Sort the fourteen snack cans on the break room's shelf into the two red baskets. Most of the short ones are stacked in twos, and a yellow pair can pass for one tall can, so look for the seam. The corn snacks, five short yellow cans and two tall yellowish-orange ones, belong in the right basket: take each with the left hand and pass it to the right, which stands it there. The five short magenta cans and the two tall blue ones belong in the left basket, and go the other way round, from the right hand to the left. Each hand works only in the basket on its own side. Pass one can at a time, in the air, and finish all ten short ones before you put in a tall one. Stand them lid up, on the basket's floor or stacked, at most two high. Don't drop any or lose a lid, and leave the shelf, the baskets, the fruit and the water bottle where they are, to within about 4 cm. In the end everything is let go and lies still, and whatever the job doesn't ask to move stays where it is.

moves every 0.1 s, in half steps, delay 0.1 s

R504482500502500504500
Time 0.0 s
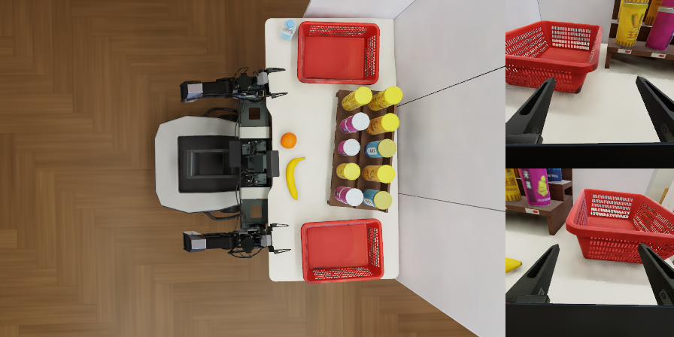C592 R557970172600498508507490401098 L552969339599497511511492401098

R506466500502500506500
R522434499503502514500
R536412500503502518500
R558408501503502522500
R568416501505502520500
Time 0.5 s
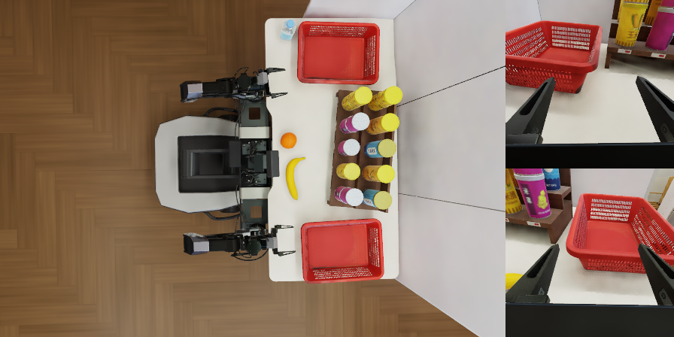C592 R563955172599509507508493401098 L552969339599497511511492401098

R568436499505502518500
R564450503503502514500
R562464501501502514500
R564468509501498512500
R561472515501500512488
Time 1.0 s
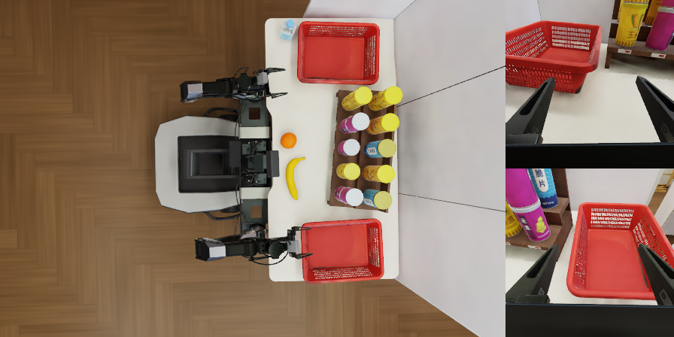C592 R579942172598521507507497400098 L552969339599497511511492401098

R555474530502494510488
R548478552500486508493
R544482558500488508500
R537486568500484506500
R533488572500482504500
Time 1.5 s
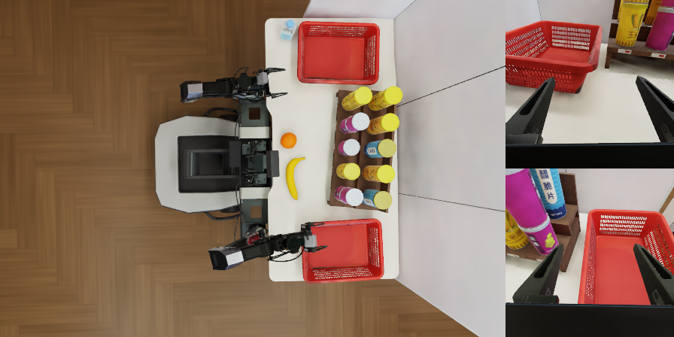C592 R591937183595528513514498401087 L552969339599497511511492401098

R527490573500482504500
R525490575500482504500
R523492573500482502500
R519494567502484502500
R512496547502490502500
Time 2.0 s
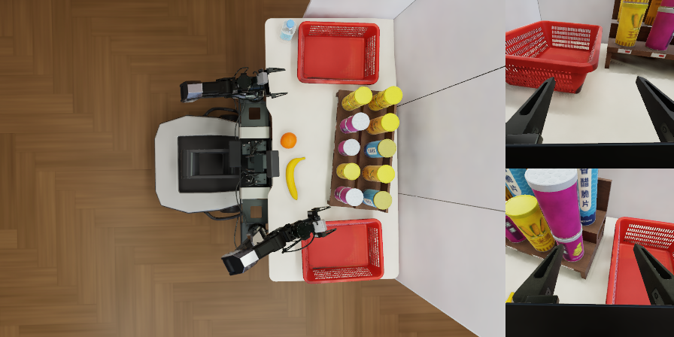C592 R597936200591531526528499404087 L552969339599497511511492401098

R508494538500492500500
R507494534500492500500
R507496532500492500500
R507496526
R503496518
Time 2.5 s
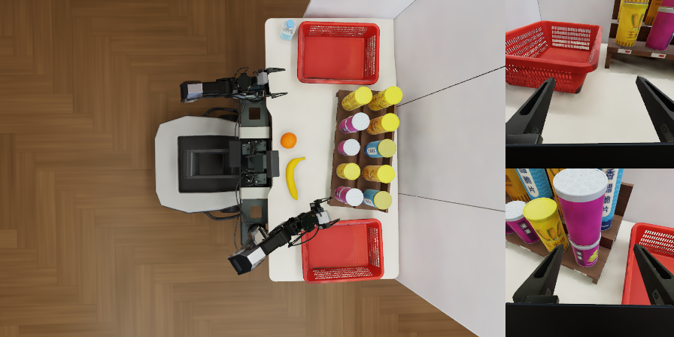C592 R599935207589532531533499406087 L552969339599497511511492401098

R501496514502496500500
R501496514
R503496514
R503498516502496500500
R503498516
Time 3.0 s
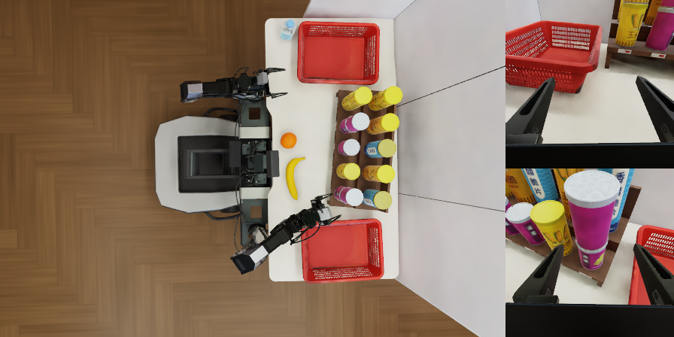C592 R600935211589532533535500406087 L552969339599497511511492401098

R502496510
R500498506
hold
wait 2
R510504506 L504482500500500504500
R522508509 L508464500502500508500
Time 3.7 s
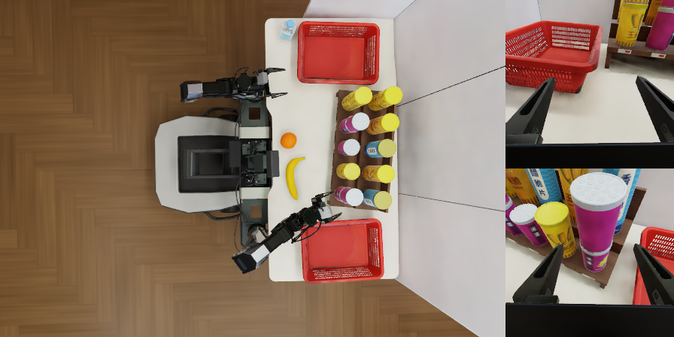C592 R600934212589531534536501407087 L553968339599498511511492401098

R533518513498498500500 L520446501501502512500
R539522514 L528438499501502516500
R538522512 L532440497503502516500
R536524510 L542444502503500516500
R536524510 L550450506501500518500
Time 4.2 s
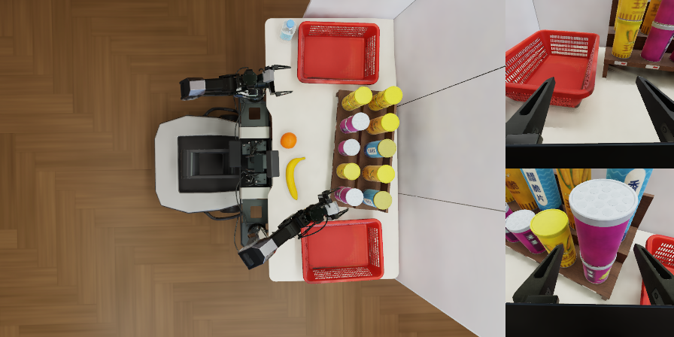C592 R609937216588530535537500407087 L558953338599506510510495401098

R536522510 L554452504501502518500
R534524509 L558458503501502518500
R534522509 L562464503501502518500
R528518507500500500492 L568468501501504516500
R520514503500500500492 L570474503501502516500
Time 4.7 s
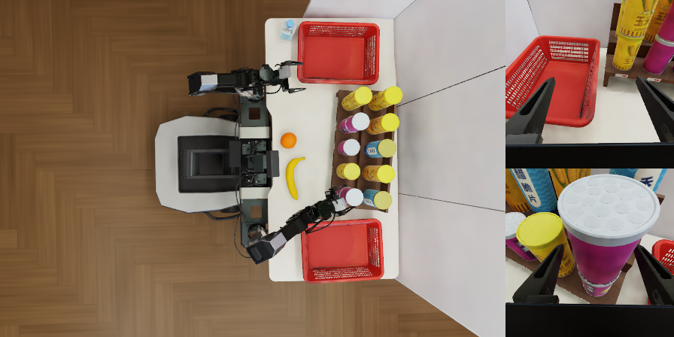C592 R616942219588531535537500407084 L571941339598517509509497400098

R510506500500500500470 L564478497501504516488
R504504498500502500474 L557482488501510516488
R500502498500500500485 L545486480499514514493
R500502498498500500487 L537488476499516512500
R500496498498500500487 L529490467501520512500
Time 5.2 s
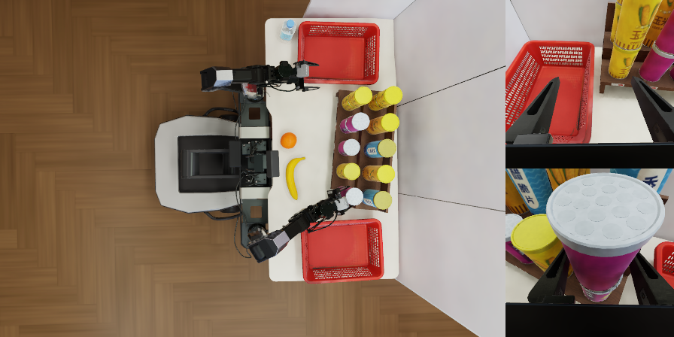C592 R617942220588530536537501407067 L583936336596527502502498400086

R500490498500500500487 L524490463501522512500
R490482496 L518494459501524512500
R484474491 L514494457502524510500
R470474503500496498490 L510496452502526510500
R461474516502490496490 L508496450504528510500
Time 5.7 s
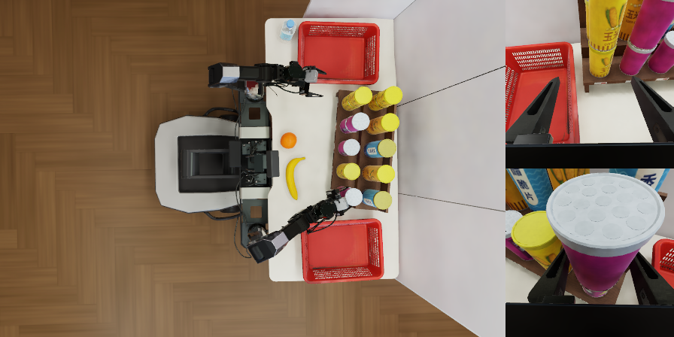C592 R615941219587533536538500407067 L586934326592536483482499402086

R450482534502482498490 L504498448504530510500
R446492542500478498490 L502500446504530510500
R446500550500474498490 L500502446504530510500
R448504554500472498490 L498500446504530510500
R453506558502470498490 L498502446504530508500
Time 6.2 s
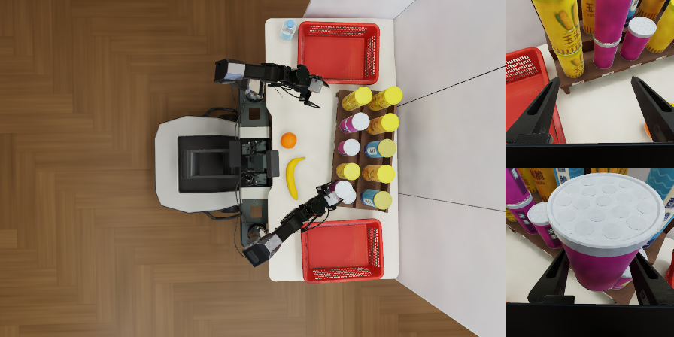C592 R604940229580532551554500416067 L586933314582544462458499409086

R455508562502468498490 L496502444504530508500
R463514564500466498490 L494504444506530508500
R469518567500466498490 L494502446506530508500
R477524567500468500490 L494504446506530508500
R481526569500466500490 L494504448506528508500
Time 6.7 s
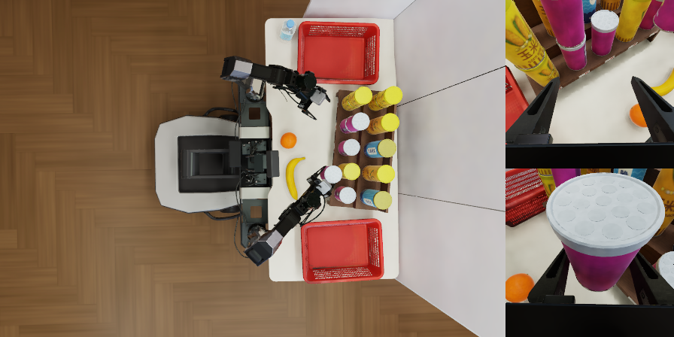C592 R595944245562531572576501435067 L584933301567550445437500422086

R485524569500466500490 L494504450506528506500
R487526567500468500490 L492504452506528506500
R489522568500472498490 L494506456504524506500
R493518564502476498490 L496504460504520504500
R496508546502482498490 L495504472504514502500
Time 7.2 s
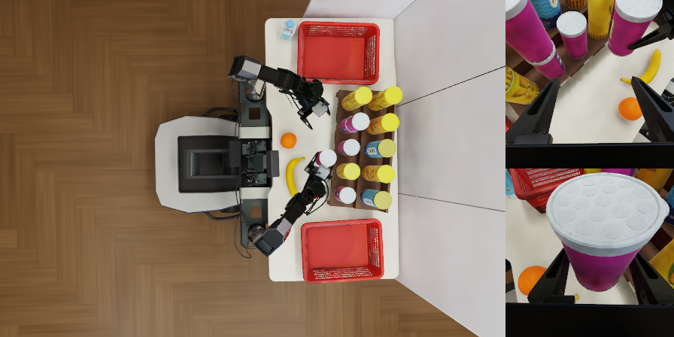C592 R591951262540532586590501457067 L583934291553555435422500437086

R498506536502486498490 L495502478502512502500
R497502532502488496490 L495502482502512502500
R495502532502488496490 L497502484502510502500
R495502528502490498490 L499502486502508502500
R499498518502494498490 L498502490
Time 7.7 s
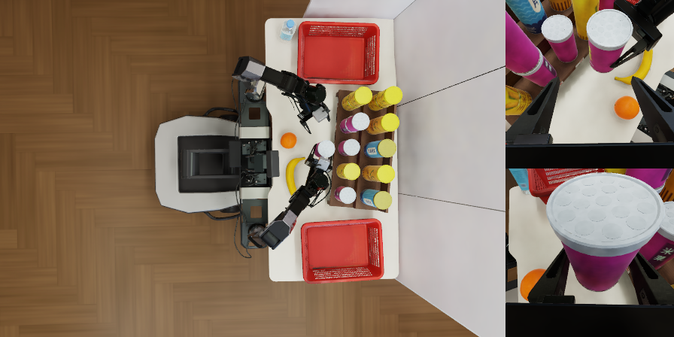C592 R590954269531532589594501467067 L582934287547556432418500443086

R499496514 L498502490
R499496514502496498490 L498502490502504500500
R497496516502494498490 L498500490502506500500
R497496516502494496490 L498500492
R497498518502494498490 L498502492502504502500
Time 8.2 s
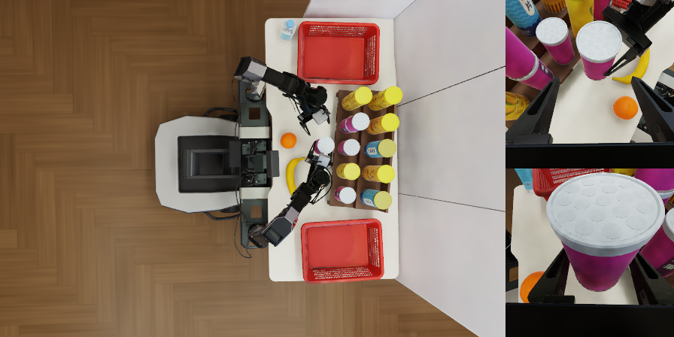C592 R590956272528532590595501470067 L581934285545557431416501446086

R497496514 L498502494
R500492506 L500502496
R500492502
R500490502
R500490502
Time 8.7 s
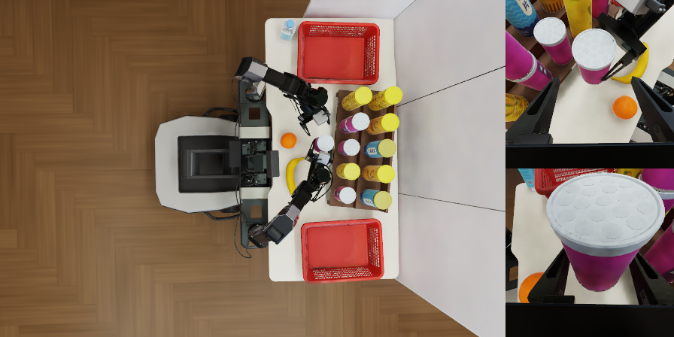C592 R590957274526533591596502472067 L581934284544558431416500446086

R500490502
R498492502
R498494500
R498496500
hold
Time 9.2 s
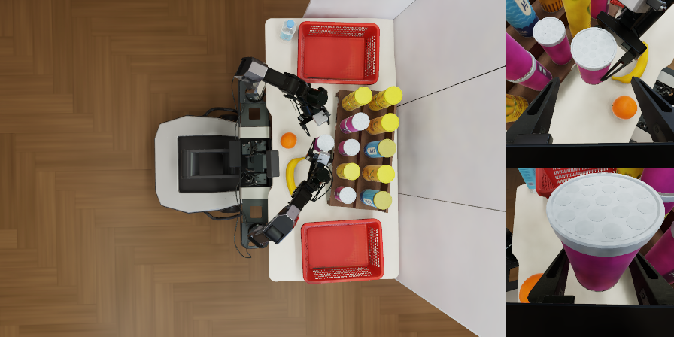C592 R590956274526532591596501472067 L581934284544558431415500447086

hold
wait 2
L507512488500502500500
L513522477
L524538463
L528548453
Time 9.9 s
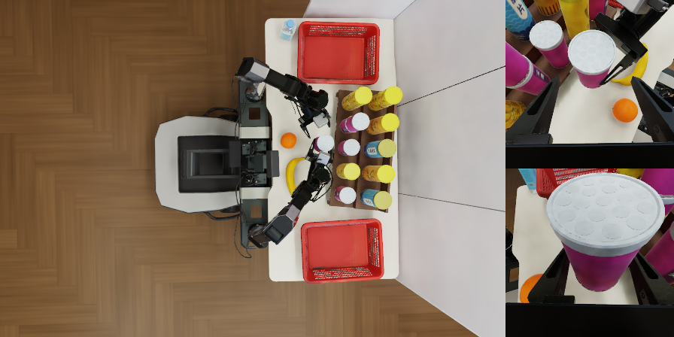C592 R590956274526531591596501472067 L583937280543557430415501448086

L528550451
L526548453
L522536465500500500493
L515528475500500502493
L509514486500500502470
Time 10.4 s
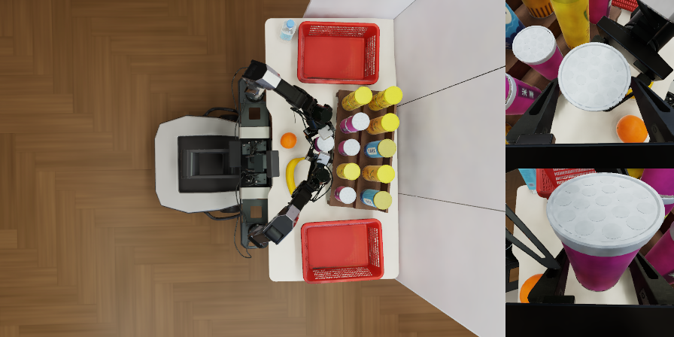C592 R590956274526531591596501472067 L589946271542557430414500449080

L504504496500500500473
L500502498500500500486
L500502498498500500488
L500500500498500500488
L500500500500500500488
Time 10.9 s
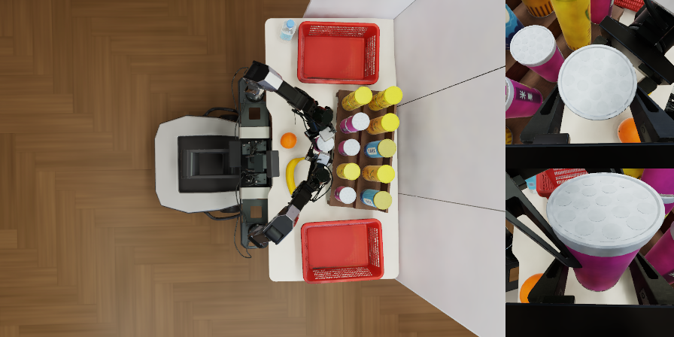C592 R590956274526532591596501472067 L590947270543558431415501448067

R500498500500500500520
R500498498500500498520
R498498490500500500515 L502500510
R495502482 L505498520
R491496466 L514500543
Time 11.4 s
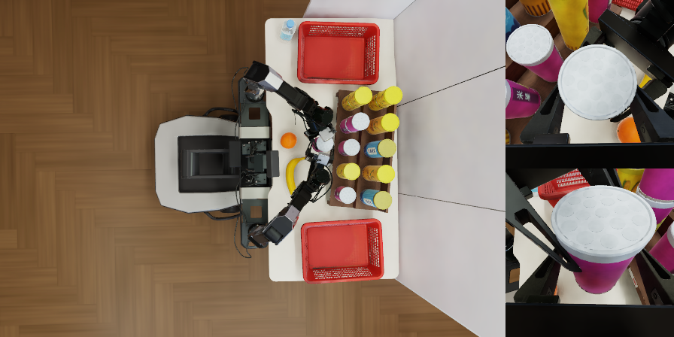C592 R589954273526530592596500473086 L590947271541558430414500449067

R490496452 L519498559
R492496448 L521494569498492500490
R494500450498504500500 L519492571498490500490
R498504452496508502500 L519492575500488498490
R498506454496510502500 L517492575500486498490
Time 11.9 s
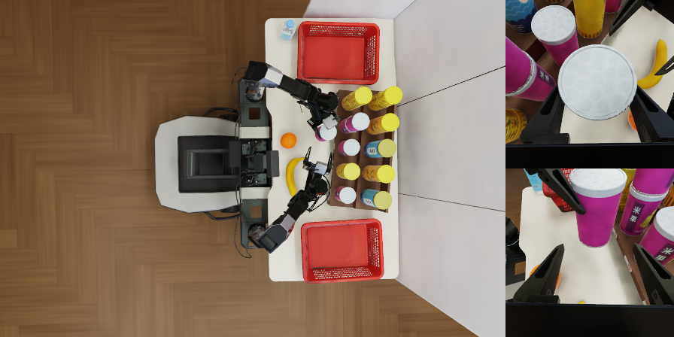C592 R586951263528530591596500471086 L593948285543558431415499447067

R500504456498512502500 L517492577500484498490
R502508456498512502500 L515492577500484498490
R504510458498514502500 L515492579500482498490
R506510458498514502500 L515492579500480498490
R506510460498514502500 L517490579500478498490
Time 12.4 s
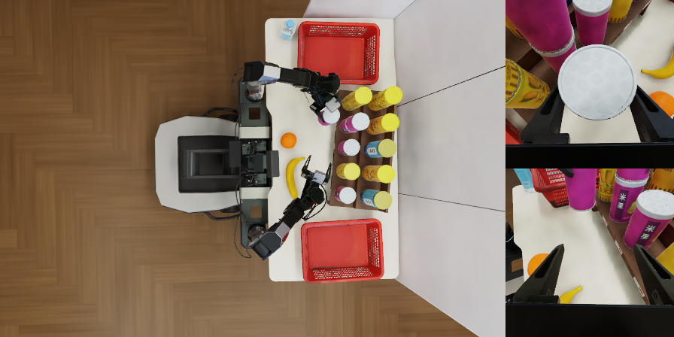C592 R586951253536530588593500462086 L597948302551559437422499437067

R510510460498516502500 L517490579500478498490
R510510462498518502500 L519490579500478498490
R510512462498518502500 L521492579500478498490
R508512464500516500500 L523494579500478498490
R510512462500518502500 L525498579500478500490
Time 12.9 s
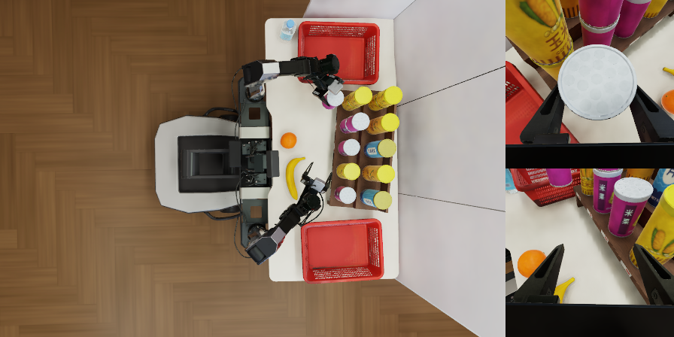C592 R588952245548530583587500450086 L601946320561558446434500425067

R510514462498518502500 L529500577500476500490
R510514464498518502500 L531500577502476500490
R510514464498518502500 L533500578502476500490
R512514464498518502500 L535500578500476500490
R511514466498518502500 L537504576500476500490
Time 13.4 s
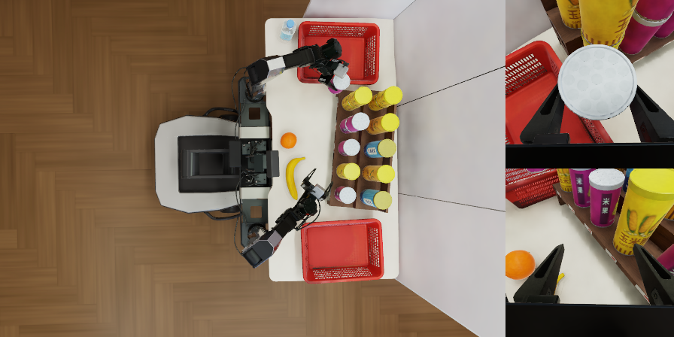C592 R591953237560530574578500437086 L607946336570558457448499414067

R511516466498518502500 L539508576502476500490
R509516466498518502500 L539510574502476500490
R511514466500518502500 L539512574500476500490
R511514466500518502500 L537514572500476500490
R511516466498518502500 L539518572500476500490
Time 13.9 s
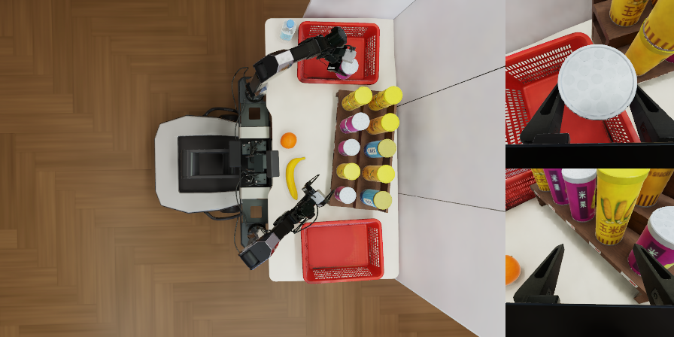C592 R594955230570530564567500426086 L617949352576558471466499406067

R509516466498518502500 L537520570502478498490
R509514468498518502500 L537522568502478498490
R509514468498518502500 L535526566500480500490
R509514470498516502500 L533530562500480502490
R509514470498516502500 L531534559500480502490
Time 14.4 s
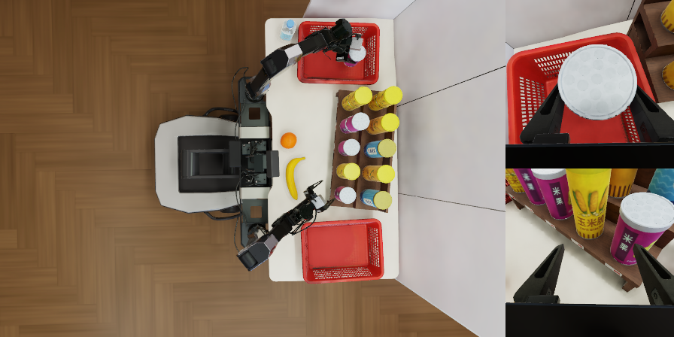C592 R596957223579531553556500417086 L625954367580558485482499402067

R509514470500516502500 L530534555500482500490
R509514472500516502500 L526538551500484500490
R509514472498514502500 L522542545502486500490
R507514476498514502500 L516550537500488500490
R507512476498514502500 L513554531500490502490
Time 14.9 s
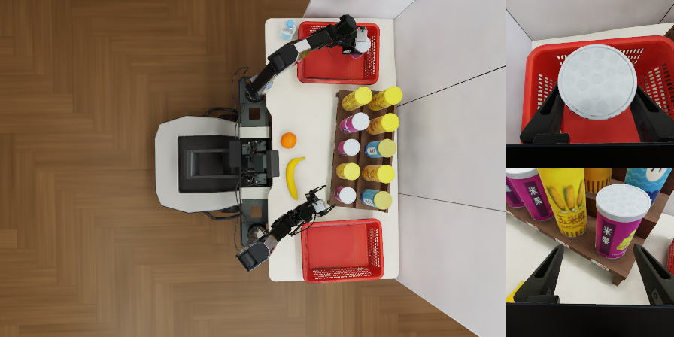C592 R599958217585530542544500410086 L632962377582557495493500400067

R505512482498510502500 L505554520500494502490
R505510486498506502500 L501546512
R505510488498506502500 L498538508
R503510488 L498524508
R500510492 L498518508
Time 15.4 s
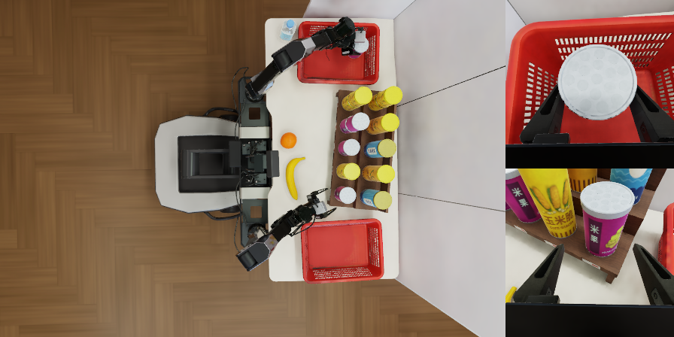C592 R600959214587530538540500408086 L633974378581558496495499400067

R502510492 L498514510
R502508492500504502500 L498514510
R502508492 L498514508
R500510494 L500514508
R500510494 L500514508
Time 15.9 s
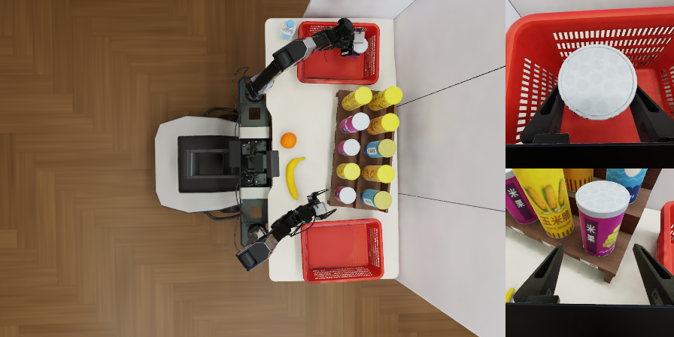C592 R600959213588530537538500408086 L633977379582558496496500400067

R500510494 L498510508
R500508494 L498506506
R500508496 L498502508
R500506498 L498500506
R500504498 L498500506
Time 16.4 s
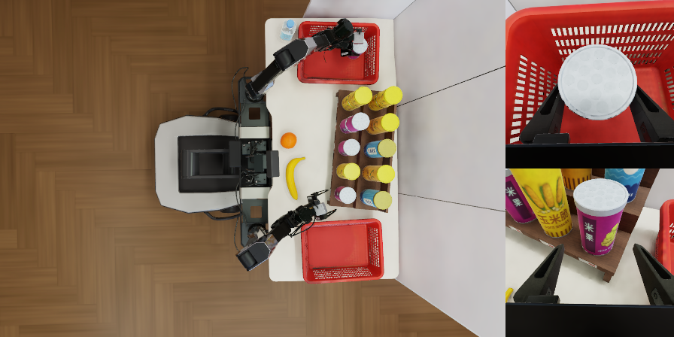C592 R600960213588531536538500407086 L633978379582557496495500400067

L498500506
L498500506
L498500504
hold
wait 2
R510508504498502500500 L500500502500500500518
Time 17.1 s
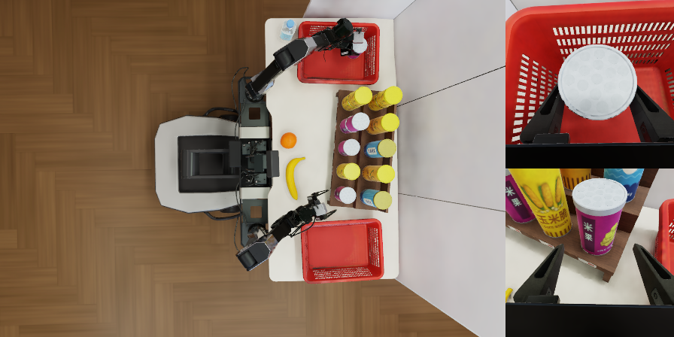C592 R600960212588531536538500407086 L633978379582557497496500400067

R522516509 L500500502500500500518
R537526516500502502500 L498498500500500500513
R549534518 L496496500
R553534520 L486484499
R553534520 L474474501
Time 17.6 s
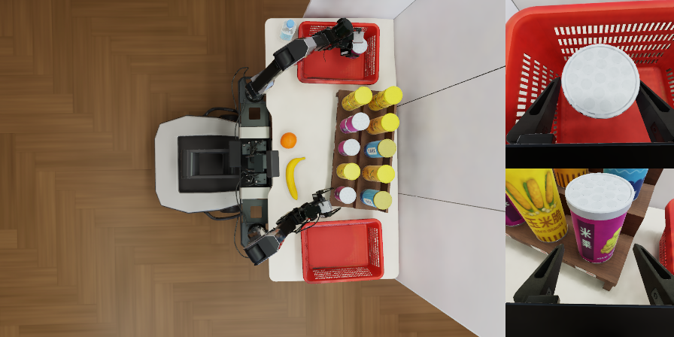C592 R608966215588532534536500407086 L632978380582558497497500400083

R545524516 L460456502
R539520514 L450442502
R526510509 L464452500
R516504507500500500493 L466448501
R510500506500500500493 L460442500
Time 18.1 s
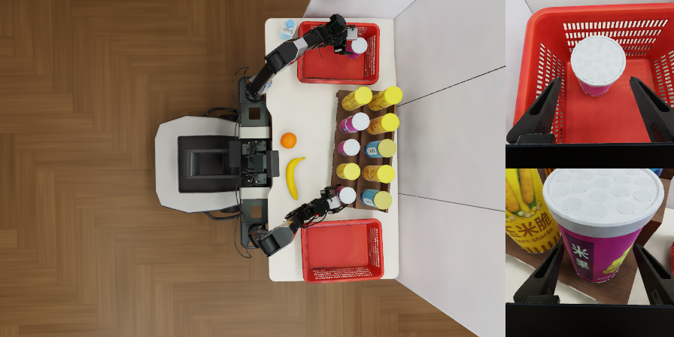C592 R616971218588533534536500407084 L623969380581558497497499400083

R510498506 L458442502
R508500504500500498473 L456436494504502496500
R504500502500500498474 L453440484502506498500
R502498502500500498485 L453442472502510498500
R502496502500500500488 L457444466502510496500
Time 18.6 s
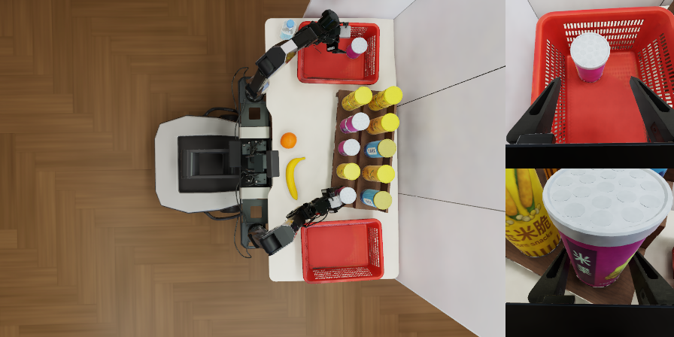C592 R617971219588532534536500407067 L612957377581559494493500400083

R502490502500500500488 L460452454502514496500
R502484502500500498488 L460456448502516498500
R492478500 L462460442500516498500
R484470495 L467462438500518498500
R470464509502494498490 L469468433502520498500
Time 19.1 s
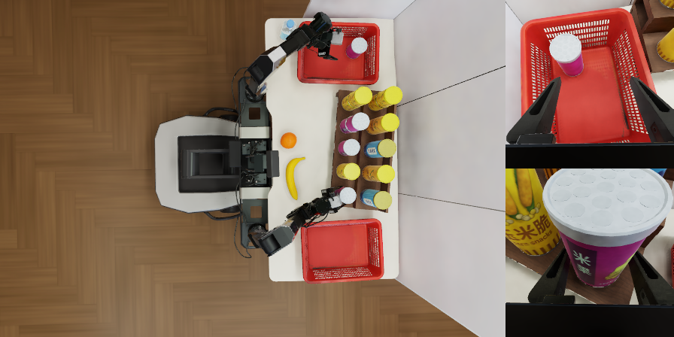C592 R616970218588535533535499406067 L603948366580558484481499402083

R459462526504490496490 L471470429502522498500
R448464544504482496490 L471472427502524498500
R444470552502478498490 L473474427502524498500
R446476556502476498490 L475478425500524498500
R449476562502472496490 L475478423500526498500
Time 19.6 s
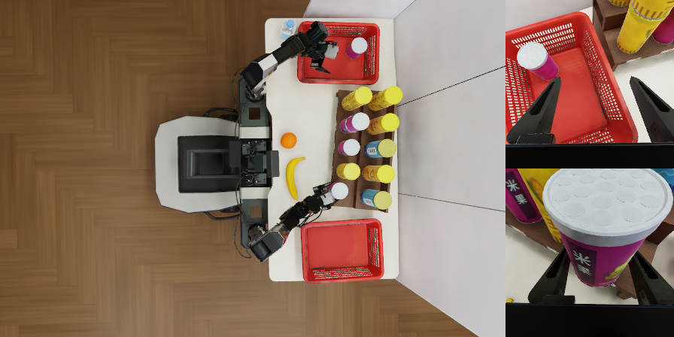C592 R604965226583534544547500412067 L596943349575559470464499407083

R455478564502470498490 L475480423502526498500
R457478566502468498490 L475480423502526498500
R467476571502468496490 L475482423500526498500
R473480575502468498490 L477482423500526496500
R481484577502466498490 L477484423500524498500
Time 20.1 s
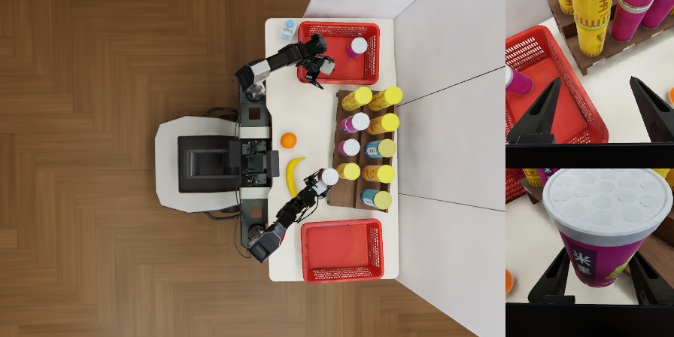C592 R595960242568533565569500428067 L591940332568558456446500416083

R483488577500466500490 L475486421500524498500
R489486576502468500490 L475486421500526498500
R491484578502466498490 L475486423502524498500
R493484578502468498490 L475488427502522498500
R493486578502470498490 L475486427500524498500
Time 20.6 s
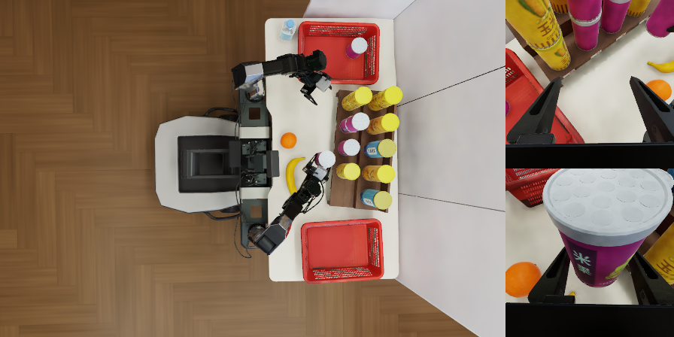C592 R591959260546533582587501451067 L585938314559559444432499427083

R493486580502470498490 L477486431500522498500
R495486576502474498490 L481488437500520498500
R498490550500484498490 L488492457500514498500
R496490542500488500490 L491494468500510498500
R494486542502488500490 L491494472500508498500
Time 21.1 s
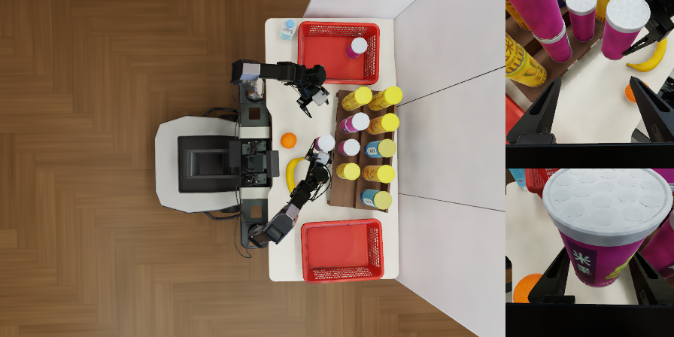C592 R590959275530534589595501468067 L582936303551559437423499436083

R494484544504488498490 L491494474500508498500
R496490536502490498490 L493494478500508498500
R497494522500494498490 L495494486
R497492518500496498490 L497496488
R495490518502494498490 L496496490
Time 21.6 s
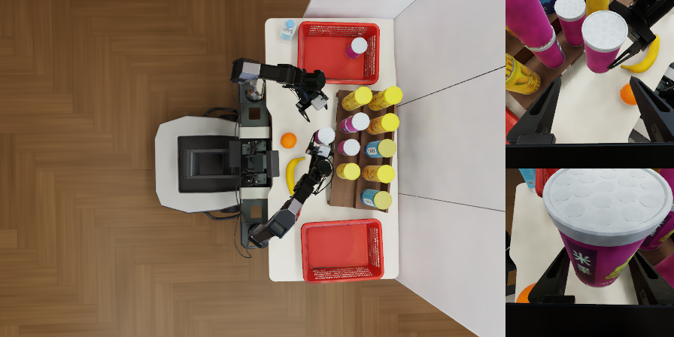C592 R590958281524534591597501474067 L580935299549558436421499439083

R495488520502494498490 L497496488500504498500
R497492520 L495496488
R497490520502496498490 L497496488500504500500
R495492520502494498490 L494496490
R497492514 L496498492
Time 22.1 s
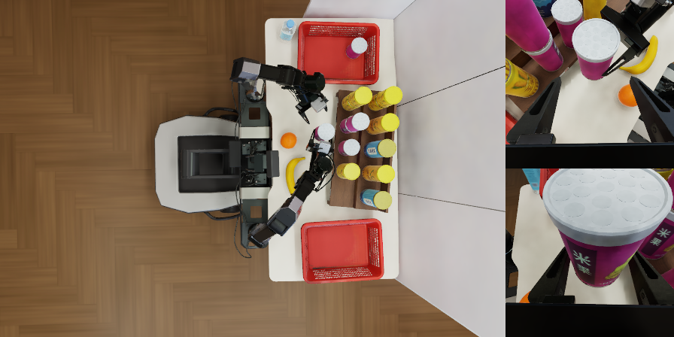C592 R590956285521533592597500478067 L580934297549558435420500440083

R498492510 L498500494
R496494506 L498500496
R496492504
R496492504
R498492502
R498492502
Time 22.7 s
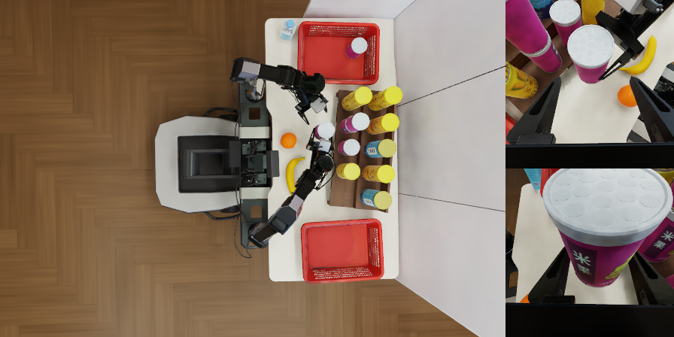C592 R590957286520533592598500478067 L580935296548558434420499441083

R498494502
R498494502
R498496500
hold
hold
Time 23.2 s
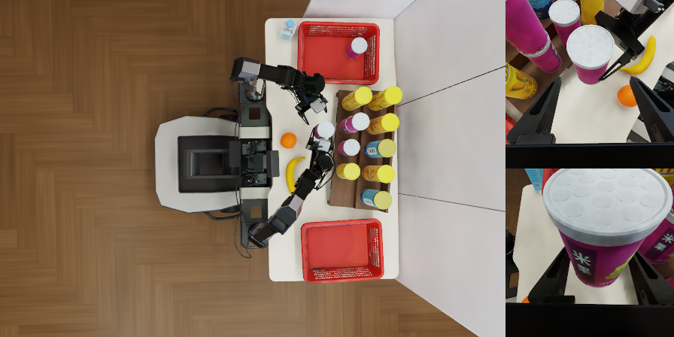C592 R589956286520533592598500479067 L579935296548558434419499441083

hold
hold
L510510492500502498500
L519520483
L529534469
L536542460
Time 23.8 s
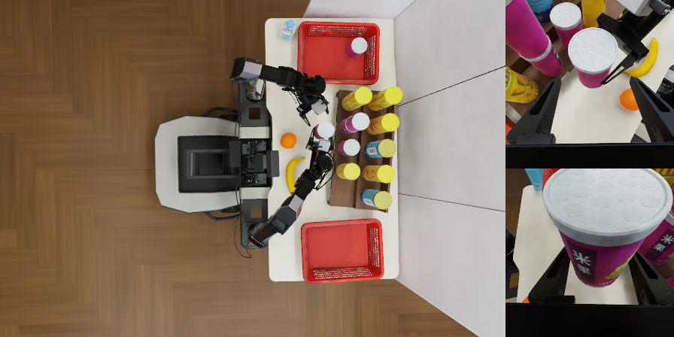C592 R589956286520533592598500479067 L583937293549557434420501441083

L534546455
L532546455
L524534465502504502496
L517526473
L509514486500500502471
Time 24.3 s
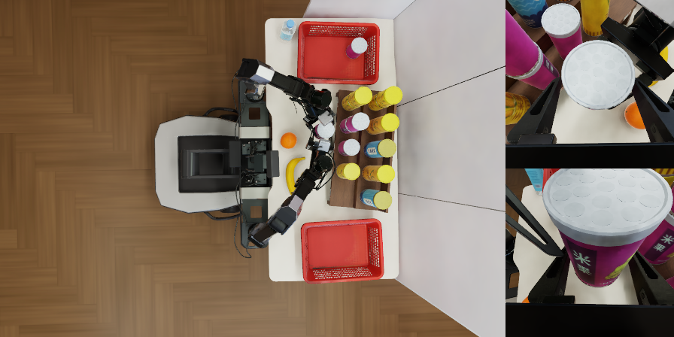C592 R589956286520533592598500479067 L590945284548557434419501442080

L502508494500500502473
L500504498500500500486
L502502500500500500488
L502502500500500500488
L502502500500500500488
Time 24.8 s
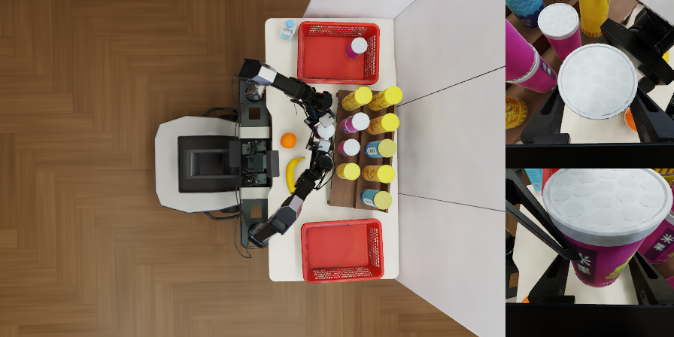C592 R589956286520533592598500479067 L590946283548557434419500442067

R500500500500500502520
R500500500500500500520
R498498490500500500515 L503500512
R497498482 L505496522
R493494466 L510498542
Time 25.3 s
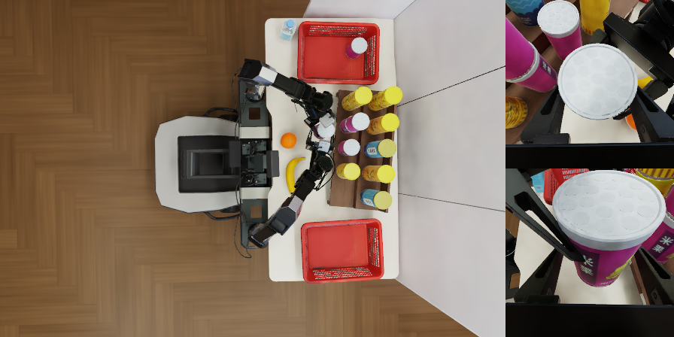C592 R588954285520531593598500479086 L590947285547558434419500442067

R492494454 L512498557
R496496452498506502500 L519496569500492500490
R498496456500510502500 L523492573500488500490
R502502464500516502500 L523490575500486498490
R505506468498520502500 L525492575498482500490
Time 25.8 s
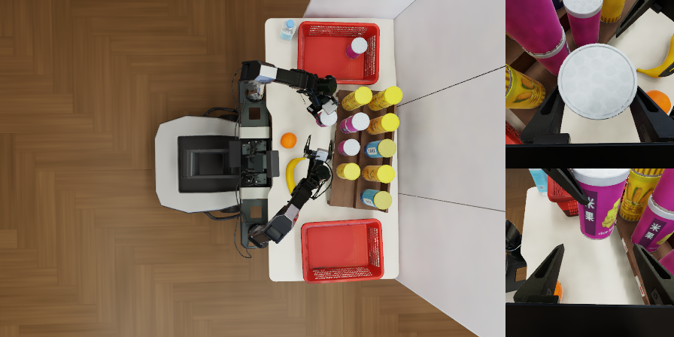C592 R587952276525531592597500474086 L594946300550559436421501439067

R505508476498522502500 L525492575498478500490
R505508480498524500500 L525490575500476498490
R503510486498524500500 L525490575500476498490
R505510488500526502500 L525490575498474500490
R506512490500528502500 L525494575498472500490
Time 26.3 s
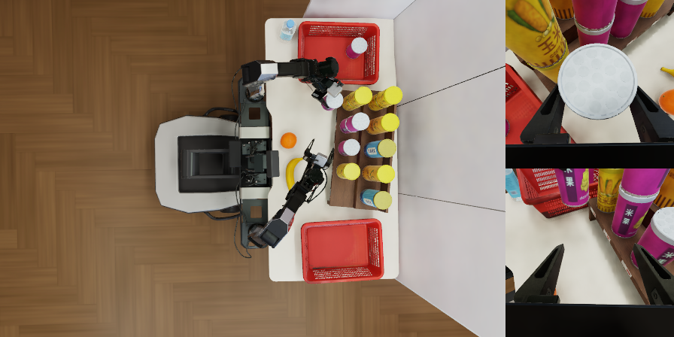C592 R590952271546531584588500452086 L600945318561559447435500424067

R506514490498530502500 L527494573500472500490
R508516494498530502500 L529494573500472498490
R508514496498530502500 L529496573500470498490
R510516498498532502500 L529502575500470498490
R510520500498532502500 L529502573500470498490
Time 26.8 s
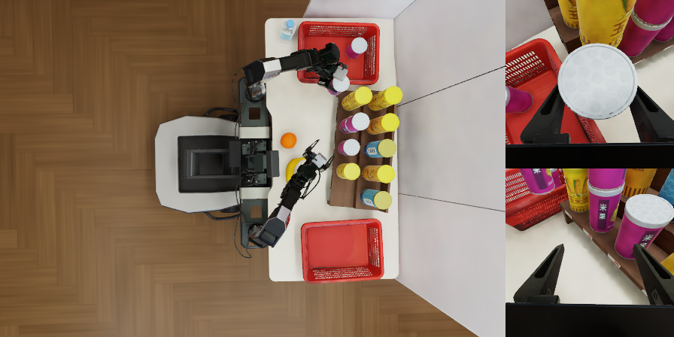C592 R594953268568530567570501428086 L606945334572558463454500411067

R510522502498532502500 L531508573498470500490
R512520505496532502500 L531514569498472500490
R512520505496532502500 L531524567500474500490
R512518507498532502500 L531530563500474500490
R510520506498530502500 L530542553500476500490
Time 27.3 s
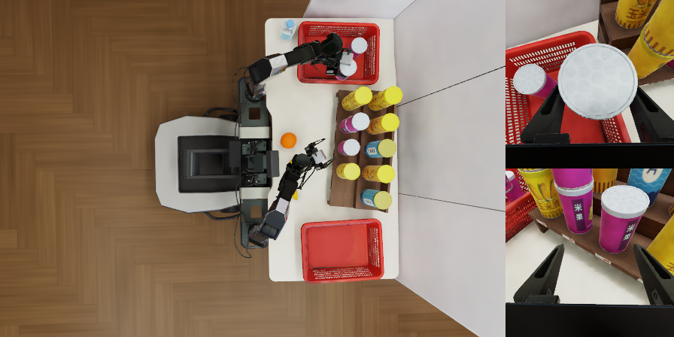C592 R597956267585530543544501410086 L614948351580558482477501403067

R512518507498530502500 L528548545500478500490
R512518505496530502500 L525558533498480502490
R512518507496528500500 L523562527498482500490
R510518506496526500500 L517566517500486500490
R510518506496522502500 L514564511500490502490
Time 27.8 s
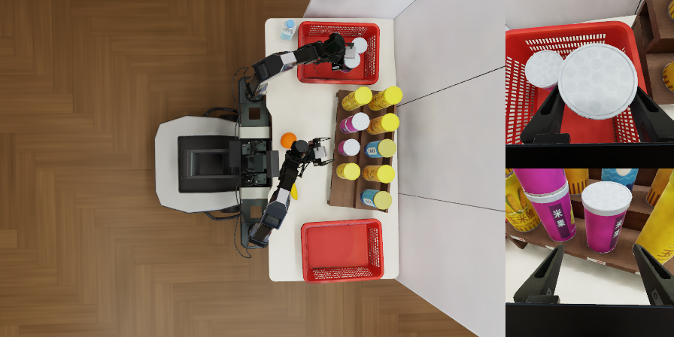C592 R601958266593530519519501402086 L620962360582557496495501400067

R506512506498512502500 L508542502
R504510504498510502500 L504534500
R504510500498512500500 L502530500
R504508504498510500500 L500532498
R504512504496508502500 L498528498
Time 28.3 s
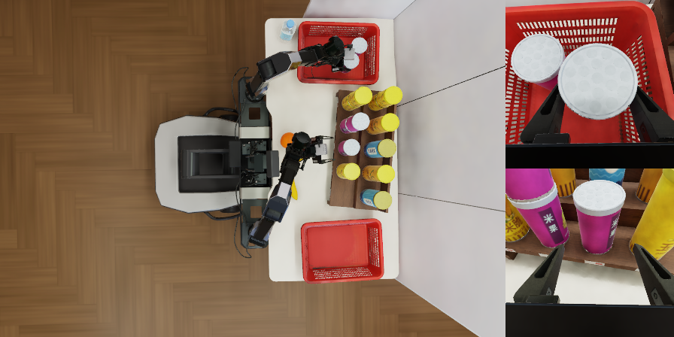C592 R602959267595531508508502400086 L621972360581558498497501400067

R502510502496506502500 L500520498
R502508502 L502516500
R500508502498504500500 L502514500
R500508500 L500514500
R500510502496504502500 L500514500
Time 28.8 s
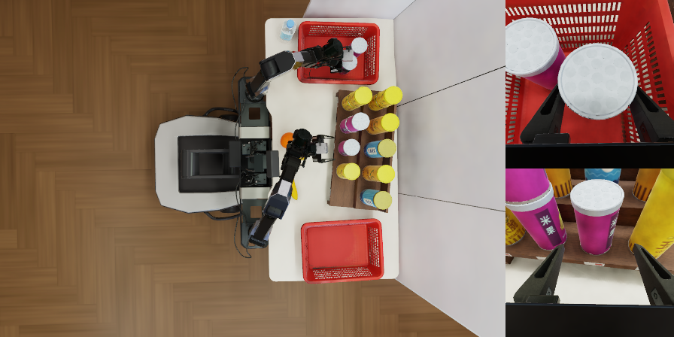C592 R602959267595531504504502400086 L621976360581558498497501400067

R502510502 L500514500
R502506502 L500510500
R500504500
hold
hold
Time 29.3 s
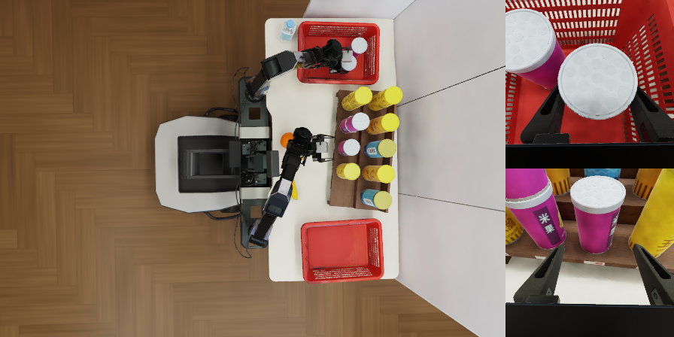C592 R603960267595532503503500400086 L621979360581558498497501400067

hold
hold
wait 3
R512508501 L500500500500500498519
R524514503 L500500500500500500519
R544524502500502500500 L498498500500500500513
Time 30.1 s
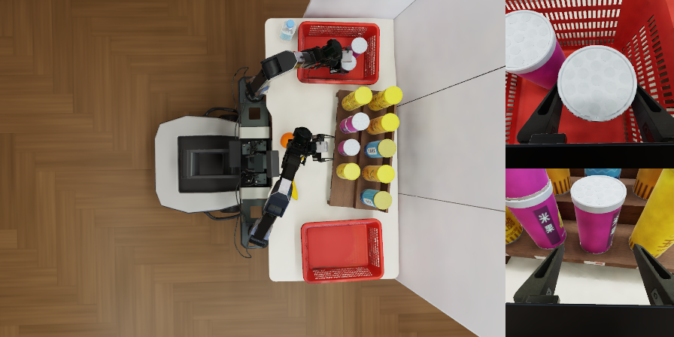C592 R604960268595531503503500400086 L622979360582558498497501400083

R558532499 L496496500
R562536497 L484486499
R560534497 L474476499
R550528496 L460456502
R542522496 L452442504
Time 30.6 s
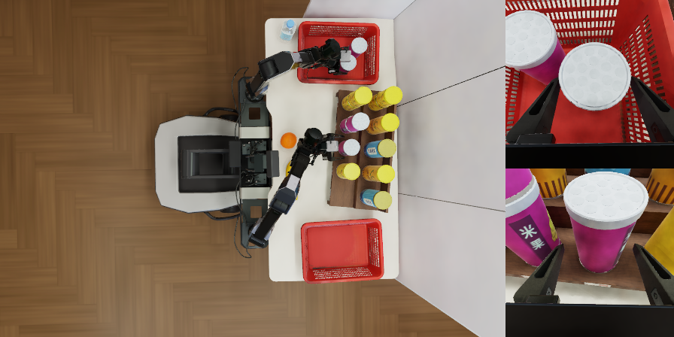C592 R617968268595531502502500400086 L617976360581559497496500400084

R526512497 L464452504
R516508497500502500493 L466446505
R512502499502500498493 L456446502
R512502499 L456440504
R510502496500500500474 L458436498502502496500
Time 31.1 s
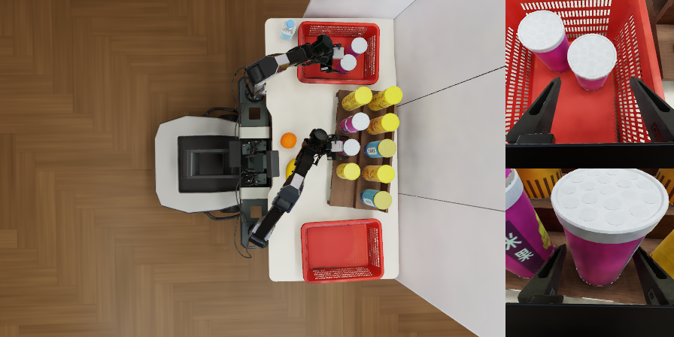C592 R620969269595530502502501400080 L607964360581559497496500400084

R506504496498500502474 L454438492500508498500
R504502498500500500485 L455440484500512498500
R502504498500500500488 L459446480502514496500
R502498498498500500488 L465454470502518498500
R502490498500500500488 L467458467500520498500
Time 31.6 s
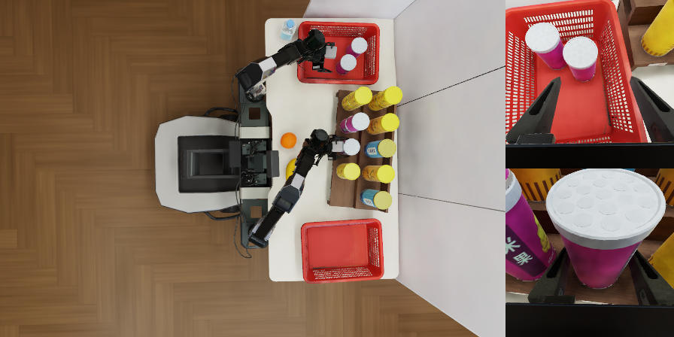C592 R621969268595530502502501400067 L597952355580558487484500401084

R494482498 L472462463500524498500
R484474497 L474466461500524498500
R476470507500490500490 L478470457500526500500
R467466517502478500490 L478472453500528500500
R463464522504468498490 L480474451500530500500
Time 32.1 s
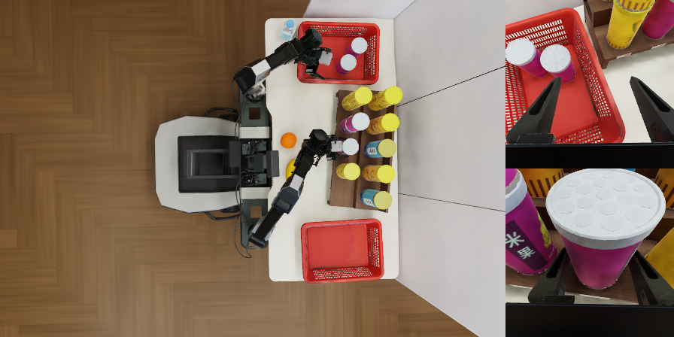C592 R617967270594532508509499400067 L591944345576558469462500407084

R461468524504464498490 L482478447500532500500
R459472528504464498490 L486482447500532500500
R459472532502464498490 L488484447498532500500
R456474536502462498490 L488486445498532500500
R456474538504462498490 L488486445500532502500
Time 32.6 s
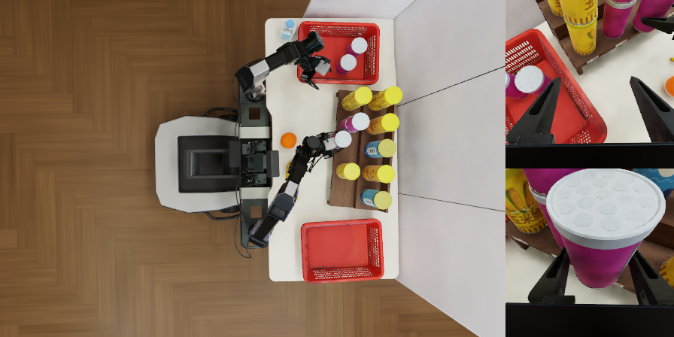C592 R608962278586533539541499409067 L587939332565557450439501421084

R458474540504462498490 L488488445500532502500
R460476540504462498490 L490488448498532502500
R462476540504464498490 L490490452498530502500
R462478540502464498490 L492490454500528502500
R477480523504478498490 L497496470500518500500
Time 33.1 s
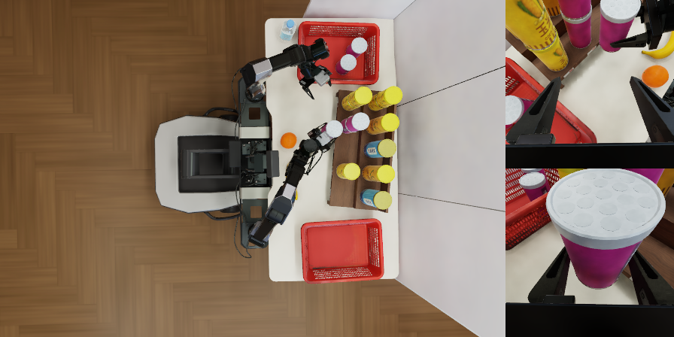C592 R598960289568534565569499428067 L584936320550558436421501439084

R481480521504480498490 L497496472498516500500
R479478525504474498490 L495496472500518500500
R483478521504476498490 L495496474500516502500
R489484516504480498490 L497496478498512502500
R491486514502482498490 L497496480498512500500
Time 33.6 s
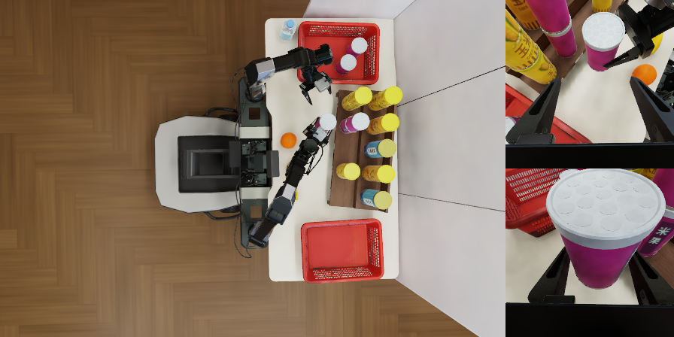C592 R592958295553533578583501444067 L583935314542558430414500449084

R493486514502484498490 L497498484500510500500
R493488512502484498490 L499498486500510500500
R500488506502490498490 L498500490500506500500
R500490506502490498490 L498500490500506502500
R496488510502486498490 L499498488500508502500
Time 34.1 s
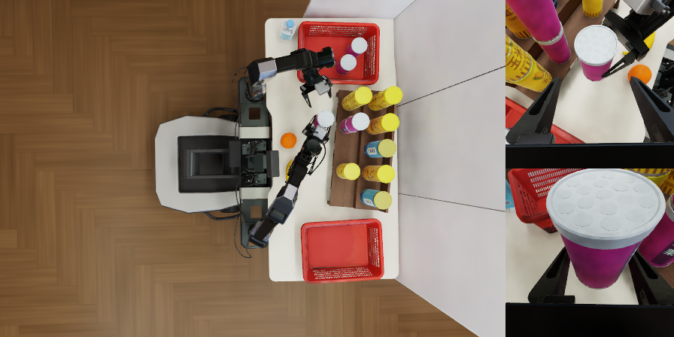C592 R590958298542533584589501455067 L582934311538557427411501454084

R494488510502484498490 L499498486500508500500
R500488506504492498490 L500500490
R504490500 L498500494
R504490500
R502490498
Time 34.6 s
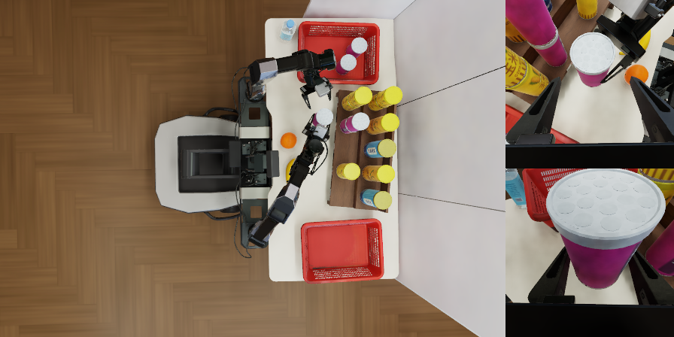C592 R589957299536533587592501461067 L582934310535558426410500457084

R502492498
R502492498
R502492498
R502494498
R500494498
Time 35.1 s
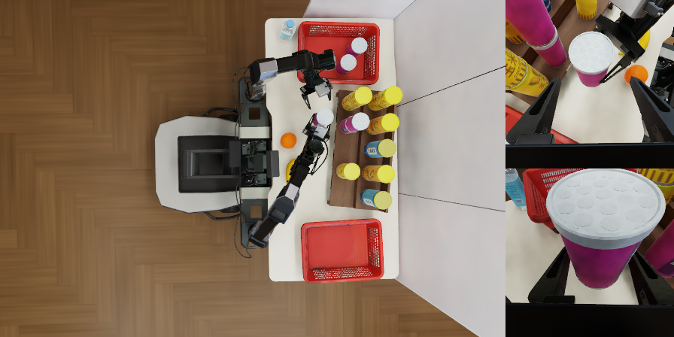C592 R589957299537532587592501461067 L582934310535558426409500458084

R500496500
hold
hold
hold
L506512492
L513524483
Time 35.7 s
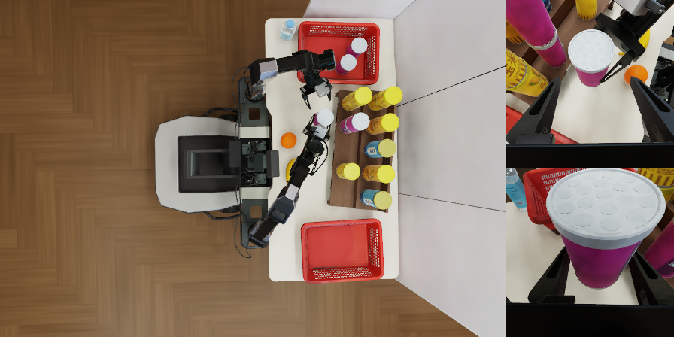C592 R589956299537531587592501461067 L583935309535557426410500457084

L517538467
L520544457
L518542451
L516538451
L512528462502502500495
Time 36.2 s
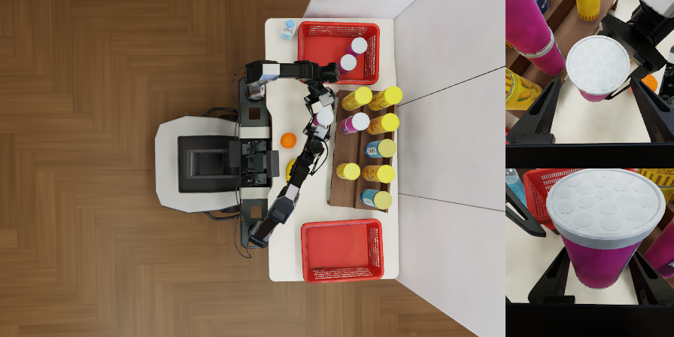C592 R589956299537531587592501461067 L588944299535557426410500457084

L507520472502502500495
L505510486500502500472
L502506494500500500474
L500502500500500500486
L500502500500500502487
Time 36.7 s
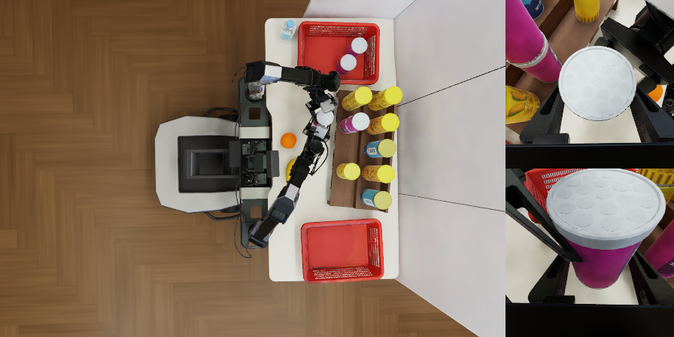C592 R589956299537532588592501461067 L589946296535558426409500458067

L500502500500500502487
L500500500500500500487
R498498498500500500520
R498498498500500500520
R496498490500500500515 L506500510
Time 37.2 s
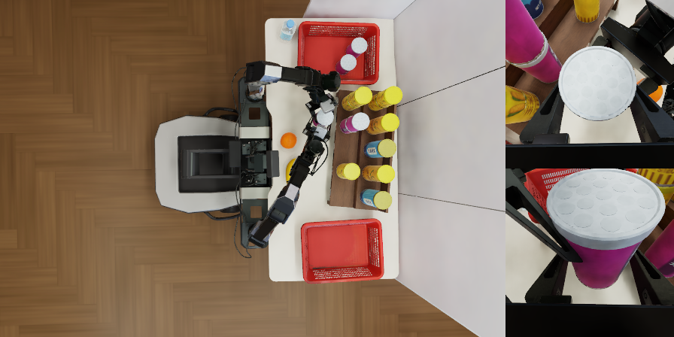C592 R589956299537531588592501461083 L589947296535558426409500458067

R493498482 L509500520
R485494467 L518500541
R482490455 L526498555
R486486453 L533498566500492500490
R492486458498502500500 L537498570500488502490
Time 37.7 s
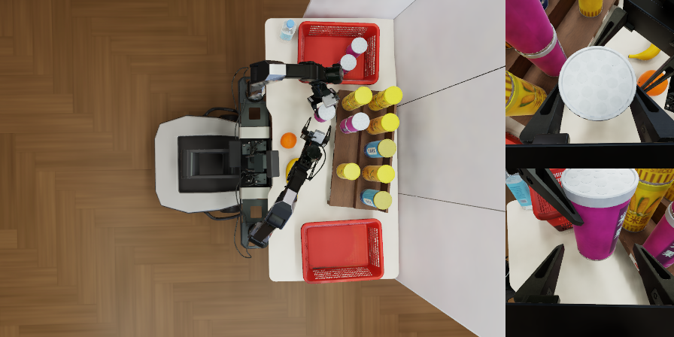C592 R586953292537531588592501461086 L592947305534558426409501459067

R499488466498504500500 L537494572500484502490
R503490470498506500500 L539492574498480500490
R507490474498508502500 L537492574498478500490
R511490476498508502500 L535492574500476500490
R515488481498508502500 L537490572500474500490
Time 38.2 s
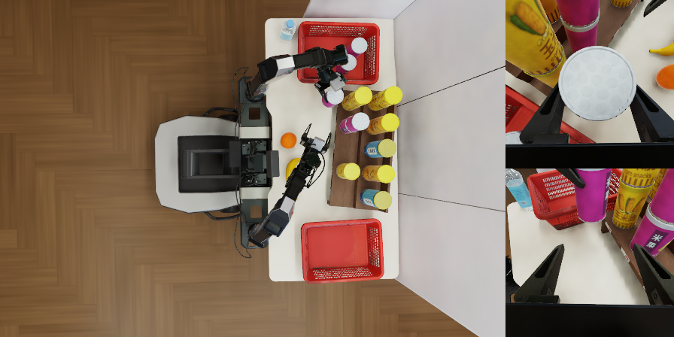C592 R586949286540531586591501458086 L601945321544558431416500446067

R517488483498508500500 L537490572500472500490
R519484485500510500500 L537490574500472500490
R521482487500510500500 L537490574502470498490
R523484489500510502500 L539490574502468498490
R524484491500510502500 L537488572500470498490
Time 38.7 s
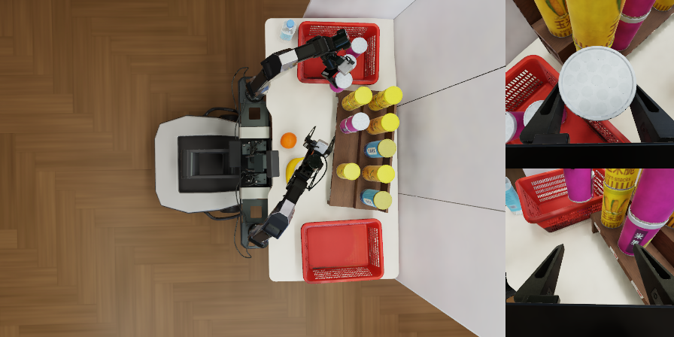C592 R591946283546531583587501451086 L609943337559559444432499427067

R526486493498510500500 L537488572500470498490
R526486493498510500500 L539492574502468498490
R528490495498510502500 L539492574502466498490
R528490497498510502500 L537492572502468498490
R528490497498510502500 L535492570502468498490
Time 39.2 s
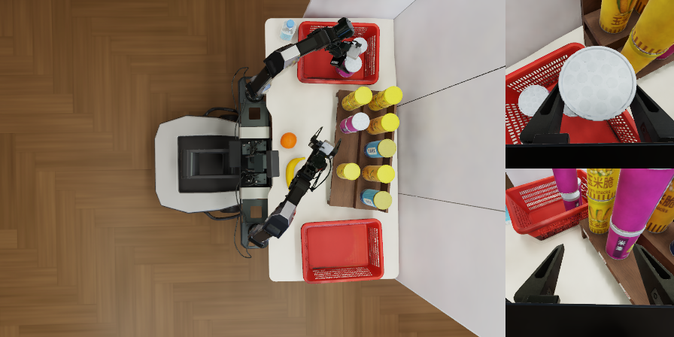C592 R597941281553531579583500444086 L618941353571558461453499412067

R528490497498510502500 L537496570502468498490
R528490497500510500500 L535498568502470498490
R528492497500510500500 L535500568500470498490
R526494497498510502500 L533504564500470498490
R526494499498510502500 L531508561502472498490
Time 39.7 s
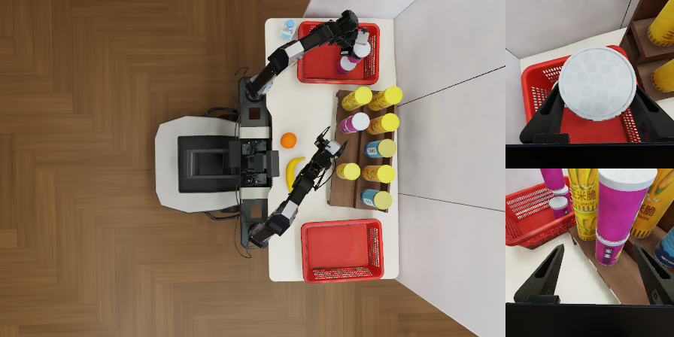C592 R603937281559531574578500438086 L627941368579558482478499402067

R524492501498508502500 L526512553502476498490
R522494499498508502500 L524516549502478498490
R514500499 L513512531500486500490
R512502499 L509516522500490500490
R512502499498504502500 L507518522500490500490
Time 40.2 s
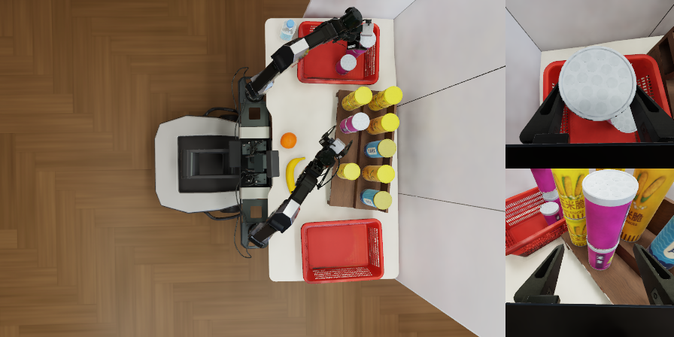C592 R606934281563531571575500434086 L632945377581558494493499400067

R514502499 L507518520500492500490
R508504500 L503518514
R506506500498502502500 L500516510
R506506498 L498514508
R506504498 L498510508
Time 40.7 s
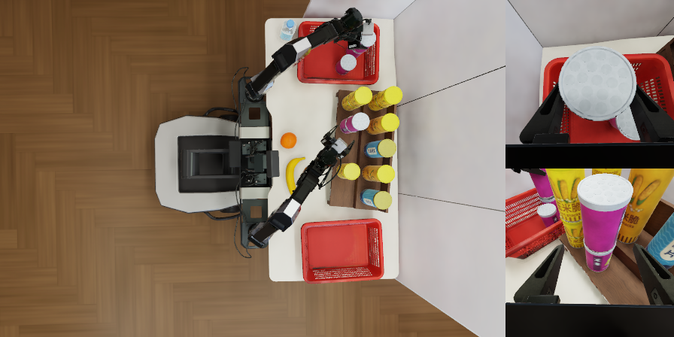C592 R608934281564531570574500433086 L633951379581559495495498400067

R506506498500504500500 L496506508
R504506498 L496506506
R502506500 L496506506
R502508500 L496504506
R500508500 L496502506
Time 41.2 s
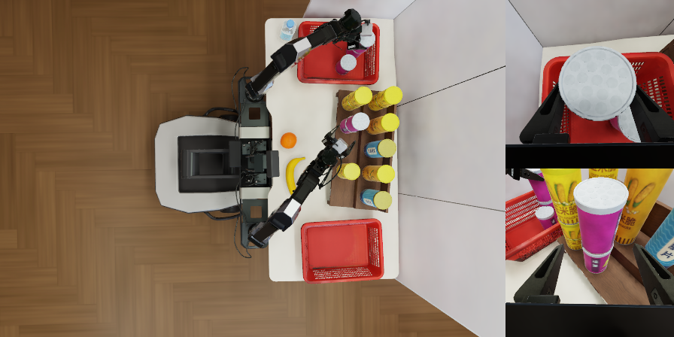C592 R609933281565530569573500431086 L633951379582558496495500400067

R500506502 L496502506
R500504500 L496502506
L496502506
L498502506
L498502504
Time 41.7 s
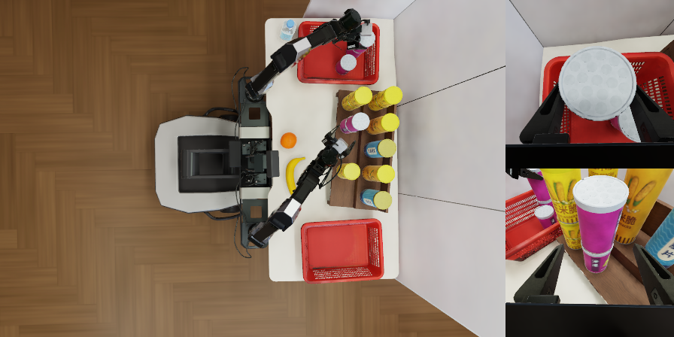C592 R609934281565531569573500431086 L633951379582557496496500400067

hold
hold
hold
R510508508 L500500502502500500518
R519514517 L500500502502500500518
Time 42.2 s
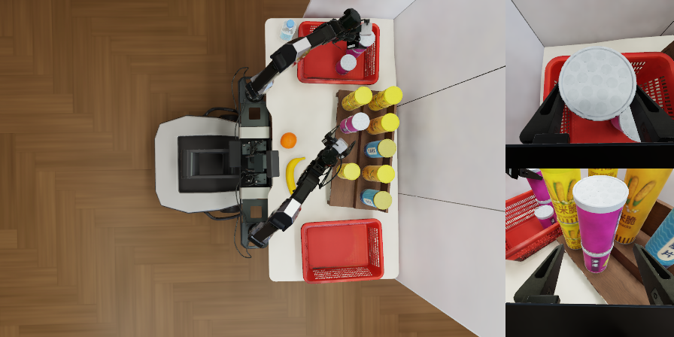C592 R609934281565531569573500431086 L633951380582557497496500400071

R533524529 L498498500500500500513
R542528536 L496494498
R544530538 L486484499
R542532540 L476474499
R534524536 L462454500
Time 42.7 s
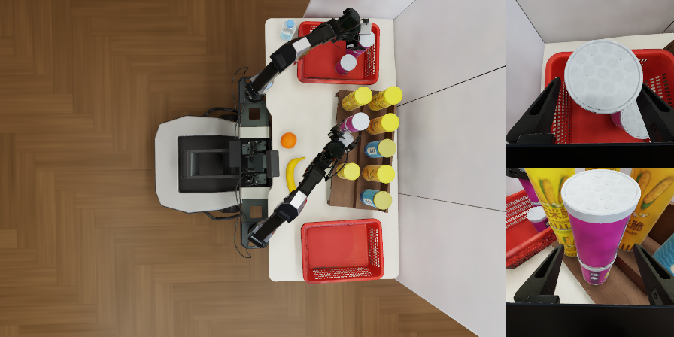C592 R618941289566532568572500431086 L631952380581559497497499400083

R529518529 L452438500
R517508517 L464448500
R512502509500500500493 L464448500
R508502506500500500493 L460444498
R508498506 L458444502
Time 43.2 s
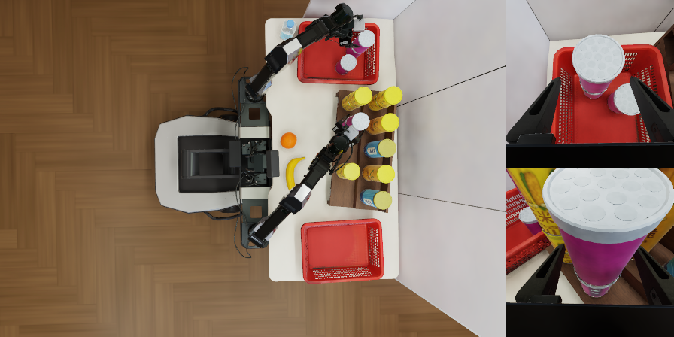C592 R622944294566532568572500431080 L621941380580559497497499400083

R506500502500498498474 L456440490502504496500
R504502500500498500474 L453446478502510498500
R502498498500500500485 L452452464502514498500
R502498498500500500487 L454458456502518498500
R502492500500500500487 L458470446500522498500
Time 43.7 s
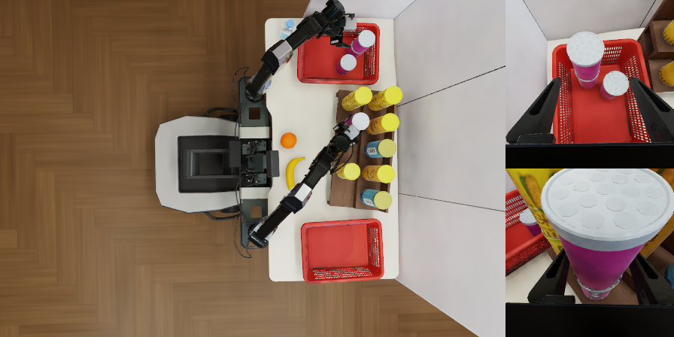C592 R622944294565532569573500431067 L610930374580559490488500401083

R502486500500500500487 L463476440500524498500
R496476492 L465484434502526498500
R489468485 L469486429502528498500
R475468487502496498490 L471492423500532498500
R462466490504492496490 L473498423500534500500
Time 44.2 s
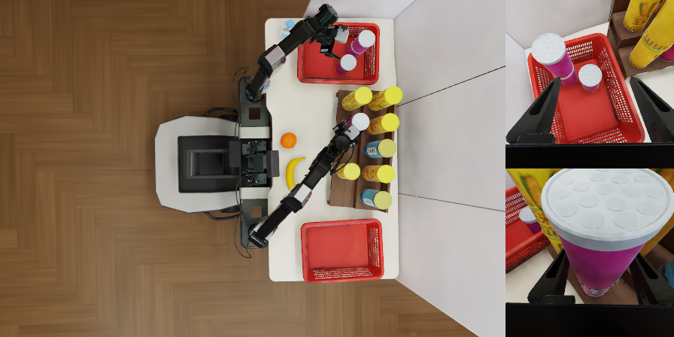C592 R621942292565534568573500431067 L602926360576558473466501406083

R452472498504488496490 L475502423500534500500
R444482506502486498490 L477504421500534500500
R439494511500482498490 L477506421500536500500
R437500513502480498490 L478508419500536500500
R441512513502480498490 L477510421498536500500
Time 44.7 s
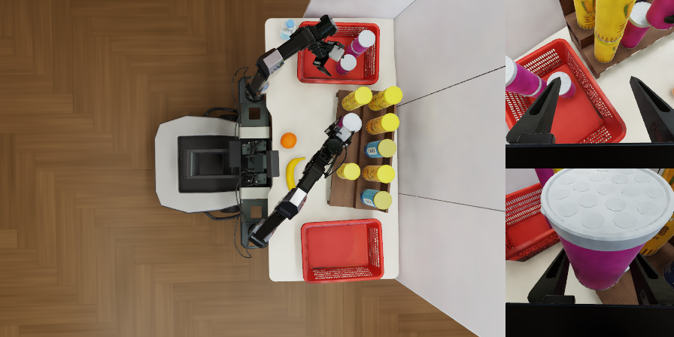C592 R609941293556533576580500441067 L596928342565559453441501420083

R443520516502480498490 L477510421498536500500
R449532516502480500490 L477510421498534500500
R455538514500480500490 L477512421500534498500
R465536512500484498490 L479510425500532498500
R473528511502486498490 L481508433500528498500
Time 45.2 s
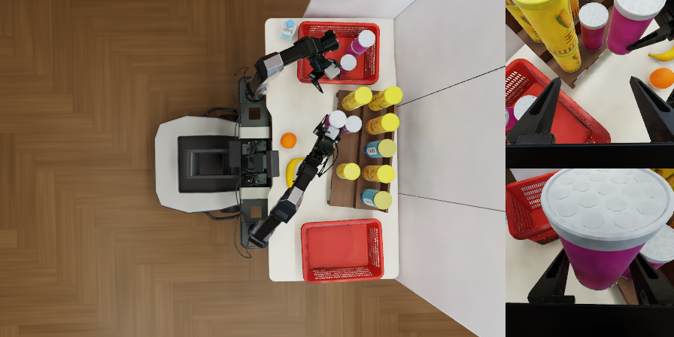C592 R599950297543534584589501454067 L591932324549559436421499439083

R480518509502490498490 L486504451500522498500
R486510505502492498490 L488504459500518498500
R488506505502494498490 L491504466498514498500
R490504506502494498490 L491504468498514498500
R490502506502494498490 L491502474500512498500
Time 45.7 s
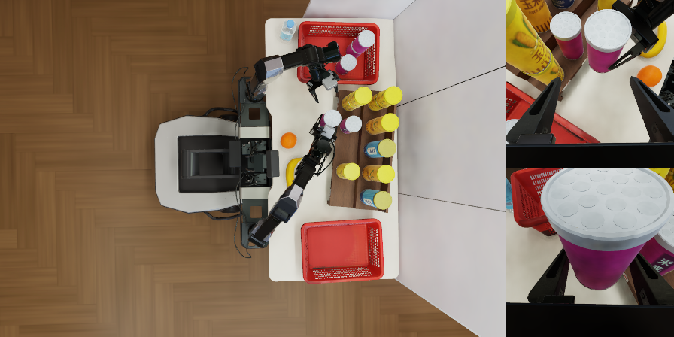C592 R596955298538533586591501460067 L589934316540559430414499450083

R494500504 L493500480500508498500
R496498504 L495500482500508498500
R496494504 L495500482500508498500
R496492502 L495500480500508498500
R496492502 L495500480500508498500
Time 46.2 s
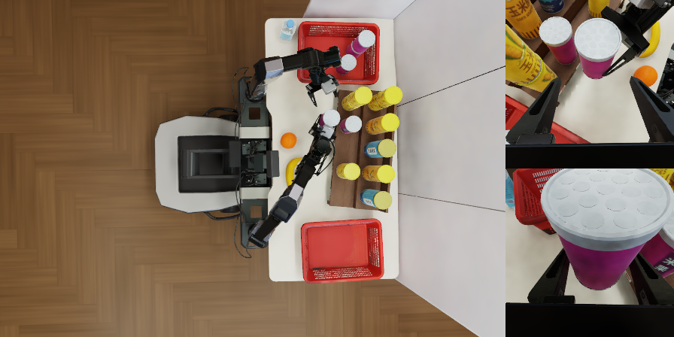C592 R595956299537534587592501461067 L588935312537559428411500455083

R496492502 L495500484500506498500
R496492502 L494498490
R498494502 L496498494
R500494500 L498498496
R500498500 L498498496
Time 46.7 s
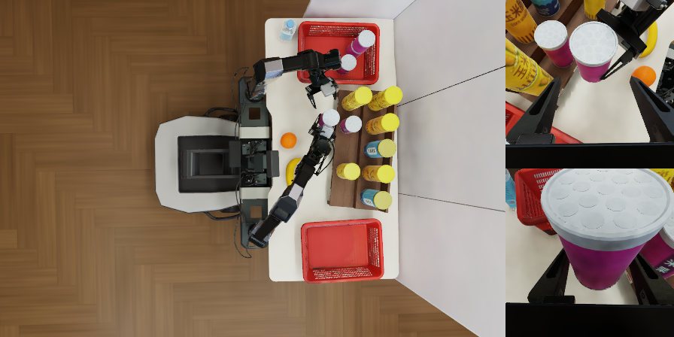C592 R595956299536533587592500461067 L587935310536558427410500456083

L498498496
L498498496
hold
hold
L507508488498502502500
L513516475
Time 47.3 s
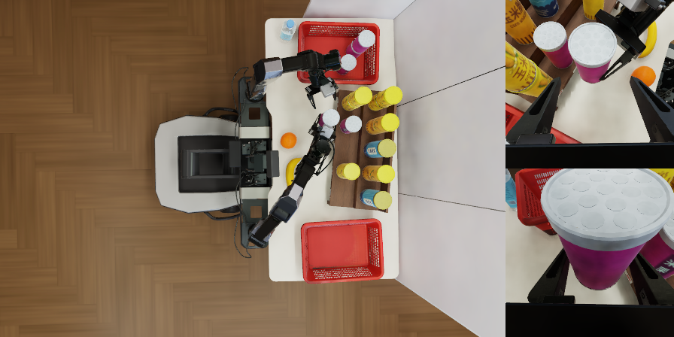C592 R595956299536533587592500461067 L588935309535558427410501457083

L520528459
L522536449
L518538447
L516536449
L512528460500504500495
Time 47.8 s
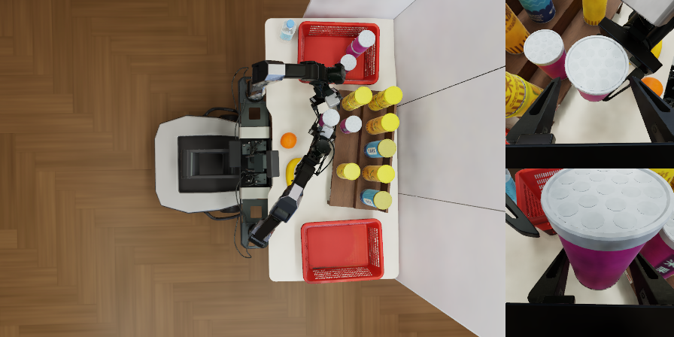C592 R595956299536533587592500461067 L593943298535557426410499457083

L509522470500504500495
L507512484500502500472
L502506494500500500474
L500504498500500502486
L498504500500500502488
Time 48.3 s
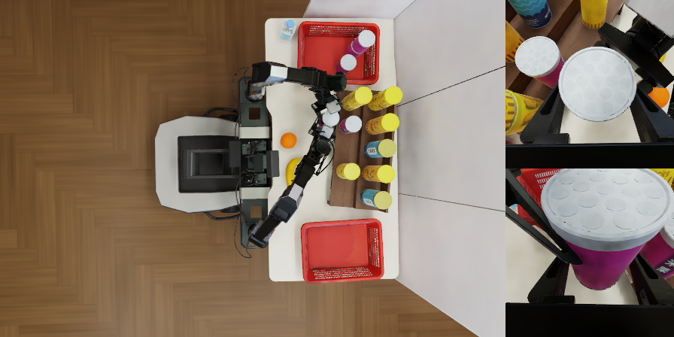C592 R595956299536533587592501462067 L595945295535557426409501458067

L500502500500500502488
L500502500500500502488
R500500498500500500520
R498500498500500500520
R494498490500500500515 L506500510
R493500482 L507500520
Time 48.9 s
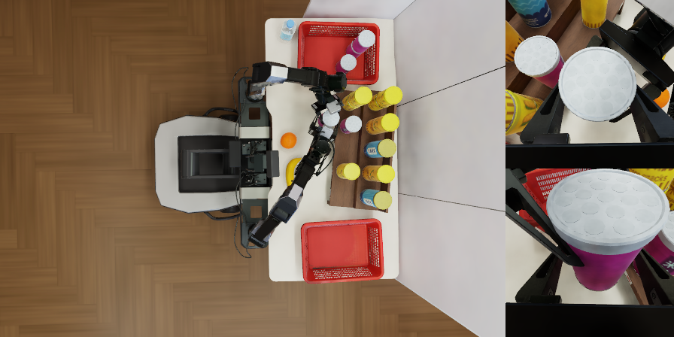C592 R595955299536532588592500462086 L594946295533558425409499459067

R487496467 L518498539
R484494455 L526498553
R486494455500504500500 L529496569500486498490
R494496460500508500500 L527496577500478500490
R501506468498512502500 L519492579500470498490
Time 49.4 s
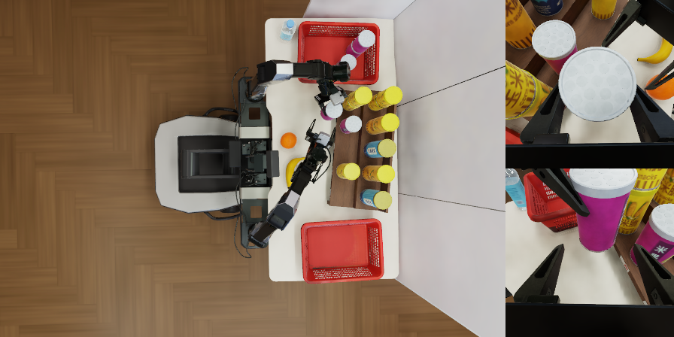C592 R591952291538531587592500460086 L599946307537558428411499454067

R505512472498514502500 L517488579500464498490
R509512478498516502500 L515486579500460498490
R513514483498518502500 L517486579502460496490
R515514487498520502500 L521486579502460496490
R515516489498522502500 L523486577502460496490
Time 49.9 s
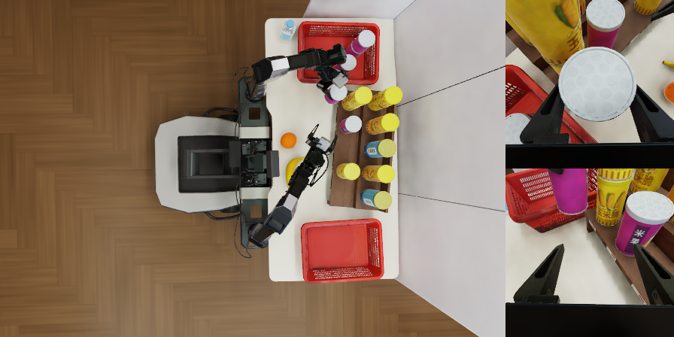C592 R595953285551531580584500446086 L604944325558558443430498428067

R516518493500522500500 L527488575502460496490
R518520497500522500500 L529490573500460496490
R518524499498522502500 L533492572500460496490
R520528499496522504500 L535494572502460498490
R520524501498520502500 L535496570502462498490
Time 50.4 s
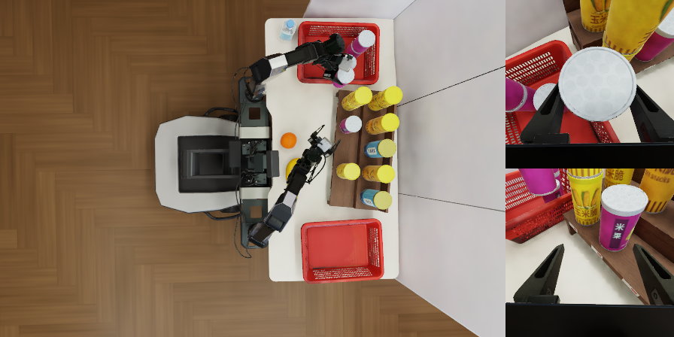C592 R600955283567530568571500430086 L611942342574558466460499409067

R522520503498520502500 L537500570502462498490
R520522503498520502500 L537508568502462498490
R518520503498518502500 L532510557502466498490
R510518504498510502500 L518508537500480500490
R508516504498508502500 L515514527500484500490
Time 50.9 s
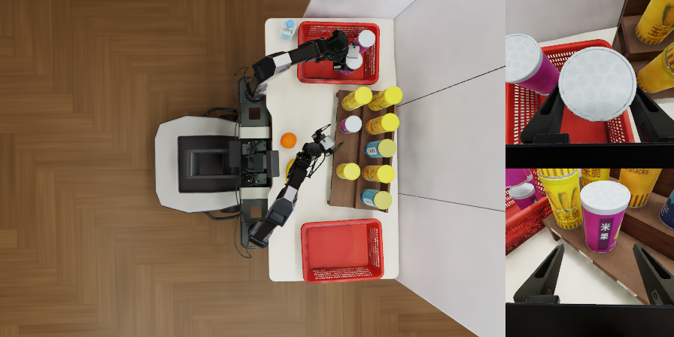C592 R605958283577530557559501419086 L619944355581558489487500401067

R510514500498510502500 L515518529500484498490
R510514502498508500500 L513518525502486498490
R504514502 L505508514502492500490
R502514502498502502500 L502508508
R502510500498504502500 L500512506
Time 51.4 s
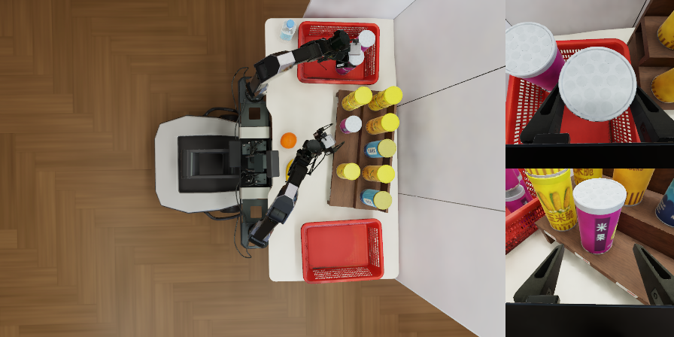C592 R606959283580530552555501416086 L621948359581558496495499400067

R504510500 L500512504
R502512502 L500514504
R502512502498502502500 L500510504
R502512500498504502500 L500510504
R502510500 L500504504
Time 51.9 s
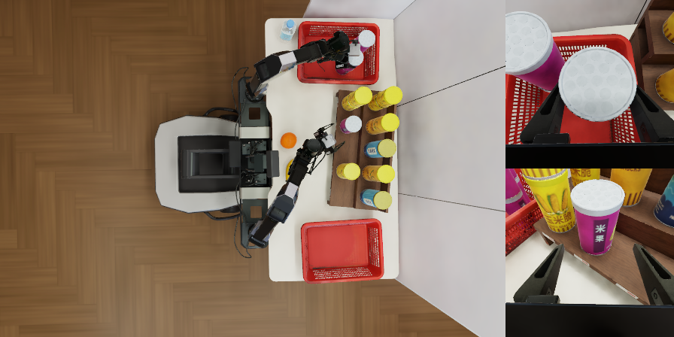C592 R607959283581530550552501415086 L622951359582558496495500400067

R500510502 L498504504
R500510502 L498502504
R500508500 L498502504
R500506500 L498502504
L498502502
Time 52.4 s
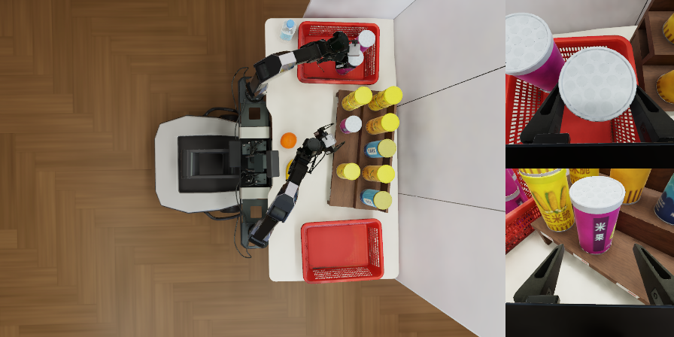C592 R607960283581531550552501415086 L622951359582557496495500400067

hold
hold
hold
hold
R510506506 L498500502500498500518
R519512513 L500500502500498500518
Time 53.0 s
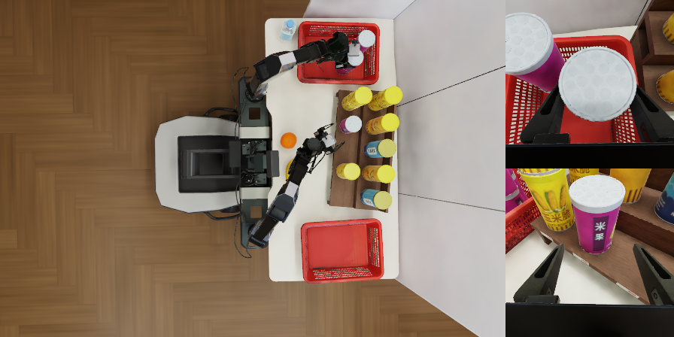C592 R607960284581531550552501415086 L622952360582557497496500400071

R535522524 L498498500500500500513
R547528528 L496494500
R553530526 L486482501
R551530524 L474472503
R545522522 L462452502
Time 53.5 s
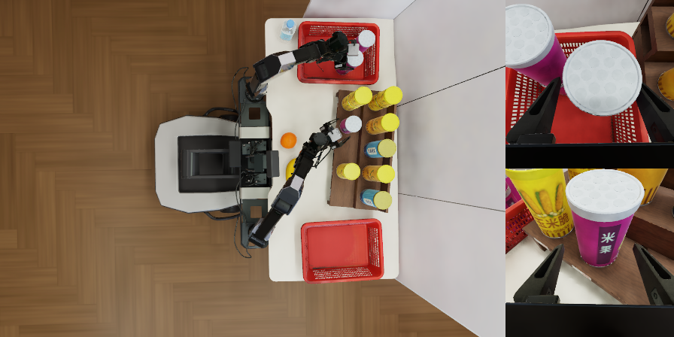C592 R616967290581531549552500415086 L619951360581559497497500400083

R537516518 L452438502
R524508511 L464448502
R516504505498500500493 L464446502
R512500505498500500493 L458444502
R512500503 L458442504
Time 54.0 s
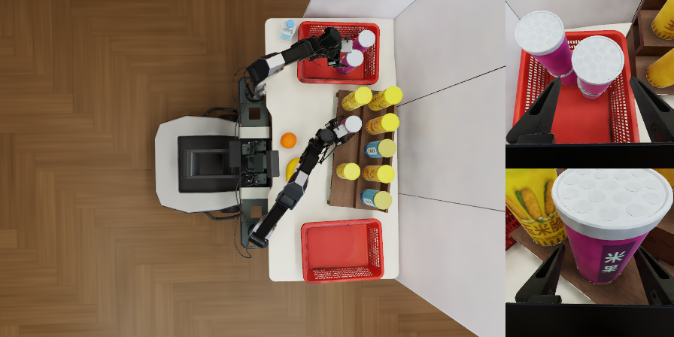C592 R621970293581532549552500414080 L609940360580559497496499400083

R510500500500500498473 L456440490500508496500
R506500498500500498474 L453446478500518496500
R504498498500500500485 L453456466500526496500
R504496498500500500488 L458464456502530498500
R504492498500500500488 L464476446500534498500
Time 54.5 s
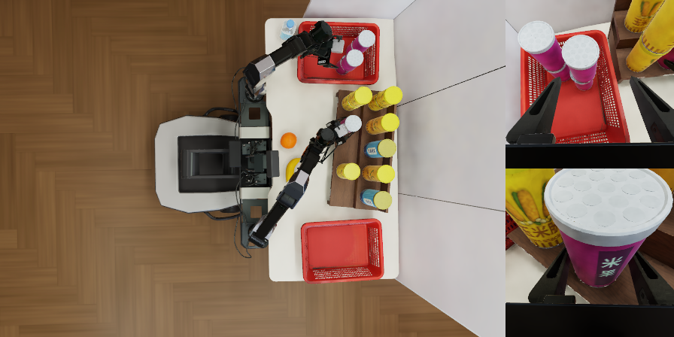C592 R622970294581532549552499415067 L598930354579558483479500402083

R504484498502500498488 L471482441500536498500
R496476494 L473494437500536500500
R486470489 L477498431500538500500
R468460495502488500490 L479504425498540500500
R456454500502476500490 L483506423498540500500
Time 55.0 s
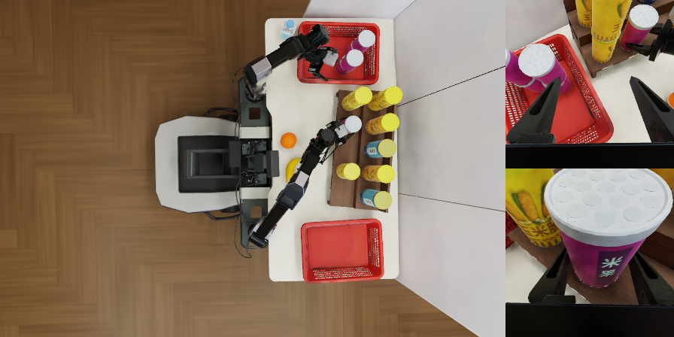C592 R620968292579533551554499416067 L592928338570558458449501414083

R444454506502468498490 L485512423500540500500
R437456511504464498490 L487514423500542500500
R435462515502462498490 L487516427498540502500
R441466513502466498490 L491516438498536502500
R460472508504478498490 L494512456500526502500
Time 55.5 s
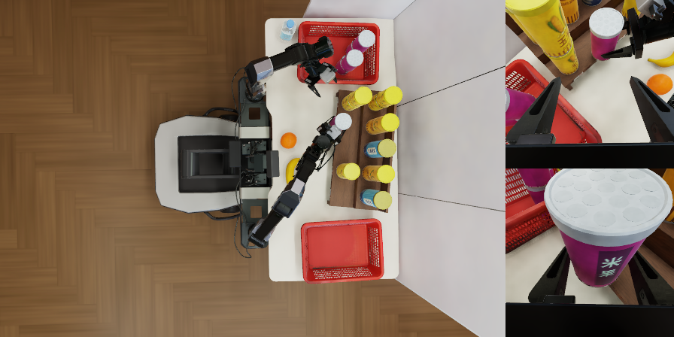C592 R606961296560534573577500436067 L588931321554557438424502435083

R466474507504480498490 L496510464500522502500
R466478509502478498490 L495508468498520500500
R470478507502482498490 L497508470498520502500
R476480505502486498490 L497506476500516502500
R484484503502490498490 L501504484500510502500
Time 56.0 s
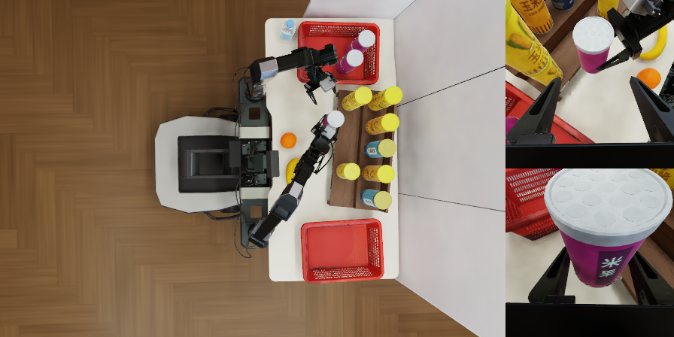C592 R599958298548533581586500449067 L587934314542558431415500448083

R486486501502490498490 L499500486498508500500
R484486503502488500490 L499500484498510498500
R484484503502488500490 L499502484500512498500
R484484503502488498490 L499504484500512500500
R486482503502488498490 L499502484498510500500
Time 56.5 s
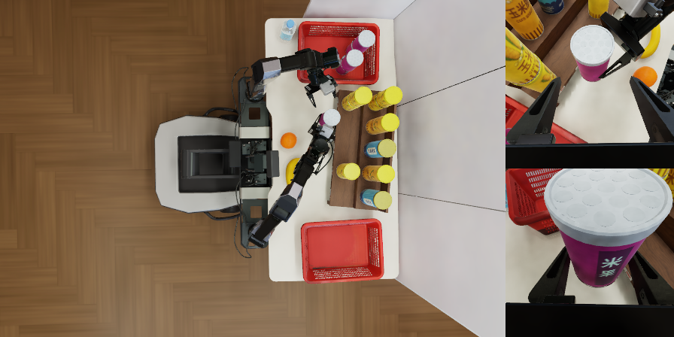C592 R595958299539534586591501459067 L587934311537558428411501454083

R492482500502494498490 L500500490498506500500
R500484498 L500500494
R502484498 L500500496
R500484498 L498498496
R500486498 L500498496
R500486498 L500498496
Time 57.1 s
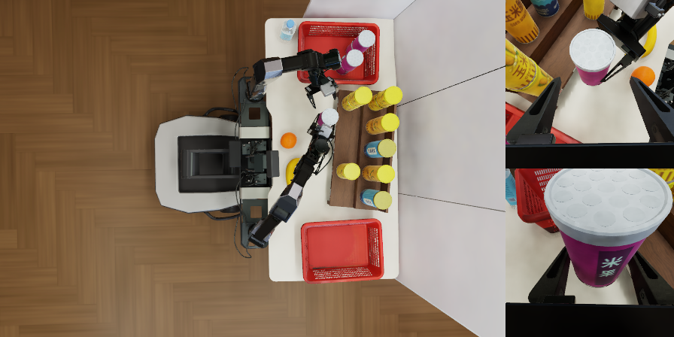C592 R594958299536534587592501461067 L587935310536558427410500456083

R500488498
R502494498
R502496500
hold
hold
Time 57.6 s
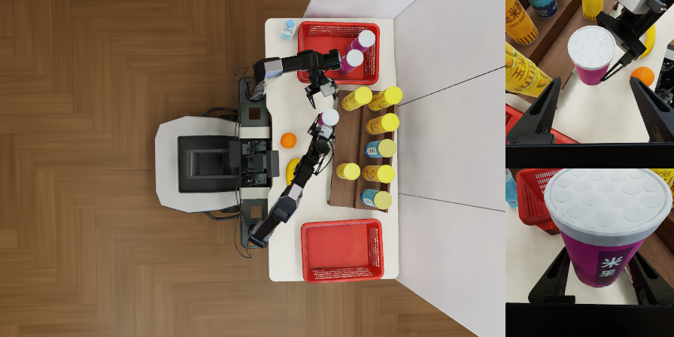C592 R594956299537532587592500461067 L587934310535558426410500457083

hold
hold
L506508490
L513518481
L518530465
L522536455
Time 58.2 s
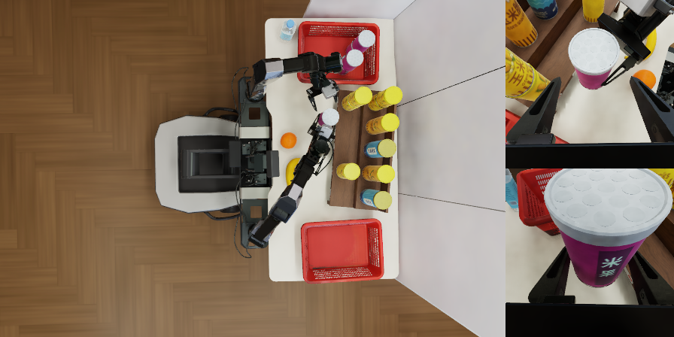C592 R594956299537532587592500461067 L590937306535557426410499456083

L520536449
L518536451502504498500
L512528462502504500496
L507522472
L505512486502500500471
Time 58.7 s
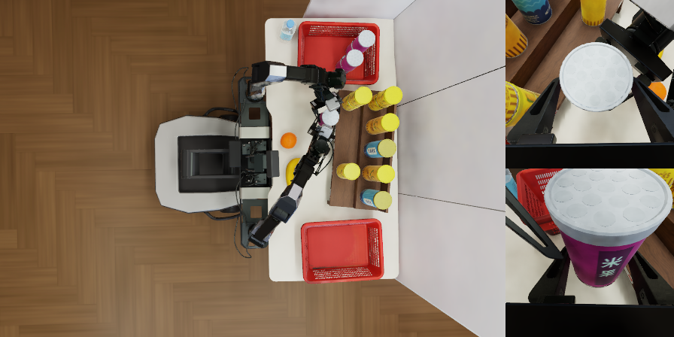C592 R594956299537532587592500461067 L594944296534557426409500458080

L500506496502500500473
L500500500500500500485
L500500500500500500488
L500502500500500500488
L500500500500500500488
R498500500500500500520
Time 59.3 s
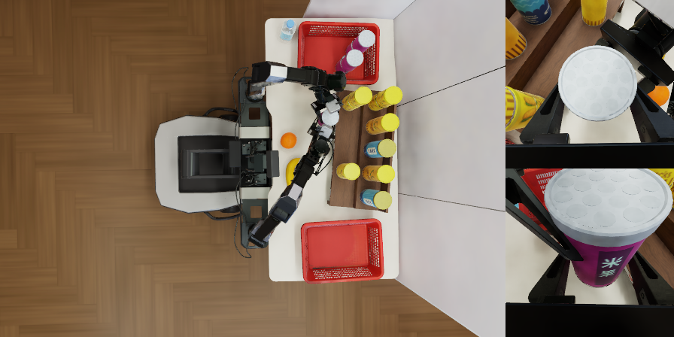C592 R594956299536533587592500461067 L594945296535558426409500458067

R498500498500500500520
R494498490500500500515 L506500510
R491496482 L509500520
R485494467 L518500539
R482492455 L526498555
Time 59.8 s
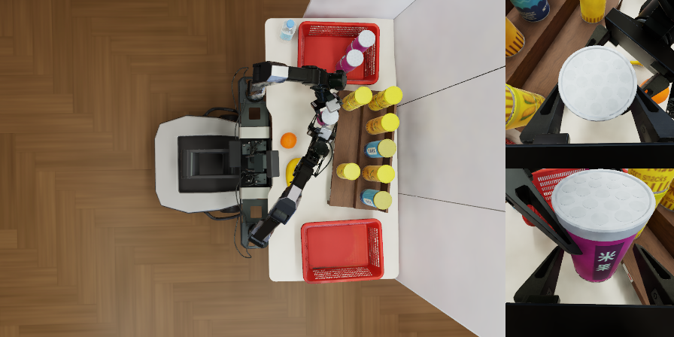C592 R592954297537531588592500461086 L594946299533559426409500460067

R484490451 L527498565500492500490
R486486453 L523500569498486502490
R490488458496498502500 L515498573498482500490
R494490460494498502500 L509496576500480500490
R498490462494500502500 L503496578500478498490
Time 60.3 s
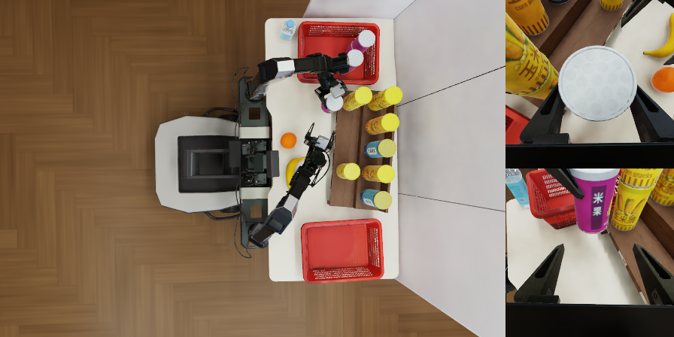C592 R589950287536532588593500462086 L599946314539559430413500451067

R498490464494500504500 L501496578498476498490
R500490464494498504500 L497498580498472500490
R501488466494498504500 L495496580500470500490
R503486468494498504500 L493498580500470498490
R503484470494498502500 L491500580500468498490
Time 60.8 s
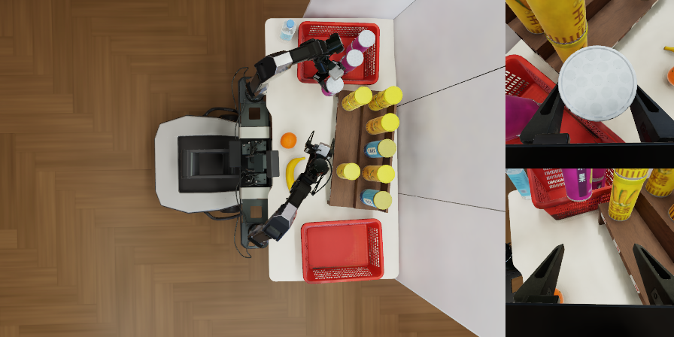C592 R589948279533538586593501464086 L599946333554559439425500433067

R505482470494500502500 L491502580500466498490
R505484470492498502500 L493502580500466498490
R507484472492498502500 L495506578502466498490
R509482472494498504500 L497508580502466498490
R507482474494498504500 L499510576502466498490
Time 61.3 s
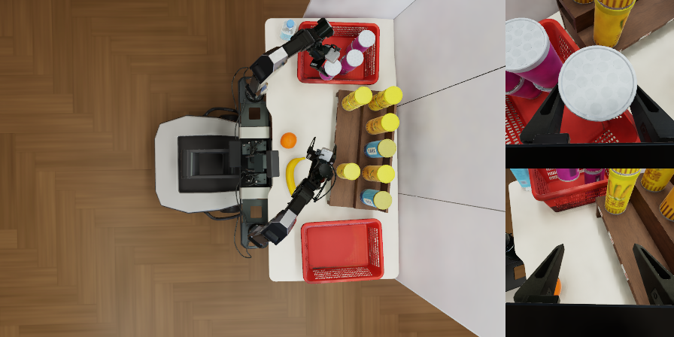C592 R590944272530544585594500467086 L597948351568559456446499416067

R509482474494498502500 L501514576500466498490
R507484476494498502500 L505516570500468498490
R509484474492500504500 L509518568500468498490
R507484476492498504500 L519522561502470498490
R509484478494498502500 L526524557502472500490
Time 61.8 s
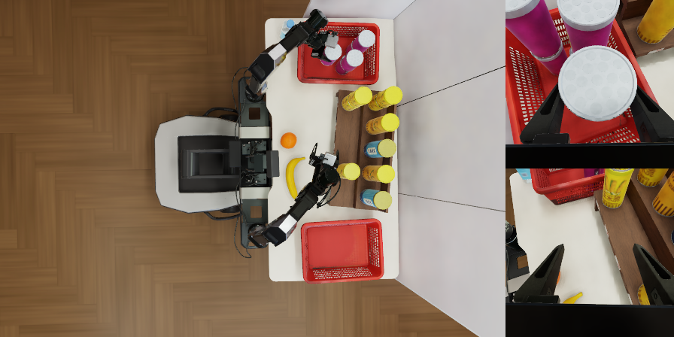C592 R591939266527549583595500469086 L600953367578558476471499404067

R511492480492498504500 L532528549502474500490
R511494480492498504500 L536534546500476500490
R511492482494498504500 L534540536500480500490
R509490482494500504500 L537542530500482500490
R509492482494500502500 L531548523500486500490
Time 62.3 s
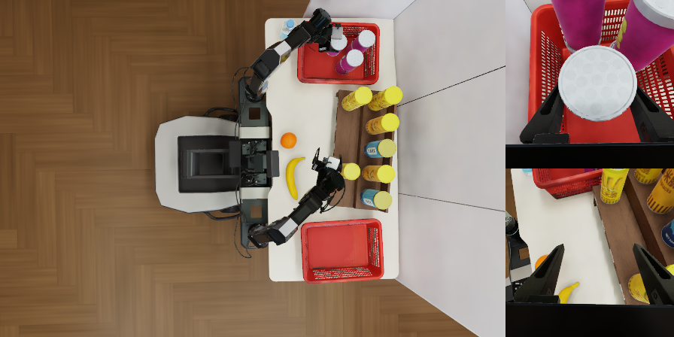C592 R593936262525554581596500471086 L608961378581558494493500400067

R509494484494498502500 L527550517500490498490
R506500490 L514534509
R506500494 L506532502
R504502494496500504500 L502532502
R504500492 L502532502
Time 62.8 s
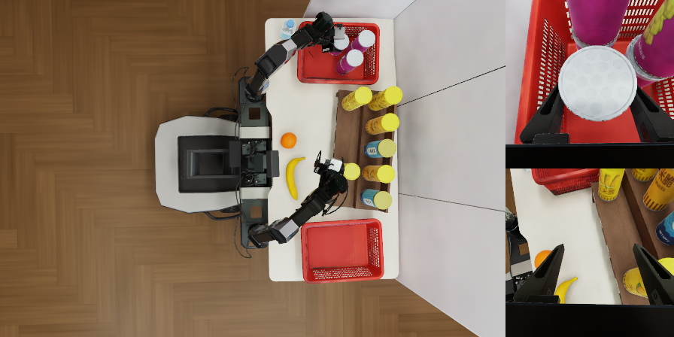C592 R594934259524556579596500472086 L611970380582557498497500400067

R504502496 L500528500
R502504496 L500520502
R502504496 L500516502
R502504496496498502500 L502514504
R502504498 L502514504
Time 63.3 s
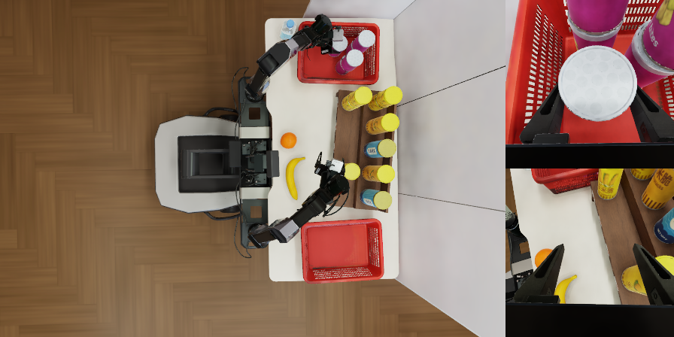C592 R594933258523557579596500472086 L611975380582558497497500400067

R504506498 L502514504
R502506498 L500516502
R502506498 L500510502
R500504498 L500504502
hold
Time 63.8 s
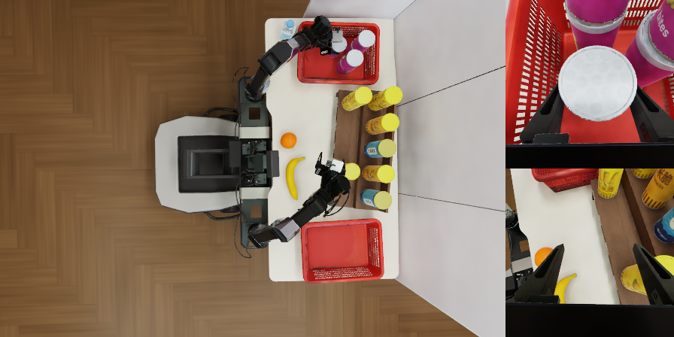C592 R594933258522558579596500472086 L611978380582558497497500400067

hold
hold
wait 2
L500500502500500500518
L500500502500500500518
L500500502500500500513
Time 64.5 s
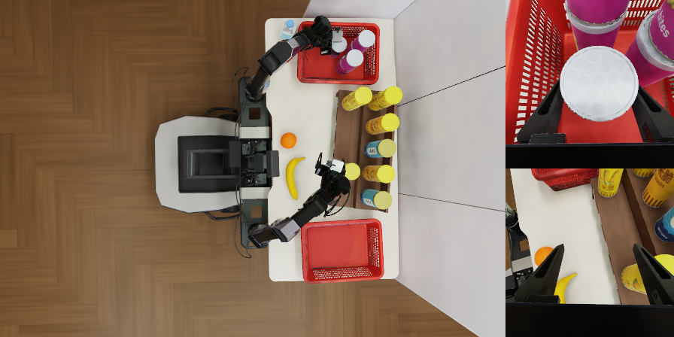C592 R594933258522558578596500472086 L611978380582558498497500400082

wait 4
L498498500
L494496500
L484486501
L474476503
L460452504
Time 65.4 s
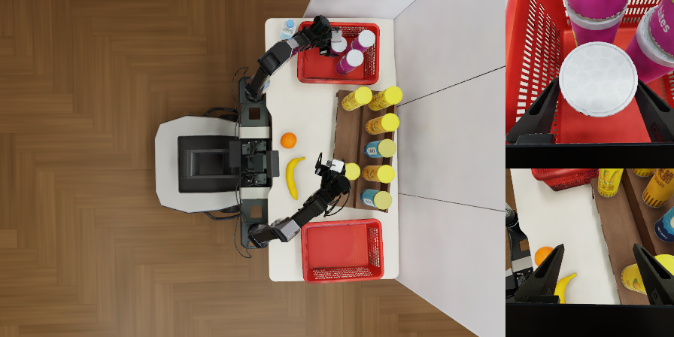C592 R594933258522558578596500472086 L609978380581559497497499400084

L448434504
L440418505
L436410505
L446416496
L457424484504498494500
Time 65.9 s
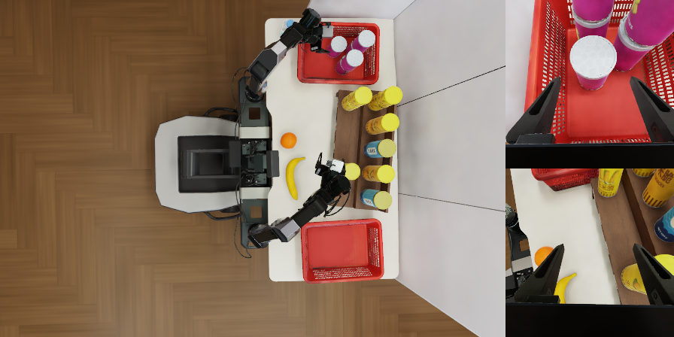C592 R594933258522558578596500472086 L596962380581559497497499400084

L472434465502500494500
L480440455502500492500
L490446444502502490500
L497450434502502490500
L503454428502502490500
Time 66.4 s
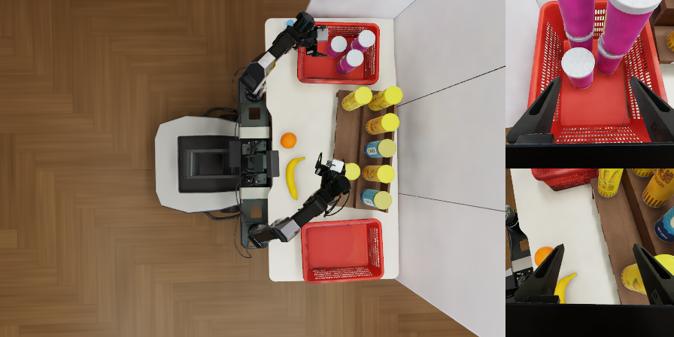C592 R594933258522558578596500472086 L592949370584554497498499400084

L507460426502504490500
L511464424503506488500
L513468425503506488500
L515472423503506488500
L517474421503506488500
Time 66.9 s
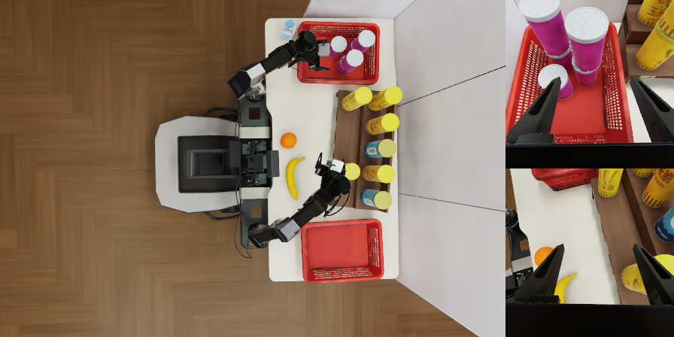C592 R594933258522558578596500472086 L595941354588547497497499400084

L519476421501506488500
L519476421501506488500
L519478421501506488500
L520480419501508488500
L519482423500508490500
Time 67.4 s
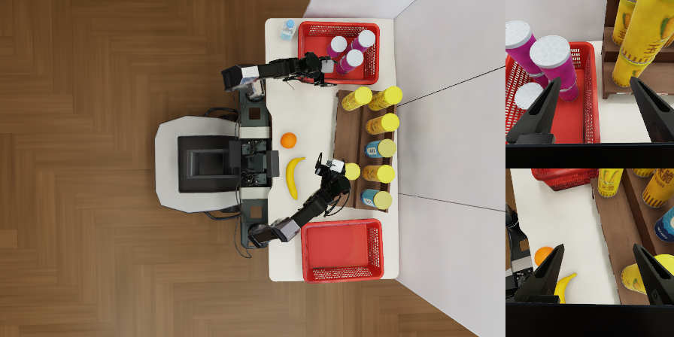C592 R594933258522558578596500472086 L600936337592539497496500400084

L519486431500506492500
L514490449500506496500
L512494456500506498500
L512494464500502496500
L511492466
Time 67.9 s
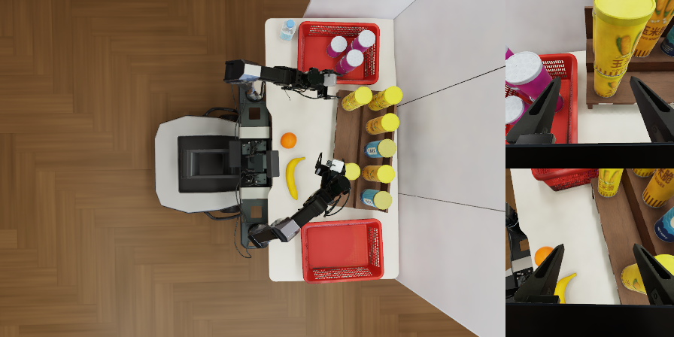C592 R594933258522558578596500472086 L604934326594535495494501400084

L509494470
L507496480
L505496484498502498500
L505496486
L505496484
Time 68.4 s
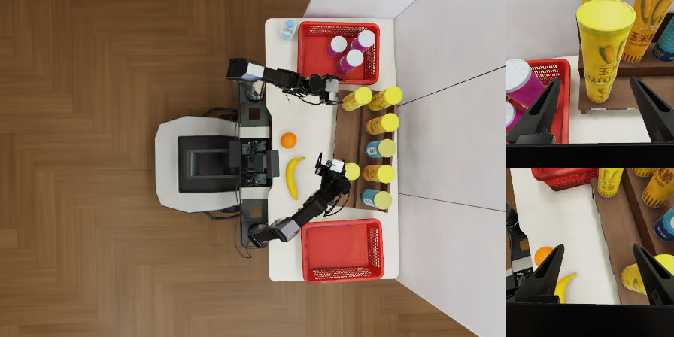C592 R594933258522558578596500472086 L605933321594533494493500400084

L505498482500502498500
L505496482
L503498488
L502500494
hold
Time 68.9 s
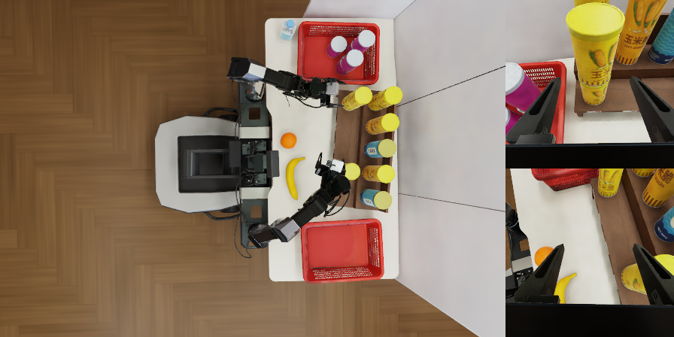C592 R594933258522558578596500472086 L606933319594533493493501400084

hold
L500496498
L500496498
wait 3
L510504498
L522510499
L542522498
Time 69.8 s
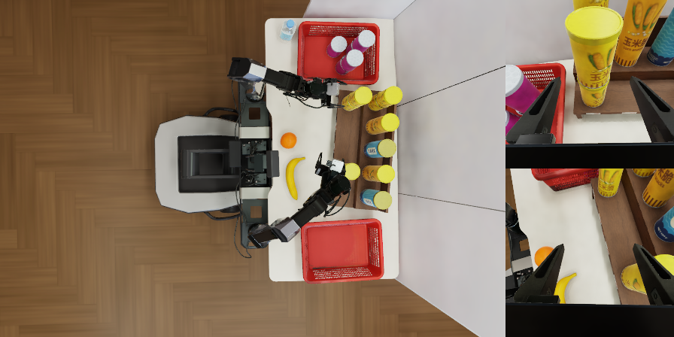C592 R594933258522558578596500472086 L608932318595531493493500400084

L554530498500498500500
L558538499
L556542498
L550536500
L544532502
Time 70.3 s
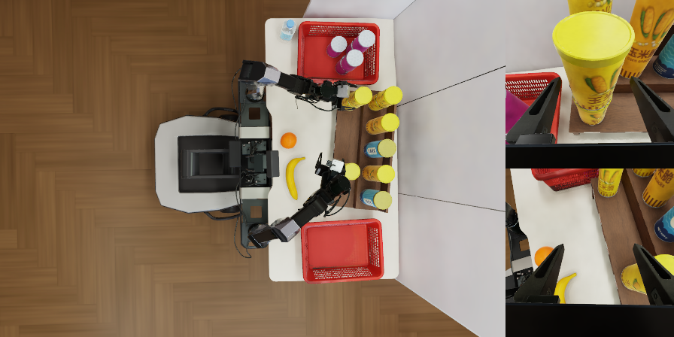C592 R594933258522558578596500472086 L620938317595530493493500400084

L530524503502500502495
L520518503502500502495
L510508502500500502472
L504504504500500502474
L502502504500500500486
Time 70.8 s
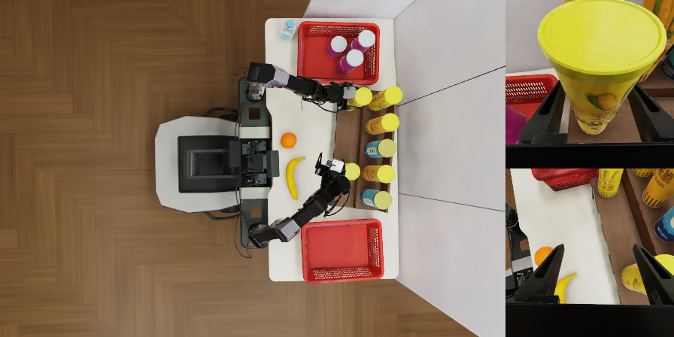C592 R594933258522558578596500472086 L625941316595531493493500400067

L500500504500500500487
R502498500 L500496504502500502487
L500490504502500500487
L492478504
L482472505
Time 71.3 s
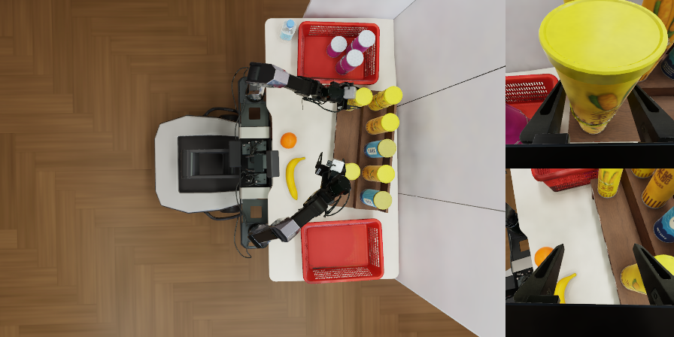C592 R595933258522558579596500472086 L624941317594533493493500400067

L473474485500508498490
L466476464498518496490
L460488444498528496490
L459498436500532498490
L461508434500536498490
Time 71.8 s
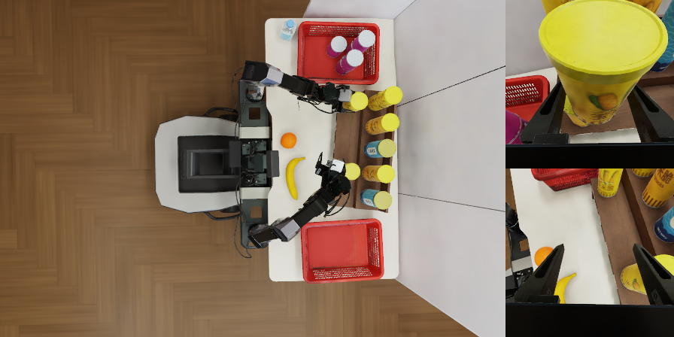C592 R595933258522558578596500472086 L617938308592533479478500403067

L463510432500540498490
L465516434500540498490
L467520434500538498490
L469524437500538498490
L471526437500540498490
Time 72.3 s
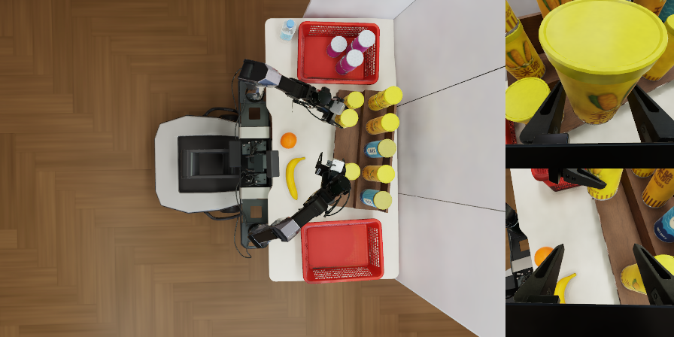C592 R595933258522558578596500472086 L609943292580532449446500416067

L473530437500540498490
L475534439500536500490
L486524461500522500490
L487518467500518500490
L486516465500520498490
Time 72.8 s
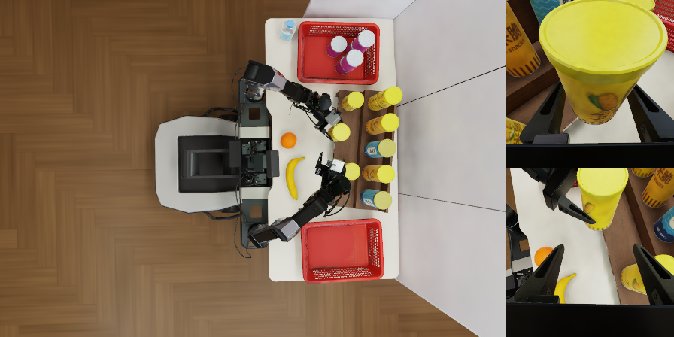C592 R595933258522558578596500472086 L604950280564532430426499432067

L484516465500520498490
L487514471500516500490
L491514478500512500490
L493510482500510498490
L493506484500508498490
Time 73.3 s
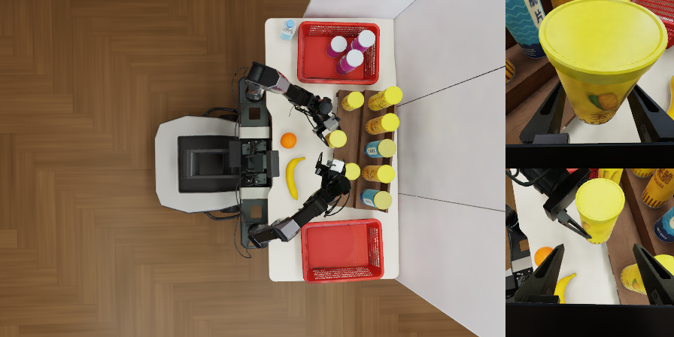C592 R595933258522558578596500472086 L602952273555531423419499442067

L493506484500508500490
L491506484500508498490
L493506484500508498490
L493504488500506500490
L496502494
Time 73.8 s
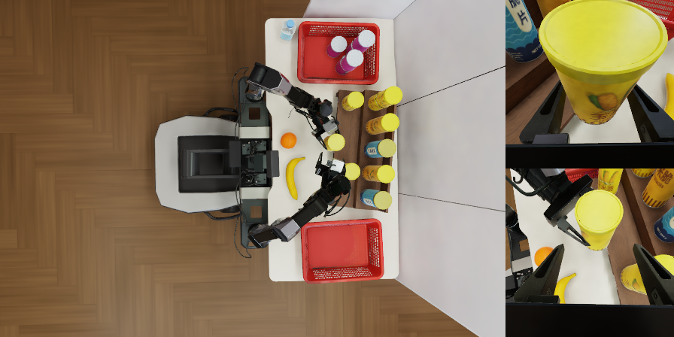C592 R595933258522558578596500472086 L600954270551532420416499446067

L498500498
hold
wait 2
R505510512
R509520524
R514536545
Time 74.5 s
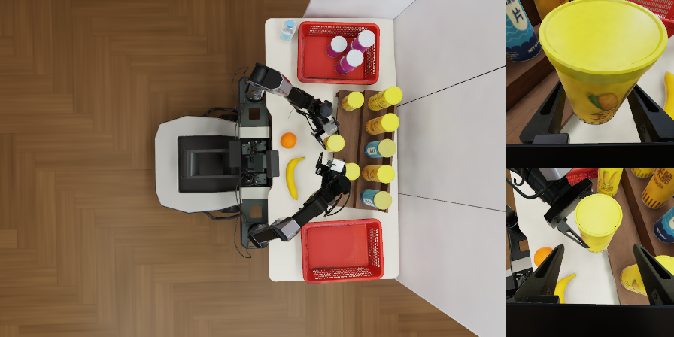C592 R596934260523557579596500472086 L600954270550532420415499447067

R516546557
R513548559
R514546555
R508532542500500500493
R505524532500502500493
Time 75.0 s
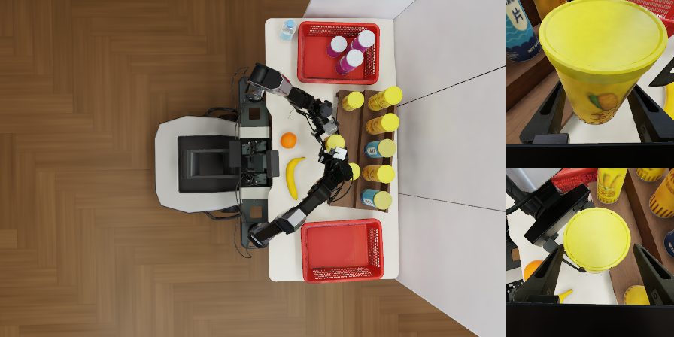C592 R600943272522557579596501472084 L600954270550532420415499447067

R501510516500500500470
R498502508500500500474
R500500502500500500485
R502500500500500500487
R502500500500502500487
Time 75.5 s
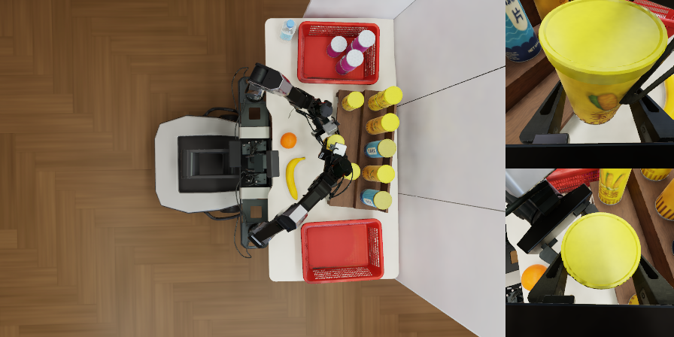C592 R600945274522558579596501472067 L600954270550532420415499447067

R500500502500502498487
L498500500500500500520
L498500502500500500520
R506498492 L494498508500500500514
R511498482 L491498516
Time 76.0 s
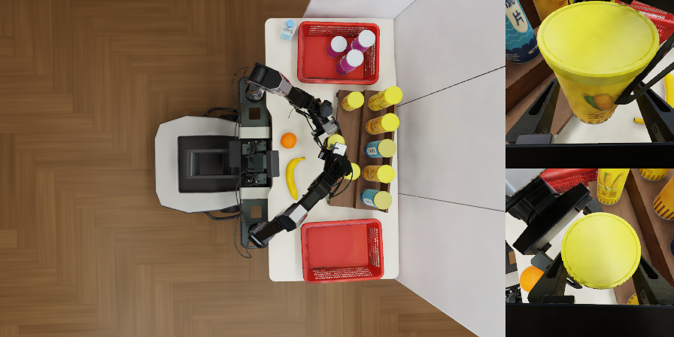C592 R600946274523558578596500471067 L599954270550531419415500447085

R522498465 L483494531
R530494449 L478490543
R515486443502504500490 L478490547
R494484444500506500490 L482490545500494500500
R472480445502508498490 L488494542500490500500
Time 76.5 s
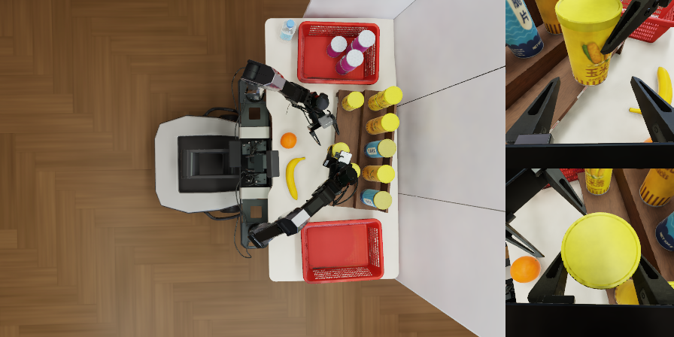C592 R604946263524559577595502469067 L595951278550530419415500448085

R460478444502510498490 L490496540502490500500
R457480438500512498490 L492500536502490500500
R463482434500514498490 L497500534500488500500
R471486431502516498490 L499504532500488502500
R477488429502516498490 L501504532500486502500
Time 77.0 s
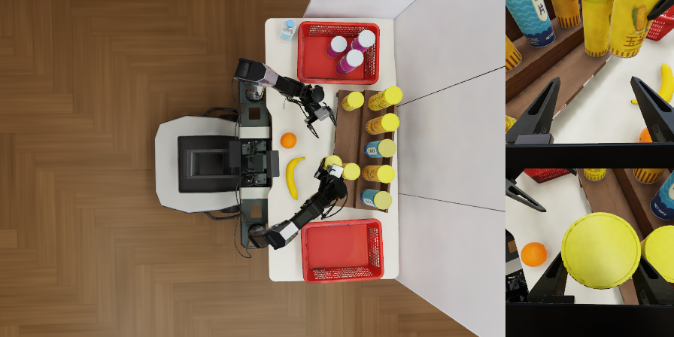C592 R596943250532559575592501460067 L593950285556530422419501442085

R487490425500518498490 L503504530500486502500
R495490424500518498490 L503506530500486502500
R505492424502520498490 L505506528500484500500
R509496424502520500490 L507506528500482502500
R513498425500520500490 L507506526500484502500
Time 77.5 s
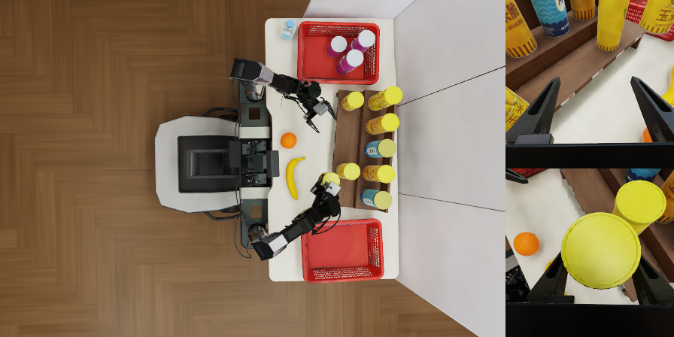C592 R596942232544558569584501446067 L593951291564531429426500433085

R517498423500522498490 L507506526500484500500
R521500423500522498490 L509508526502484500500
R523500425500520498490 L509508524502482502500
R525500427500520498490 L509508524500482502500
R527500429500522500490 L507510522500484502500
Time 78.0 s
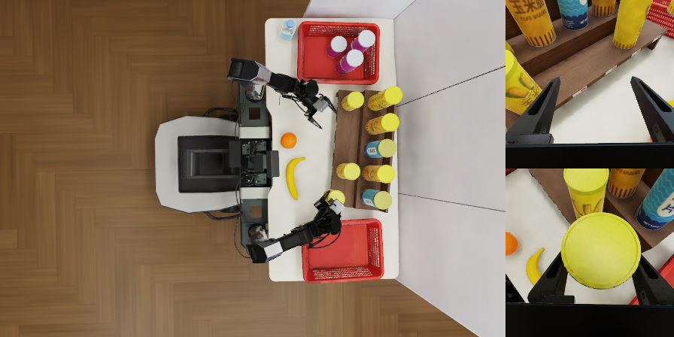C592 R602942214555558559573500432067 L595952296572531438435501424085

R529502429500522500490 L509510522500484502500
R529504429500520498490 L511508525500484502500
R531504429500522498490 L511510525500482500500
R533504431500522500490 L511510525500482500500
R535506433500522500490 L507510520500484502500
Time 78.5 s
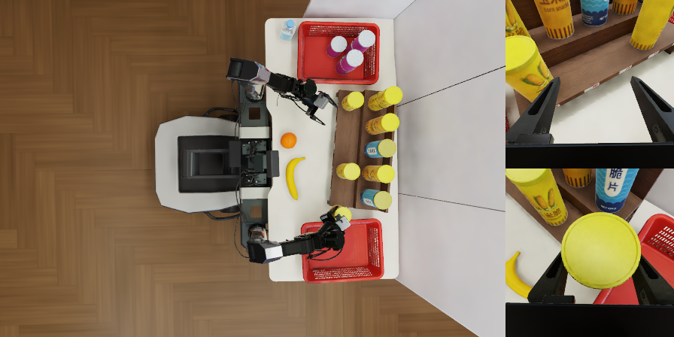C592 R609943197565558548559501419067 L598954301580531449446501416085

R537508432500522500490 L509510520500484502500
R537508432500522498490 L509510520500484502500
R539508432500522498490 L509510520500484502500
R539510434500522500490 L509510518500484502500
R537514436500522500490 L509512518500484502500
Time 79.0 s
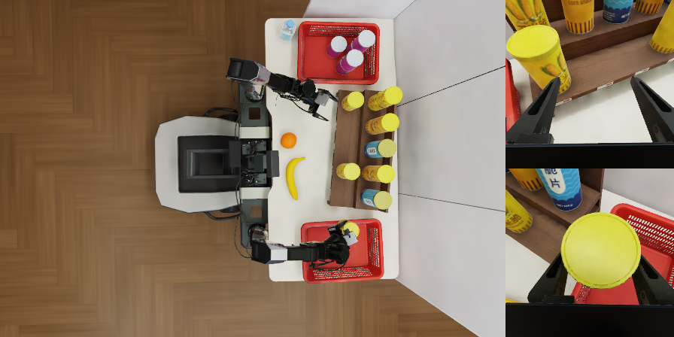C592 R618946182573558536544501410067 L600955306587531460458501409085

R539514436500522498490 L509512518500484502500
R539518436500520500490 L509514516500484502500
R537522436500520500490 L509514516500486502500
R539524438500522500490 L509514516500486502500
R537526442500520500490 L509514518500484502500
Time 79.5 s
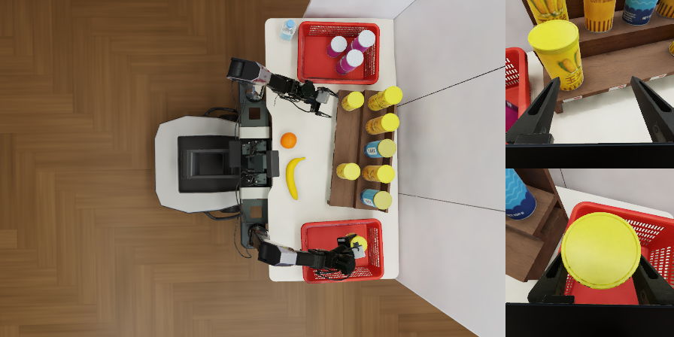C592 R628950166578558522527501404067 L602956311591530472470501404085

R535530443500518500490 L509514516502486504500
R534534445500518500490 L507514514502488504500
R532536449500516500490 L509512514500486502500
R528540455500514502490 L507512514500486502500
R524542459500514500490 L507514512500488504500
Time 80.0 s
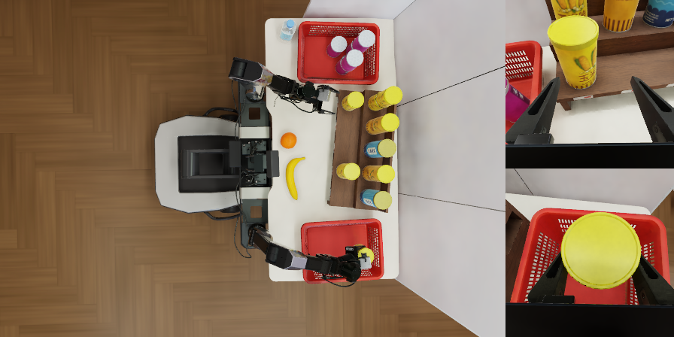C592 R637957154581558511513501401067 L604957315594530483482501402085

R519548467500510500490 L507512512500490502500
R513554475500508502490 L507512512500490502500
R507534486 L504510508500492502500
R500532496 L504510506502494504500
R498530500 L504510506
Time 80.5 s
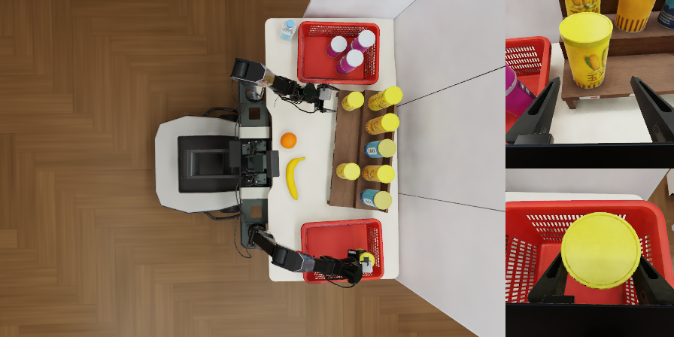C592 R640968149581558506507501400067 L605958317595530489488501401085

R498532500 L504508506500496502500
R496528500 L502508506
R498522498 L502508506500496502500
R498518498 L502506506
R498516498 L502508504500496502500
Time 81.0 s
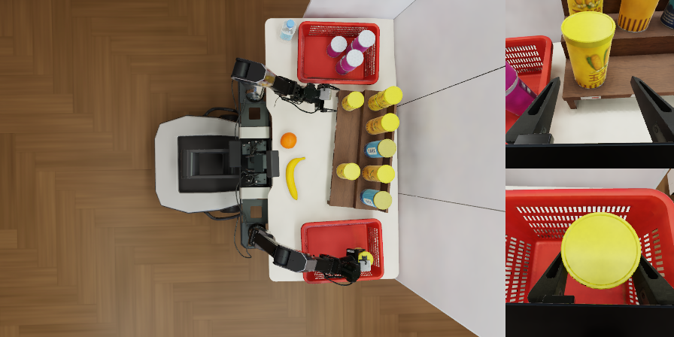C592 R640974149581558506507501400067 L606958317595530490490501401085

R498514500 L502508504
R498516500 L502506504
R500516500 L502504504500496502500
R500510500
R498506500
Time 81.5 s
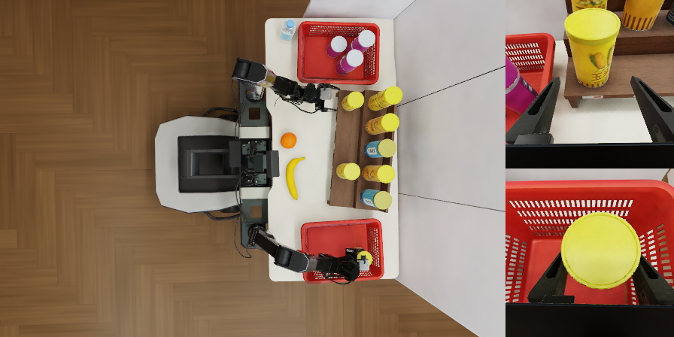C592 R640977149581558506507501400067 L606959318595531493492501400085

hold
hold
R500496500
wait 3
R500498500500500498518 L512506499
R500498500500500498518 L524512499
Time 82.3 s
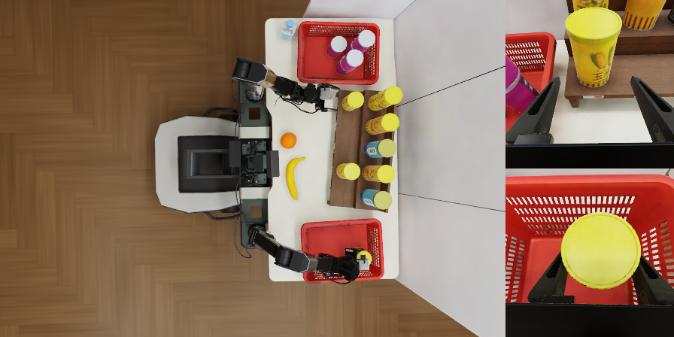C592 R640978148581558506507501400071 L606960318595532493493501400085

R496498500500500500513 L540524498
R492500500 L552532498
R482490499 L558536501
R474482499 L558536501
R460462496 L550530502
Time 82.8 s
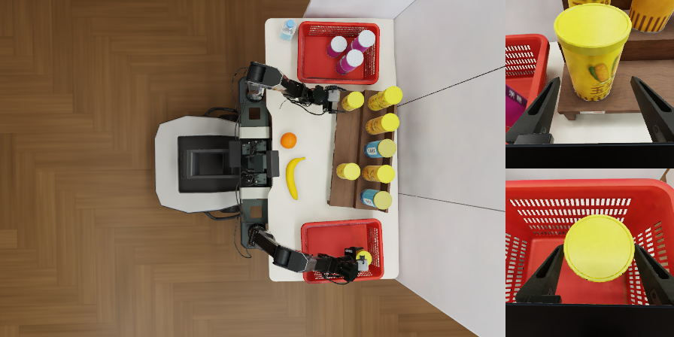C592 R637975148582557505506500400084 L618965317595531493493500400085

R452450498 L542526502
R464460496 L526516503
R466458499 L518510503500500500493
R460454498 L512504503500500498493
R458448496 L512502503
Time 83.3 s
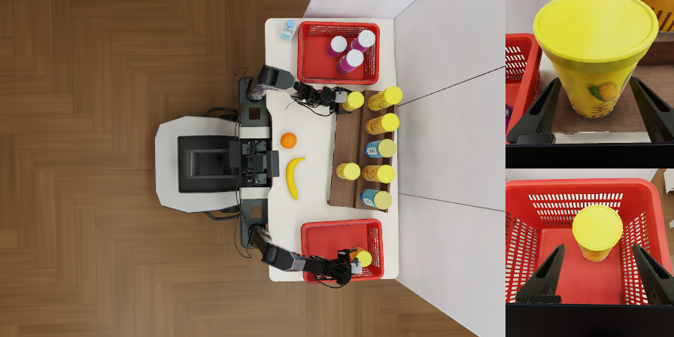C592 R627966148580559506506501400084 L624969317595532493493500400080

R460442508498498498500 L508502502502500500474
R457448520500494500500 L504500504502500500474
R456452536500488498500 L502498504500500498486
R458454544500486498500 L502498504500500498487
R462462552500484500500 L502492504500500500487
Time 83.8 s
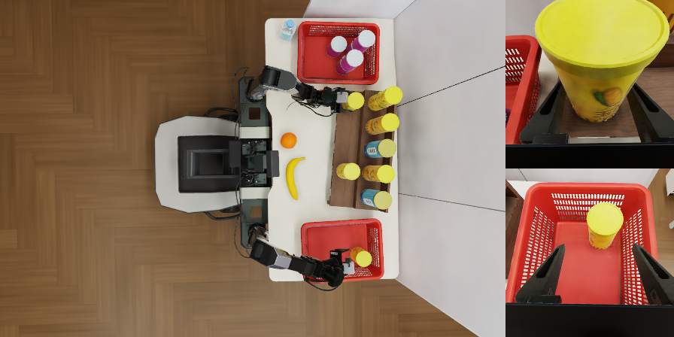C592 R616954153581558510512501401084 L625969317595531493493500400067

R465466561500480498500 L502484504500498498487
R467472565500478498500 L492476504
R469474567500478500500 L482468503
R471476571500476500500 L475462487500506496490
R473478573500474500500 L471460473500510496490
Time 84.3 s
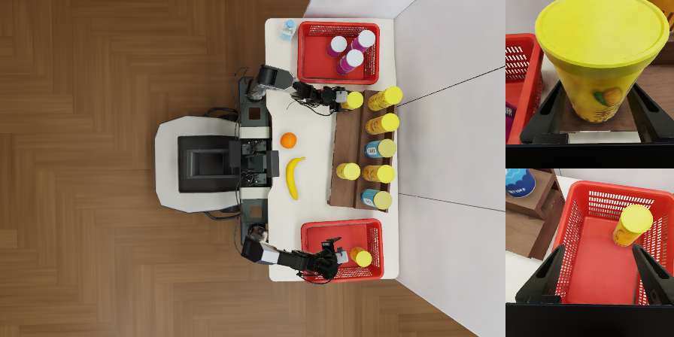C592 R608947168578558524528501404084 L622967317594534493492501400067

R473482573500472500500 L466464452498518496490
R473482573500472500500 L462466442498522496490
R473484573500472500500 L463470434498526496490
R475484573500470498500 L463472432500530496490
R475484573500470500500 L465474430500532496490
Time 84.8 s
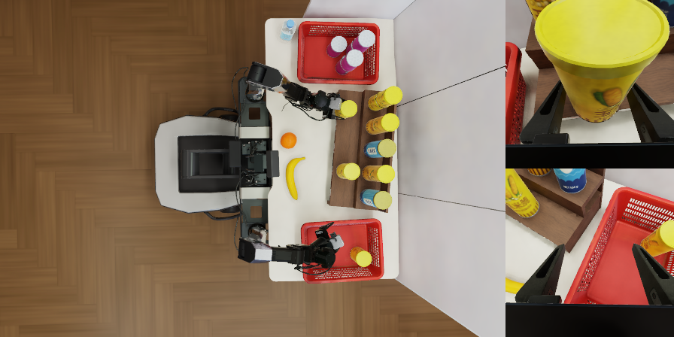C592 R602942185571558541550501413084 L613963304591534476474501403067

R475486573500470500500 L465476430498534496490
R475486575500470500500 L467478428498536496490
R475488575500470500500 L467480430498534496490
R477488575500470500500 L469480429498536496490
R477490575500470502500 L467482428500538496490
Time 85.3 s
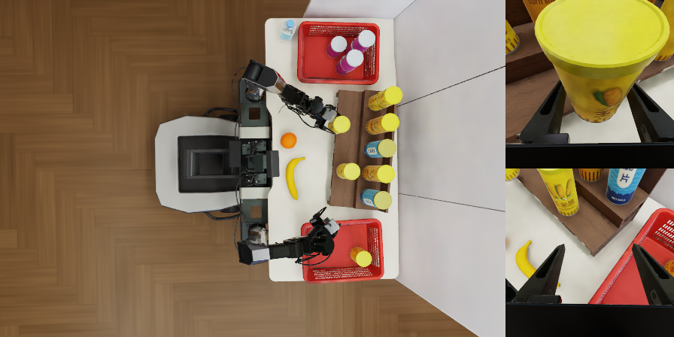C592 R596938202560557557569500428084 L605959287580533450447500415067

R477492575500472502500 L469482431500536498490
R477492577500472502500 L469486429498536498490
R477492577500472502500 L471488427498536498490
R479492575500474502500 L471490429500534498490
R479494575498476502500 L471490429500532498490
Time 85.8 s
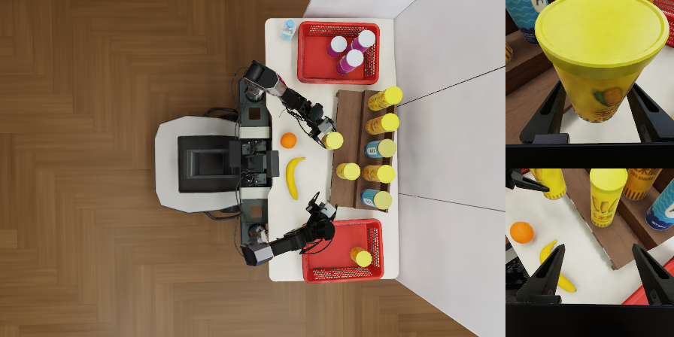C592 R590935220545557569584500445084 L598957270561532428424500435067

R479494569498478502500 L473490433500528500490
R486498547500486502500 L482492453500518500490
R488498540500490502500 L486494463500514498490
R488498538500492500500 L486496465500514498490
R488498540500490500500 L484494465498514498490
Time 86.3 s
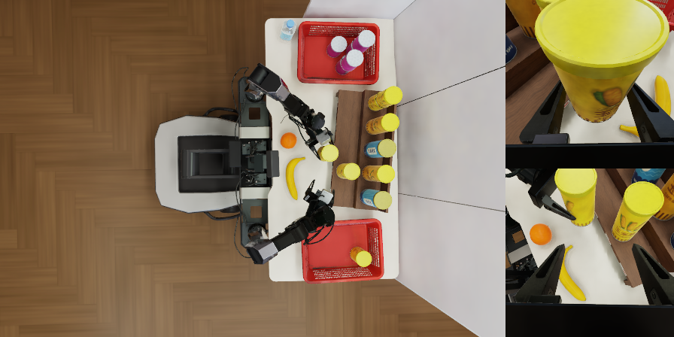C592 R586934231536557574589501455084 L593956259549532419414500448067

R491500532500492502500 L487494471498512498490
R497500520 L493494482500508498490
R497502518498496500500 L495492484500506498490
R497502518 L493494484
R495502520500496502500 L491494484498506498490
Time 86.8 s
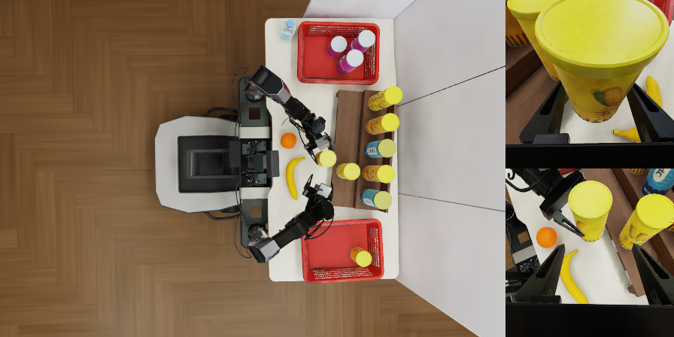C592 R584933236534557575591500459084 L591955254544533416411500454067

R495502518 L493494484498506498490
R495502518500496502500 L495492484498506498490
R497502518 L495492486498506498490
R499502512 L494494490
R500504506 L496496496
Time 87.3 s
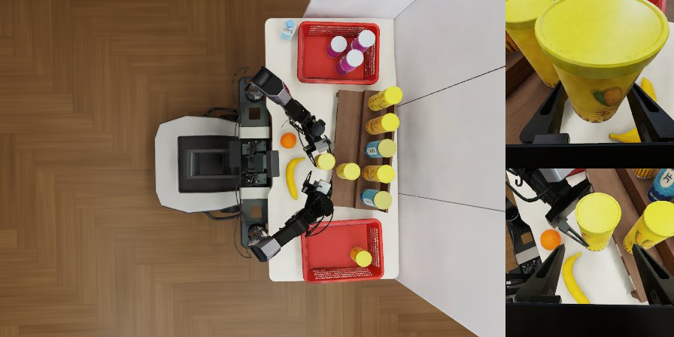C592 R583932239532556576592501461084 L590955251541532415410500456067

R500504504 L498494496
R500504504 L500494498
R500504504 L498494498
R500504504 L498496498
R500502502 L498496498
L500496498
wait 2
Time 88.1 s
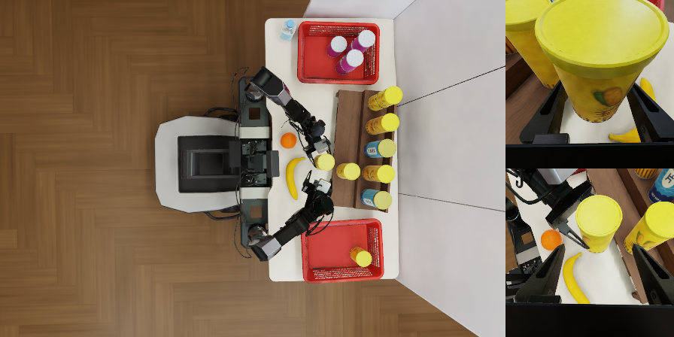C592 R583932240532557576592501461084 L590955251541532414410500457067

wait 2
R507512512498498500500
R513524525
R520540541
R522548549
R522550551
R520546551
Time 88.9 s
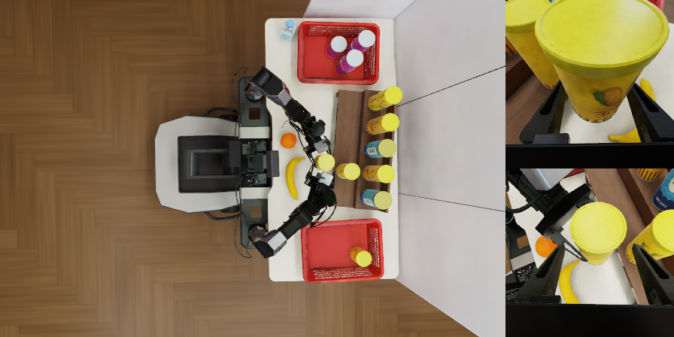C592 R588940249532557576592500461084 L590955251541532414410500457067

R514534539498498502495
R511526528498498500495
R507512514500500500471
R502504506500500500474
R500500500500500500485
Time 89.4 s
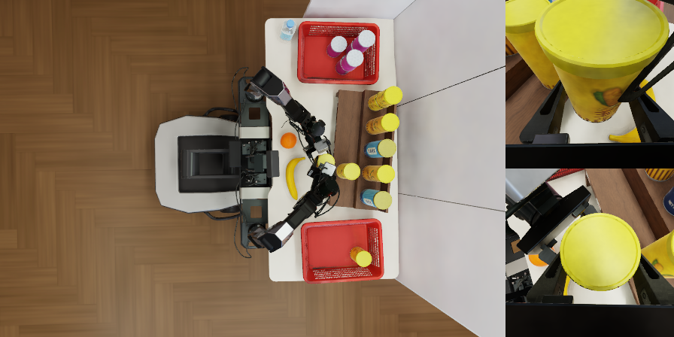C592 R590945255530558576593501462067 L590955251541532414410500457067

R500500498500500500488
R500500500500500500488
R500500500500500500488
L498500502500500500520
L498500502500500500520
R504500490 L495498512500500502514
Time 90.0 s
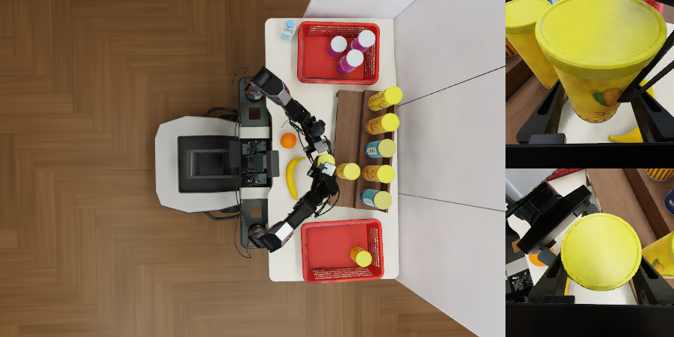C592 R590945255530558575593501462067 L590954251541531414410501457084

R509498480 L491500520
R520500461 L487492533
R524498447 L482492547
R527492435502506498490 L488486556502496500500
R525490431502510498490 L496484556500494500500
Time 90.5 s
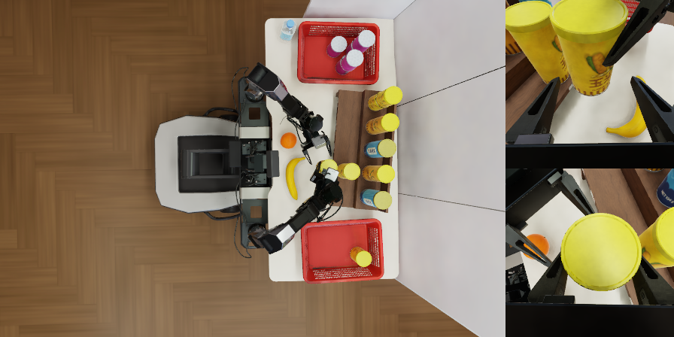C592 R595946246530559575592501462067 L586951257539531413409501459085

R525488427500514498490 L506482554500490500500
R523488425500516498490 L510484554502488500500
R523486425502518498490 L516480555500486500500
R523488425502522498490 L520478555500486500500
R525488425500524498490 L526476555500486500500
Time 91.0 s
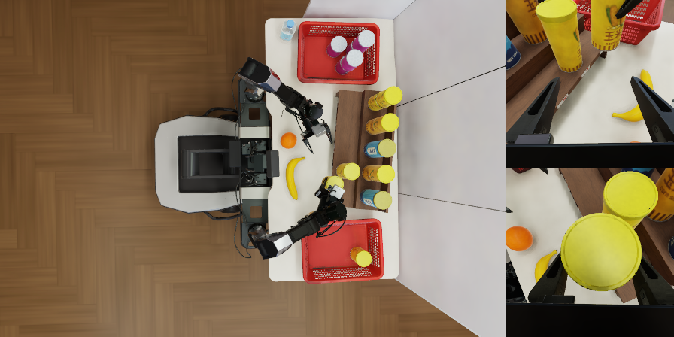C592 R601945229541558570586501449067 L588947269546531417412501452085

R525488427500524500490 L530476555500484500500
R525488427502526500490 L536476556500482500500
R527488425502528498490 L536476556500482502500
R525488425500530496490 L538476556500482502500
R527490425500530498490 L540476556500482500500
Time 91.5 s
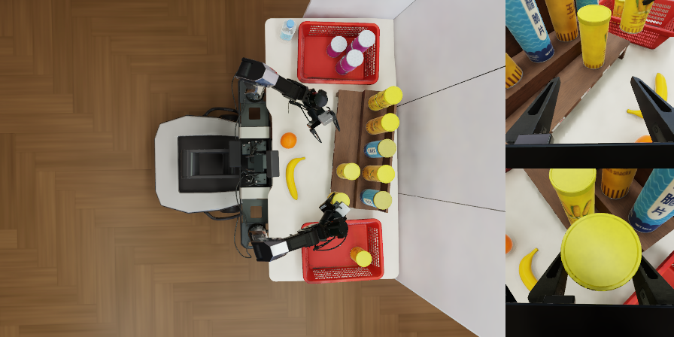C592 R607943212555559559573501432067 L596941281556531423419500442085

R527490427500530498490 L542476554500482500500
R527494427500532498490 L542478554500480502500
R525496429500530498490 L544480554500480502500
R527496429500530498490 L546480554500480502500
R529502427502530498490 L546482554502480504500
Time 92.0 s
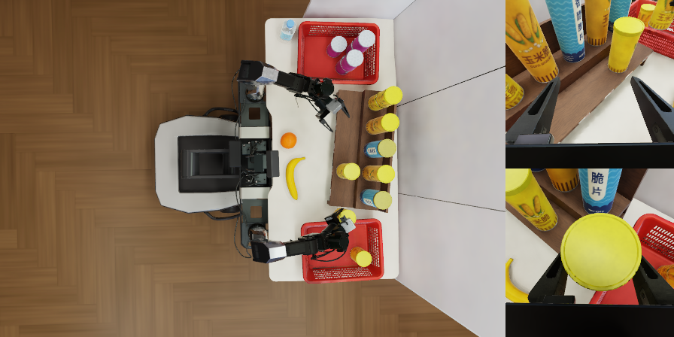C592 R614943194568559543553501415067 L605934292566529431428501431085

R529506429502530498490 L546482554502480504500
R529514431500530498490 L548482552500482502500
R529518435500528498490 L548484552500480502500
R527528441500526500490 L546486552500480504500
R526534445500526500490 L544484550500482504500
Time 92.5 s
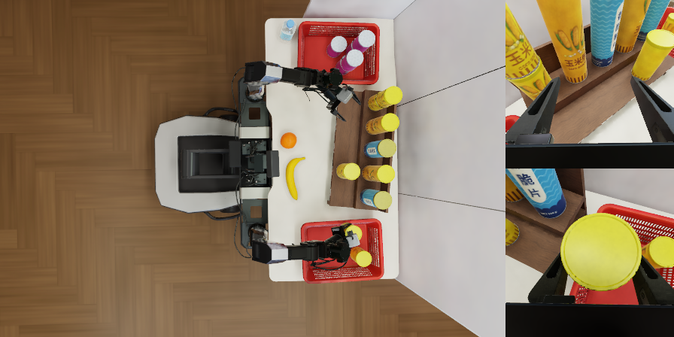C592 R621946178578558525530500405067 L615928303575530441438501422085

R524542455500524500490 L544484550500482504500
R522548461500522500490 L544488548500480504500
R517556469500518500490 L542490546500482504500
R517560475500516500490 L540490544500484504500
R513564483500514502490 L538490542500484504500
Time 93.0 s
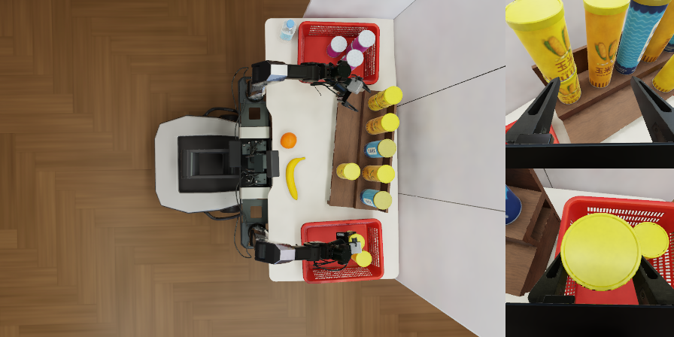C592 R626958170581557510513500401067 L624922313582530451448502414085

R509564486500510502490 L534492538498484504500
R504540494 L523500527498490504500
R500534498 L517502523500492504500
R502530498 L515502521500492504500
R500532498 L515500521500492502500
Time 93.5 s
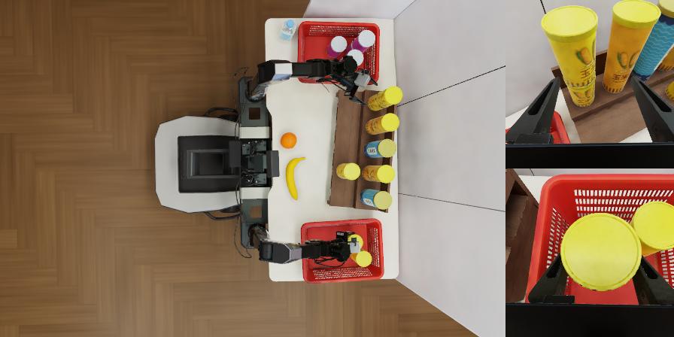C592 R628969168581558507508500400067 L630919318585530457455501411085

R500528500 L511502519500494502500
R500522500 L509504514500494504500
R500516500 L507506512500494504500
R500514500 L507506512
R502512498 L506506510
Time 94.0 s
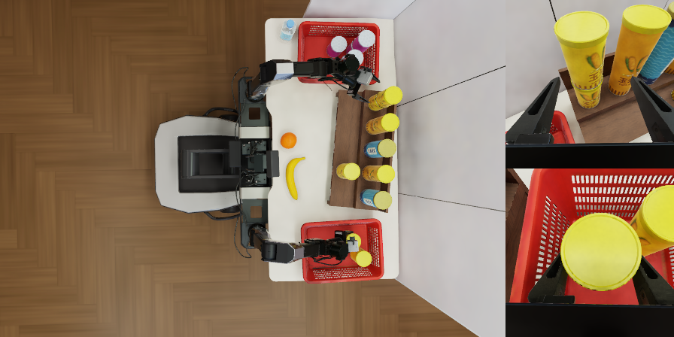C592 R627975168581559507508500400067 L631918320586530459457501410085

R502514498 L507504512
R500514500 L505504512
R500510500 L505506512
L504508508
L502508506
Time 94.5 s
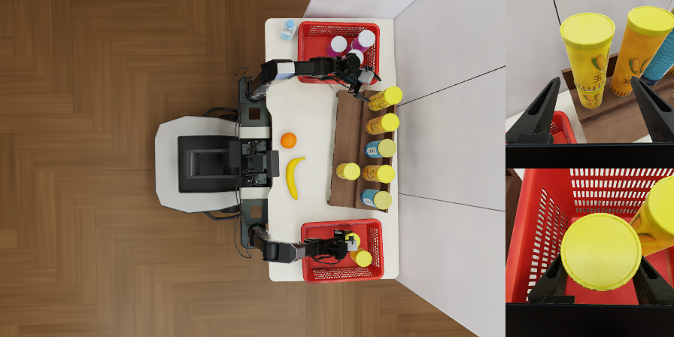C592 R627978168580559507508500400067 L632918321586530460458501409085

L502506506
L502506506
L502506506
L502504504
hold
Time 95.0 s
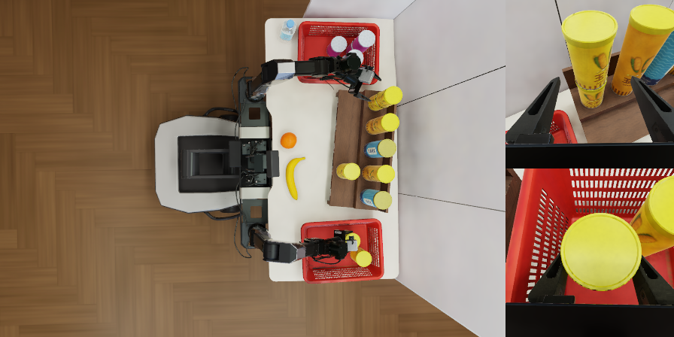C592 R628978168581559507508500400067 L632919321586531460458501409085

hold
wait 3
R500500500500500498518 L510508496498498500500
R500500500500500498518 L522514495
R496500500500500500513 L539526488
R492502500 L551536480
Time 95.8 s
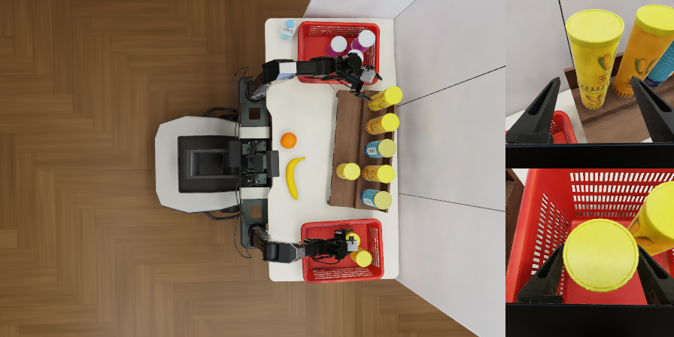C592 R628977168582557507508500400083 L636920322587530462460500408085

R482488499 L555540474500500502500
R474480497 L553538474
R460462496 L545530474
R452450496 L537522478
R466458497 L523512483
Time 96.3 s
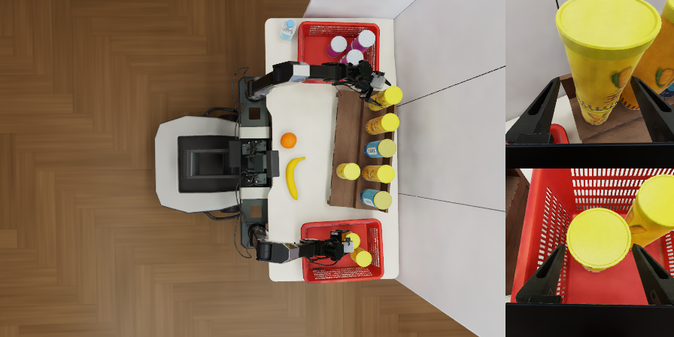C592 R620972167580559506507500400083 L647929318587532462460499408085

R468454497 L515506487500502498494
R460454496 L510500490500500498494
R458446496 L508498490
R460438500 L504498490500502498473
R456444504500496500500 L500500492500502500474
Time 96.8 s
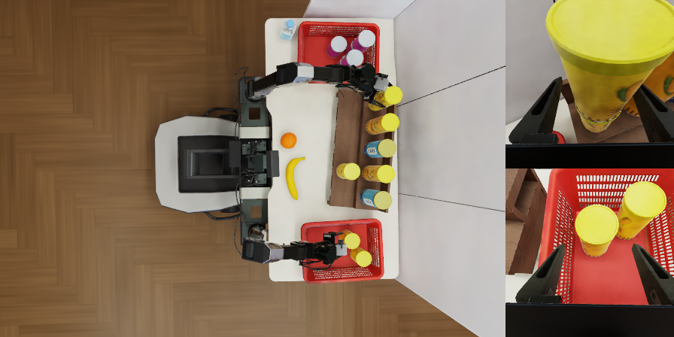C592 R611960167581559506507500400083 L650930316587532462460499408069

R458446510500492500500 L500498494500502500485
R464448510500492498500 L500498494502502498488
R467458515500490498500 L500490496502500498488
R471464519498490498500 L498486496500500500488
R473468523498488498500 L492476500
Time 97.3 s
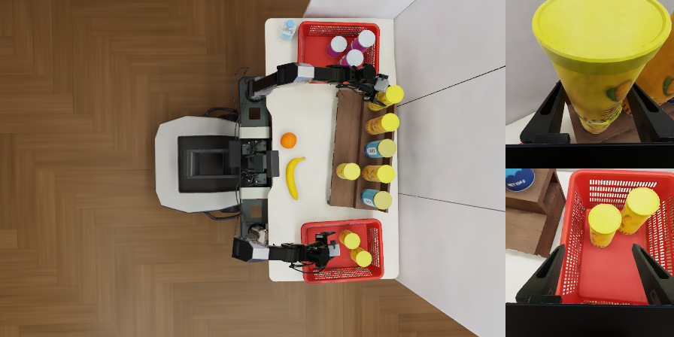C592 R602949170580559512514501401083 L650930316587533462460499408067

R475470527500486500500 L484470503
R479474529500484500500 L470472497500504496490
R481476531500484498500 L460470490500506494490
R483480531500484500500 L451474478500510494490
R483482533500482500500 L445482470500512496490
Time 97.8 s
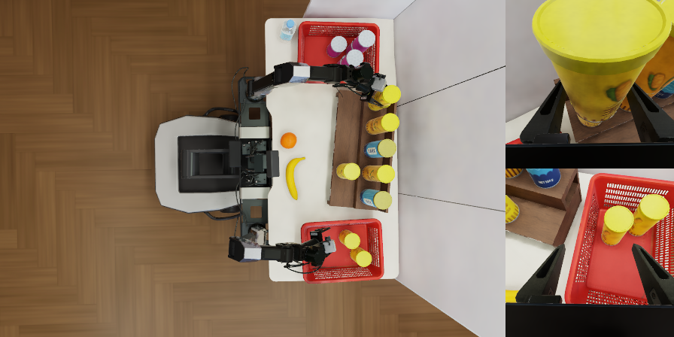C592 R596943176578558522526501403083 L644926315586533460458499409067

R484484535500482500500 L442490457500516496490
R484486535498482500500 L440492451500516496490
R486488537498482500500 L440500447500518496490
R488488538500480500500 L440504445500518496490
R488490540500480500500 L442508443500518496490
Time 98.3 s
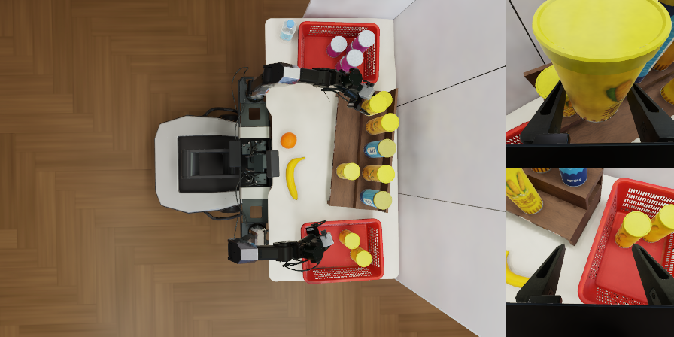C592 R593940185574558533540500409083 L631929304580533449447498415067

R488490538500482500500 L447510442500518496490
R488492540500480500500 L449512440500520496490
R490492540500480500500 L451514440500520496490
R492496538500480500500 L453516438500520496490
R492496540500480500500 L455516436500520496490
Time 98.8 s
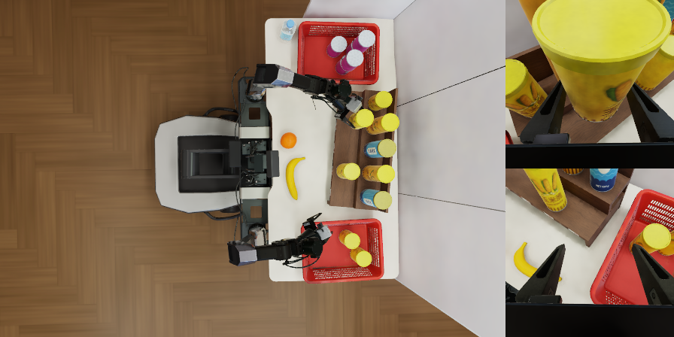C592 R590937194569557545554500416083 L620934290572533438435498424067

R490498538500482502500 L457518434500520496490
R490496540498480502500 L457518436500518496490
R492496540498480502500 L459518436500518498490
R494496540500480500500 L459518436500518498490
R492498538500480500500 L461518436498518498490
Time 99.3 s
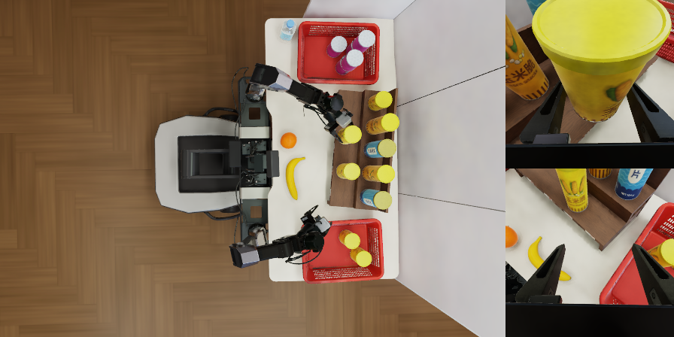C592 R587935202561557555567500425083 L610941275561533428424499435067

R492498538500482502500 L463520434498518498490
R494498538500482502500 L465522434500518498490
R494498538500482502500 L465524432500518500490
R492498536498482502500 L465524432500518500490
R493498534498482500500 L465522432500520500490
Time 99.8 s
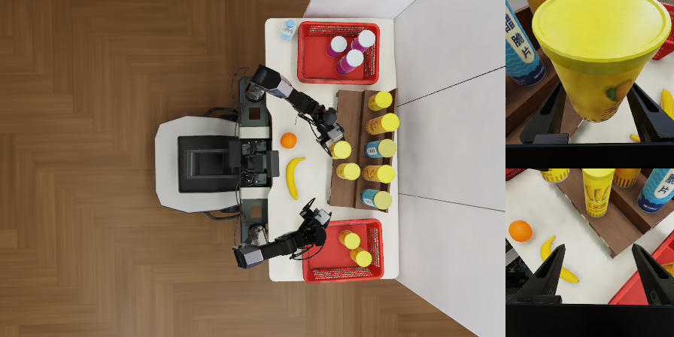C592 R585934211552557563577501436083 L602945260550531420415500447067

R495498532500484500500 L467522432500518500490
R495500532500486502500 L469524431500518500490
R495500530500486500500 L469522429500518498490
R495500526498486500500 L473522437500516500490
R497502518498492502500 L482514457500510500490
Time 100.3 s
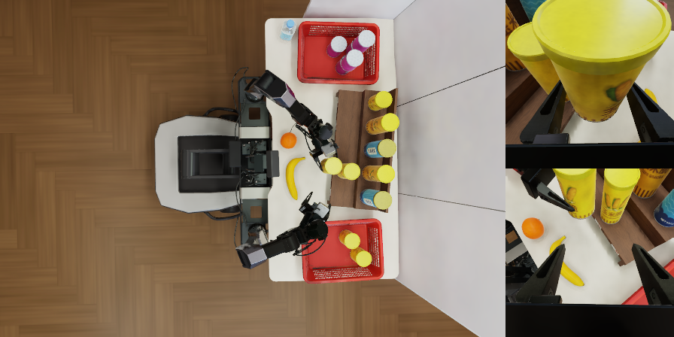C592 R583933217545557569584500445083 L595952244538532413409499459067

R499502514500494502500 L488508463500508498490
R499502514500494502500 L488502463498506498490
R499502512500494500500 L488502465498506498490
R499502512 L489502472498506498490
R500504508 L493498482
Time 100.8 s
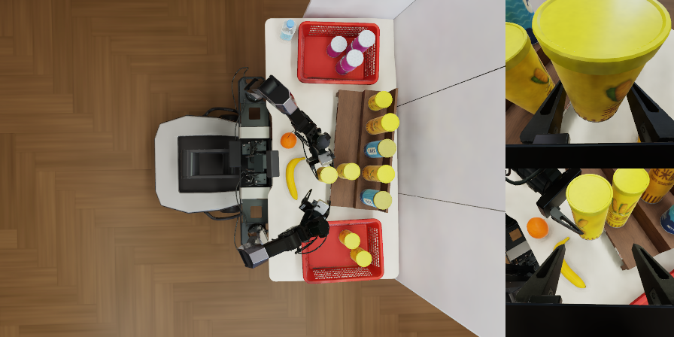C592 R583933220542557571586500448083 L592954237534533412407499464067

R500502506498496502500 L495498484
R500502506 L495496484498504498490
R502502506 L493496482
R500504508500496500500 L495496484
R500504508 L493498482498504498490
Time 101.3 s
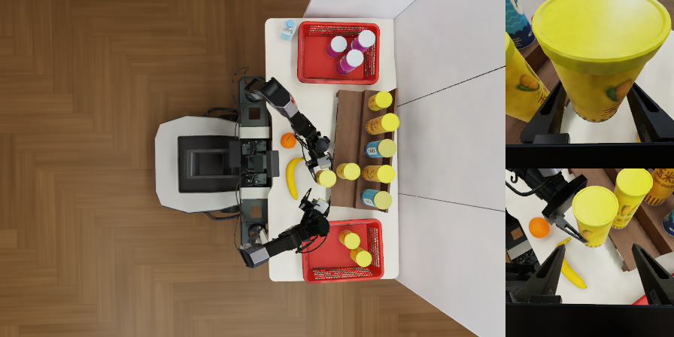C592 R582932221541557571586500450083 L590955234532533411406499466067

R500504506 L495496486
R502502504 L496494492
R502504504 L498492496
R502504502 L498492496
R502504502 L498492498
R502504502 L498492498
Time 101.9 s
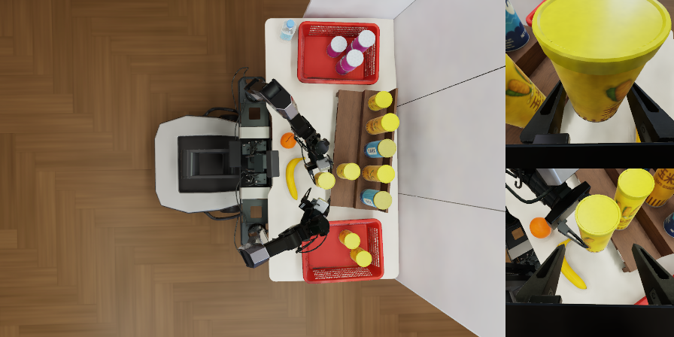C592 R582933221541557571587500450083 L590956232531532411406499467067

L500494498
L500494498
L500496500
hold
hold
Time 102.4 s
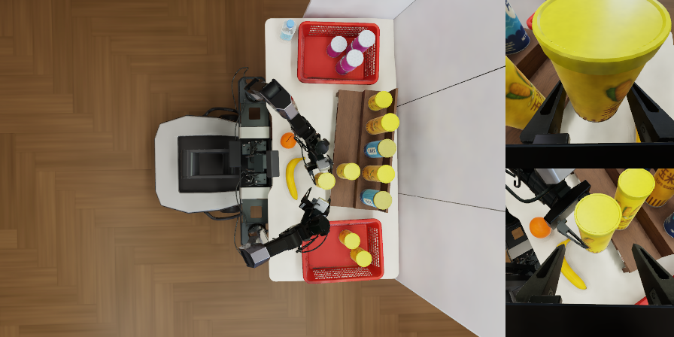C592 R583933221541557571587500450083 L590955232531532410406500467067

R507510512
R513522525498498502500
R520536539
R528544547
R526546549
R524544547
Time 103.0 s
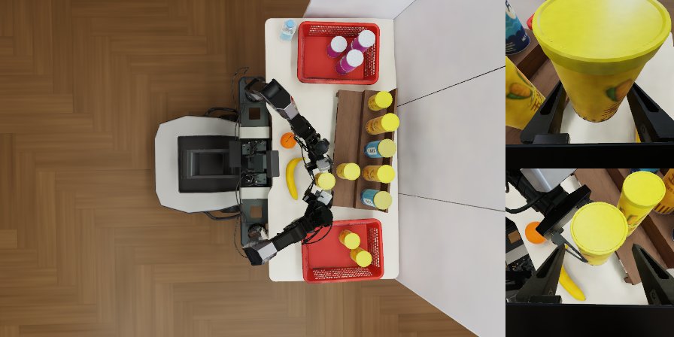C592 R588940231539557572588500452083 L590955232531532410406500467067

R516532535500500502496
R513524525
R507512512500500500471
R502502504500500500473
R500500500500500500485
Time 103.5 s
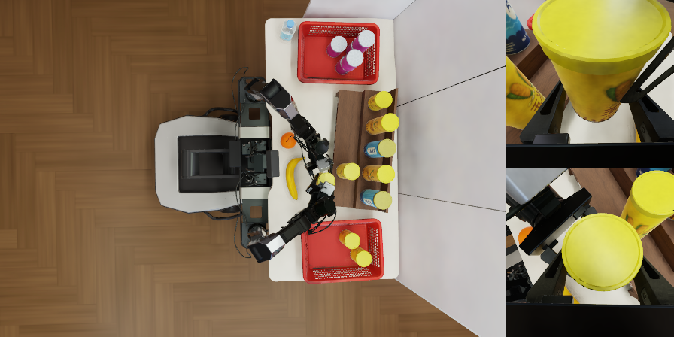C592 R591945236539558572588501452067 L590955232531532410406500467067

R500500500500500500487
R500500500500502500487
R500500498500502500487
L500500500500500500520
L500500500500500500520
R502498490 L496498510500500500514
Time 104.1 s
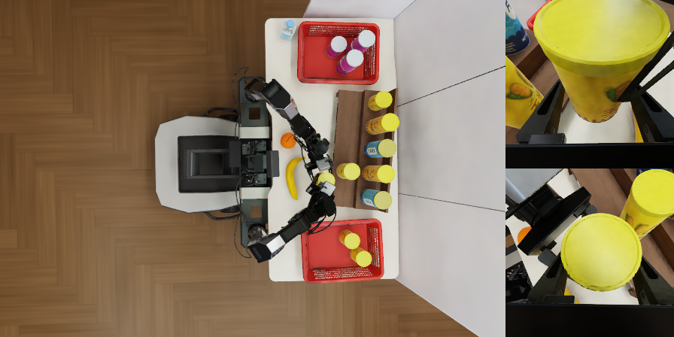C592 R591945236539558572588501452067 L590954232531531410406500467084

R507496480 L493500518
R516498459 L489494534
R523496443 L486492545
R529494431500506500490 L494488556502496500500
R533492427500510500490 L499486560502492500500
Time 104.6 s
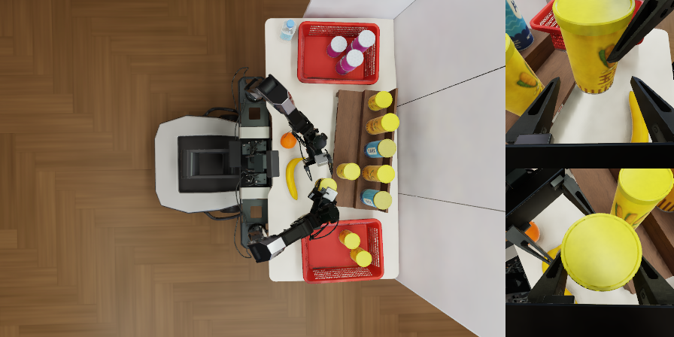C592 R594946227538559571588502452067 L588952239532530410406500467085

R537488428500516498490 L509490566500488500500
R539488430500520498490 L515494569500484500500
R539488430500520498490 L523496571502480500500
R539488430502522498490 L527494569500480500500
R541488430502524498490 L531494571500476502500
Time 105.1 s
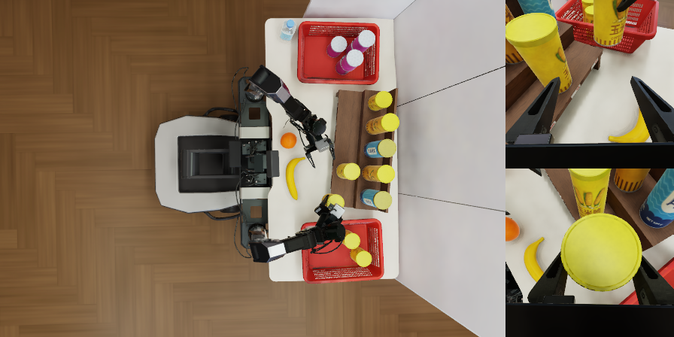C592 R602944210548559565580501440067 L591949255543530415411500455085

R541490432500526500490 L535498574502474502500
R541488432500528500490 L537498572502474502500
R541488432500528498490 L537500572500472502500
R541488430500530498490 L539500570500470502500
R541488430500530498490 L539500570502470500500
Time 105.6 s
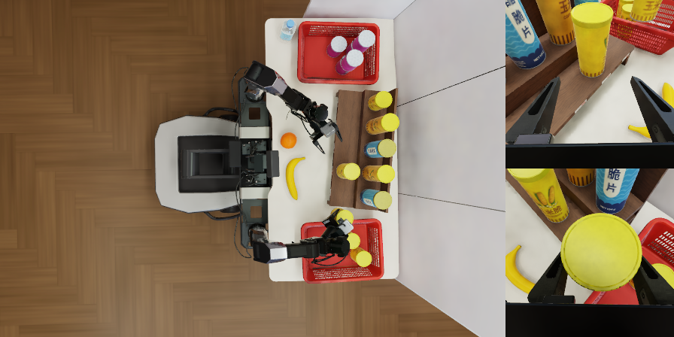C592 R611943195561559553565502424067 L600948271561530426423500436085

R543486432500530498490 L541500570502470500500
R543486432500530498490 L539504568500470502500
R541488432500528496490 L541504568500470504500
R541490430498528496490 L541504568500470504500
R541490430498530498490 L543502568502470502500
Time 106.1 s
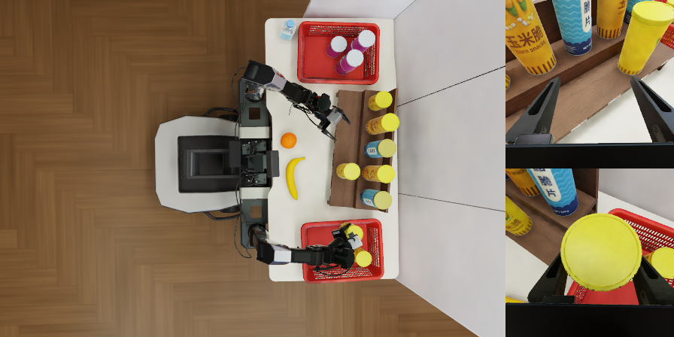C592 R621941179572559537544502410067 L610948287577531444441500419085

R543490430500530498490 L543502566502472502500
R541492432500526498490 L543502566500472502500
R541494430500526498490 L545506566500472502500
R541498430500524498490 L545508564500472502500
R541502430498524498490 L545508564500474504500
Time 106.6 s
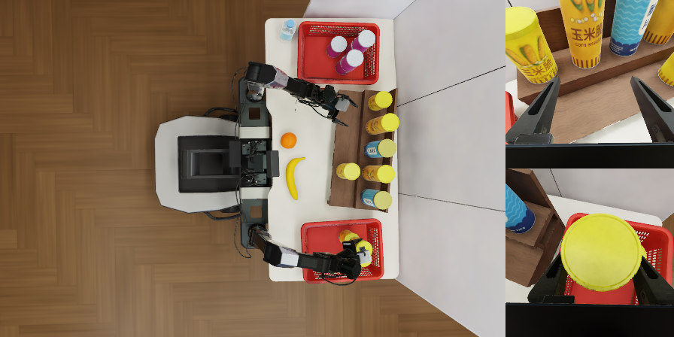C592 R631941163578559520523502403067 L620947302588531463462500408085

R539506434498522498490 L541506560500476504500
R535508443500516498490 L538506554500478502500
R522506461500510498490 L524508535502486502500
R515508469500508498490 L521510529502488504500
R513512473500508498490 L521506529500488504500
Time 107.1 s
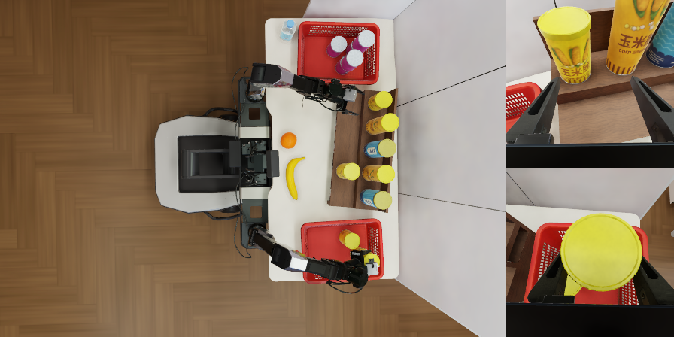C592 R638944152580559510511502401067 L627946313593530477476501403085

R513514473498508498490 L519508527500490502500
R507510480 L511510519500494502500
R502512490 L509510512
R500514494 L508508510500496502500
R498514496 L507506512500494502500
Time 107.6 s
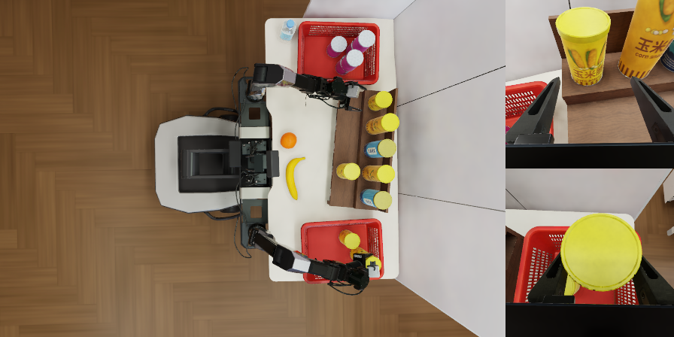C592 R640948149580559507508501400067 L630947317593531481480500402085

R498510496 L508506510
R498506496 L508506510
R498506496 L508508510500496504500
R496504496 L506508508
R498498496 L504506506
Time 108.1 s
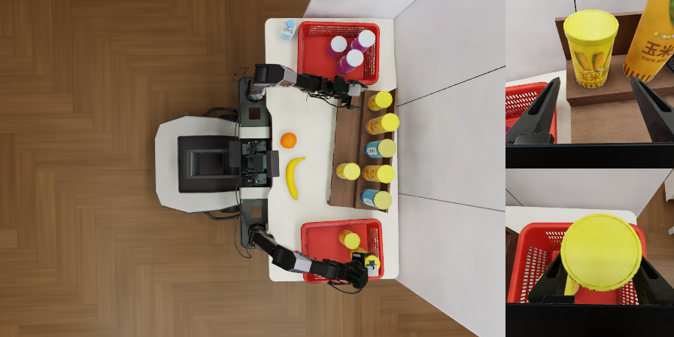C592 R640951149580559507508501400067 L631946318594530483483500402085

R498492496 L502508504
R498492496 L502508504
R498494496 L502508504
R498494496 L502508504
R498494496 L502506502
R498496496
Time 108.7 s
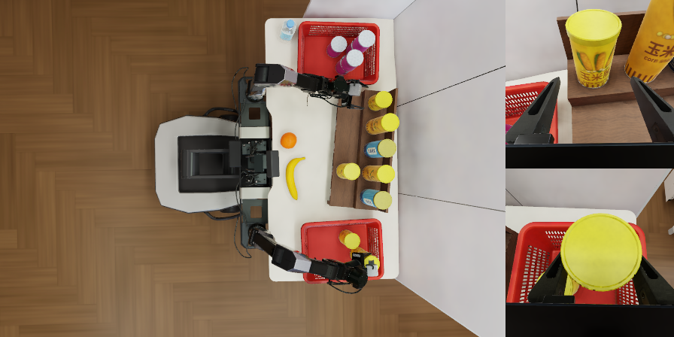C592 R640951149581559507508501400067 L631947319594531484483500401085

hold
hold
hold
hold
R500500500500500500518 L512508499
R500500500500500500518 L522514497502498498500
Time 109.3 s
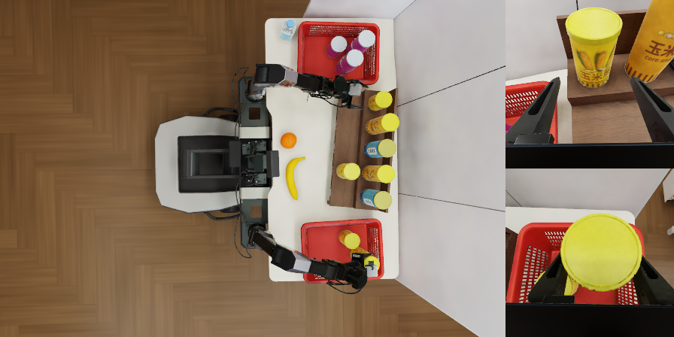C592 R640950149581558507508501400071 L632947319594532484483500401085

R498498500500500500513 L540526494
R496498500 L553532488
R484488499 L557536488
R474480499 L557536486
R460462496 L547530488
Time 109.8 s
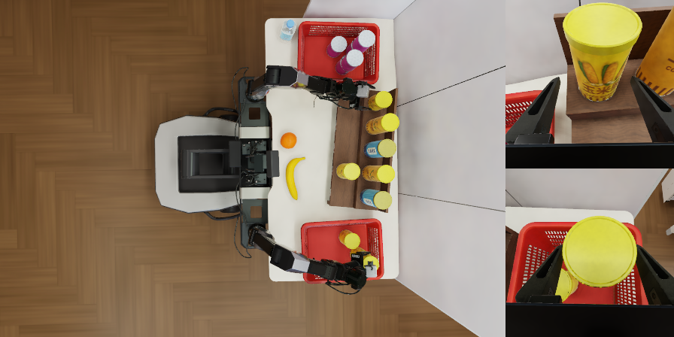C592 R637949148581559506507500400083 L643953318594531486485500401085

R452448496 L541526488
R466458497 L525516489
R466456499 L514510491500502500494
R458454498 L508506490500502500494
R458452496 L508502490
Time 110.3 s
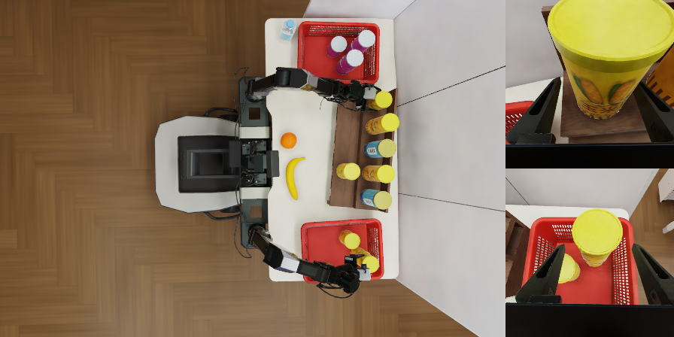C592 R627938148580559506507501400083 L649957317594532486485500401080

R456442500 L506502492500502500473
R454446504500498500500 L502500492500502500474
R454452508502494500500 L500498494500502498486
R458458508500494498500 L500498494500502498489
R464468510500494500500 L498492494500502500489
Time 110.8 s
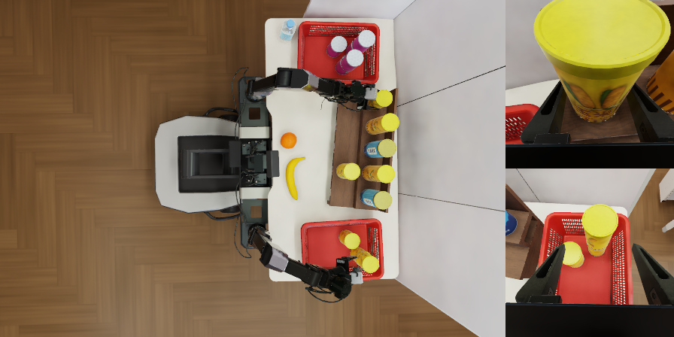C592 R617926149581558509510501401083 L650957317594532486485500401066

R465474514500494500500 L498484494500502498489
R469480517500492500500 L490476496
R471484521502490500500 L482470497
R473490523502490500500 L465466486500504498490
R475494523500490502500 L451466476500506496490
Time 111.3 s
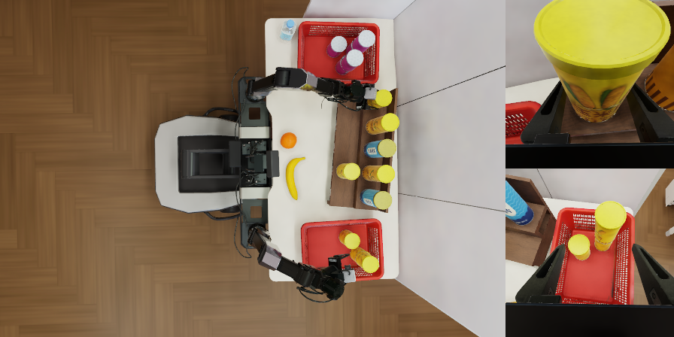C592 R609921153580558515518501402083 L647955317593533486485500401066

R477498525500490502500 L440470459500512496490
R479498527502488500500 L436476455500514496490
R479502529502488500500 L434480449500518496490
R481506529500488502500 L436480447500518496490
R483510531500486504500 L441482441500520496490
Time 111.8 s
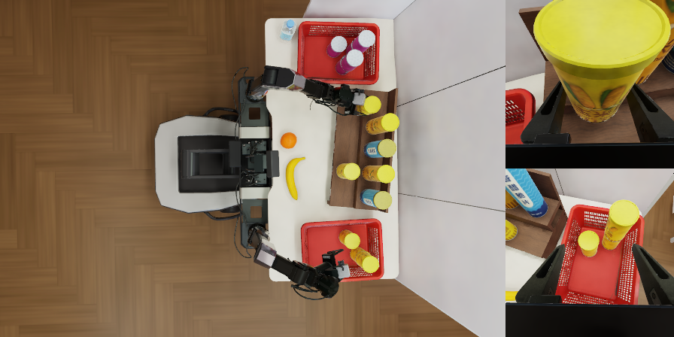C592 R604919159579557522527499404083 L633952307591534476475500403066

R483510531502486504500 L443484437498522496490
R483512531502486502500 L447488436498524496490
R483512533502486502500 L449488436500526496490
R483512533502486502500 L451490434500526496490
R485512533500486502500 L451492434500526496490
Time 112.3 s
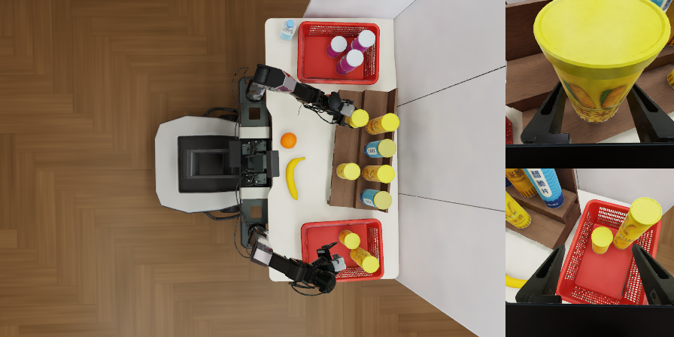C592 R600921166576557531538501407083 L621951293585533460457500410066

R487512533500486502500 L451494432500526496490
R487512533500484502500 L453492432498526498490
R487514533502484502500 L453492430498528498490
R485514533502486502500 L453494432500528498490
R485514533500486502500 L453496432500528496490
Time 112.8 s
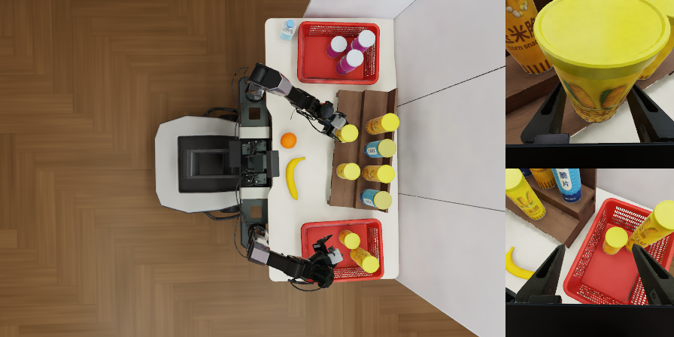C592 R597924173571558540548501413083 L611952277575533443439500421066

R484514535500486502500 L455498430498528498490
R487514533502486502500 L457496430498528498490
R487514533502484502500 L457498430500528498490
R487514533500484500500 L461498428500528498490
R487514533500486502500 L461498426500528498490
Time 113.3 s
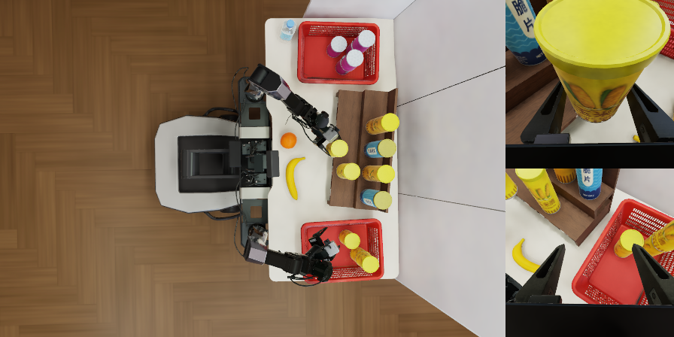C592 R594926181566558548558500419083 L601952262560532427423500436066

R487514531500486502500 L465500424500528498490
R487514531500486502500 L467502424500528498490
R487514531502486502500 L475502423500526498490
R487514531502486502500 L481504421500526500490
R489514530500486500500 L488504419500526500490
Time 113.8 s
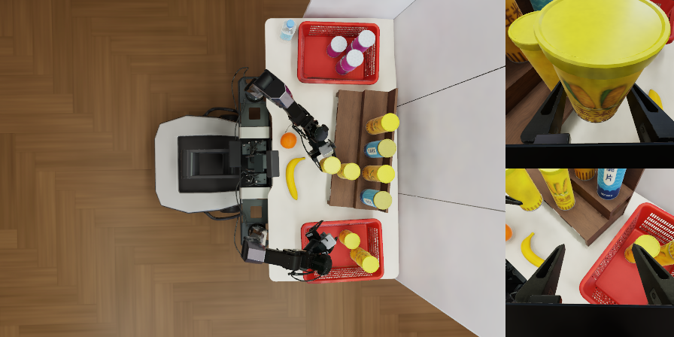C592 R591929188561557555567501426083 L595952244543532416411500454066

R489514530500486502500 L492506420500524500490
R487512527500488502500 L496508420500522498490
R489512526500488502500 L498508420500522498490
R489512526500490502500 L500508420500522500490
R491510524502490502500 L501508424500520500490
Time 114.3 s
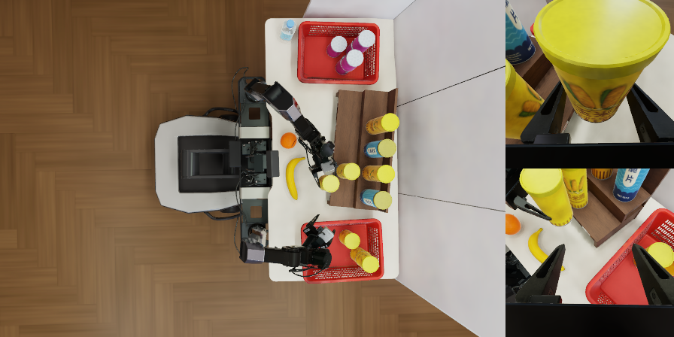C592 R588931194555558560574500433083 L594953226527532409404500471066

R491508516502494502500 L500508450500512500490
R494506510500496502500 L500508456500508500490
R496506510500496502500 L498500458498508498490
R496506510 L496498456498510498490
R496506510500496502500 L496502464500510500490
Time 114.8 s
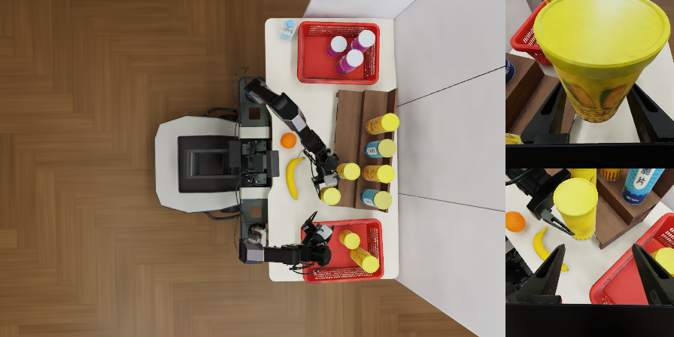C592 R587932196553557563576501435083 L595954215521532408402500478066

R496504506 L497500478
R498504506 L497498482
R498504504 L497496482
R498504506500498502500 L495496480498504498490
R498504504 L497498480
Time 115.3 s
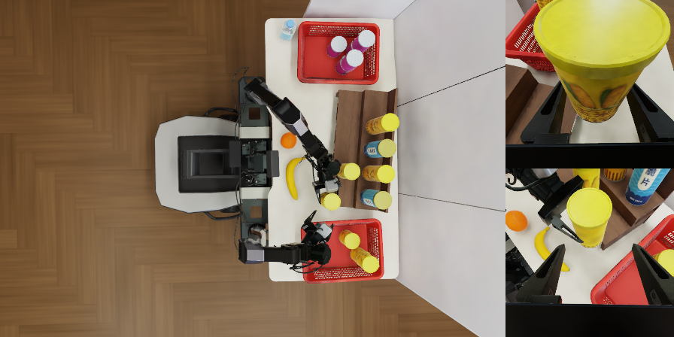C592 R587932197552557564577501437083 L596955210518532407402499481066

R498504506500496502500 L497498480500504498490
R498504506 L497496480498506498490
R498506504 L495496486
R500504502 L494498492
R500504502 L494494494
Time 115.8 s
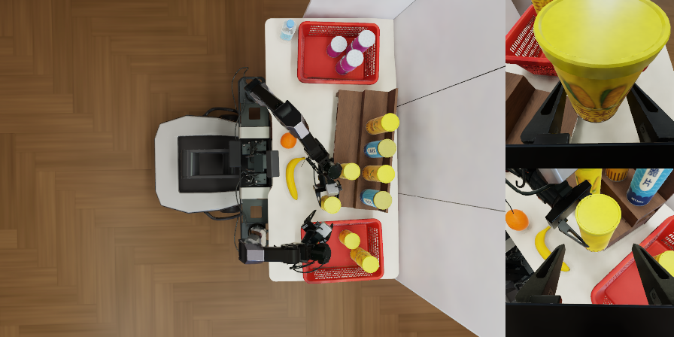C592 R586933198551557564578500437084 L596956208516533407402499482066

R500504502 L494492496
R500504502 L494492496
L496494498
L496496500
L498496500
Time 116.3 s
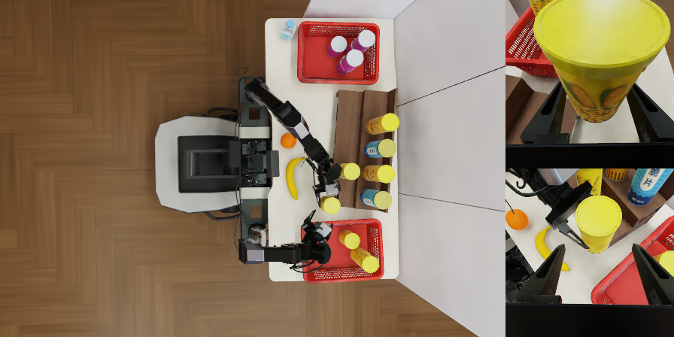C592 R586933198551557564578500438084 L595955207516532407401500483066

hold
hold
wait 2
R508512508
R517524519
R525536533
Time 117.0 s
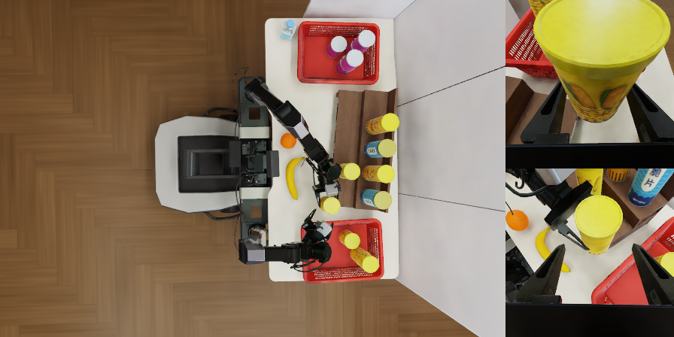C592 R588935200551557564578501437084 L595955207516532406401500483066

R530542541
R530544545
R532544543
R524532535500498500496
R517524525
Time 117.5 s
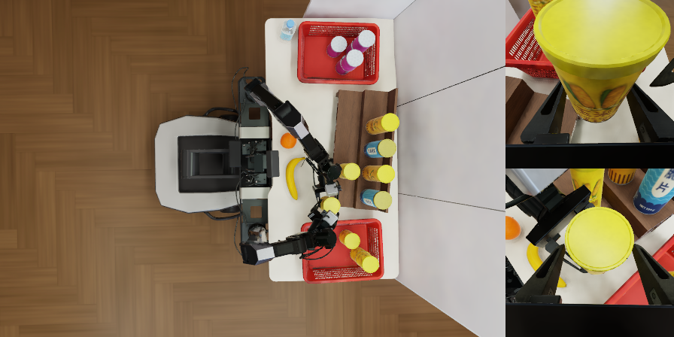C592 R596944209551557564578501438083 L595955207516532406401500483066

R507512512500500500471
R502504504500500500473
R500500500500500500485
R500500500500500500488
R500500500500500500488
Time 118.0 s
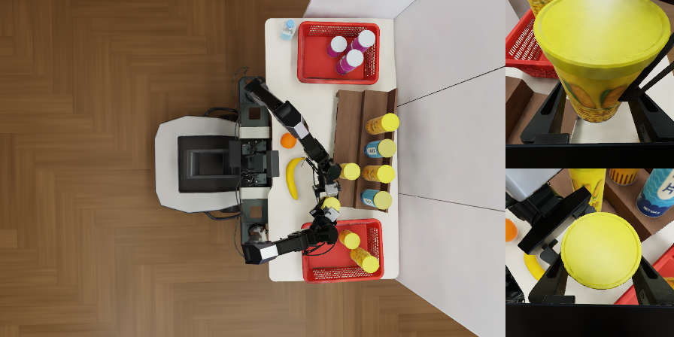C592 R596945211551557564578500438067 L595955207516532406401500484066

R500500500500500500488
L502500502502500500521
L500500502502500500521
R503500488 L500498510500500500514
R503500478 L497500520
R508498456 L496498536
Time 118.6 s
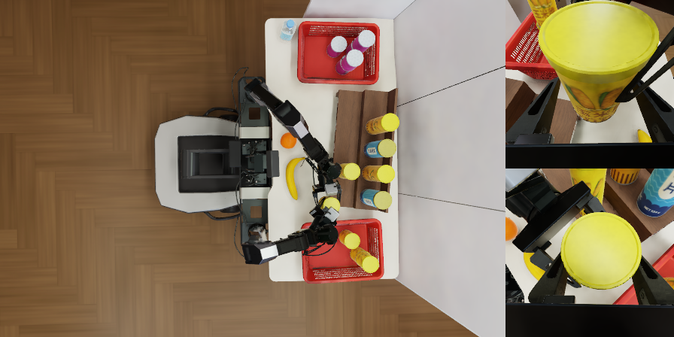C592 R596946209550558564579500438067 L594954208515531406401501484085

R511498442 L496490548
R525494433502514500490 L497486558500488500500
R535490431502524500490 L495486560500480500500
R541486434500530498490 L493490562500474500500
R545484436500536498490 L495490562500468500500
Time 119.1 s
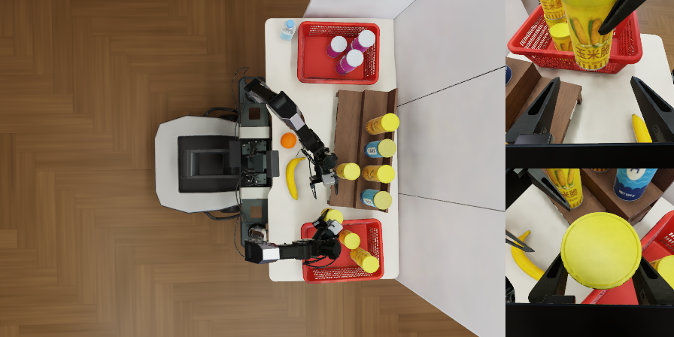C592 R601945195556558559571502430067 L593952220525531408403501474085

R549484438500538498490 L495492562500464500500
R551484440500538498490 L495492560500464500500
R555484442500540496490 L498496556500464502500
R554484444498540496490 L502498556500464502500
R554488446498538496490 L508500554500464500500
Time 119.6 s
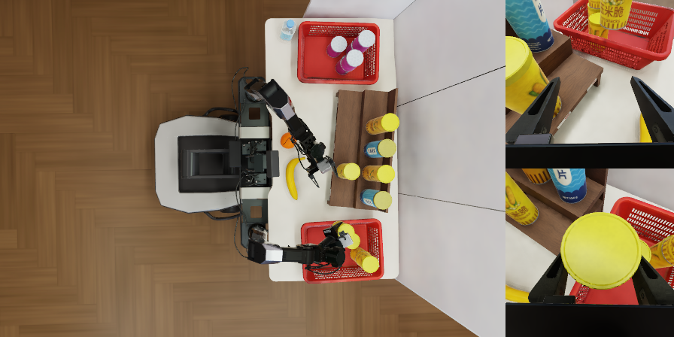C592 R614943181573559535543502410067 L594951235554532422418500443085

R554490448500536496490 L514502551500464500500
R550498452500536498490 L518504547502464502500
R544500458500534498490 L518506541502468502500
R529500477500520498490 L511504525502480502500
R523504485500514496490 L511508523502482502500
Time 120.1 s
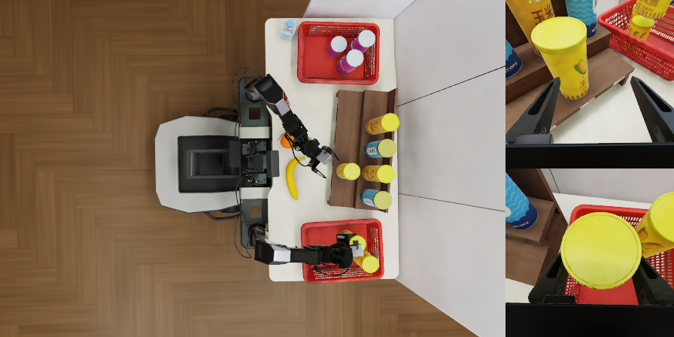C592 R624944170579559513515501401067 L599950246574530440437500422085

R521510485500516496490 L513508525502480502500
R517510485500514498490 L511508521502482502500
R508516494 L507508512502488502500
R504516498 L506506508502492502500
R500516500 L504508506502494502500
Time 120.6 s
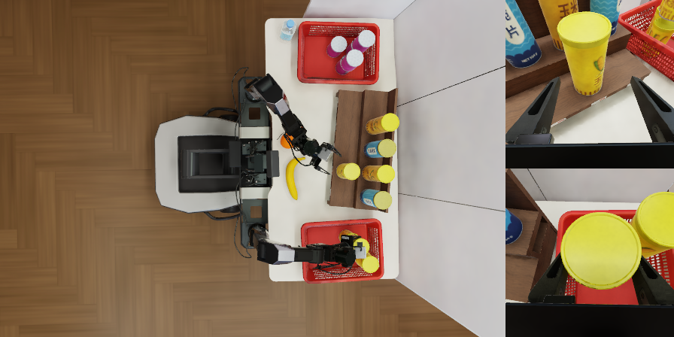C592 R627947167581558506507501400067 L601951250581531450448500415085

R500512500 L504508506502494502500
R500510498 L504508506502494502500
R500508498 L506508506502494502500
R500504498 L504506504
L502506502
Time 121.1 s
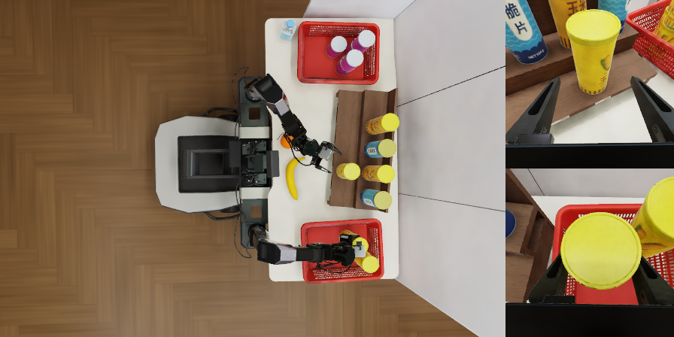C592 R628951167581559506507502400067 L602951251583531453451500413085

R500494498 L502506502
R500494498 L502506502
R500494498 L502506502
R500496500 L502506500
R500496500 L502504500
hold
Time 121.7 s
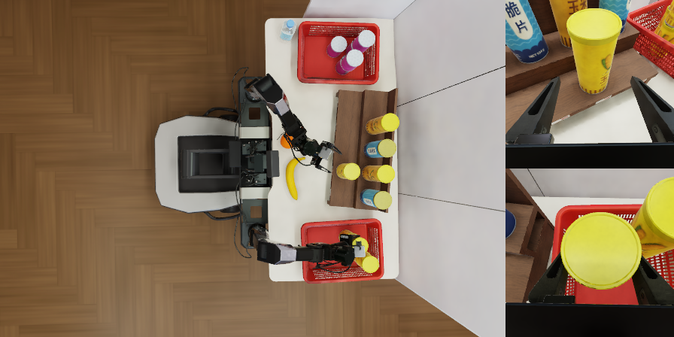C592 R628951167581558506507501400067 L602951252583531454451500413085

hold
hold
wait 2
R500500500498500500519 L512508495
R500500500498500500519 L523514489
R496498500500500500513 L537526480500500498500
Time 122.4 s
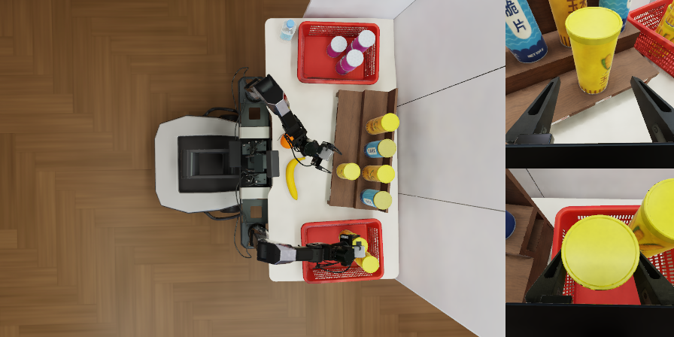C592 R628950167582557506506501400082 L604953251583532454452500412085

R494498502 L549532476
R484488499 L553538474
R474480499 L553538474
R460462496 L545530478
R452448496 L537526482
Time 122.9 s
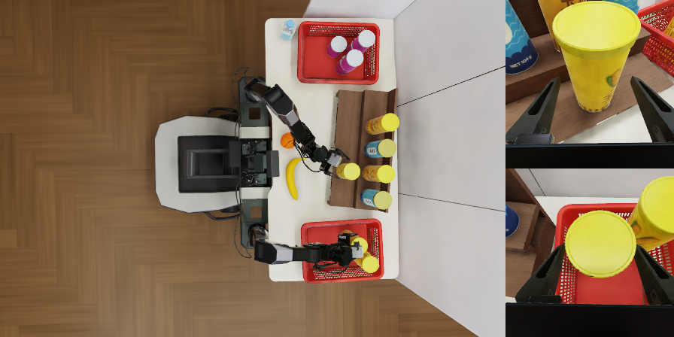C592 R623947167581558506506501400084 L615959245583531454452500412085

R466458497 L523516489
R466456497 L514508493500500500494
R458454496 L512504495500500500494
R458450494 L510502496
R458444502500494498500 L506504500500500500473
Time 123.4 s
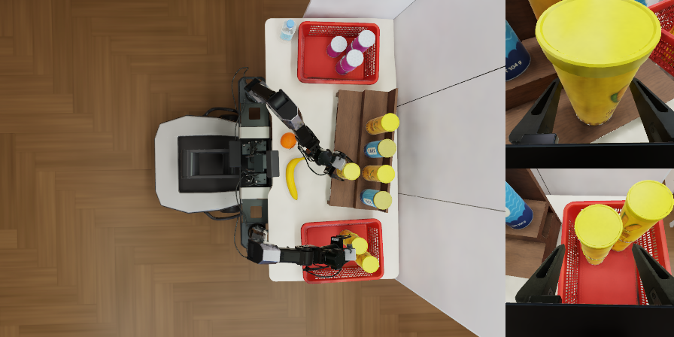C592 R613935167581558506506501400084 L618961242584531455452500412080

R458448510500488500500 L504502500500502500474
R459456518498482500500 L502500500500502500486
R465460522498478498500 L502500500500500500488
R471472529500474500500 L502494500500500498488
R477480533500472502500 L500488500500500498488
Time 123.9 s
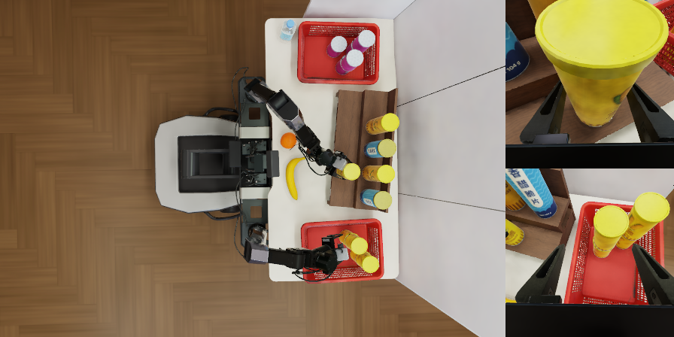C592 R604925173580557520524501403084 L619962242583532455452500412067

R482488537500470502500 L492480506
R488494542500468502500 L484470509
R492502544500466502500 L478462495498512498490
R492504546500464502500 L475458481496522498490
R494508548500464504500 L476458463496530498490
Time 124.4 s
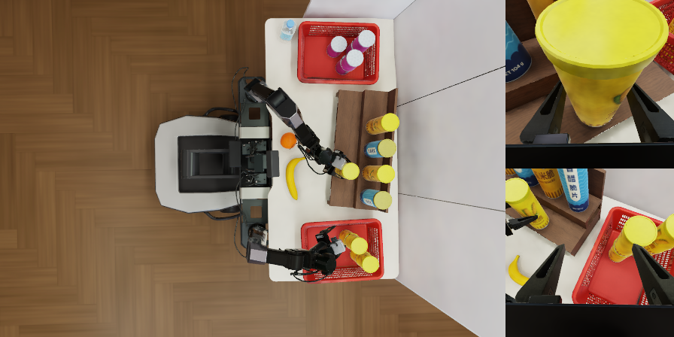C592 R599922183571556542551500414084 L615959241579533449446501416067

R498510548498462504500 L476458453498534498490
R500512546498464504500 L478460445496536496490
R500512546500466504500 L479466441496538498490
R500512544500466502500 L481472439498538498490
R502512538500472502500 L486478445500532498490
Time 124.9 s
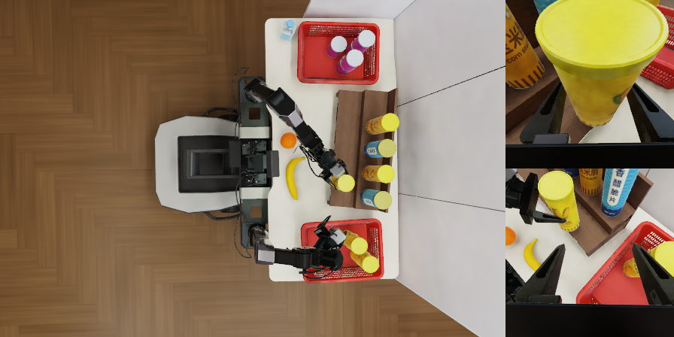C592 R598923195554557562576499434084 L609951227558532425421500439067

R503512524500482504500 L494482462498520498490
R501510520500484504500 L495486468498518500490
R501506518500486502500 L493486468498520498490
R501508518500488502500 L495486472498518498490
R501508514500490502500 L497490480500514498490
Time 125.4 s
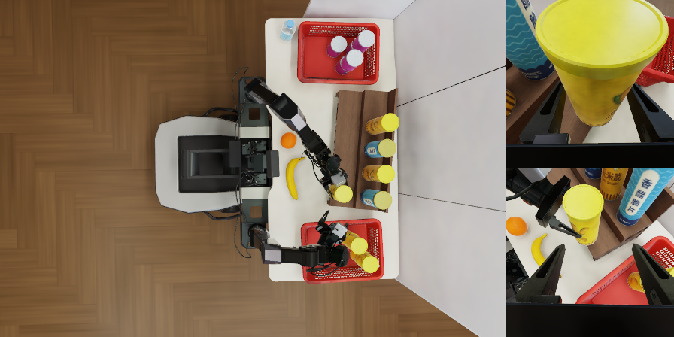C592 R598924200545557568584499445084 L606950218543533416411499454067

R502506510500492502500 L499490488500510498490
R502506508500494502500 L501488488498508498490
R502506508500494502500 L499488488498510498490
R500506510500492502500 L499488486498510498490
R502508510500492502500 L499488486498510498490
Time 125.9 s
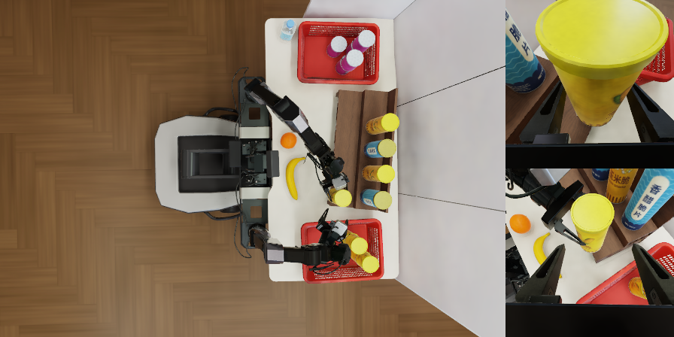C592 R598924202542557571587499450084 L605949215536533413407500462067

R502508508500494504500 L499488488498510498490
R502506504 L500490494
R502504502 L502492498
R500504502 L502492500
R500504502 L500490500
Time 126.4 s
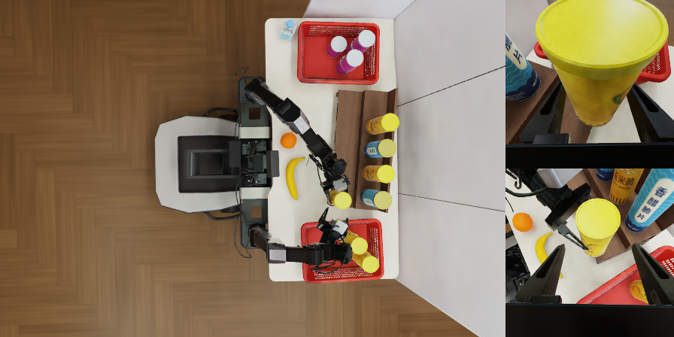C592 R598925203539557572588500452084 L605949213532533411406499466067

R500504502 L500490502
R500504500 L500490502
L500490502
L500492500
L500492500
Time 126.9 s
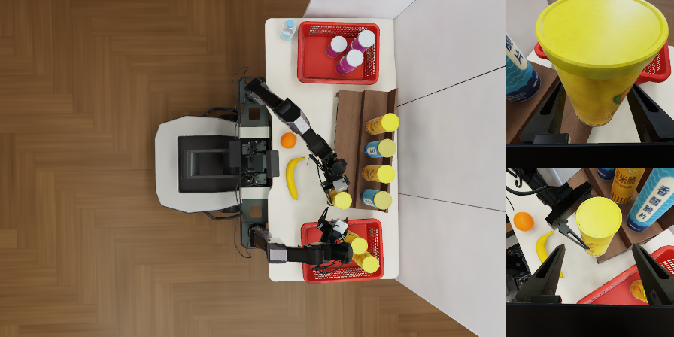C592 R598926203539558572588501452084 L605948213532533411406500466067

L500496500
hold
hold
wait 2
R508512510
R513522521
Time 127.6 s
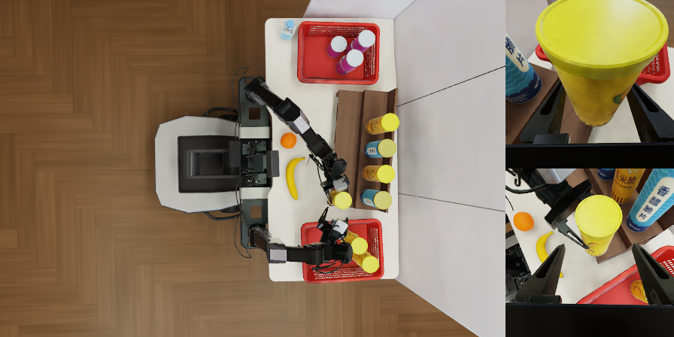C592 R599925203539557572588500452084 L605947213532532411406500466067

R516536537
R522542547
R520542551
R518540549
R512530537498498500495
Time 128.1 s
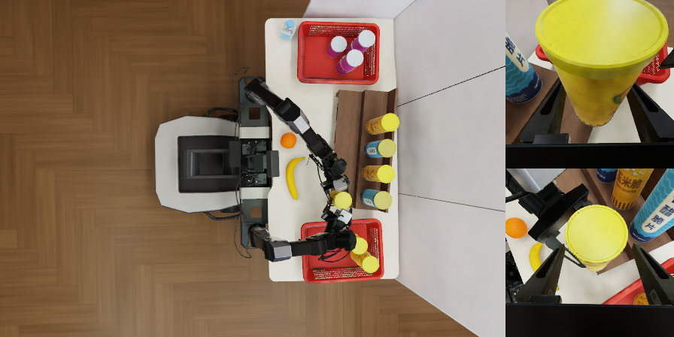C592 R605935213539557572588501452084 L605947213532532411406500466067

R509522528498498500495
R505510514500500500472
R500506506500500500474
R500502502500500500485
R500502502500500500488
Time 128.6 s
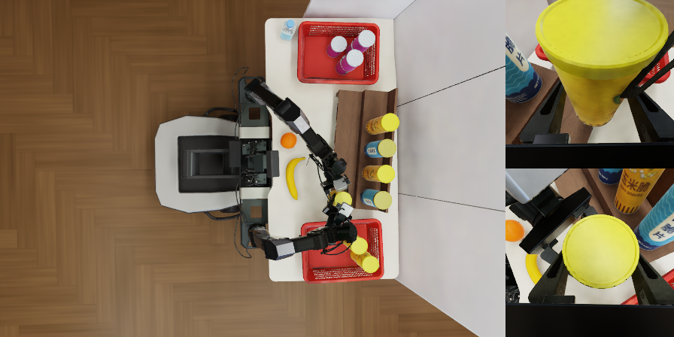C592 R606937217538557572588500453067 L605948213532532411406500466067

R498502500500500500488
R498500500500500500488
L498498500500500500520
L498498502500500500520
R504500490 L496498510500500500514
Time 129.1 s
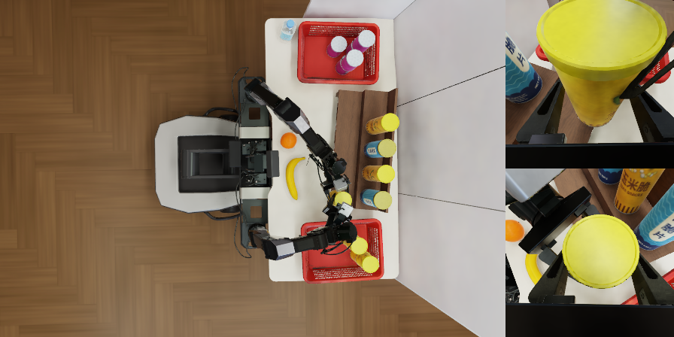C592 R606938217538558572588500453067 L605947214532531411406501466084

R509498480 L493502518
R516500461 L489500534
R522496445 L486496545
R519494433500508498490 L488490548500494502500
R513494431500514498490 L494484546498490500500
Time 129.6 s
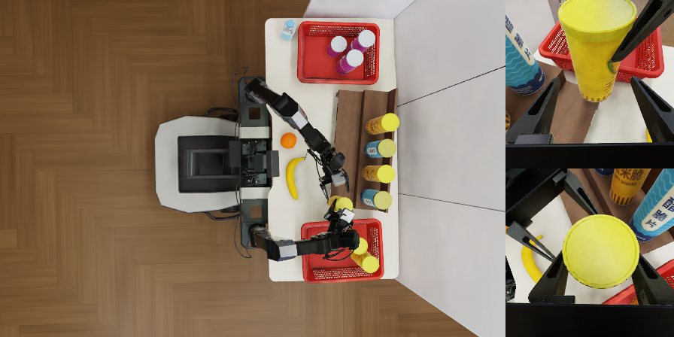C592 R609939208538559572588500453067 L603944221533530411406501466085

R501494428502518498490 L498486540498486500500
R491492426502520498490 L504488538500484502500
R485492423500526498490 L509486534498480502500
R483494423500528498490 L513486533498478500500
R483496423500530498490 L515486529498476500500
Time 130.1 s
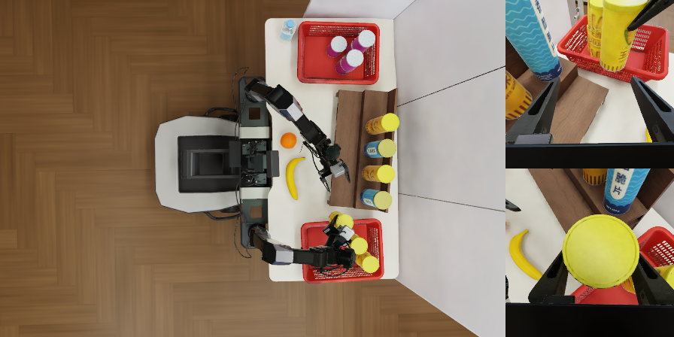C592 R607939191550559564578501438067 L604939229546527416412500452085

R483498423500534498490 L517486525498474500500
R485502423500536498490 L515486521498474498500
R483504423500534496490 L515488519498474498500
R489508425500536498490 L515488515496474500500
R493512426500536498490 L517488515496472500500
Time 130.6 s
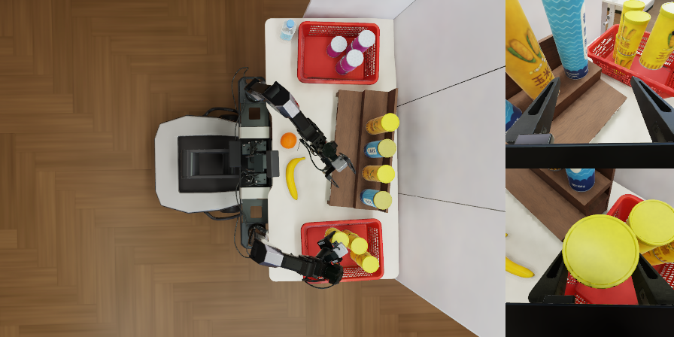C592 R604940173566558547557501418067 L610934236567523429427500432085

R501516432498534498490 L519490513498472498500
R507520432498536498490 L520486509498472498500
R519522441500534498490 L520488507498472498500
R527524443500532498490 L522494507500472498500
R532528451498530498490 L522500505502472498500
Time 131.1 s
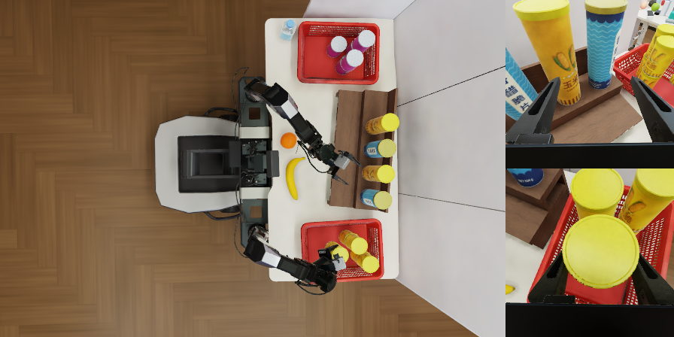C592 R607946157577558525531501405067 L616927241584516449448500415085

R538532456498528498490 L522498503500474498500
R538538464500524500490 L520498501500476500500
R537542470500520500490 L522500503502476500500
R533546477500516500490 L520502501502476500500
R529548483500512500490 L520504499502478500500
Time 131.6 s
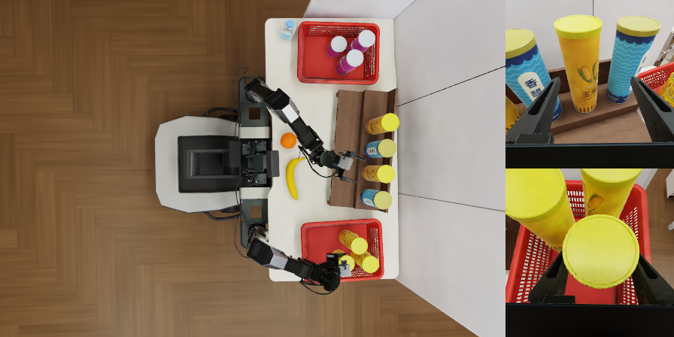C592 R616955148581558508510500400067 L622922244595512470470499405085

R516532493500506500490 L510510494502488500500
R506530498 L508512494502492500500
R500530500 L508510496504492502500
R500528498 L508508496504492502500
R500524500 L506510496502494502500
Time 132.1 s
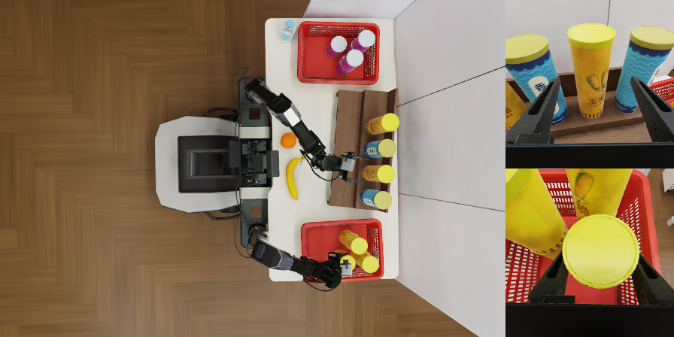C592 R618964147581558506507500400067 L625920245597510479479499402085

R502518498 L504514494502496502500
R502514498 L502514494504496502500
R502514498 L502512496
R502512498 L502512496502498502500
R502512498 L502512496502496502500
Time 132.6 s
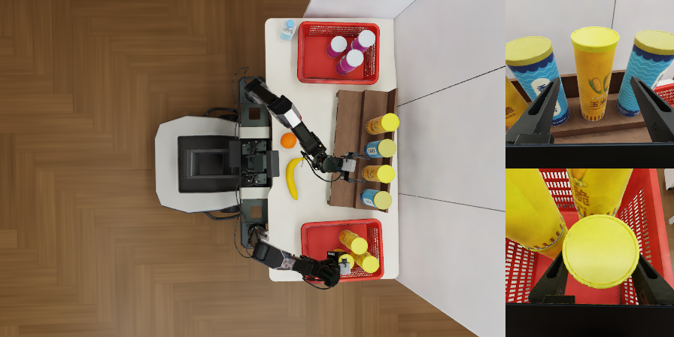C592 R618969147581559506507500400067 L625920245598510482482499402085

R502512498 L502512496
R502508498 L500512494
L500514494
L500514494
L500512496
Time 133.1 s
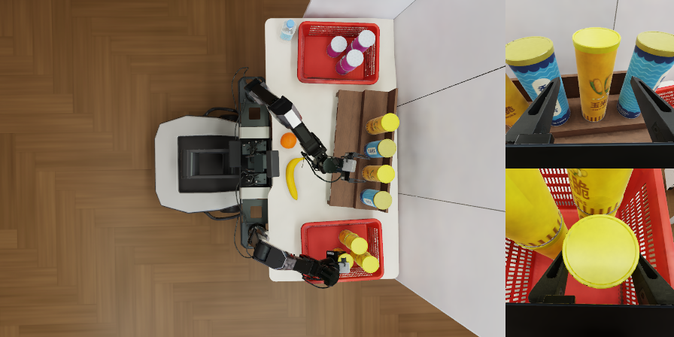C592 R618970147581558506507500400067 L626920245598510484484499401085

L500506498
hold
hold
hold
hold
R498500500500500500519 L512506497500498500500
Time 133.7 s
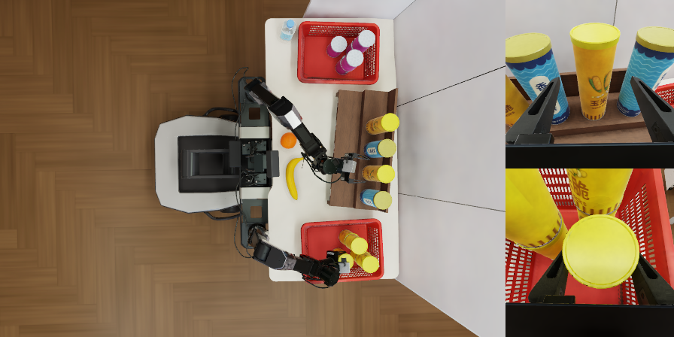C592 R618970147581558506507500400067 L626921244598511484484499401085

R500500500500500500519 L524514493
R496498500500500500513 L544528492502498500500
R494498500 L558536491
R484488499 L566538493
R474476499 L564536495
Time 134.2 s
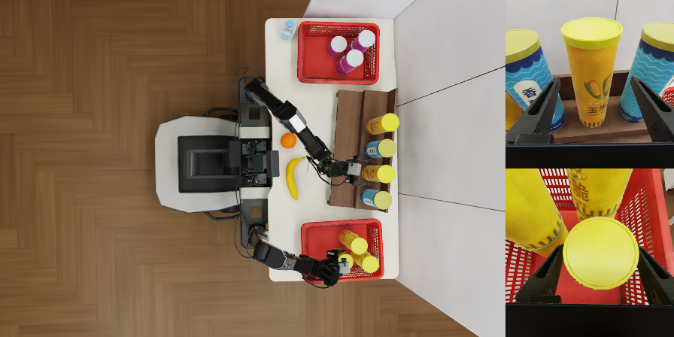C592 R617970147581558506507500400084 L634926242598511485485500401085

R458458496 L554532496
R450444494 L546528498
R464454494 L530518499
R466454495 L520512503502500500494
R458450496 L514506503502500500494
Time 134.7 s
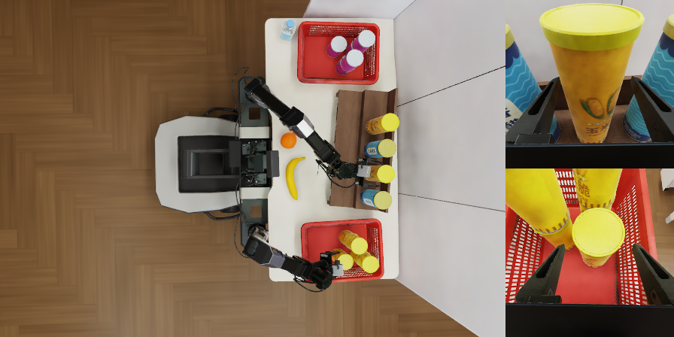C592 R608961146581559506507500400084 L643931240598511485485500401083

R456446494 L512502505
R458440506498498496500 L510502504502500498474
R455444518500494498500 L508502504502500500474
R459444532500488498500 L506500504500500500485
R462444538498486498500 L504502502500500500488
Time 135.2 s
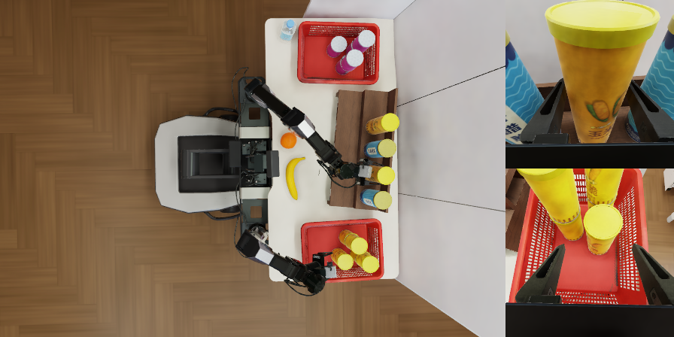C592 R598948150581558510512501401084 L644931240598510485485501401067

R468450549500482500500 L504496502500500500488
R470454555500480500500 L504488504500500500488
R473460561498476498500 L496480504
R475462565498474498500 L486472507
R477464567500474500500 L468470505498508498490
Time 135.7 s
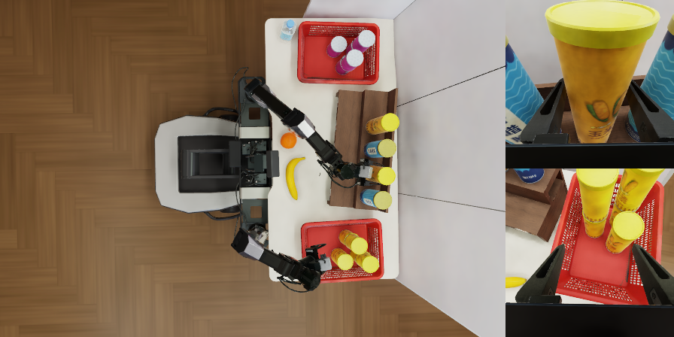C592 R591938162578558524529500404084 L643931240598512485485502401067

R479466569500472500500 L452468500498518498490
R481468571500470498500 L434464497496528496490
R481470571500470498500 L424466495496534496490
R481472571500470500500 L418468498494536496490
R481472571500470500500 L416472498494536496490
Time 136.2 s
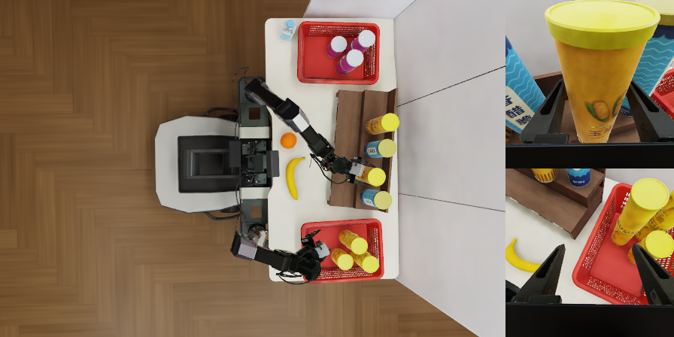C592 R586930179571557541550500414084 L630931239592514463462502407067

R485474571500470500500 L416476496496538496490
R485476571500470502500 L418482494496538496490
R485478573500470502500 L420486497494538496490
R485478573500470500500 L420490497494538494490
R485478573500470500500 L422492495496538494490
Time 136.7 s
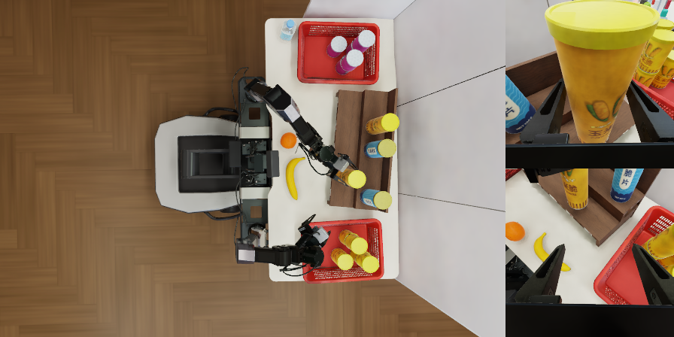C592 R583924197559557558570500429084 L612933236574515434433501425067

R485476571500472502500 L422494495496538496490
R485478569500476502500 L426494493494538496490
R487482564498478500500 L434494495494534496490
R488488546498484500500 L454492498496522496490
R492490536500488502500 L462490498496518496490
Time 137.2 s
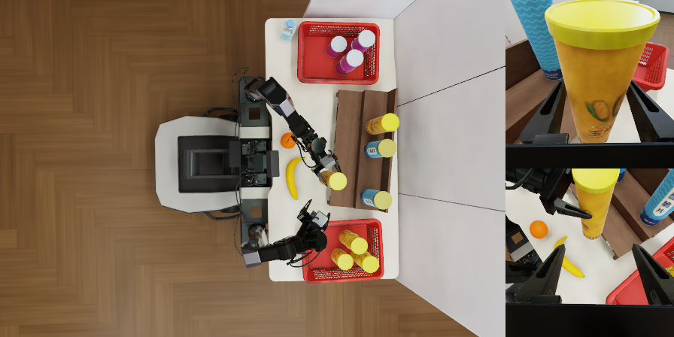C592 R580918212547557568582500443084 L596937233552515416415499448067

R493492532500490502500 L464490496496518496490
R493492530500490502500 L466490499496518496490
R493494526500492502500 L472490499496514496490
R497498516 L482486501496508494490
R497500514498496500500 L486486499496508496490
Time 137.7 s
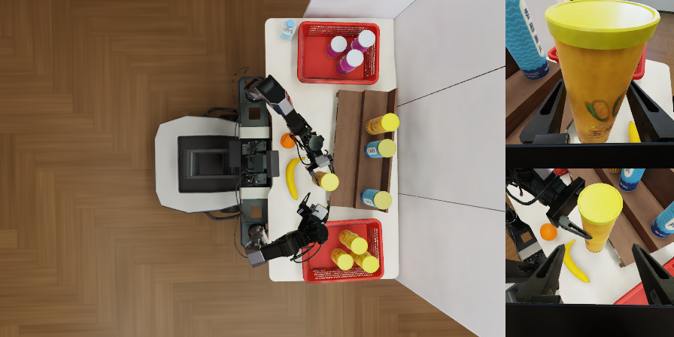C592 R578916218542557571586501448084 L590938232541514410409499459067

R495498514498496500500 L482486499496510496490
R495496516500494502500 L482486499496510496490
R495498516 L484488499496508496490
R497498514500496502500 L484486499494508496490
R496500510 L488486501496506496490
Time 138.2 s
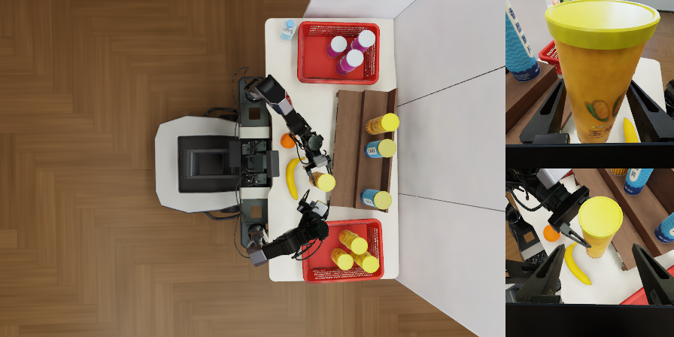C592 R578915221540557572587501451084 L586939232534514407406499466067

L494484502496502496490
L496482502
L498484502
L496484502
L496484502
L498488502
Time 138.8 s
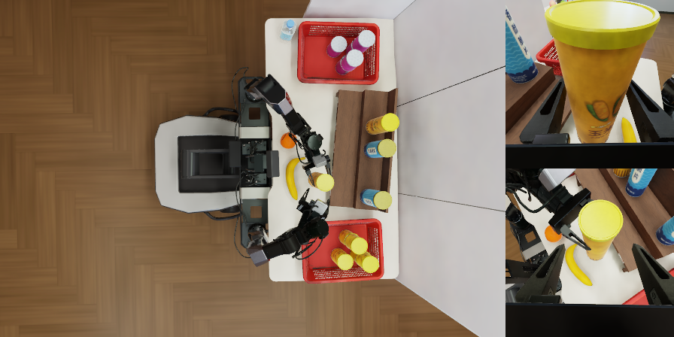C592 R578915221540557572587501451084 L586938232533513407406499466067

L498492500
hold
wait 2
R508512508
R515524519498500500500
R523540533
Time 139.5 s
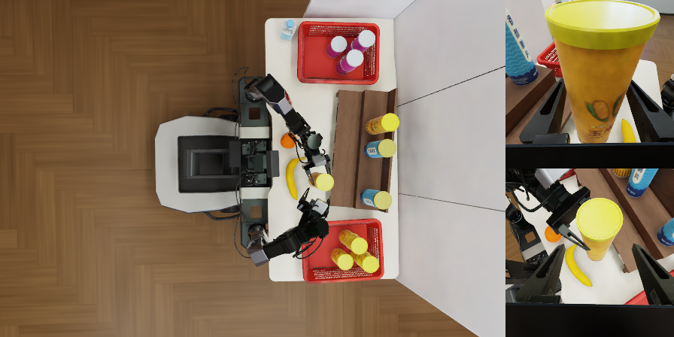C592 R579917223540557572587501451084 L585937232533512406406500467067

R526546545
R526546547
R522540545
R518530535498500500495
R513524527498500500495
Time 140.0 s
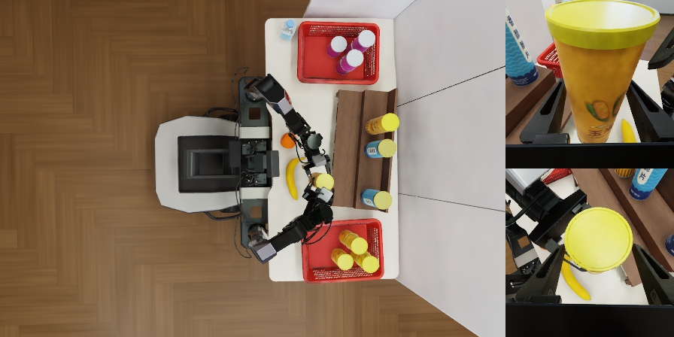C592 R585927233540558571587500451082 L585937232533512406406500467067

R507510514500500500472
R502504504500498500474
R502498500500500500485
R502498500500500500487
R502500500500500500487
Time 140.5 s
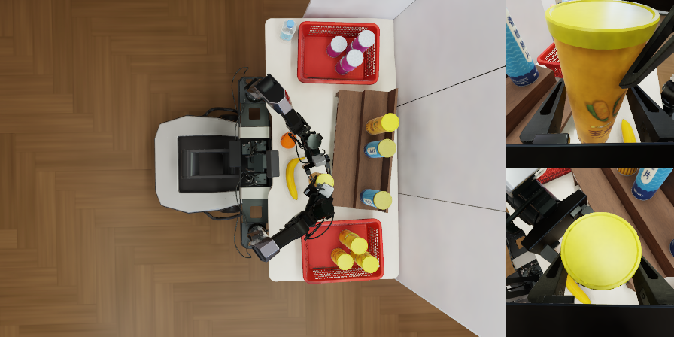C592 R586928235539558571588500452067 L585937232533512406406500467067

R502502500500500500487
L500500502500500500520
L500500502500500500520
R504498490 L498500510500500500514
R507496478 L495508518
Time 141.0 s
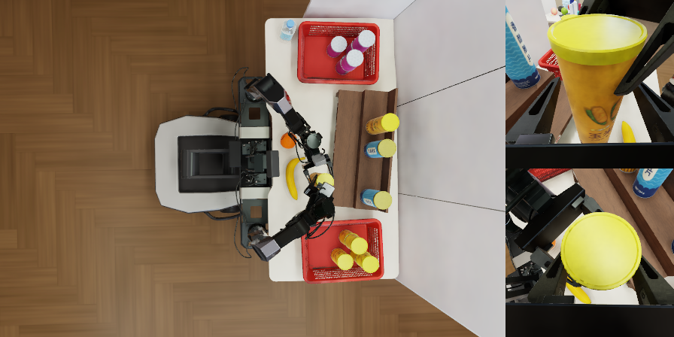C592 R586930235538560571588501452067 L585935232533510406406501467085

R514492459 L491502534
R518492445 L488498548
R521486433502510496490 L496492556502496502500
R521480431502514496490 L504490556504494502500
R517472429502518496490 L515494559504490502500
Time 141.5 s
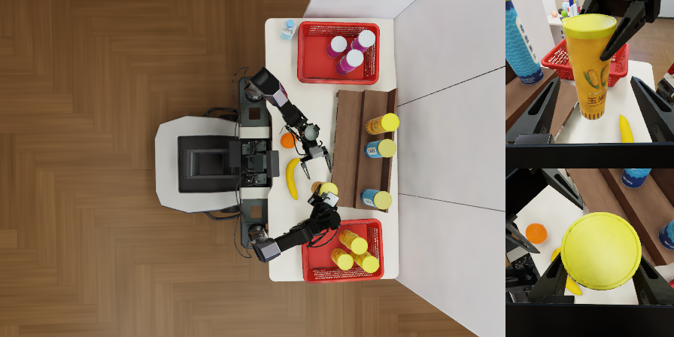C592 R591930223540560569586501449067 L583932241533510406406501467085

R519468427502522496490 L521496559504488504500
R517466427502524496490 L529498559506488504500
R515464427502526496490 L533496560506486504500
R515466429502530496490 L541496560506482504500
R517468427502532494490 L543492560506482504500
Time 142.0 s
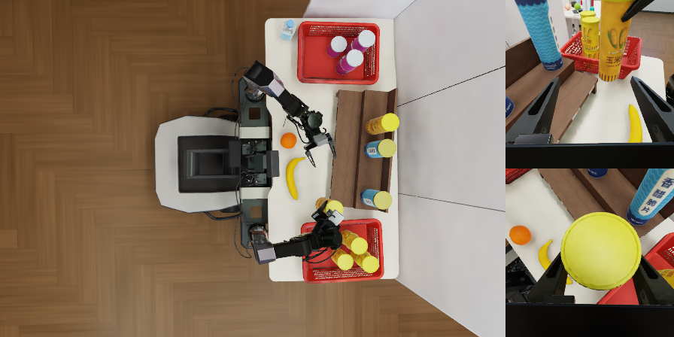C592 R596924206553560560574502433067 L589930255543514411410501457085

R515472427502532496490 L548494558506482504500
R515474425500534496490 L550494558506482504500
R515480425500536496490 L551496558506482506500
R515486427500536496490 L553496560506480506500
R513494429500534496490 L557498559506480506500
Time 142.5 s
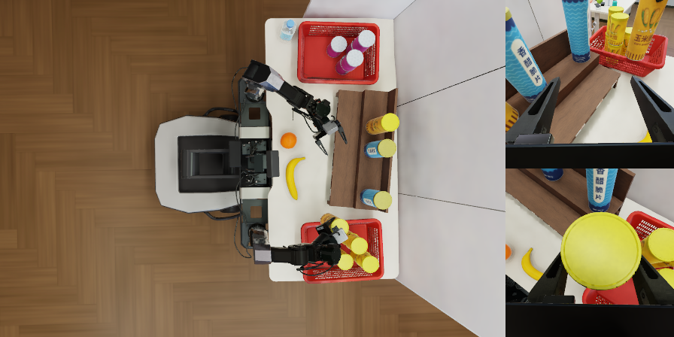C592 R600921188568560542551501414067 L600927268555518418417501445085

R513498431500534494490 L557500559506480506500
R513510435500534496490 L560504557506480508500
R511520440500532496490 L560504557506480508500
R508534452500528498490 L560504557506480508500
R508542458500528498490 L562504557506480508500
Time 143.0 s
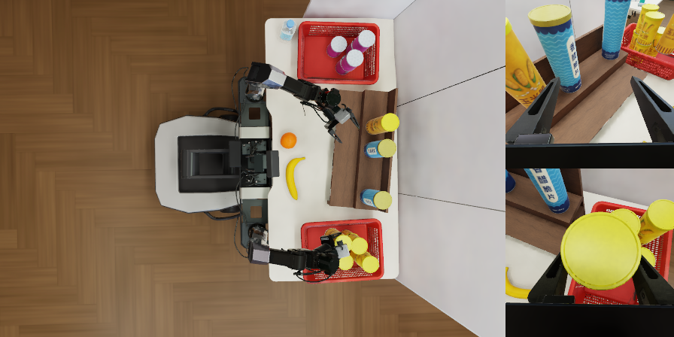C592 R605926172578559521526500403067 L612923281566522428426502433085

R505552468500524498490 L560504555506480510500
R505556476500522496490 L558506555506480510500
R501560484502518498490 L556508550504482508500
R498558490500512498490 L552508546504484508500
R498534496 L535512532504488508500
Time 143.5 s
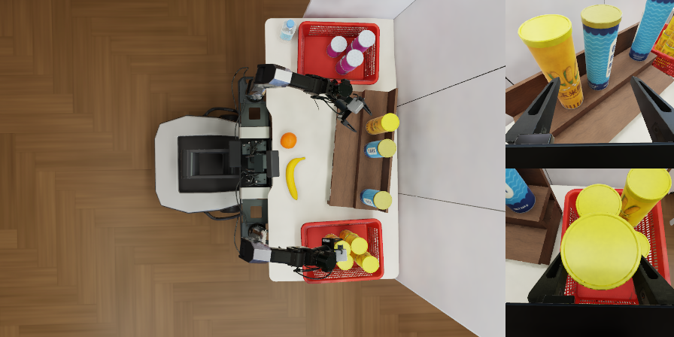C592 R607942166580560506507500400067 L624921292574527439436501423085

R496526500 L529512525502490506500
R498524502 L525512523502492506500
R498526502 L527512525502492506500
R498520502 L521514521502494506500
R498512502 L517514517502494506500
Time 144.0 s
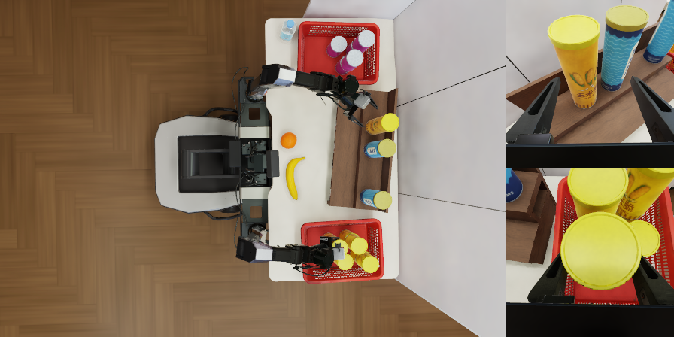C592 R606950166579561505507500400067 L629920296577528443440501420085

R498508502 L513514513502494506500
R498508502 L511512513502496506500
R500506502 L511512513500496506500
R500504502 L511512513
R500504502 L512514511
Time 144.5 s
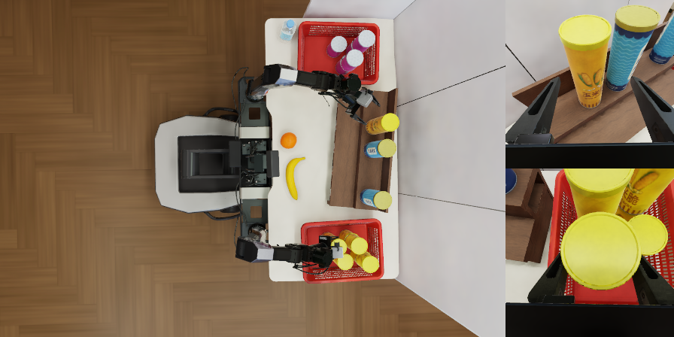C592 R606954166580560505507500400067 L631920298578529445442501418085

R498502502 L510514508
L508514508
R498494502 L506514506
R500494502 L506514506
R500494502 L504514504
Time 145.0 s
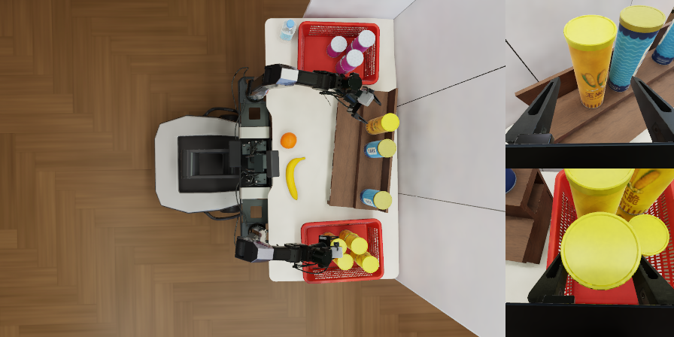C592 R606954166580559505507500400067 L631920299579529446443501418085

R500496502 L504514504
L504512504
L502506502
hold
hold
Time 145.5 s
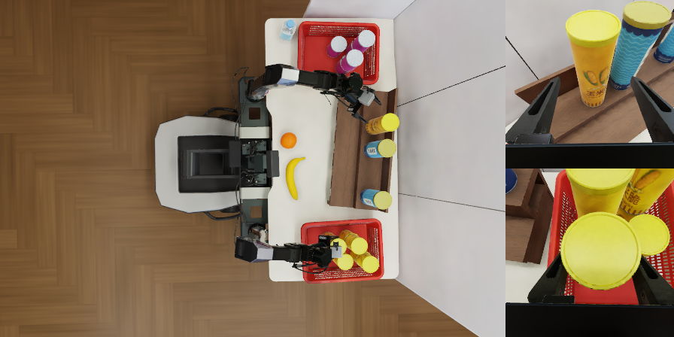C592 R606954166581559505507500400067 L632921299579530446443501418085

hold
hold
R500500500500500500518 L510508492502498500500
R500500500500500500518 L521516487
R496498500500500500513 L535526476
R494498500 L546532466
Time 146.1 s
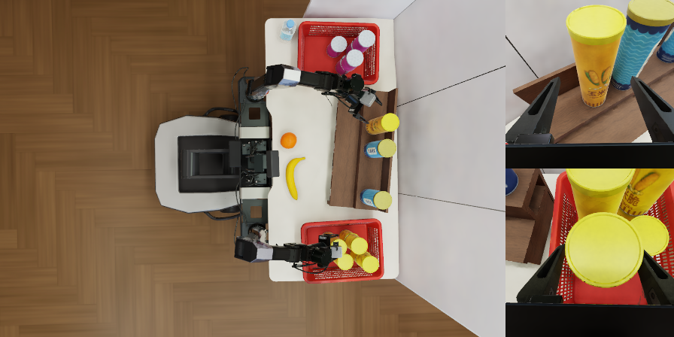C592 R606953166581558505507500400083 L635924298579532447444500417085

R484488497 L550534462
R474480497 L550536462
R460460496 L541530468
R452448494 L533524471
R466458495 L521512481
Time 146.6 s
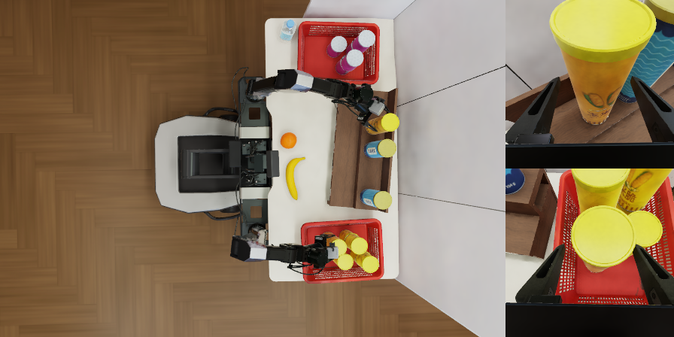C592 R599947166581559506507500400083 L645931292579532447444500417085

R466458495 L511506486500500500494
R458454496 L508502490500498500494
R458448494 L506500490
R458442498500498498500 L504500490500500498473
R456444500 L500500494500502498474
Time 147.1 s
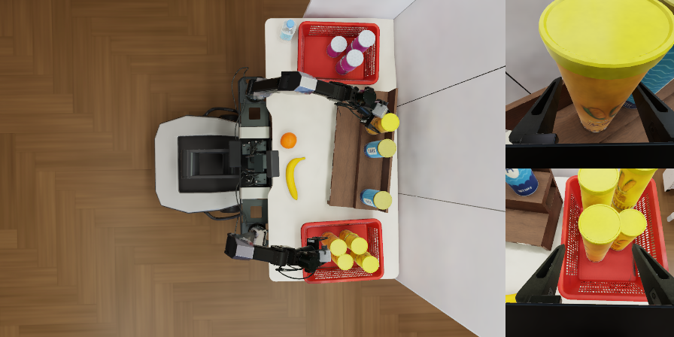C592 R590935166581558507508500400083 L648932290579532448445500417068

R460446504500496500500 L500498496500502498486
R466452511500492500500 L500496496500500498487
R473460513500490500500 L500490498500500498487
R477466515500490500500 L500484496500502498487
R485476517500490502500 L492478502
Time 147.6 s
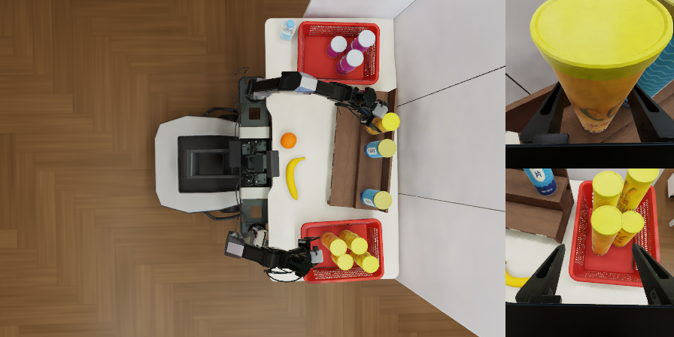C592 R581924169581557513515500401083 L648932290579533448445500417067

R489480520500486502500 L484470507
R493484524500484502500 L470468501
R495486524500486502500 L458464492498506496490
R495490528500482502500 L447468480498510496490
R497490530500482502500 L441472467498512496490
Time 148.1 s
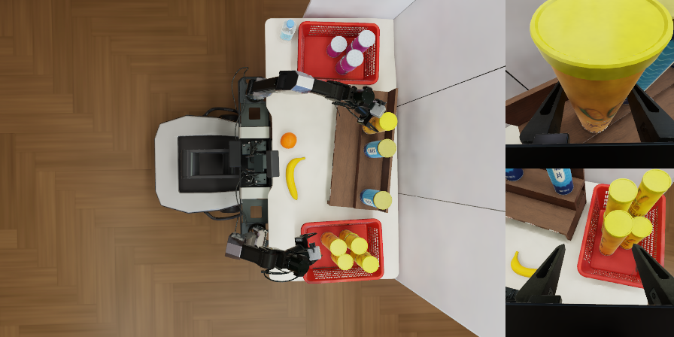C592 R578919175579557523527500404083 L642930289577534446443499418067

R501494530500484502500 L436478457500514496490
R503496532500482502500 L434478453500514494490
R503498532500480504500 L434480447498516494490
R503498532500480504500 L436482445498518494490
R505500532500480502500 L440486443498520494490
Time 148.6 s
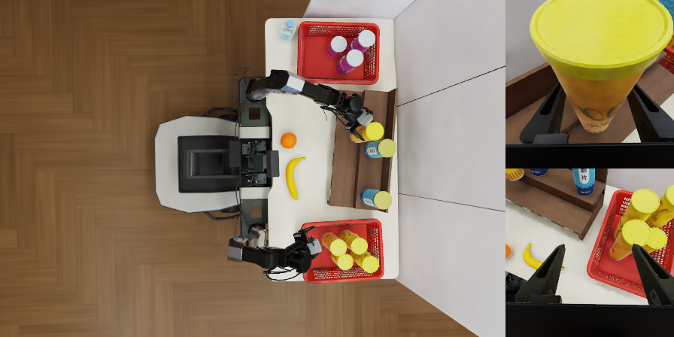C592 R578917182575557534542500409083 L628929278570535438434499425067

R505500534500480502500 L445490442498520496490
R505500534500480502500 L447494438498520496490
R507500534500480502500 L449494436498520496490
R507502532500482504500 L451496436498522496490
R507504532498480504500 L453496434498522496490
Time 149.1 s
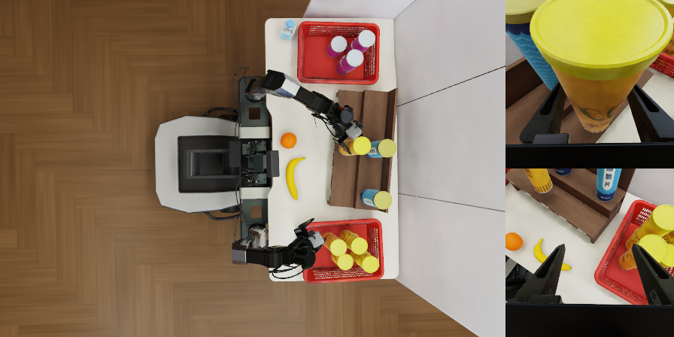C592 R579916190568557546556500417083 L617931263559534427423499437067

R507504532498480502500 L455498434498522496490
R507504532500482502500 L455502432498522496490
R507502532500482502500 L457506434498522498490
R507502532500482502500 L459508432500522498490
R509504532500482502500 L461506432500520496490
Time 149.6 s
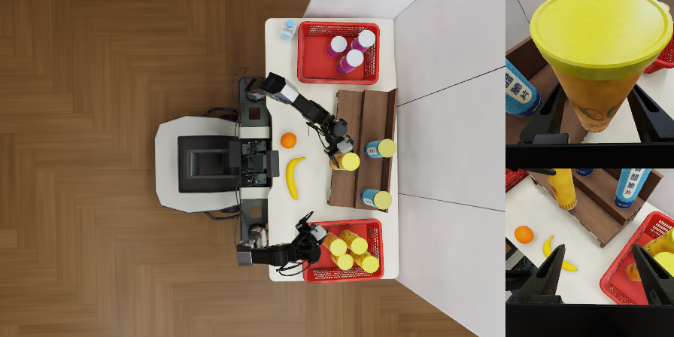C592 R580915198560557556568500427083 L607933248546534418413499451067

R509504530498482502500 L461504430498520496490
R507502528498484502500 L459502430498520498490
R507504526500484502500 L459504432498520498490
R505504524500486502500 L463504434498518498490
R505504520500488504500 L468504443498514498490
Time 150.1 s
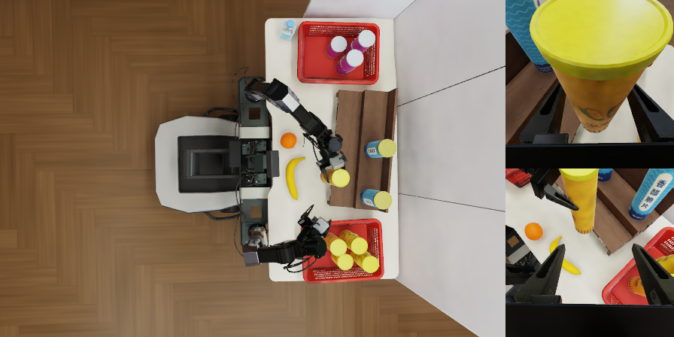C592 R581915205552557564577500437083 L598936233533534412407499464067

R503504516500490502500 L476498457496510496490
R505506512498494502500 L479496467496508496490
R504506510498494502500 L481494471498508498490
R504504508500494502500 L485494473498508498490
R506504506 L487494477498506498490
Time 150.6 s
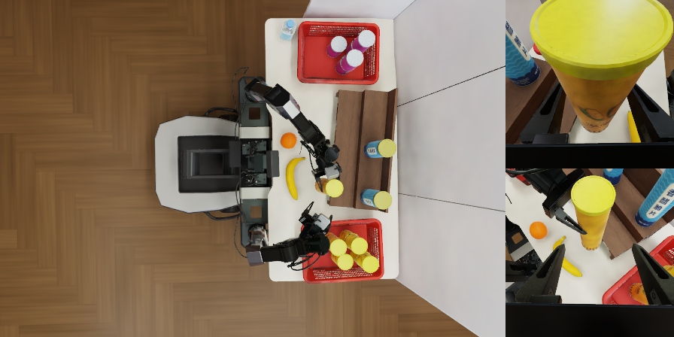C592 R581915208548557567581500442083 L593938224527534410404499471067

R504504504 L491494486
R502506504498498502500 L491490486
R502504504 L491490486496504498490
R504504506500496504500 L489490485496504498490
R504504506 L491492486498504498490
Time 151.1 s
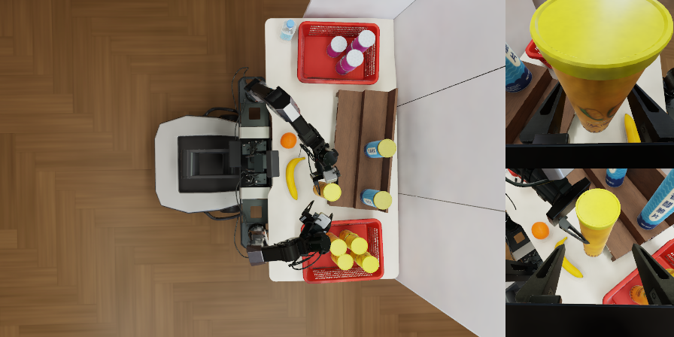C592 R581915209547557568582500443083 L592939221525534409404499473067

R504506502 L491490488
R502506500 L494490492
R500504500 L496490498
R502504500 L496488498
R502504500 L498488500
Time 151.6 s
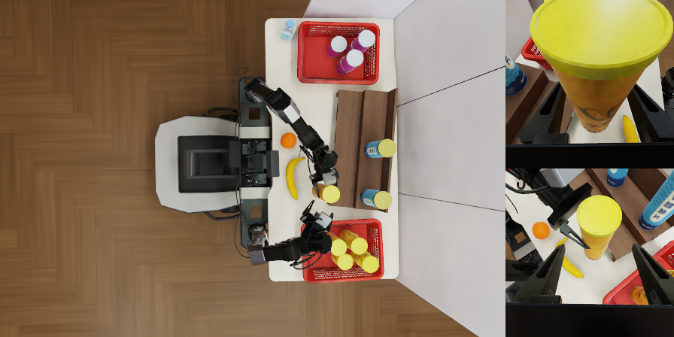C592 R582915209546557568583501444083 L591939220524534409403499474067

R502504500 L498488498
L498490500
L498492500
L498494500
L500496500
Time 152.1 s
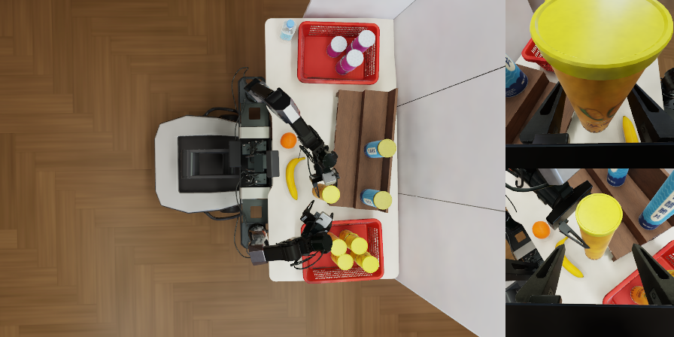C592 R582915209546557568583501444083 L591938219524533409403499475067

hold
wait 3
R507512512498498500500
R517522523
R526536539
R530542547
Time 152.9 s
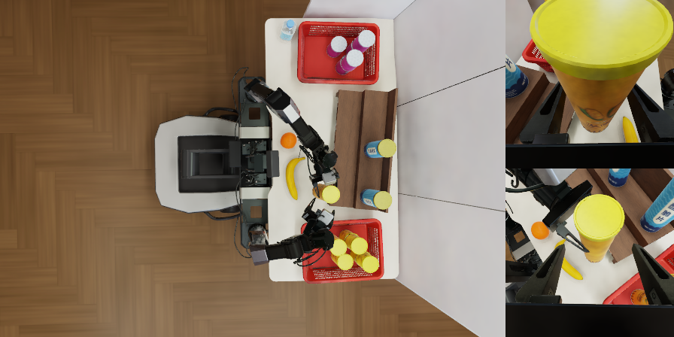C592 R586919214545558568583501444083 L591938219524533409403500475067

R524542549
R522538545
R516528535500498498496
R513522525
R507510512500500500471
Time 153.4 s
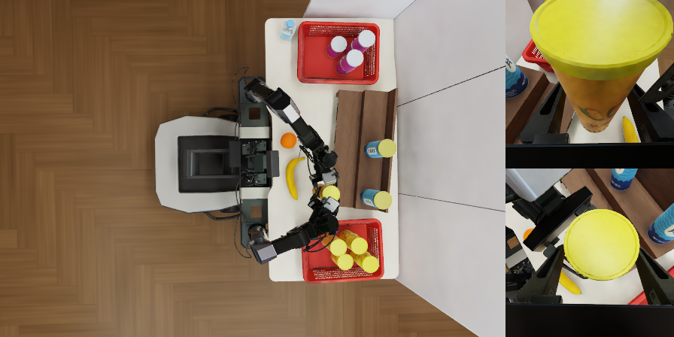C592 R591927223545558568584500445081 L591938219524533409403500475067

R502504504500500500473
R500500502500500500485
R500498502500500500488
R500498502500500500488
R500500502500500500488
L500500502500500500520
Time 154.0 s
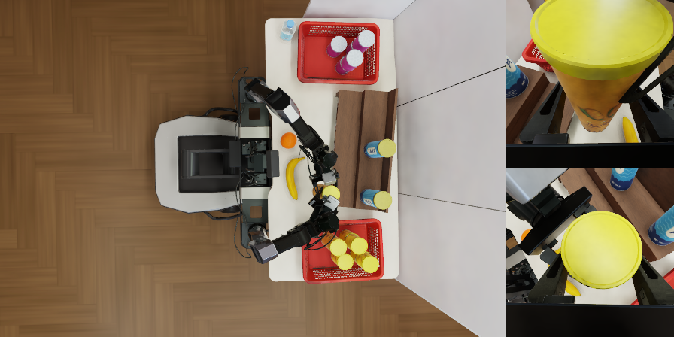C592 R592928223545558568584500445067 L591938219524533409403500475067

L498500502500500500520
R502500490 L497500512500500500514
R507496478 L495508518
R512494456 L491504534
R515492443 L490498548
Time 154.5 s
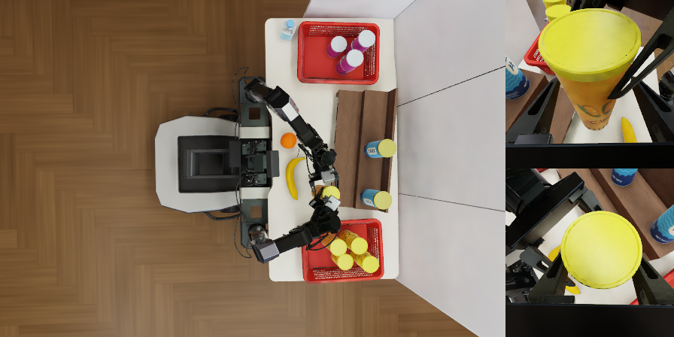C592 R592930221542560568584501447067 L589936222523531408403500476085

R511484432502508496490 L493492558504496502500
R505478430502514496490 L495488558
R493472428500518496490 L495490560504496502500
R485464427500520496490 L497496562506494502500
R479462427502522494490 L499496564506492502500
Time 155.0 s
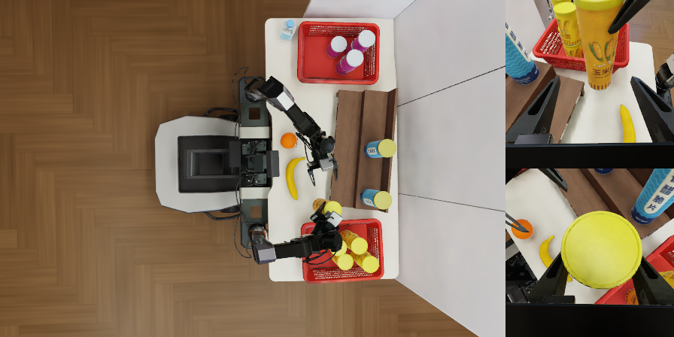C592 R593927205548560564579502438067 L587932235526532409404501473085

R479462427502524494490 L501494564506492504500
R475468427500528496490 L503492564508490504500
R473470429500530496490 L505492564508490504500
R471476429498530494490 L505492564508490504500
R473478427498532494490 L507490564506490502500
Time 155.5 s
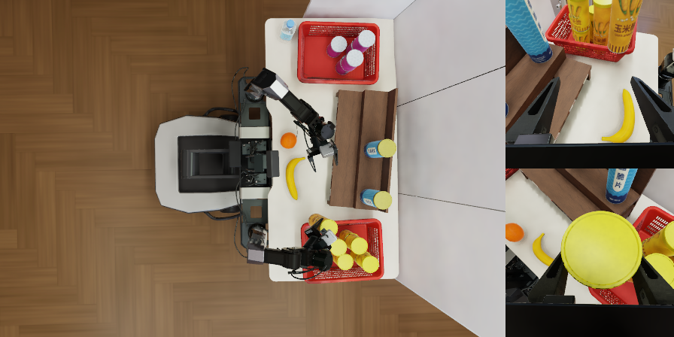C592 R587921188561560551563502422067 L588929249531538413406500466085

R475482425500532496490 L507490564506488502500
R477486425500532496490 L507492566508488504500
R481490423498532496490 L507490564508488504500
R485492425498532496490 L509490564508488504500
R493494426500530496490 L509492564508488506500
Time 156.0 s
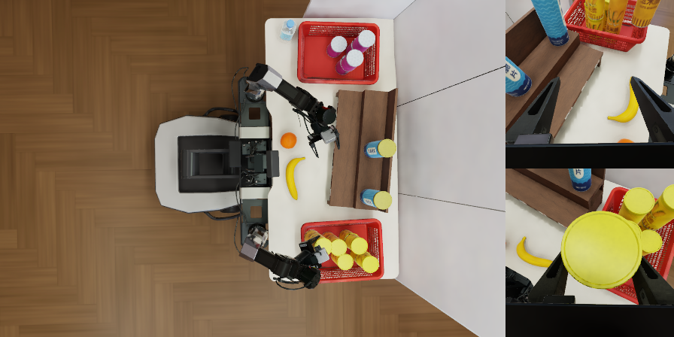C592 R583920170573559534541502409067 L589926264538543418409501458085

R501498428500528498490 L509492564508488506500
R511504430498526498490 L509492562508488506500
R521510435498524498490 L509492560506488506500
R529518441500520498490 L509494560506488506500
R532526449500518500490 L509496560508488506500
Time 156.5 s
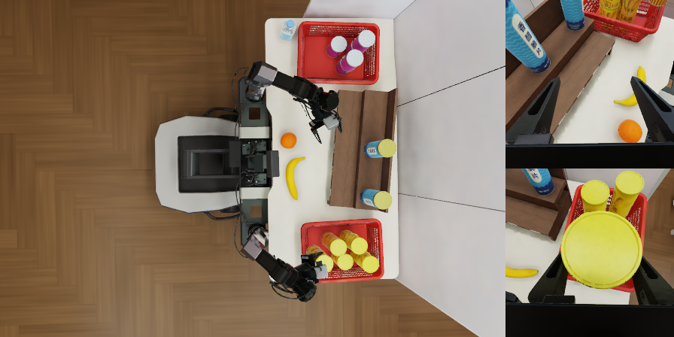C592 R586921154580558518522500402067 L591922279544548424413501450085

R534542459500516500490 L510494556508488506500
R533550469500514500490 L512494555506488506500
R527558481500512500490 L514500553506490508500
R523560489498508498490 L514502551506490508500
R518564495498506498490 L514502547506490508500
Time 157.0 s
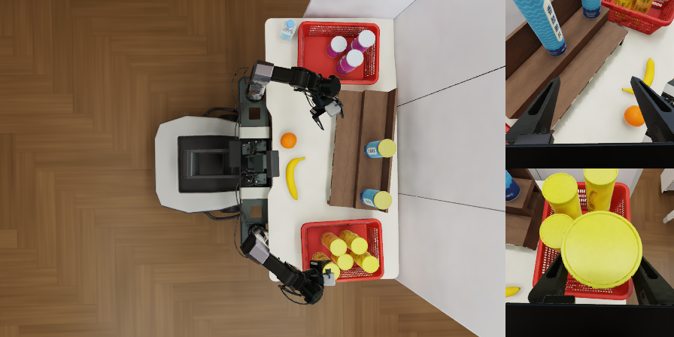C592 R595934145581558508509501400067 L592919292549553430417502444085

R514564497 L512502541504490508500
R506540500500502500490 L509506526502494506500
R500532502 L509508522502496506500
R498526502 L505506520502496506500
R498528502 L507506520502496506500
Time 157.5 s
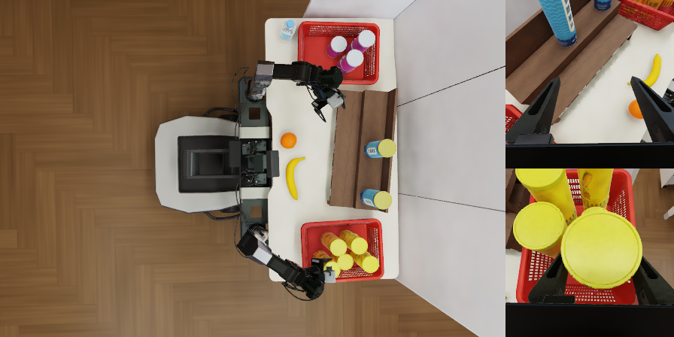C592 R597946145580559506507501400067 L593917298551555434420502440085

R498522500 L505508514502496506500
R498514500 L506508510502496506500
R498508500 L506508508
R498508500 L506508508
R498508500 L506510508
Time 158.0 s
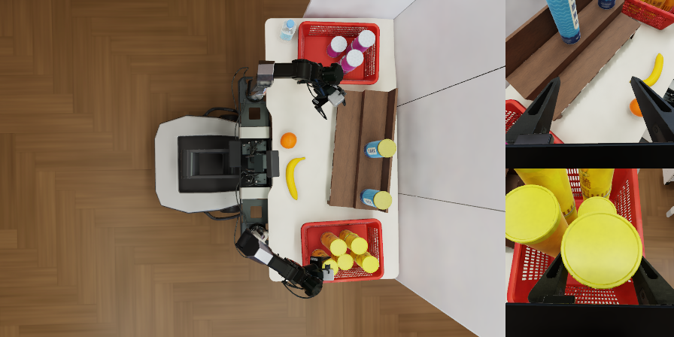C592 R597952145580560507507502400067 L594917300552556435421502439085

R498508500 L504510508
R498508500 L504508508
R498504498 L504508506
L504510504
R498496498 L502510502
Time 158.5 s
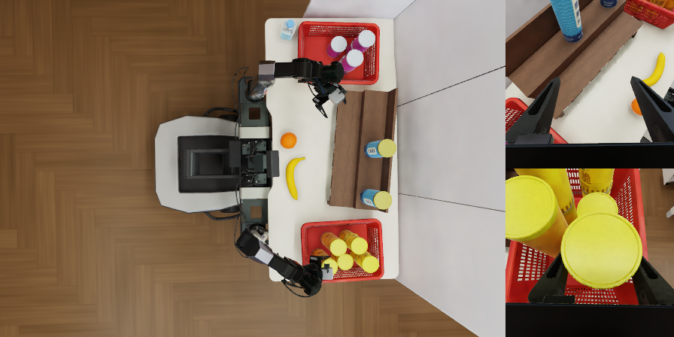C592 R597954145580559507507501400067 L594917302552556435421502438085

R500494500 L502510502
R500494500 L502508500
R498496500 L502506500
hold
hold
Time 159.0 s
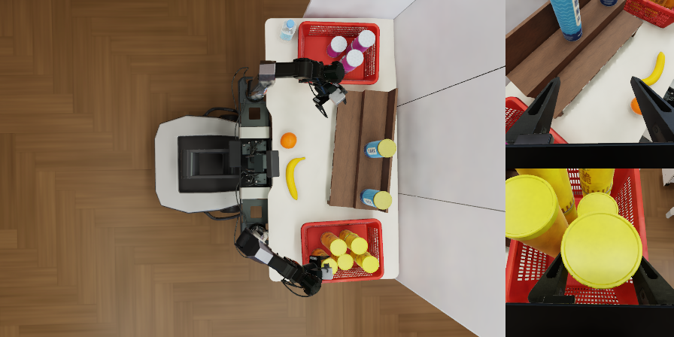C592 R597954146580559507507501400067 L594918302551557436421501438085

hold
hold
R500500500498500498518
R500500500498500498518
R500500500500500500513
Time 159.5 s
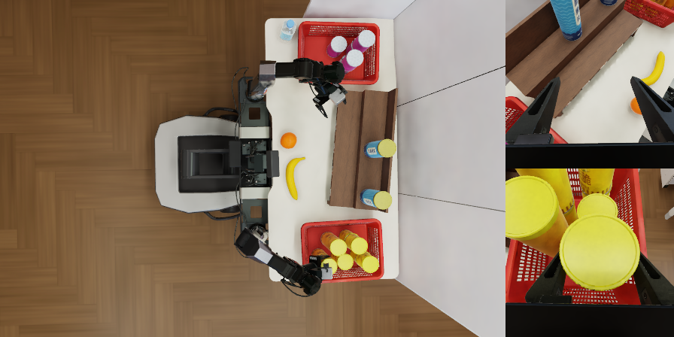C592 R597953145582557506507499400082 L594918302551557436421501438085

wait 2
R500504500
hold
R498500500
R494498500
R484486499
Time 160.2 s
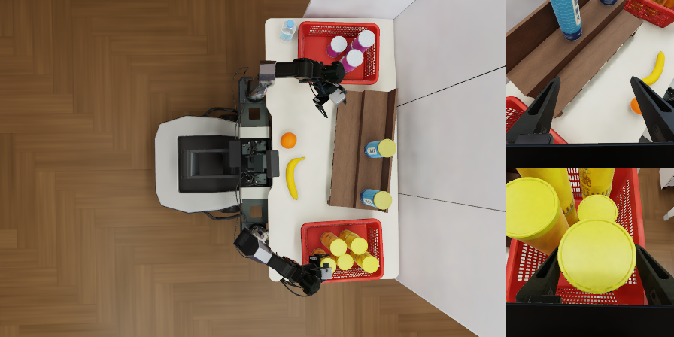C592 R596954146581558506507500400083 L594918302551557436421501438085

R476474497
R462452494
R450438494
R440422491
R436416491
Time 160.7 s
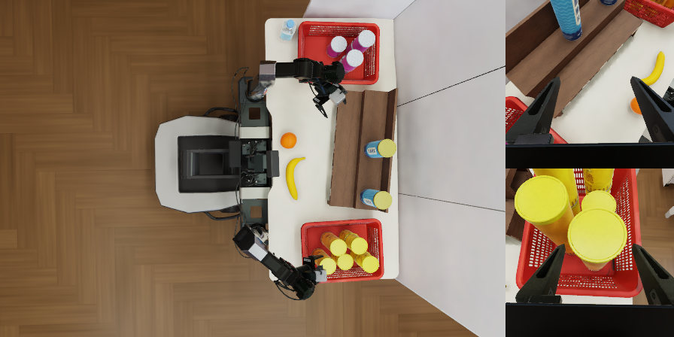C592 R586944145580559508509501400083 L594918302551557436421501438085

R452422502498504496500
R469432513
R491446532498500496500
R504454542498496494500
R518464557498492492500
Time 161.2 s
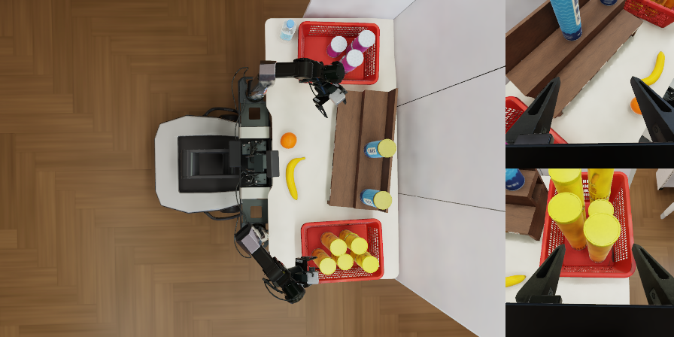C592 R580929150582557507508502400083 L594918302551557436421501438085

R523466563496492490500
R531472569496490490500
R533480572498490490500
R537488574500488490500
R539492574500486490500
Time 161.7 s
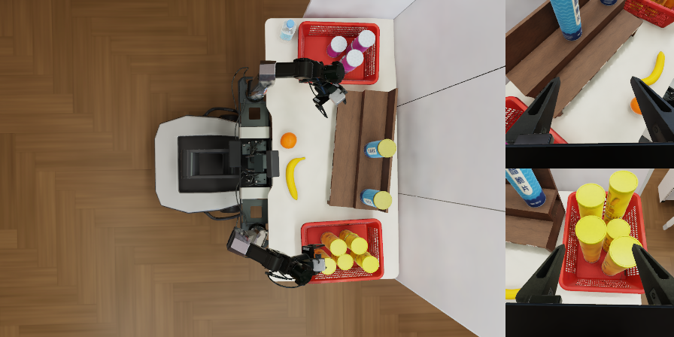C592 R588923164585551509510501401083 L594918302551557436421501438085

R541496572500488492500
R543498570500488492500
R545500570500488492500
R547504566502490492500
R547504566502490492500
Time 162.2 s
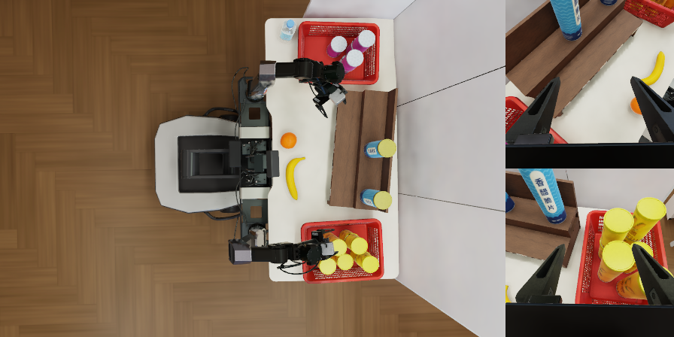C592 R598922179589544515517500401083 L594918302551557436421501438085

R547506566502490492500
R547508566502492492500
R547508564502492494500
R547508564502492494500
R547508562502492494500
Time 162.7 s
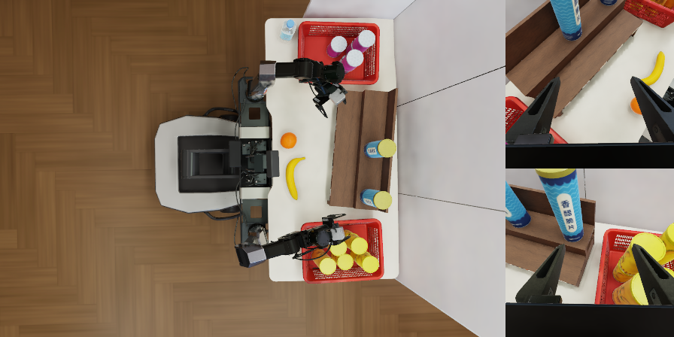C592 R610922194591537521522500402083 L594918302551557436421501438085

R545508562500494494500
R542508556500496496500
R530504541502496496500
R525500533502496496500
R521498529
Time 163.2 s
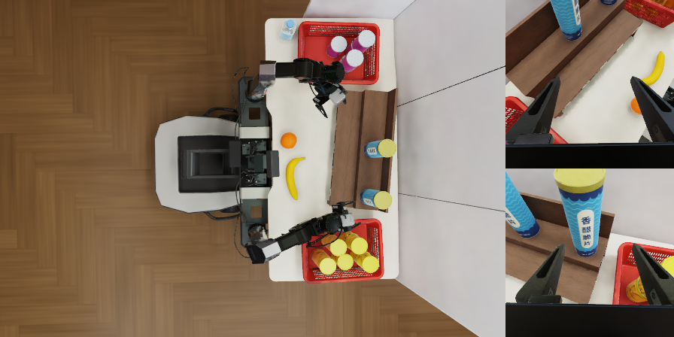C592 R619925205591535524526499403083 L594918302551557436421501438085

R519496527502498496500
R519500525
R511500517
R509496514502498498500
R509496512
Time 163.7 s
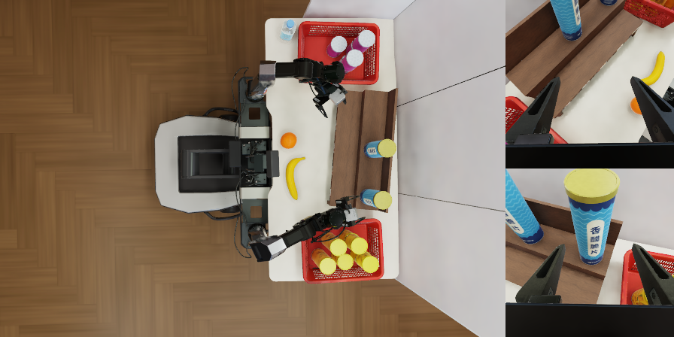C592 R622925209591533525527499404083 L594918302551557436421501438085

R509496514502498496500
R509498516
R509498516
R508502510
R504498506
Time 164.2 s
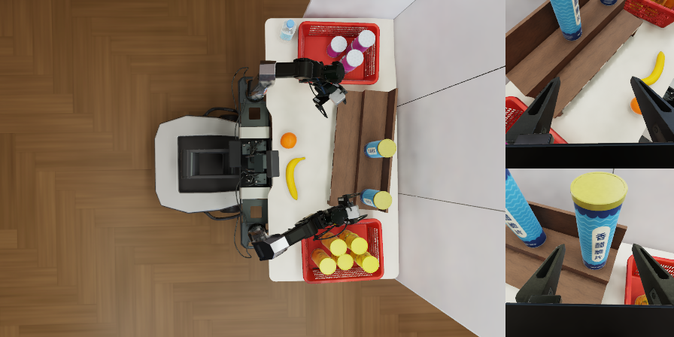C592 R624925212591532526528499404083 L594918302551557436421501438085

R500494504
R500494502
R500496502
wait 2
R512504505
R524510507
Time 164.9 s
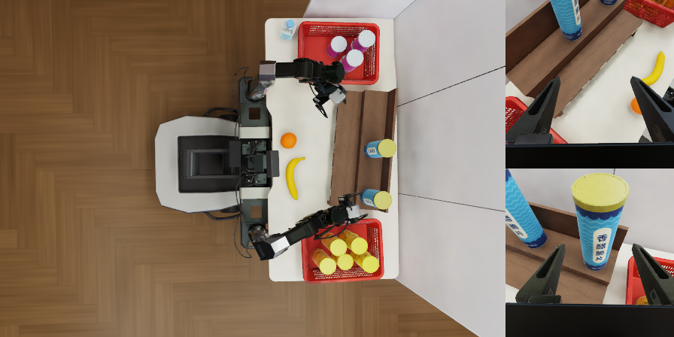C592 R625925212591531526528500404083 L594918302551557436421501438085

R542522510
R554530512500498500500
R558532511
R556532508
R548526508
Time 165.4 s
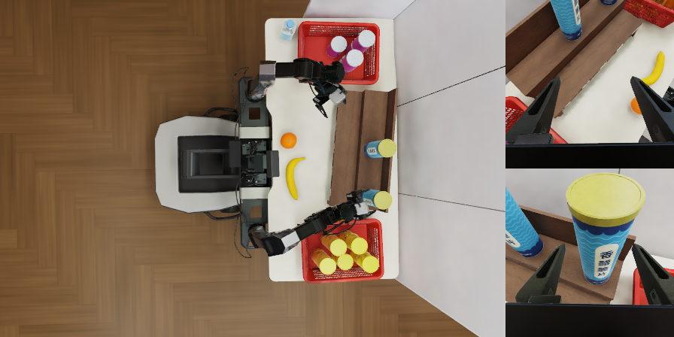C592 R636931215591531527528500404083 L594918302551557436421501438085

R542522510 L500500500502498500500
R530514505500500500496
R520508503
R510502498500500500471
R504498498500500500473
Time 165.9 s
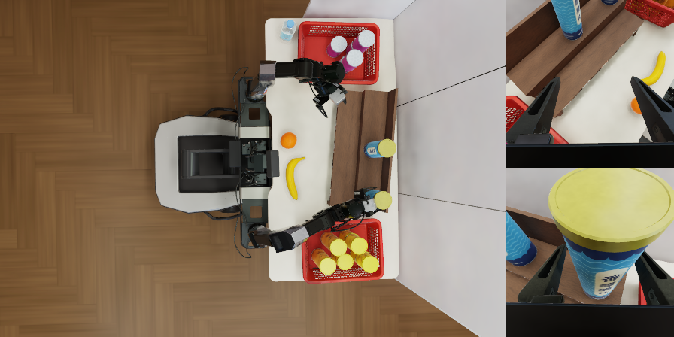C592 R642934217591531527528501404069 L594918302551557436422501438085

R502500498500500500485
R502500498500500500488
R500494498500500500487
R500488498500500500487
R492478496
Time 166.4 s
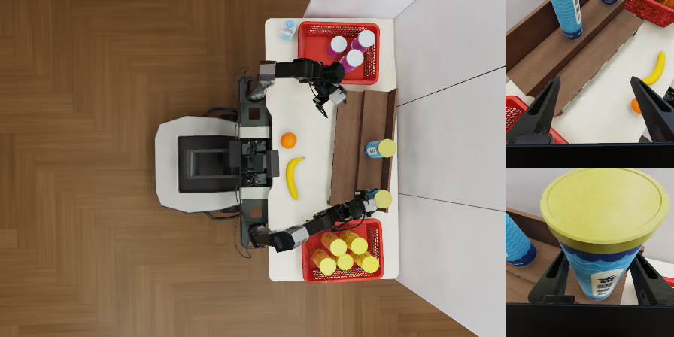C592 R643934217591532527529501404067 L594918302551557436422501438085

R484472491
R469468513500496498490
R460464534500492496490
R455466558502484494490
R457472564502478496490
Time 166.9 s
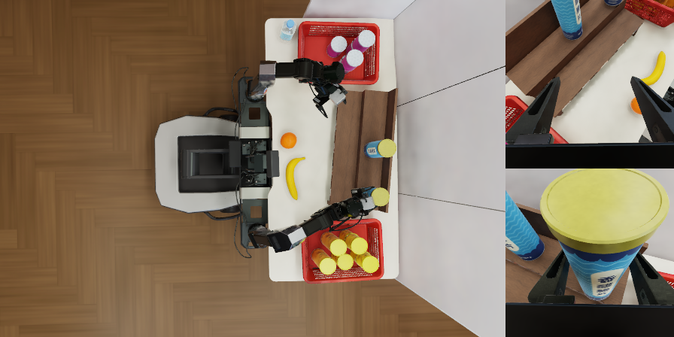C592 R637931222589534531533500406067 L594918302551557436422501438085

R459480566502476496490
R461482566502474496490
R461484568502470496490
R463486568502470496490
R465490569502468496490
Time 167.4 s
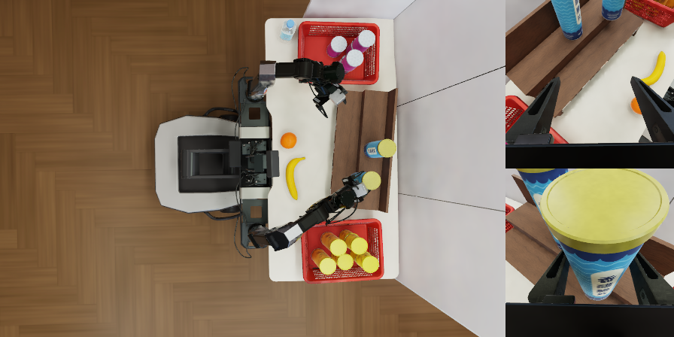C592 R628929239579533551554501416067 L594918302552557436422501438085

R467494571502466498490
R469498569502466498490
R469500569502466496490
R471502569502466496490
R471504569502466496490
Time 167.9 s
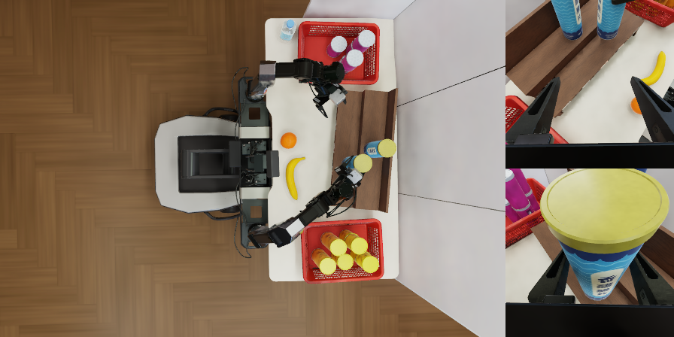C592 R620932256560533573577502436067 L594918302552557436422501438085

R471504569502468496490
R471506569502466498490
R471506571502466498490
R473508569500470498490 L500500500500500502500
R473510569500472498490
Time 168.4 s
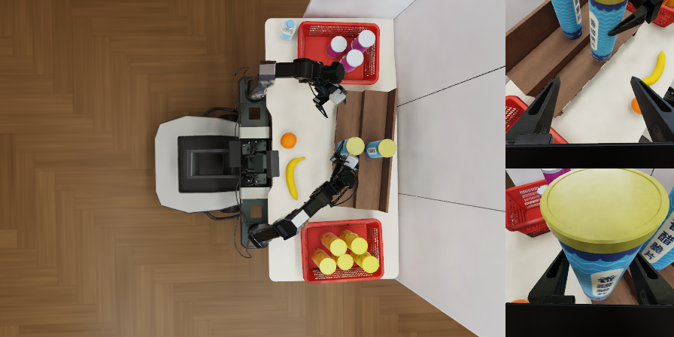C592 R613936273537533587592502460067 L594918302552557436422501438085

R471508567502472498490
R482502543502482496490
R484500535502488496490
R482496535502488498490
R482496537502488498490
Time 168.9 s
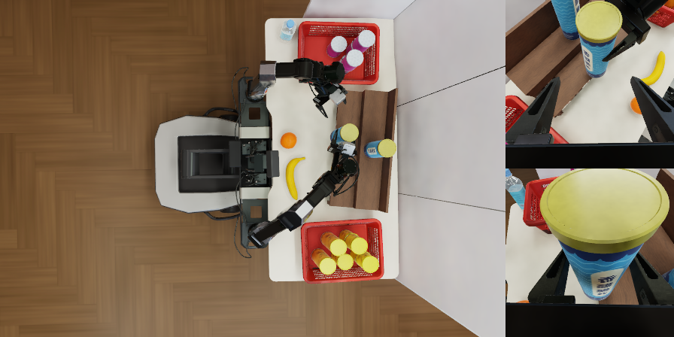C592 R608939284523533592597502475067 L594918302551558436422500438085

R487500529502490498490
R489498524502492498490
R489494520502494496490
R489492518502496496490
R489492516502496498490
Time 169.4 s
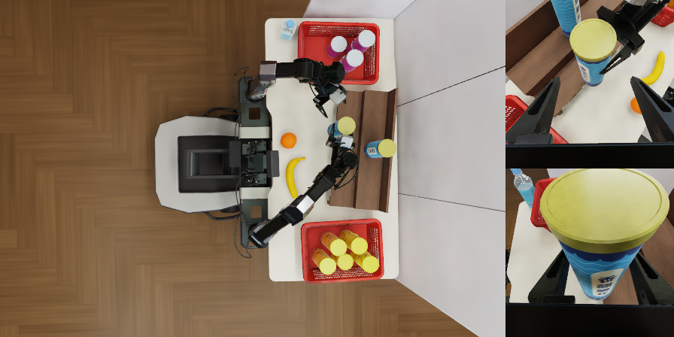C592 R606940290517533593598502481067 L594918302551558436422500438085

R491492514
R493494514502496498490
R491494514
R494492508
R496490504
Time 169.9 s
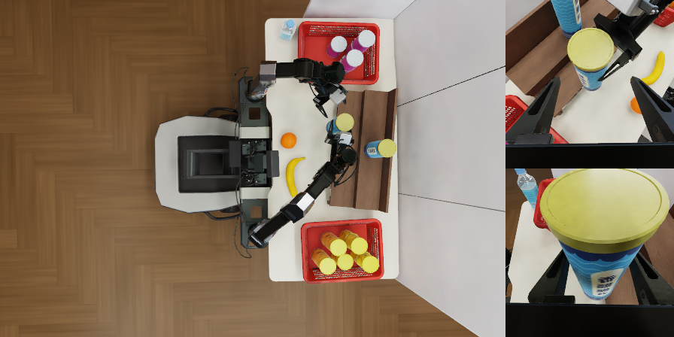C592 R605941293515533593599502483067 L594918302551558436422500438085

R498488500
R498488500
R498488500
R498488500
R498492500
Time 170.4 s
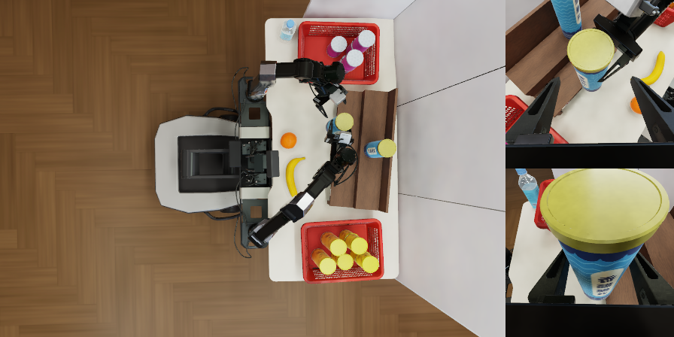C592 R605941293515532593599502483067 L594918302551558436422500438085

R498494500
R498496500
R498496498
R498496498
hold
hold
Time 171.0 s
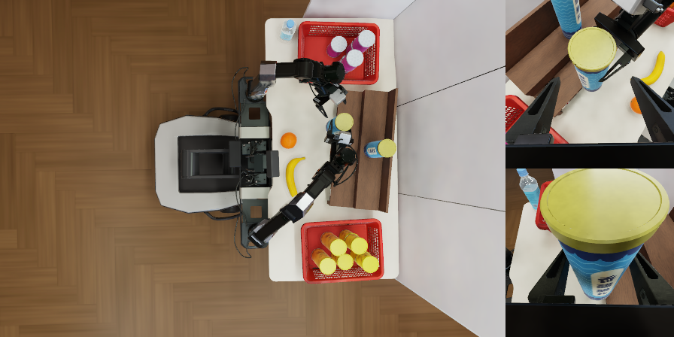C592 R604940293515532593599501483067 L594918302551558436422500438085

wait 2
L510512492
L519522485
L525536469
L530542459
L526540455
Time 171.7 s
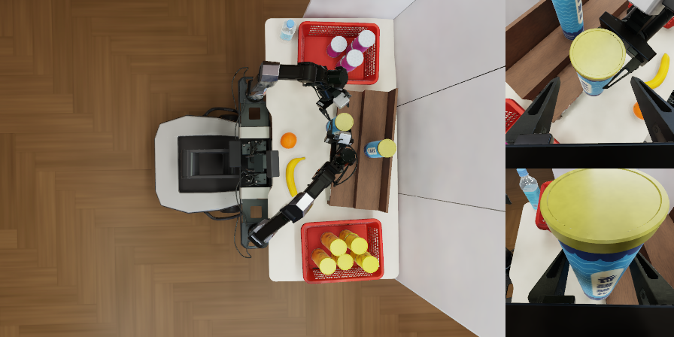C592 R604940293515532593599501483067 L600924297551558437422500437085

L526536457
L520528465500502500494
L515522473500502500493
L509514486502502500470
L504506494502502500474
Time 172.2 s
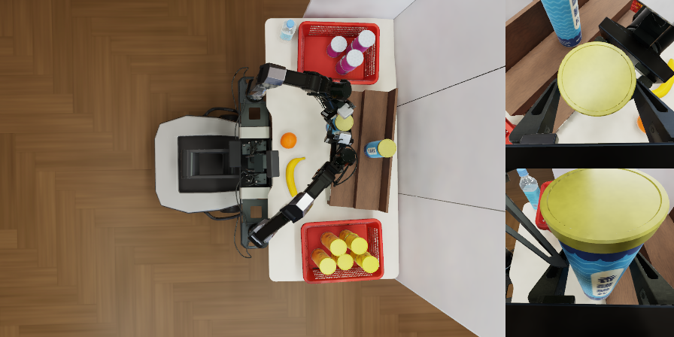C592 R604940293515532593599501483067 L604930290551558436422500438068

L500500498500500500486
L500502498500500500488
L500502498500500500488
L500500498500502500488
R500500500500498500520
R500500500500498500520
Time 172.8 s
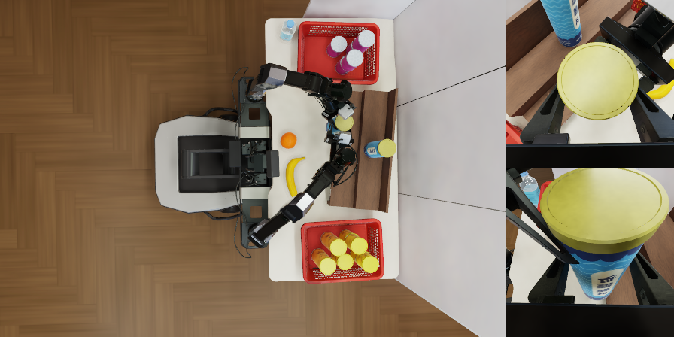C592 R604940293515532594599501484071 L605930290551558436422500437067

R500500490500500500514 L504500510
R499504482 L505496522
R493500466 L506494542
R496498452 L511494559
R500496450498504502500 L509490570500492498490
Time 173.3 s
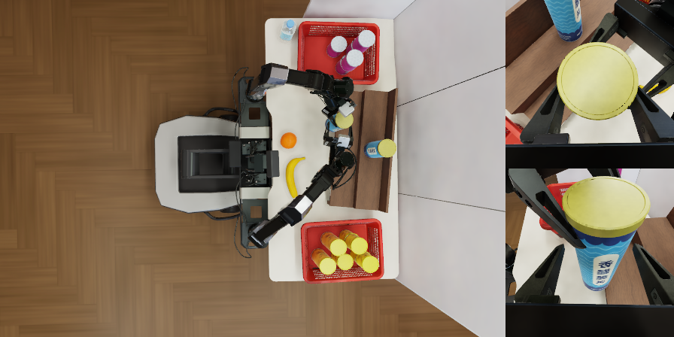C592 R602937288515530594599500485085 L605932296549559436421499439067

R504494452500508502500 L507484576498486498490
R510496458500512502500 L501476578498484498490
R514500461498516502500 L497474580500480496490
R518498465500518502500 L493472578500478496490
R517498467500518502500 L489472578498476498490
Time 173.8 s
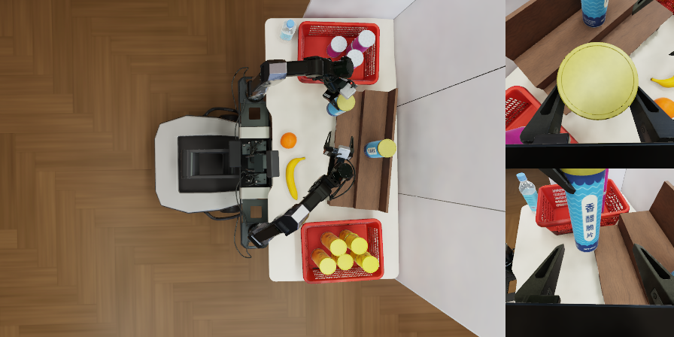C592 R604933278524529593597500475085 L606929313556560443430499429067

R521498469500522502500 L487468577498474496490
R523498471500524502500 L487470577500472496490
R525498475500524502500 L485474577500470496490
R527498475502524502500 L483476577500468496490
R529500477502524502500 L481482577500468496490
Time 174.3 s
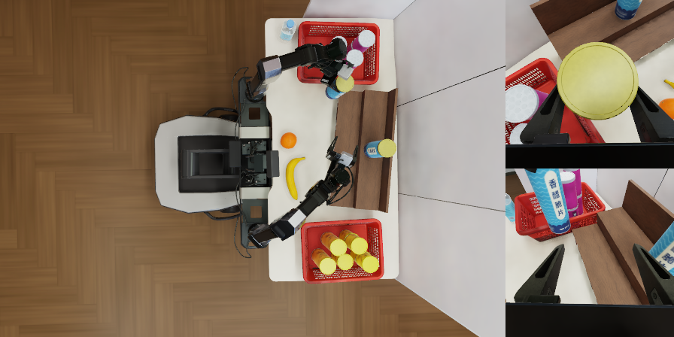C592 R610930272543527586589500455085 L603925331568560457448499415067

R529500477500526502500 L481486577500468496490
R529500477500526500500 L483494577500468496490
R527498481500526500500 L485500575500468498490
R527500483500526500500 L485510569500470498490
R527500485500524500500 L487518564502470496490
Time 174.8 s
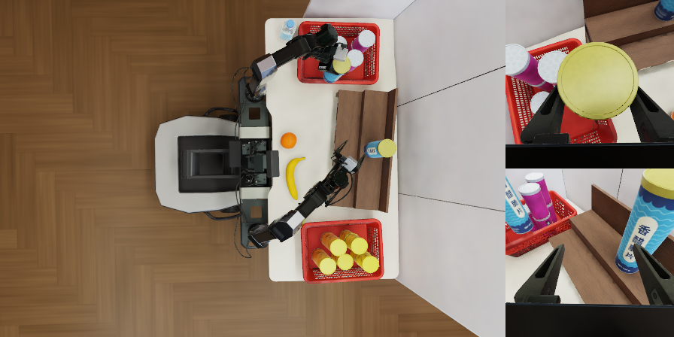C592 R618928265564525573575500434085 L600925349577559476471499404067

R525500487502524500500 L488530554502472496490
R527498487502524500500 L490538544502474498490
R524502491500522502500 L495548534500478498490
R524504493500522502500 L499552526500480496490
R524506495498520502500 L499556518500484498490
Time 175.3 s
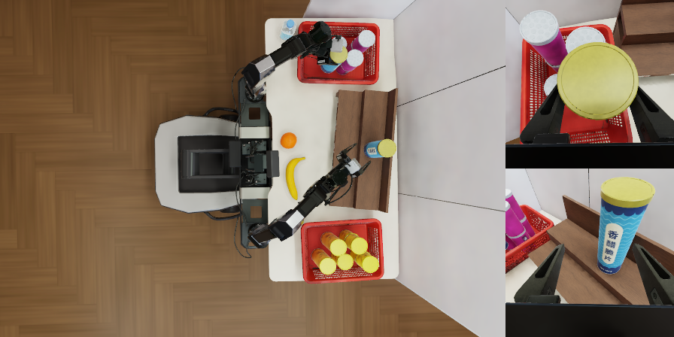C592 R624924261579521558559501419085 L600937359580559493492499400067

R522508495498518502500 L497554512502488498490
R514510499498510502500 L498532506502494498490
R510512500498506502500 L498526502
R510512500498508502500 L500524500
R510512500498508502500 L498526500
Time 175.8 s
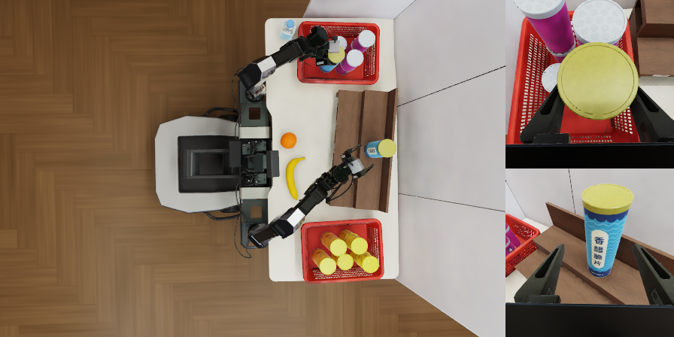C592 R628923259585520549550500413085 L600948361581559498497500400067

R508514502498506504500 L498520500
R508514502 L498512500
R506512502498502502500 L498508502
R506512502 L498508502
R506514502498504502500 L500508502
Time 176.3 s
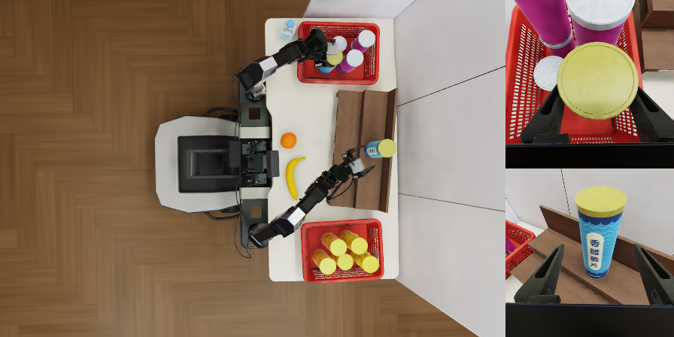C592 R629923259586520546547501412085 L600954361580560498497499400067

R506514502 L500508502
R506514504 L498508502
R504512504 L498504502
R504512502
R504512502
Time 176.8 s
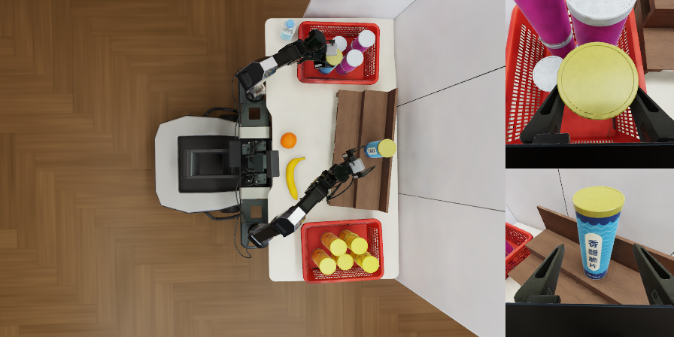C592 R629923258587520545546501411085 L600955361581559498497500400067

R504512502
R504510502
R502508502
R500504500
hold
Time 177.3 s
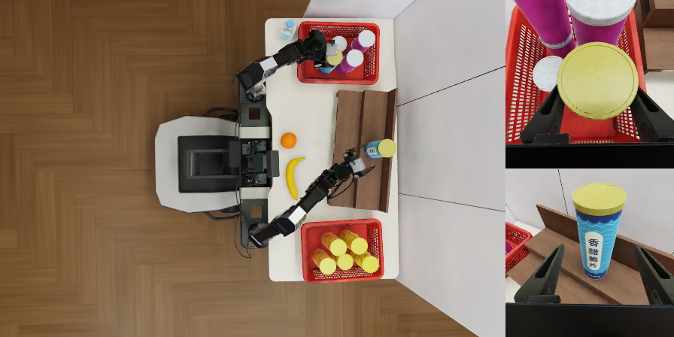C592 R630924259587520545545500411085 L600955361581559498497500400067

hold
R510506504498502502500 L500502500500500500518
R522512509 L500500500500500500518
R537522520 L498498500500500500513
R549532524498502502500 L496494502
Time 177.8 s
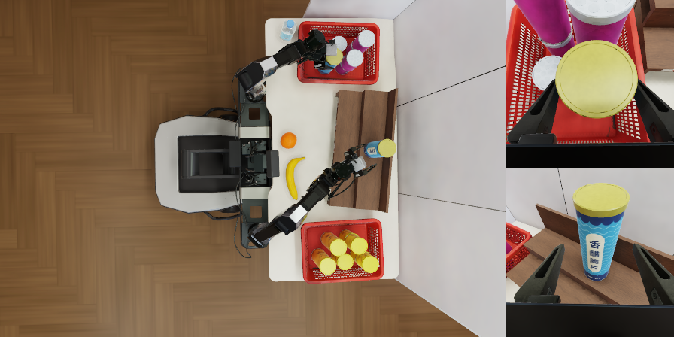C592 R632926261587521544545500411085 L600956361581559498497500400083

R555534522 L484484501
R553532522 L474474501
R545524518 L462452502
R537520516 L454440502
R524510509 L466452503
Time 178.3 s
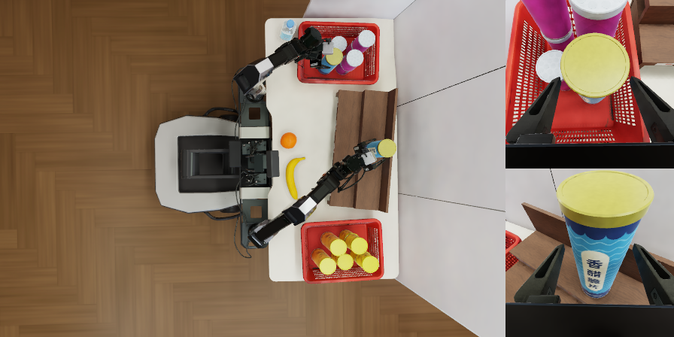C592 R644933266588522543544500410085 L593950361580559497497500400084

R514506505500500498494 L466452503
R510504504500500498494 L458446500
R508502504 L458442504
R506500502500500500473 L460440496502502496500
R504502500500500500474 L460442488500504498500
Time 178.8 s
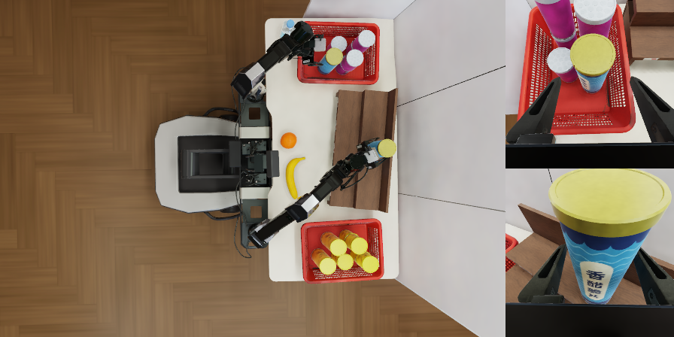C592 R646934267588522543544500410069 L584938360581559496495500400084

R502500498500500500485 L469444479500508498500
R502500498500500500487 L479450471500512498500
R502492498500500500487 L490460464500516500500
R502488500500500500487 L496466460500518500500
R494480496 L504472452500522500500
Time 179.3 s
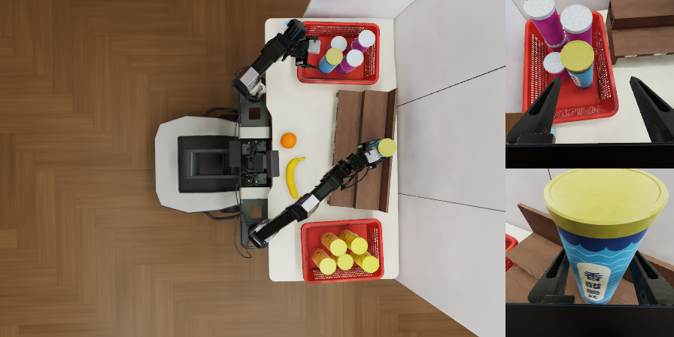C592 R646934267587523543544500410067 L578926353581558488485500401084

R484470491 L508474448500524500500
R468470501502490498490 L513478442500528500500
R453468514502480496490 L517482441500528500500
R443470526502472496490 L519486439500528500500
R434478537502466496490 L521488437500528500500
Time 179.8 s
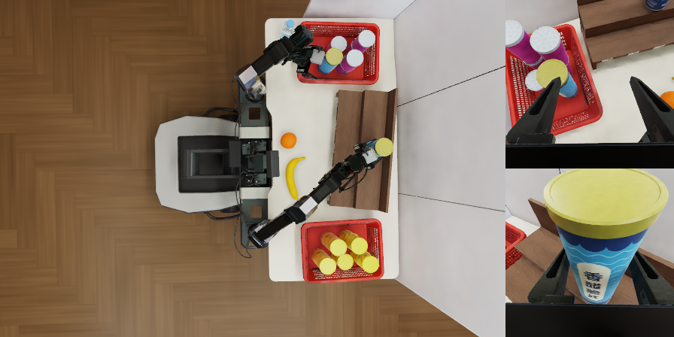C592 R640932269582525552554499416067 L581921340577557471465500406084

R432482543504462496490 L523490435500530500500
R434486543504462496490 L523492437500530500500
R438492545502462496490 L525494439500528502500
R440498547502462498490 L525496439500526502500
R440502547504462498490 L527498439500526502500
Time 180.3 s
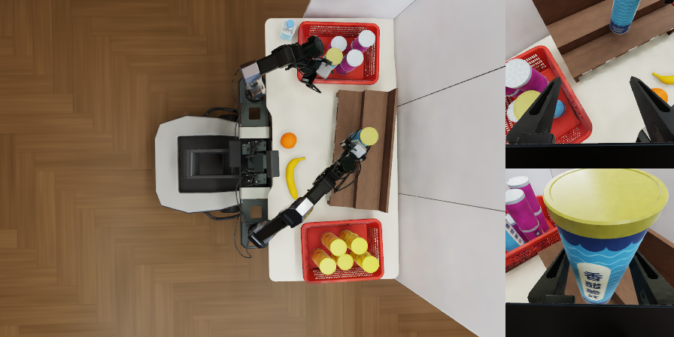C592 R624933281559525577579501439067 L586919325568557455444500417084

R442504548504462496490 L527498441500526500500
R444508548502462496490 L524498445500524500500
R450508546502464498490 L522500451500522502500
R469506533502478498490 L515500467500514502500
R475502527502482498490 L513502477500510502500
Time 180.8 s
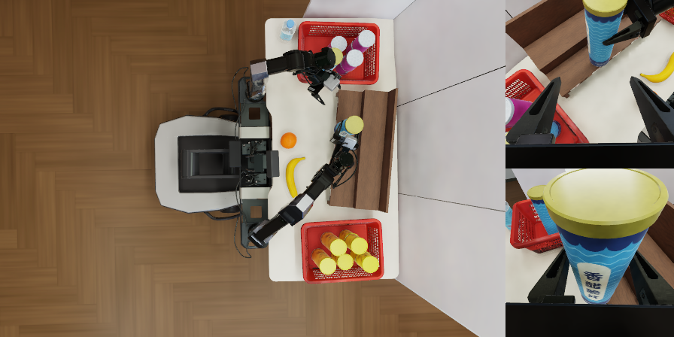C592 R612938291534525591594502465067 L591918314559557444431500428084

R473496525504480496490 L509500478500510500500
R473496525504480496490 L507500478500510500500
R479498521502484496490 L507500480500508500500
R487492513502492496490 L505500486
R488490509504492498490 L503500488
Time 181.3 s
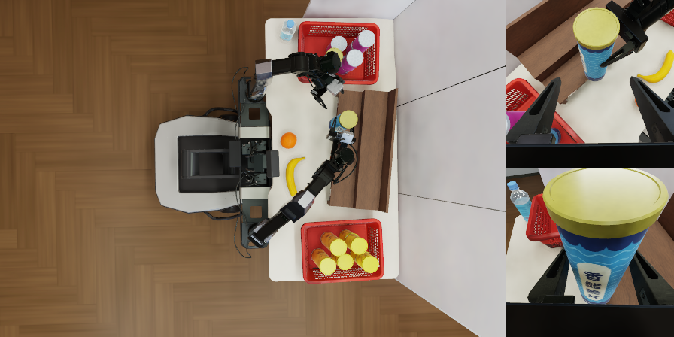C592 R608940296522525594597501477067 L593919311556558441427500431084

R486490509504490498490 L502500490500504500500
R485490511504490496490 L503500488
R487492513502492496490 L504500490500506500500
R485492513502490496490 L503498488500506500500
R485492511502492498490 L504500490
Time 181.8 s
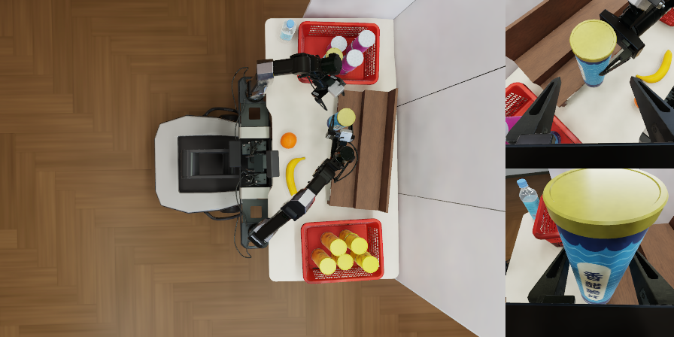C592 R605941299514524596599502485067 L594918309555557439426501433084

R492490506 L502500492
R494488504 L500500496
R494486502
R494486502
R496486502
R496486502
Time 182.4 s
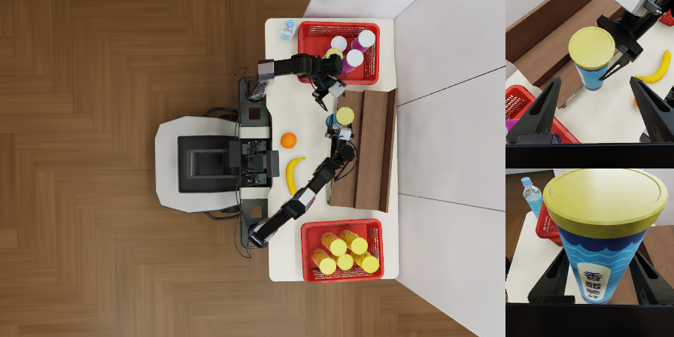C592 R605941299513524596599502486067 L594918308554557439425500434084

R496490502
R496494500
R498494500
R500496500
hold
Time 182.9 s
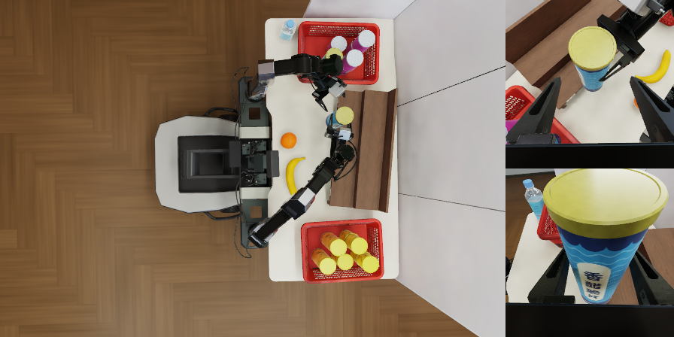C592 R604940299513524596599501487067 L594918308554557439425501434084

hold
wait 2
L510512490
L519522481
L527536467
L534542459500504500500
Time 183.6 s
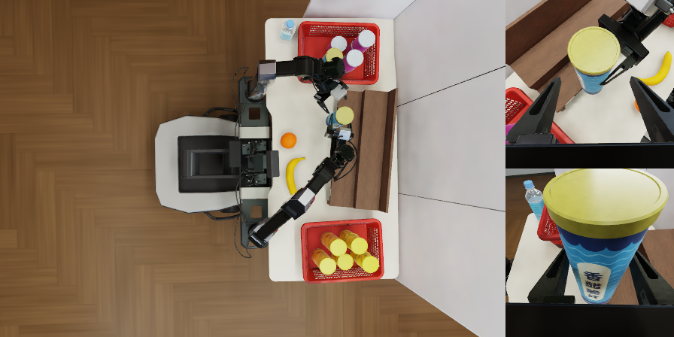C592 R604940299513523596599501487067 L598922305554558439425499434084

L530540455
L530538459
L523530467502502500495
L517522477502500500495
L511512488500500500472
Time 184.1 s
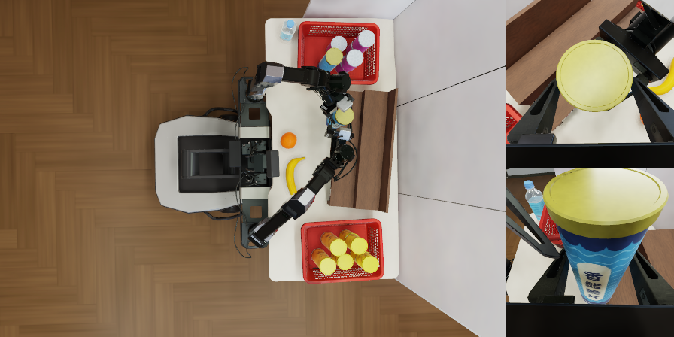C592 R604940299513523596599501487067 L604930296553558438424500435080

L504506496500500500474
L500502500500500500486
L498502498500502500488
L498502498500502500488
L498502498498502500488
R500500498502500498520
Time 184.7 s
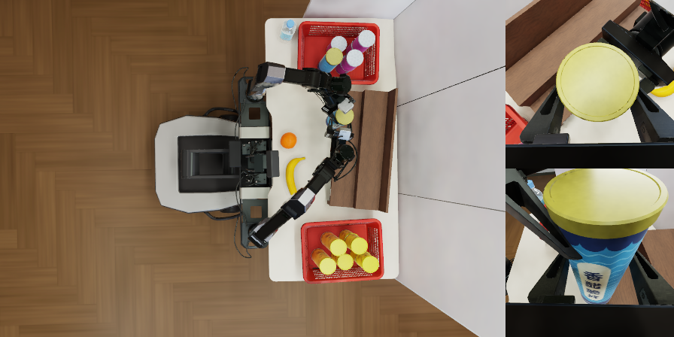C592 R604940299513524596599501487067 L605930296554558439425501434067

R498498498502500500520
R497498488500500500514 L501498512
R497504480 L505494524
R495506466 L508494544
R496500454 L513494559
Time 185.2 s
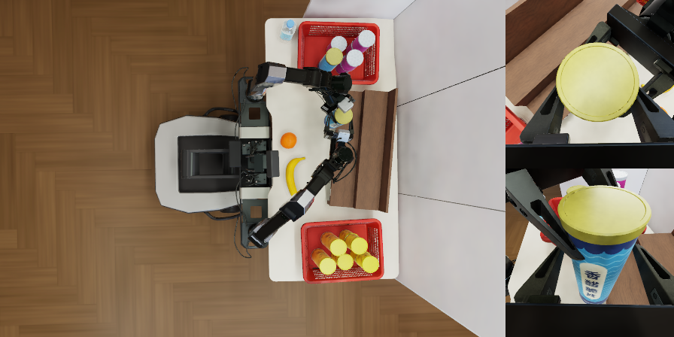C592 R603937297512521597599500488085 L604932299551558437423499437067

R498496450 L505490568500490498490
R498498456 L497486568500486500490
R498504464 L481478565500484498490
R499506468 L475472565500482496490
R499506474 L465468565500480494490
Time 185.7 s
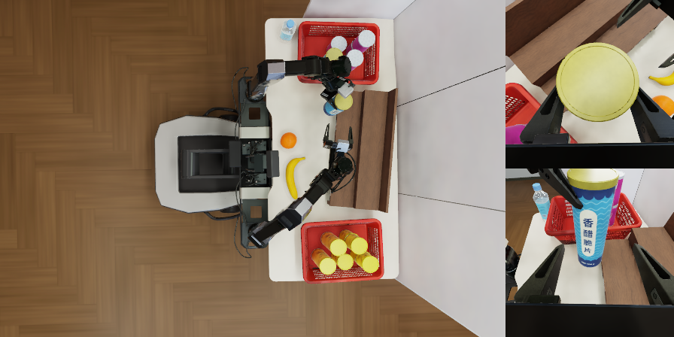C592 R602935287512521597599500487085 L603930313555560442429498430067

R501506476 L459468562500478494490
R501506480 L455468560500474496490
R501508482 L451470560500472496490
R501508486 L453474562502472494490
R501510486 L451478564502470496490
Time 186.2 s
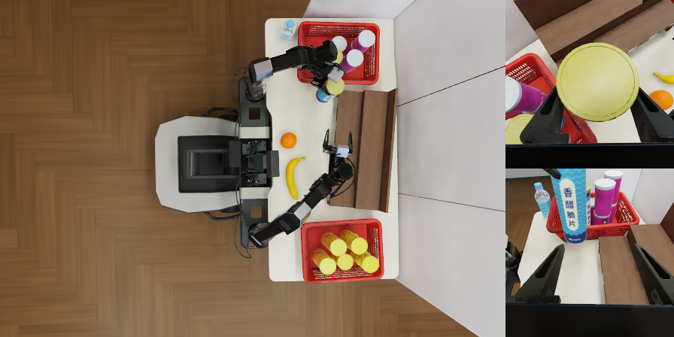C592 R601933283513521597599500487085 L593925327566559454444498417067

R501510488 L451482564502470496490
R500510490 L453486566502470496490
R500508492 L455486566502470496490
R502510492 L457490568500470498490
R502510494 L461492570500470498490
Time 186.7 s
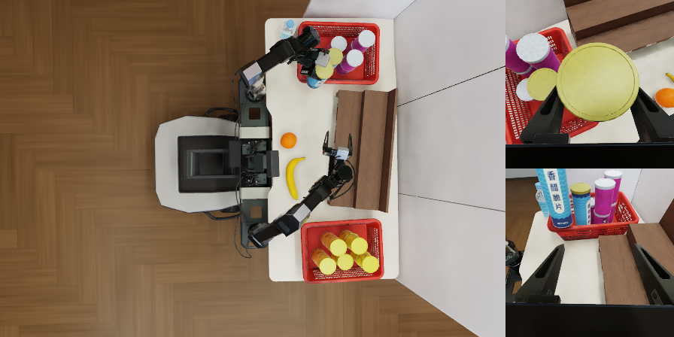C592 R601933281513521597599499487085 L582923342575559470464498407067

R502512494 L465494573502470498490
R500512494 L475494573502472498490
R500510494 L481496575500474498490
R502510496 L493500578500476498490
R502510496 L501504578500478500490
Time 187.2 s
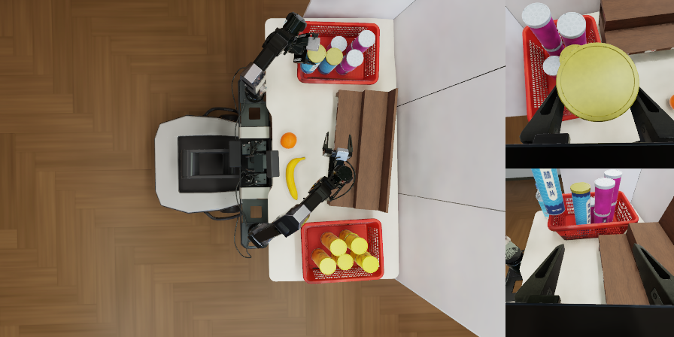C592 R601933280513521597599500487085 L576922358580559487485499401067

R502512498 L511504575500484500490
R502512498 L517506573500488498490
R502510498 L527516567500490498490
R502506498 L533522560500492500490
L534538548500494502490
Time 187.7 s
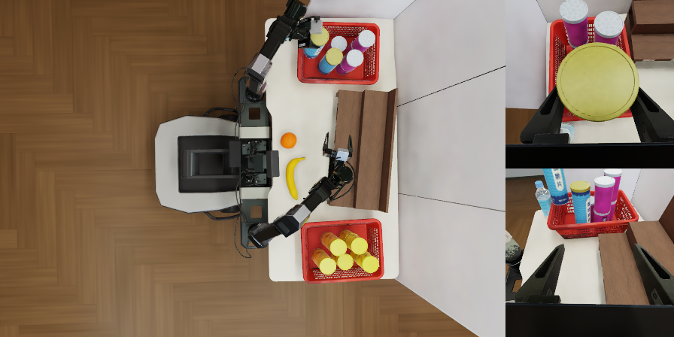C592 R601934280513521597599500487085 L581925374581558496495499400067

L534548538
L533560523500498500490
L529564515
L522566507
L516560503
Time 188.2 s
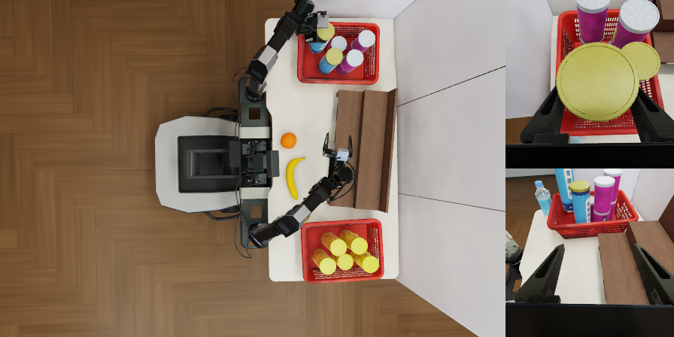C592 R601934280513521597599500487085 L589940381581559496497499400067

L510538500
L502530500
L500528500
L498528500
L498522500
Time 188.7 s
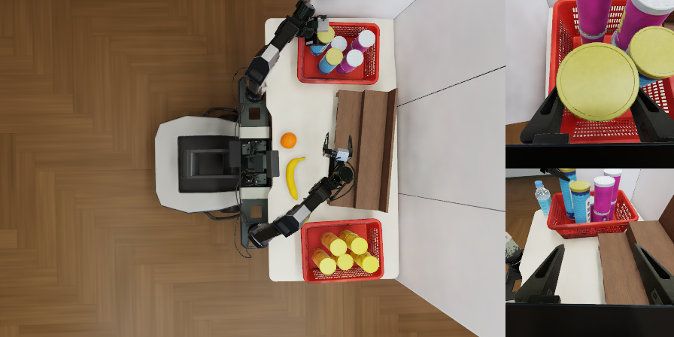C592 R601934280513521597599500487085 L590950381581559496496498400067

L498514502
L498510502
L498510502
L500510502
L500510502
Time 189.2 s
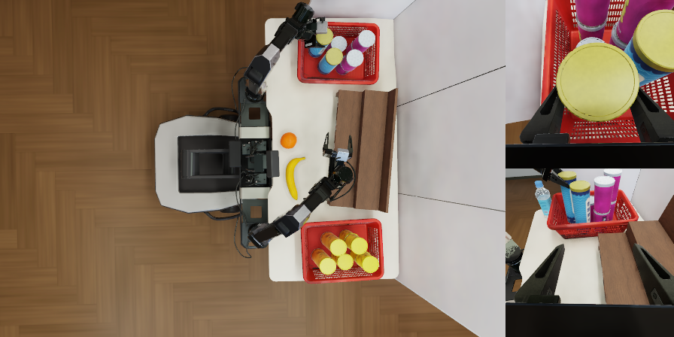C592 R601934280513521597599500487085 L590954381581559496496498400067

L498510502
L498506502
hold
hold
hold
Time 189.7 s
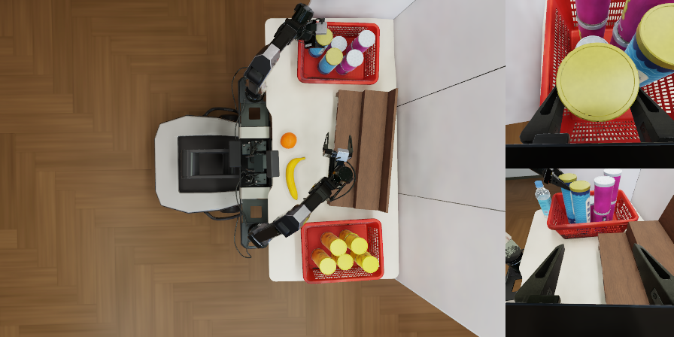C592 R601934280513521597599500487085 L590956381581558497496499400067

hold
L500500502502498500518
L500500502500498500518
L500498500500500500513
hold
hold
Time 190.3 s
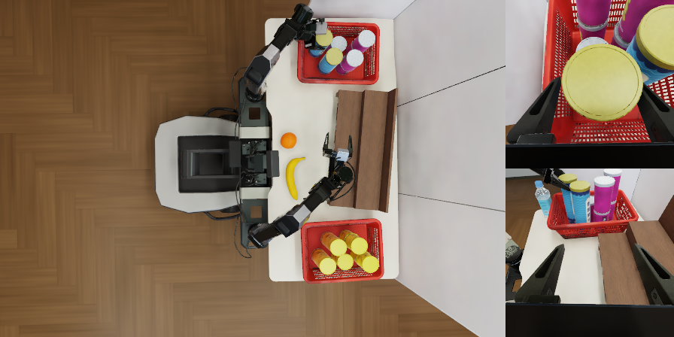C592 R601934280513521597599500487085 L590955381582558497496500400083

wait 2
L496500500
L494498500
L484486501
L474476503
L460454504
L448440504
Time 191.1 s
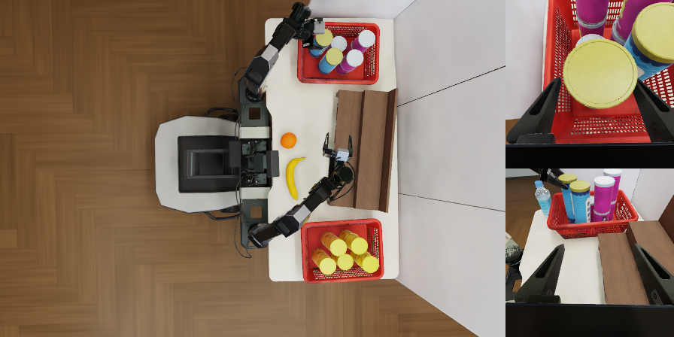C592 R601934280513521597599500487085 L586952381581559496495499400083

L440426507
L434420509
L438424509
L441432511
L466462511
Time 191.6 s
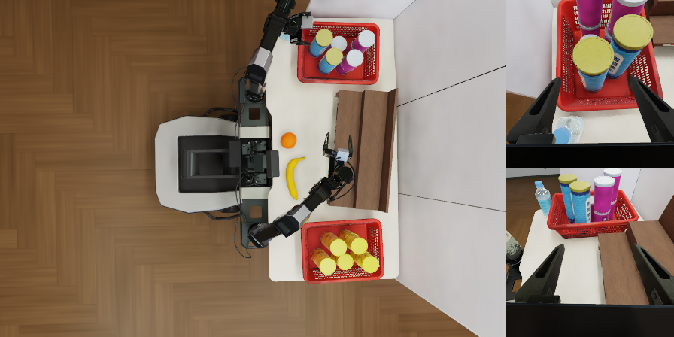C592 R601934280513521597599500487085 L571933380581558497495501400083

L487490511
L500504506
hold
hold
hold
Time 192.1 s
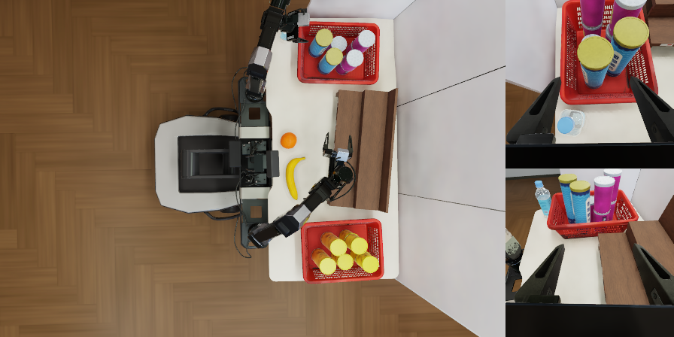C592 R601934280513521597599500487085 L569931381582558498496501400083

hold
hold
hold
hold
hold
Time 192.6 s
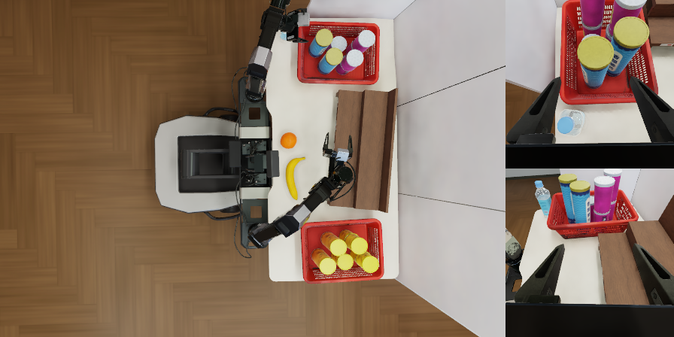C592 R601934280513521597599500487085 L569932382581558497496501400083

hold
hold
hold
hold
hold
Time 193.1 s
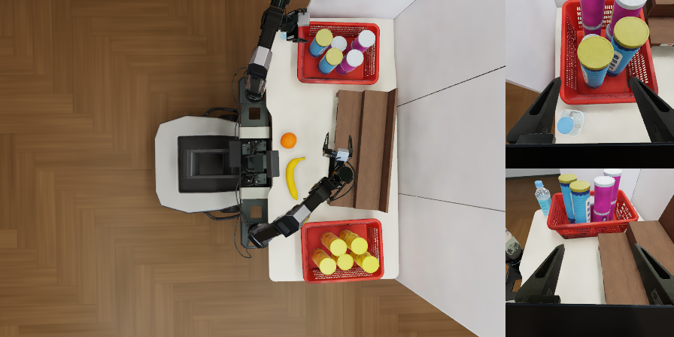C592 R601934280513521597599500487085 L569932382581558497496501400083

done
